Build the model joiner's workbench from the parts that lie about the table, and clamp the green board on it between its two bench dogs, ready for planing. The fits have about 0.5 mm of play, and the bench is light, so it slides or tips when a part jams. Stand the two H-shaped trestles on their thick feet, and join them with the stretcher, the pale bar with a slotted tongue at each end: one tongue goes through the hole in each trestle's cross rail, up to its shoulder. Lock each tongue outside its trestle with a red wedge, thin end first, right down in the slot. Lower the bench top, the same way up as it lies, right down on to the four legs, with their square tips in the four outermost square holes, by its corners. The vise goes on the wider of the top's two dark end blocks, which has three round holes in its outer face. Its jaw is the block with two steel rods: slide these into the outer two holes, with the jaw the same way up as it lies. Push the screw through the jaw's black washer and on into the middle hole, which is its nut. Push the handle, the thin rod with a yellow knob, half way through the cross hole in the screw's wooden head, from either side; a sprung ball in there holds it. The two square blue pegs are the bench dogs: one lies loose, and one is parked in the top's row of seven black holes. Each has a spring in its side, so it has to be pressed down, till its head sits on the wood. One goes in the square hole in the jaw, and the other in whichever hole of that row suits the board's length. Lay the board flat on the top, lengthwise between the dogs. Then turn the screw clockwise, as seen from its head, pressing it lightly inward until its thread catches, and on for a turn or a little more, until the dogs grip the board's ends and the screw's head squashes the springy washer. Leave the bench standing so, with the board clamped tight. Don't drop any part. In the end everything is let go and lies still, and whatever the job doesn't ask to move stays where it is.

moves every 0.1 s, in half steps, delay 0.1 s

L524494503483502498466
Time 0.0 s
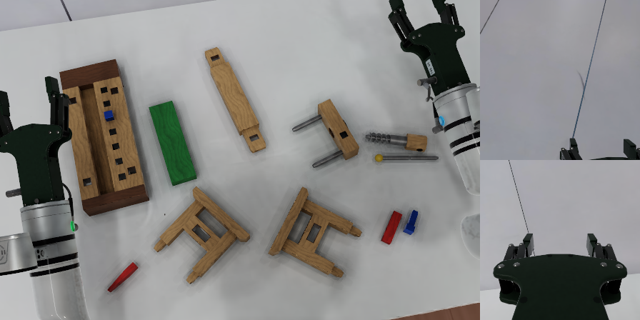C567 R561645374474485595593521529063e579612268 L433639334481470593596475512064e446615234

L547488504466502497466
L555478495456506496478e365460414
L560474489450506496494e398460422
L567474484451508495500e433468436
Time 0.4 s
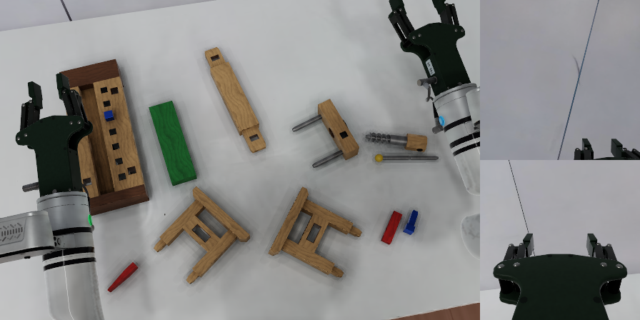C567 R561645374474485595593521529063e579612268 L443637335481493598596479518030e432611226

L564480482455508490500e465480461
L547490486458506490500
L542492489460504491500
L552488498461504493500
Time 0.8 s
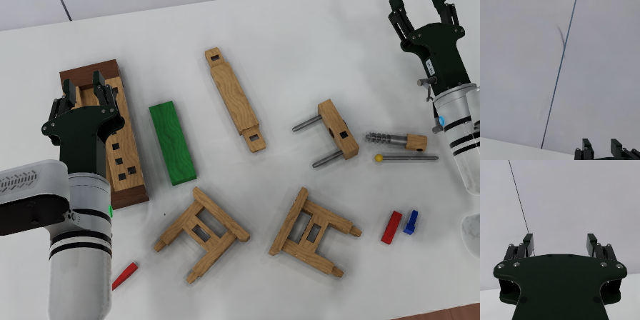C567 R561645374474485595593521529063e579612268 L455633332485525596596482519030e426608224

L563488507461504493500
L576486513464506492500
L582486516467508492500
L567490511476506495500
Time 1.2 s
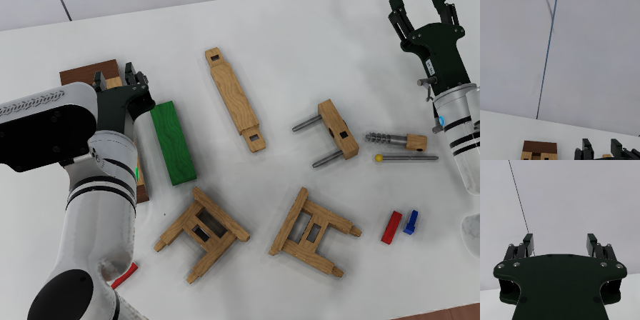C567 R561645374474485595593521529063e579612268 L466631335489550586596484522030e431606240

L565490490477506496500
L565492472473506498500
L566488473477506496500
L560488462476506495500e544464565
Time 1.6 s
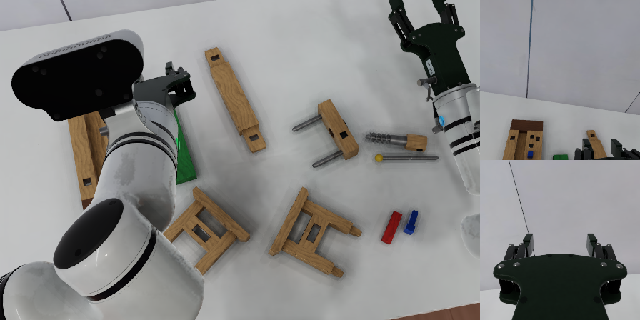C567 R561645374474485595593521529063e579612268 L478629331493564576597485522030e441603256

L555490450471506496500e541454565
L545486457476508500500
L541488451474508499500
L537490439470508498500
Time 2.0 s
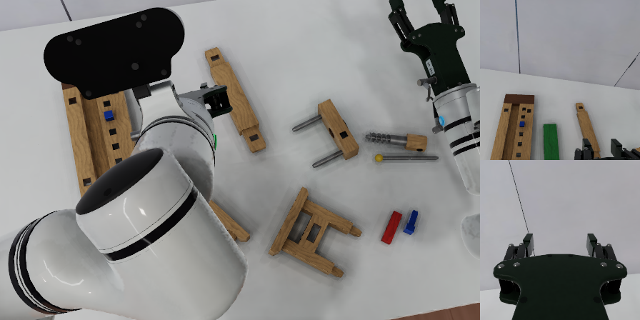C567 R561645374474485595593521529063e579612268 L487627322497578563597487521030e450595267

L533490447476506497500e522454538
L542490452473506498500e505426549
L545484457469510499500
L536482473480508498500
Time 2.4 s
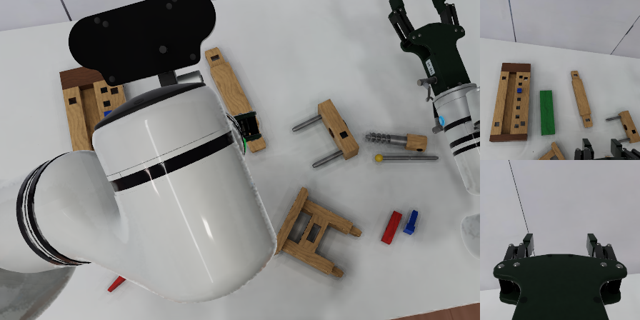C567 R561645374474485595593521529063e579612268 L496625311502590544597489519030e455586274

L538488469479506497500
L543488463473506498500e521450521
L543486466477506499500e518450519
L534488474483504498500
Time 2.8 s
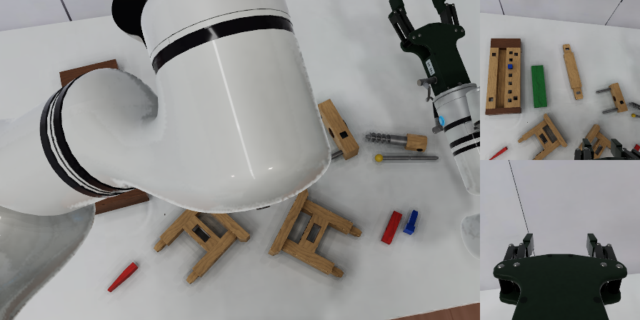C567 R561645374474485595593521529063e579612268 L504623304505596528598490518030e460577278

L527492478487504497500
L523494480489504498500
L519496482490502499500e495466509
L515496486493502499500e486462509
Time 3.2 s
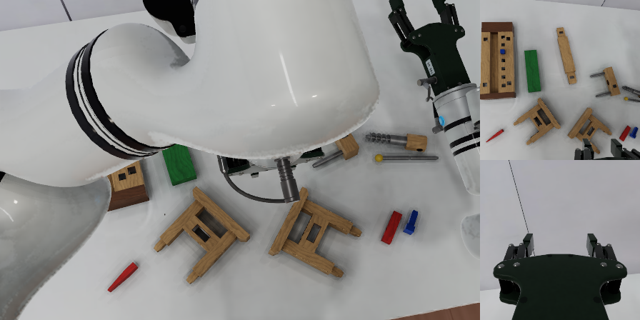C567 R561645374474485595593521529063e579612268 L509622299506598519598490517030e462572280

L508492494494502498500
L508496491494500498500
L511496491494500500500
L511496491494502500500e490464505
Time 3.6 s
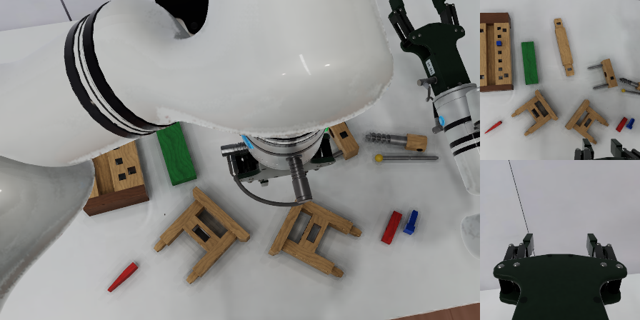C567 R561645374474485595593521529063e579612268 L511621298507599516598490517030e461567281

L511498491e482460505
L503494500
hold
hold
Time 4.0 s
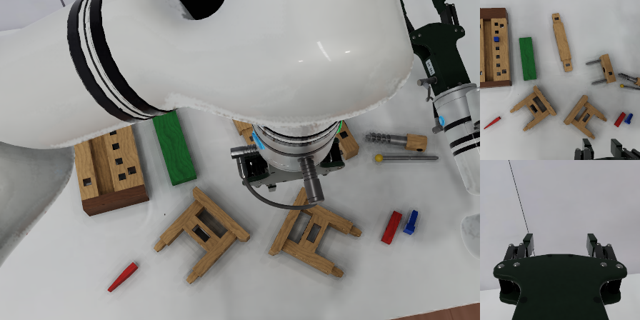C567 R561645374474485595593521529063e579612268 L512621297508599514598490516030e458565281

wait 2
L479518508505498488500
L460538518511496478500
L453540520509492481500
L454540519509492481500e404550458
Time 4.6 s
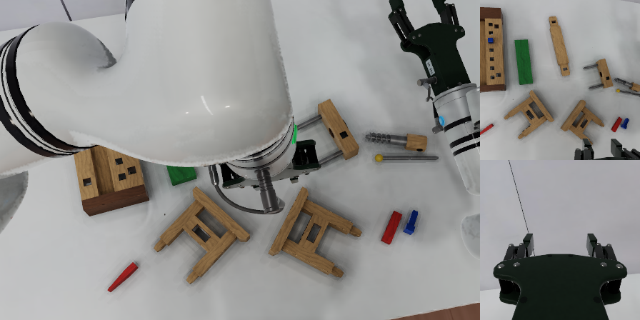C567 R561645374474485595593521529063e579612268 L506627299520596521596477516030e444573276

L453544523513494476500e392560438
L452538522511492481500
L452538519510490479500
L452544522511494475500
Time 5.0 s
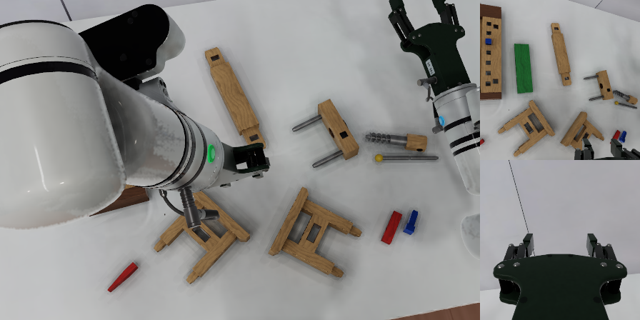C567 R561645374474485595593521529063e579612268 L499633303532590529591462515030e429583264

L452540519509492481500
L453540517507490480500
L453542520511492475500
L451542516507490480500
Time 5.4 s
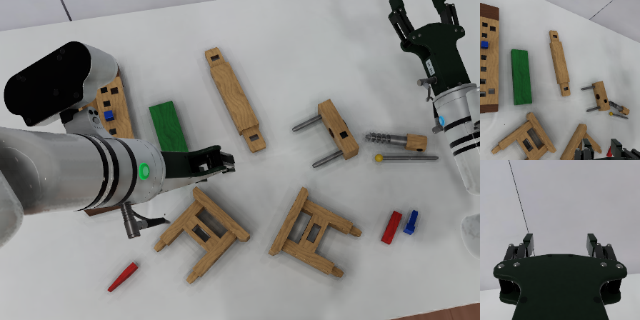C567 R561645374474485595593521529063e579612268 L490641308545581537584447513030e418594244

L454540513507492477500
L456538517508494475500
L454540513503490479500
L478520507502494486500
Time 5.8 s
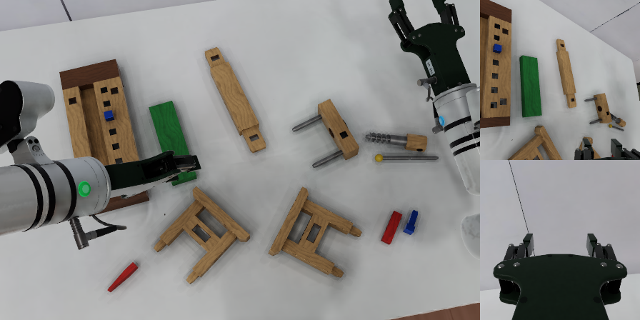C567 R561645374474485595593521529063e579612268 L481649311555571543575435512030e416599228

L485516505502496489500
L484516510505498488500
L479518508502496489500
L486514507501496490500
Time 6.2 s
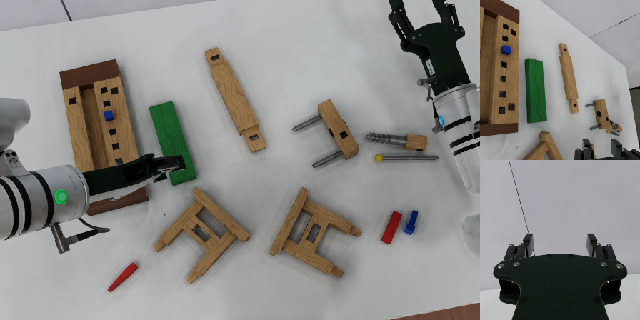C567 R561645374474485595593521529063e579612268 L477652312560566546570429511030e417601223

L489512504502496491500
L490510505501498493500
L490510505501498493500
L492506503502500494500
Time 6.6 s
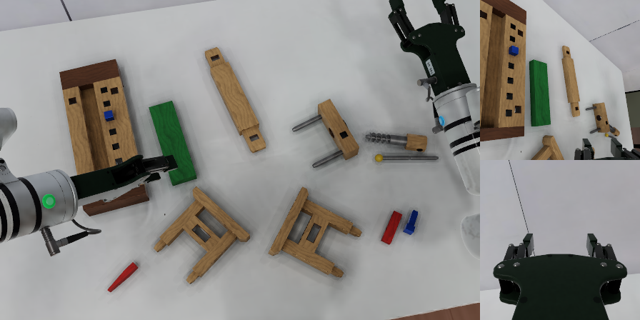C567 R561645374474485595593521529063e579612268 L475655314562562547566426511030e418603221

L493508502501498493500
L493508502
L497504500469470475500
L500500500440442453500
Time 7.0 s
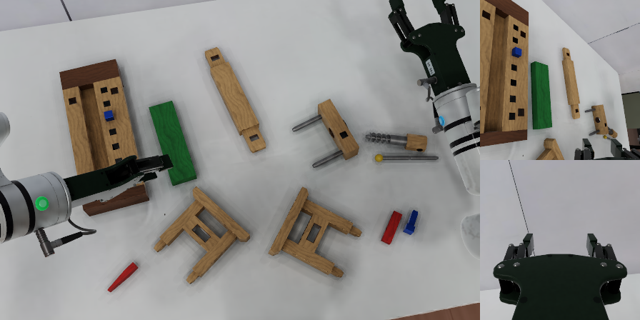C567 R561645374474485595593521529063e579612268 L474656314564560548556421525030e419603221

L500502500433438449500
L498502499433438449500
L499500502433436449500
L500500500433436449500
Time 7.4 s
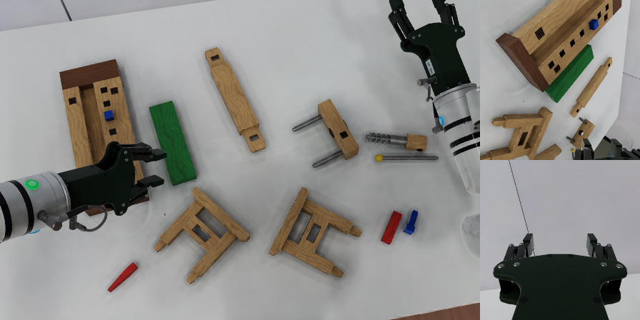C567 R561645374474485595593521529063e579612268 L474656314564560548498439579030e420604221

L501502498434438451500
L500502497433438449500e516512500
L498502499433438449500e517514499
L501504498433438449500
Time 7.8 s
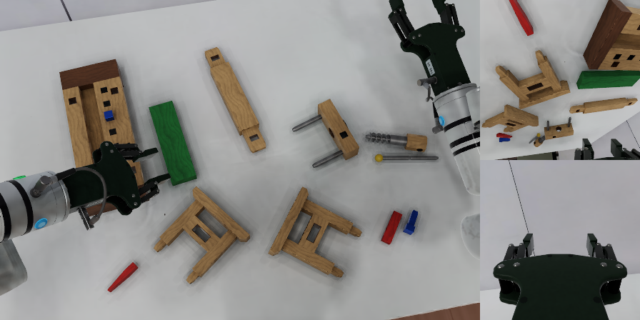C567 R561645374474485595593521529063e579612268 L474655314564560548442496581030e421605221

L501502498463466473500
L498502499493494496500
hold
hold
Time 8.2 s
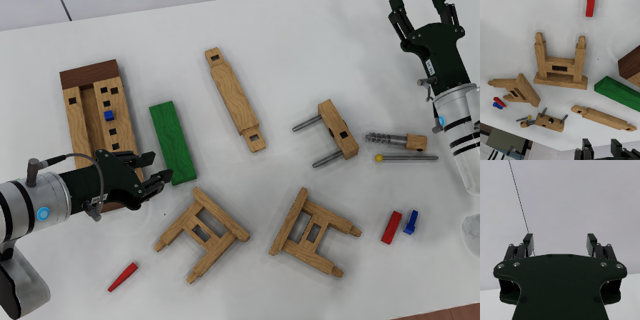C567 R561645374474485595593521529063e579612268 L474656314564560548431516571030e422606221

R497500500500498497500e500500500
R487500499502496491500e499500502
R473500498505492483500e500498503
R456498496508486473500e499498504
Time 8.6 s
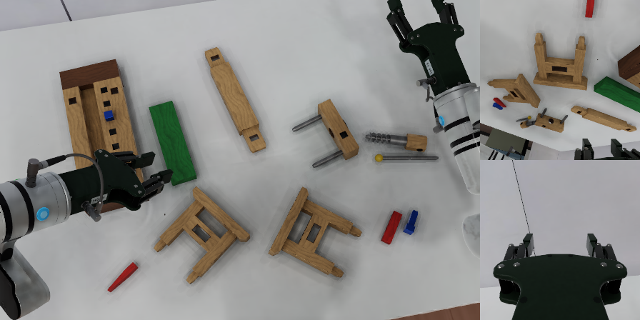C567 R559645373470486594594515532063e579612268 L474656314564560548431516571030e422606221

R446498495510482464500e498498506
R437498493514478457500e496496507
R427502486518474449500e495496506
R421506481522472442500e492498506
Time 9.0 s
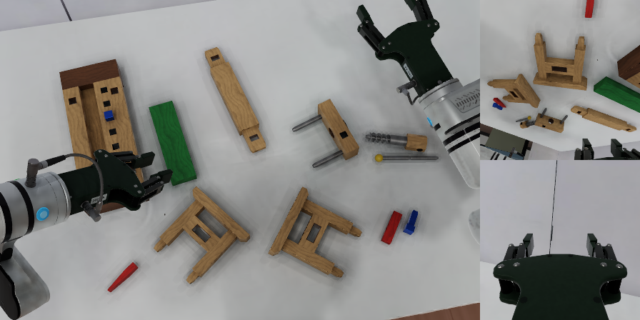C567 R546645371452489587587481546063e579611269 L474656314564560548431516571030e422606221

R415510476527468436500e490498505
R410516469532464433500e493496508
R409522461538460429500e498492511
R419528456542456428500e496494510
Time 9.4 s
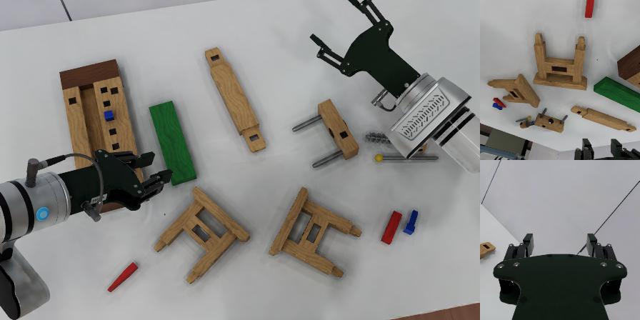C567 R527649364428501570551433554063e578610271 L474656314564560548431516571030e422606221

R423534451549454426500e496494510
R430540447555450425500e494494510
R438544443560444425500e494492513
R447550443565440426500e495490514
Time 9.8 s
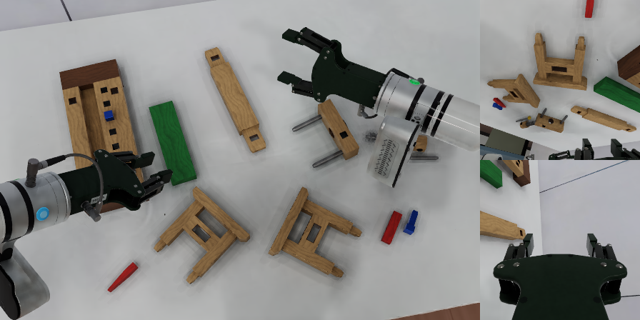C567 R512658352413524543487404526063e577609273 L474656314564560548431516571030e422606221

R461552447569436430500e495488514
R477552451571432432500e494488516
R489550458574428434500e494490513
R496548465575424438500e494490513
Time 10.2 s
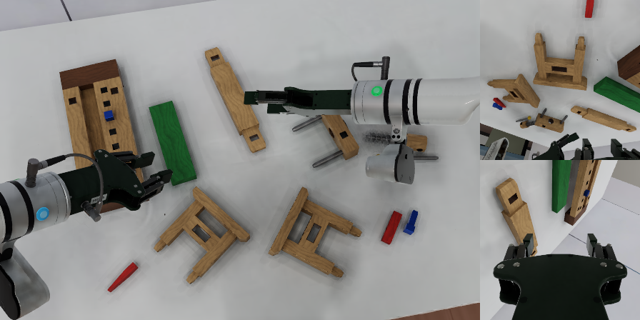C567 R506670341417552519445428458063e575607276 L474656314564560548431516571030e422606221

R505546473573422441500e494490513
R512538484571418443500e492488515
R515532492571414446500e492488515
R517522502570412450500e492490512
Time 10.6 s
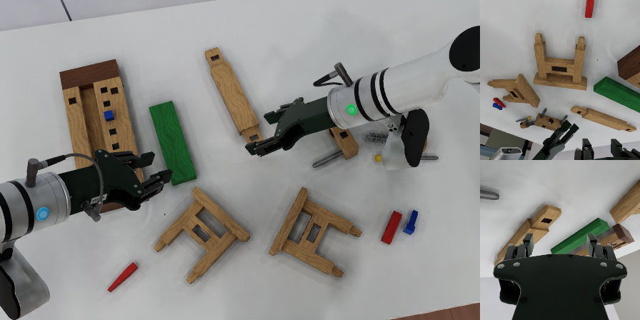C567 R508679336437577508472487405063e574605278 L474656314564560548431516571030e422606221

R517516507566414452500e494490510
R512508513562414453500e494490510
R508500518559414456500e492488512
R504494522555414458500e492490512
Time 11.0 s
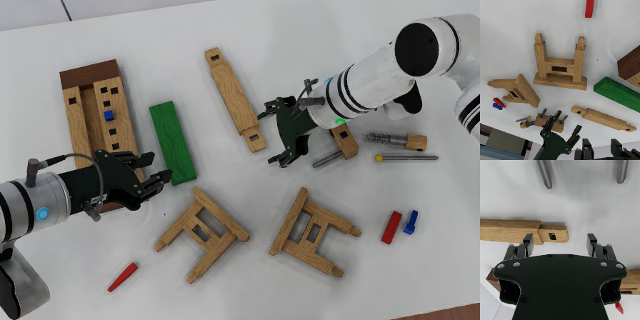C567 R511682337460591514540531414063e573603281 L474656314564560548431516571030e422606221

R500490521551418460500e491490511
R493484520548422460500e494490510
R489482519544424464500e495490509
R484480518540428466500e495492509
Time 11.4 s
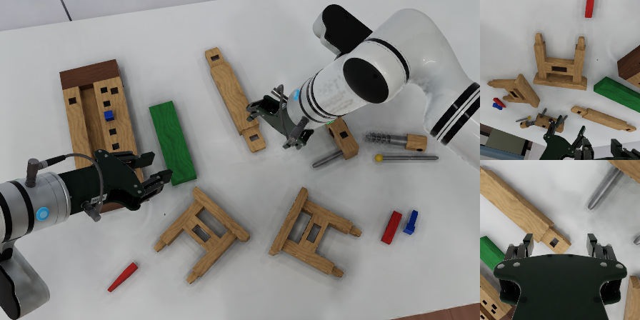C567 R511680340475593527588534467063e571601282 L474656314564560548431516571030e422606221

R484482512536436468500e493492508
R479480508532440472500e495492506
R479482508530448475500e498494506
R482484505525456477500e495494506
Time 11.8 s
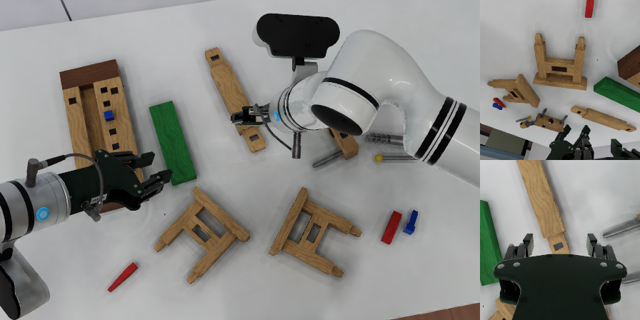C567 R507677342480590539598515515063e570599284 L474656314564560548431516571030e422606221

R482484503520462480500e496494505
R485488502515470486500e497496503
R489492501511478491500e500498503
R493494499507488495500e500498503
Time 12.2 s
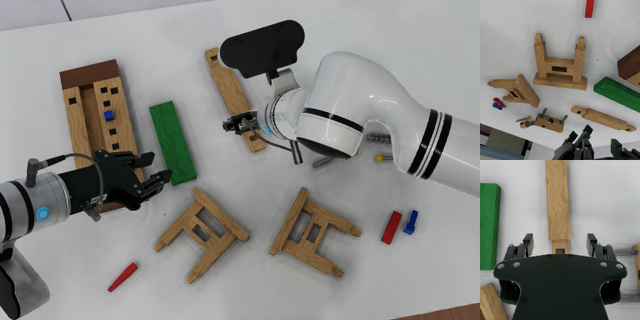C567 R504675342480587545592502538063e570599284 L474656314564560548431516571030e422606221

R497496500504496498500e499498502
R499498502
hold
hold
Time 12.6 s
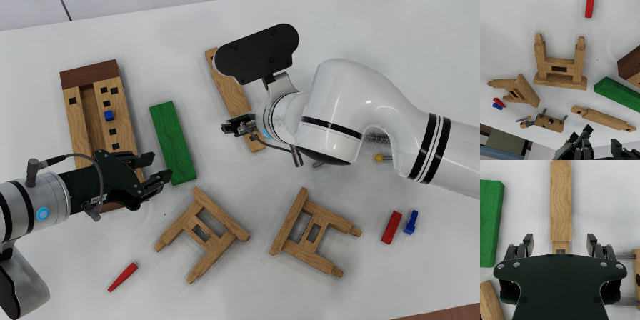C567 R504675342480587546592500540063e569599284 L474656314564560548431516571030e423606220

hold
R496518507500500500484 L496522480500498506500
R494536513500500500484 L493544459502496513500
R496536507500498500490 L493546459501496511500
R492532506 L493544462499496510500
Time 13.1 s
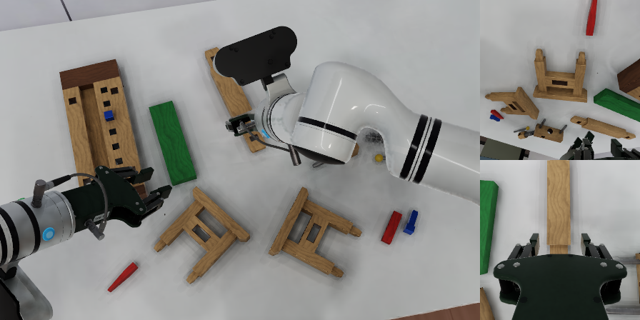C567 R504680344480586546592500540048e568599284 L472662308559564550429511570030e424607214

R495534509e482490505 L493544462501496511500
R495532506e481486510 L493542462501498511500
R495512506 L496524480500498506500
R496508505 L498518485500498503500
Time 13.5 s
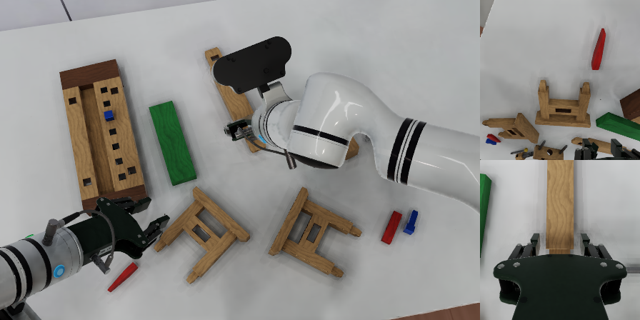C567 R503685346480586546592500540048e565598284 L471669302553568551428505569030e427608207

R495510503 L497520482500498506500
R496510502 L497522479500498506500
R496506499 L500516484
R496506499e492488509 L501514487500498503500
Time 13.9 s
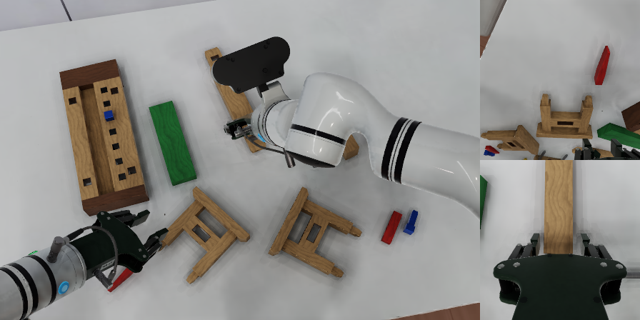C567 R503687346480586546592500540048e564597285 L470673298550569552427502569030e430609203

R496506499e491484511 L499512489
R498500506 L499510492500500503500
R500502506 L499510492
R499504502 L501510490500498503500
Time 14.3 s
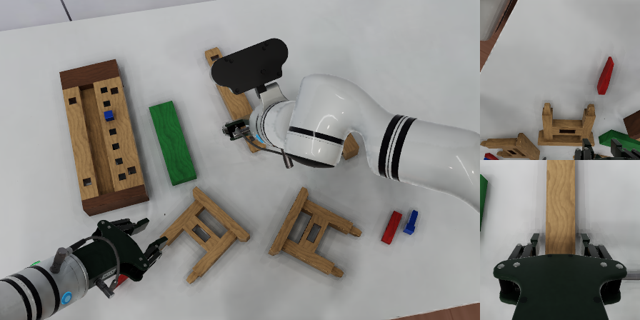C567 R502688347480586546592500540048e563596286 L470675297549570552427500569030e431609201

R498504499 L499510492
R497502497498500499471 L501504496
R498502499498500499471
R497500497500500500482
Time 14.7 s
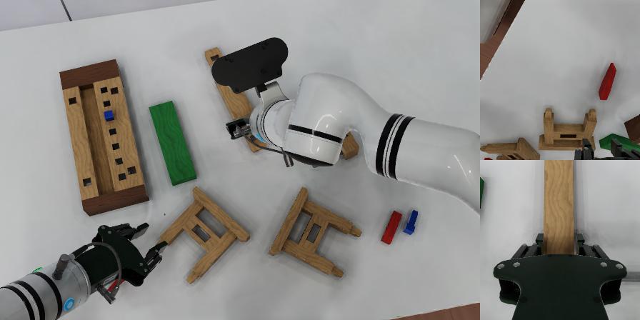C567 R503688347480587546592500540034e562596286 L470676296548571552427500568030e431609200

R497500497500500500486
R500502497500500500486
R500502500500500500486
hold
hold
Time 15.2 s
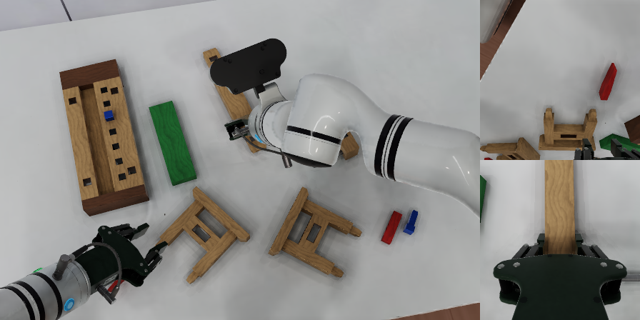C567 R502688347480586546592500540034e562596286 L470676295548571552426500568030e432609200

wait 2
L509520508
L515536516
L514526515
L511520515
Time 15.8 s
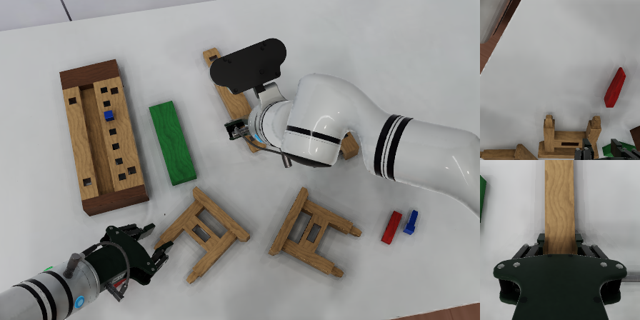C567 R502688347480586546592500540034e562596286 L472681297548571552426500568030e434611202

L511522512
L512520511
L509516511
L505510507
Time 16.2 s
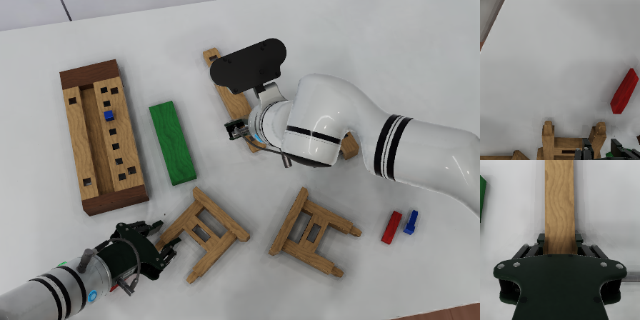C567 R502688347480586546592500540034e562596286 L474685299548571552426500568030e435612204

L505506507
L505508507
L506510508
L506510508e491498513
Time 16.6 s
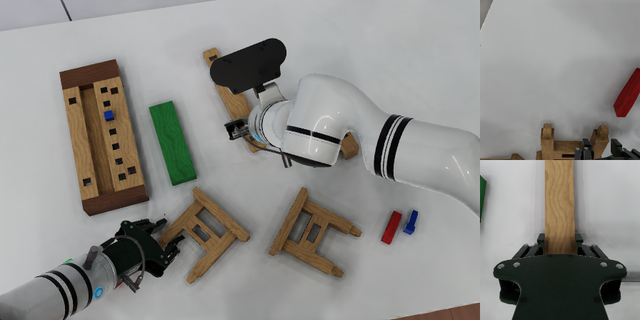C567 R502688347480586546592500540034e562596286 L475687301548571552426500567030e436613206

L508508507e489498512
L499504504499500502475
L497502500499500502475
L497500500502502501486
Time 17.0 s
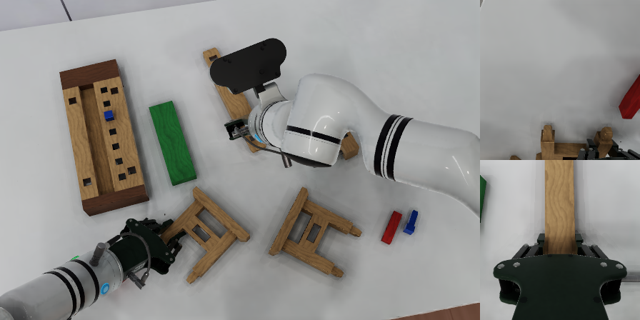C567 R502688347480586546592500540034e562596286 L476688301548571552426501567016e435613207

L497500500502502501490
L498502499500500500490
L497502500500500500490
hold
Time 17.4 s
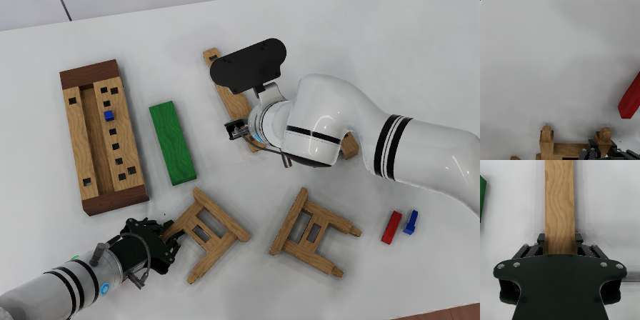C567 R502688347480586546592500540034e562596286 L476688301548570552426500568016e435613207

hold
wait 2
L498476496498502499490
L497452492497502497490
L494446476489506491490
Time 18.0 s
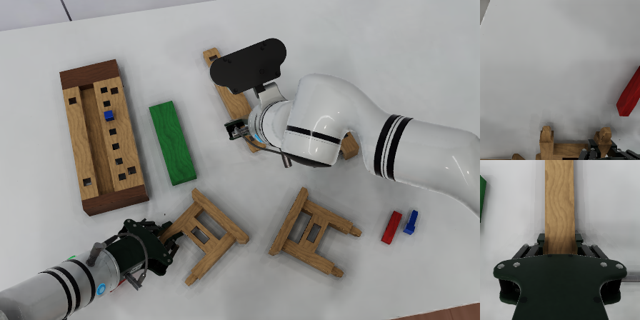C567 R502688347480586546592500540034e562596286 L476683301549571551427502568016e432611207

L491458455482510487490
R501498498 L489462448479514484490
R501496498e502488510 L491462447477514480490
R501478498e511478518 L488462447476514482490
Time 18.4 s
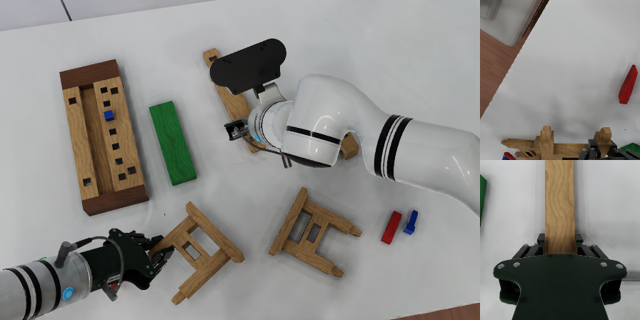C567 R502688347480586546592500540034e563595286 L473676290561571535434521572016e424606209

R501460498498498499490 L491462447476514482490
R503462487500484497490 L491462450476514482490
R508472470498476496490 L491464450476512485490
R516484458494472495490 L497476473454474483490
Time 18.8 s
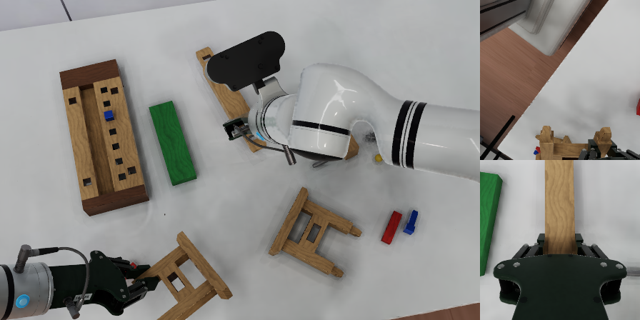C567 R502682342477588542587499549034e568591290 L470669278571568516445541573016e417601213

R517488454494468495490 L501488496428438482490
R518490452495466496490 L506494502425430482490
R517490451495466496490 L504496501425430482490e507508501
R515490452495466496490 L504496501425430482490e508508499
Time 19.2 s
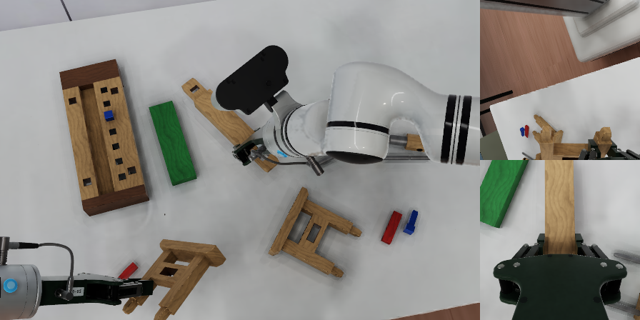C567 R504680331470590532571499570034e577588292 L470668278572568515431572504016e415600215

R512488452497466497490 L507498498422430483490
R514488451497466500490 L506498500424430484490
R514490451497466500490 L506496502424430484490
R514490451497468500490 L506494502425430482490
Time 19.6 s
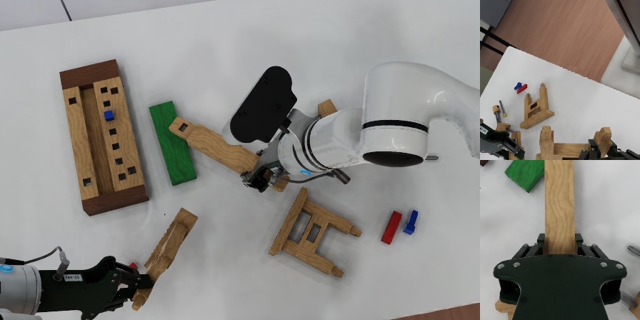C567 R506678320464591521550500587034e585584293 L470669277572568514460558429016e416600215

R512488450499466502490 L506494502425430482490
R512490450499466504490 L504496501424428484490e507508498
R514490451499466504490 L503496503425430485490e510508498
R514490448499466504490 L507494492457464489490
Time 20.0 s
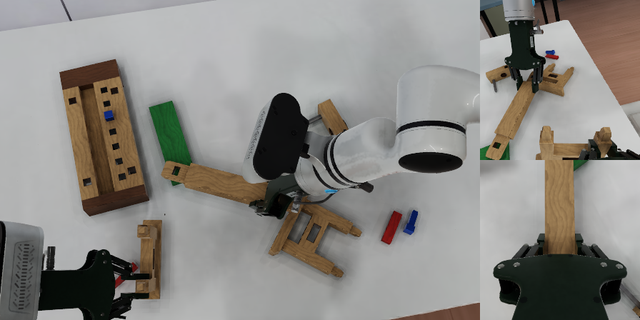C567 R508676309458590510524501597034e591581293 L470668278572568515515506401016e416600215

R511490448500468506490 L505490488487496494490
R509494471500482503490 L502490494
R508494475500484503490 L504494501
R506492468500478506490 L504496501
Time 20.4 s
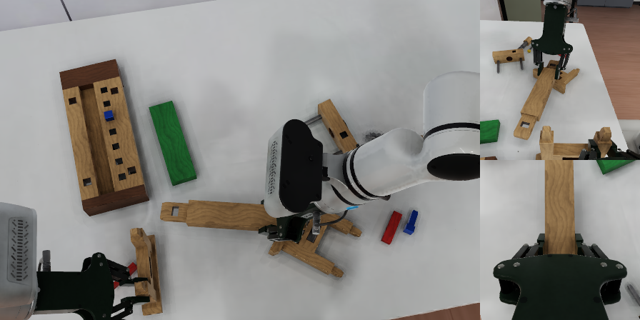C567 R509675301455589502506500600034e595579292 L470668276573567512516499401016e416600215

R506494466499480504490 L504496501
R506496484499492502490 L504496501
R503496484500492503490 L504496501
R503496481500488503490 L504496501
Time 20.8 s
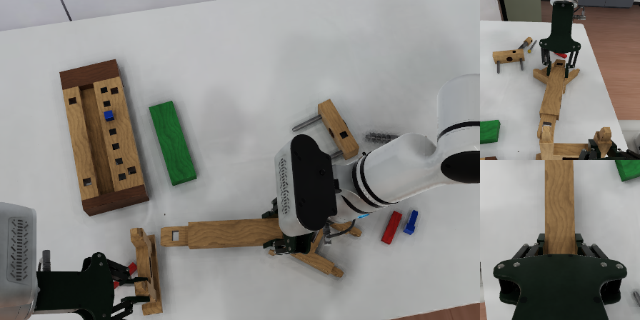C567 R510674296452588497495500600034e597577292 L470667276573567512516499401016e416600215

R506496481499490502490 L504498501
R503496487500492503490e512506492 L502498501
R502498486500492503490e512508492
R505498483499494502490
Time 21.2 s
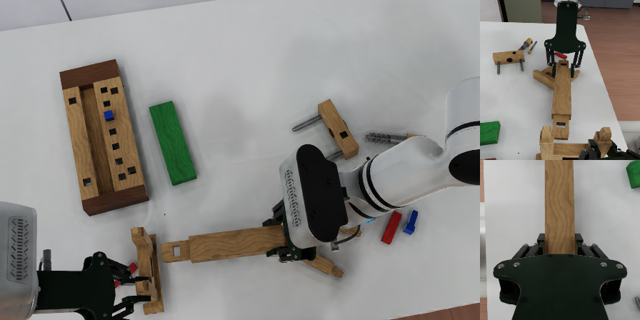C567 R511674293451587494488500599034e599578291 L470667276574566512516499401016e416600216

R502496483500492503490
R502498489500494503490
R502498494
hold
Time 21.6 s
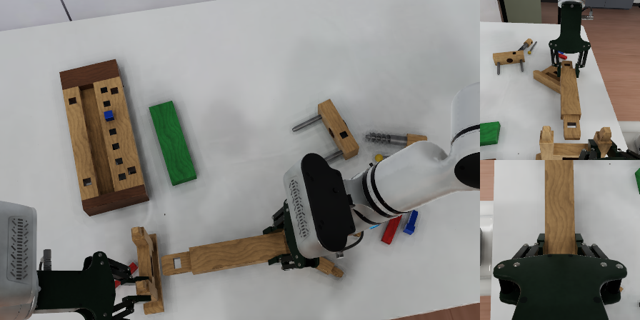C567 R511673291450586492484500599034e600578291 L470667276574566512516499401016e416600216

hold
hold
hold
hold
hold
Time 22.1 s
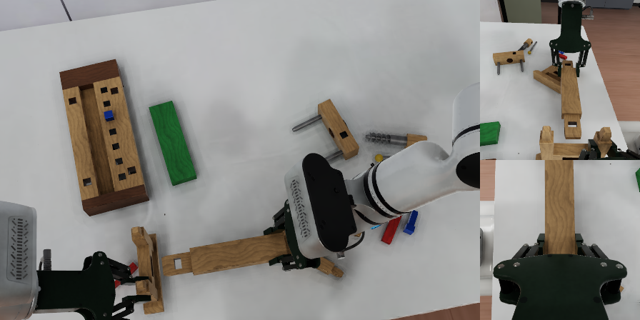C567 R510673291450586492484500599034e599578291 L470667276574566512516499401016e416600216

R494500500
R487502499
R483502501499502502490
R486500501
R486498501
R484498500
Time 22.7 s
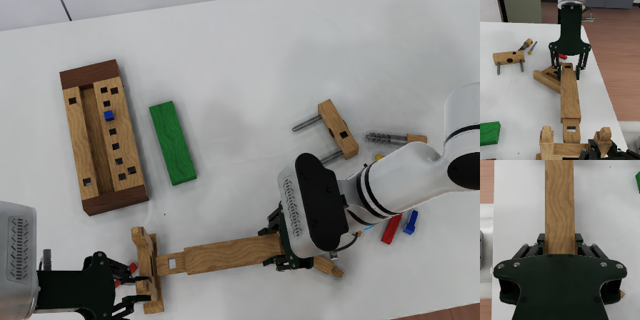C567 R508673291450586492485501599034e598579291 L470667276574566512516499401016e416600216

R484500500
R484500500
R484500500
R484500500
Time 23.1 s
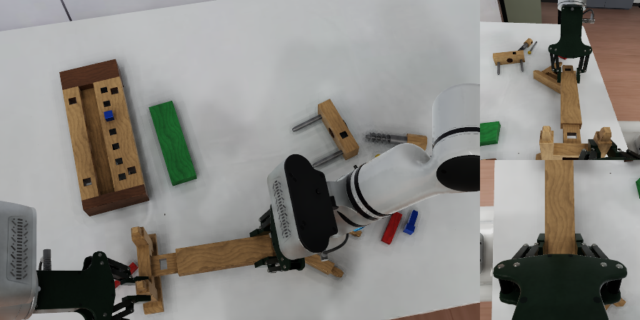C567 R506673290450586492485501599034e596580292 L470667276574566512516499401016e416600216

R487498499
R487498499
R484500500
R484500500
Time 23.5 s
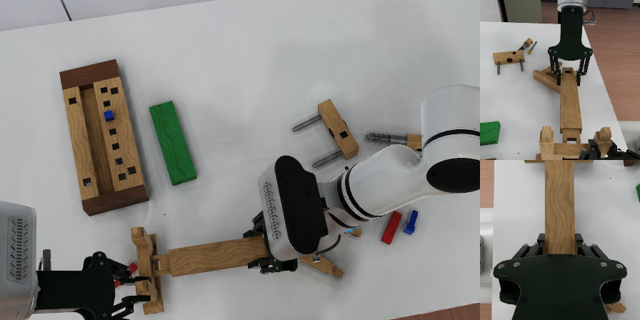C567 R503673290450586492485501599034e594580292 L470667276574566512516499401016e416600216

R484498500
R484498500
R484500500
R484500500
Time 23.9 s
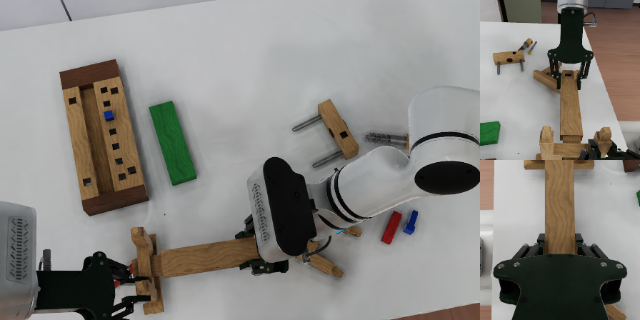C567 R501673290450586492485501599034e591581293 L470667276574566512516499401016e416600216

R484498500
R487498499
R487500499
R487500499
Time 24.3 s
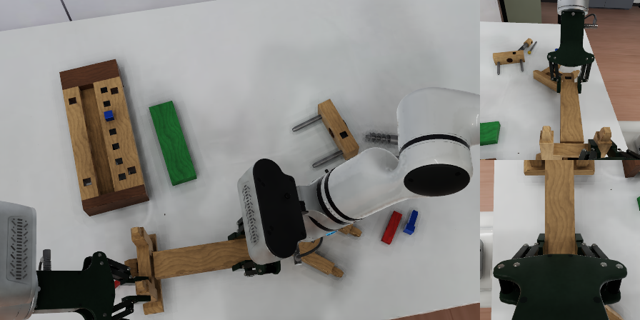C567 R498673289450586492485501599034e590581293 L470667276574566512516499401016e416600216

R492498501
R496498502
hold
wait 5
R498500499500500500515
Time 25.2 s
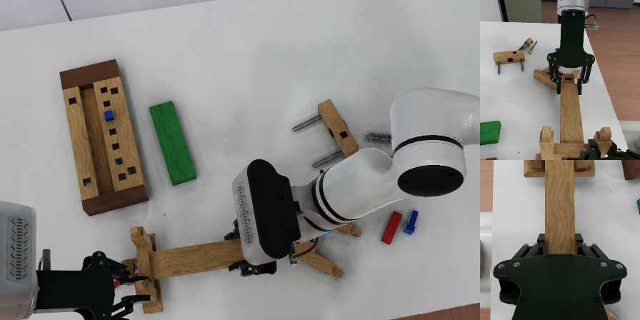C567 R498673289450586492485501599034e589581293 L470667276574567512516500401016e416600216

R501500498500500500515
R517476502500500500511
R536456505
R559472517500514497483
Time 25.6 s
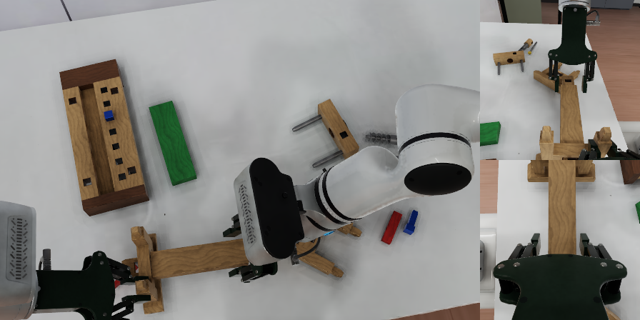C567 R499668289449585492484500599047e593579293 L470667276574566512516499401016e416600216

R575494523501526496483
R584512523503528497489
R581520520503530497500
R563520513500524497500
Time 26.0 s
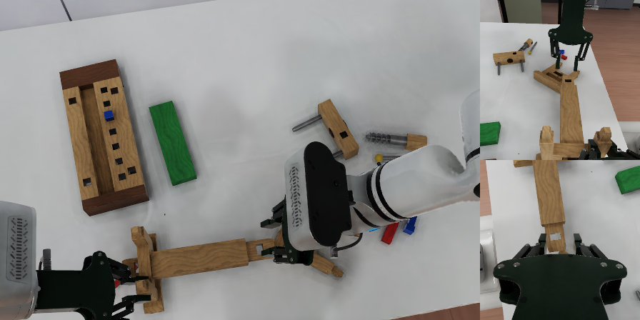C567 R513668294449586503505500600030e605577288 L470667276574566512516499401016e416600216

R560518513501522498500
R569518518500528500500
R562518511498522499500
R559518512500522500500
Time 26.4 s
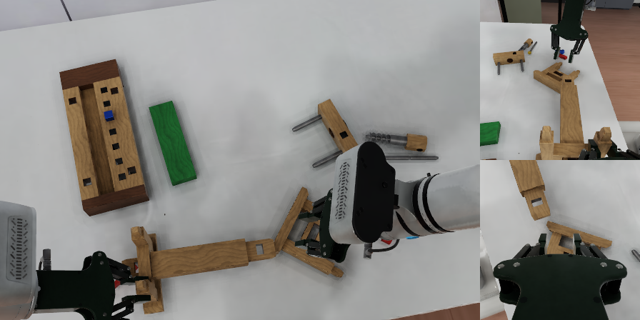C567 R524671297450586511521500598030e615580279 L470667276574566512516499401016e416600216

R558516513502524501500
R562520509500524500500
R537512503500512500500
R530510502498510499500
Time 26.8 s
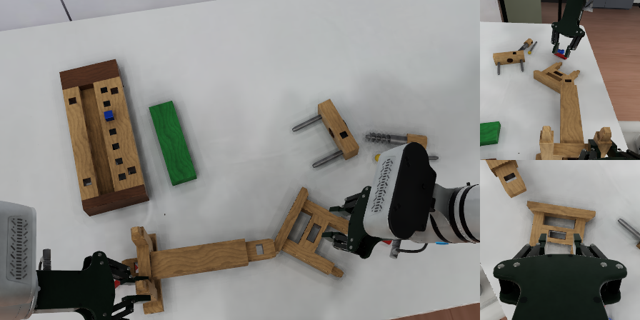C567 R533673299450585519534499594030e621581271 L470667276574566512516499401016e416600216

R530508505499512502500
R534510503499512502500
R531510504498510499500
R524508503500508497500
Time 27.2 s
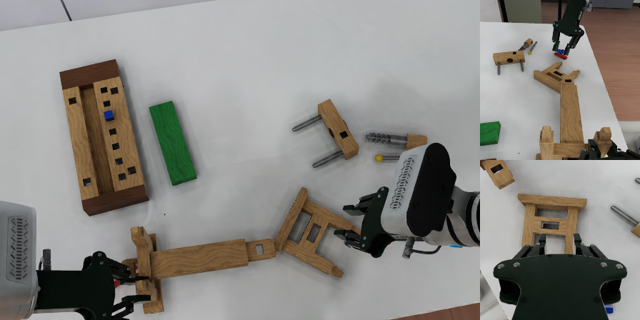C567 R537674300450584522541500591030e624581267 L470667276574566512516499401016e416600216

R521508503500506500500
R520508499500506500500
R524510500498508499500
R520508499498506499500
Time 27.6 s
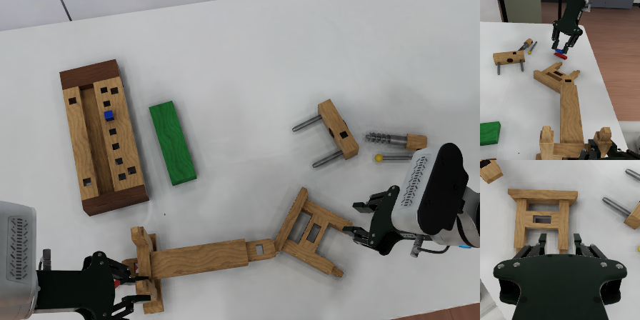C567 R540675301451584525545500589030e626582264 L470667276574566512516499401016e416600216

R514506499
R508504499
R507504498
R507504498
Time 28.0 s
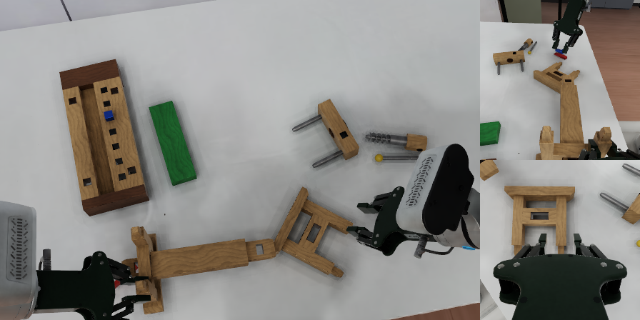C567 R541675301451584525546500589030e626582263 L470667276574566512516499401016e416600216

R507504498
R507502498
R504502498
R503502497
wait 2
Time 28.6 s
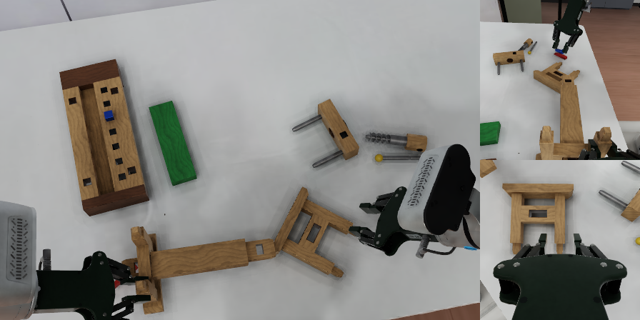C567 R542675301452584525546500589030e626583263 L470667276574566512516499401016e416600216

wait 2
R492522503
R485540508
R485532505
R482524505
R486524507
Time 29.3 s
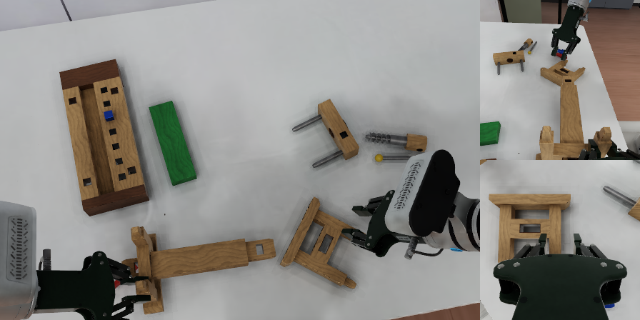C567 R540682303452584525547500588030e623587263 L470667276574566512516499401016e416600216

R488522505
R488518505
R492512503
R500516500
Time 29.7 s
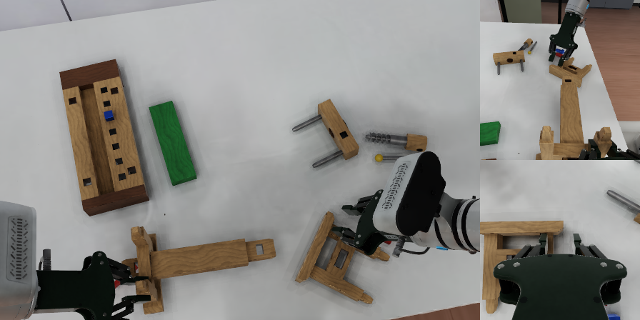C567 R537684304451583526546500589029e621589264 L470667276574566512516499401016e416600216

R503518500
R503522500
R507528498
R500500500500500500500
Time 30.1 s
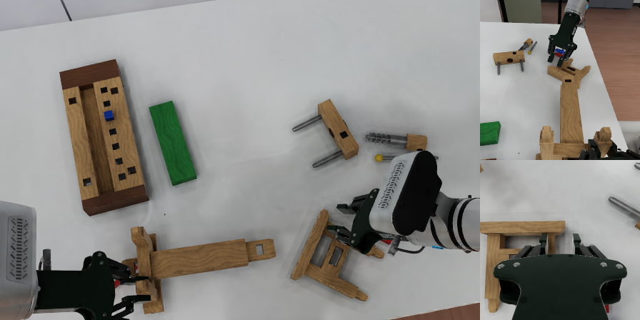C567 R536683304449582526546501589029e621590264 L470667276574566512516499401016e416600216

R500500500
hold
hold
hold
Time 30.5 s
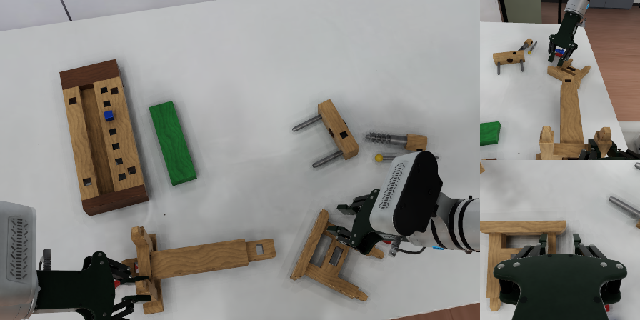C567 R536683304450582526546500589029e621589264 L470667276574566512516499401016e416600216

hold
R524482481494500489500
R549466463489498477500
R560458459488496471500
R562458459487496470500
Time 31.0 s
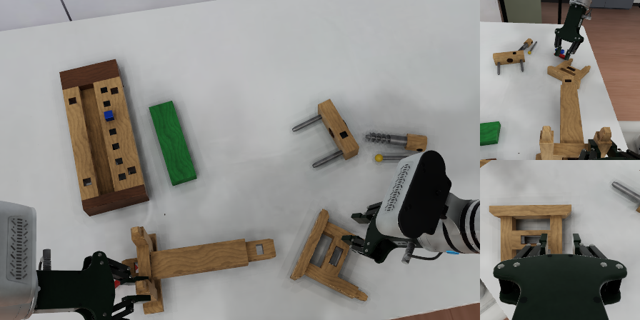C567 R543678297461590519545501589029e623584266 L470667276574566512516499401016e416600216

R537474479493498483500
R511490499
hold
hold
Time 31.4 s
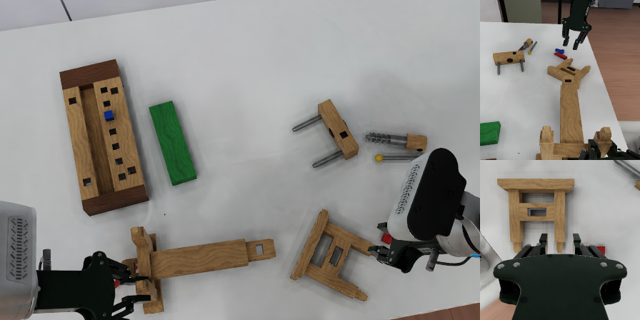C567 R548675294467593516544500590029e623580269 L470667276574566512516499401016e416600216

hold
R495522503
R490542505
R489536498
R489528498
R490528499
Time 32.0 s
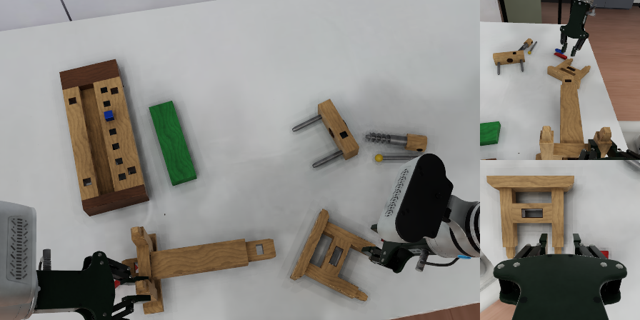C567 R546682295467593516545500589029e621584269 L470667276574566512516499401016e416600216

R493526499
R490520499
R493514499
R494512498
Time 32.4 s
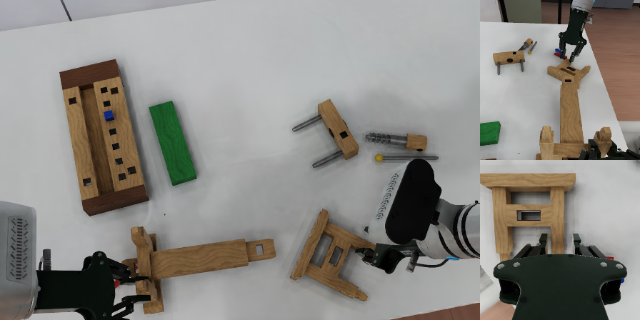C567 R545686296467593516545500589029e619587269 L470667276574566512516499401016e416600216

R494514500
R494516500
R493514499
R493510499
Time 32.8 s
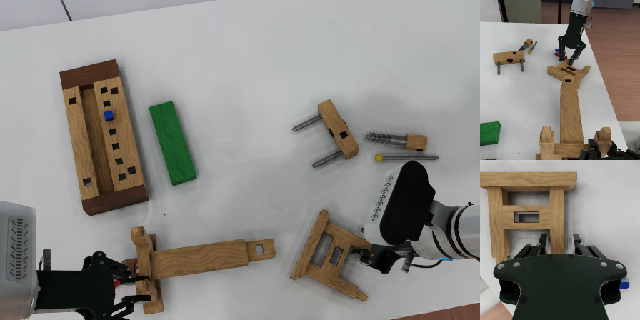C567 R545688296468593516545500589029e618589269 L470667276574566512516499401016e416600216

R496506499500498500476
R497502497500498500476
R498500499500498500487
R498500499500500500490
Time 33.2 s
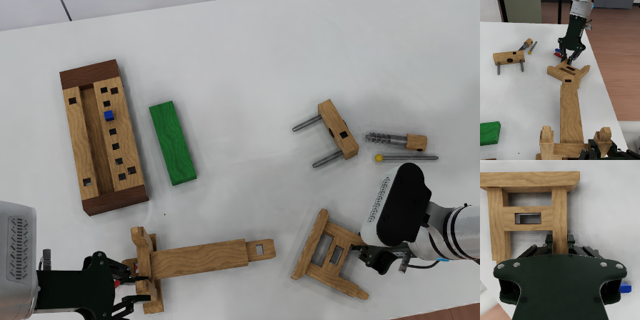C567 R544689296467593516544500590016e618589269 L470667276574566512516499401016e416600216

R498500499500500500490
R498500499500500500490
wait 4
R498478496500500503490 L504500501500502500490
R497454495499500507490 L508502499500504500490
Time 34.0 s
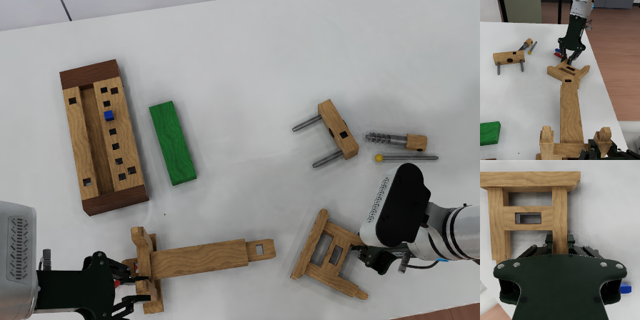C567 R544688295467593516544500590016e619588268 L470667276574566512516499401016e416600216

R492456491497504519490 L510502501500504500490
R490472484496506529490 L507502501502504501490
R490482475494506534490 L509502502502504501490
R491486474494508537490 L510502501500506500490
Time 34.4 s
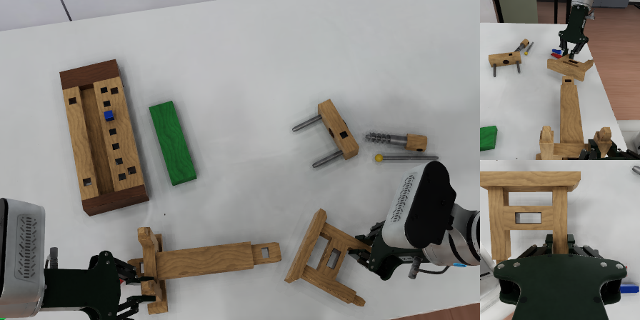C567 R540681291450585513544512589016e624582267 L472668276574567510513500401016e416601217

R490484481493510539490 L509500502
R489482485491508537490 L509500502501504498490
R487472515498508536490 L510502501
R472470481500494543490 L510502501500504500490
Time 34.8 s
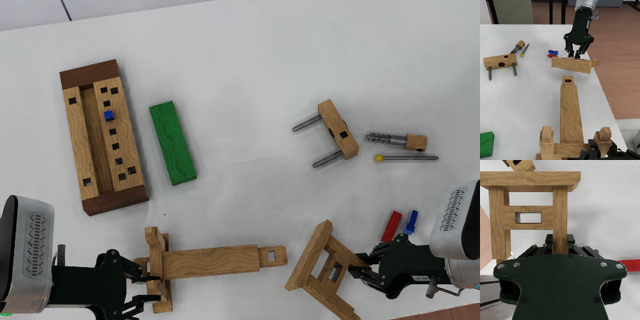C567 R538678288430570514546529584016e625576269 L474668276575566508510500401016e417601219

R480482453493494542490 L509502502500506500490
R482484460491498540490 L509502502
R478482467490500539490 L510502501500504500490
R477480469490500539490 L510502501
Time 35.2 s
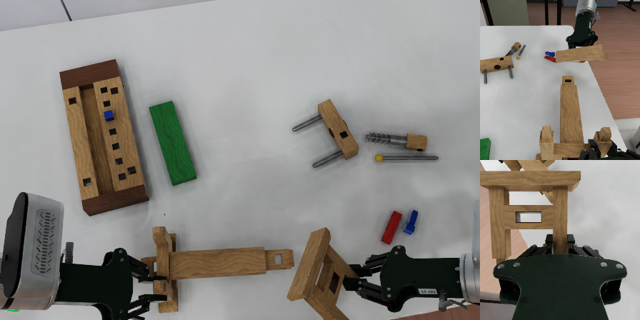C567 R535675280413549509534546582016e623585264 L476669276575566505507500400016e417601221

R475478468489498540490 L509500502500504500490
R477482469488498538490 L507502501
R480486480493498523490e472552468 L506502502500504500490
R487490491451514513490e490522481 L504502501
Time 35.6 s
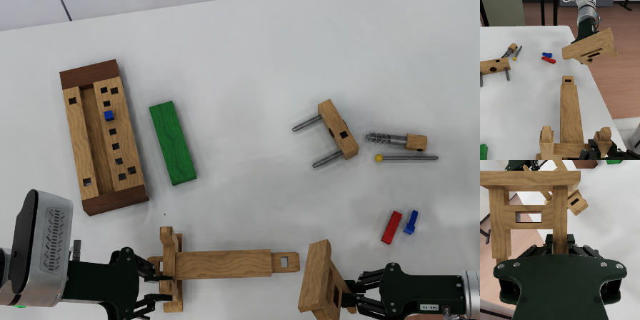C567 R531672275404528505521558579016e618596260 L477669277575566503504500400016e418602223

R498496496408526508490 L507500501500504500490
R500498503400528505490 L510502501
R498494509401530507490 L510502501500504500490
R500494506401530507490e501500498 L509502502500506500490
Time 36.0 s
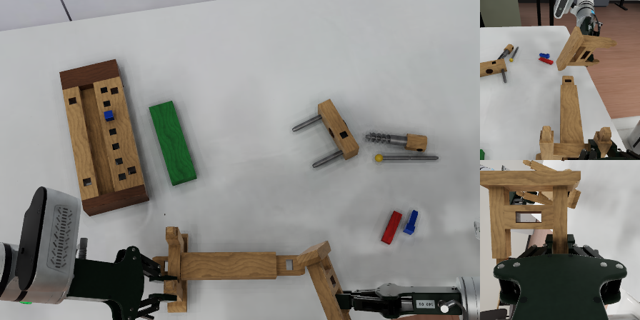C567 R531672274404527505528595512016e617597260 L479669277575566501502500400016e418602225

R500496503400528505490 L509502502
R500496503400528505490 L509502502502504501490
R500496503400528505490 L507502501500504500490
R500496503400530505490 L510500504500504500490
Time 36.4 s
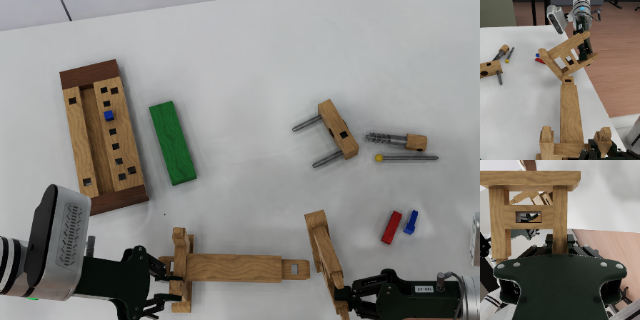C567 R531672274404527505518573434016e617597260 L480670277575567499498500400016e419602227

R500496503401528507490 L510500501500504500490
R500496503398528507490 L510502501500504500490
R499498502400528505490 L510502501500506500490
R499500502446516504490 L506502500
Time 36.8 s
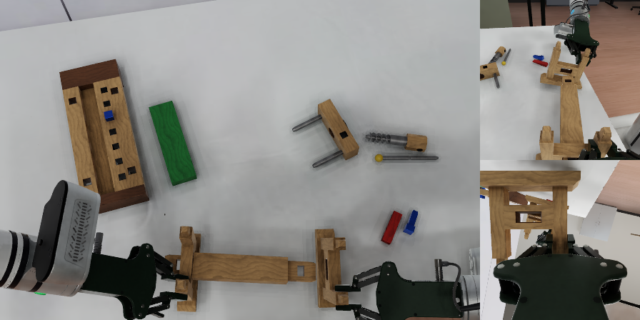C567 R531671274404527505496504400016e617597260 L482670277575567496495500400016e419602228

R499498502492504501490
R500496503
R500496506
R502496507
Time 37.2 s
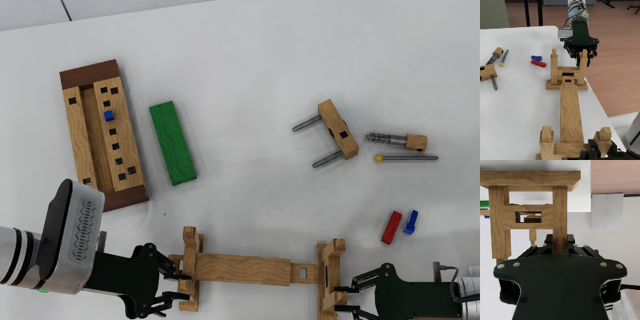C567 R531672274404528505495499400016e617597260 L483670277575566496495500400016e420602229

R500496506
R500498503
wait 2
R494498500
R489496501
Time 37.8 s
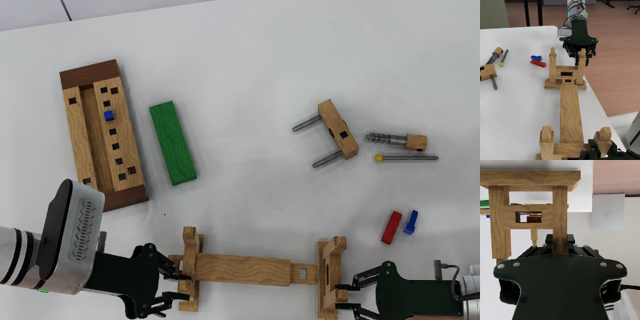C567 R530671275404527505494500400016e617597259 L483670277575567496495500400016e420602229

R487496499497502500490
R489498501e510500479
R489500501e508502475
R490504494
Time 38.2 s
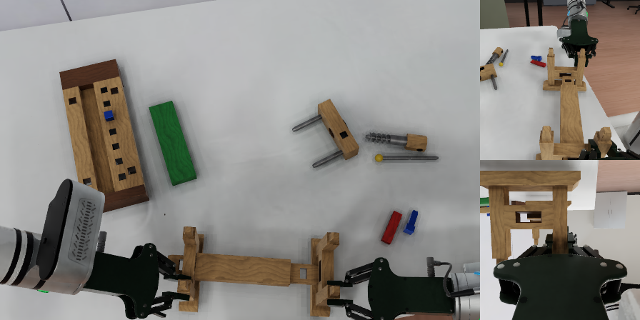C567 R528670275404527506493499400016e618597258 L483670277575567496495500400016e420602229

R492502493
R491500498
R489500498498500499490e504504480
R486498498e505504476
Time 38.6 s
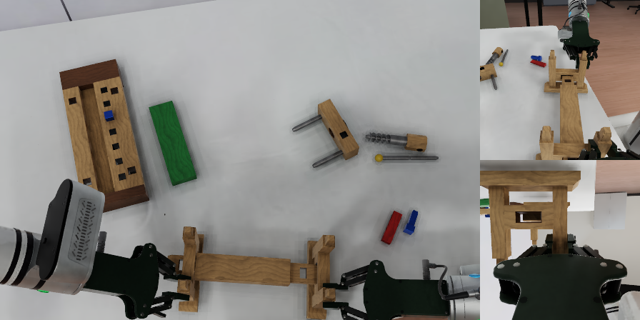C567 R526670276404527506493499400016e618598256 L483670277575567496495500400016e420602229

R487502494
R488500495500500497490
R487496499
R490498499
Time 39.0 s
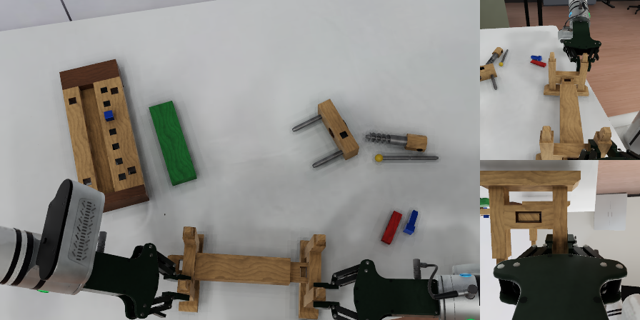C567 R523670275404528506493499400016e619598254 L483670277575567496495500400016e420602229

R489500501e502504489
R486498501500498497490e502502486
R486498495
R487496497
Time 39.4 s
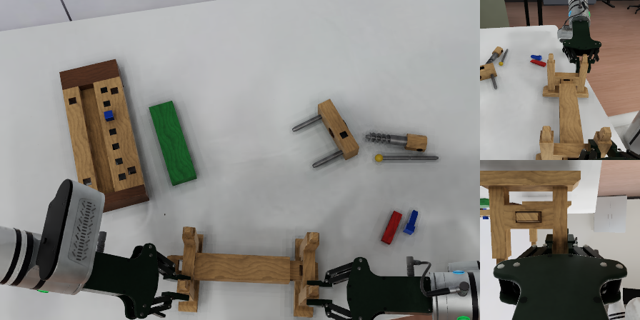C567 R521669275405530506494499400016e619598253 L482670277574567496495500400016e420602229

R489498501500500497490
R486498501
R487498499
R490500499
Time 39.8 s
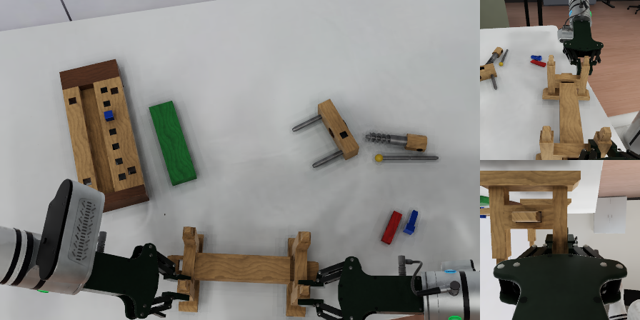C567 R519669276405531506493499400016e619598253 L482670277574567496495500400016e420602229

R489498498
R491504498 L500504500
R494512498 L500510500
R495512496 L500514500
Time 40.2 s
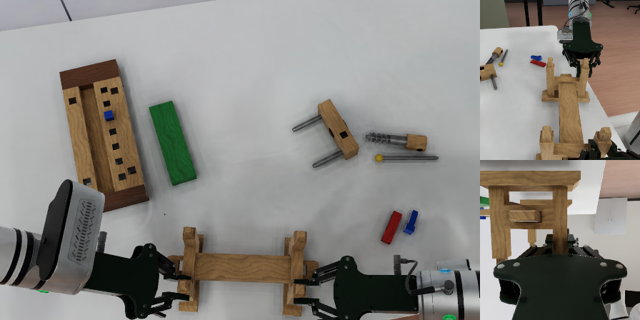C567 R518670276405531506493499400016e618599253 L482671277575566496495500400016e420603230

R495512496e491512489 L500514500
R495512496e491512489 L502514501
R497506495 L502508501
R498502496
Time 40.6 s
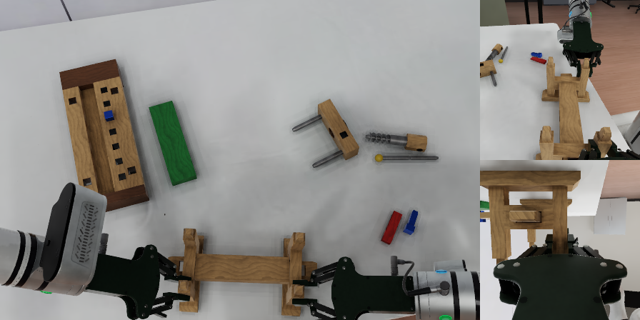C567 R517672276405531506493499400016e617601252 L482673278575567496495500400016e421603230

R498502496
R498502496
R498502496
R498502496
R498502496
R498502496
R498500499500500500514
R500498503500500500511
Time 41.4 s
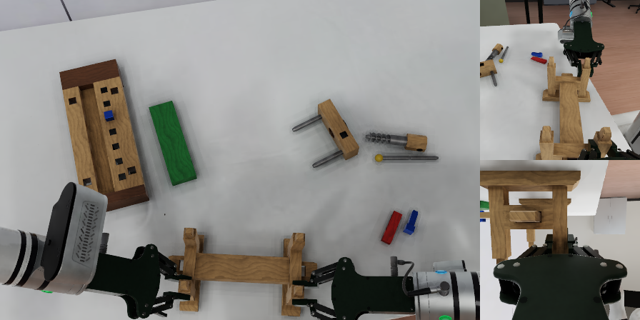C567 R517672276405530506493499400018e617601252 L483673278575567496495500400016e421603230

R527492500500500500507
R554486499
R557494505509502489500
R545502510517502480500
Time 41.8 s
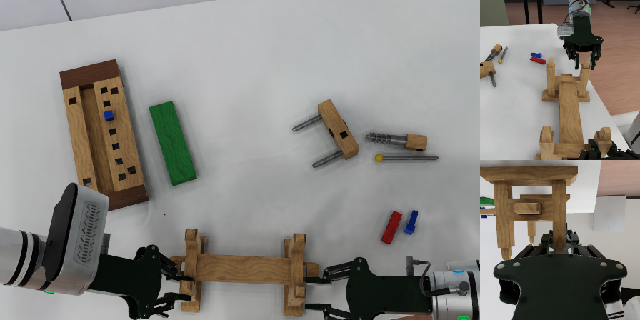C567 R524669276405531507493502400025e621597251 L483673277575566496494500400016e421603230

R532508509521500473500
R529512512524498470500
R528510514524496470500
R527512515524496470500
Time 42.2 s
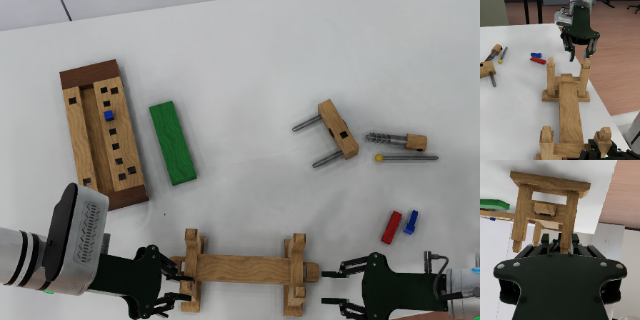C567 R528670278412547512497519402025e627589249 L483673277575566496494500400016e421603230

R525512514525496469500
R526512512522496469500
R526510512522494469500
R525508517523492467500
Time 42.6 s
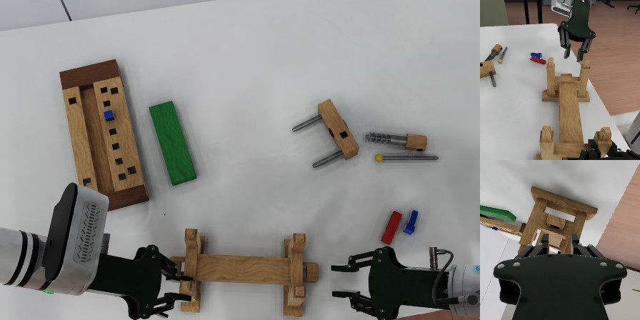C567 R532672281424562518506535406025e630582252 L483673277575566496494500400016e421603230

R524506518521490467500
R524506524521488467500
R525506535522488469500
R527504542521488467500
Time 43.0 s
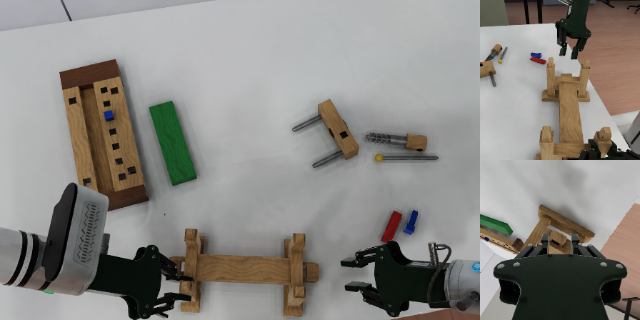C567 R537673284438575523522544413025e628576263 L483673277575566496494500400016e421603230

R526504546518488468500
R521502552518486468500e463480563
R514502557518486468500e456486560
R508504555511490470500
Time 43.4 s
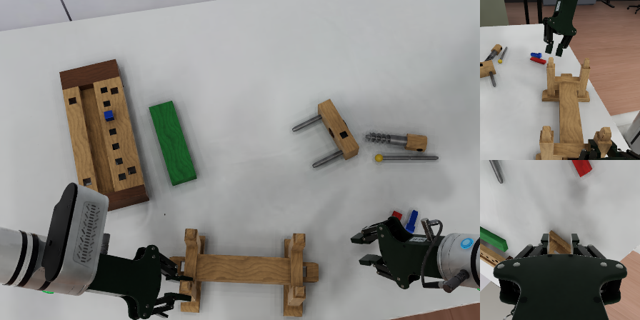C567 R542674293455585527540547421025e620571277 L483673277575566496494500400016e421603230

R500502548512484468500
R497500543515484468500e434500554
R496502520511484467500e433514543
R492504506508484467500
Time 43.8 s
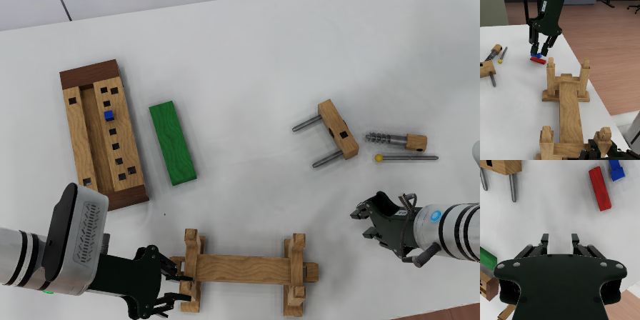C567 R543675301473591531559541431025e607569289 L483673277575566496494500400016e421603230

R500504497506484468500
R509504492506482468500
R523504489505484467500e452534509
R526504486505484467500e463544500
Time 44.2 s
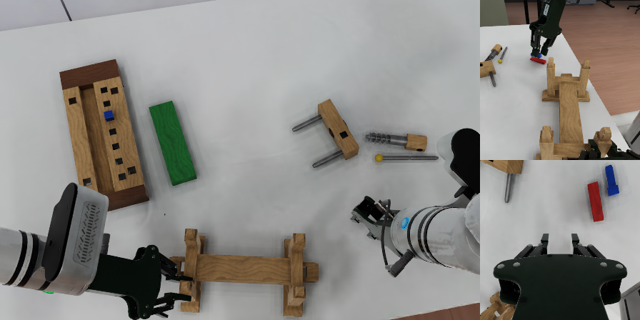C567 R544676300490594533576528441025e594572295 L483673277575566496494500400016e421603230

R523506483502494480500
R516504488500492482500
R521502494500490479500e478528494
R517502493500490479500e485538490
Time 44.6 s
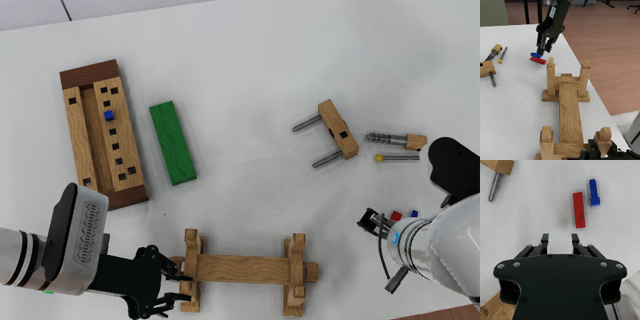C567 R548676298503594533583516447025e588578295 L483673277575566496494500400016e421603230

R516504490501498487500
R512504492499496489500
R517502496499494486500
R517502496500492484500e492534485
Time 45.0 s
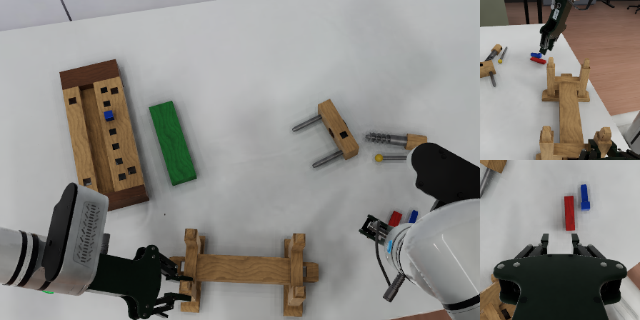C567 R551677296511594532586507450025e586583293 L483673277575566496494500400016e421603230

R517502496500492484500e496542480
R515504492499498489500
R507502498500500494500
Re500510494
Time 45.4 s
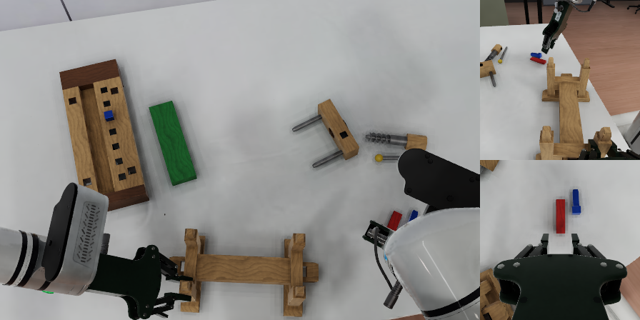C567 R553677295517593533588501453025e584587292 L483673277575566496494500400016e421603230

Re502508494
R504500501
R503498503
hold
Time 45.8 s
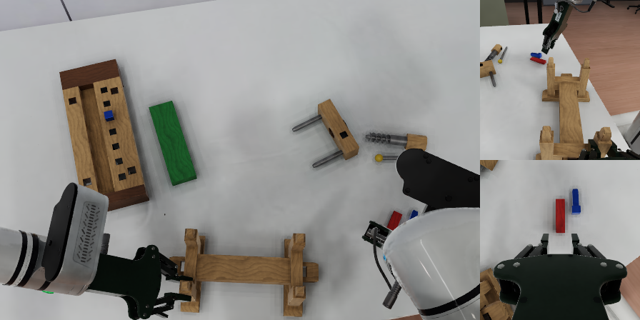C567 R553677295517593533588501453025e584588291 L483673277575566496494500400016e421603230

hold
hold
hold
R503520505
R506536508
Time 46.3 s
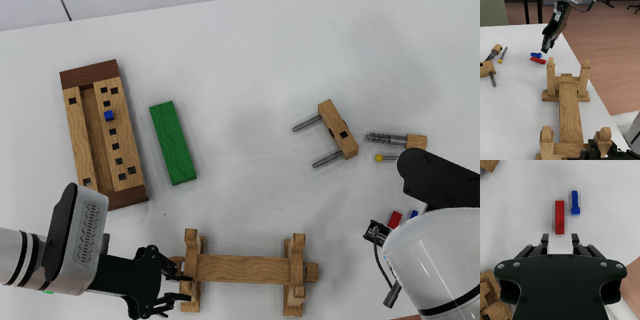C567 R554679296517593533588501453025e585589290 L483673277575566496494500400016e421603230

R506538505
R502524501e518534473
R502518501e522538469
R507522498
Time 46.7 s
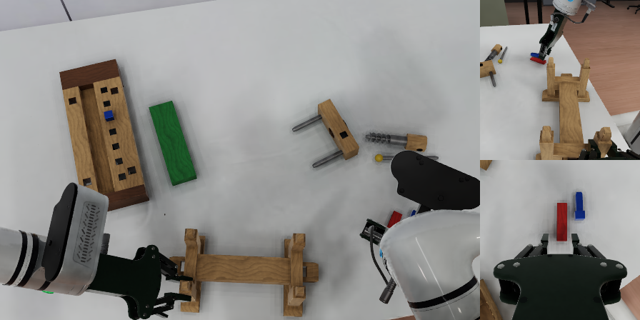C567 R554684297517593533589500454025e587592288 L483673277575566496494500400016e421603230

R504518501
R502516504
R503516503e513524476
R502510501e512526474
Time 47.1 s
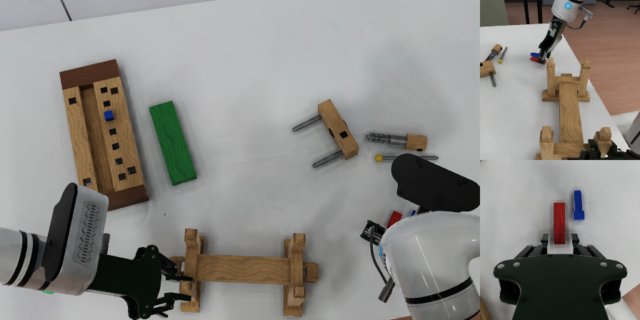C567 R555687299517593534589500454025e589595285 L483673277575566496494500400016e421603230

R504510495
R502512501
R500510503
R500504500500500500474e505514486
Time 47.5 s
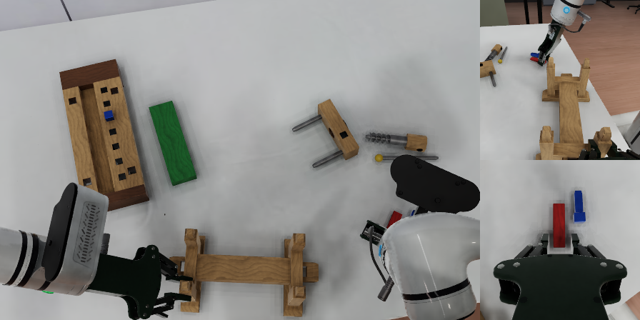C567 R555690299517593533588500453025e590598282 L483673277575566496494500400016e421603230

R500500500500498500474e506512487
R501502496500500500486
R500500497500500500488
R500500497500500500488
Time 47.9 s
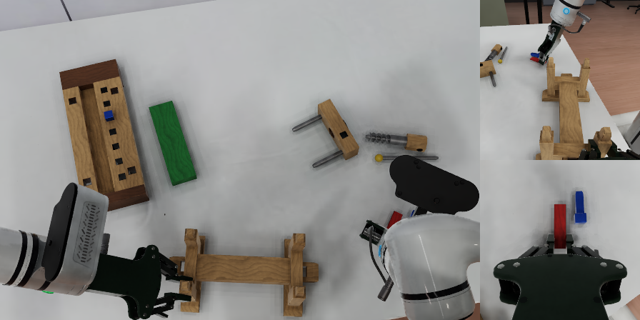C567 R555690299517593534588501453013e591600280 L483673277575566496494500400016e421603230

R500500497498500499488
hold
hold
hold
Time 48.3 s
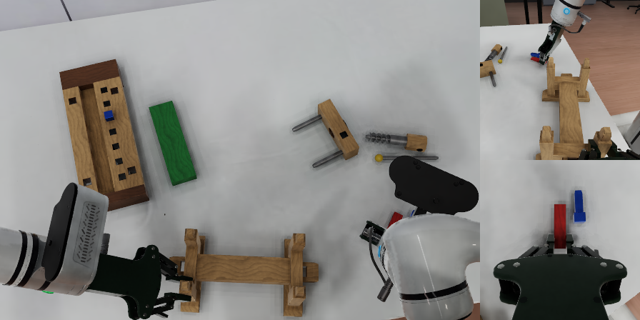C567 R555690298518593533588500453013e591599281 L483673277575566496494500400016e421603230

hold
R497478500500502503490
R497454500500502506490
R495458503504506517490
R490474502505510525490
R489484501502514531490e566498464
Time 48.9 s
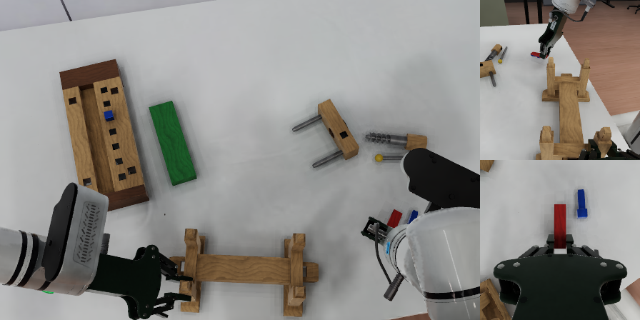C567 R552682297508594533586511450013e597597279 L483673277575566496494500400016e421603230

R483486504501516533490e568496459
R481488510499516531490
R474486517498514533490
R478486516498514533490
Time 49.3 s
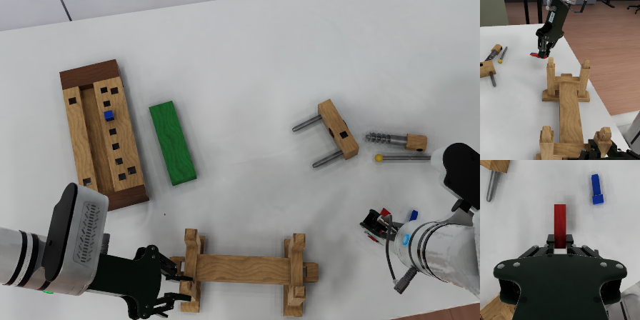C567 R546679299487594533575531442013e609595272 L483673277575566496494500400016e421603230

R486488509496514531490
R493488502495516533490
R497488497494516532490
R499490483491514532490
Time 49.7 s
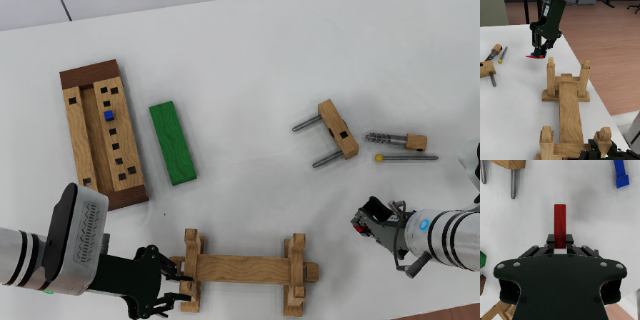C567 R542676300468589532559545434013e619591264 L483673277575566496494500400016e421603230

R494488473491512532490
R495490464489514530490
R492490461489512530490
R491490468488512532490
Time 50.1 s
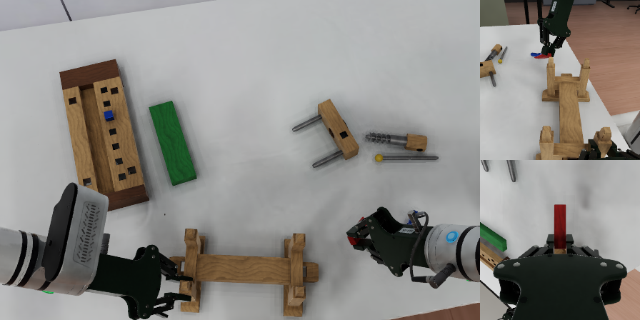C567 R538673293449581529542553426013e627587254 L483673277575566496494500400016e421603230

R488490474486512531490
R486488483485510529490
R483488486484508531490
R486486495486508531490
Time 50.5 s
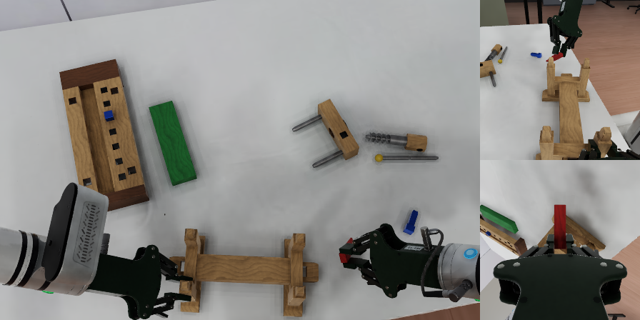C567 R534671287433570524523551417013e630582253 L483673277575566496494500400016e421603230

R483484498486506531490
R482482500485506529490
R479480503486504531490
R477480499484502531490
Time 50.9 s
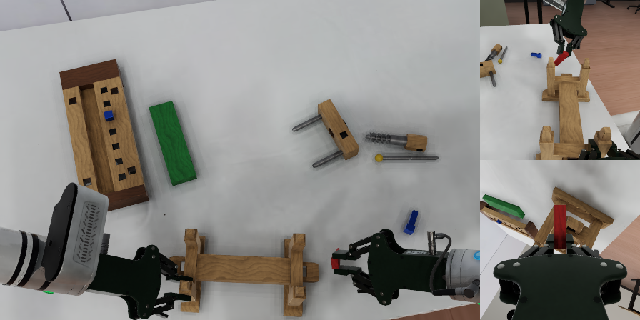C567 R531668286420556520507543410013e628578262 L483673277575566496494500400016e421603230

R474480493485500529490
R483488493494498516490
R486492488490498518490
R482488490482500527490e485536492
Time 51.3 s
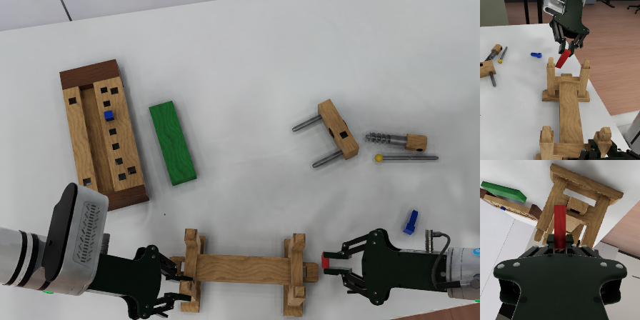C567 R527665285411544516499534406013e625582265 L483673277575566496494500400016e421603230

R482492484485498524490
R482490487489498519490
R485492490488498516490
R488492492491498513490
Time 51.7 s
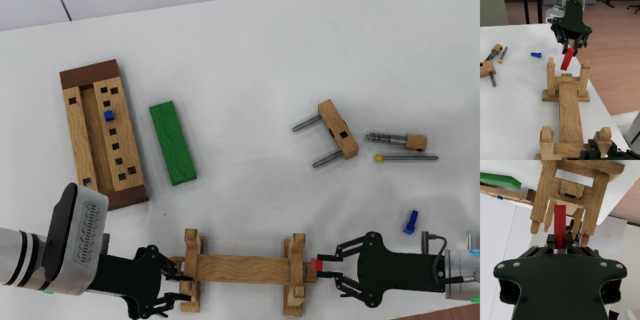C567 R524663283406531512495523403013e622588264 L483673277575566496494500400016e421603230

R492496493496498507490e498514487
R497500495e503508487
R501504496
R501502498
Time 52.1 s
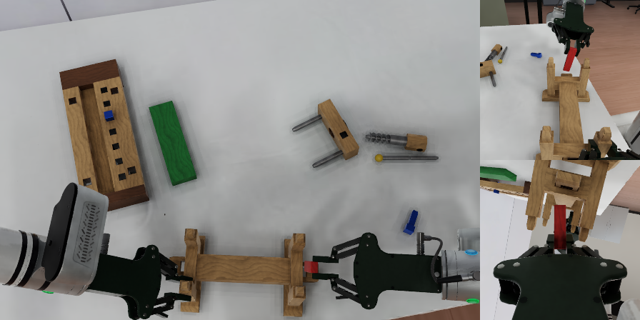C567 R523662282405528511495521402013e621590263 L483673277575566496494500400016e421603230

hold
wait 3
R500508500
R500512500498498499490
R497510500
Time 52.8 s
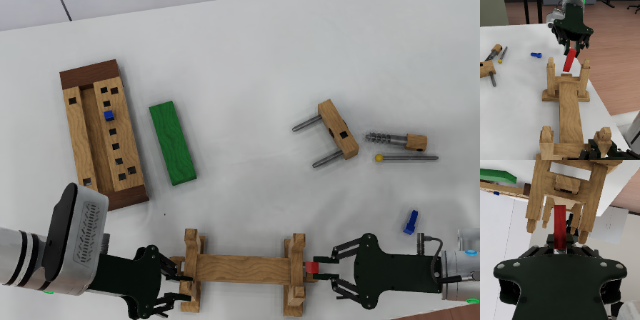C567 R523664283405529511495520402013e621591263 L483673277575566496494500400016e421603230

R496510499e498516485
R496514499e497520479
R500514494
R497506495
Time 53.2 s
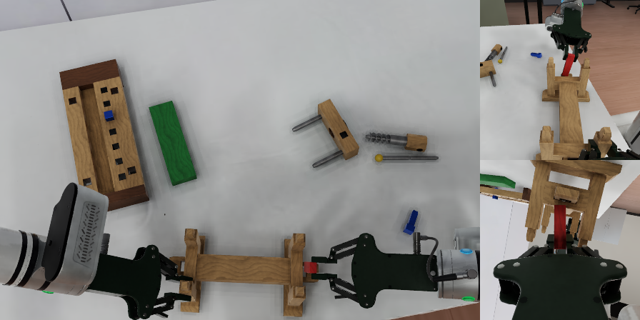C567 R523666283405529510496520402013e620594261 L483673277575566496494500400016e421603230

R497504497
R498504496e500512479
R498504496e502514473
R499510492
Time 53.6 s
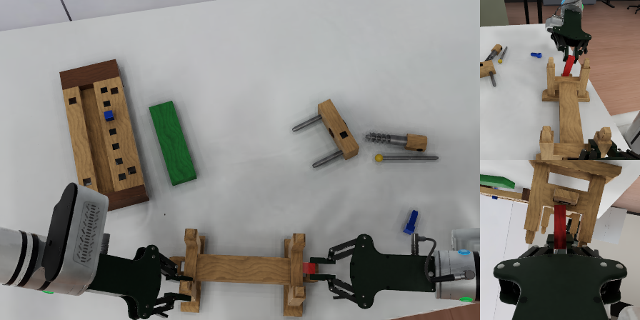C567 R523667283405529510496521402013e619595259 L483673277575566496494500400016e421603230

R500508494497498500490
R498504499492498501490
R497504503489498501490e495508496
R497504503489500501490e494510495
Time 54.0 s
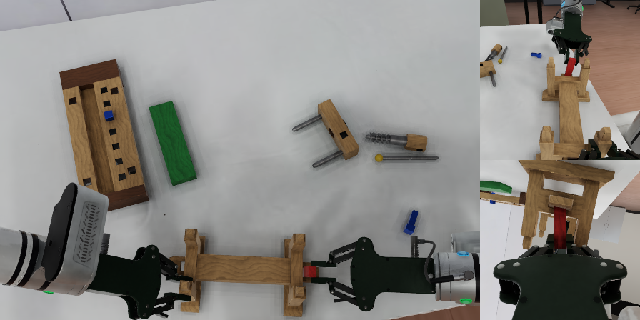C567 R523668283405529508497515401013e619596259 L483673277575566496494500400016e421603230

R498506499489500501490
R497506500486498501490
R497506503486498501490
R497506503487498499490e489510504
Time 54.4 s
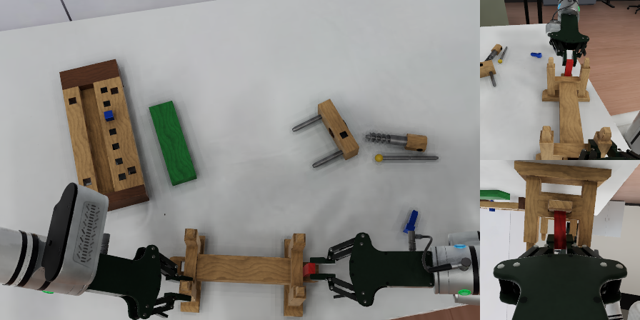C567 R523669283405530505496505400013e617598259 L483673277575566496494500400016e421603230

R496508502489500501490e489512498
R496510499
R496512499
R496510499
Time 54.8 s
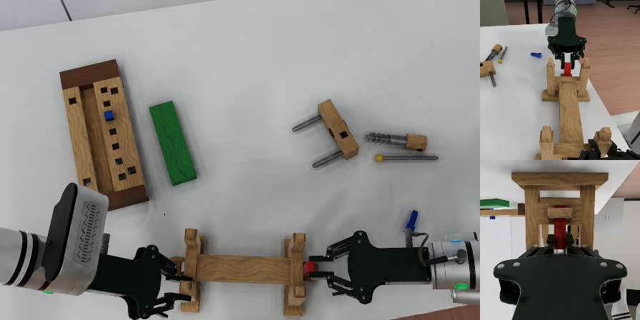C567 R523671284405530504496500400013e615599260 L483673277575566496494500400016e421603230

R496510499
R497508497
R497508497
R497510497
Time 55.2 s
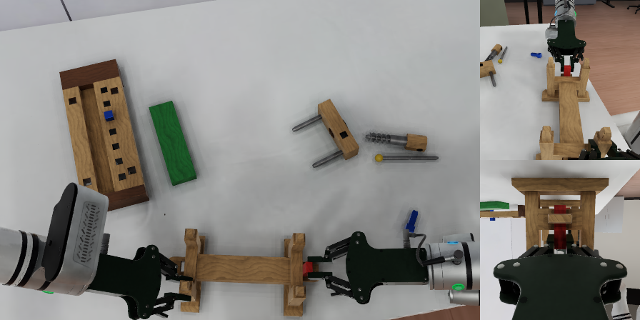C567 R523672284404529504496500400013e613601260 L483673277575566496494500400016e421603230

R497512497
R498512499e492510491
R498510499e495508490
R500510497
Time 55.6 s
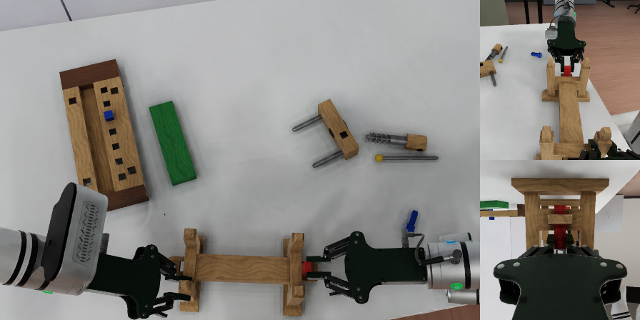C567 R522673284404528504496500400013e612602259 L483673277575567496495500400016e421603230

R500510497
R500510497
R500510497
R500510497
R500510497
R501506498498500499514 L501500498500500500514
R500500500500500500513 L501500498500500500514
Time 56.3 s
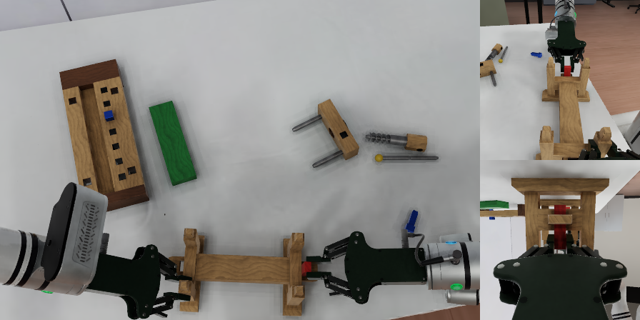C567 R522673284404528504496500400015e613602259 L483673277575567496495500400017e420603230

R524492500501500498510 L484486500501500498511
R551482499 L469474502
R551490518505502488513 L462474504502500504500
R532494533510502479513 L466480505501500508500
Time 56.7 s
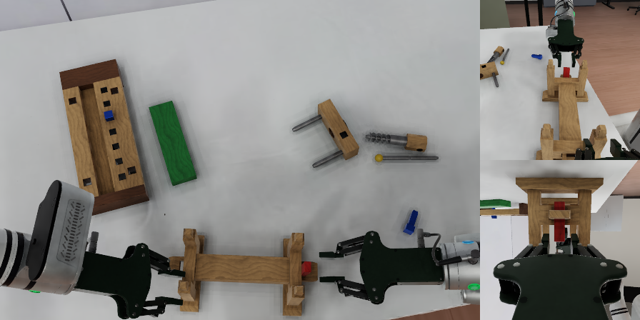C567 R529671285405531505495501400029e617598259 L478670277574567496494500400028e419601230

R517496547514500472508 L472492508502502515492
R514502554515500465500 L476502509506504521492
R508500558515500465500 L479508511507504525494
R509500556515498465500 L479512511507504525500
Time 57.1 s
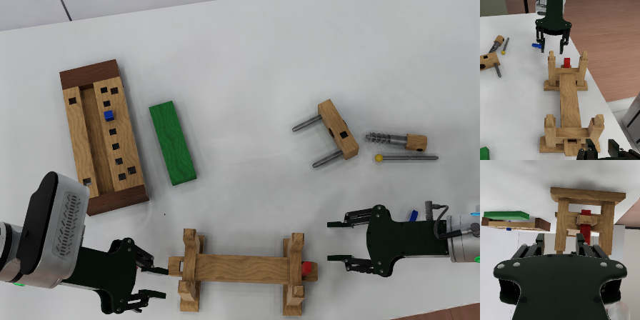C567 R531671295414551509496510401037e623586264 L474669279565576497493501400021e416599230

R508498558516498463500 L479512511506506524500
R507498559516496463500 L479510511505506525500
R505496561515494465500 L481510513506506527500
R503494564515494465500 L481510513506506527500
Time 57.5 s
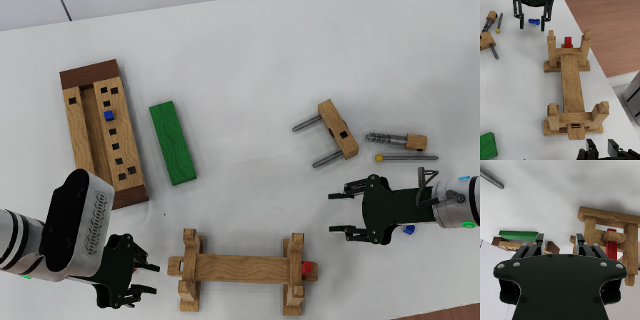C567 R533672306430570513500519402037e620573277 L470672281550587497489503401021e415597233

R499492562515494465500 L480510514505508525500
R496488565514490472500 L480510514506508524500
R492488543513490479500 L488504508504504514500e506504511
R501498538514490472500 L489504506502504515500
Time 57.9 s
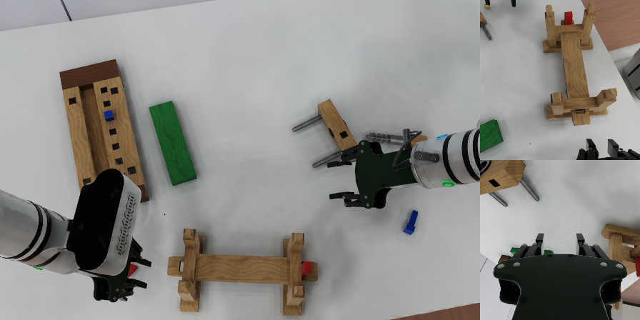C567 R533671317444581517505523403037e609561289 L467674283536593498485504401021e416596237

R502500544513488464500 L488508508503506521500
R503498566517486454500e428478540 L487508512505508525500
R504496586519486448500e416484541 L484510512505506525500
R499490589518484455500e413492536 L485508514503508524500
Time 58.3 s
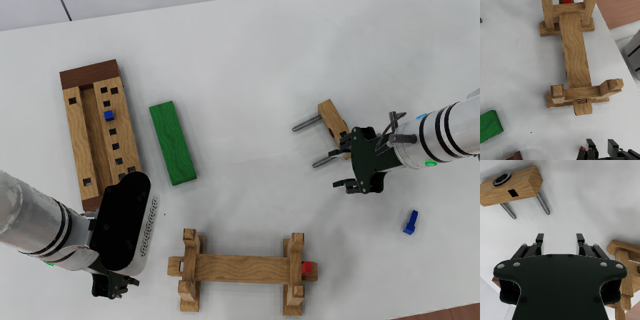C567 R535671326466592519516526405037e599558294 L464676284519598499481502402021e418596242

R495496560507488461500 L485508514503508524500
R497500543502494467500 L487508512504506522500
R491498535502492473500e438522513 L489506509503506518500
R495500527501494477500e455530506 L492504509501506514500
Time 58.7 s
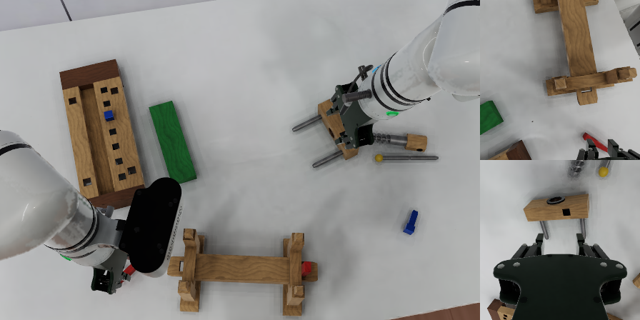C567 R535670338488597522528525407037e584558299 L461678286504600500477501403021e421596247

R501506511501498487500 L495502506501502508500
R501504508499498489500 L497500503500520503500
R501500514499496489500 L499500502500534500500
R495500514501498490500e477526499 L499498502500530500500
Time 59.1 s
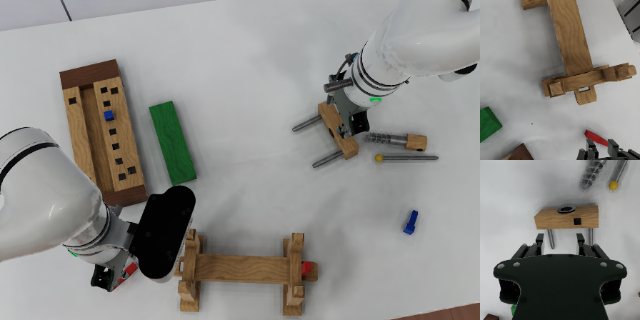C567 R536671341497597522533522408037e578562300 L460679287500600500463500407021e423595250

R495500509499498492500e481530497 L499498502502528501500
R503506505498498490500 L499498502502526501500
R503504508498498490500 L499498502500526500500
R496500510499498492500 L499498502500526500500
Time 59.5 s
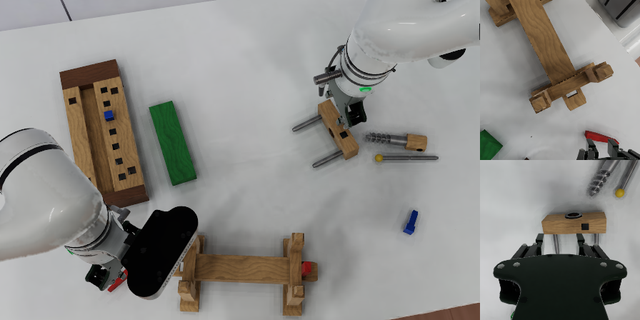C567 R536671345504597522535519408037e573566300 L460679286500600500443500418021e422593251

R495500506 L497498503500516500500e501502498
R496500499498452487500 L499498502500554500500e496496502
R497500497496406478500e498508499 L498500499500596500500
R497500497494396476500e498508499 L497498500500604500500
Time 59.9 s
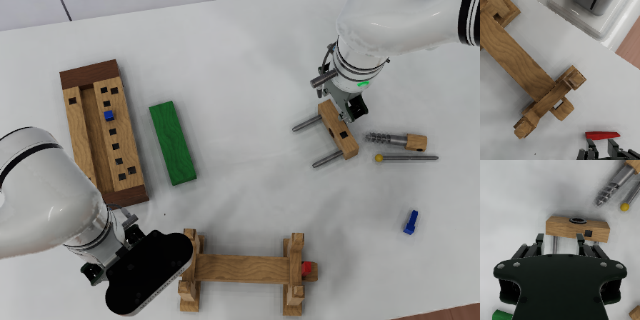C567 R536670345505597523567514427037e571566300 L460679286500600499414500449021e421591252

R501504496493396475500 L498496506500604500500
R503502497494398476500 L498496506500606500500
R500500497494398476500 L498496506503604500500e492480509
R500500500494398476500 L496498505503604500500e493484505
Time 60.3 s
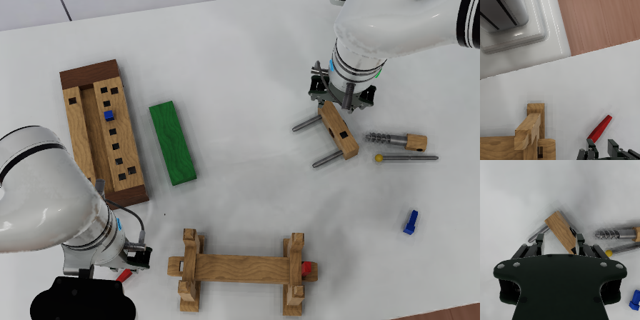C567 R536671345505597522600495499037e571567299 L460679286500600500404500528021e419585255

R499500502494398476500 L499498502500606500500
R498500499498444487500 L497496503500556500500
R497500497498490499500 L498496506500508500500
hold
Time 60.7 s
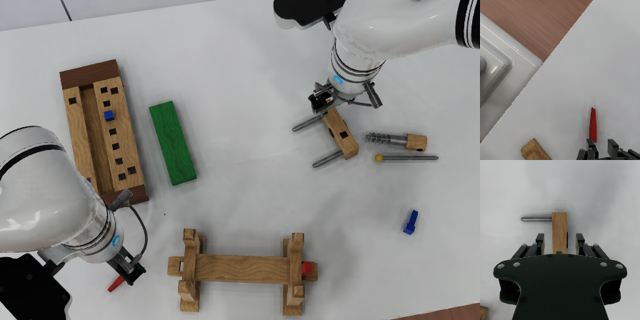C567 R536671345505597522590486542037e570566300 L460679287500600500427500568021e419583257

hold
hold
hold
L499516502
L500528503
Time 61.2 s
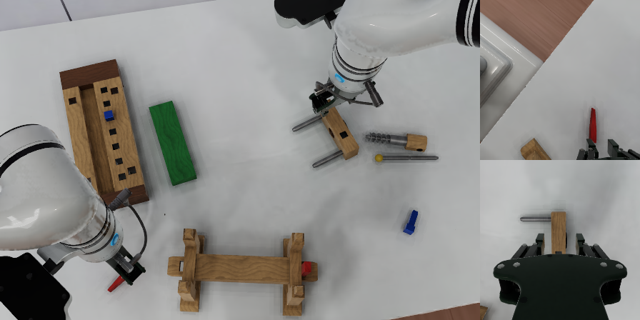C567 R536671345505597522590486542037e570566300 L460680287500600500427500568021e419583257

L501530498
L503526500
L500516500
L500512500
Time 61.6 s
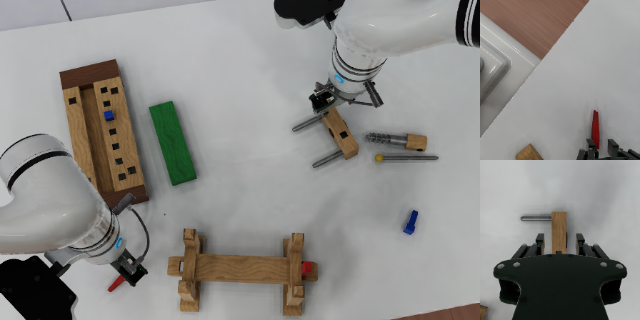C567 R536671345505598522590486542037e570566300 L460684287500600499427500568021e420586256

L500514500
L501516498
L501514498
L500514500
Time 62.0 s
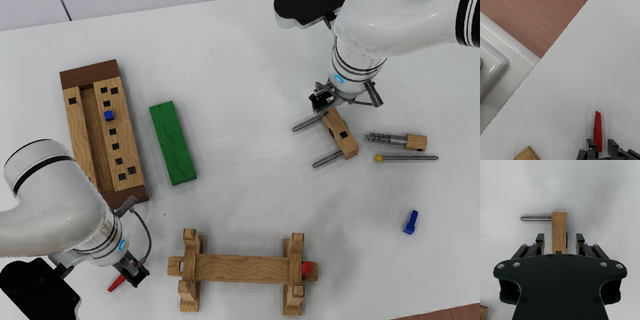C567 R536671345505598522590486542037e570566300 L460687287500600499427500568021e421587256

L500512500
L500506500501500498479
L498502499500500500479
L497502500502500501490
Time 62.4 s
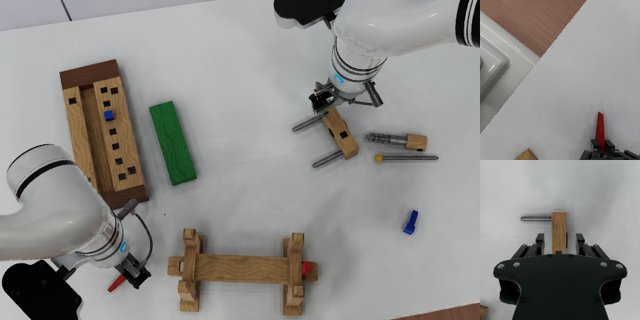C567 R536671345505598522590486542037e570566300 L460689287500600500426501568008e421588256

L499500502502500501492
L501500498500502500492
L501500498500500500492
hold
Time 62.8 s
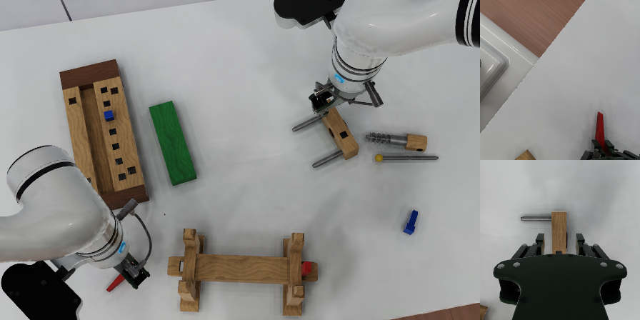C567 R536671345505598522590486542037e570566300 L460689287500600500426500568008e421588256

hold
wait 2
L497490500503502500492
L494480498504504501492
L477484496514512505492
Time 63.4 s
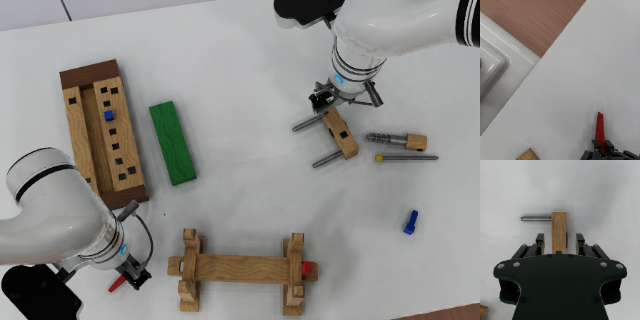C567 R536671345505598522590486542037e570566300 L460687286500600501428499569008e419587254

L468494494523520507492
L460500489526522510492
L460500491528522511492
L461500490529522512492
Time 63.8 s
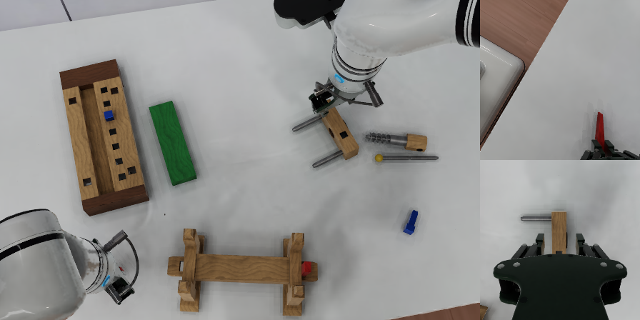C567 R536671345505598522590486542037e570566300 L454686285495598520441481578008e413587245

L461500490529522512492
L462500488528522514492
L460500489528522517492
L464500487528520517492
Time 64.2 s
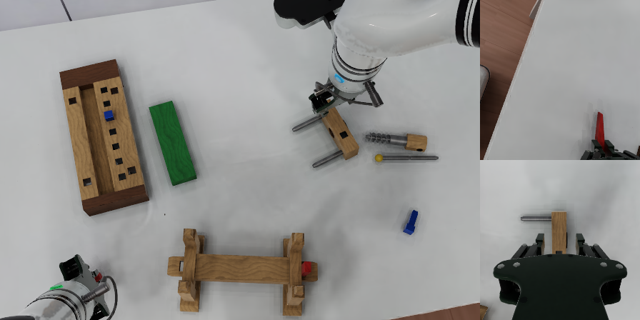C567 R536671345505598522590486542037e570566300 L446686283491590542458459581008e409589231

L462500486527520518492
L477500490515512510492
L478502492512508511492
L477500496518512513492
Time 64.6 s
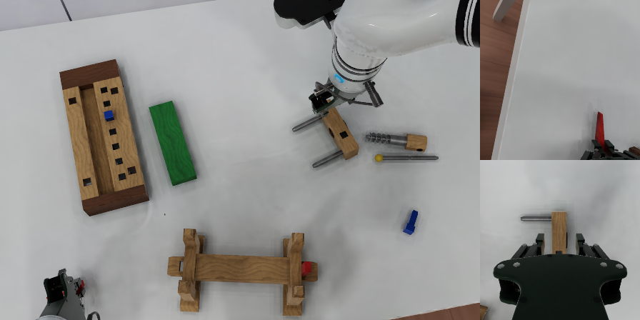C567 R536671345505598522590486542037e570566300 L441685281488582556472443577008e408591219

L478504486515510513492
L488500492509506508492
L491504495506506505492
L489506498508506507492
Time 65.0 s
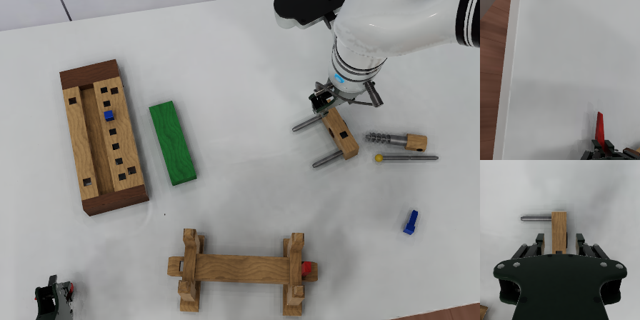C567 R536671345505598522590486542037e570566300 L438686280486576563480435574008e409592212

L487508494508506507492
L493504496506504505492
L495508496
L498512499
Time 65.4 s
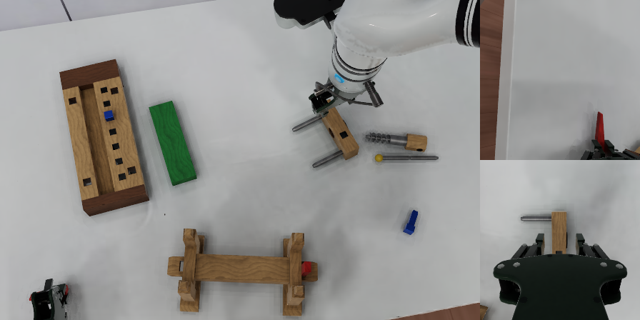C567 R536671345505598522590486542037e570566300 L436687279485573567485432571008e410592210

L500508500
hold
hold
hold
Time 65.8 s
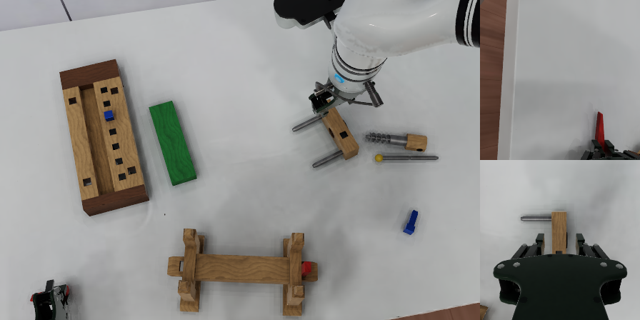C567 R536671345505598522590486542037e570566300 L436688279485573567484432571008e411593210

L500502500
L500504500
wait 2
L498500499500500500514
L498500499500500500506
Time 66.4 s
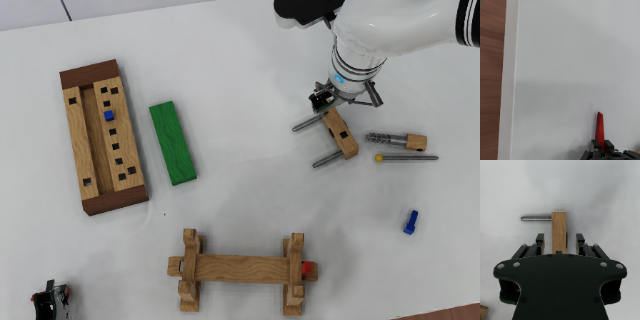C567 R536671345505598522590486542037e570566300 L436688279485573567485431571012e411593210

hold
hold
hold
hold
L502484483497500500500
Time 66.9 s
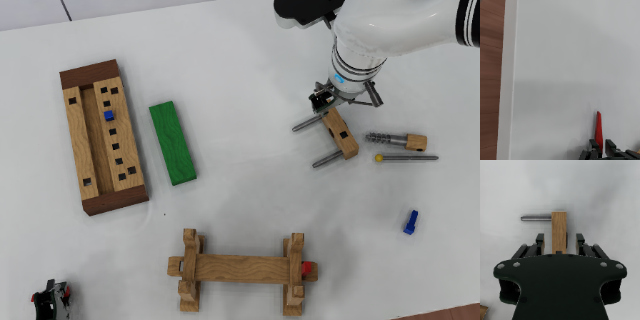C567 R536671345505598522590486542037e570566300 L436688279485573567485431571014e410593209

L506466468496498502500
L507470480488494511512
L505482494481490518512
L511486509480490517508
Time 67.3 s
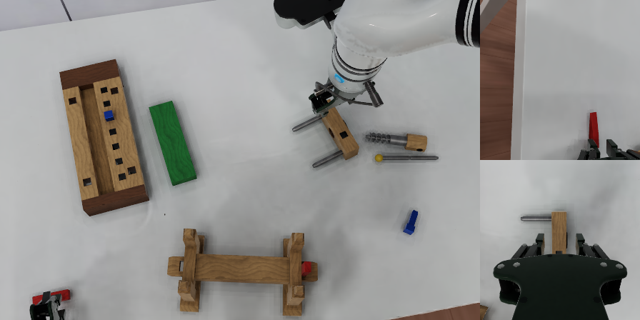C567 R536671345505598522590486542037e570566300 L436683274477577559488437577023e412595211

L511490509477490517500
L497490516476488519500
L489492519474488517500
L505492536474490517500
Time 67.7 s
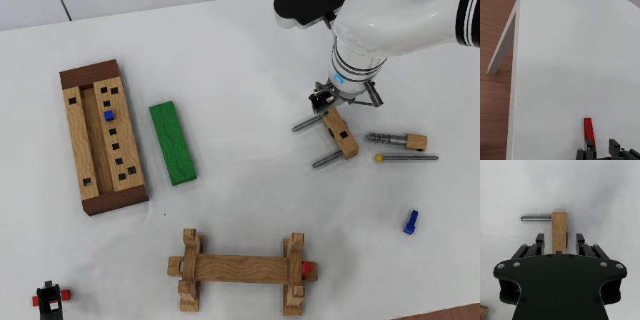C567 R536671345505598522590486542037e570566300 L434682276460582541489452587025e420603224

L526492546477492514500
L535494539486498507500
L532496506485496508500
L526494486482494511500
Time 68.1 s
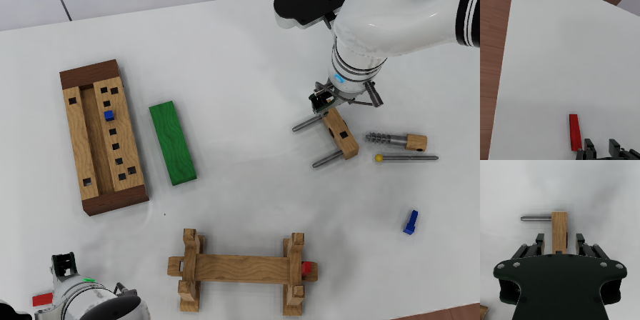C567 R536671345505598522590486542037e570566300 L437681281450583526488464592025e430607238

L532494485484496510500
L519496493492498506500
L518494497485496508500
L512492495477492514500
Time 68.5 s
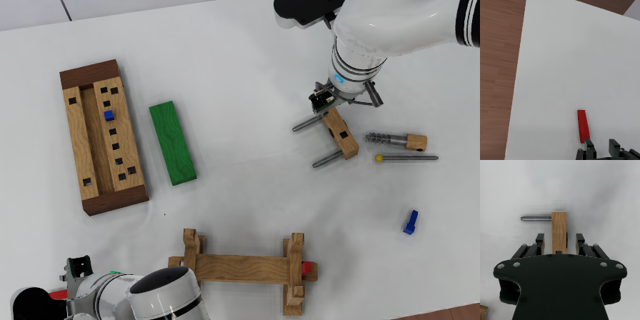C567 R536671345505598522590486542037e570566300 L440680278444581514487474596025e439609245

L517494502485496508500
L517494505482496508500e540482548
L510492506475492513500e555472564
L514492515485496508500
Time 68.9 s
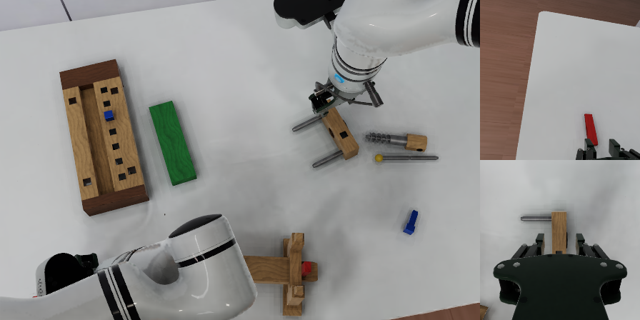C567 R536671345505598522590486542037e570566300 L441679278436577498482489598025e449607254

L514494512485496508500
L512492508477492511500
L516494509485496508500e552468540
L515496508e520478523
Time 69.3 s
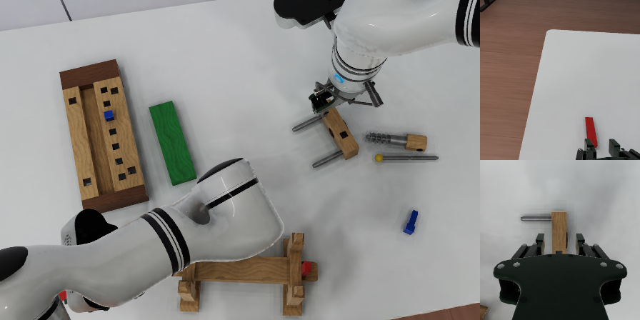C567 R536671345505598522590486542037e570566300 L443679278432572485478500598025e458603261

L505496507
L499498504
hold
hold
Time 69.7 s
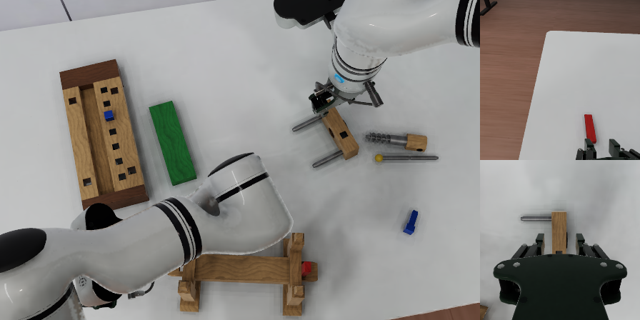C567 R536671345505598522590486542037e570566300 L443679279432572485479500598025e460601263

L489516501
L480528498
L480530496
L486522498
L489516498e493494505
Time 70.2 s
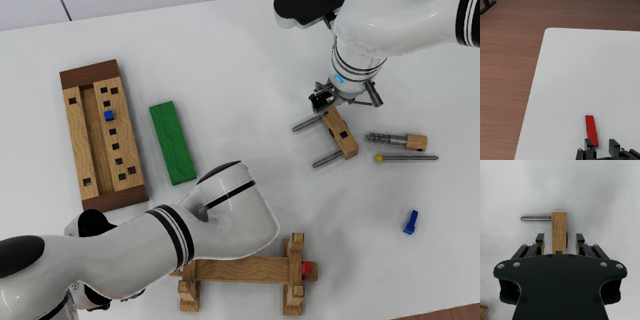C567 R536671345505598522590486542037e570566300 L440684279432572485479500598025e459602262

L490514496500502500500e492492506
L490512499
L492512501
L491512498
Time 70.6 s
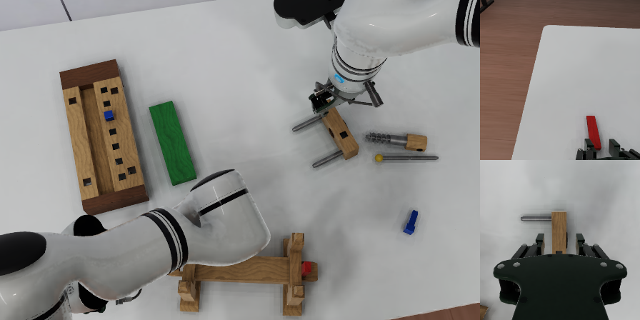C567 R536671345505598522590486542037e570566300 L438686278432572486480500598025e458601263

L494508498
L494506498
L493508499
L493506499e495492509
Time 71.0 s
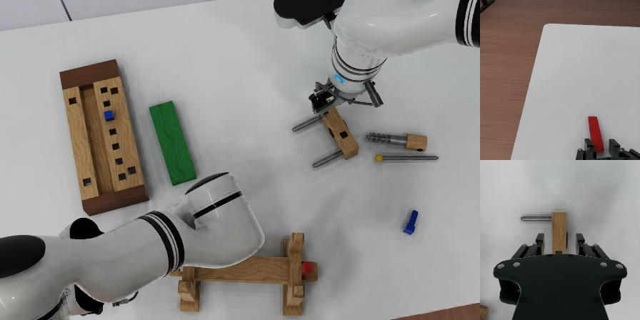C567 R536671345505598522590486542037e570566300 L437688278432572486479500598025e458601262

L497502500500502500474e496490510
L500498503498500499474
L502500501500500500486
L500500500500500500487
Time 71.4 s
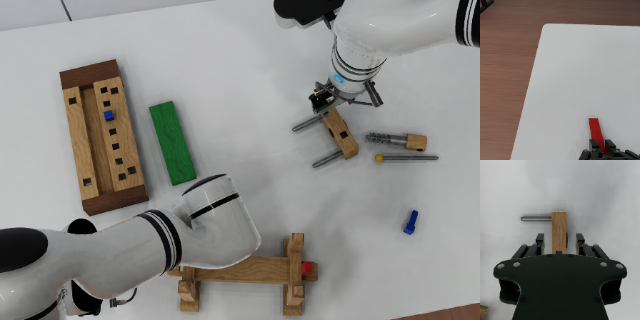C567 R536671345505598522590486542037e570566300 L436688278432572486480500598013e457600263

L502500501500500500487
L500500500500500500487
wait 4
L502476501500500497490
L504454501501500493490
L509458502500502482490
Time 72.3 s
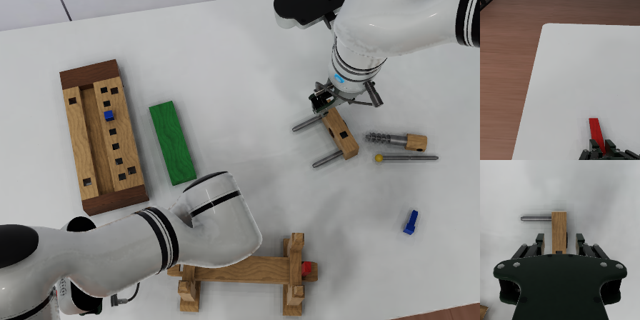C567 R536671345505598522590486542037e570566300 L438684278434574487481500598013e453599264

L516474503501504472490
L519480503502502467490
L520484504501502466490
L522486506502504464490
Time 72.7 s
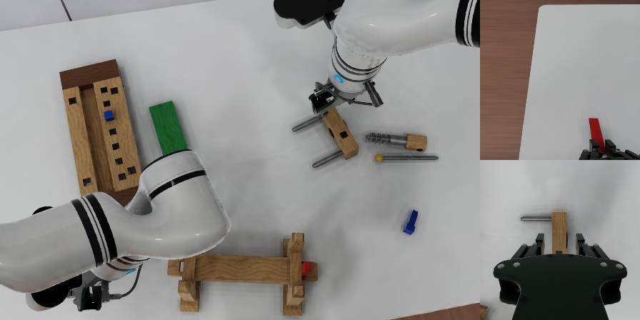C567 R536671345505598522590486542037e570566300 L444679279453588489485504599013e439595263

L523486504503504463490
L523484501503504463490
L524484503503504463490
L524486503503506463490
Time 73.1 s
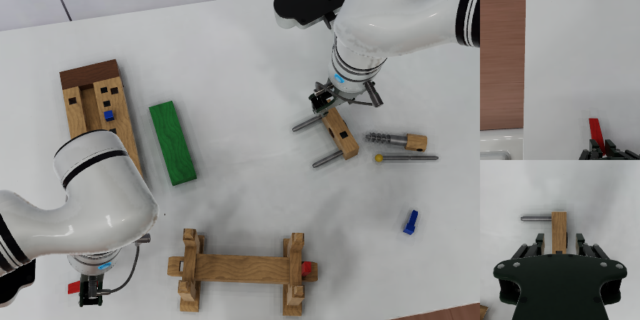C567 R536671345505598522590486542037e570566300 L451676281479598493491505599013e425591256

L524486503505506464490
L526486501505504464490
L528486501505504464490
L528486501505504464490
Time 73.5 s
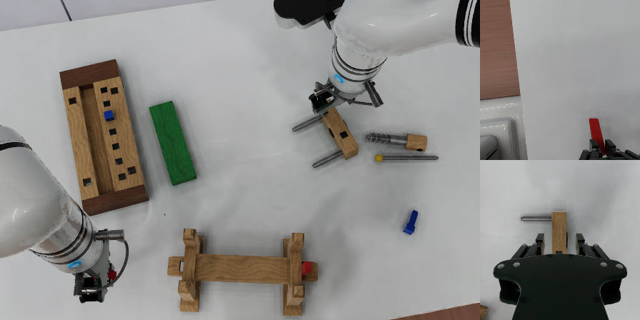C567 R536671345505598522590486542037e570566300 L457673282506600498498503600013e416589247

L528486501506504463490
L527486502506502463490
L526486501505502464490
L530486502508502464490
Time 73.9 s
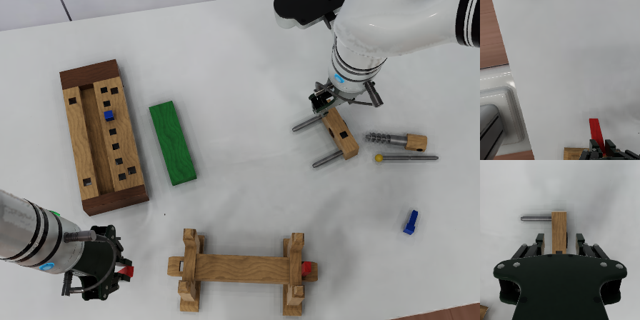C567 R536671345505598522590486542037e570566300 L463670283532595502503497600013e410589236

L533484502509502463490
L531484501506502463490
L533484502506502463490
L523490501504500477490
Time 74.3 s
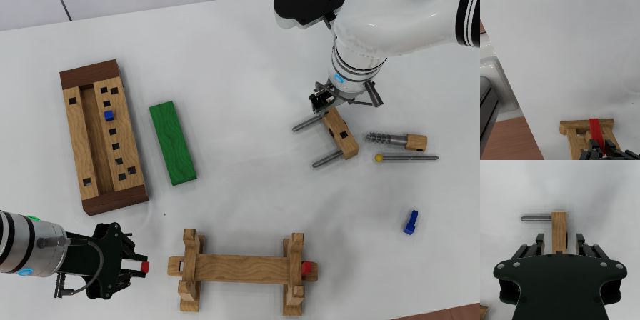C567 R536671345505598522590486542037e570566300 L470667284556583506506489599013e410592229

L520492502504500480490
L523488504507502477490
L523490501504500477490
L516494500502500486490
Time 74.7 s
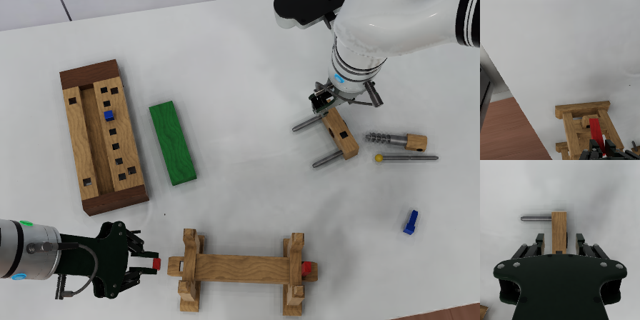C567 R536671345505598522590486542037e570566300 L473665284567574509505484599013e412595226

L513494501502500489490
L514492502505502486490
L514492502503500484490
L517492502503500484490
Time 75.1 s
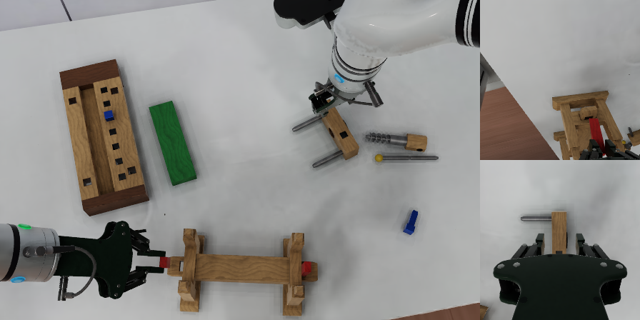C567 R536671345505598522590486542037e570566300 L475664285573567510504481598013e413597225

L517490502503502484490
L511494502501500490490
L506496502
L503496503
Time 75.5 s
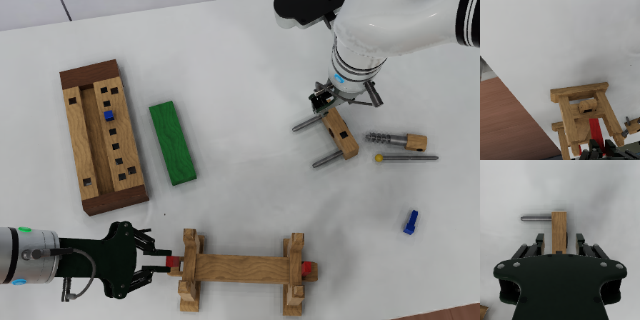C567 R536671345505598522590486542037e570566300 L477663285578562510504480598013e415598225

L502496501
L502498501
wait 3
L503504500
L503510500
L503514500
L501516498500500503490
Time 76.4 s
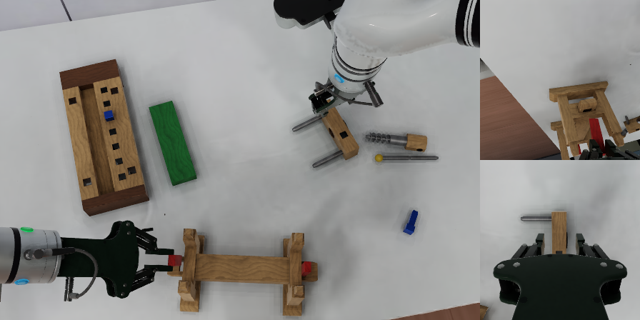C567 R536671345505598522590486542037e570566300 L478664285578562511503479598013e415599225

L501514498
L501510498
L500508497
L498508496
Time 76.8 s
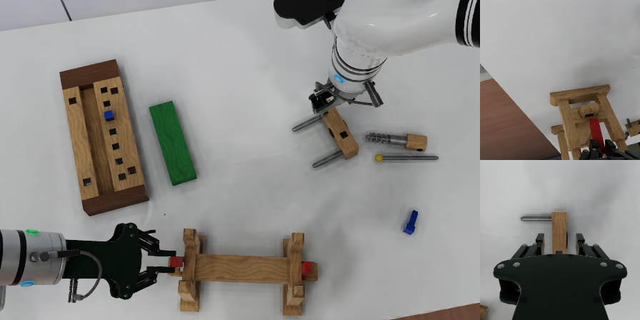C567 R536671345505598522590486542037e570566300 L478666285578562511503479598013e416600225

L500510494
L500510494
L498508496
L500508497496500502490
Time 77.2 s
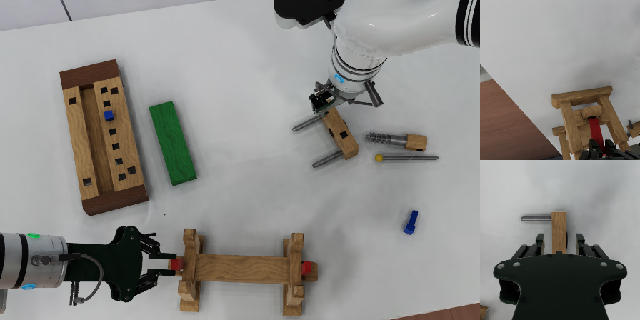C567 R536671345505598522590486542037e570566300 L478667284578562511503479598013e416600226

L500508500490500502490
L500506503489502501490
L500504503489502501490
L503504503486500501490
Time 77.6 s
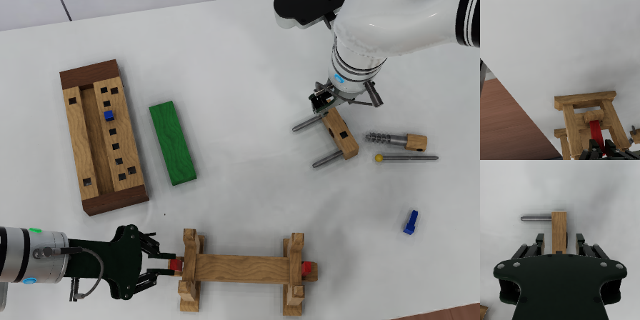C567 R536671345505598522590486542037e570566300 L478668285577563506503487599013e417599230

L502506504486502501490
L502506504486502501490
L503508503487502502490
L503508503489502501490
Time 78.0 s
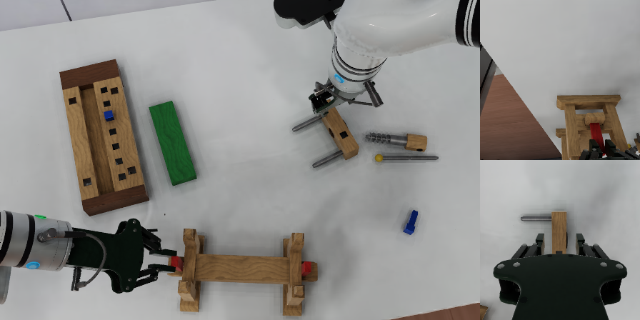C567 R536671345505598522590486542037e570566300 L478669286577564500503497600013e418599236

L502510501494502500490
L503512500
L501514498
L501512498
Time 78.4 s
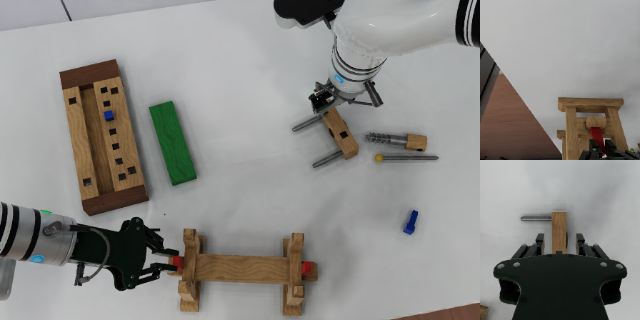C567 R536671345505598522590486542037e570566300 L478671286577564498504499600013e419599239

L501510498
L500510500
L500512500
L501512498
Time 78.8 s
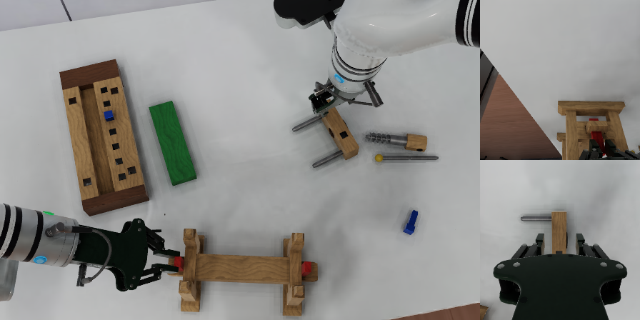C567 R536671345505598522590486542037e570566300 L479672286577563498504499600013e420599240

L498510499
L497510497
L500500500500500500490
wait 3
L500502500500500500514
L500502500500500500513
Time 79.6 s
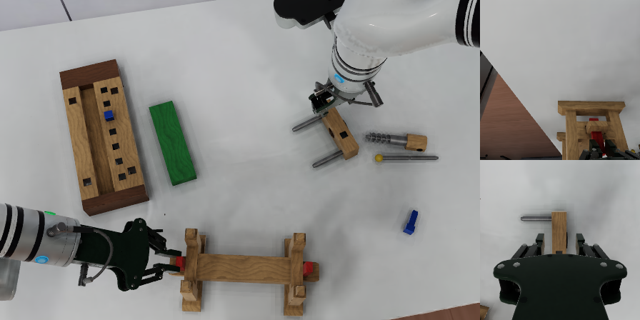C567 R536671345505598522590486542037e570566300 L479673286578563498504499600014e420599240

L500500500500500500510
hold
hold
hold
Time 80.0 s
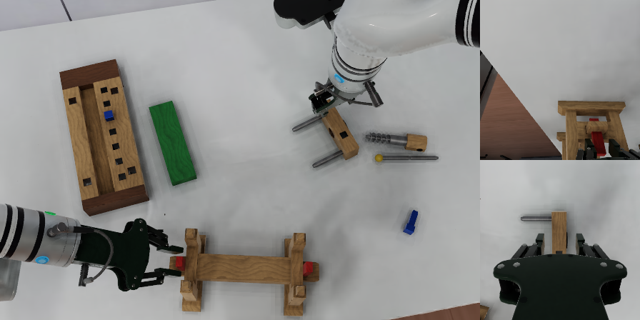C567 R536671345505598522590486542037e570566300 L479673286578563498504499600024e420599240

hold
L479484500
L458468503
L454470513509504508517
L462480522518508513517
L468492530522512517511
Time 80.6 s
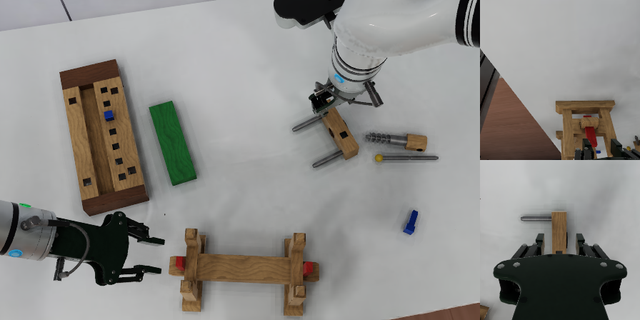C567 R536671345505598522590486542037e570566300 L472667289575566499507493599039e417596240

L468500533525512520500
L473500537527514521500
L471500536526516522500
L473500534526518522500
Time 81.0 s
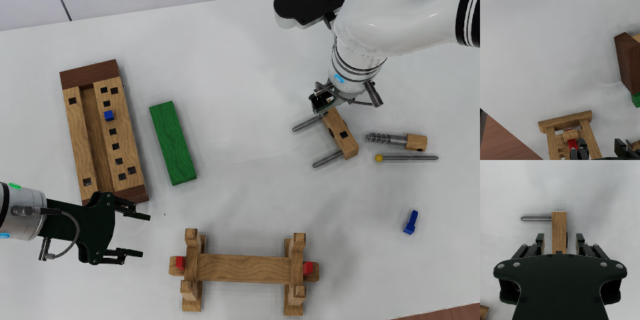C567 R536671345505598522590486542037e570566300 L466667296564576506520476595041e414593240

L474500536526518522500
L473500534521518524500
L471498536521518524500
L473498537521518524500
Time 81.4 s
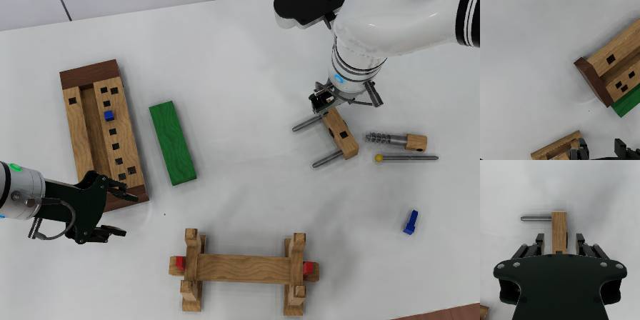C567 R536671345505598522590486542037e570566300 L460667303552585512537465586041e413590241

L473500534520520526500
L474498536520522526500
L474498539519520524500e505496515
L474498539517520526500e507496517
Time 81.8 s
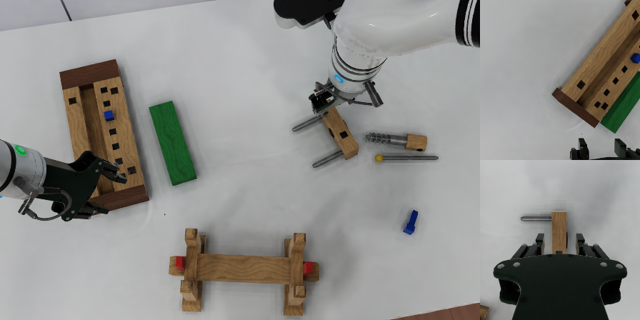C567 R536671345505598522590486542037e570566300 L454667311538591518555462574041e413587244

L478500534516522527500
L477498536514522526500
L474496539514522526500
L474496539513522527500
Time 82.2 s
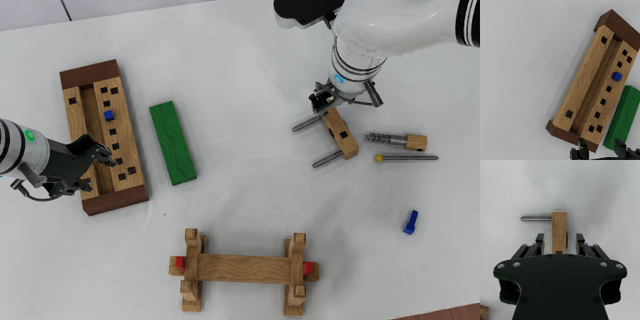C567 R536671345505598522590486542037e570566300 L449667318523595523573468560041e414585249

L476498537513522527500
L477496538510524528500
L477496536509522529500
L487498524505512515500
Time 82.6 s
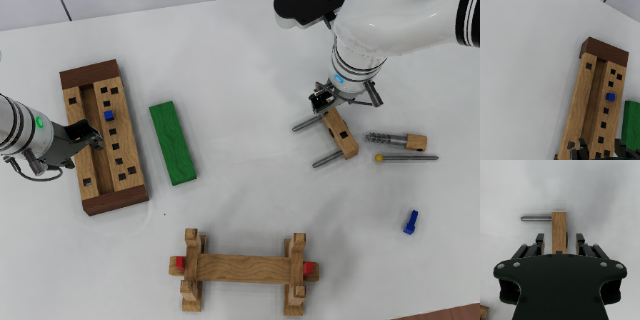C567 R536671345505598522590486542037e570566300 L443666325507596528587480545041e416583253

L491500519504512514500
L484500521503514518500
L489498522504514517500
L492500512502506510500
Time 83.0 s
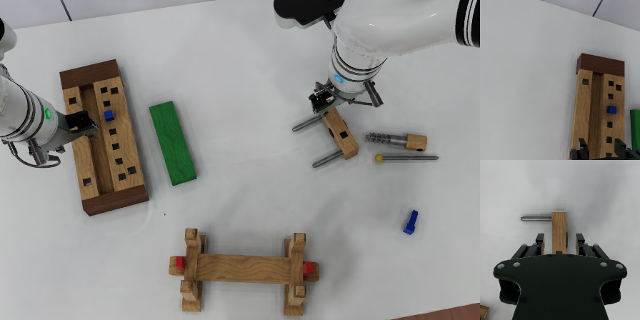C567 R536671345505598522590486542037e570566300 L441666330499595531592489537041e418582257

L495500509501506508500
L492500512502508510500
L492500512502508510500
L494502510501506508500
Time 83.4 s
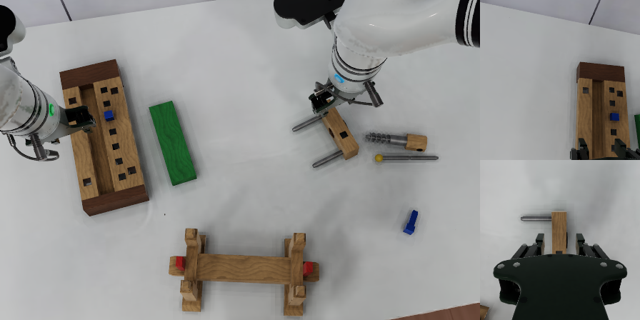C567 R536671345505598522590486542037e570566300 L439666332494595532595495532041e419581259

L494500510501506508500
L494500510501508508500
L496500507500506506500
hold
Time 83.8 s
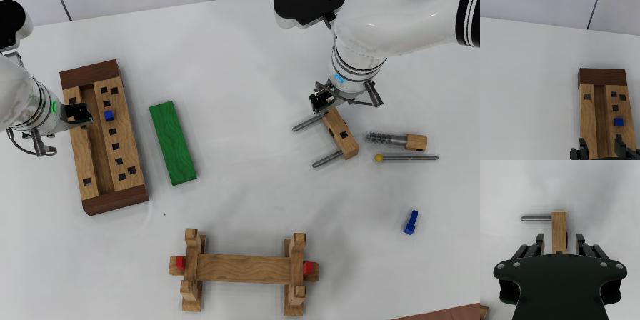C567 R536671345505598522590486542037e570566300 L438666334491594533596500528041e421581260

hold
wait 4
L498528506
L497550513
L502540507
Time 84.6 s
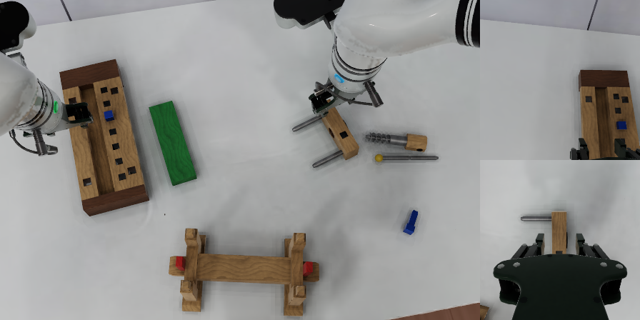C567 R536671345505598522590486542037e570566300 L437671335490594533596500527041e422582261

L505532507
L501532508
L500532506
L503526505
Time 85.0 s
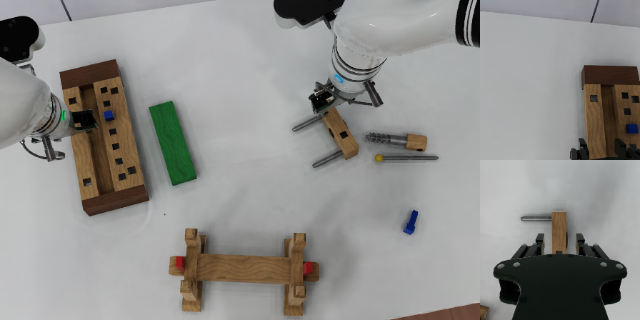C567 R536671345505598522590486542037e570566300 L437678337491594533596500527041e426585262

L505516504
L503512503
L500512506
L499514504
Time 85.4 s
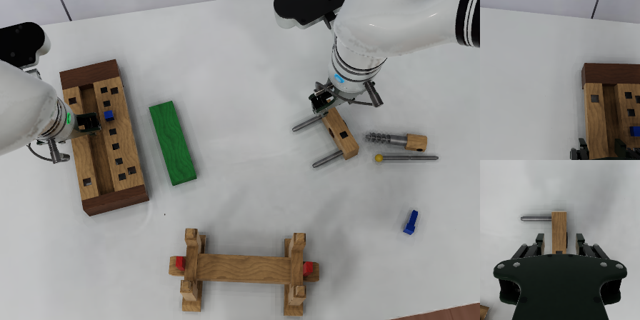C567 R536671345505598522590486542037e570566300 L436681338490594533596500527041e428587262

L502512504
L503512503
L503512503
L504508501500500500470
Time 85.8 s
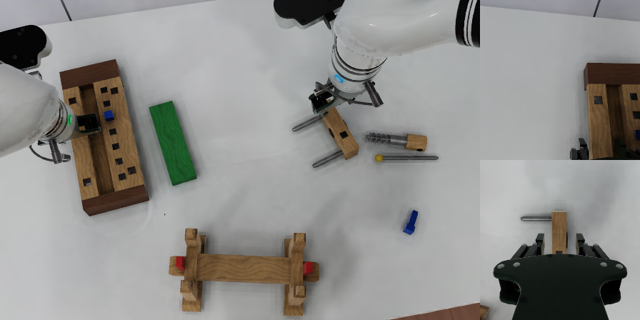C567 R536671345505598522590486542037e570566300 L436683338490594533596500527041e429588263

L504502498500500500470
L503500500500500500481
L500500500500500500486
L500500500500498500486
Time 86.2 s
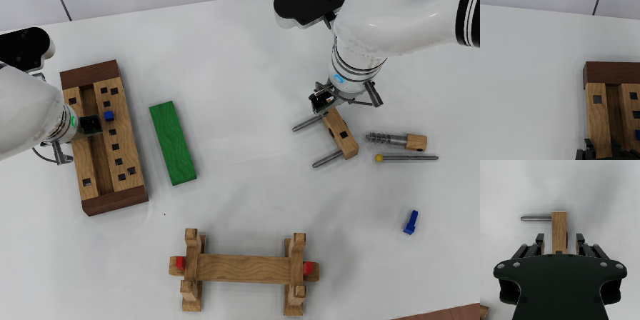C567 R536671345505598522590486542037e570566300 L437684338490594533596500527026e430588263

L500500500500498500486
hold
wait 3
L504474498500504500490
L507448495498506499490
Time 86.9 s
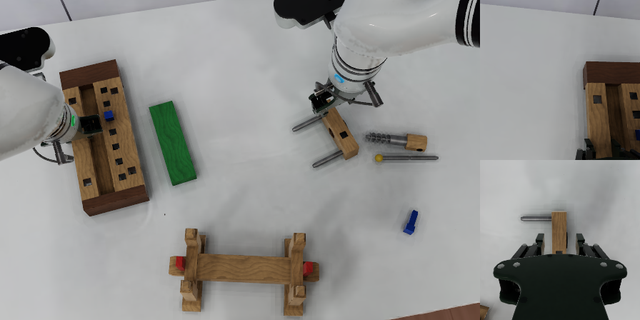C567 R536671345505598522590486542037e570566300 L437682338490594532596501527026e429587263

L518440489497516500490
L528444480495526503490
L542450476493532502490
L542454473493534502490
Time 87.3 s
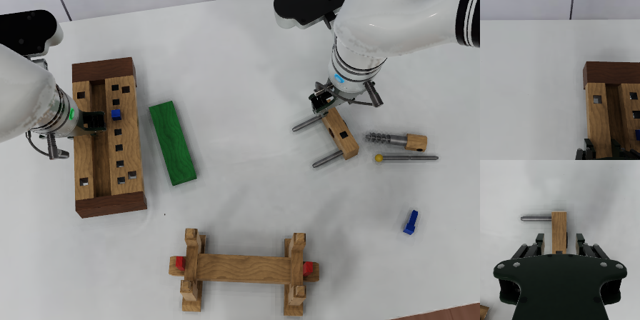C567 R536671345505598522590486542037e570566300 L444671334495595530600503509026e424582263

L545458473493534502490
L543464472492536501490
L545466473493536499490
L545468473496534499490
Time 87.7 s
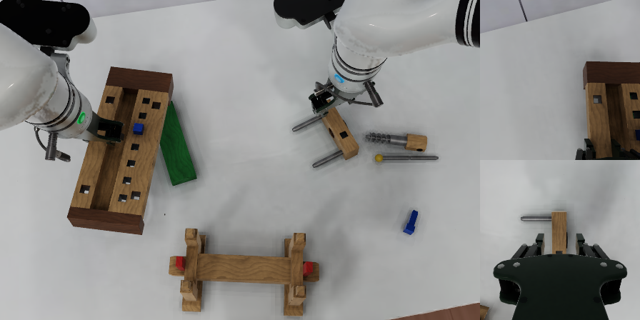C567 R536671345505598522590486542037e570566300 L453664327501597524598503482026e422577264

L548470473496536499490
L548472473496536499490
L548474473497534497490
L548476473497534497490
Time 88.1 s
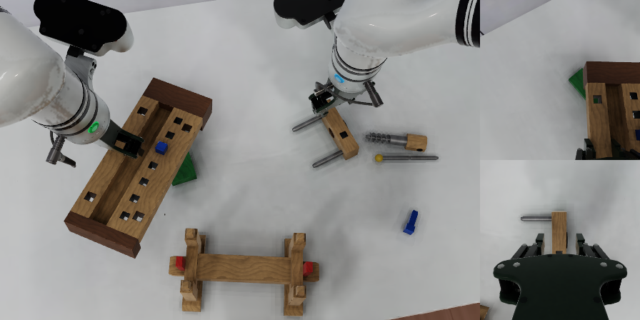C567 R536671345505598522590486542037e570566300 L462659321507598520590502457026e422574264

L546480471497536497490
L549480471498536496490
L550484470498536496490
L549486471498536496490
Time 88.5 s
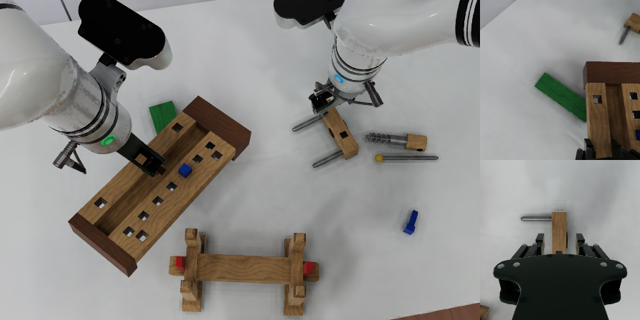C567 R536671345505598522590486542037e570566300 L472655315514598516575500434026e422573265

L550488470498536496490
L552490468500536494490
L552492468500536494490e510512504
L550496467500534494490e510514504
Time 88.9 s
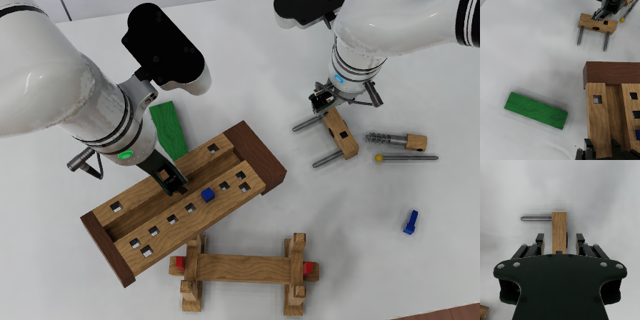C567 R536671345505598522590486542037e570566300 L481653309520597511555498417026e424573267

L552500465501536493490
L552500465501536493490
L552502468501534493490
L553504467502536491490
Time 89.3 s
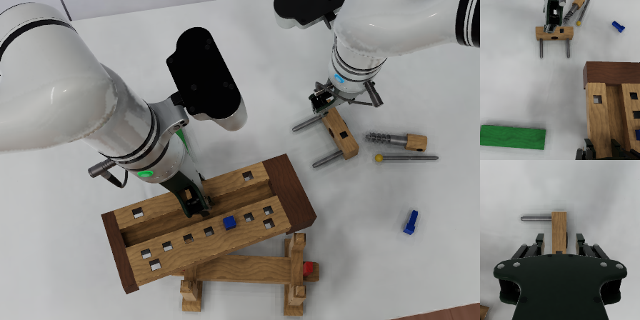C567 R536671345505598522590486542037e570566300 L490654303525597506531498405026e426575267

L549506468502534491490
L542508473501526493490
L534508476501520493490
L522504487500512494490
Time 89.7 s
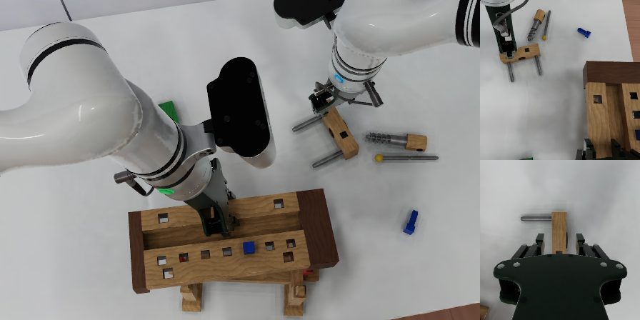C567 R536671345505598522590486542037e570566300 L498656298531595503511499401026e428577268

L516506488500510497490
L518506489500510497490
L521504489501512496490
L518502489501510496490
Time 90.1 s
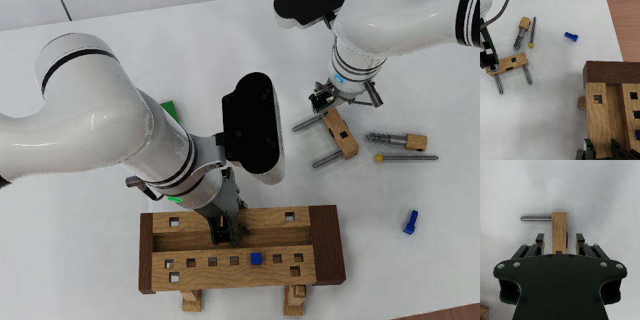C567 R536671345505598522590486542037e570566300 L501657296532595501503500400026e429579268

L515504489500508497490
L515504489500508497490
L515502492501508496490
L514502493501506496490
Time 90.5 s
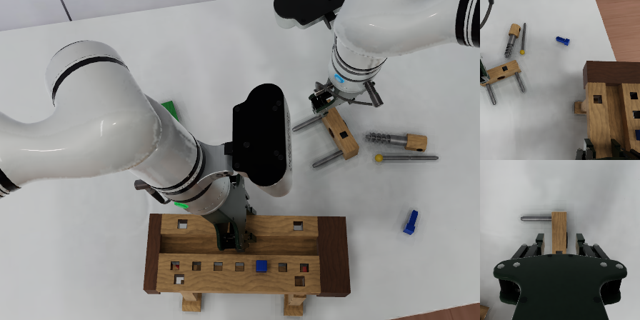C567 R536671345505598522590486542037e570566300 L503658295533594499497500400026e430580268

L508502494
L505500497
L504498498
L504498498
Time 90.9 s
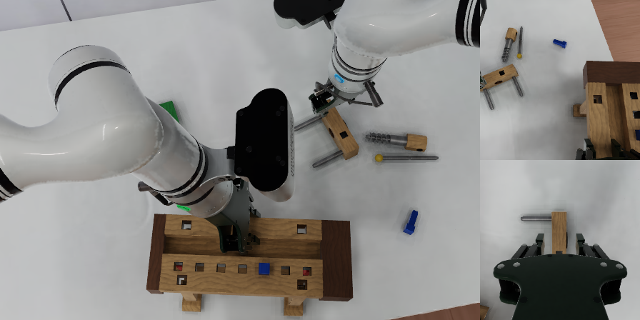C567 R536671345505598522590486542037e570566300 L504658294534594499496500400026e430580268

L504498498
L504498498
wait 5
L500504500
L501510498500500503490
L498512499
L499510502
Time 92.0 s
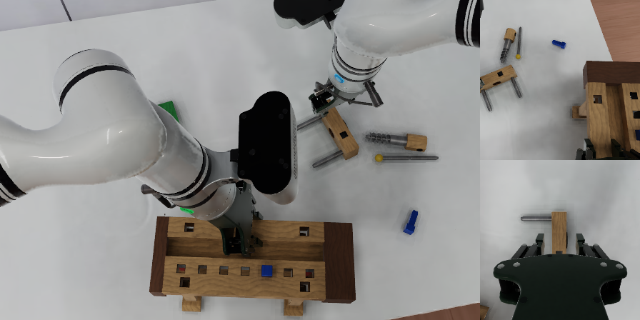C567 R536671345505598522590486542037e570566300 L505659293534594499496500400026e431581268

L497512503
L496514502
L496514502
L499514502
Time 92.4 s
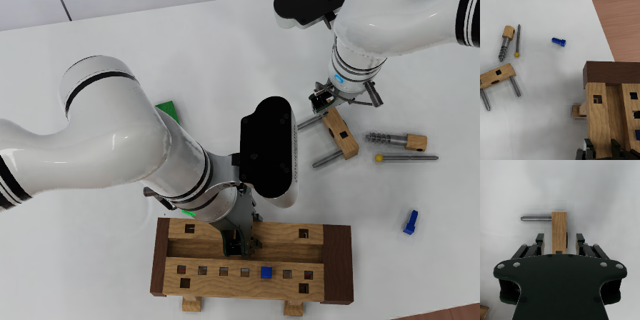C567 R536671345505598522590486542037e570566300 L505661293534594499496500400026e431582268

L499516502
L500512500
L499510502
L499512502
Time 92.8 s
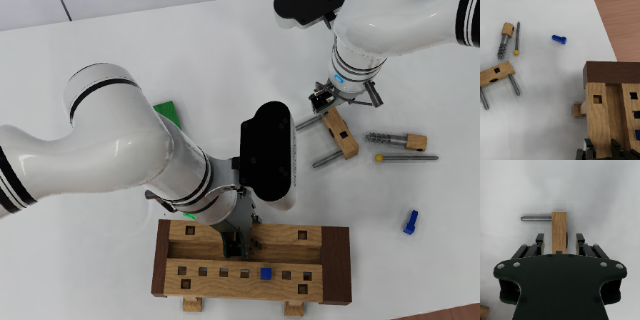C567 R536671345505598522590486542037e570566300 L505664294534594499496500400026e431583267

L497510500
L497504500
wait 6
R500528506 L488502511499508502490
R502554510 L479502521499514502490
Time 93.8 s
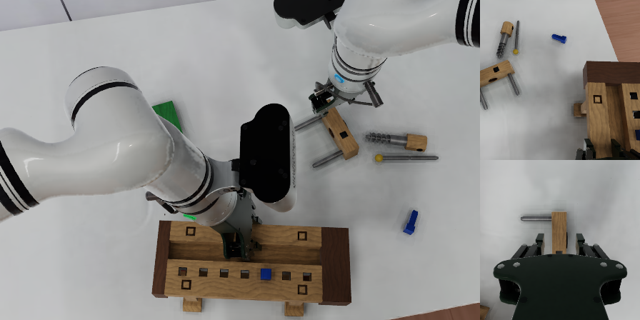C567 R536672346505597522590486542037e569568299 L505664294534594497493500400026e432583267

R503544500 L481502518500506503490
R500538497 L477502520502506504490
R500540506 L473502522502512504490
R502536501 L473502522500508503490
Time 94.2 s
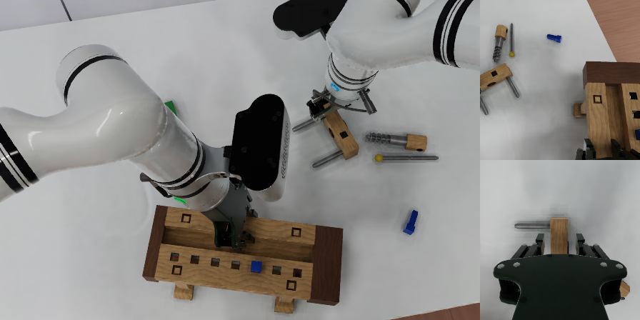C567 R536681347505597522590485542037e567574297 L502664297534594495485500401026e433582269

R500524497 L476500521500506503490
R498516499e497524492 L476500521500508503490
R497514500e498522493 L477500520500508503490
R505512497 L484500512
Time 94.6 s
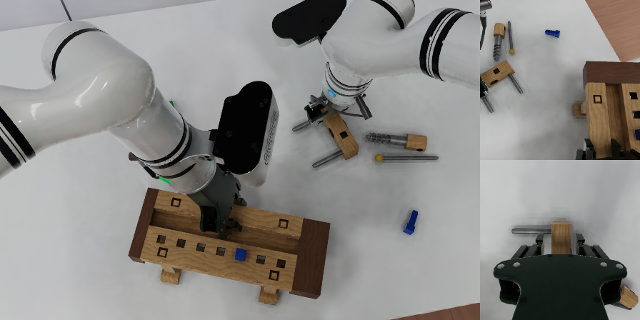C567 R536685348505597522590486542037e565578296 L498664301533594493479500402026e433581270

R501506496 L486500509502504501490
L486500509502506501490
L485500514500506503490
L485500514
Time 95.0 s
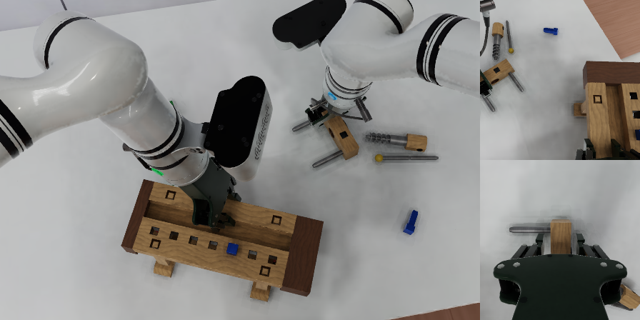C567 R536685347505598521590486542037e564579295 L496664302532594491475500403026e434580270

L487500512502504501490
L489500509
R500500500500500500471 L492500506
R500500500500500500471 L495500503
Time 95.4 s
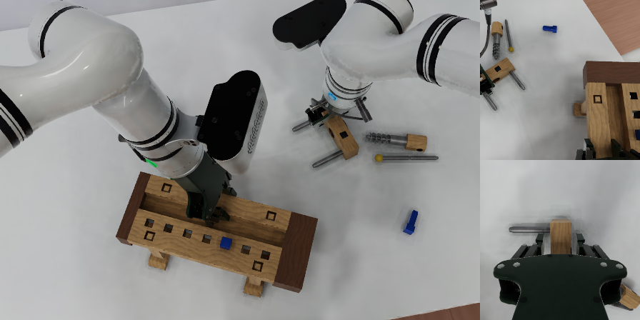C567 R536685347505598521590486542027e564579295 L495664304532594491473500404026e435579271

R500500500500500500482 L495500503
R500500500500500500488 L495500503
R500500500500500500487 L495500503
R500500500500500500487 L496500502
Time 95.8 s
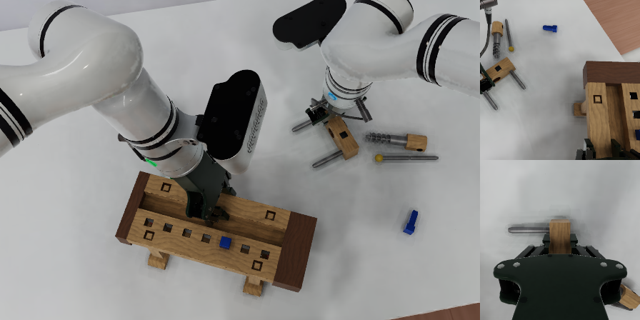C567 R536685347505598522590486542022e565579296 L495664304532594491473500404026e435579271

hold
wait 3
R500472497
R501446493502502501490
R508432488503506500490
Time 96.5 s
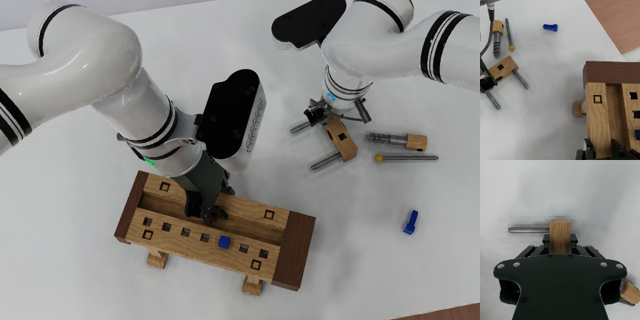C567 R535681345504598521590487541022e568575297 L495664304532594491473500404026e435579271

R513430482503510500490
R510440479502508501490
R511444475502510501490
R509444465502514501490 L500502500
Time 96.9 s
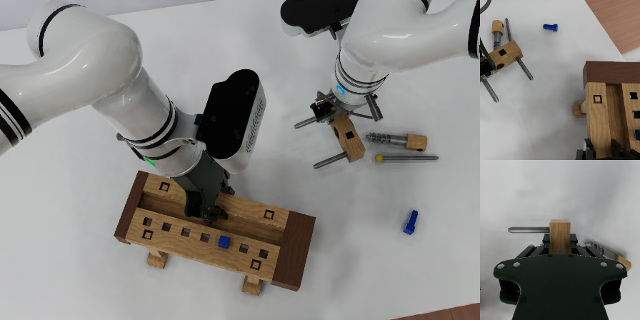C567 R537669339505598521594488533022e575566299 L495664304532594492473500404026e435579271

R508446464502512501490
R509450460500512503490
R510454453500516503490
R509456450500518503490
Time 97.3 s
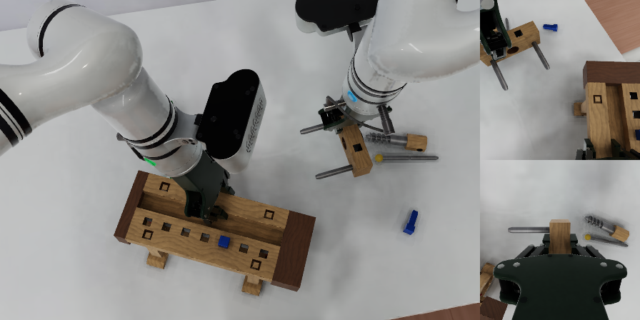C567 R538660329505598520597491521022e581559300 L495664304532594492473500404026e435579271

R509464444500518503490
R510472440502520504490
R509476441500518503490
R509488441500518503490
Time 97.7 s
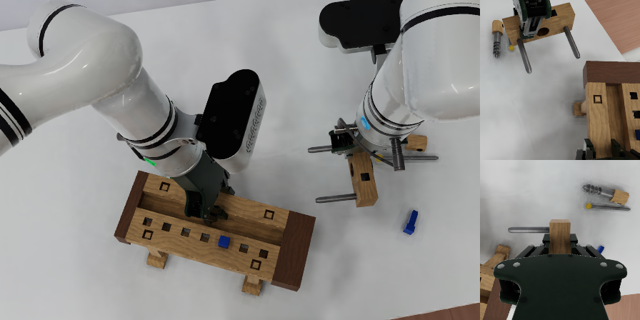C567 R539654316505598519600494506022e584555299 L495664304532594491473500404026e435579271

R508500436500520503490
R510506431500518503490
R510518434500518503490 L500502500
R509528438500518503490
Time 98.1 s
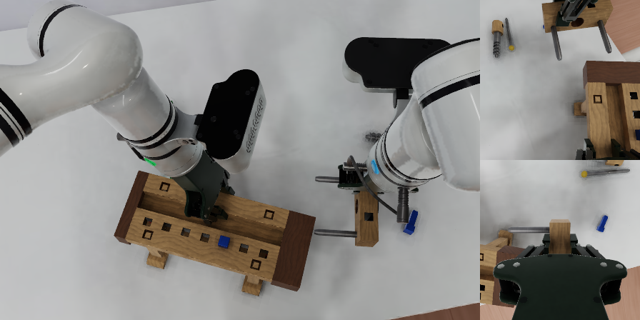C567 R540655303504598518599498488022e585556299 L495665304532594491473500404026e435579271

R506530444497514503490e487524502
R503520463499506502490
R501520474500506500490
R504524477500506500490
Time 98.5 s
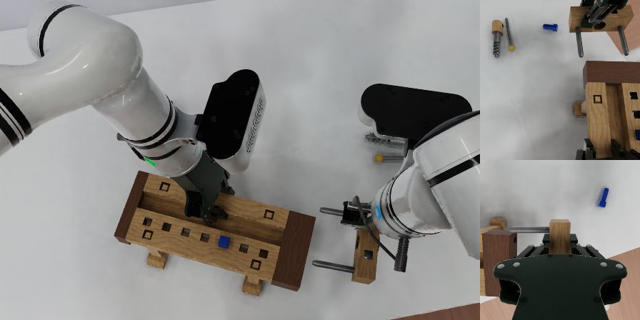C567 R541660295504598518598499479022e583560300 L495665304532594491473500404026e435579271

R504524477499504502490
R503518481499504502490
R503514484
R503512487500502500490e502532494
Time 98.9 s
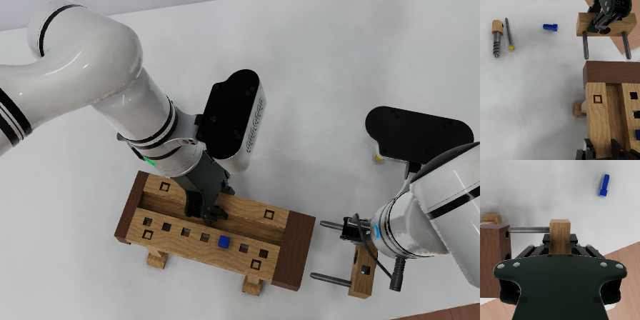C567 R541664291504599517597500476022e582565299 L495665304532594492473500404026e435579271

R504510490e505534494
R502512489500504500490
R501510490
R502510489500502500490
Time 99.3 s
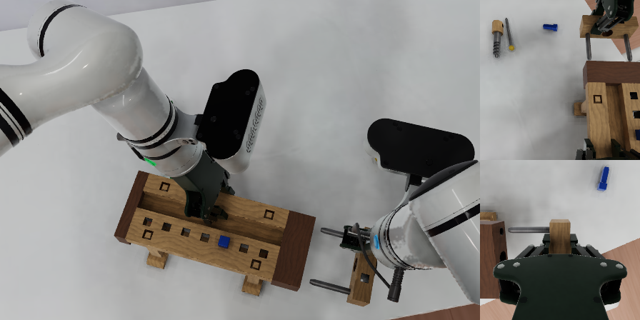C567 R541666289504598517596501474022e583569298 L495665304532594492473500404026e435579271

R504506493
R503502497
hold
hold
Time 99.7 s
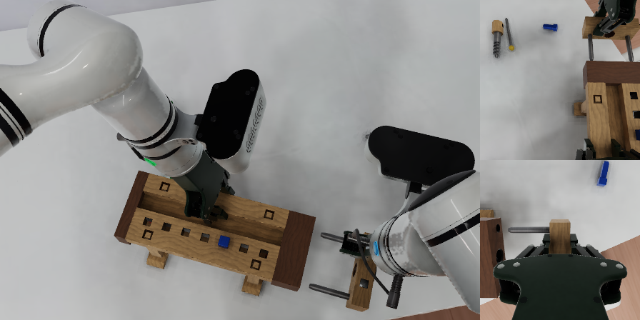C567 R541667288504599517596501473022e582570298 L495665304532594492473500404026e435579271

R496498505
R489498509
R485498508500500497490
R486498504
R487498502
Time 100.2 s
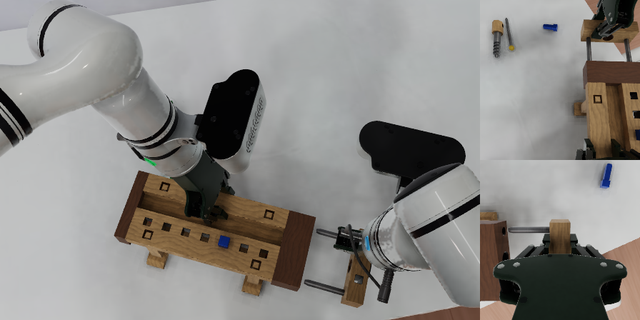C567 R539667289505598517596500472022e580571298 L495665304532594492473500404026e435579271

R490498505e498510499
R490500505e500512497
R490502502
R488500505
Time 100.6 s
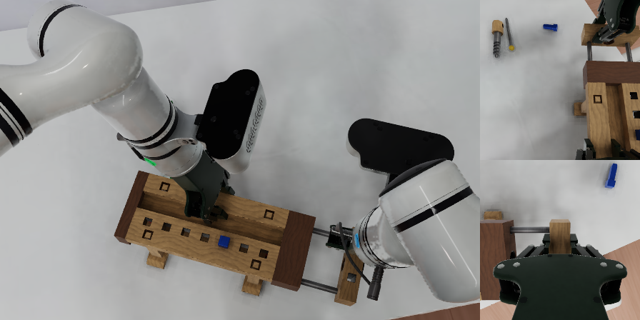C567 R538667289506598516596499473022e578572298 L495665304532594492473500404026e435579271

R482498505
R478500507
R500500500500500500490
R500500500
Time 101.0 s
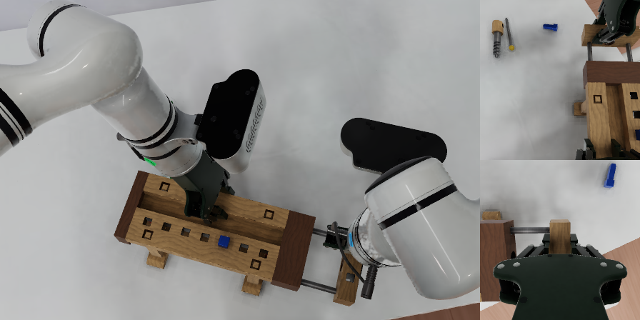C567 R537667290507598516596498473022e577572298 L495665304532594492473500404026e435579271

hold
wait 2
R499500502
R497500503
R492500503
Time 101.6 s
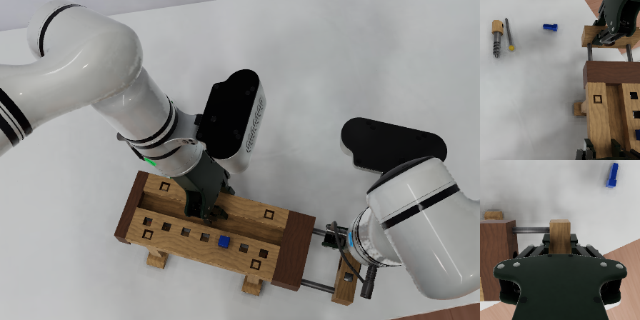C567 R537667290507598516596498473022e577572298 L495665304532594492473500404026e435579271

R485496502503500503490
R480486501506498508490
R480486501505496507490
R485498505500498500490
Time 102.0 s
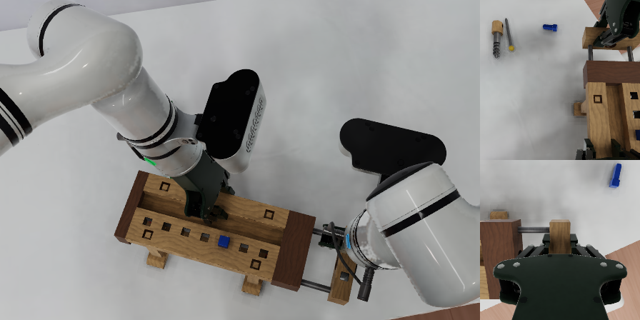C567 R535665290505598518596500473022e575572298 L495664304532594491473500404026e435579271

R478510510497502495490
R478512507500502494490
R482500503503498500490
R489496501
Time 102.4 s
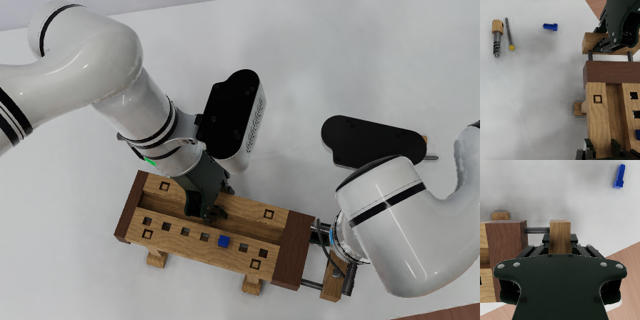C567 R532667291508598518596497472022e572572298 L495665304532594492473500404026e435579271

R496498499
hold
hold
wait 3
R497500500500500500514
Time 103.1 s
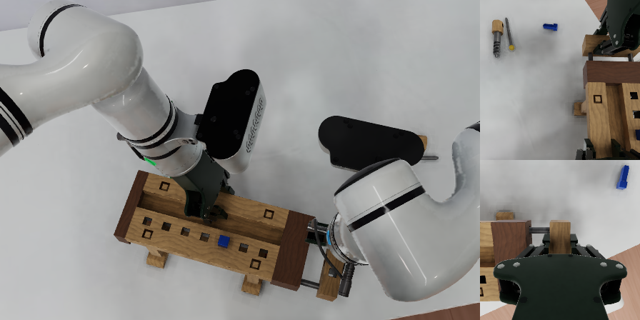C567 R532666291508598518596498473022e571572298 L495665304532594492473500404026e435579271

R498500499500500500514
R500500500500500500511
hold
hold
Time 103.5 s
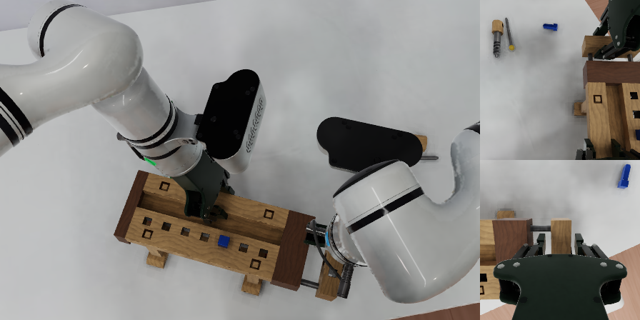C567 R532666291507598518596498473035e571571298 L495665304532594492473500404026e435579271

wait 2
R502474501
R503450500499502502500
R521458524497512503500
R541476547496520502500
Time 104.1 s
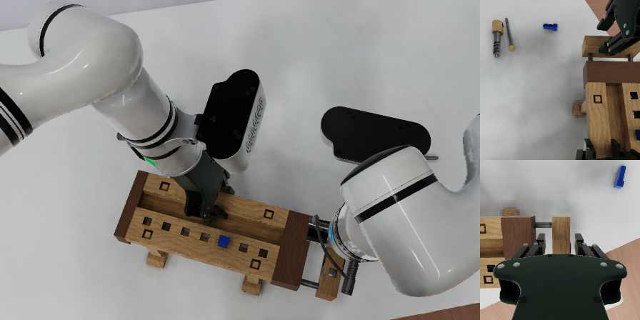C567 R532660292506598516596499471035e574568299 L495665304532594492473500404026e435579271

R538488541497518500500
R538498541497518503500
R543504548495520503500
R552506559496524502500
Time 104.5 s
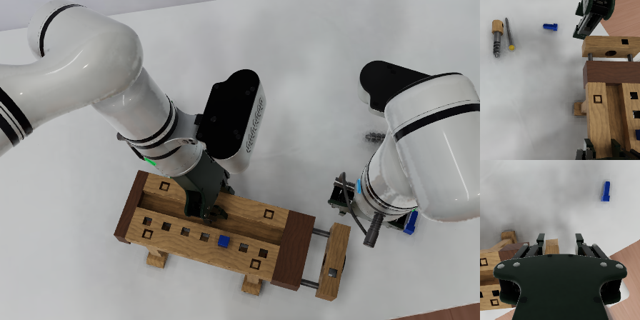C567 R541658302507599513591499459035e585565299 L495665304532594492473500404026e435579271

R532504536497516503500
R532508533496516502500
R537514543495518503500
R547514552496522502500
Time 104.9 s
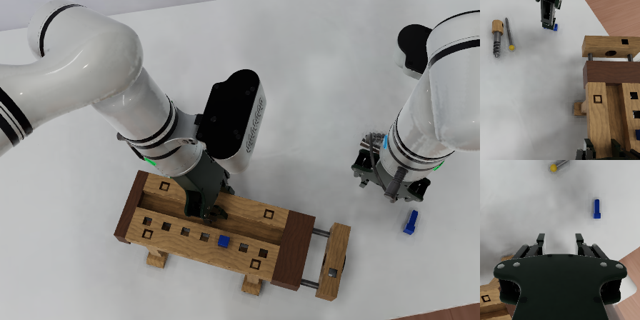C567 R548660311506599510586499449035e593565297 L495665304532594492473500404026e435579271

R546518548494522500500
R543522551495522503500
R541524547495522503500
R543526545494522500500
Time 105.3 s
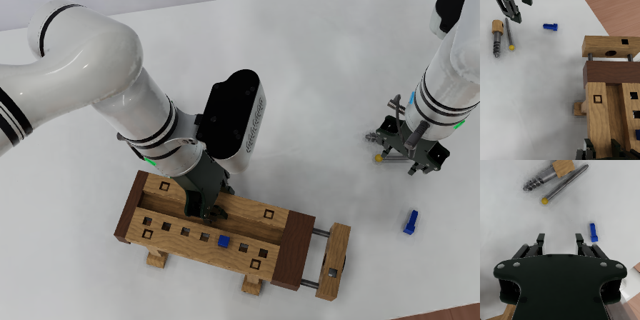C567 R558665323507600505576498435035e596567295 L495665304532594492473500404026e435579271

R540530546494520500500
R534530540495518503500
R520520523496514502500
R514518517497510500500e489504504
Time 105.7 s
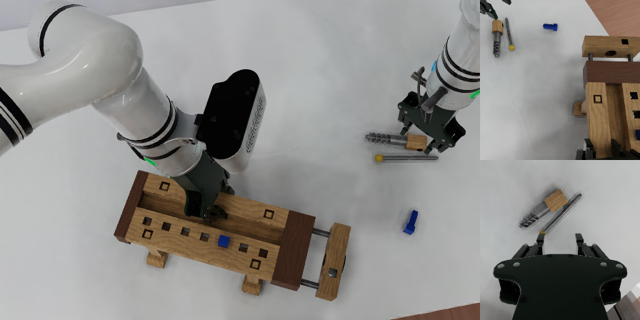C567 R565669330506600501569497428035e596569295 L495665304532594492473500404026e435579271

R511518518499508502500
R513516522499508502500
R511516515497506500500
R506512511497506500500
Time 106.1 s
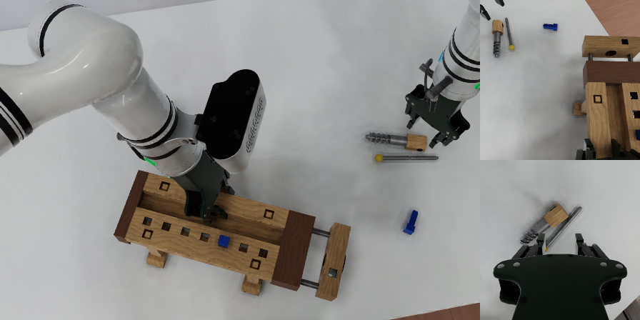C567 R568672334506600500565496424035e594571295 L495665304532594492473500404026e435579271

R502510507499504502500
R502508507499504502500
R502510507
R503510508499504502500
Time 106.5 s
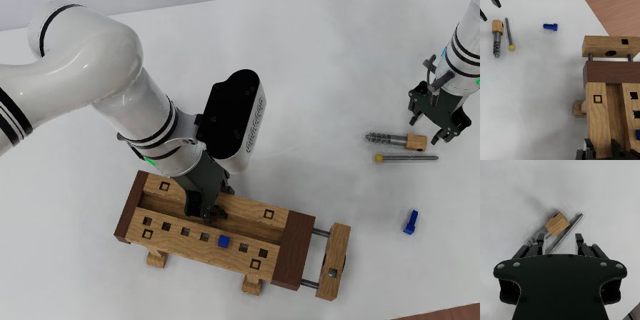C567 R570674336506600499563495423035e592572296 L495665304532594492473500404026e435579271

R502508507
R499504504503550500500
R494502500504596498500
R496500499504604498500
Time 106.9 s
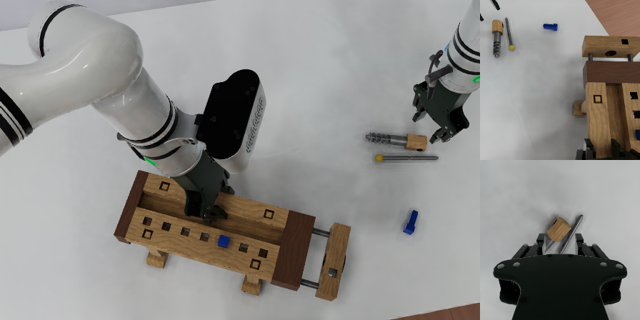C567 R570675337506600498529497404035e590573296 L495665304532594492473500404026e435579271

R496500499507606498500
R498500499504558498500
R500500500500508500500
hold
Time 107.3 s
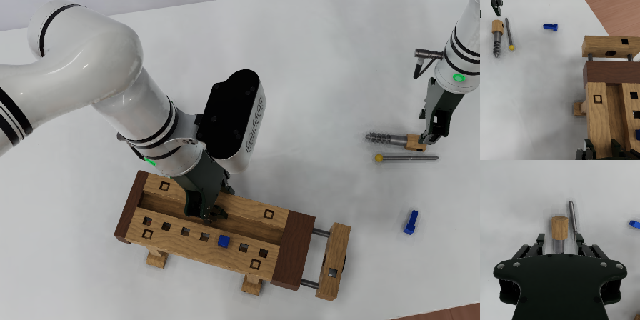C567 R570675337506600498484499401035e590573296 L495665304532594492473500404026e435579271

hold
hold
hold
R498520499501500498500
R501536498
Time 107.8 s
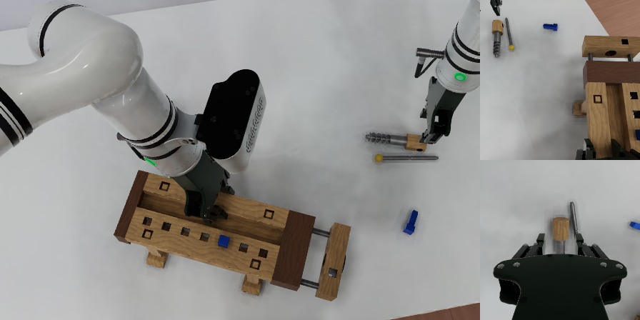C567 R570676337506600499484500401035e589574296 L495665304532594492473500404026e435579271

R504542495
R504534495500502497500
R503522497
R503518497
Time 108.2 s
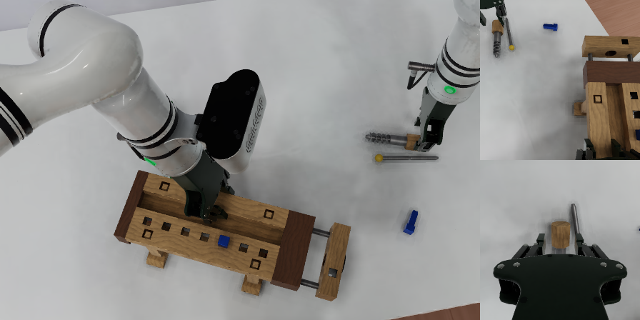C567 R570683337507600499483500402035e587578295 L495665304532594492473500404026e435579271

R503516500
R504518498
R504518498
R504518498
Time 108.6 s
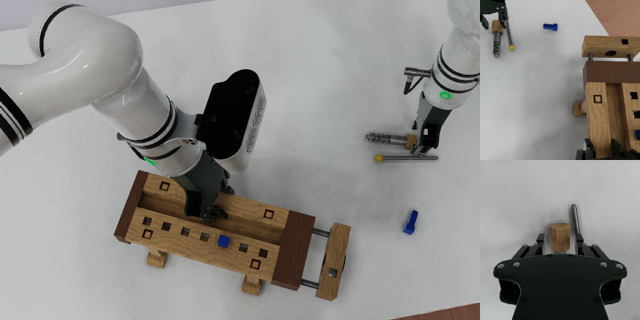C567 R570686337507600499483500401035e585580295 L495665304532594492473500404026e435579271

R504516498501500498500
R504510498
R504506498501500498474
R506502500501500498474
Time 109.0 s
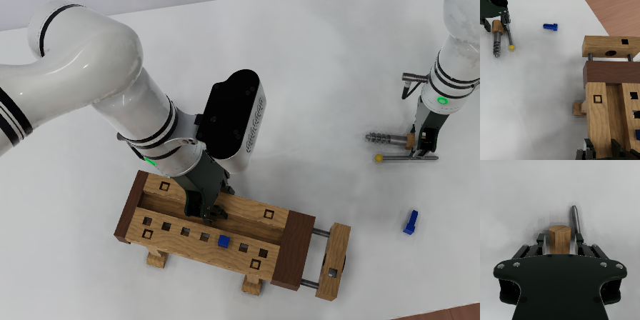C567 R570688337507600500483501402025e584581295 L495665304532594492473500404026e435579271

R504502501498498499484
R506502500498500499486
R501500498501502498486
R501500498500500500486
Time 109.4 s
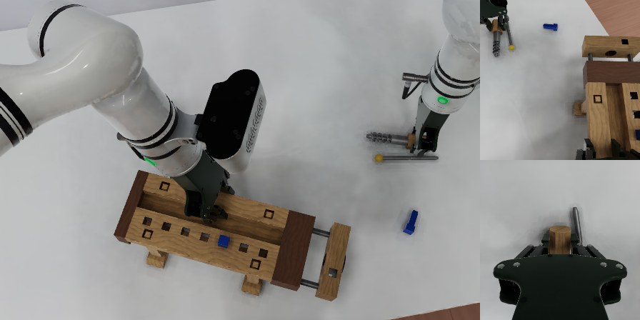C567 R570688336507600500483501402024e584581295 L495665304532594492473500404026e435579271

R504500501
R503500500
hold
hold
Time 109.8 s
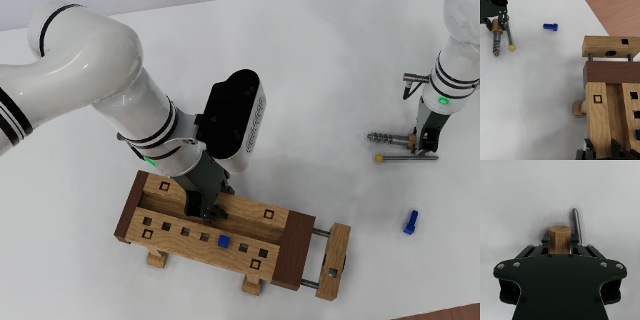C567 R570688337507600499483501401024e585581295 L495665304532594492473500404026e435579271

hold
hold
R499478492
R498454485
R498456466499500502490
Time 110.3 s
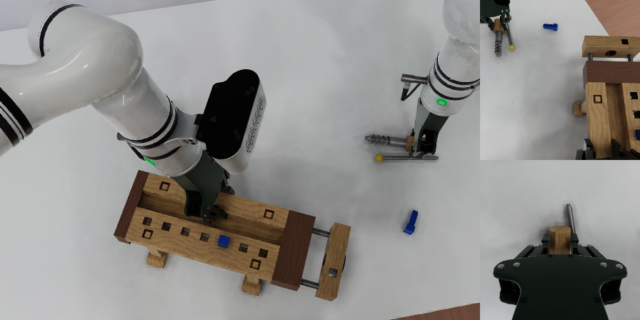C567 R569683334507600499483500402024e589579294 L495665304532594492473500404026e435579271

R495470448499502502490
R493478438497502503490
R493480438497502503490
R492482437497502503490
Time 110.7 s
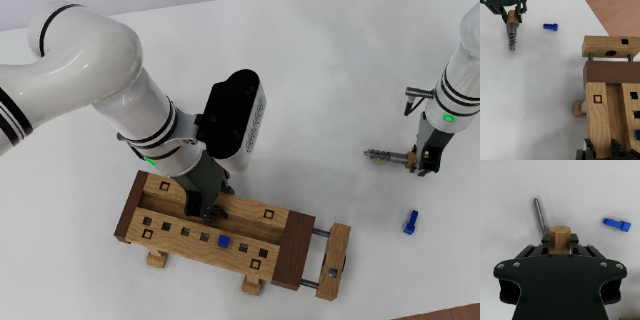C567 R566678322504600497480498402024e598574293 L495665304532594492473500404026e435579271

R489484434497502503490
R496490456
R496490456497500500490e515482498
R489486443497502503490e517480496
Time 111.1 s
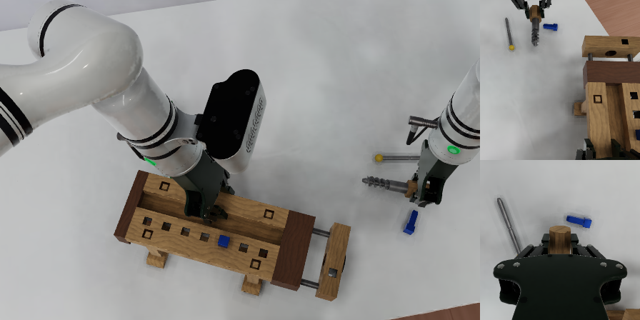C567 R564676310503600494478495403024e603572291 L495665304532594492473500404026e435579271

R480480435496502505490
R490488457
R492490458499500502490
R488486444497502503490
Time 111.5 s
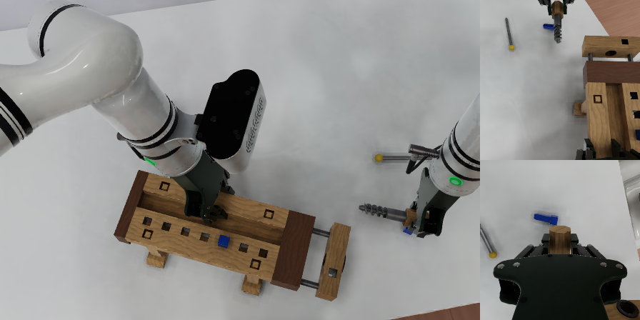C567 R560673299500600493477493403024e606569290 L495665304532594492473500404026e435579271

R486484434496502505490
R491488455
R493492462499500502490
R493492465
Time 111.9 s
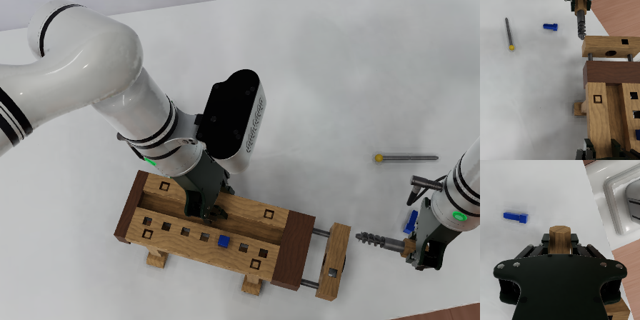C567 R558670288498600490475490404024e608569289 L495665304532594492473500404026e435579271

R493492465499502502490
R494494473
R496496480499500502490
R496496483
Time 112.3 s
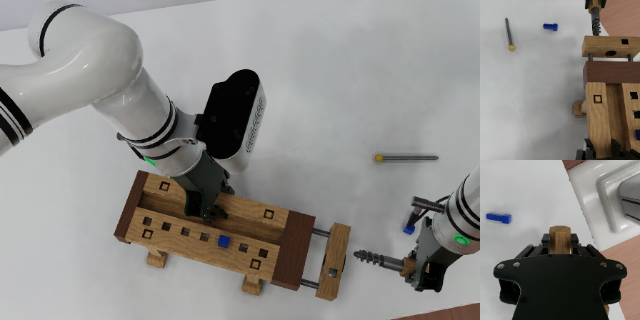C567 R556669282497599489475489404024e609569288 L495665304532594492473500404026e435579271

R495496485
R496496486
R496496486499500502490
R496496486
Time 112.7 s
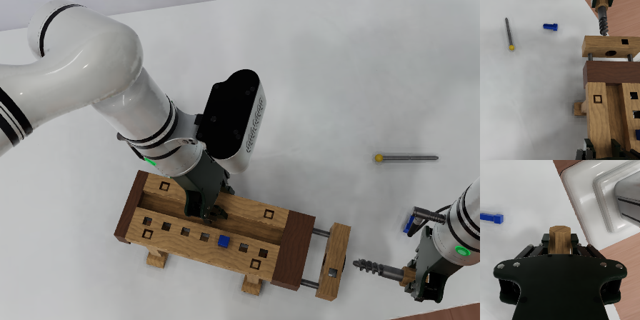C567 R556668279497599489474488404024e609569288 L495665304532594492473500404026e435579271

R497498492
hold
hold
hold
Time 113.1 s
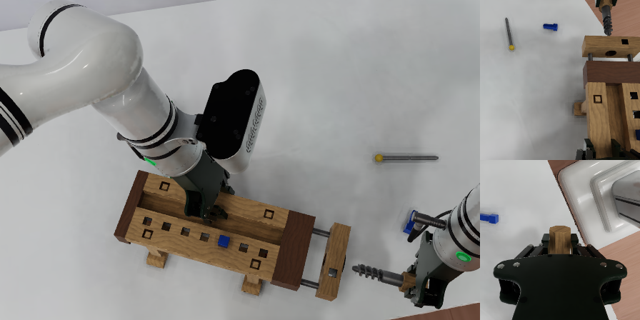C567 R555668278496599489474488404024e608570289 L495665304532594492473500404026e435579271

hold
R492500501
R485502502
R485500505498500499490
R486500504501500498490
R483500504
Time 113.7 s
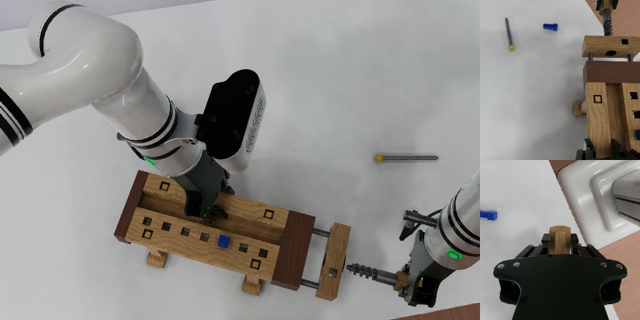C567 R553668279497599489473488404024e606571290 L495665304532594492473500404026e435579271

R483500504503498500490
R485500505504498498490
R485500505505498497490
R483498504507498498490
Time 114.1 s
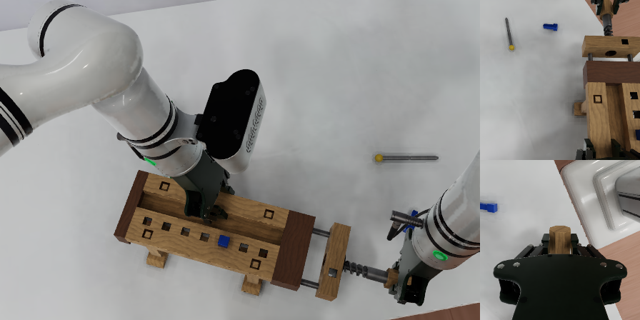C567 R551668279499600491473491404024e602572292 L495665304532594492473500404026e435579271

R478498504508498499490
R475500505508498499490
R469500508510498501490
R462498510512496505490
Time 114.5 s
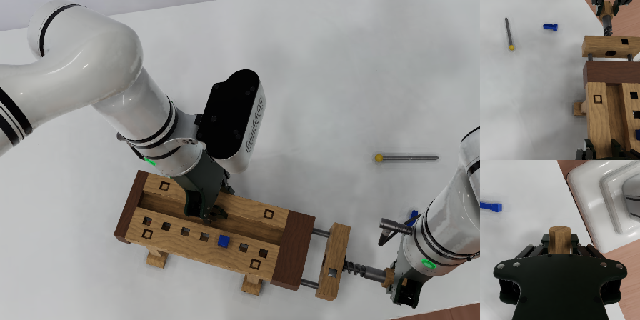C567 R548669280502600498473499404024e596573294 L495665304532594492473500404026e435579271

R457496510512496505490
R476498503510498498490
R478498504510498498490
R478498504510498498490
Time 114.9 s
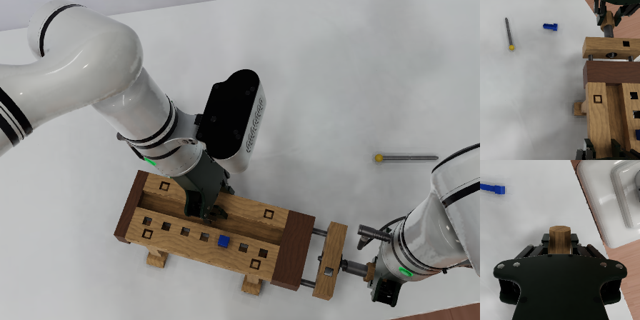C567 R543668282503600505473505404024e590575295 L495665304532594492473500404026e435579271

R485500502506496500490
R486500501506496500490
R485500502507498498490
R485498502506498500490
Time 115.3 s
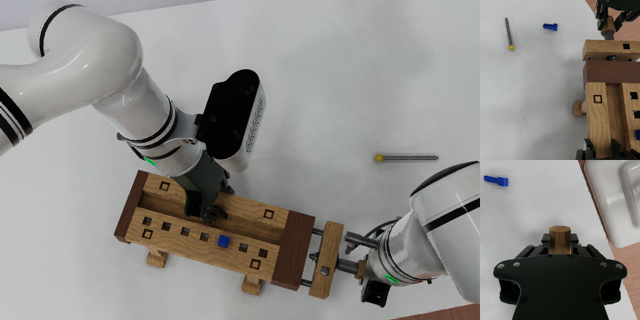C567 R541668282504599510474510404024e585576296 L495665304532594492473500404026e435579271

R486498501
R486500501503498500490
R487500499
R493500499
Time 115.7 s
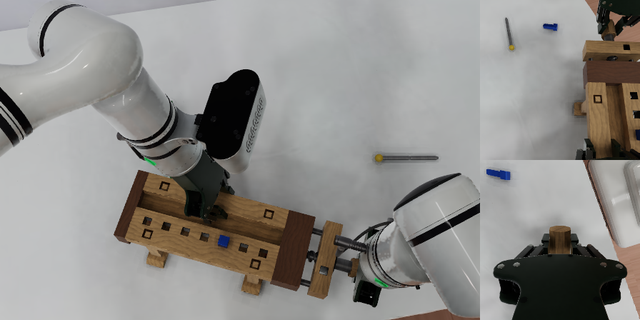C567 R539668283505599512474513404024e582577296 L495665304532594492473500404026e435579271

R496500499
R496500499
R496500499
R496500499
R496500499
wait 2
R498500499499500502514
R498500499499500502510
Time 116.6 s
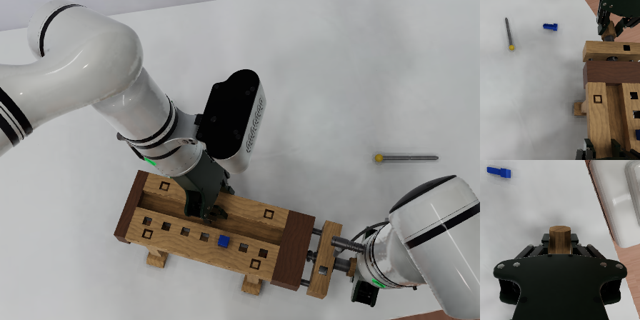C567 R538668283504599512475512404026e581577297 L495665304532594492473500404026e435579271

R503498500500502500506
R506500502
R504500501
hold
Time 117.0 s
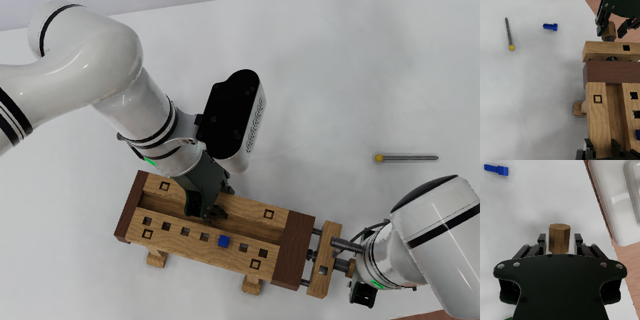C567 R538668283504599512474512404033e584576296 L495665304532594492473500404026e435579271

R503504500486500504500
R504508498472500510500
R509508505468506512500
R510506504467508511500
R506504502467506511500
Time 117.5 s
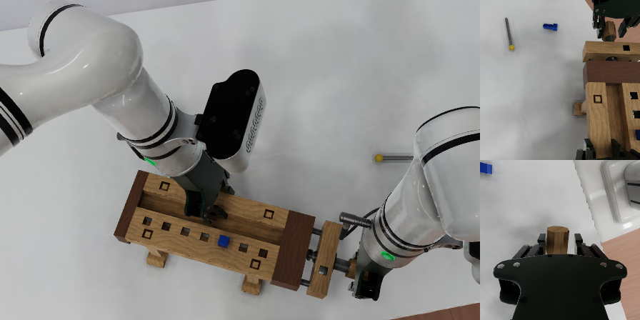C567 R539670282496599489476488404033e592575295 L495665304532594492473500404026e435579271

R503502500467504511500
R501502498467506511500
R501502498467504511500
R501502496465502509500
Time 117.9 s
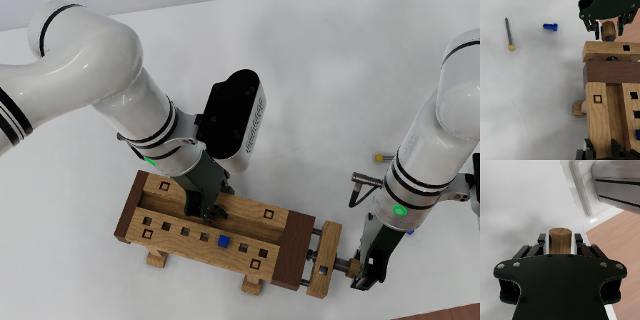C567 R539670282487593466479464409033e595577293 L495665304532594492473500404026e435579271

R497500495465502509500
R495500493464502511500
R492500493464502511500
R494500492479502506477
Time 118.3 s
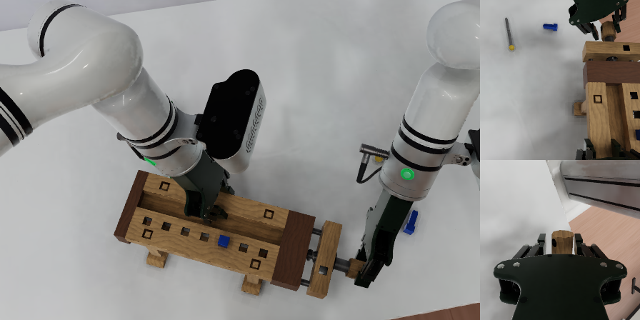C567 R540670282480580444482441421033e590582293 L495665304532594492473500404026e435579271

R491498492494500500477
R494500498500498500485
R494500500500500500486
R496500499499500502486
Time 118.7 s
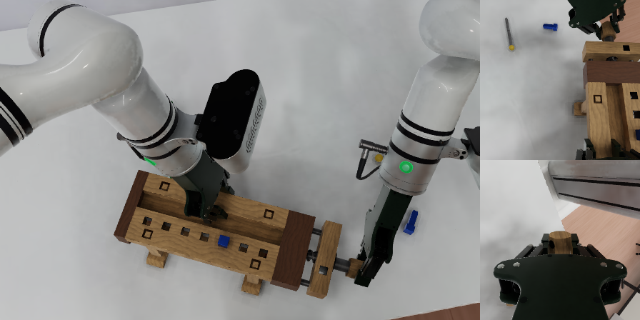C567 R539670281480579442482438423024e588582293 L495665304532594492473500404026e435579271

R496498499512500495490
R496496502526500486490
R499496504532498488490
R499496504533498489490
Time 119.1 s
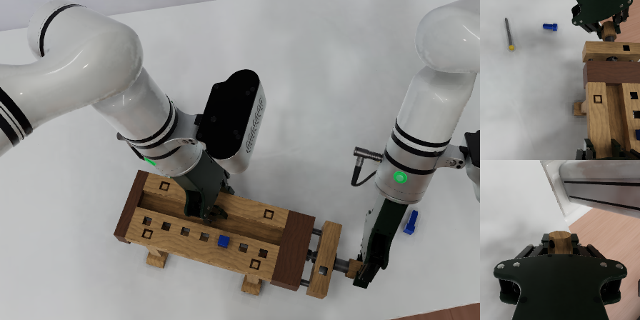C567 R538670282486588454476452415024e591579294 L495665304532594492473500404026e435579271

R503498503533498489490e519454509
R506498502535496491490e508454512
R505498504535496491490
R505498504535496491490
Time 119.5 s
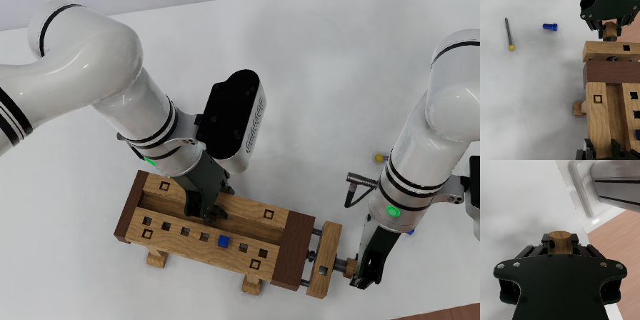C567 R539670282494597477472476407024e593572295 L495665304532594492473500404026e435579271

R502500504535494491490
R499500504535494491490
R493498505527494494490
R489498506518494497490
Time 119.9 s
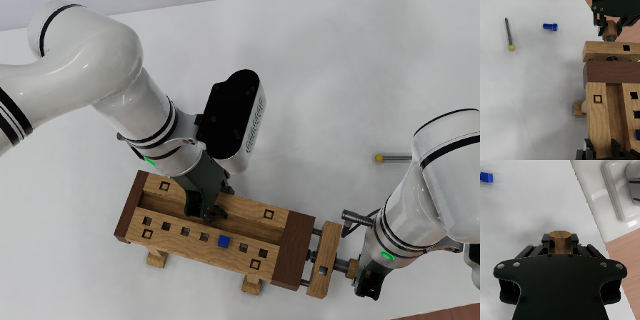C567 R539669282500600500472500404024e587570297 L495665304532594492473500404026e435579271

R485500505508496499490
R485500505
R490500502
R494500500
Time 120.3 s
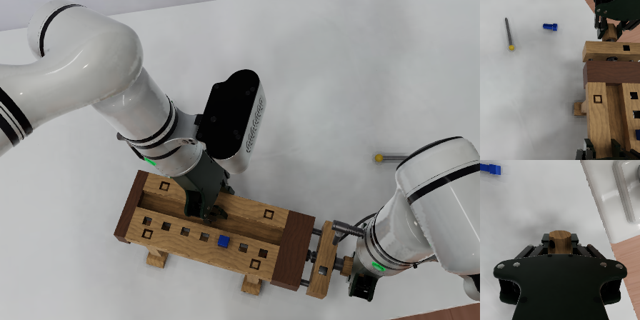C567 R538669283501600503473504404024e584570298 L495665304532594492473500404026e435579271

R494500500
R494500500
R494500500
R494500500
R494500500
R494500500
R496500499500500500514
R498500499500500500513
R503472505500498500509
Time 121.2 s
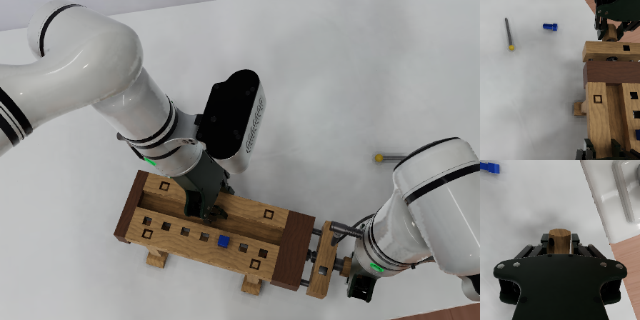C567 R536669282500600503474503403034e584569298 L495665304532594492473500404026e435579271

R514446512
R527456542501496498482
R538478563500492497482
R538488560501498496489
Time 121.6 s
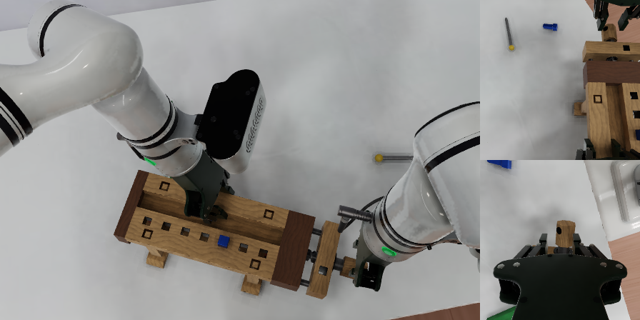C567 R539661288499600502480502402020e588563298 L495665304532594492473500404026e435579271

R535498557500498497500
R538506563498494499500
R541510568500496497500
R541514565500496497500
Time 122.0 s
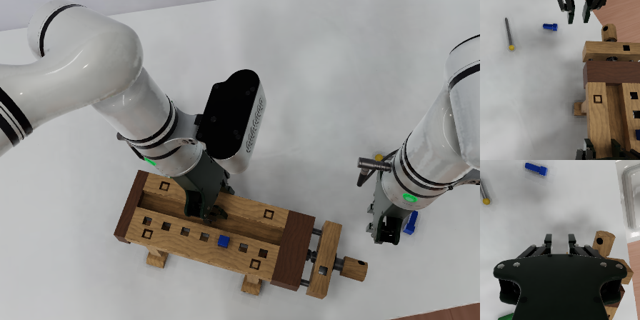C567 R545662301500600502487502401018e594561297 L495665304532594492473500404026e435579271

R541518562498494499500
R542520561498494499500
R527512536
R525518535498500499500
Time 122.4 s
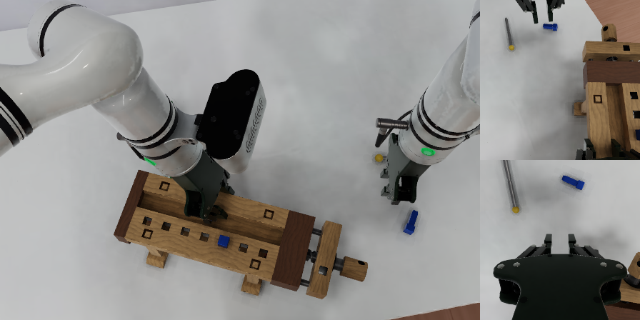C567 R551665312500600502492502400018e597562296 L495665304532594492473500404026e435579271

R530526548498494499500
R536530553497496497500
R525522532
R520522526498500499500
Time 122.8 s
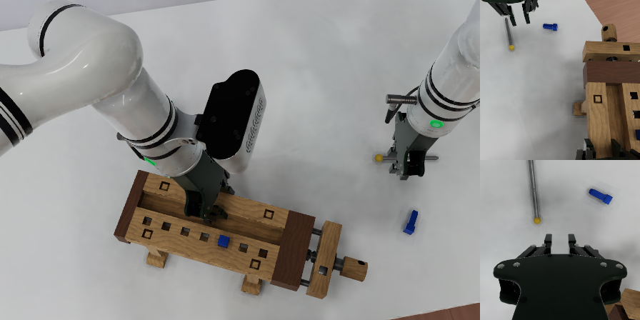C567 R556670322500600501497501400018e596565295 L495665304532594492473500404026e435579271

R519524524498496499500
R520522520
R515518513497498500500
R514514512
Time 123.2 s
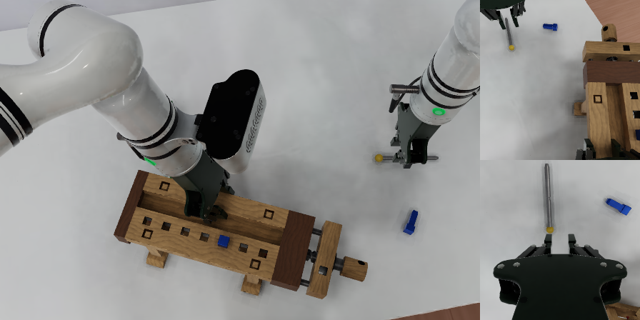C567 R558674327499600501501501400018e595568296 L495665304532594492473500404026e435579271

R513512509
R510510506
R510510506498500499500
R510510506
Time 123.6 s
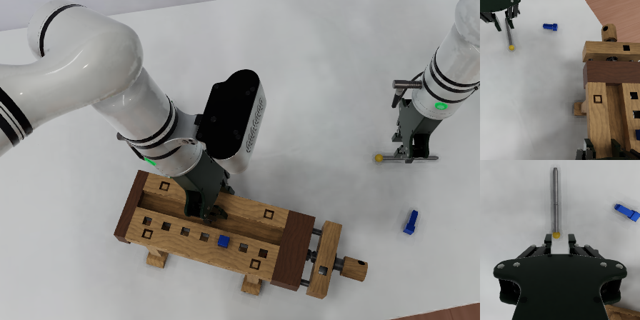C567 R559676330499600501502501400018e594570296 L495665304532594492473500404026e435579271

R510510506498498499500
R507506504
R506502500
R505500497
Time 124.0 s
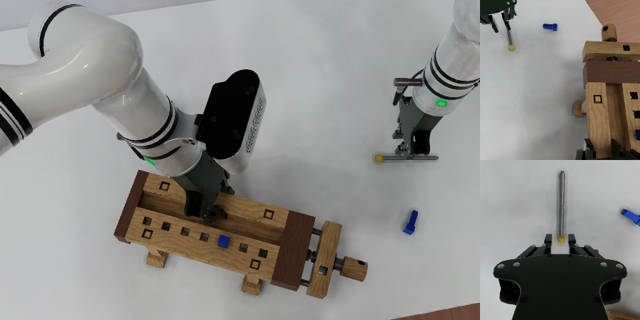C567 R560677331499600501503501400018e593571296 L495665304532594492473500404026e435579271

R505500497
R505500497
R505500497
R504500498
hold
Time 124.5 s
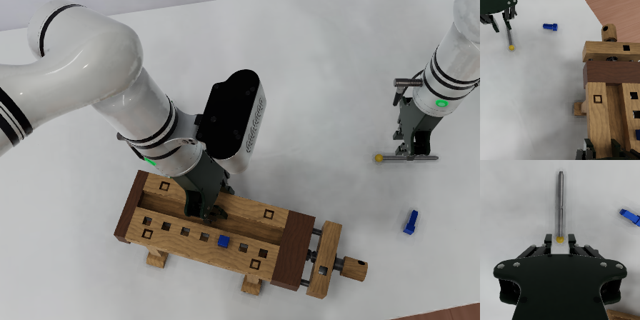C567 R560677331499600500503500400018e592572295 L495665304532594492473500404026e435579271

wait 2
R503522500
R501540498
R498544496
R496528499
R498524499
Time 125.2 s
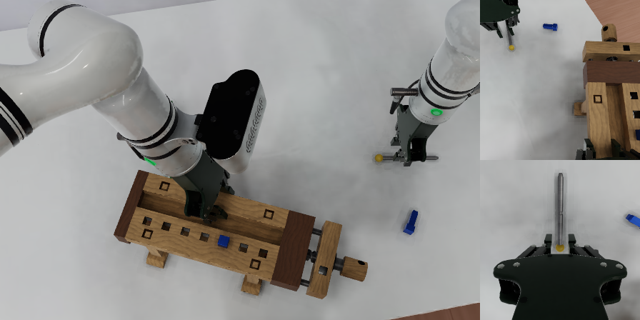C567 R561684331500600500502500400018e591575295 L495665304532594492473500404026e435579271

R500524500
R498522499
R497518500
R498516499
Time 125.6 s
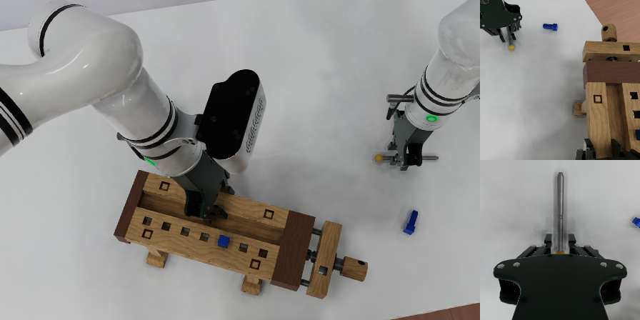C567 R560688331499600500502500400018e589578295 L495665304532594492473500404026e435579271

R500512500
R500514500
R500516500
R498510499
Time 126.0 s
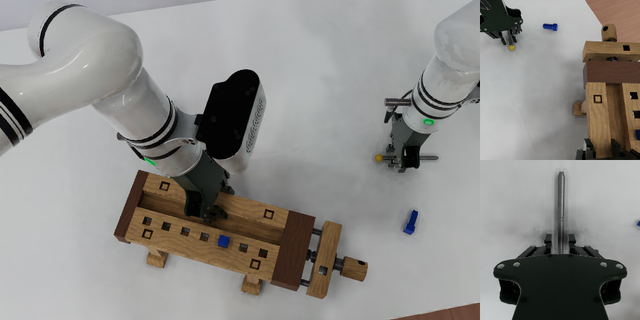C567 R561690331499600500502500400018e588580294 L495665304532594492473500404026e435579271

R498504499500500500482
R499502502500500500482
R499502502500500500492
R500502500500498500494
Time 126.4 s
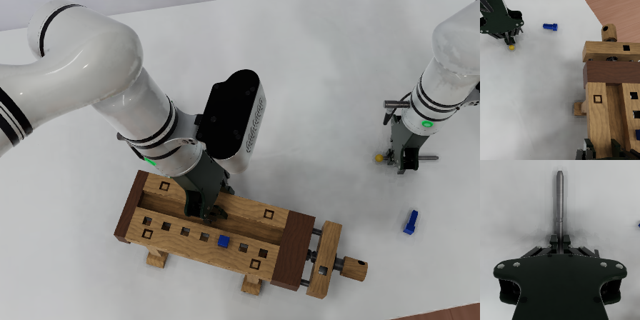C567 R561691331500600500502500400007e587580294 L495665304532594492473500404026e435579271

R500502500500498500494
R499502502500500500494
R500502500
R498502499
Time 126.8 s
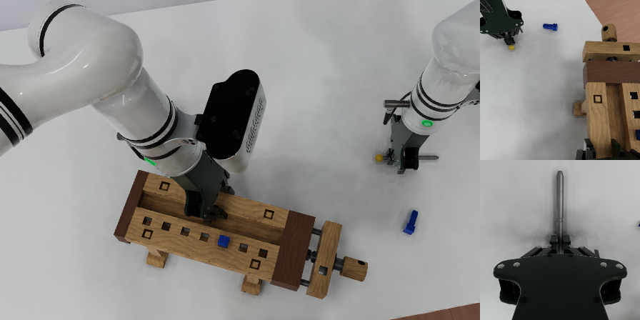C567 R561691331500600499502499400007e587580294 L495665304532594492473500404026e435579271

hold
hold
R498478499502500501494
R497454497502502504494
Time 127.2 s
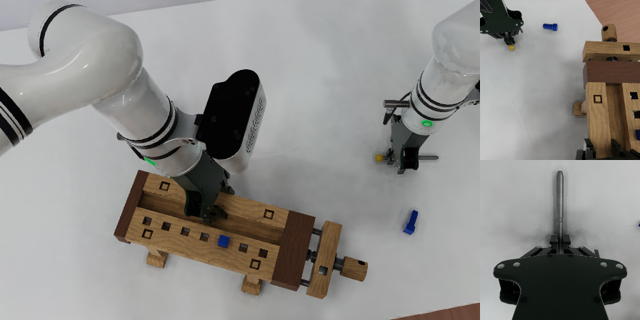C567 R560688330498600500502500400007e592578293 L495665304532594492473500404026e435579271

R500452494508512512494
R496464489511522521494
R500472482509524524494
R499474483510526525494
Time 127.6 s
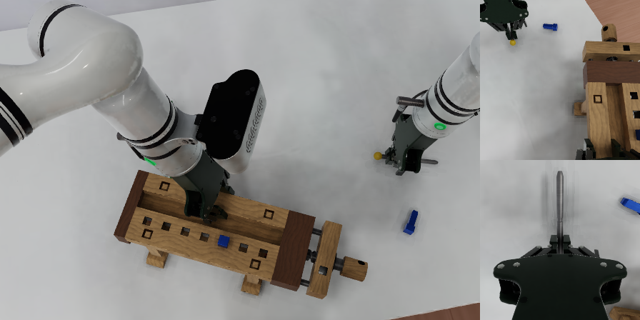C567 R557682327486599506488504401007e603574290 L495665304532594492473500404026e435579271

R497476482509526526494
R497476479508524528494
R497476482508526528494
R497478479505526528494
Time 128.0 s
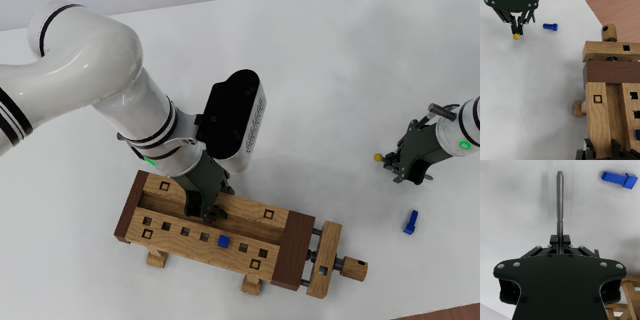C567 R555676322468593515469505405007e617572280 L495665304532594492473500404026e435579271

R496478478505524528494
R494476476503524530494
R494478476502524531494
R496478478499524531494
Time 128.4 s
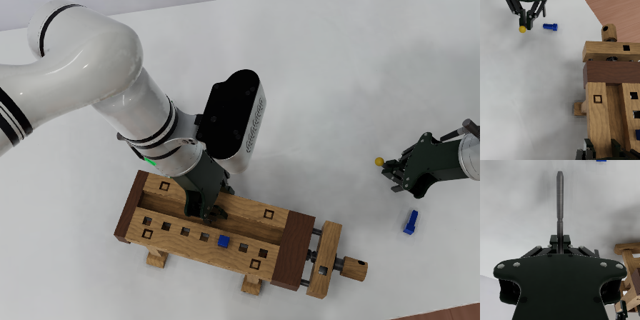C567 R552671318451584525453499412007e626574268 L495665304532594492473500404026e435579271

R495478475496522531494e528512434
R494478476497524534494
R491478476494524534494
R489482470491524535494
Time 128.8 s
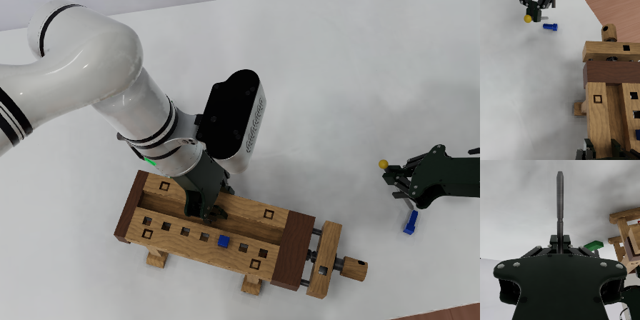C567 R550666314437571532443486419007e631579252 L495665304532594492473500404026e435579271

R488480471492520536494
R488482468491520537494
R487480470490520539494
R485480471490516539494
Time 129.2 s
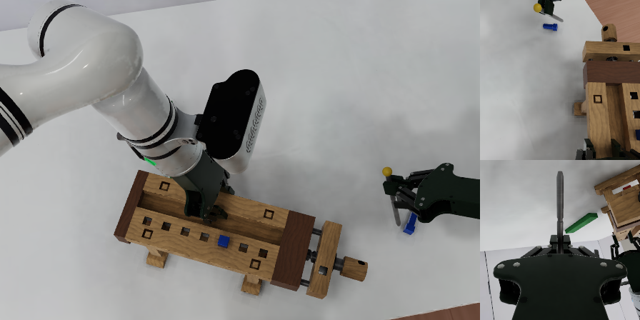C567 R548661308425555538439467428007e628589235 L495665304532594492473500404026e435579271

R484478476490514539494e473534452
R484476476488514538494e473528461
R487474478488512538494
R487474478491512537494
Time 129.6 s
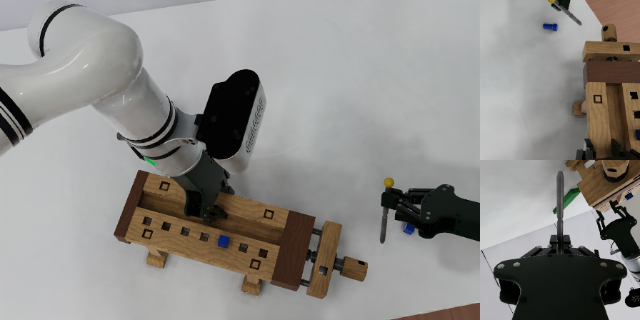C567 R545656303417536542445447436007e623596226 L495665304532594492473500404026e435579271

R486474477491510537494
R486474477490508539494
R492482491495504524494
R496492499499502507494
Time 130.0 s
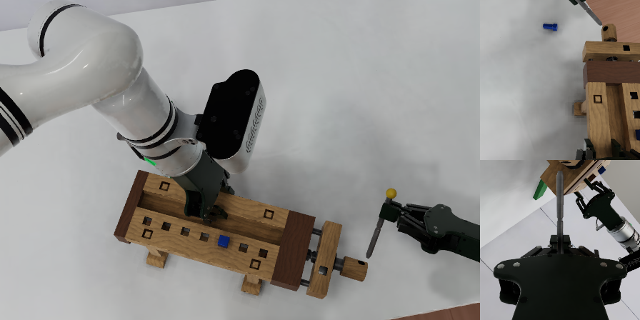C567 R543652299412519544456431443007e618601222 L495665304532594492473500404026e435579271

R500496503
hold
hold
hold
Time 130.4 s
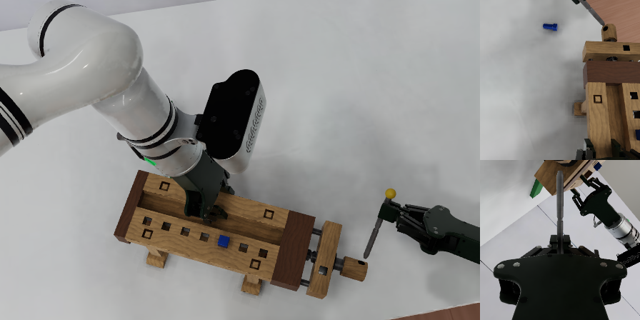C567 R543651299413519545456431442007e617601222 L495665304532594492473500404026e435579271

R498506499
R497510495
R495508493
R495508493
R495508490
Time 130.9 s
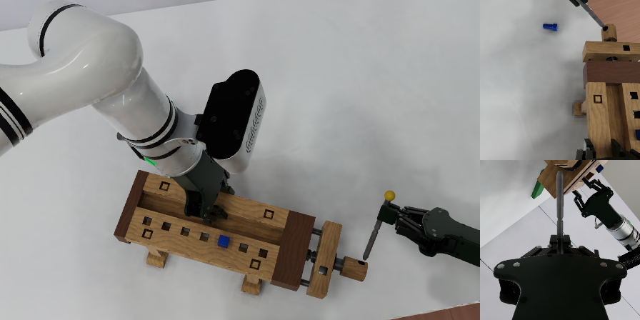C567 R543653298413519545455431442007e616602221 L495665304532594492473500404026e435579271

R494508489
R495508490
R495510490
R495512488
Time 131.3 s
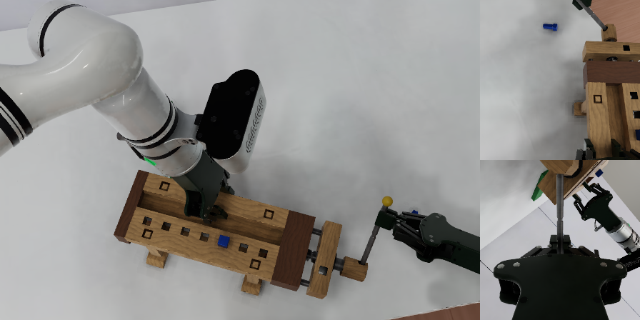C567 R542654297413518545456431442007e615603221 L495665304532594492473500404026e435579271

R495510488
R495510490
R494512489
R495512488
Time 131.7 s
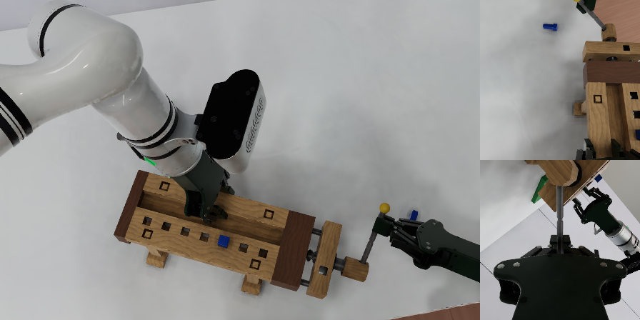C567 R541656295413518545456431442006e614603220 L495665304532594492473500404026e435579271

R495512488
R495516485
R493518483
R500500500500500500494
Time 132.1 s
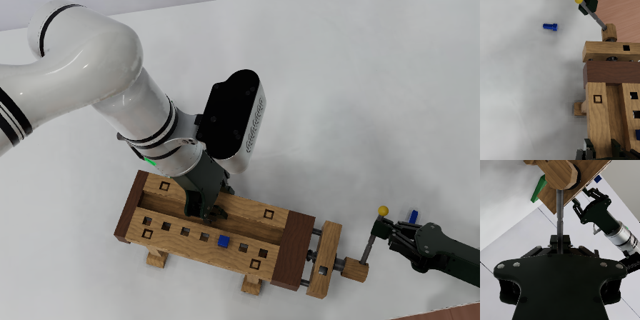C567 R541656295413517546456431442006e613604220 L495665304532594492473500404026e435579271

R500500500
hold
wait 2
R498506496
R498510493
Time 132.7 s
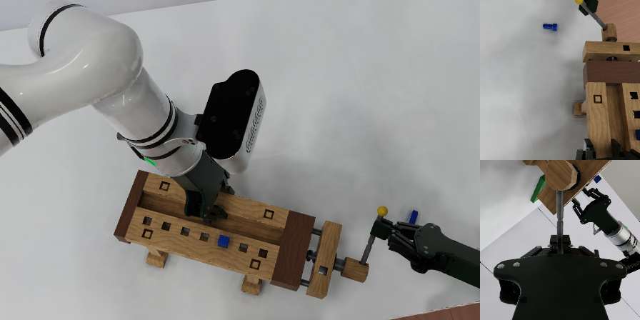C567 R541656295413517546456431442006e613604220 L495665304532594492473500404026e435579271

R496514489
R495520485
R493524481
R493528475
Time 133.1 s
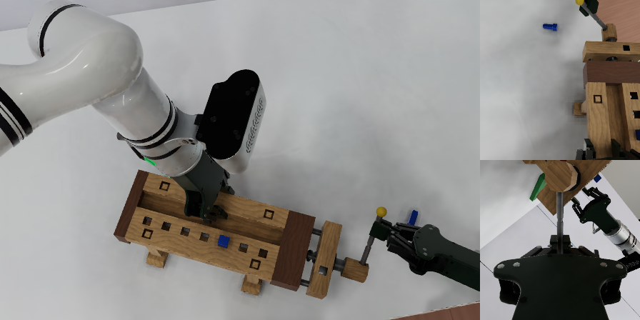C567 R541657295413515547456432442006e612605220 L495665304532594492473501404026e435579271

R492532472497498495494
R500500500500500500494
R500500500
R500504497
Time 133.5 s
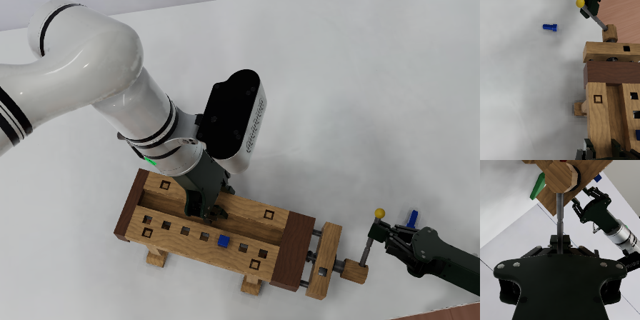C567 R541657294413514548456431442006e611606219 L495664304532594492473501404026e435579271

R500504497
R500504497
R497508497500502497494
R495510496500502494494
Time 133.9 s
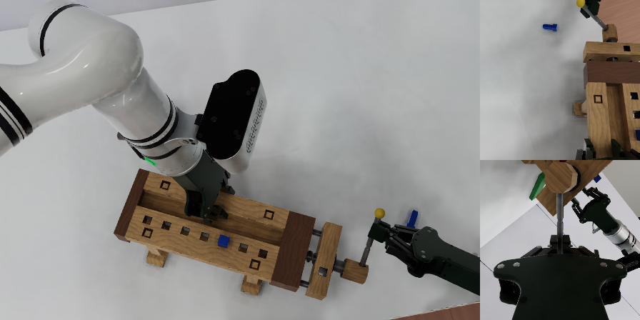C567 R540657294414514548456432442006e611606219 L495664304532594492473501404026e435579271

R495514490
R495520485
R493524481
R491528476
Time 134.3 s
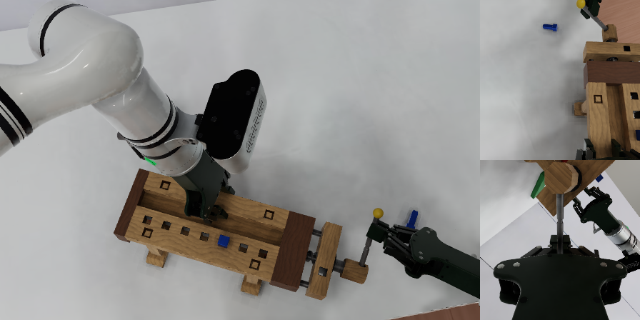C567 R540657294415513550455433441006e610606218 L495664304532594492473501404026e435579271

R500500500500500500494
hold
R500504497
R500504497
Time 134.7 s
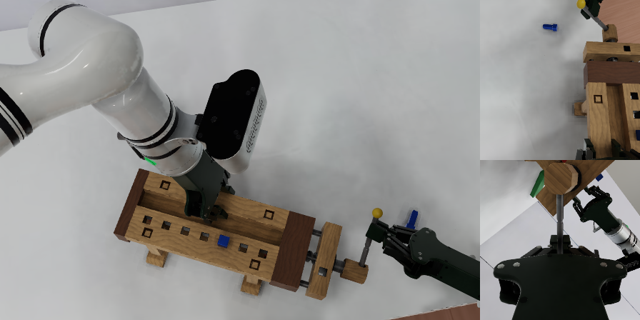C567 R540657294415513550455433442006e609606218 L495664304532594492473501404026e435579271

R500504497
R500502500
R500500503
R500500503
R499502504
R497504503500500497494
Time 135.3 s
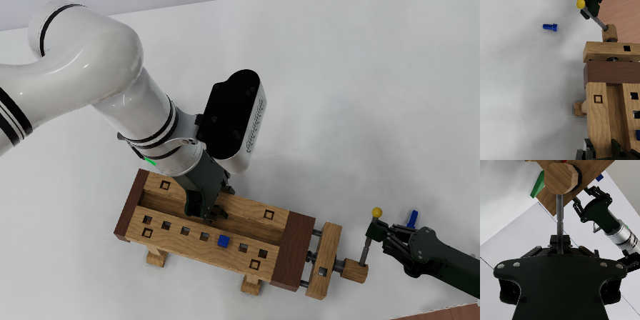C567 R540657295414514550455433441006e610606218 L495665304532594492473501404026e435579271

R497506500
R498508496
R497510495
R495514490
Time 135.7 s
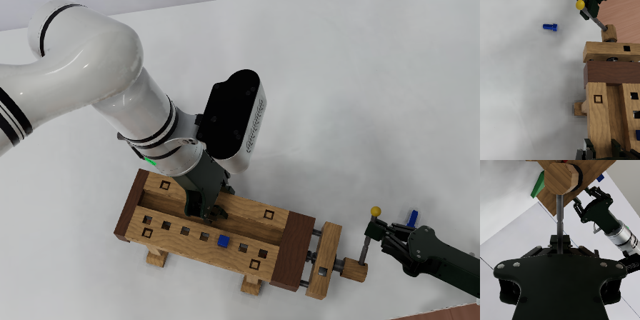C567 R540657295415514550455433441006e609606218 L495665304532594492473501404026e435579271

R495518485
R493522481
R491526476
R500500500500500500494
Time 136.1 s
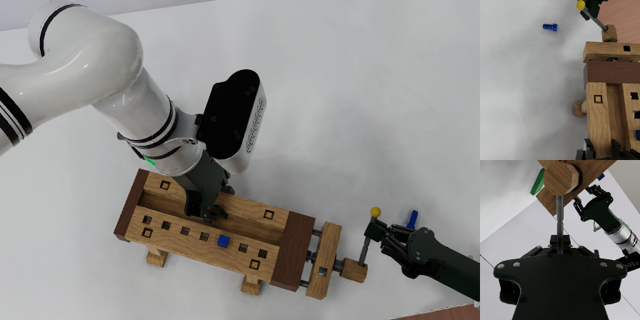C567 R539657295415512552454433441006e608607217 L495664304532594492473501404026e435579271

hold
R500504497
R500504497
R500504497
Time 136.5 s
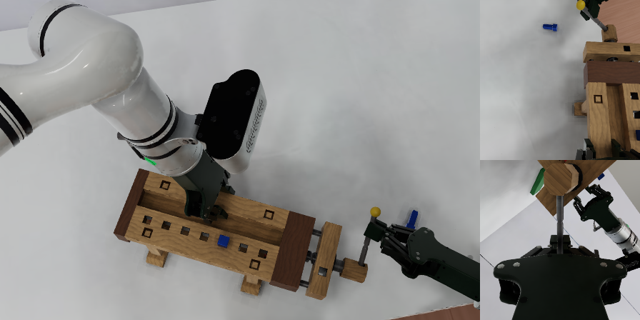C567 R539657295415512552455433441006e608607217 L495664304532594492473501404026e435579271

R497506497
R494508500500500497494
R494512495
R492518488
R492522485
R492526479
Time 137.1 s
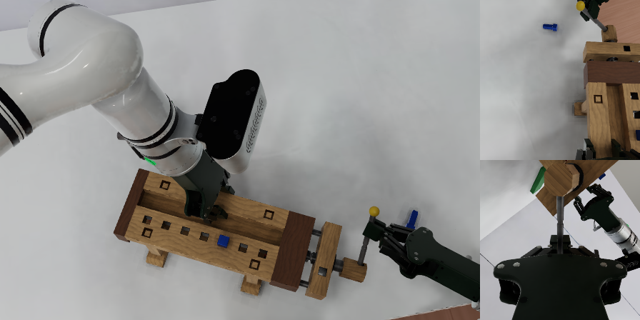C567 R539657295416511553454434441006e607607217 L495664304532594492473501404026e435579271

R500500500500500500494
hold
R500504497
R500504497
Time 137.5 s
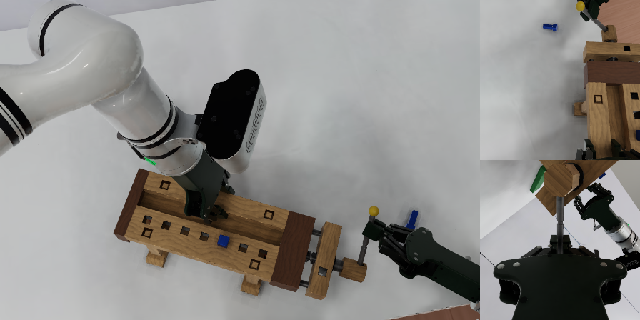C567 R539657295416510553454434441006e607608217 L495664304532594492473501404026e435579271

R500504497
R500502500
R500500503
hold
R499502504
R499502504
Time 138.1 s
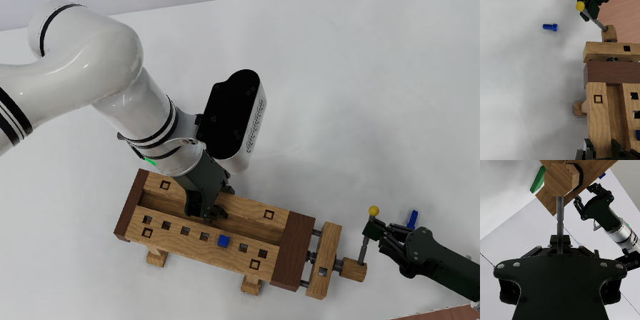C567 R539657295416511553454434441006e607607217 L495664304532594492473501404026e435579271

R498504506500500497494
R497506503
R497508500
R495510496
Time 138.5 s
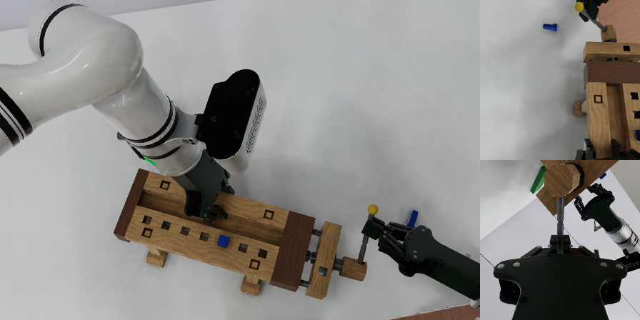C567 R539657295416511553454434440006e607608217 L495664304532594492473501404026e435579271

R495512493
R494516489
R492520485
R490524481
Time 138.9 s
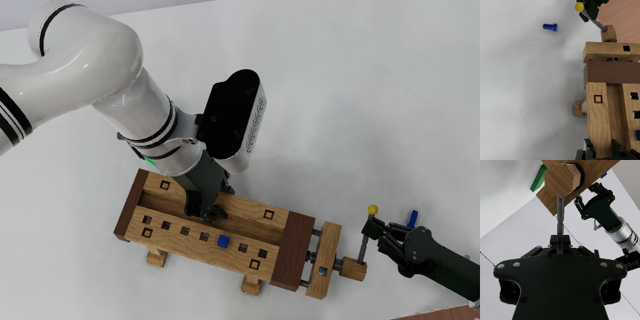C567 R539657295416510554454434440006e607608217 L495664304532594492473501404026e435579271

R500500500500500500494
hold
hold
R500504497
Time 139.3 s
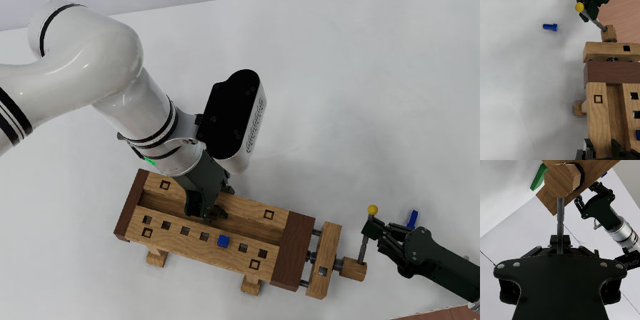C567 R539657295416510554454434440006e606609217 L495664304532594492473501404026e435579271

R500504497
R503502497502504507494
R507500495504508514494
R508500497504510517494
R507500498504510517494
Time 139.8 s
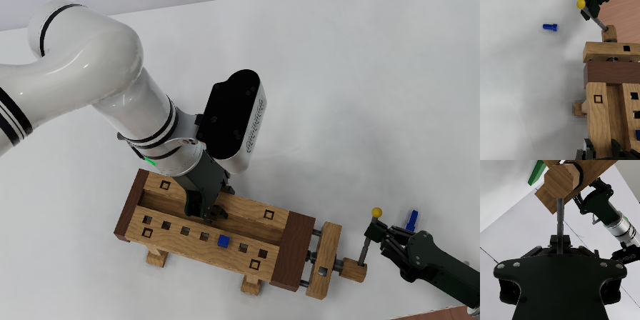C567 R540657294418502557456433440006e603610219 L495665304532594492473501404026e435579271

R505496504502508510494
R502494507502504504494
R502492507
R502492507
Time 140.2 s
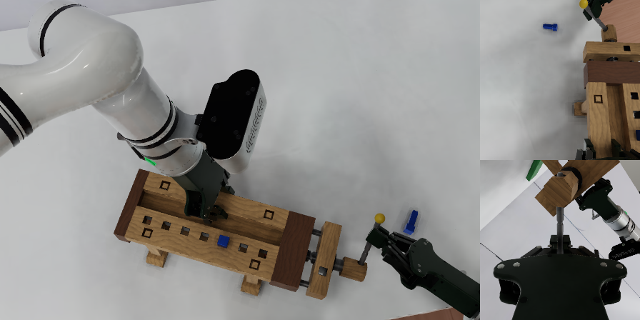C567 R540658293419499559457431441006e601612220 L495665304532594492473501404026e435579271

R502492507
R502492507
R500494506
R500494506
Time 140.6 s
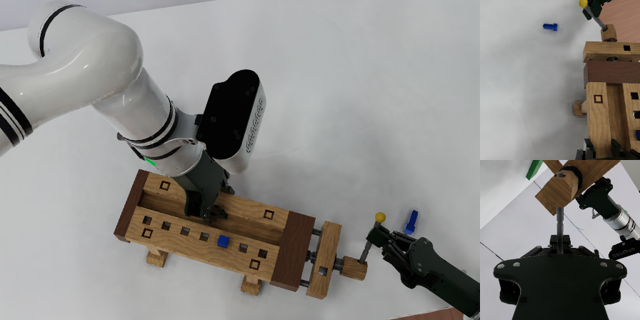C567 R540657294420499560457432441006e600612220 L495665304532594492473501404026e435579271

R500496503
R500496503
R500496503
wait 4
R500504497498502499494
R498508493
R496512489
R495514485497500497494
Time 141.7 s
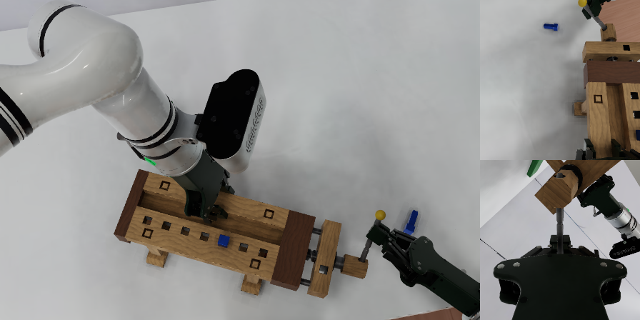C567 R541658294421498561456432442006e600612219 L495665304532594492473501404026e435579271

R495516485
R493518481497500495494
R492520482497500495494
R492522479497500495494
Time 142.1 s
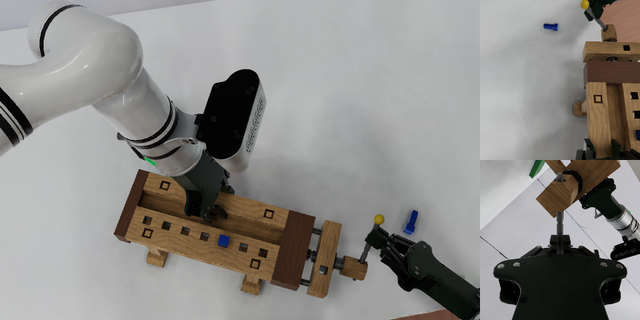C567 R540659293422500563454432443006e599612218 L495665304532594492473501404026e435579271

R492522479495500496494
R492522479495500496494
R492520479497500495494e505494491
R492522479497500495494e505494491
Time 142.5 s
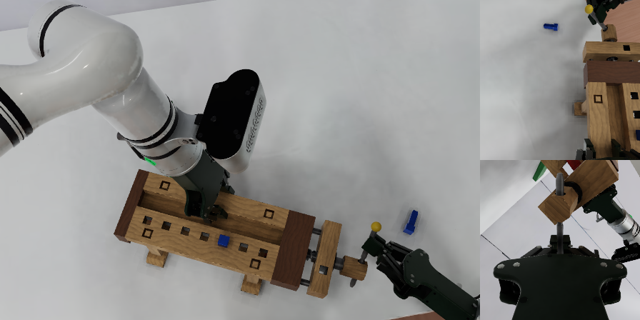C567 R540661291424501564452433444006e598612216 L495665304532594492473501404026e435579271

R494522479495500493494
R493520481495500496494
R493518483
R495514488
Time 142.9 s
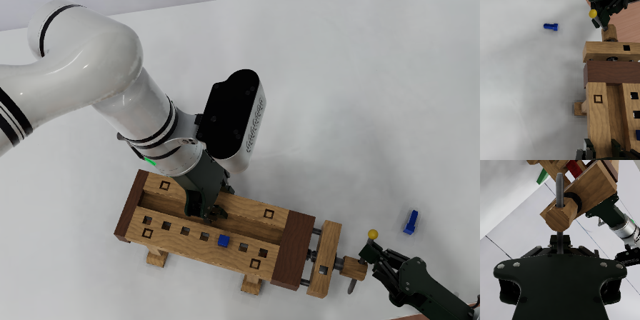C567 R539663289424503565450433446006e598612215 L495665304532594492473501404026e435579271

R496510489
R496510489
R495510490
R495510490
R497508492
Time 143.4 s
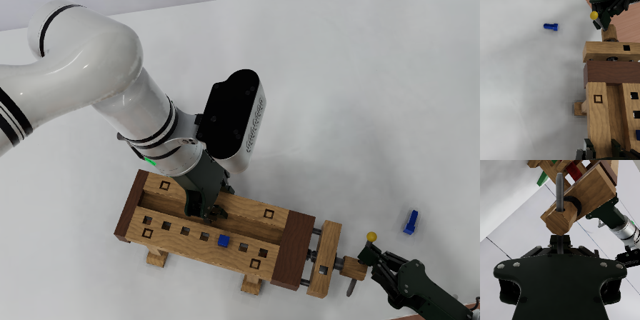C567 R539664288424504565450433446006e598612215 L495665304532594492473501404026e435579271

R498502496
R498502496
hold
hold
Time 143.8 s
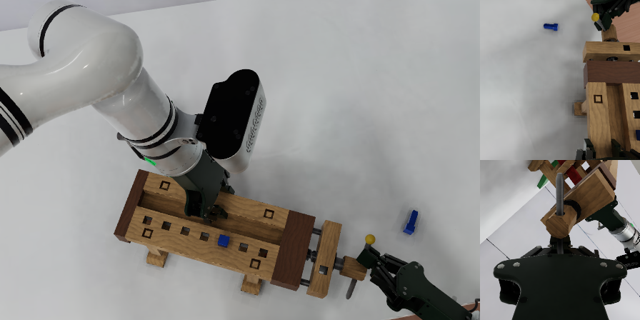C567 R538664288424505564450433446006e598611214 L495665304532594492473501404026e435579271

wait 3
R499500502497498500494
R496500505
R498500506487498502494
R498502506478496504494
R498504506476496506494
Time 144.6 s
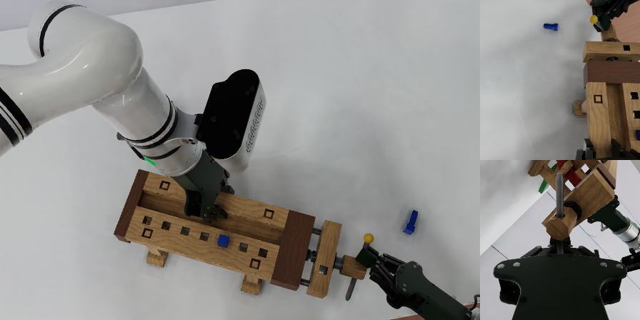C567 R538665289423510562452426452006e600610213 L495665304532594492473501404026e435579271

R498504506473498506494
R498506506471498506494
R498506506471498506494
R498506506473498506494
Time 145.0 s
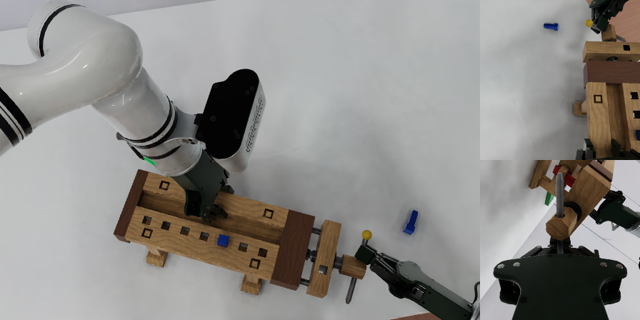C567 R538666289421518559457415469006e606606213 L494665304532595492473501404026e435579271

R498506506473498506494e538484520
R498506506472498508494e539484526
R500500500500500500494
R500500500500500500494
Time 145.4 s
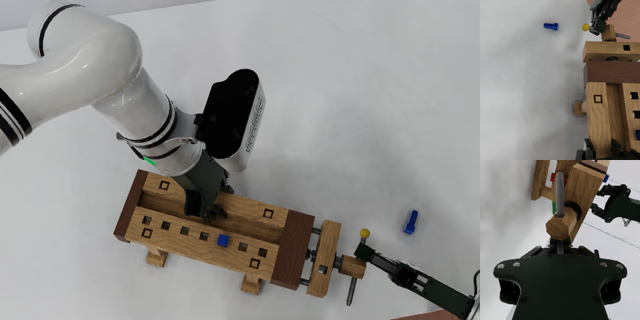C567 R538667290420523555460411478006e611604215 L494665304532595492473501404026e435579271

R499502502490502505494
hold
hold
hold
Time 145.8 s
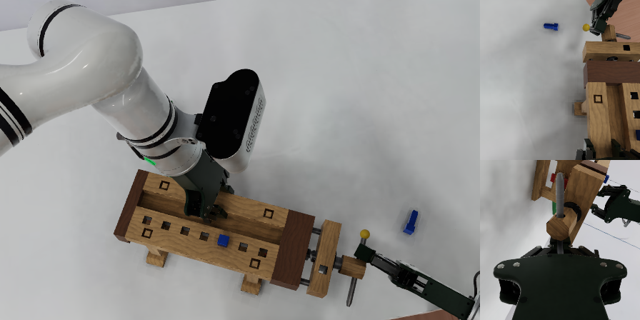C567 R538667290420523555462409482006e611604215 L494665304532595492473501404026e435579271

R500498506
R502498507
R501498508
R502496510
R502498510
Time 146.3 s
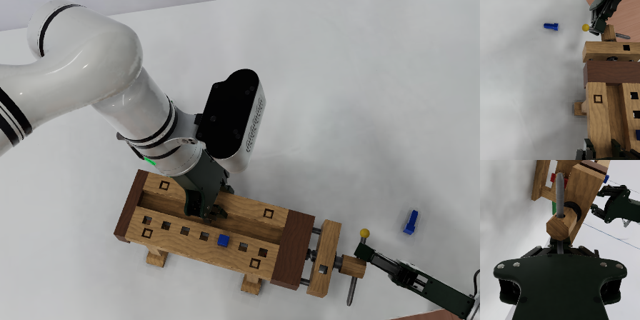C567 R538667290419524554462409482006e611604215 L494665304532595492473501404026e435579271

R502498507
R502498507
R502498507
R502498507
R502498507
R502498507
R502498507
R504496511
R505494515
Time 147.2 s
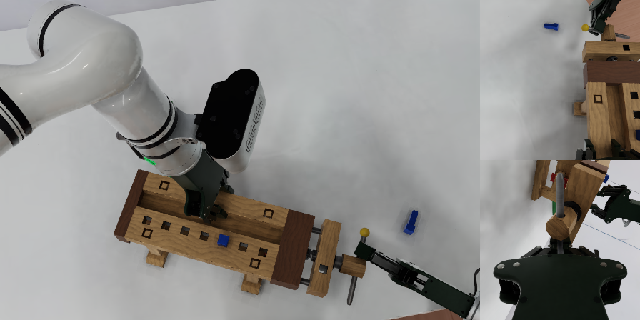C567 R538667290419524554462409482006e612604216 L494665304532595492473501404026e435579271

R504494514
R503496508
R503498505
R503498505
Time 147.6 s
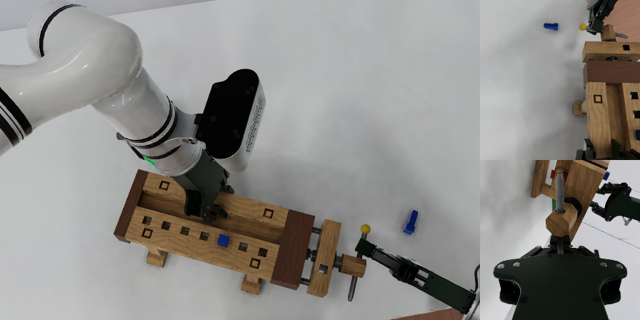C567 R538667291419524554462409482006e612604216 L494665304532595492473501404026e435579271

R503498505
R503498505
R503498505
hold
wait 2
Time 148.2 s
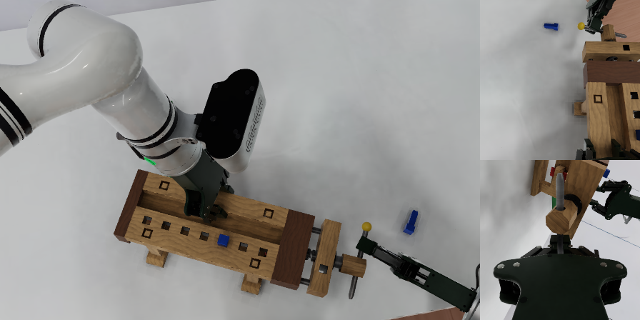C567 R539666292420523555462409482006e612604216 L494665304532595492473501404026e435579271

hold
R498500499
R498502496
R498502493
R497502492
R498500493
R497500495
R497502495
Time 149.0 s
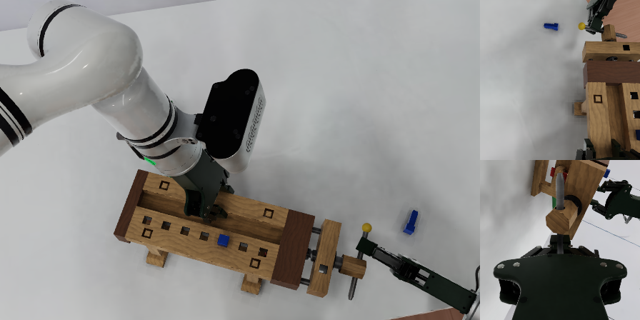C567 R539666291420523555462409483006e611604216 L494665304532595492473501404026e435579271

R497502495
R497500495
R498500496
R498500496
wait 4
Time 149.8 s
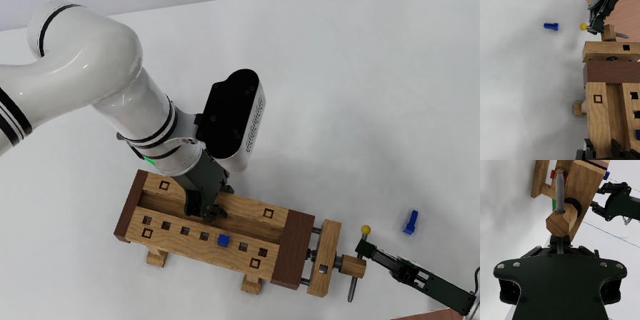C567 R538667291420523555462409482006e612603215 L494665304532595492473501404026e435579271

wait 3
R500500503500500500517
R499500504500500500517
R519496493497502497513
R541492480495504493500
R544506486489508482500
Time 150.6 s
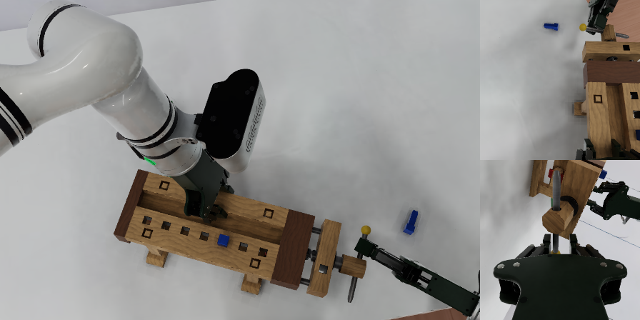C567 R541665289420525555460410484022e614600214 L494665304532595492473501404026e435579271

R536514502484510473500
R526516507484510467500
R527518508483510464500
R526518510482510466500
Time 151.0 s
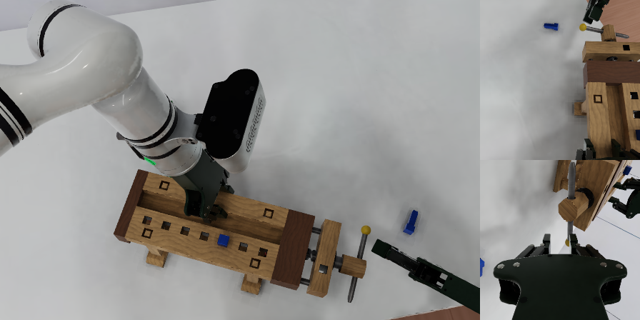C567 R546668290432547556442419498022e621591212 L494665304532595492473501404026e435579271

R528516514482510466500
R539514526483508464500
R548512536485508463500
R548510558488508465500
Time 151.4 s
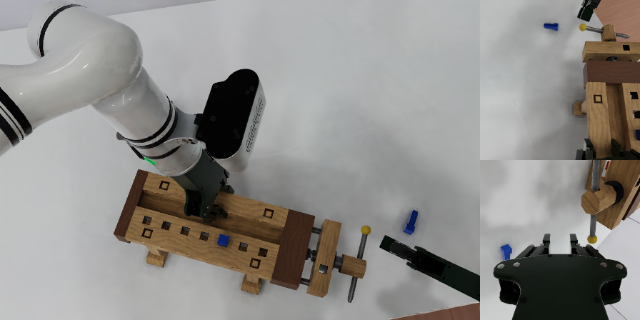C567 R553672293451570552424436514022e630583226 L494665304532595492473501404026e435579271

R539508571488506471500
R525502559492504479500
R515502559491504476500e480494605
R514510563485508471500e461500623
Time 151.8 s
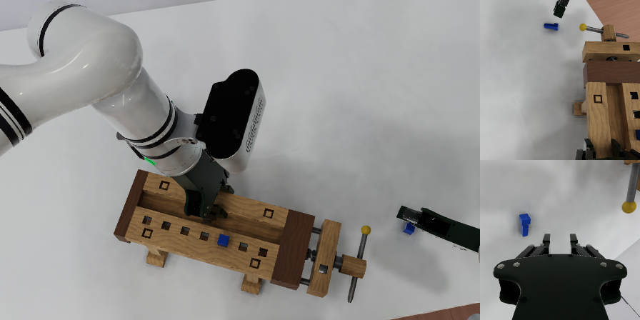C567 R560674304468582547415453523022e631580251 L494665304532595492473501404026e435579271

R500500545492504482500
R489498519492504482500
R494510498484508473500
R479508482482506471500
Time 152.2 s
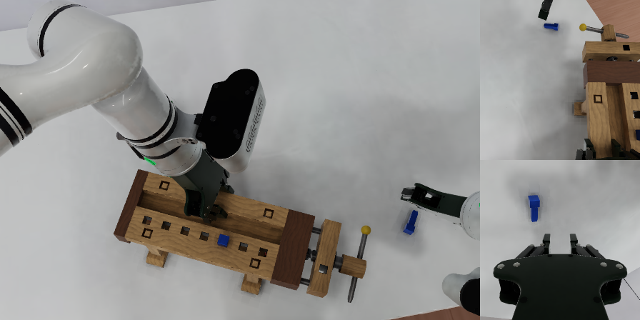C567 R561676309486591540410472532022e622582268 L494665304532595492473501404026e435579271

R479506469486506474500
R481506470489504482500e440538535
R493504478492502488500e461528517
R504504480494504489500
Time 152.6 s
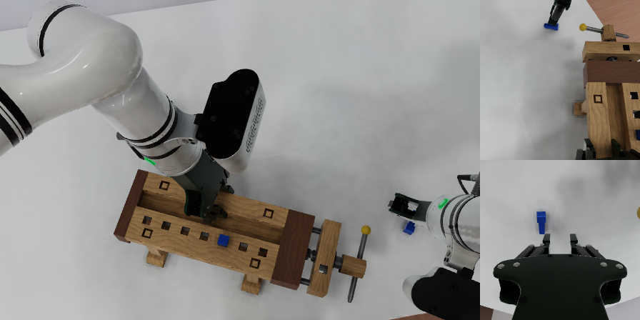C567 R560677303502595532408489538022e610587279 L494665304532595492473501404026e435579271

R507504483495504490500
R506504487495502490500
R506504487495502490500
R505502488495502493500
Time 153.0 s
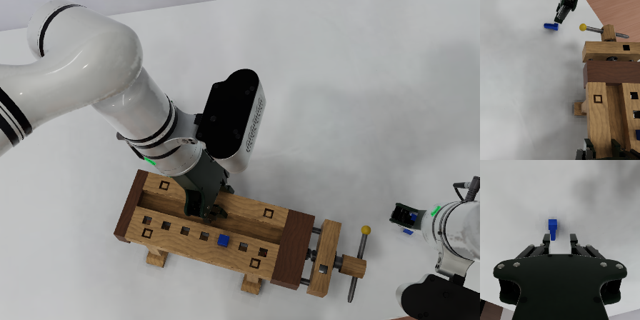C567 R561678300508595529408496540022e607589280 L494665304532595492473501404026e435579271

R506502487495502493500
R508502491497502495500
R501500496
hold
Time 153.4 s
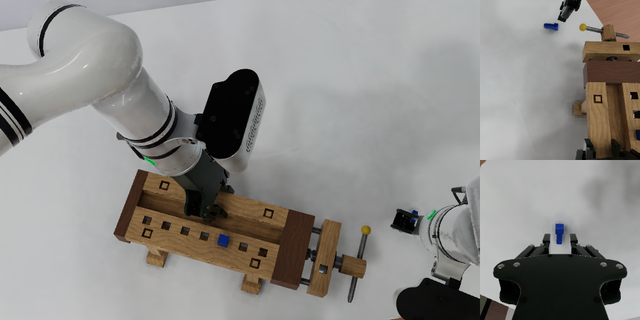C567 R562678298511596526408500540022e604590281 L494665304532595492473501404026e435579271

hold
hold
R503520503
R505536507
R503536505
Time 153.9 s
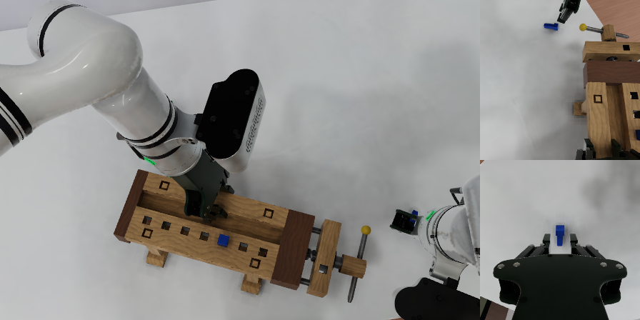C567 R563682299512596526409500541022e604591281 L494665304532595492473501404026e435579271

R502524504
R502520501
R503518503
R503518503
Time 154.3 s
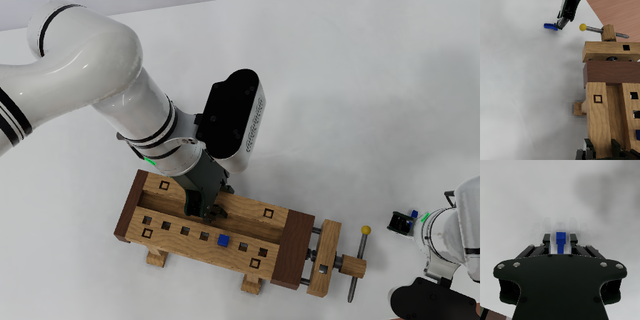C567 R563686300511596526409500541022e604592280 L494665304532595492473501404026e435579271

R502516504
R502514501
R500508500
R502510501e499512489
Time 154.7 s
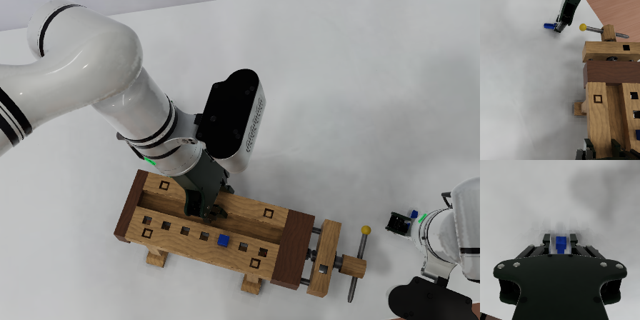C567 R563688300512596526409500541022e604594279 L494665304532595492473501404026e435579271

R502512504e501514487
R502508501500502500478
R500502500500500500478
R499500502500500500488
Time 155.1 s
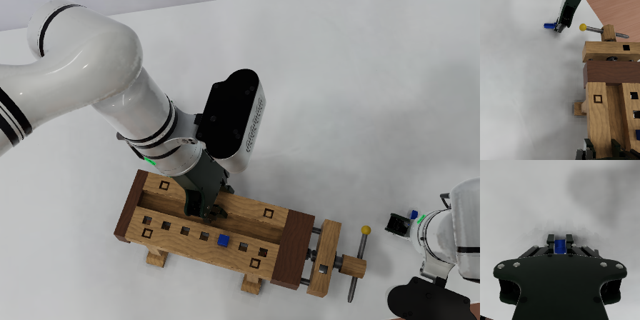C567 R563690300512596526409500541013e605594278 L494665304532595492473501404026e435579271

R500500503500500500488
R499500502500500500488
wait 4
R499474502502502501490
R495448503502504504490
R487442512504510514490
R480446520504516522490
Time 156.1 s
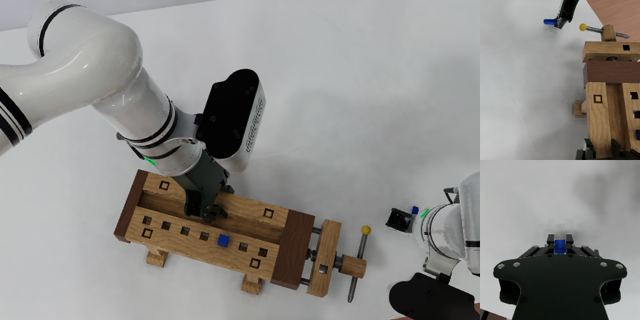C567 R561682302507596527410494544013e607592278 L494665304532595492473501404026e435579271

R479450521503520527490
R477452523503522527490e536490473
R482458527502522528490e538492469
R482466527501522530490
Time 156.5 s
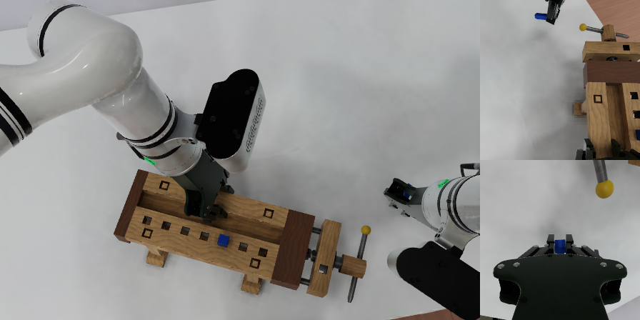C567 R554671307491595529421475556013e614589274 L494665304532595492473501404026e435579271

R489468528499522528490
R492468525498522530490 L500502497
R501470517496522529490
R508472509495522527490
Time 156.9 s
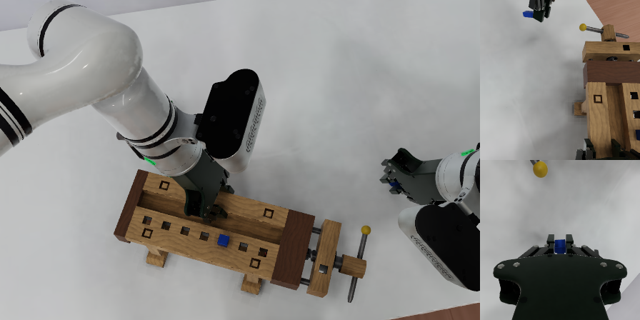C567 R551664313474592531438460568013e621586267 L494665304532595492473501404026e435579271

R508476499493520529490
R508476494493520529490e535492435
R513480485491522529490e532494430
R508482475489520530490
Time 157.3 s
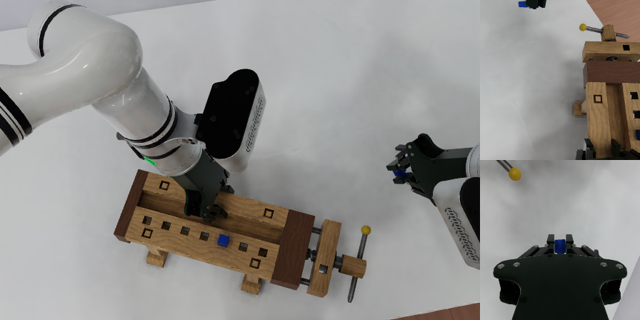C567 R551658313459585532458451577013e628583256 L495665304532595492473501404026e435579271

R505484470489520530490
R502484467488520529490
R492486461485518529490
R486486458486518531490
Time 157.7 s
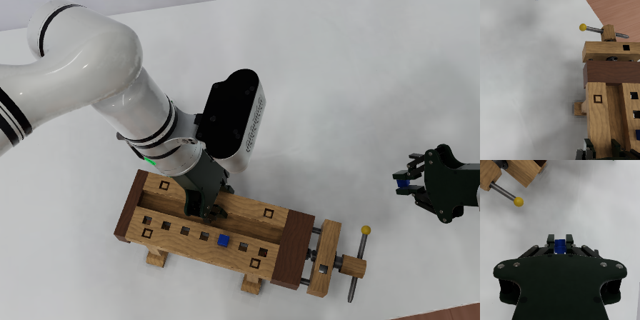C567 R550654306445577531479451585013e632581242 L495665304532595492473501404026e435579271

R477488456484518531490
R470490452484518531490
R461490450484516531490
R457492443479514533490
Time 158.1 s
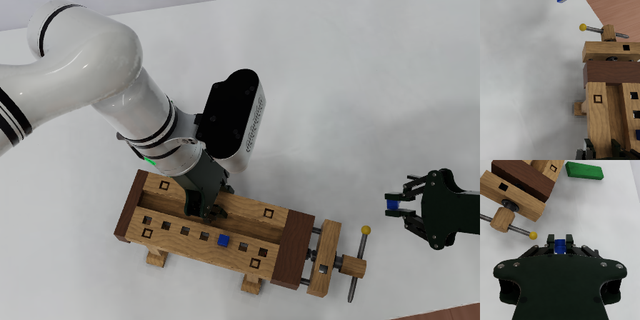C567 R544651297432567531499458591013e631583231 L495665304532595492473501404026e435579271

R454492452479514533490
R457496457478514531490e471534448
R474498475487508518490
R475498480488508516490
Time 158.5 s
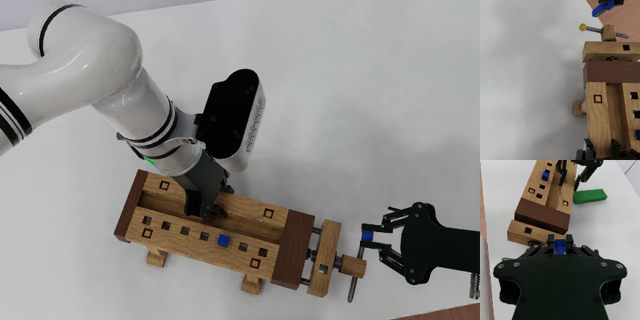C567 R536650289422556528513471595013e628588222 L495665304532595492473501404026e435579271

R470498476487506521490
R471500475486506519490
R476502482484506521490
R479506484486504519490
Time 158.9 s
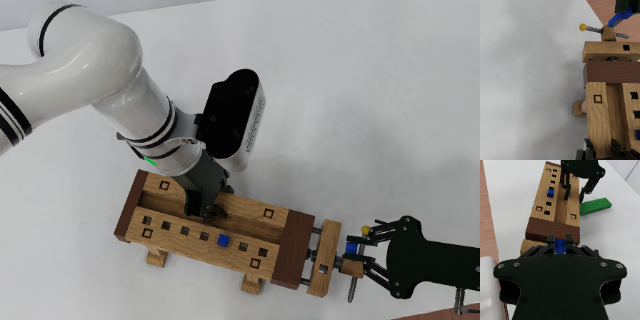C567 R530650285416548527520481596013e624592218 L495665304532595492473501404026e435579271

R482506490487506518490 L500502497
R488502492491504513490
R488502492489502512490
R488504492489502512490
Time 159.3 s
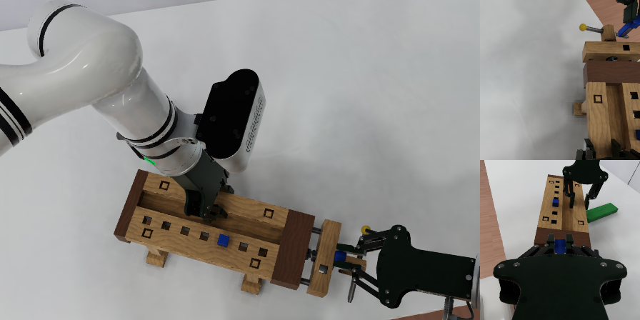C567 R528651283413541526524491597013e620596217 L495665304532595492473501404026e435579271

R487504494491502513490
R487504494490502515490
R490502496491502511490
R494498498496502505490
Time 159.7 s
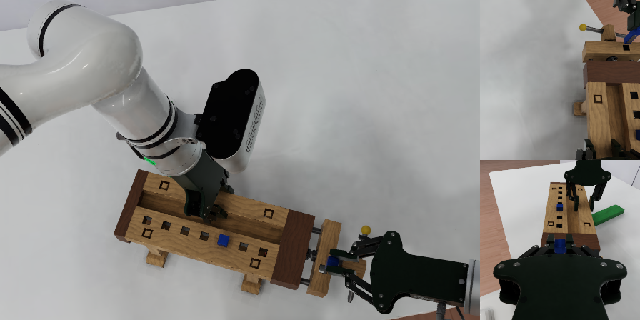C567 R526652282410535525526500596013e618599217 L495665304532594492473501404026e435579271

R497498497
hold
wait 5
R498502499502500504490
R497506500502500507490 L500502497
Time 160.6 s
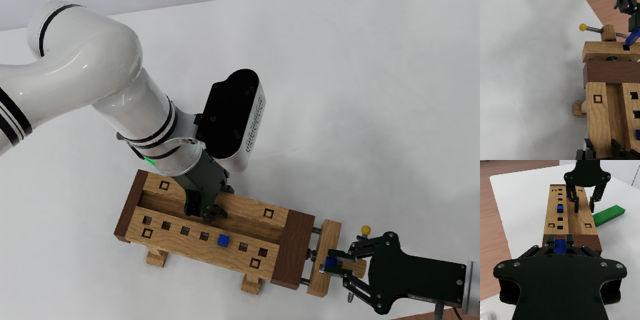C567 R525652282409534525526499597013e617600217 L495665304532594492473501404026e435579271

R500510503
R497508503502500504490
R499508502
R499508502
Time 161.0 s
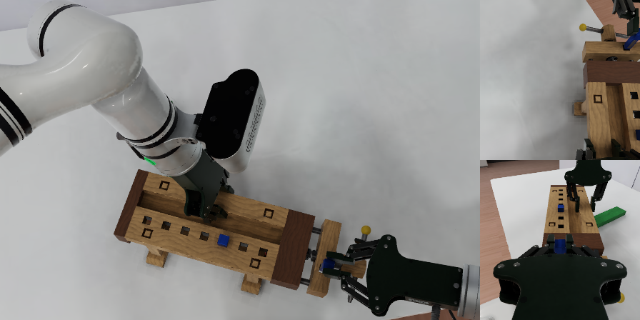C567 R525654282408531525527500596013e615602217 L495665304532594492473501404026e435579271

R500510503
R499512502
R499508502
R499508502
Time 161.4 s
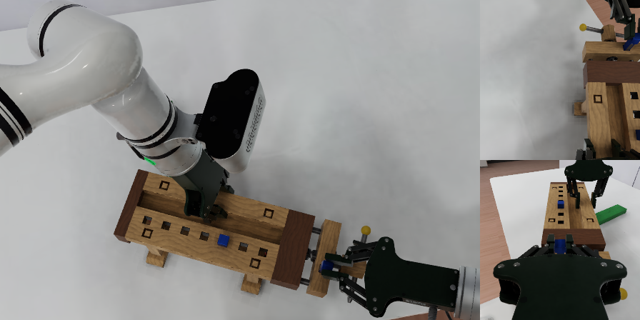C567 R525657282409532525527501596013e613603217 L495665304532594492473501404026e435579271

R499510502
R499510502
R502512501 L500502497
R508516499 L500502497
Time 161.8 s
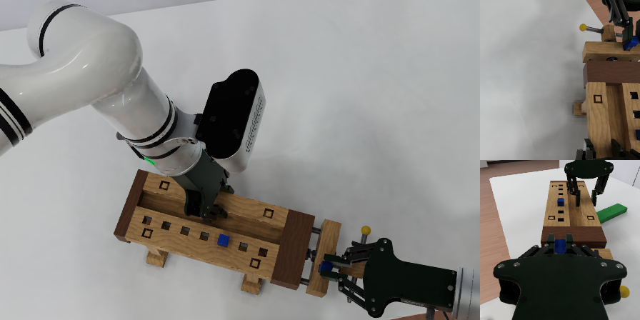C567 R525658282408530525527501596013e613603218 L494665304532594492473501404026e435579271

R514514496498500496490 L500502497
R517516496498502493490 L500502497
R514520496
R501524498500500497490
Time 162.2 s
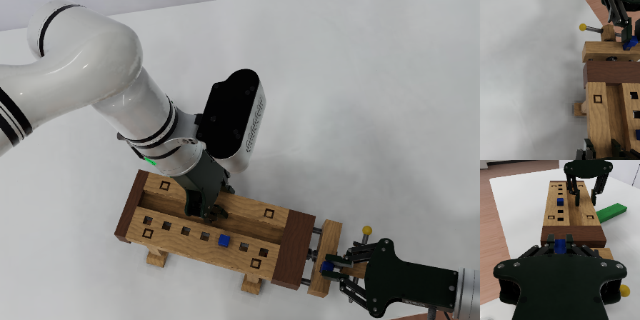C567 R526658282408531526527501596013e612604218 L495665304532594492473501404026e435579271

R495526503500500500490
R496520502
R500508500
R501506498
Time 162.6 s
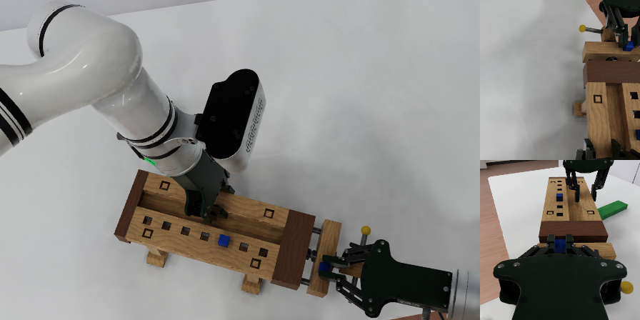C567 R525661282408530526527501596012e611605218 L495665304532594492473501404026e435579271

R500506500
R500506500
R501506498
R501506498
R501506498
R501504498501500498514 L498502499500500500516
R501500498501500498510 L500500500500500500516
R520488496501498498507 L497484500500500500513
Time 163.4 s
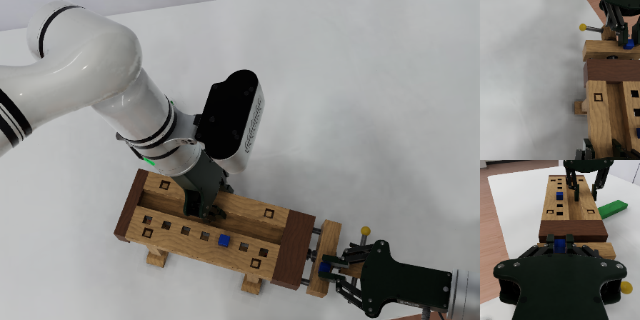C567 R525661282409531526527500596021e612604218 L494665305531595493474501404037e434579271

R539476492500496497500 L494468498
R509470511502490489478 L497464492
R468468528503484481478 L499468486
R465472528506484487490 L499476486
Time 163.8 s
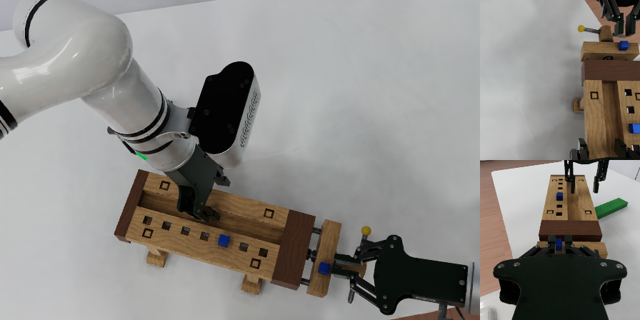C567 R525656284410538520522500598000e617601223 L492660304531595493473501404041e432577270

R464486529508484485500 L500480482497500497486
R450494533503482481500 L501478474497500497486
R447486536506480484500 L503478476497500497491
R450496539509478484500 L501480474
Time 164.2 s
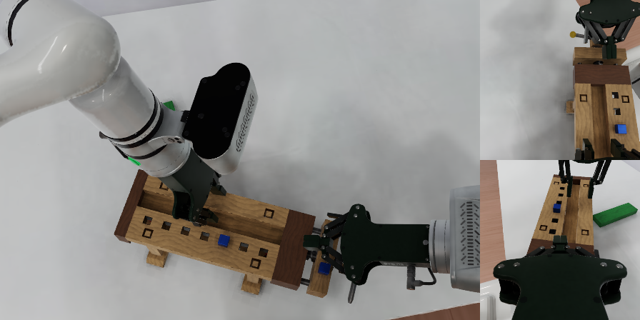C567 R517654290412547511511498599000e620599241 L492656300531595492474500404028e429575269

R447506536507478483500 L502480470
R449506537506480484500 L502480470
R469500521504486493500 L503488481
R475504513502490494500 L503490487
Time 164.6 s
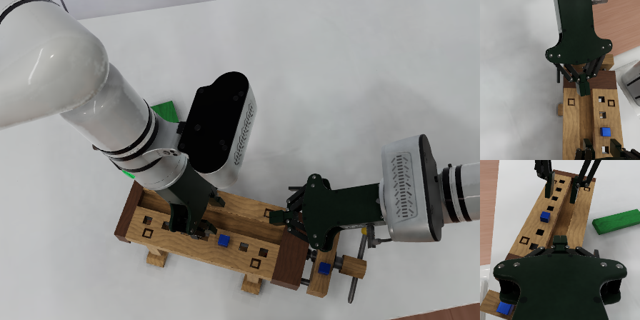C567 R508655297417555502499494600000e616598260 L492654296531595492474500404028e426574268

R475514513501490493500 L503488484
R473512516502488494500 L503488484
R478510510501490496500 L503490484
R479506506500494497500 L503490487
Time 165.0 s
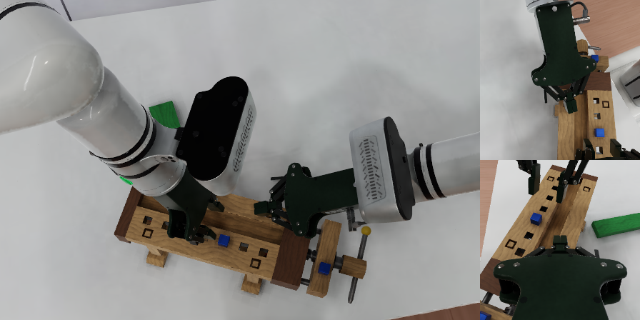C567 R504658300420559498493493600000e611598268 L492652294531595492474500403028e425574267

R483504504500494497500 L505492488
R488504505500494497500 L504492490e495508493
R489504504 L504494490e495508493
R487504502500496497500 L503496487498502496500
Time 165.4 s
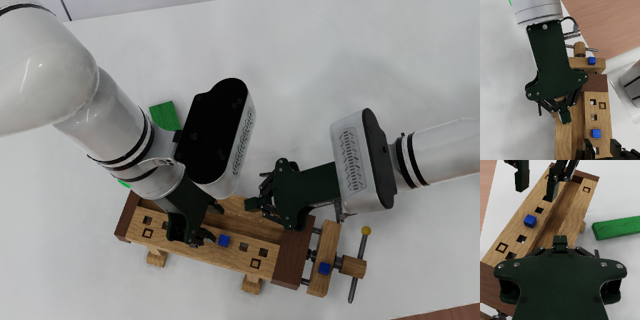C567 R501660302421561496490494599000e607598272 L491651293532595492474500403028e424574266

R487504502500494497500 L505494488
R492502503 L504494493
R496498499 L505494494
R498496499 L505496494
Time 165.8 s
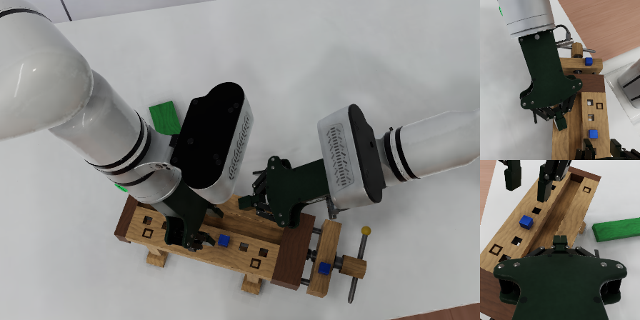C567 R500661302422562494487494599000e605598274 L491651292532594492473501404028e424575266

R498496499 L505496494
L505496494
L503496497
hold
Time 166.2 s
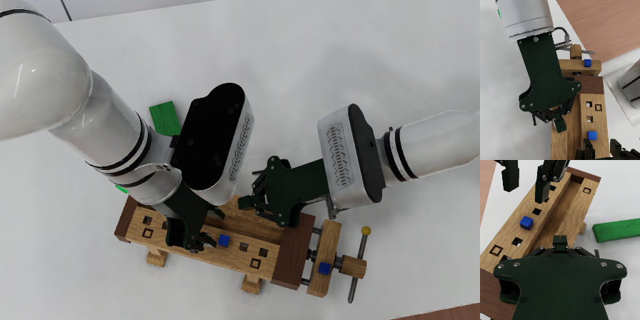C567 R500660302422562494487494599000e605598274 L492651292533594491473500404028e424575266

hold
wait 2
R499502502 L504518498
R499506502 L508532497
R500506500 L508534497
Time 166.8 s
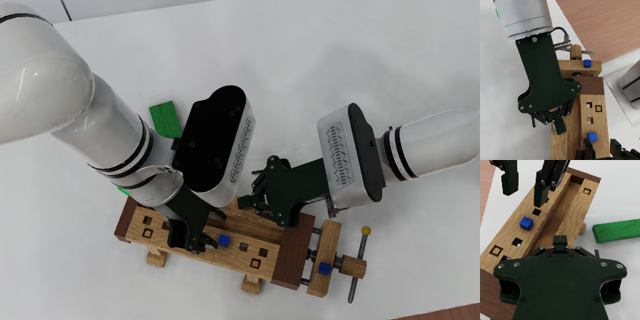C567 R500661302422562494487494599000e605598274 L492654291533594491473500404028e424576265

R500504500 L508526499
L506518500
R500504500 L506516500
R500504500 L504516501
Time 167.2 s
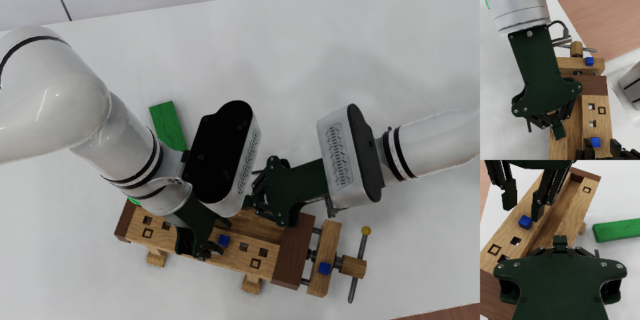C567 R500661302422562494487494599000e605598274 L494658291533594491473500404028e425579265

R500506500 L503514500
R500506500 L503514500
R500504500 L504516498
R500504500 L506516500
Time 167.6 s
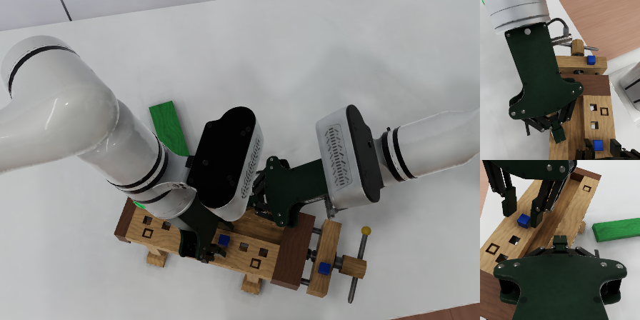C567 R500662303422562494487494599000e604598274 L495660291533594491473500404028e426580265

L503510500
L500504500500500500472
L499502502499500502471
L499502502499500502484
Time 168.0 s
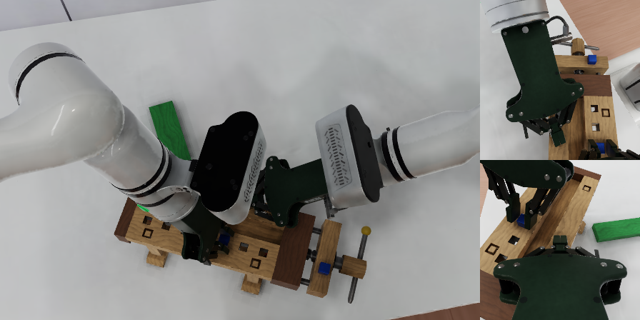C567 R500662303422562494487494599000e604598274 L495661291533594491473500404012e426581265

L500502500502500501488
L500502500502500501488
L500502500500500500488
hold
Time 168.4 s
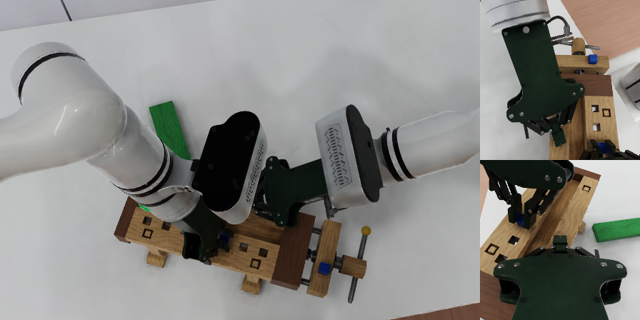C567 R500662303422562494487494599000e604598274 L495661291533594491473500404012e427581265

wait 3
L500496500
L500492500
L500482500
L500474500
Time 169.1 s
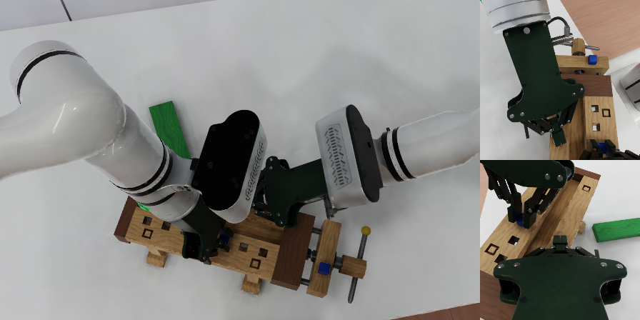C567 R499662303422562494487494599000e604598274 L495660291533594491473500404012e426580265

L500470500
L500468500
L496470502
L492474503
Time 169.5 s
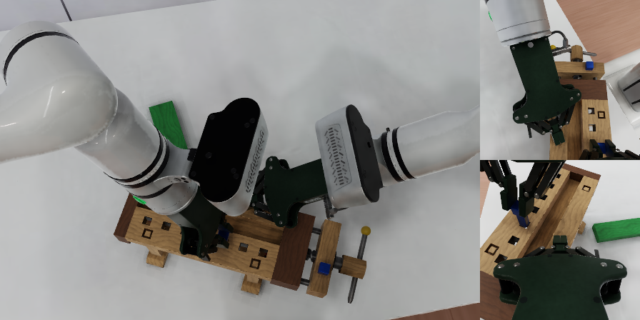C567 R499662303422562494487494599000e604598274 L495654291533594491473500404012e425577266

L485486505
L482494505
L483500504
L486500504
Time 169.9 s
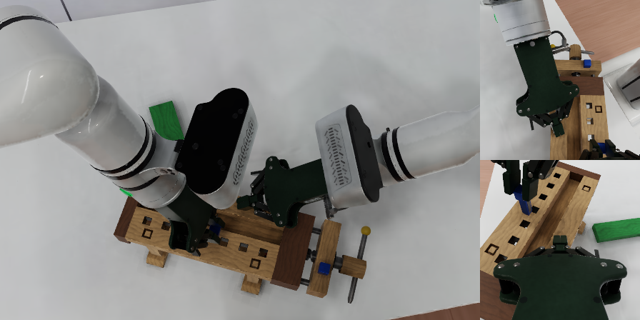C567 R499662303422562494487494599000e604598274 L492652291533594491473500404012e424576266

L488498505
L488498505
L489500504
L493500502
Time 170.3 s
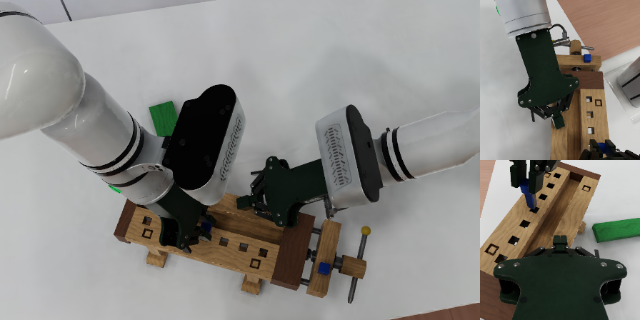C567 R499662303422562494487494599000e604598274 L489652292533594491473500404012e423575265

hold
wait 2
L500504500
L500510500
L500510500
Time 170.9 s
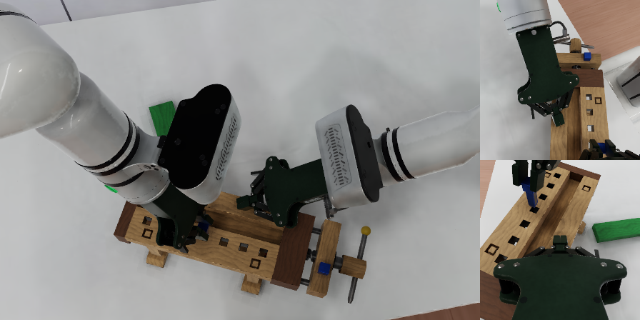C567 R499662303422562494487494599000e604598274 L489653292533594491473500404012e423576264

L500510500
L500512500
L500514500
L502514501
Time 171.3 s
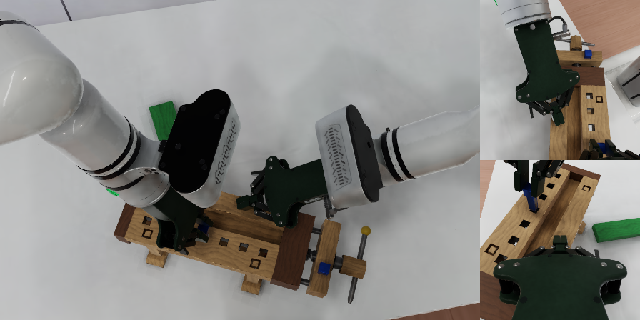C567 R499662303422562494487494599000e604598274 L489655292533594491473500404012e423577264

L502510501
L500510500
L500514500
L500514500
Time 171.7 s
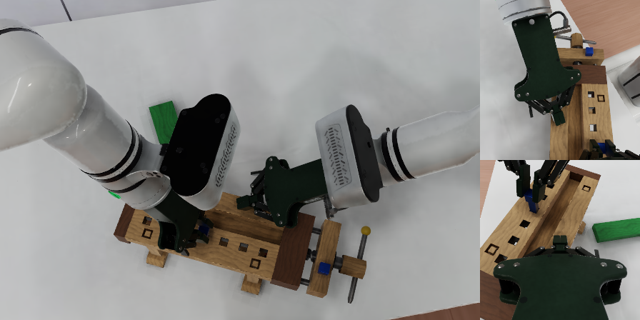C567 R499662303422562494487494599000e604598274 L489657292533594491473500404012e423578264

L500514500
L500516500
L500514500
L500510500
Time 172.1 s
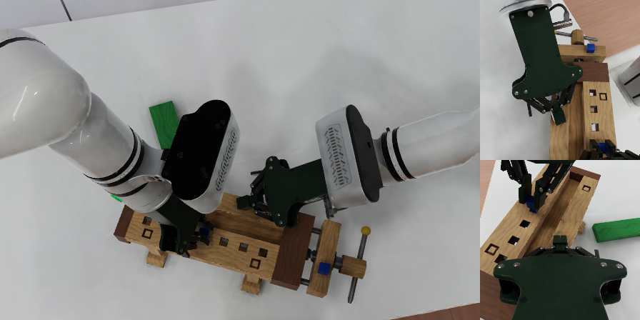C567 R499662303422562494487494599000e604598274 L489660292533594491473500404012e423579263

L500510500
L500510500
L498508499
L498506499
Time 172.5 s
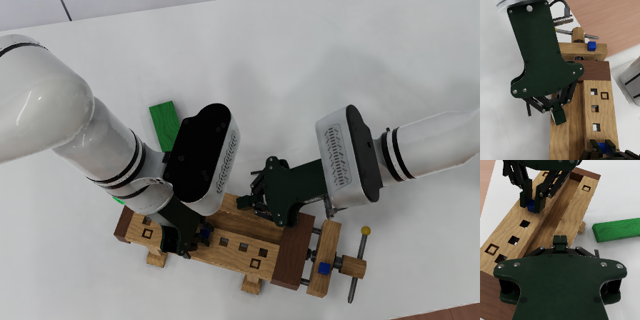C567 R499662303422562494487494599000e604598274 L489661292533594491473500404012e424580263

L500504500
hold
L500500500
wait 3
L500500500500500500516
L500500500500500500516
L500500500500500500513
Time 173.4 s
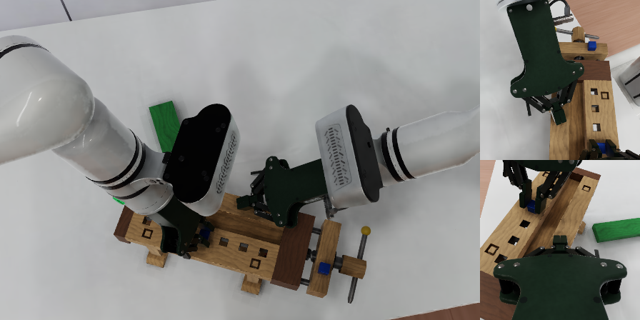C567 R499662303422562494487494599000e604598274 L489661292533594491473500404025e424580263

hold
hold
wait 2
R504484498503500500500 L492482506499494502500
R508464497504498501500 L485464511499490502500
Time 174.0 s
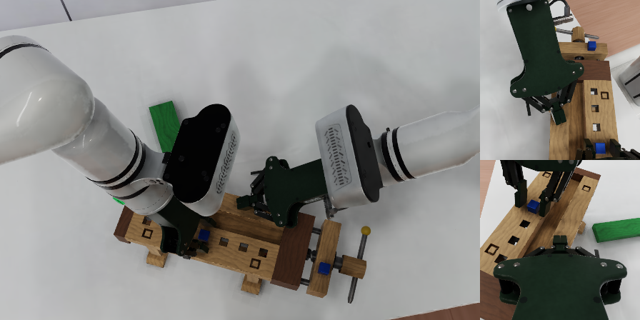C567 R500662302422562494487494599000e606598273 L488660292533594491475499403027e423579263

R515450495512496505538 L486468519498480506528
R521448494516496506538 L487484524496468510528
R526456491517494507528 L492492527499466510518
R528458492521494510509 L490496526499466510500
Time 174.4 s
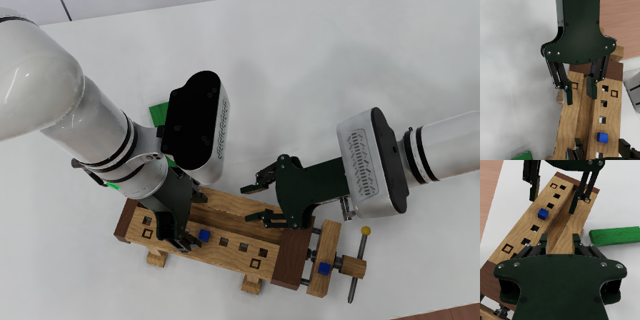C567 R504652300420560497483483597036e612595270 L486656297529596495497496400054e424576265

R530462489519494509500 L492500527498466509500
R529468488519496509500 L492500527498466509500
R529472488519496509500 L490502526499464507500
R530476487517496507500 L493502526499464507500
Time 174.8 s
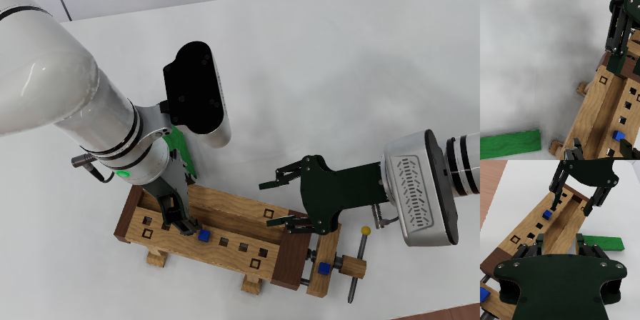C567 R510646298417555501480467592037e619594261 L484656303524597501525495403054e425575267

R529480488517496507500 L493504526501464508500
R529484485519494509500 L493504526502464507500e516510506
R529486485519496509500 L492506525500466506500e513514503
R527488487517498507500 L493508523500466506500
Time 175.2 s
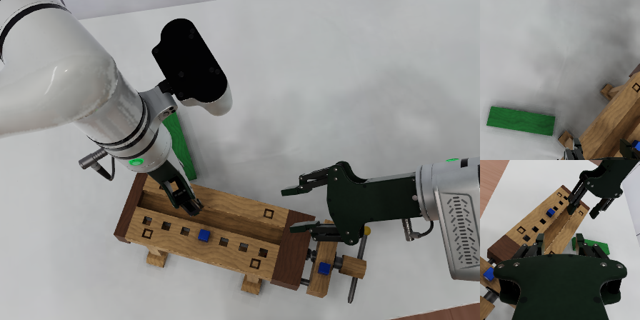C567 R516644295414550506477452585037e623594251 L482657308517598507551497414054e428576268

R527490487517496507500 L493508526502464504500
R527492487517496507500 L493508526502464504500
R527496487517498507500 L493510526503464503500
R527500487517498507500 L496510526505464504500
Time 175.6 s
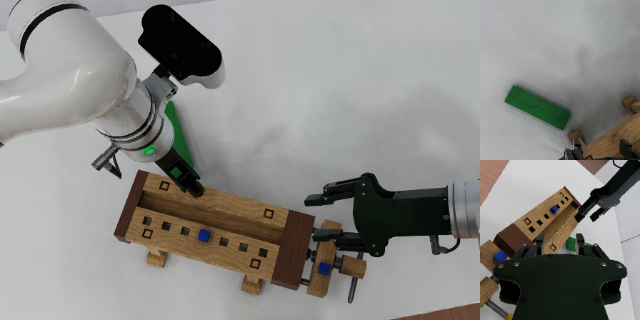C567 R522643292412546509476438575037e624596240 L480658314512599512573500432054e430577269

R527502487517498507500 L493512526505464504500
R526504488520498507500 L493512526504466501500
R526508488520500507500 L493514526504464501500
R526510488517500507500 L495514524504464501500
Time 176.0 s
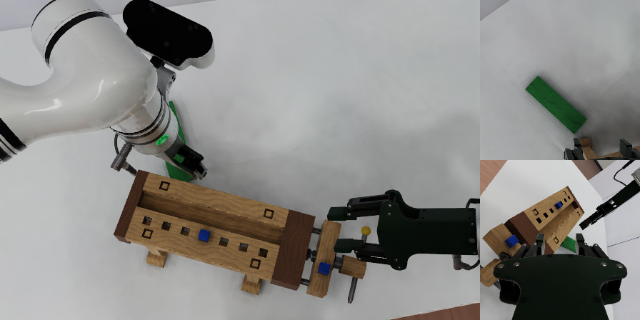C567 R529646289410541514476426563037e622598230 L478661319506598518590503456054e433579270

R525512490517500507500 L495514524506464500500
R526514491519500506500 L493516526507464501500
R525518490519500506500 L495518524507464501500
R526520491520500507500 L497518524507466498500
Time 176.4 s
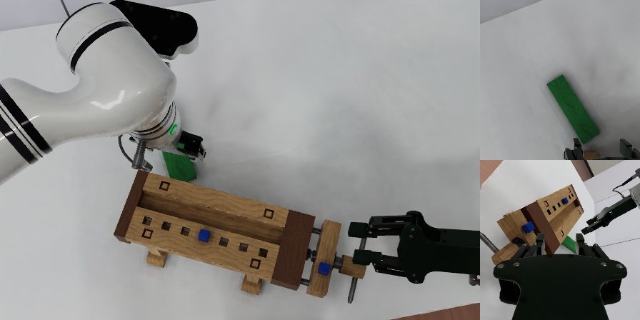C567 R535650286409536518477417551037e619600223 L476664325500597523598505483054e437582271

R526524491520500507500 L496520526507466498500
R526526491519500506500 L493520526508464499500
R522530493519500506500 L497520524510468498500
R520530496517502505500 L498520520507474498500
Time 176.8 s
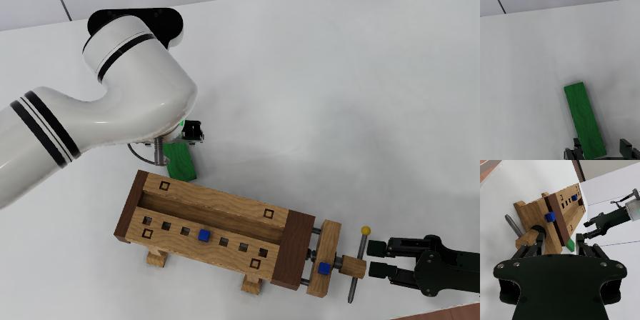C567 R541657283407531521478409536037e615603221 L475668330494596529599503509054e441585271

R514522499512502505500 L497518513504478498500
R510514504510500504500 L499512510504484498500
R509512505510500504500 L501508511504488498500
R506508505507502504500 L499508510504490498500
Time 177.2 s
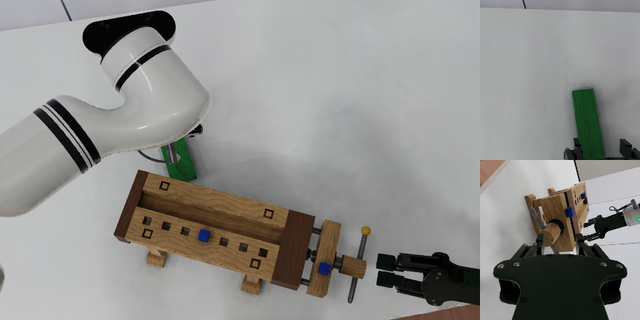C567 R544663281407528524480407529037e612606222 L474671333491595530597502523054e444587271

R503506505506502502500 L501506508504492498500
R503504505506500502500 L500506506503492500500
R505504507506500502500 L499506504501492498500
R505504507506502502500 L499506504501494498500
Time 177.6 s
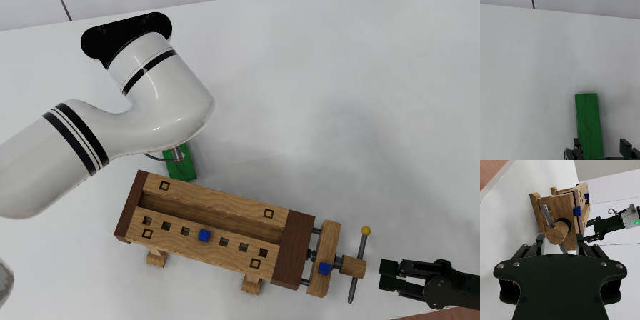C567 R545665281407526524480406526037e611607224 L474672334490594532596501529054e445588271

R505504507506502502500 L499506504503492500500
R502500507 L500504503
R499496510
R499494510
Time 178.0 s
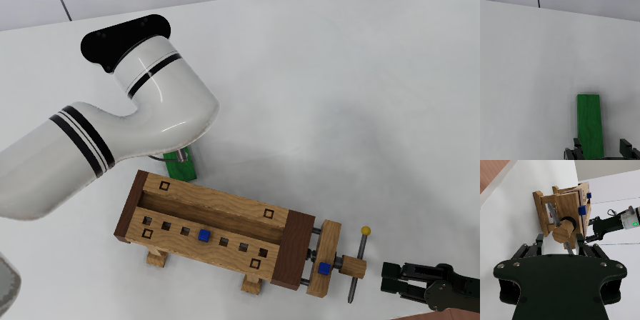C567 R546667280407525525481405525037e610608226 L473673334489594532595500532054e446588271

R499494510
R499494510
R499494510
R499496504
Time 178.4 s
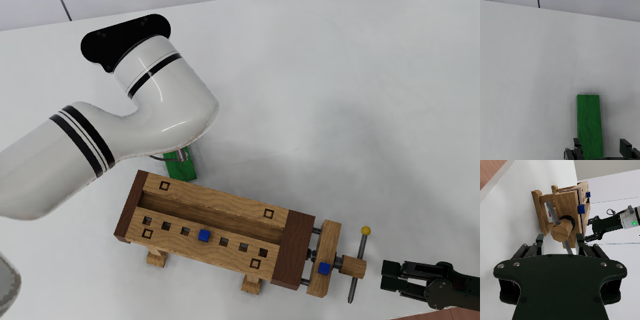C567 R546666281407525525481405524037e610608226 L473673335489594532595500532054e446589271

R500498503
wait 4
L498524506
L496544510
L500536506
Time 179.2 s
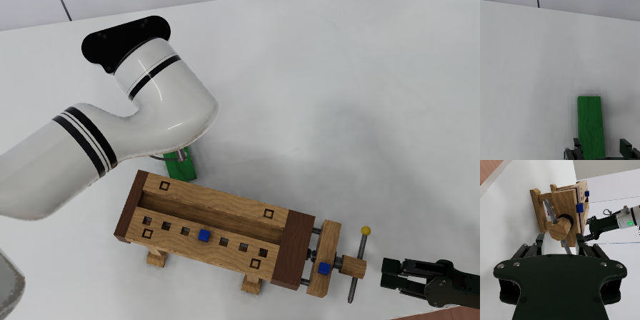C567 R546666282407525526482405524037e610608226 L473677336488594533595501532054e448589270

L503530503
L500530506
L502528504
L503520505
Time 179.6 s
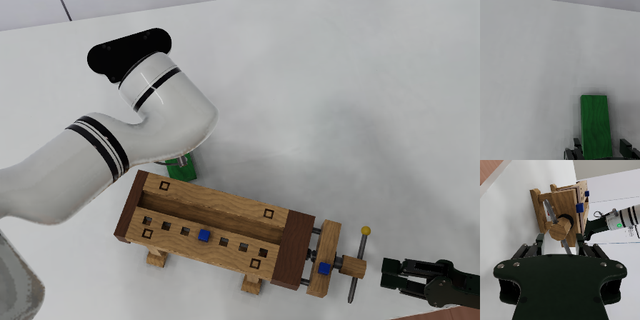C567 R546666281407525526482405524037e610608226 L472683337488594532595501532054e451591270

L503512503
L502510501
L500512503
L500514503
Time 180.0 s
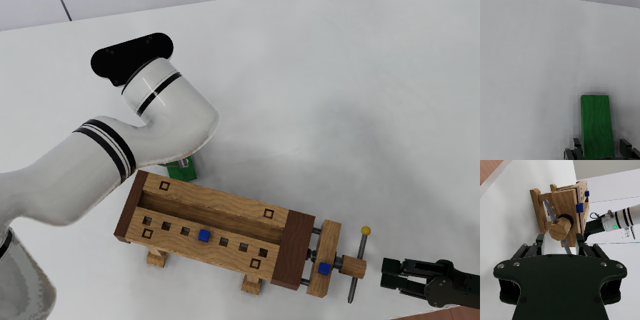C567 R546666281407525526482405524037e610608226 L472686338488594532595501532054e453592270

L503514503
L503512503e505492507
L504508501e502490507
L502500504500500497470
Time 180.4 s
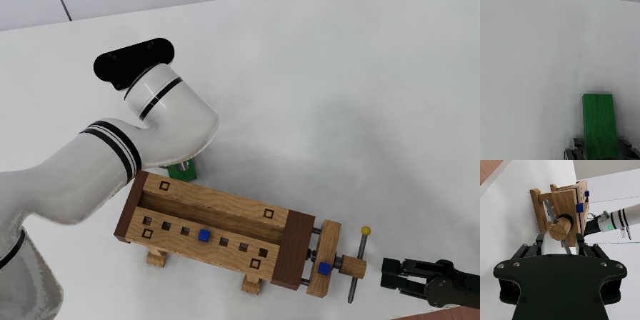C567 R546666282407525526482405524037e610608226 L472689338488594532595501532054e454591270

L499500502500500497470
L497500500500498500481
L501500498500498500486
L501500498500500500486
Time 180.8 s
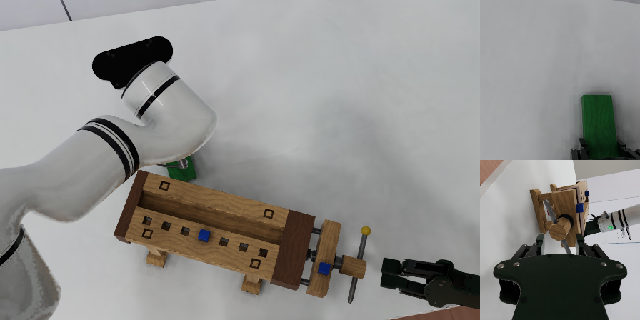C567 R546666282407525526482405524037e610608226 L472688339489594532595500532040e454591271

L500500500500500500486
hold
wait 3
R500500500525494493500 L501470498
R500500500550486485500 L503440497498502499490
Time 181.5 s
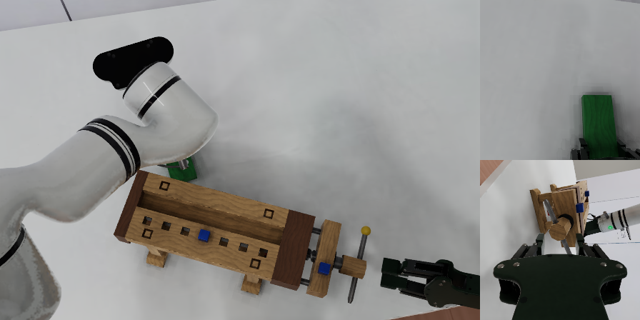C567 R546666282407525526479403515037e610608226 L473686338489594532595500532040e453590271

R497500497532490491500 L497454500
R497500497532490491500 L490484502495544517490
R498500499553486485500 L498498499489588530490
R500502497557484483500 L506496502489600530490
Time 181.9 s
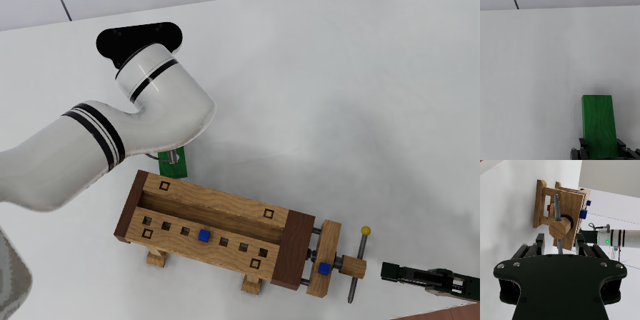C567 R546666282407525526470407480037e609609226 L473681338489594531599512497040e449587272

R498502496556484485500 L502496504489600533490
R497500497556484485500 L500498503489598533490
R497500497557484483500 L503496503489600533490
R497500497552486487500 L505468494493558517490
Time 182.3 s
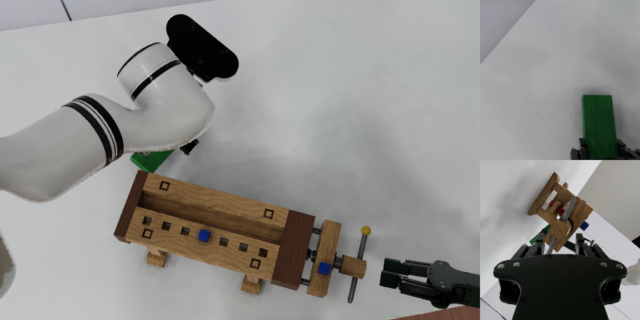C567 R546666282407525526464430438037e608609226 L472681338489594532562532428040e448582274

R498502496543488490500 L517440486496518499490
R500502497535490491500 L511438488497510497490
R498502499533492489500 L506440484496510499490
R498502499539490489500 L513436479494512498490
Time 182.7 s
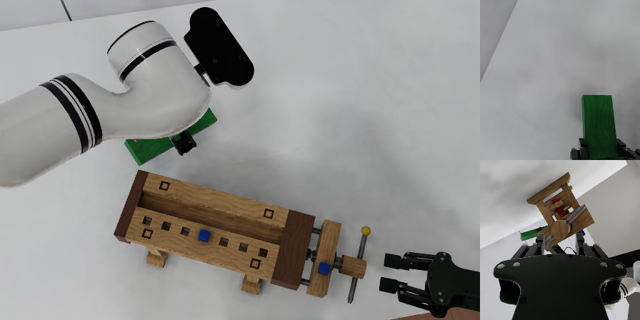C567 R546666282407525526465455417037e607610226 L476670334493595529553528420040e444576276

R500502497538490490500 L517432478494512498490
R498500499518494495500 L506460487496506499490
R498502499519494493500 L509462484496510499490
R498502499533490489500 L518450470493516496490
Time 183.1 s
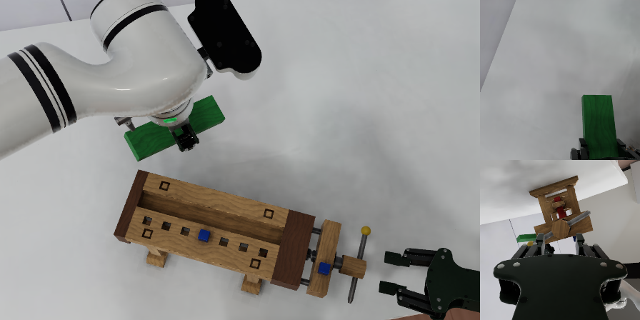C567 R546666282407525526469477408037e607610225 L478660330496597526547524415040e440571276

R500502497536490489500 L525438469494518495490e484478500
R500502497521494494500 L511460481496510499490e491490498
R500502497521494494500 L514468475494512498490
R498502499535490491500 L524456463491518495490
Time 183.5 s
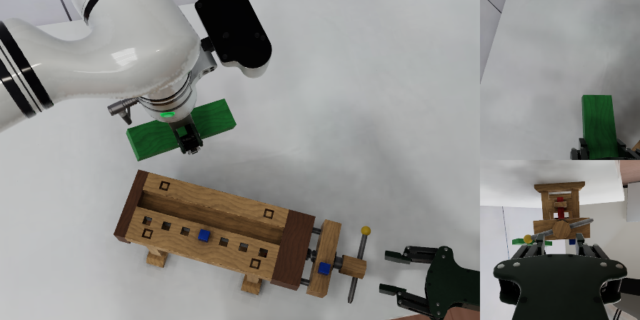C567 R546666282407525526473500404037e606610225 L482650324501598521538519410040e438567276

R498500499539490489500 L531446458491522492490
R497502497521494494500 L515468476495514496490
R500502497525494493500 L517476472495514496490
R500502497542488489500 L528470456492524493490
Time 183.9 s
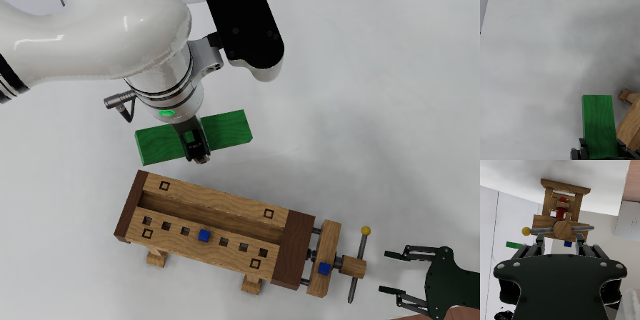C567 R546666282407525526480525405037e606611225 L487642317508598516527513405040e436563276

R498500499535490491500 L531470458492522493490
R498502499536490489500 L530480457492522491490
R498502499549486487500 L537488445491528489490
R498502496532490491500 L526494459492518493490
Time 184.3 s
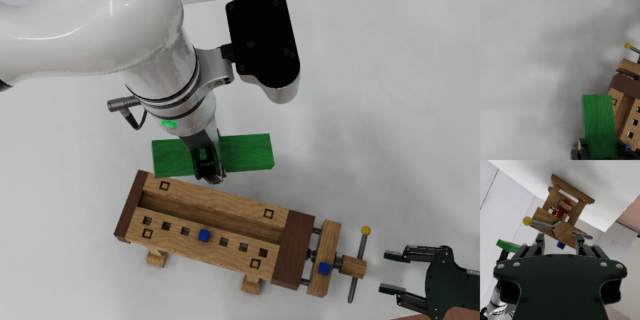C567 R546666282407525526492557418037e605611225 L494638307517598508509506401040e435563276

R497500497532492491500 L527506460494520492490
R498500499547488486500 L536518449493528486490
R500502497533492489500 L531516455494520489490
R501504498531492492500 L526526461495516490490
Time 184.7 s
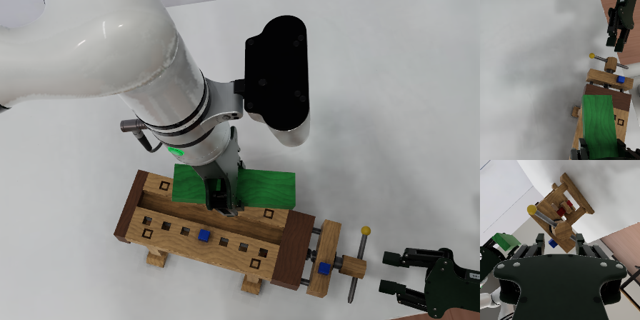C567 R546665282407525526502576435037e604611225 L500640299523597501495502400040e434566275

R501504498539490489500 L531538458496522489490
R498500499535490491500 L528542456495520490490
R498500499528492492500 L523536467497514492490e504544490
R498502499521494494500 L517532478497510495490e504540490
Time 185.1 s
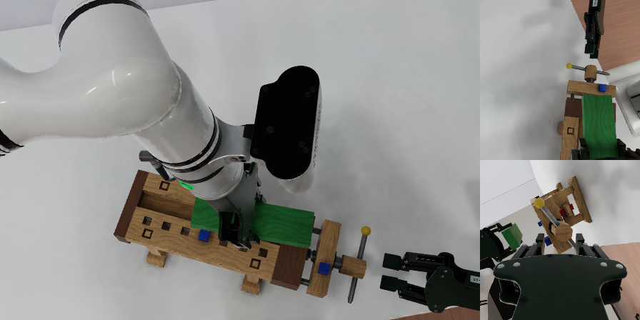C567 R546666282407524526512590458037e604612225 L505647292529595495481501402040e434572273

R498502499515494495500 L513528482498508496490
R498502499512496495500 L510524485498506496490
R498502499511496496500 L508520488498504496490
R500502497508498497500 L508514491
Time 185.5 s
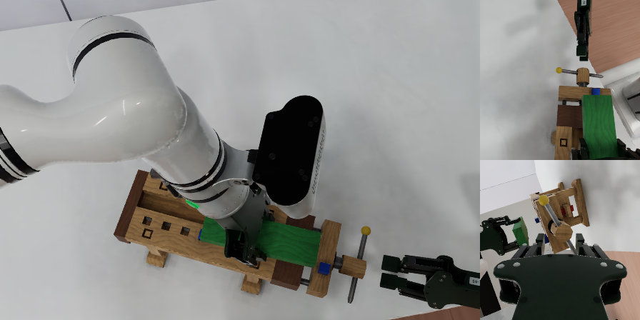C567 R546666282407525526516594469037e604612225 L507652289532595493477500403040e434578271

R500502497507498498500 L507512492498504499490
R501502498507498498500 L507512492
R500502500507498498500 L507512492500502497490
R498500499507498498500 L507512492500504497490
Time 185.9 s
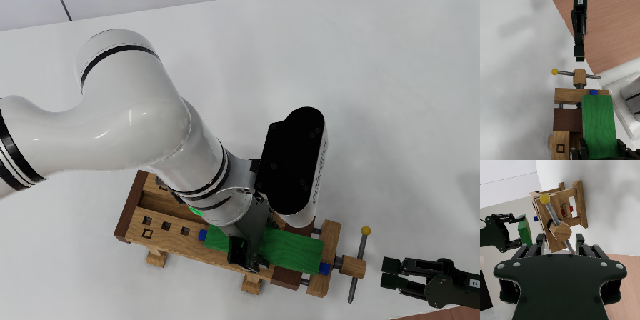C567 R546666282407524526518595474037e604612225 L508655288532594492475500403040e434579271

L504508493
L503502497
hold
hold
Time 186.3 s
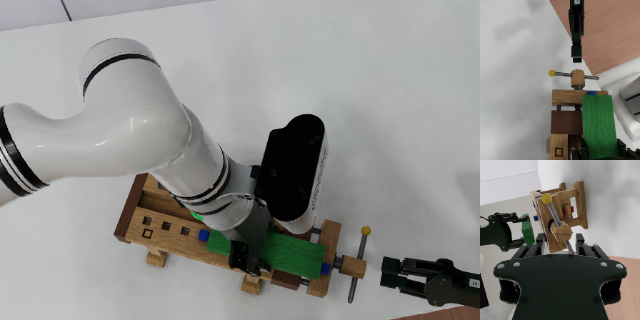C567 R546666281407524526518595476037e603612225 L508656287533594491473500404040e434580270

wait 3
R486504504 L500508500
R472508508 L499516502
R478506504 L496512502
R480504504497500500500 L499508502
R479506506 L500510500
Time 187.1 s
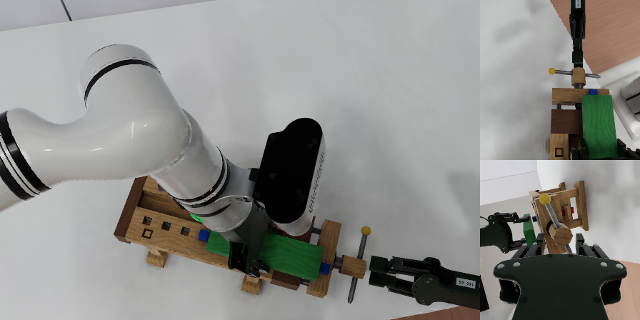C567 R541667283407525526518595475037e601613225 L508658287533594491473500404040e434582270

R479504506 L498512499
R489504504 L500506500
R490502502 L499506502
R487504502 L499508502
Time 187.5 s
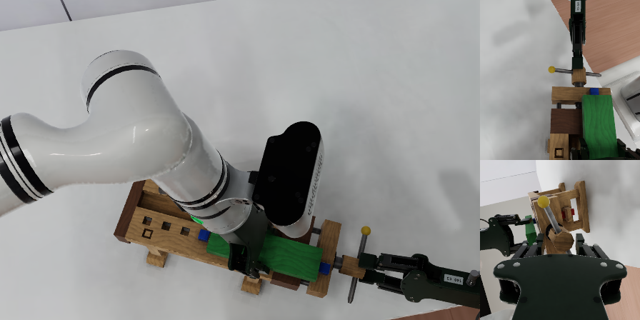C567 R539668284407525526518595475037e600614225 L508660287533594491473500404040e434582269

R487504502 L497510500
R487504502 L497508500
R486504504 L497506500
R489502504e509496502
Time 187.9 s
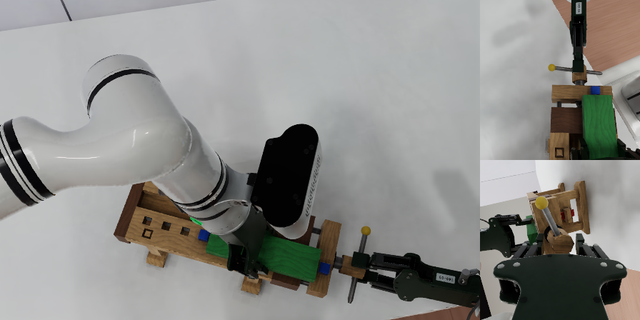C567 R536668284407525526518595475037e599614225 L508661287533594491473500404040e434583269

R493500502e511496502
R503500503
hold
hold
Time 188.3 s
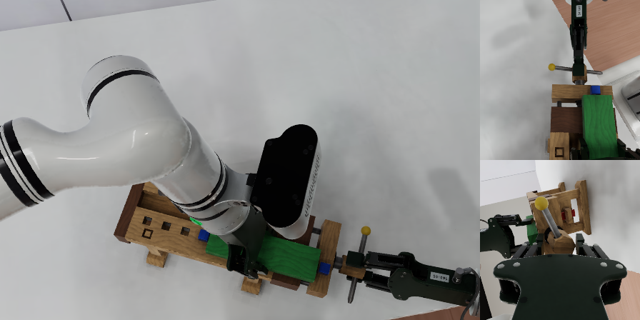C567 R535668284407525525518595475037e600614225 L508661287533594491473500404040e434583269

hold
R502500501457512513500
R502502501416522523500
R502502501410524524500
R499500502410524524500
R499500502410524524500
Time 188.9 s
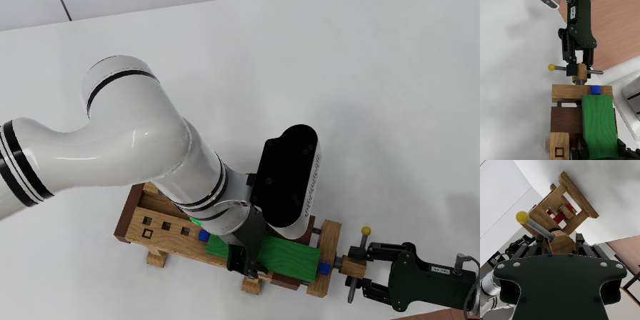C567 R535669284407525526493558419037e601613225 L508661287533594491473500404040e434583269

R499500502410524524500
R499498502410524524500
R499498502410524524500
R500498503410524524500
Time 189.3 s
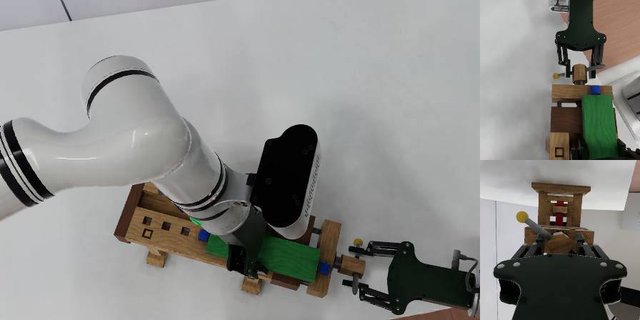C567 R535669284407525526471487405037e603612225 L508661287533594491473500404040e434583269

R499500502410524524500
R497500503410524524500
R497500503410524524500
R500500503410524524500
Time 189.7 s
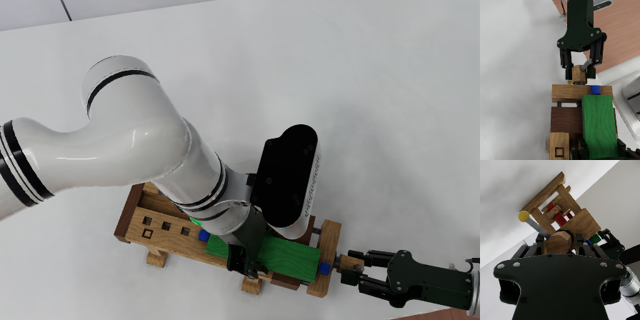C567 R534669284407525526465424445037e605611226 L508661287533594491473500404040e434583269

R500500503410524524500
R500500503410524524500
R499500502410524524500
R499500502410524524500
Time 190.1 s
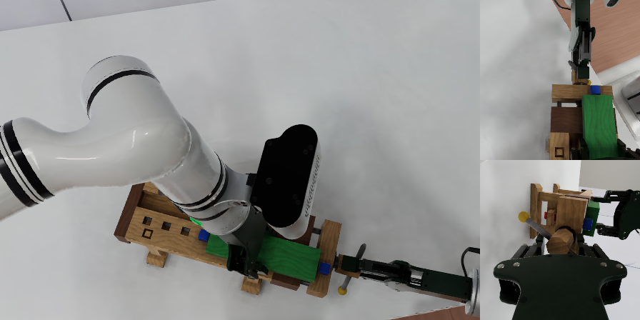C567 R534669284407525525479404516037e607610227 L508661287533594491473500404040e434583269

R499500504410524524500
R499498504410524524500
R499498504410524524500
R500498503410524524500
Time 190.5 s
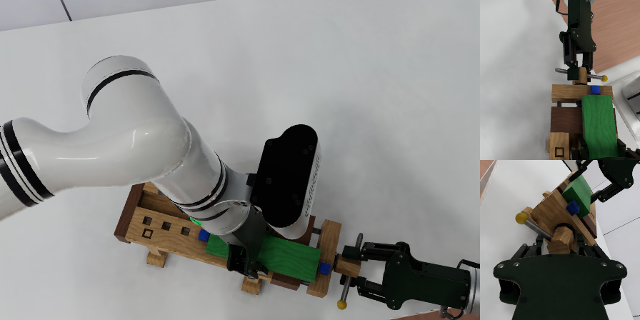C567 R534669284407525525505437578037e610609228 L508661287533594491473500404040e434583269

R500500503410524524500
R497500503410524524500
R499500504410524524500e506496502
R500498503410524524500e506496502
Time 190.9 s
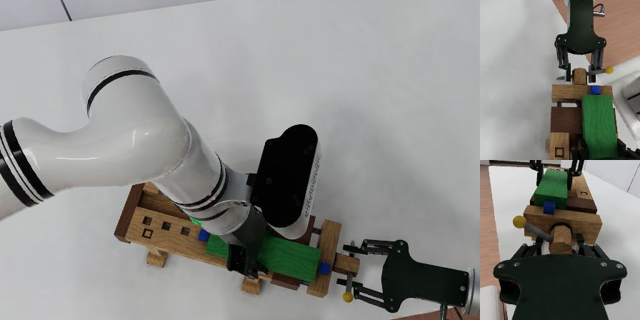C567 R533669285407525525528506596037e612607230 L508661287533594491473500404040e434583269

R499500502410524524500
R497500503410524524500
R497500503410524524500
R499500502410524524500
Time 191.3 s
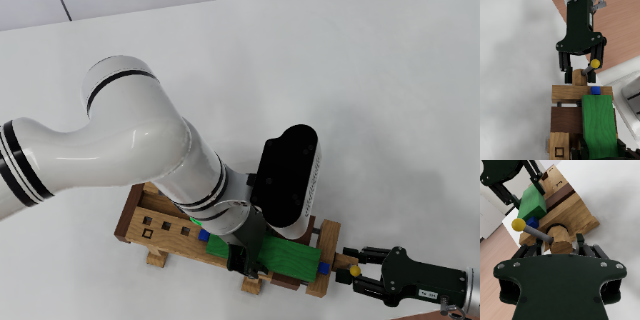C567 R533669285407525526535572560037e614606231 L508661287533594491473500404040e434583269

R500500503410524524500
R500500503410522524500
R499498502410522524500
R497498503411524523500
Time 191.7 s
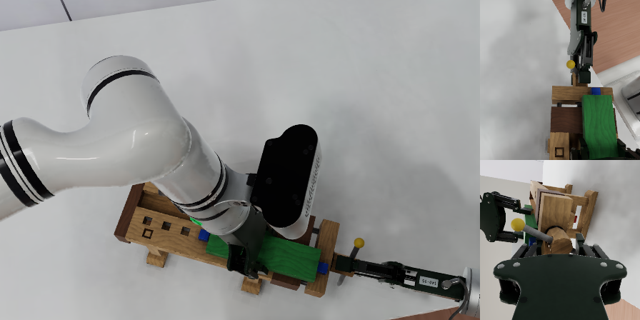C567 R532669285406525525523597491037e616604234 L508661287533594491473500404040e434583269

R499500504410524524500
R499498504408524526500
R499498504410524524500
R500500503451514513500
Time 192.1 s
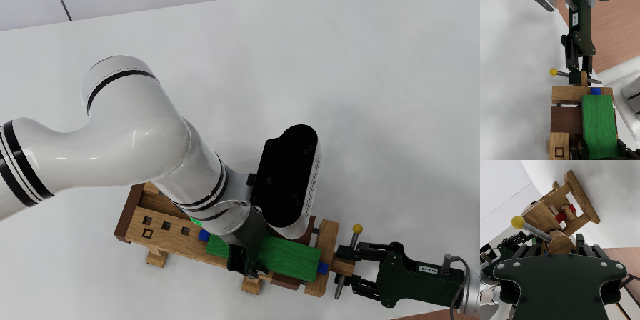C567 R532669285407525526498568427037e618603237 L508661287533594491473500404040e434583269

R500500503490502502500e495504493
Re495504490
hold
hold
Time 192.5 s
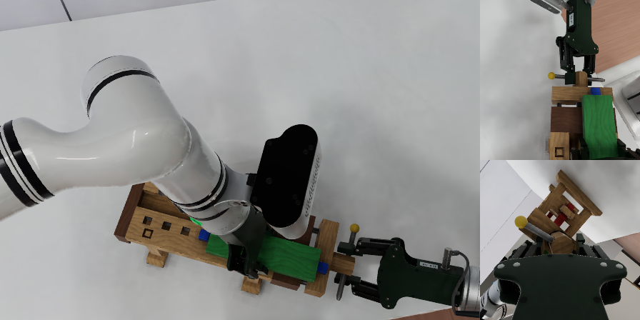C567 R532669285407525525497565424037e618603237 L508661287533594491473500404040e434583269

hold
R498500499471508509500
R497500500440516517500
R499500502448514513500
R499498502468508509500e497504492
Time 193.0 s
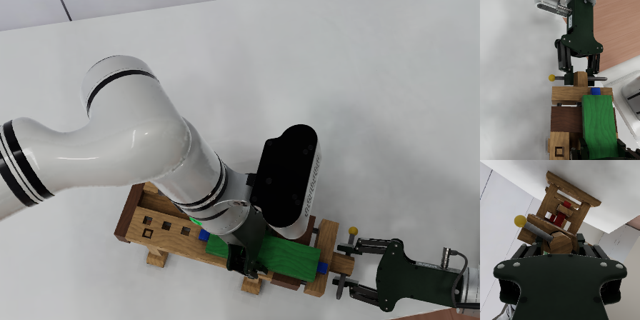C567 R532669285407525526485538409038e618603238 L508661287533594491473500404040e434583269

R499498502471508509500e492508488
R496498502471508509500
R496498502471508509500
R496498502471508509500
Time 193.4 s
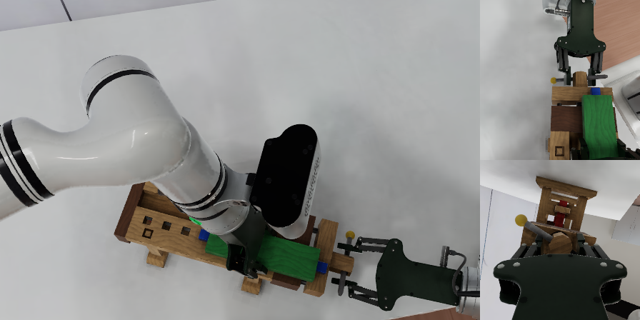C567 R532669285407525526478516404038e618603237 L508661287533594491473500404040e434583269

R499498502471508509500
R499498502471506509500e497504492
R499498502469506508500e495504490
R497498500471508509500
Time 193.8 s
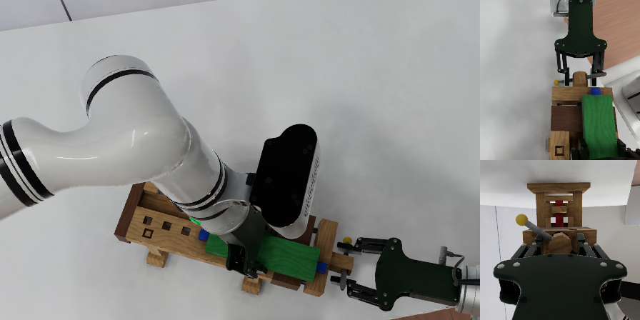C567 R531669285406525525472492404038e617603237 L508661287533594491473500404040e434583269

R500500500500500500500
R500500500500500500500
R500500500493502502500
hold
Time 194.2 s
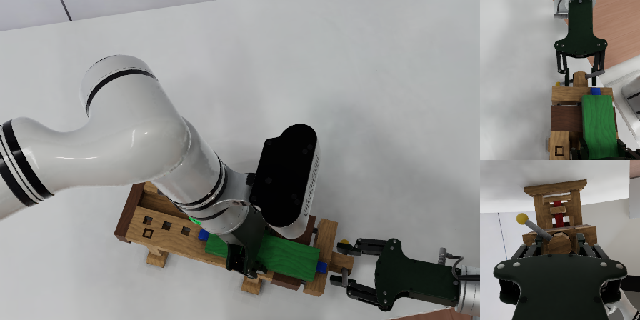C567 R531669285406525525471487405038e617604237 L507661287533594491473500404040e434583269

hold
hold
R500500500513496498500 L500500500500500500516
R500500500525494493500 L500500500500500500516
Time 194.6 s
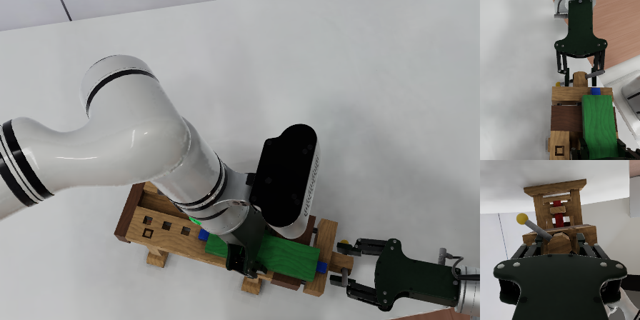C567 R531669285406525525472491404038e617604237 L507661287533594491473500404042e434583269

R504498501528492492500 L496484502500500500513
R510496498527492494500 L490468502
R529494494515496495500 L489462504
R539490489 L487468502
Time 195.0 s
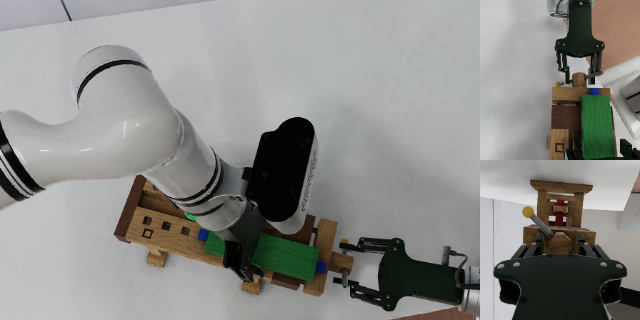C567 R533668284406524525477508403038e617603236 L506657288533594491474500404055e433581269

R540492490504500498500 L490474502
R532492494 L493480502
R527494497 L496482502
R524494497 L496484502
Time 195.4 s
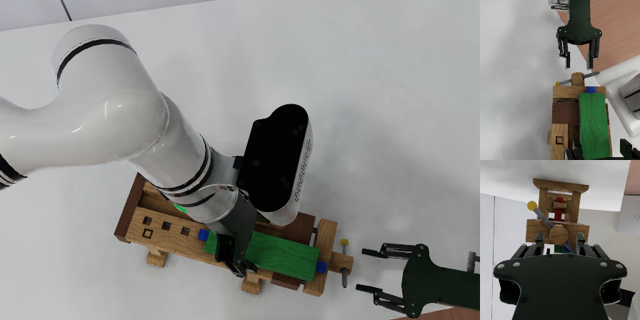C567 R540667282406525525477510403038e620601234 L505653288533594491474500404055e432578270

R520496499 L497488500
R517496499 L497490500
R514496499 L497488500
R514496499 L497488500
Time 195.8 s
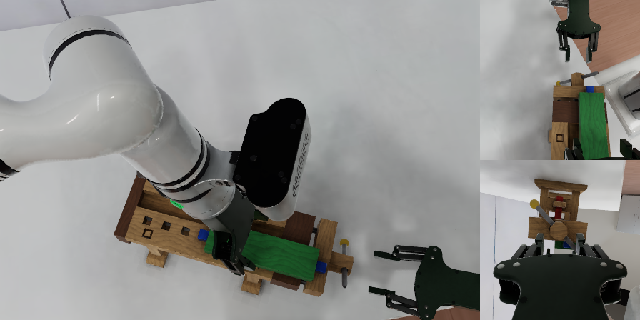C567 R543666281406525525477510403038e621600234 L504651289533594491474500404055e431577270

R516496500 L498490499
R513498501 L498492499
R507498501 L498494499
L500496500
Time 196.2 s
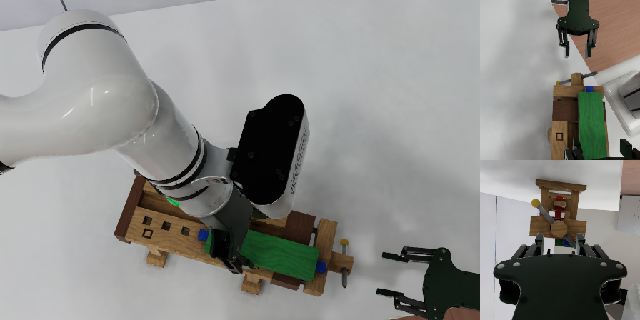C567 R545665281406525525477510403038e621599234 L503650289533594491474500404055e431577270

L501496498
L501496498
hold
hold
hold
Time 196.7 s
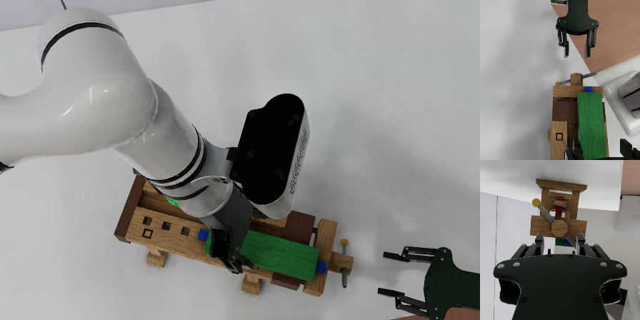C567 R545665281406525525477510403038e621599234 L503650288533594491473500404055e431576270

hold
hold
hold
hold
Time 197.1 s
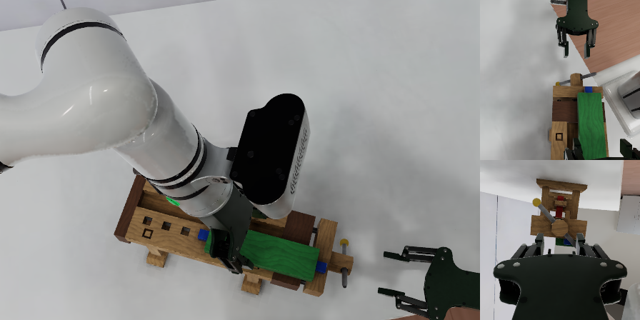C567 R545665281406525525477510403038e621599234 L503649288533594491473500404055e431576270

hold
hold
hold
hold
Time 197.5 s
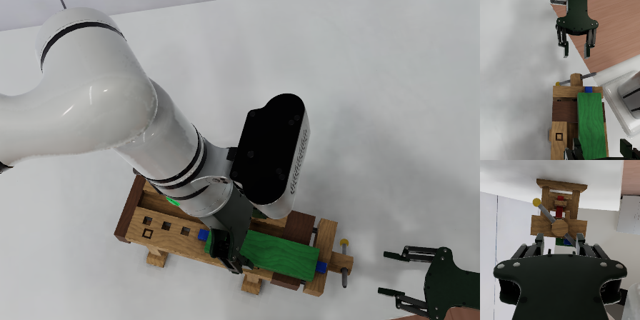C567 R545665281406525525477510403038e621599234 L503649288533594491473500404055e431576270

hold
hold
hold
hold
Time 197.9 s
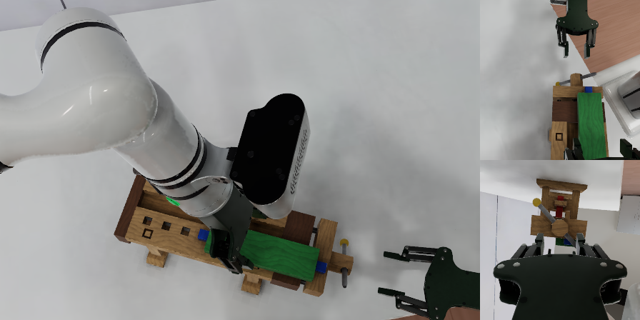C567 R545665281406525525477510403038e621599234 L503649288533594491473500404055e431576270

done
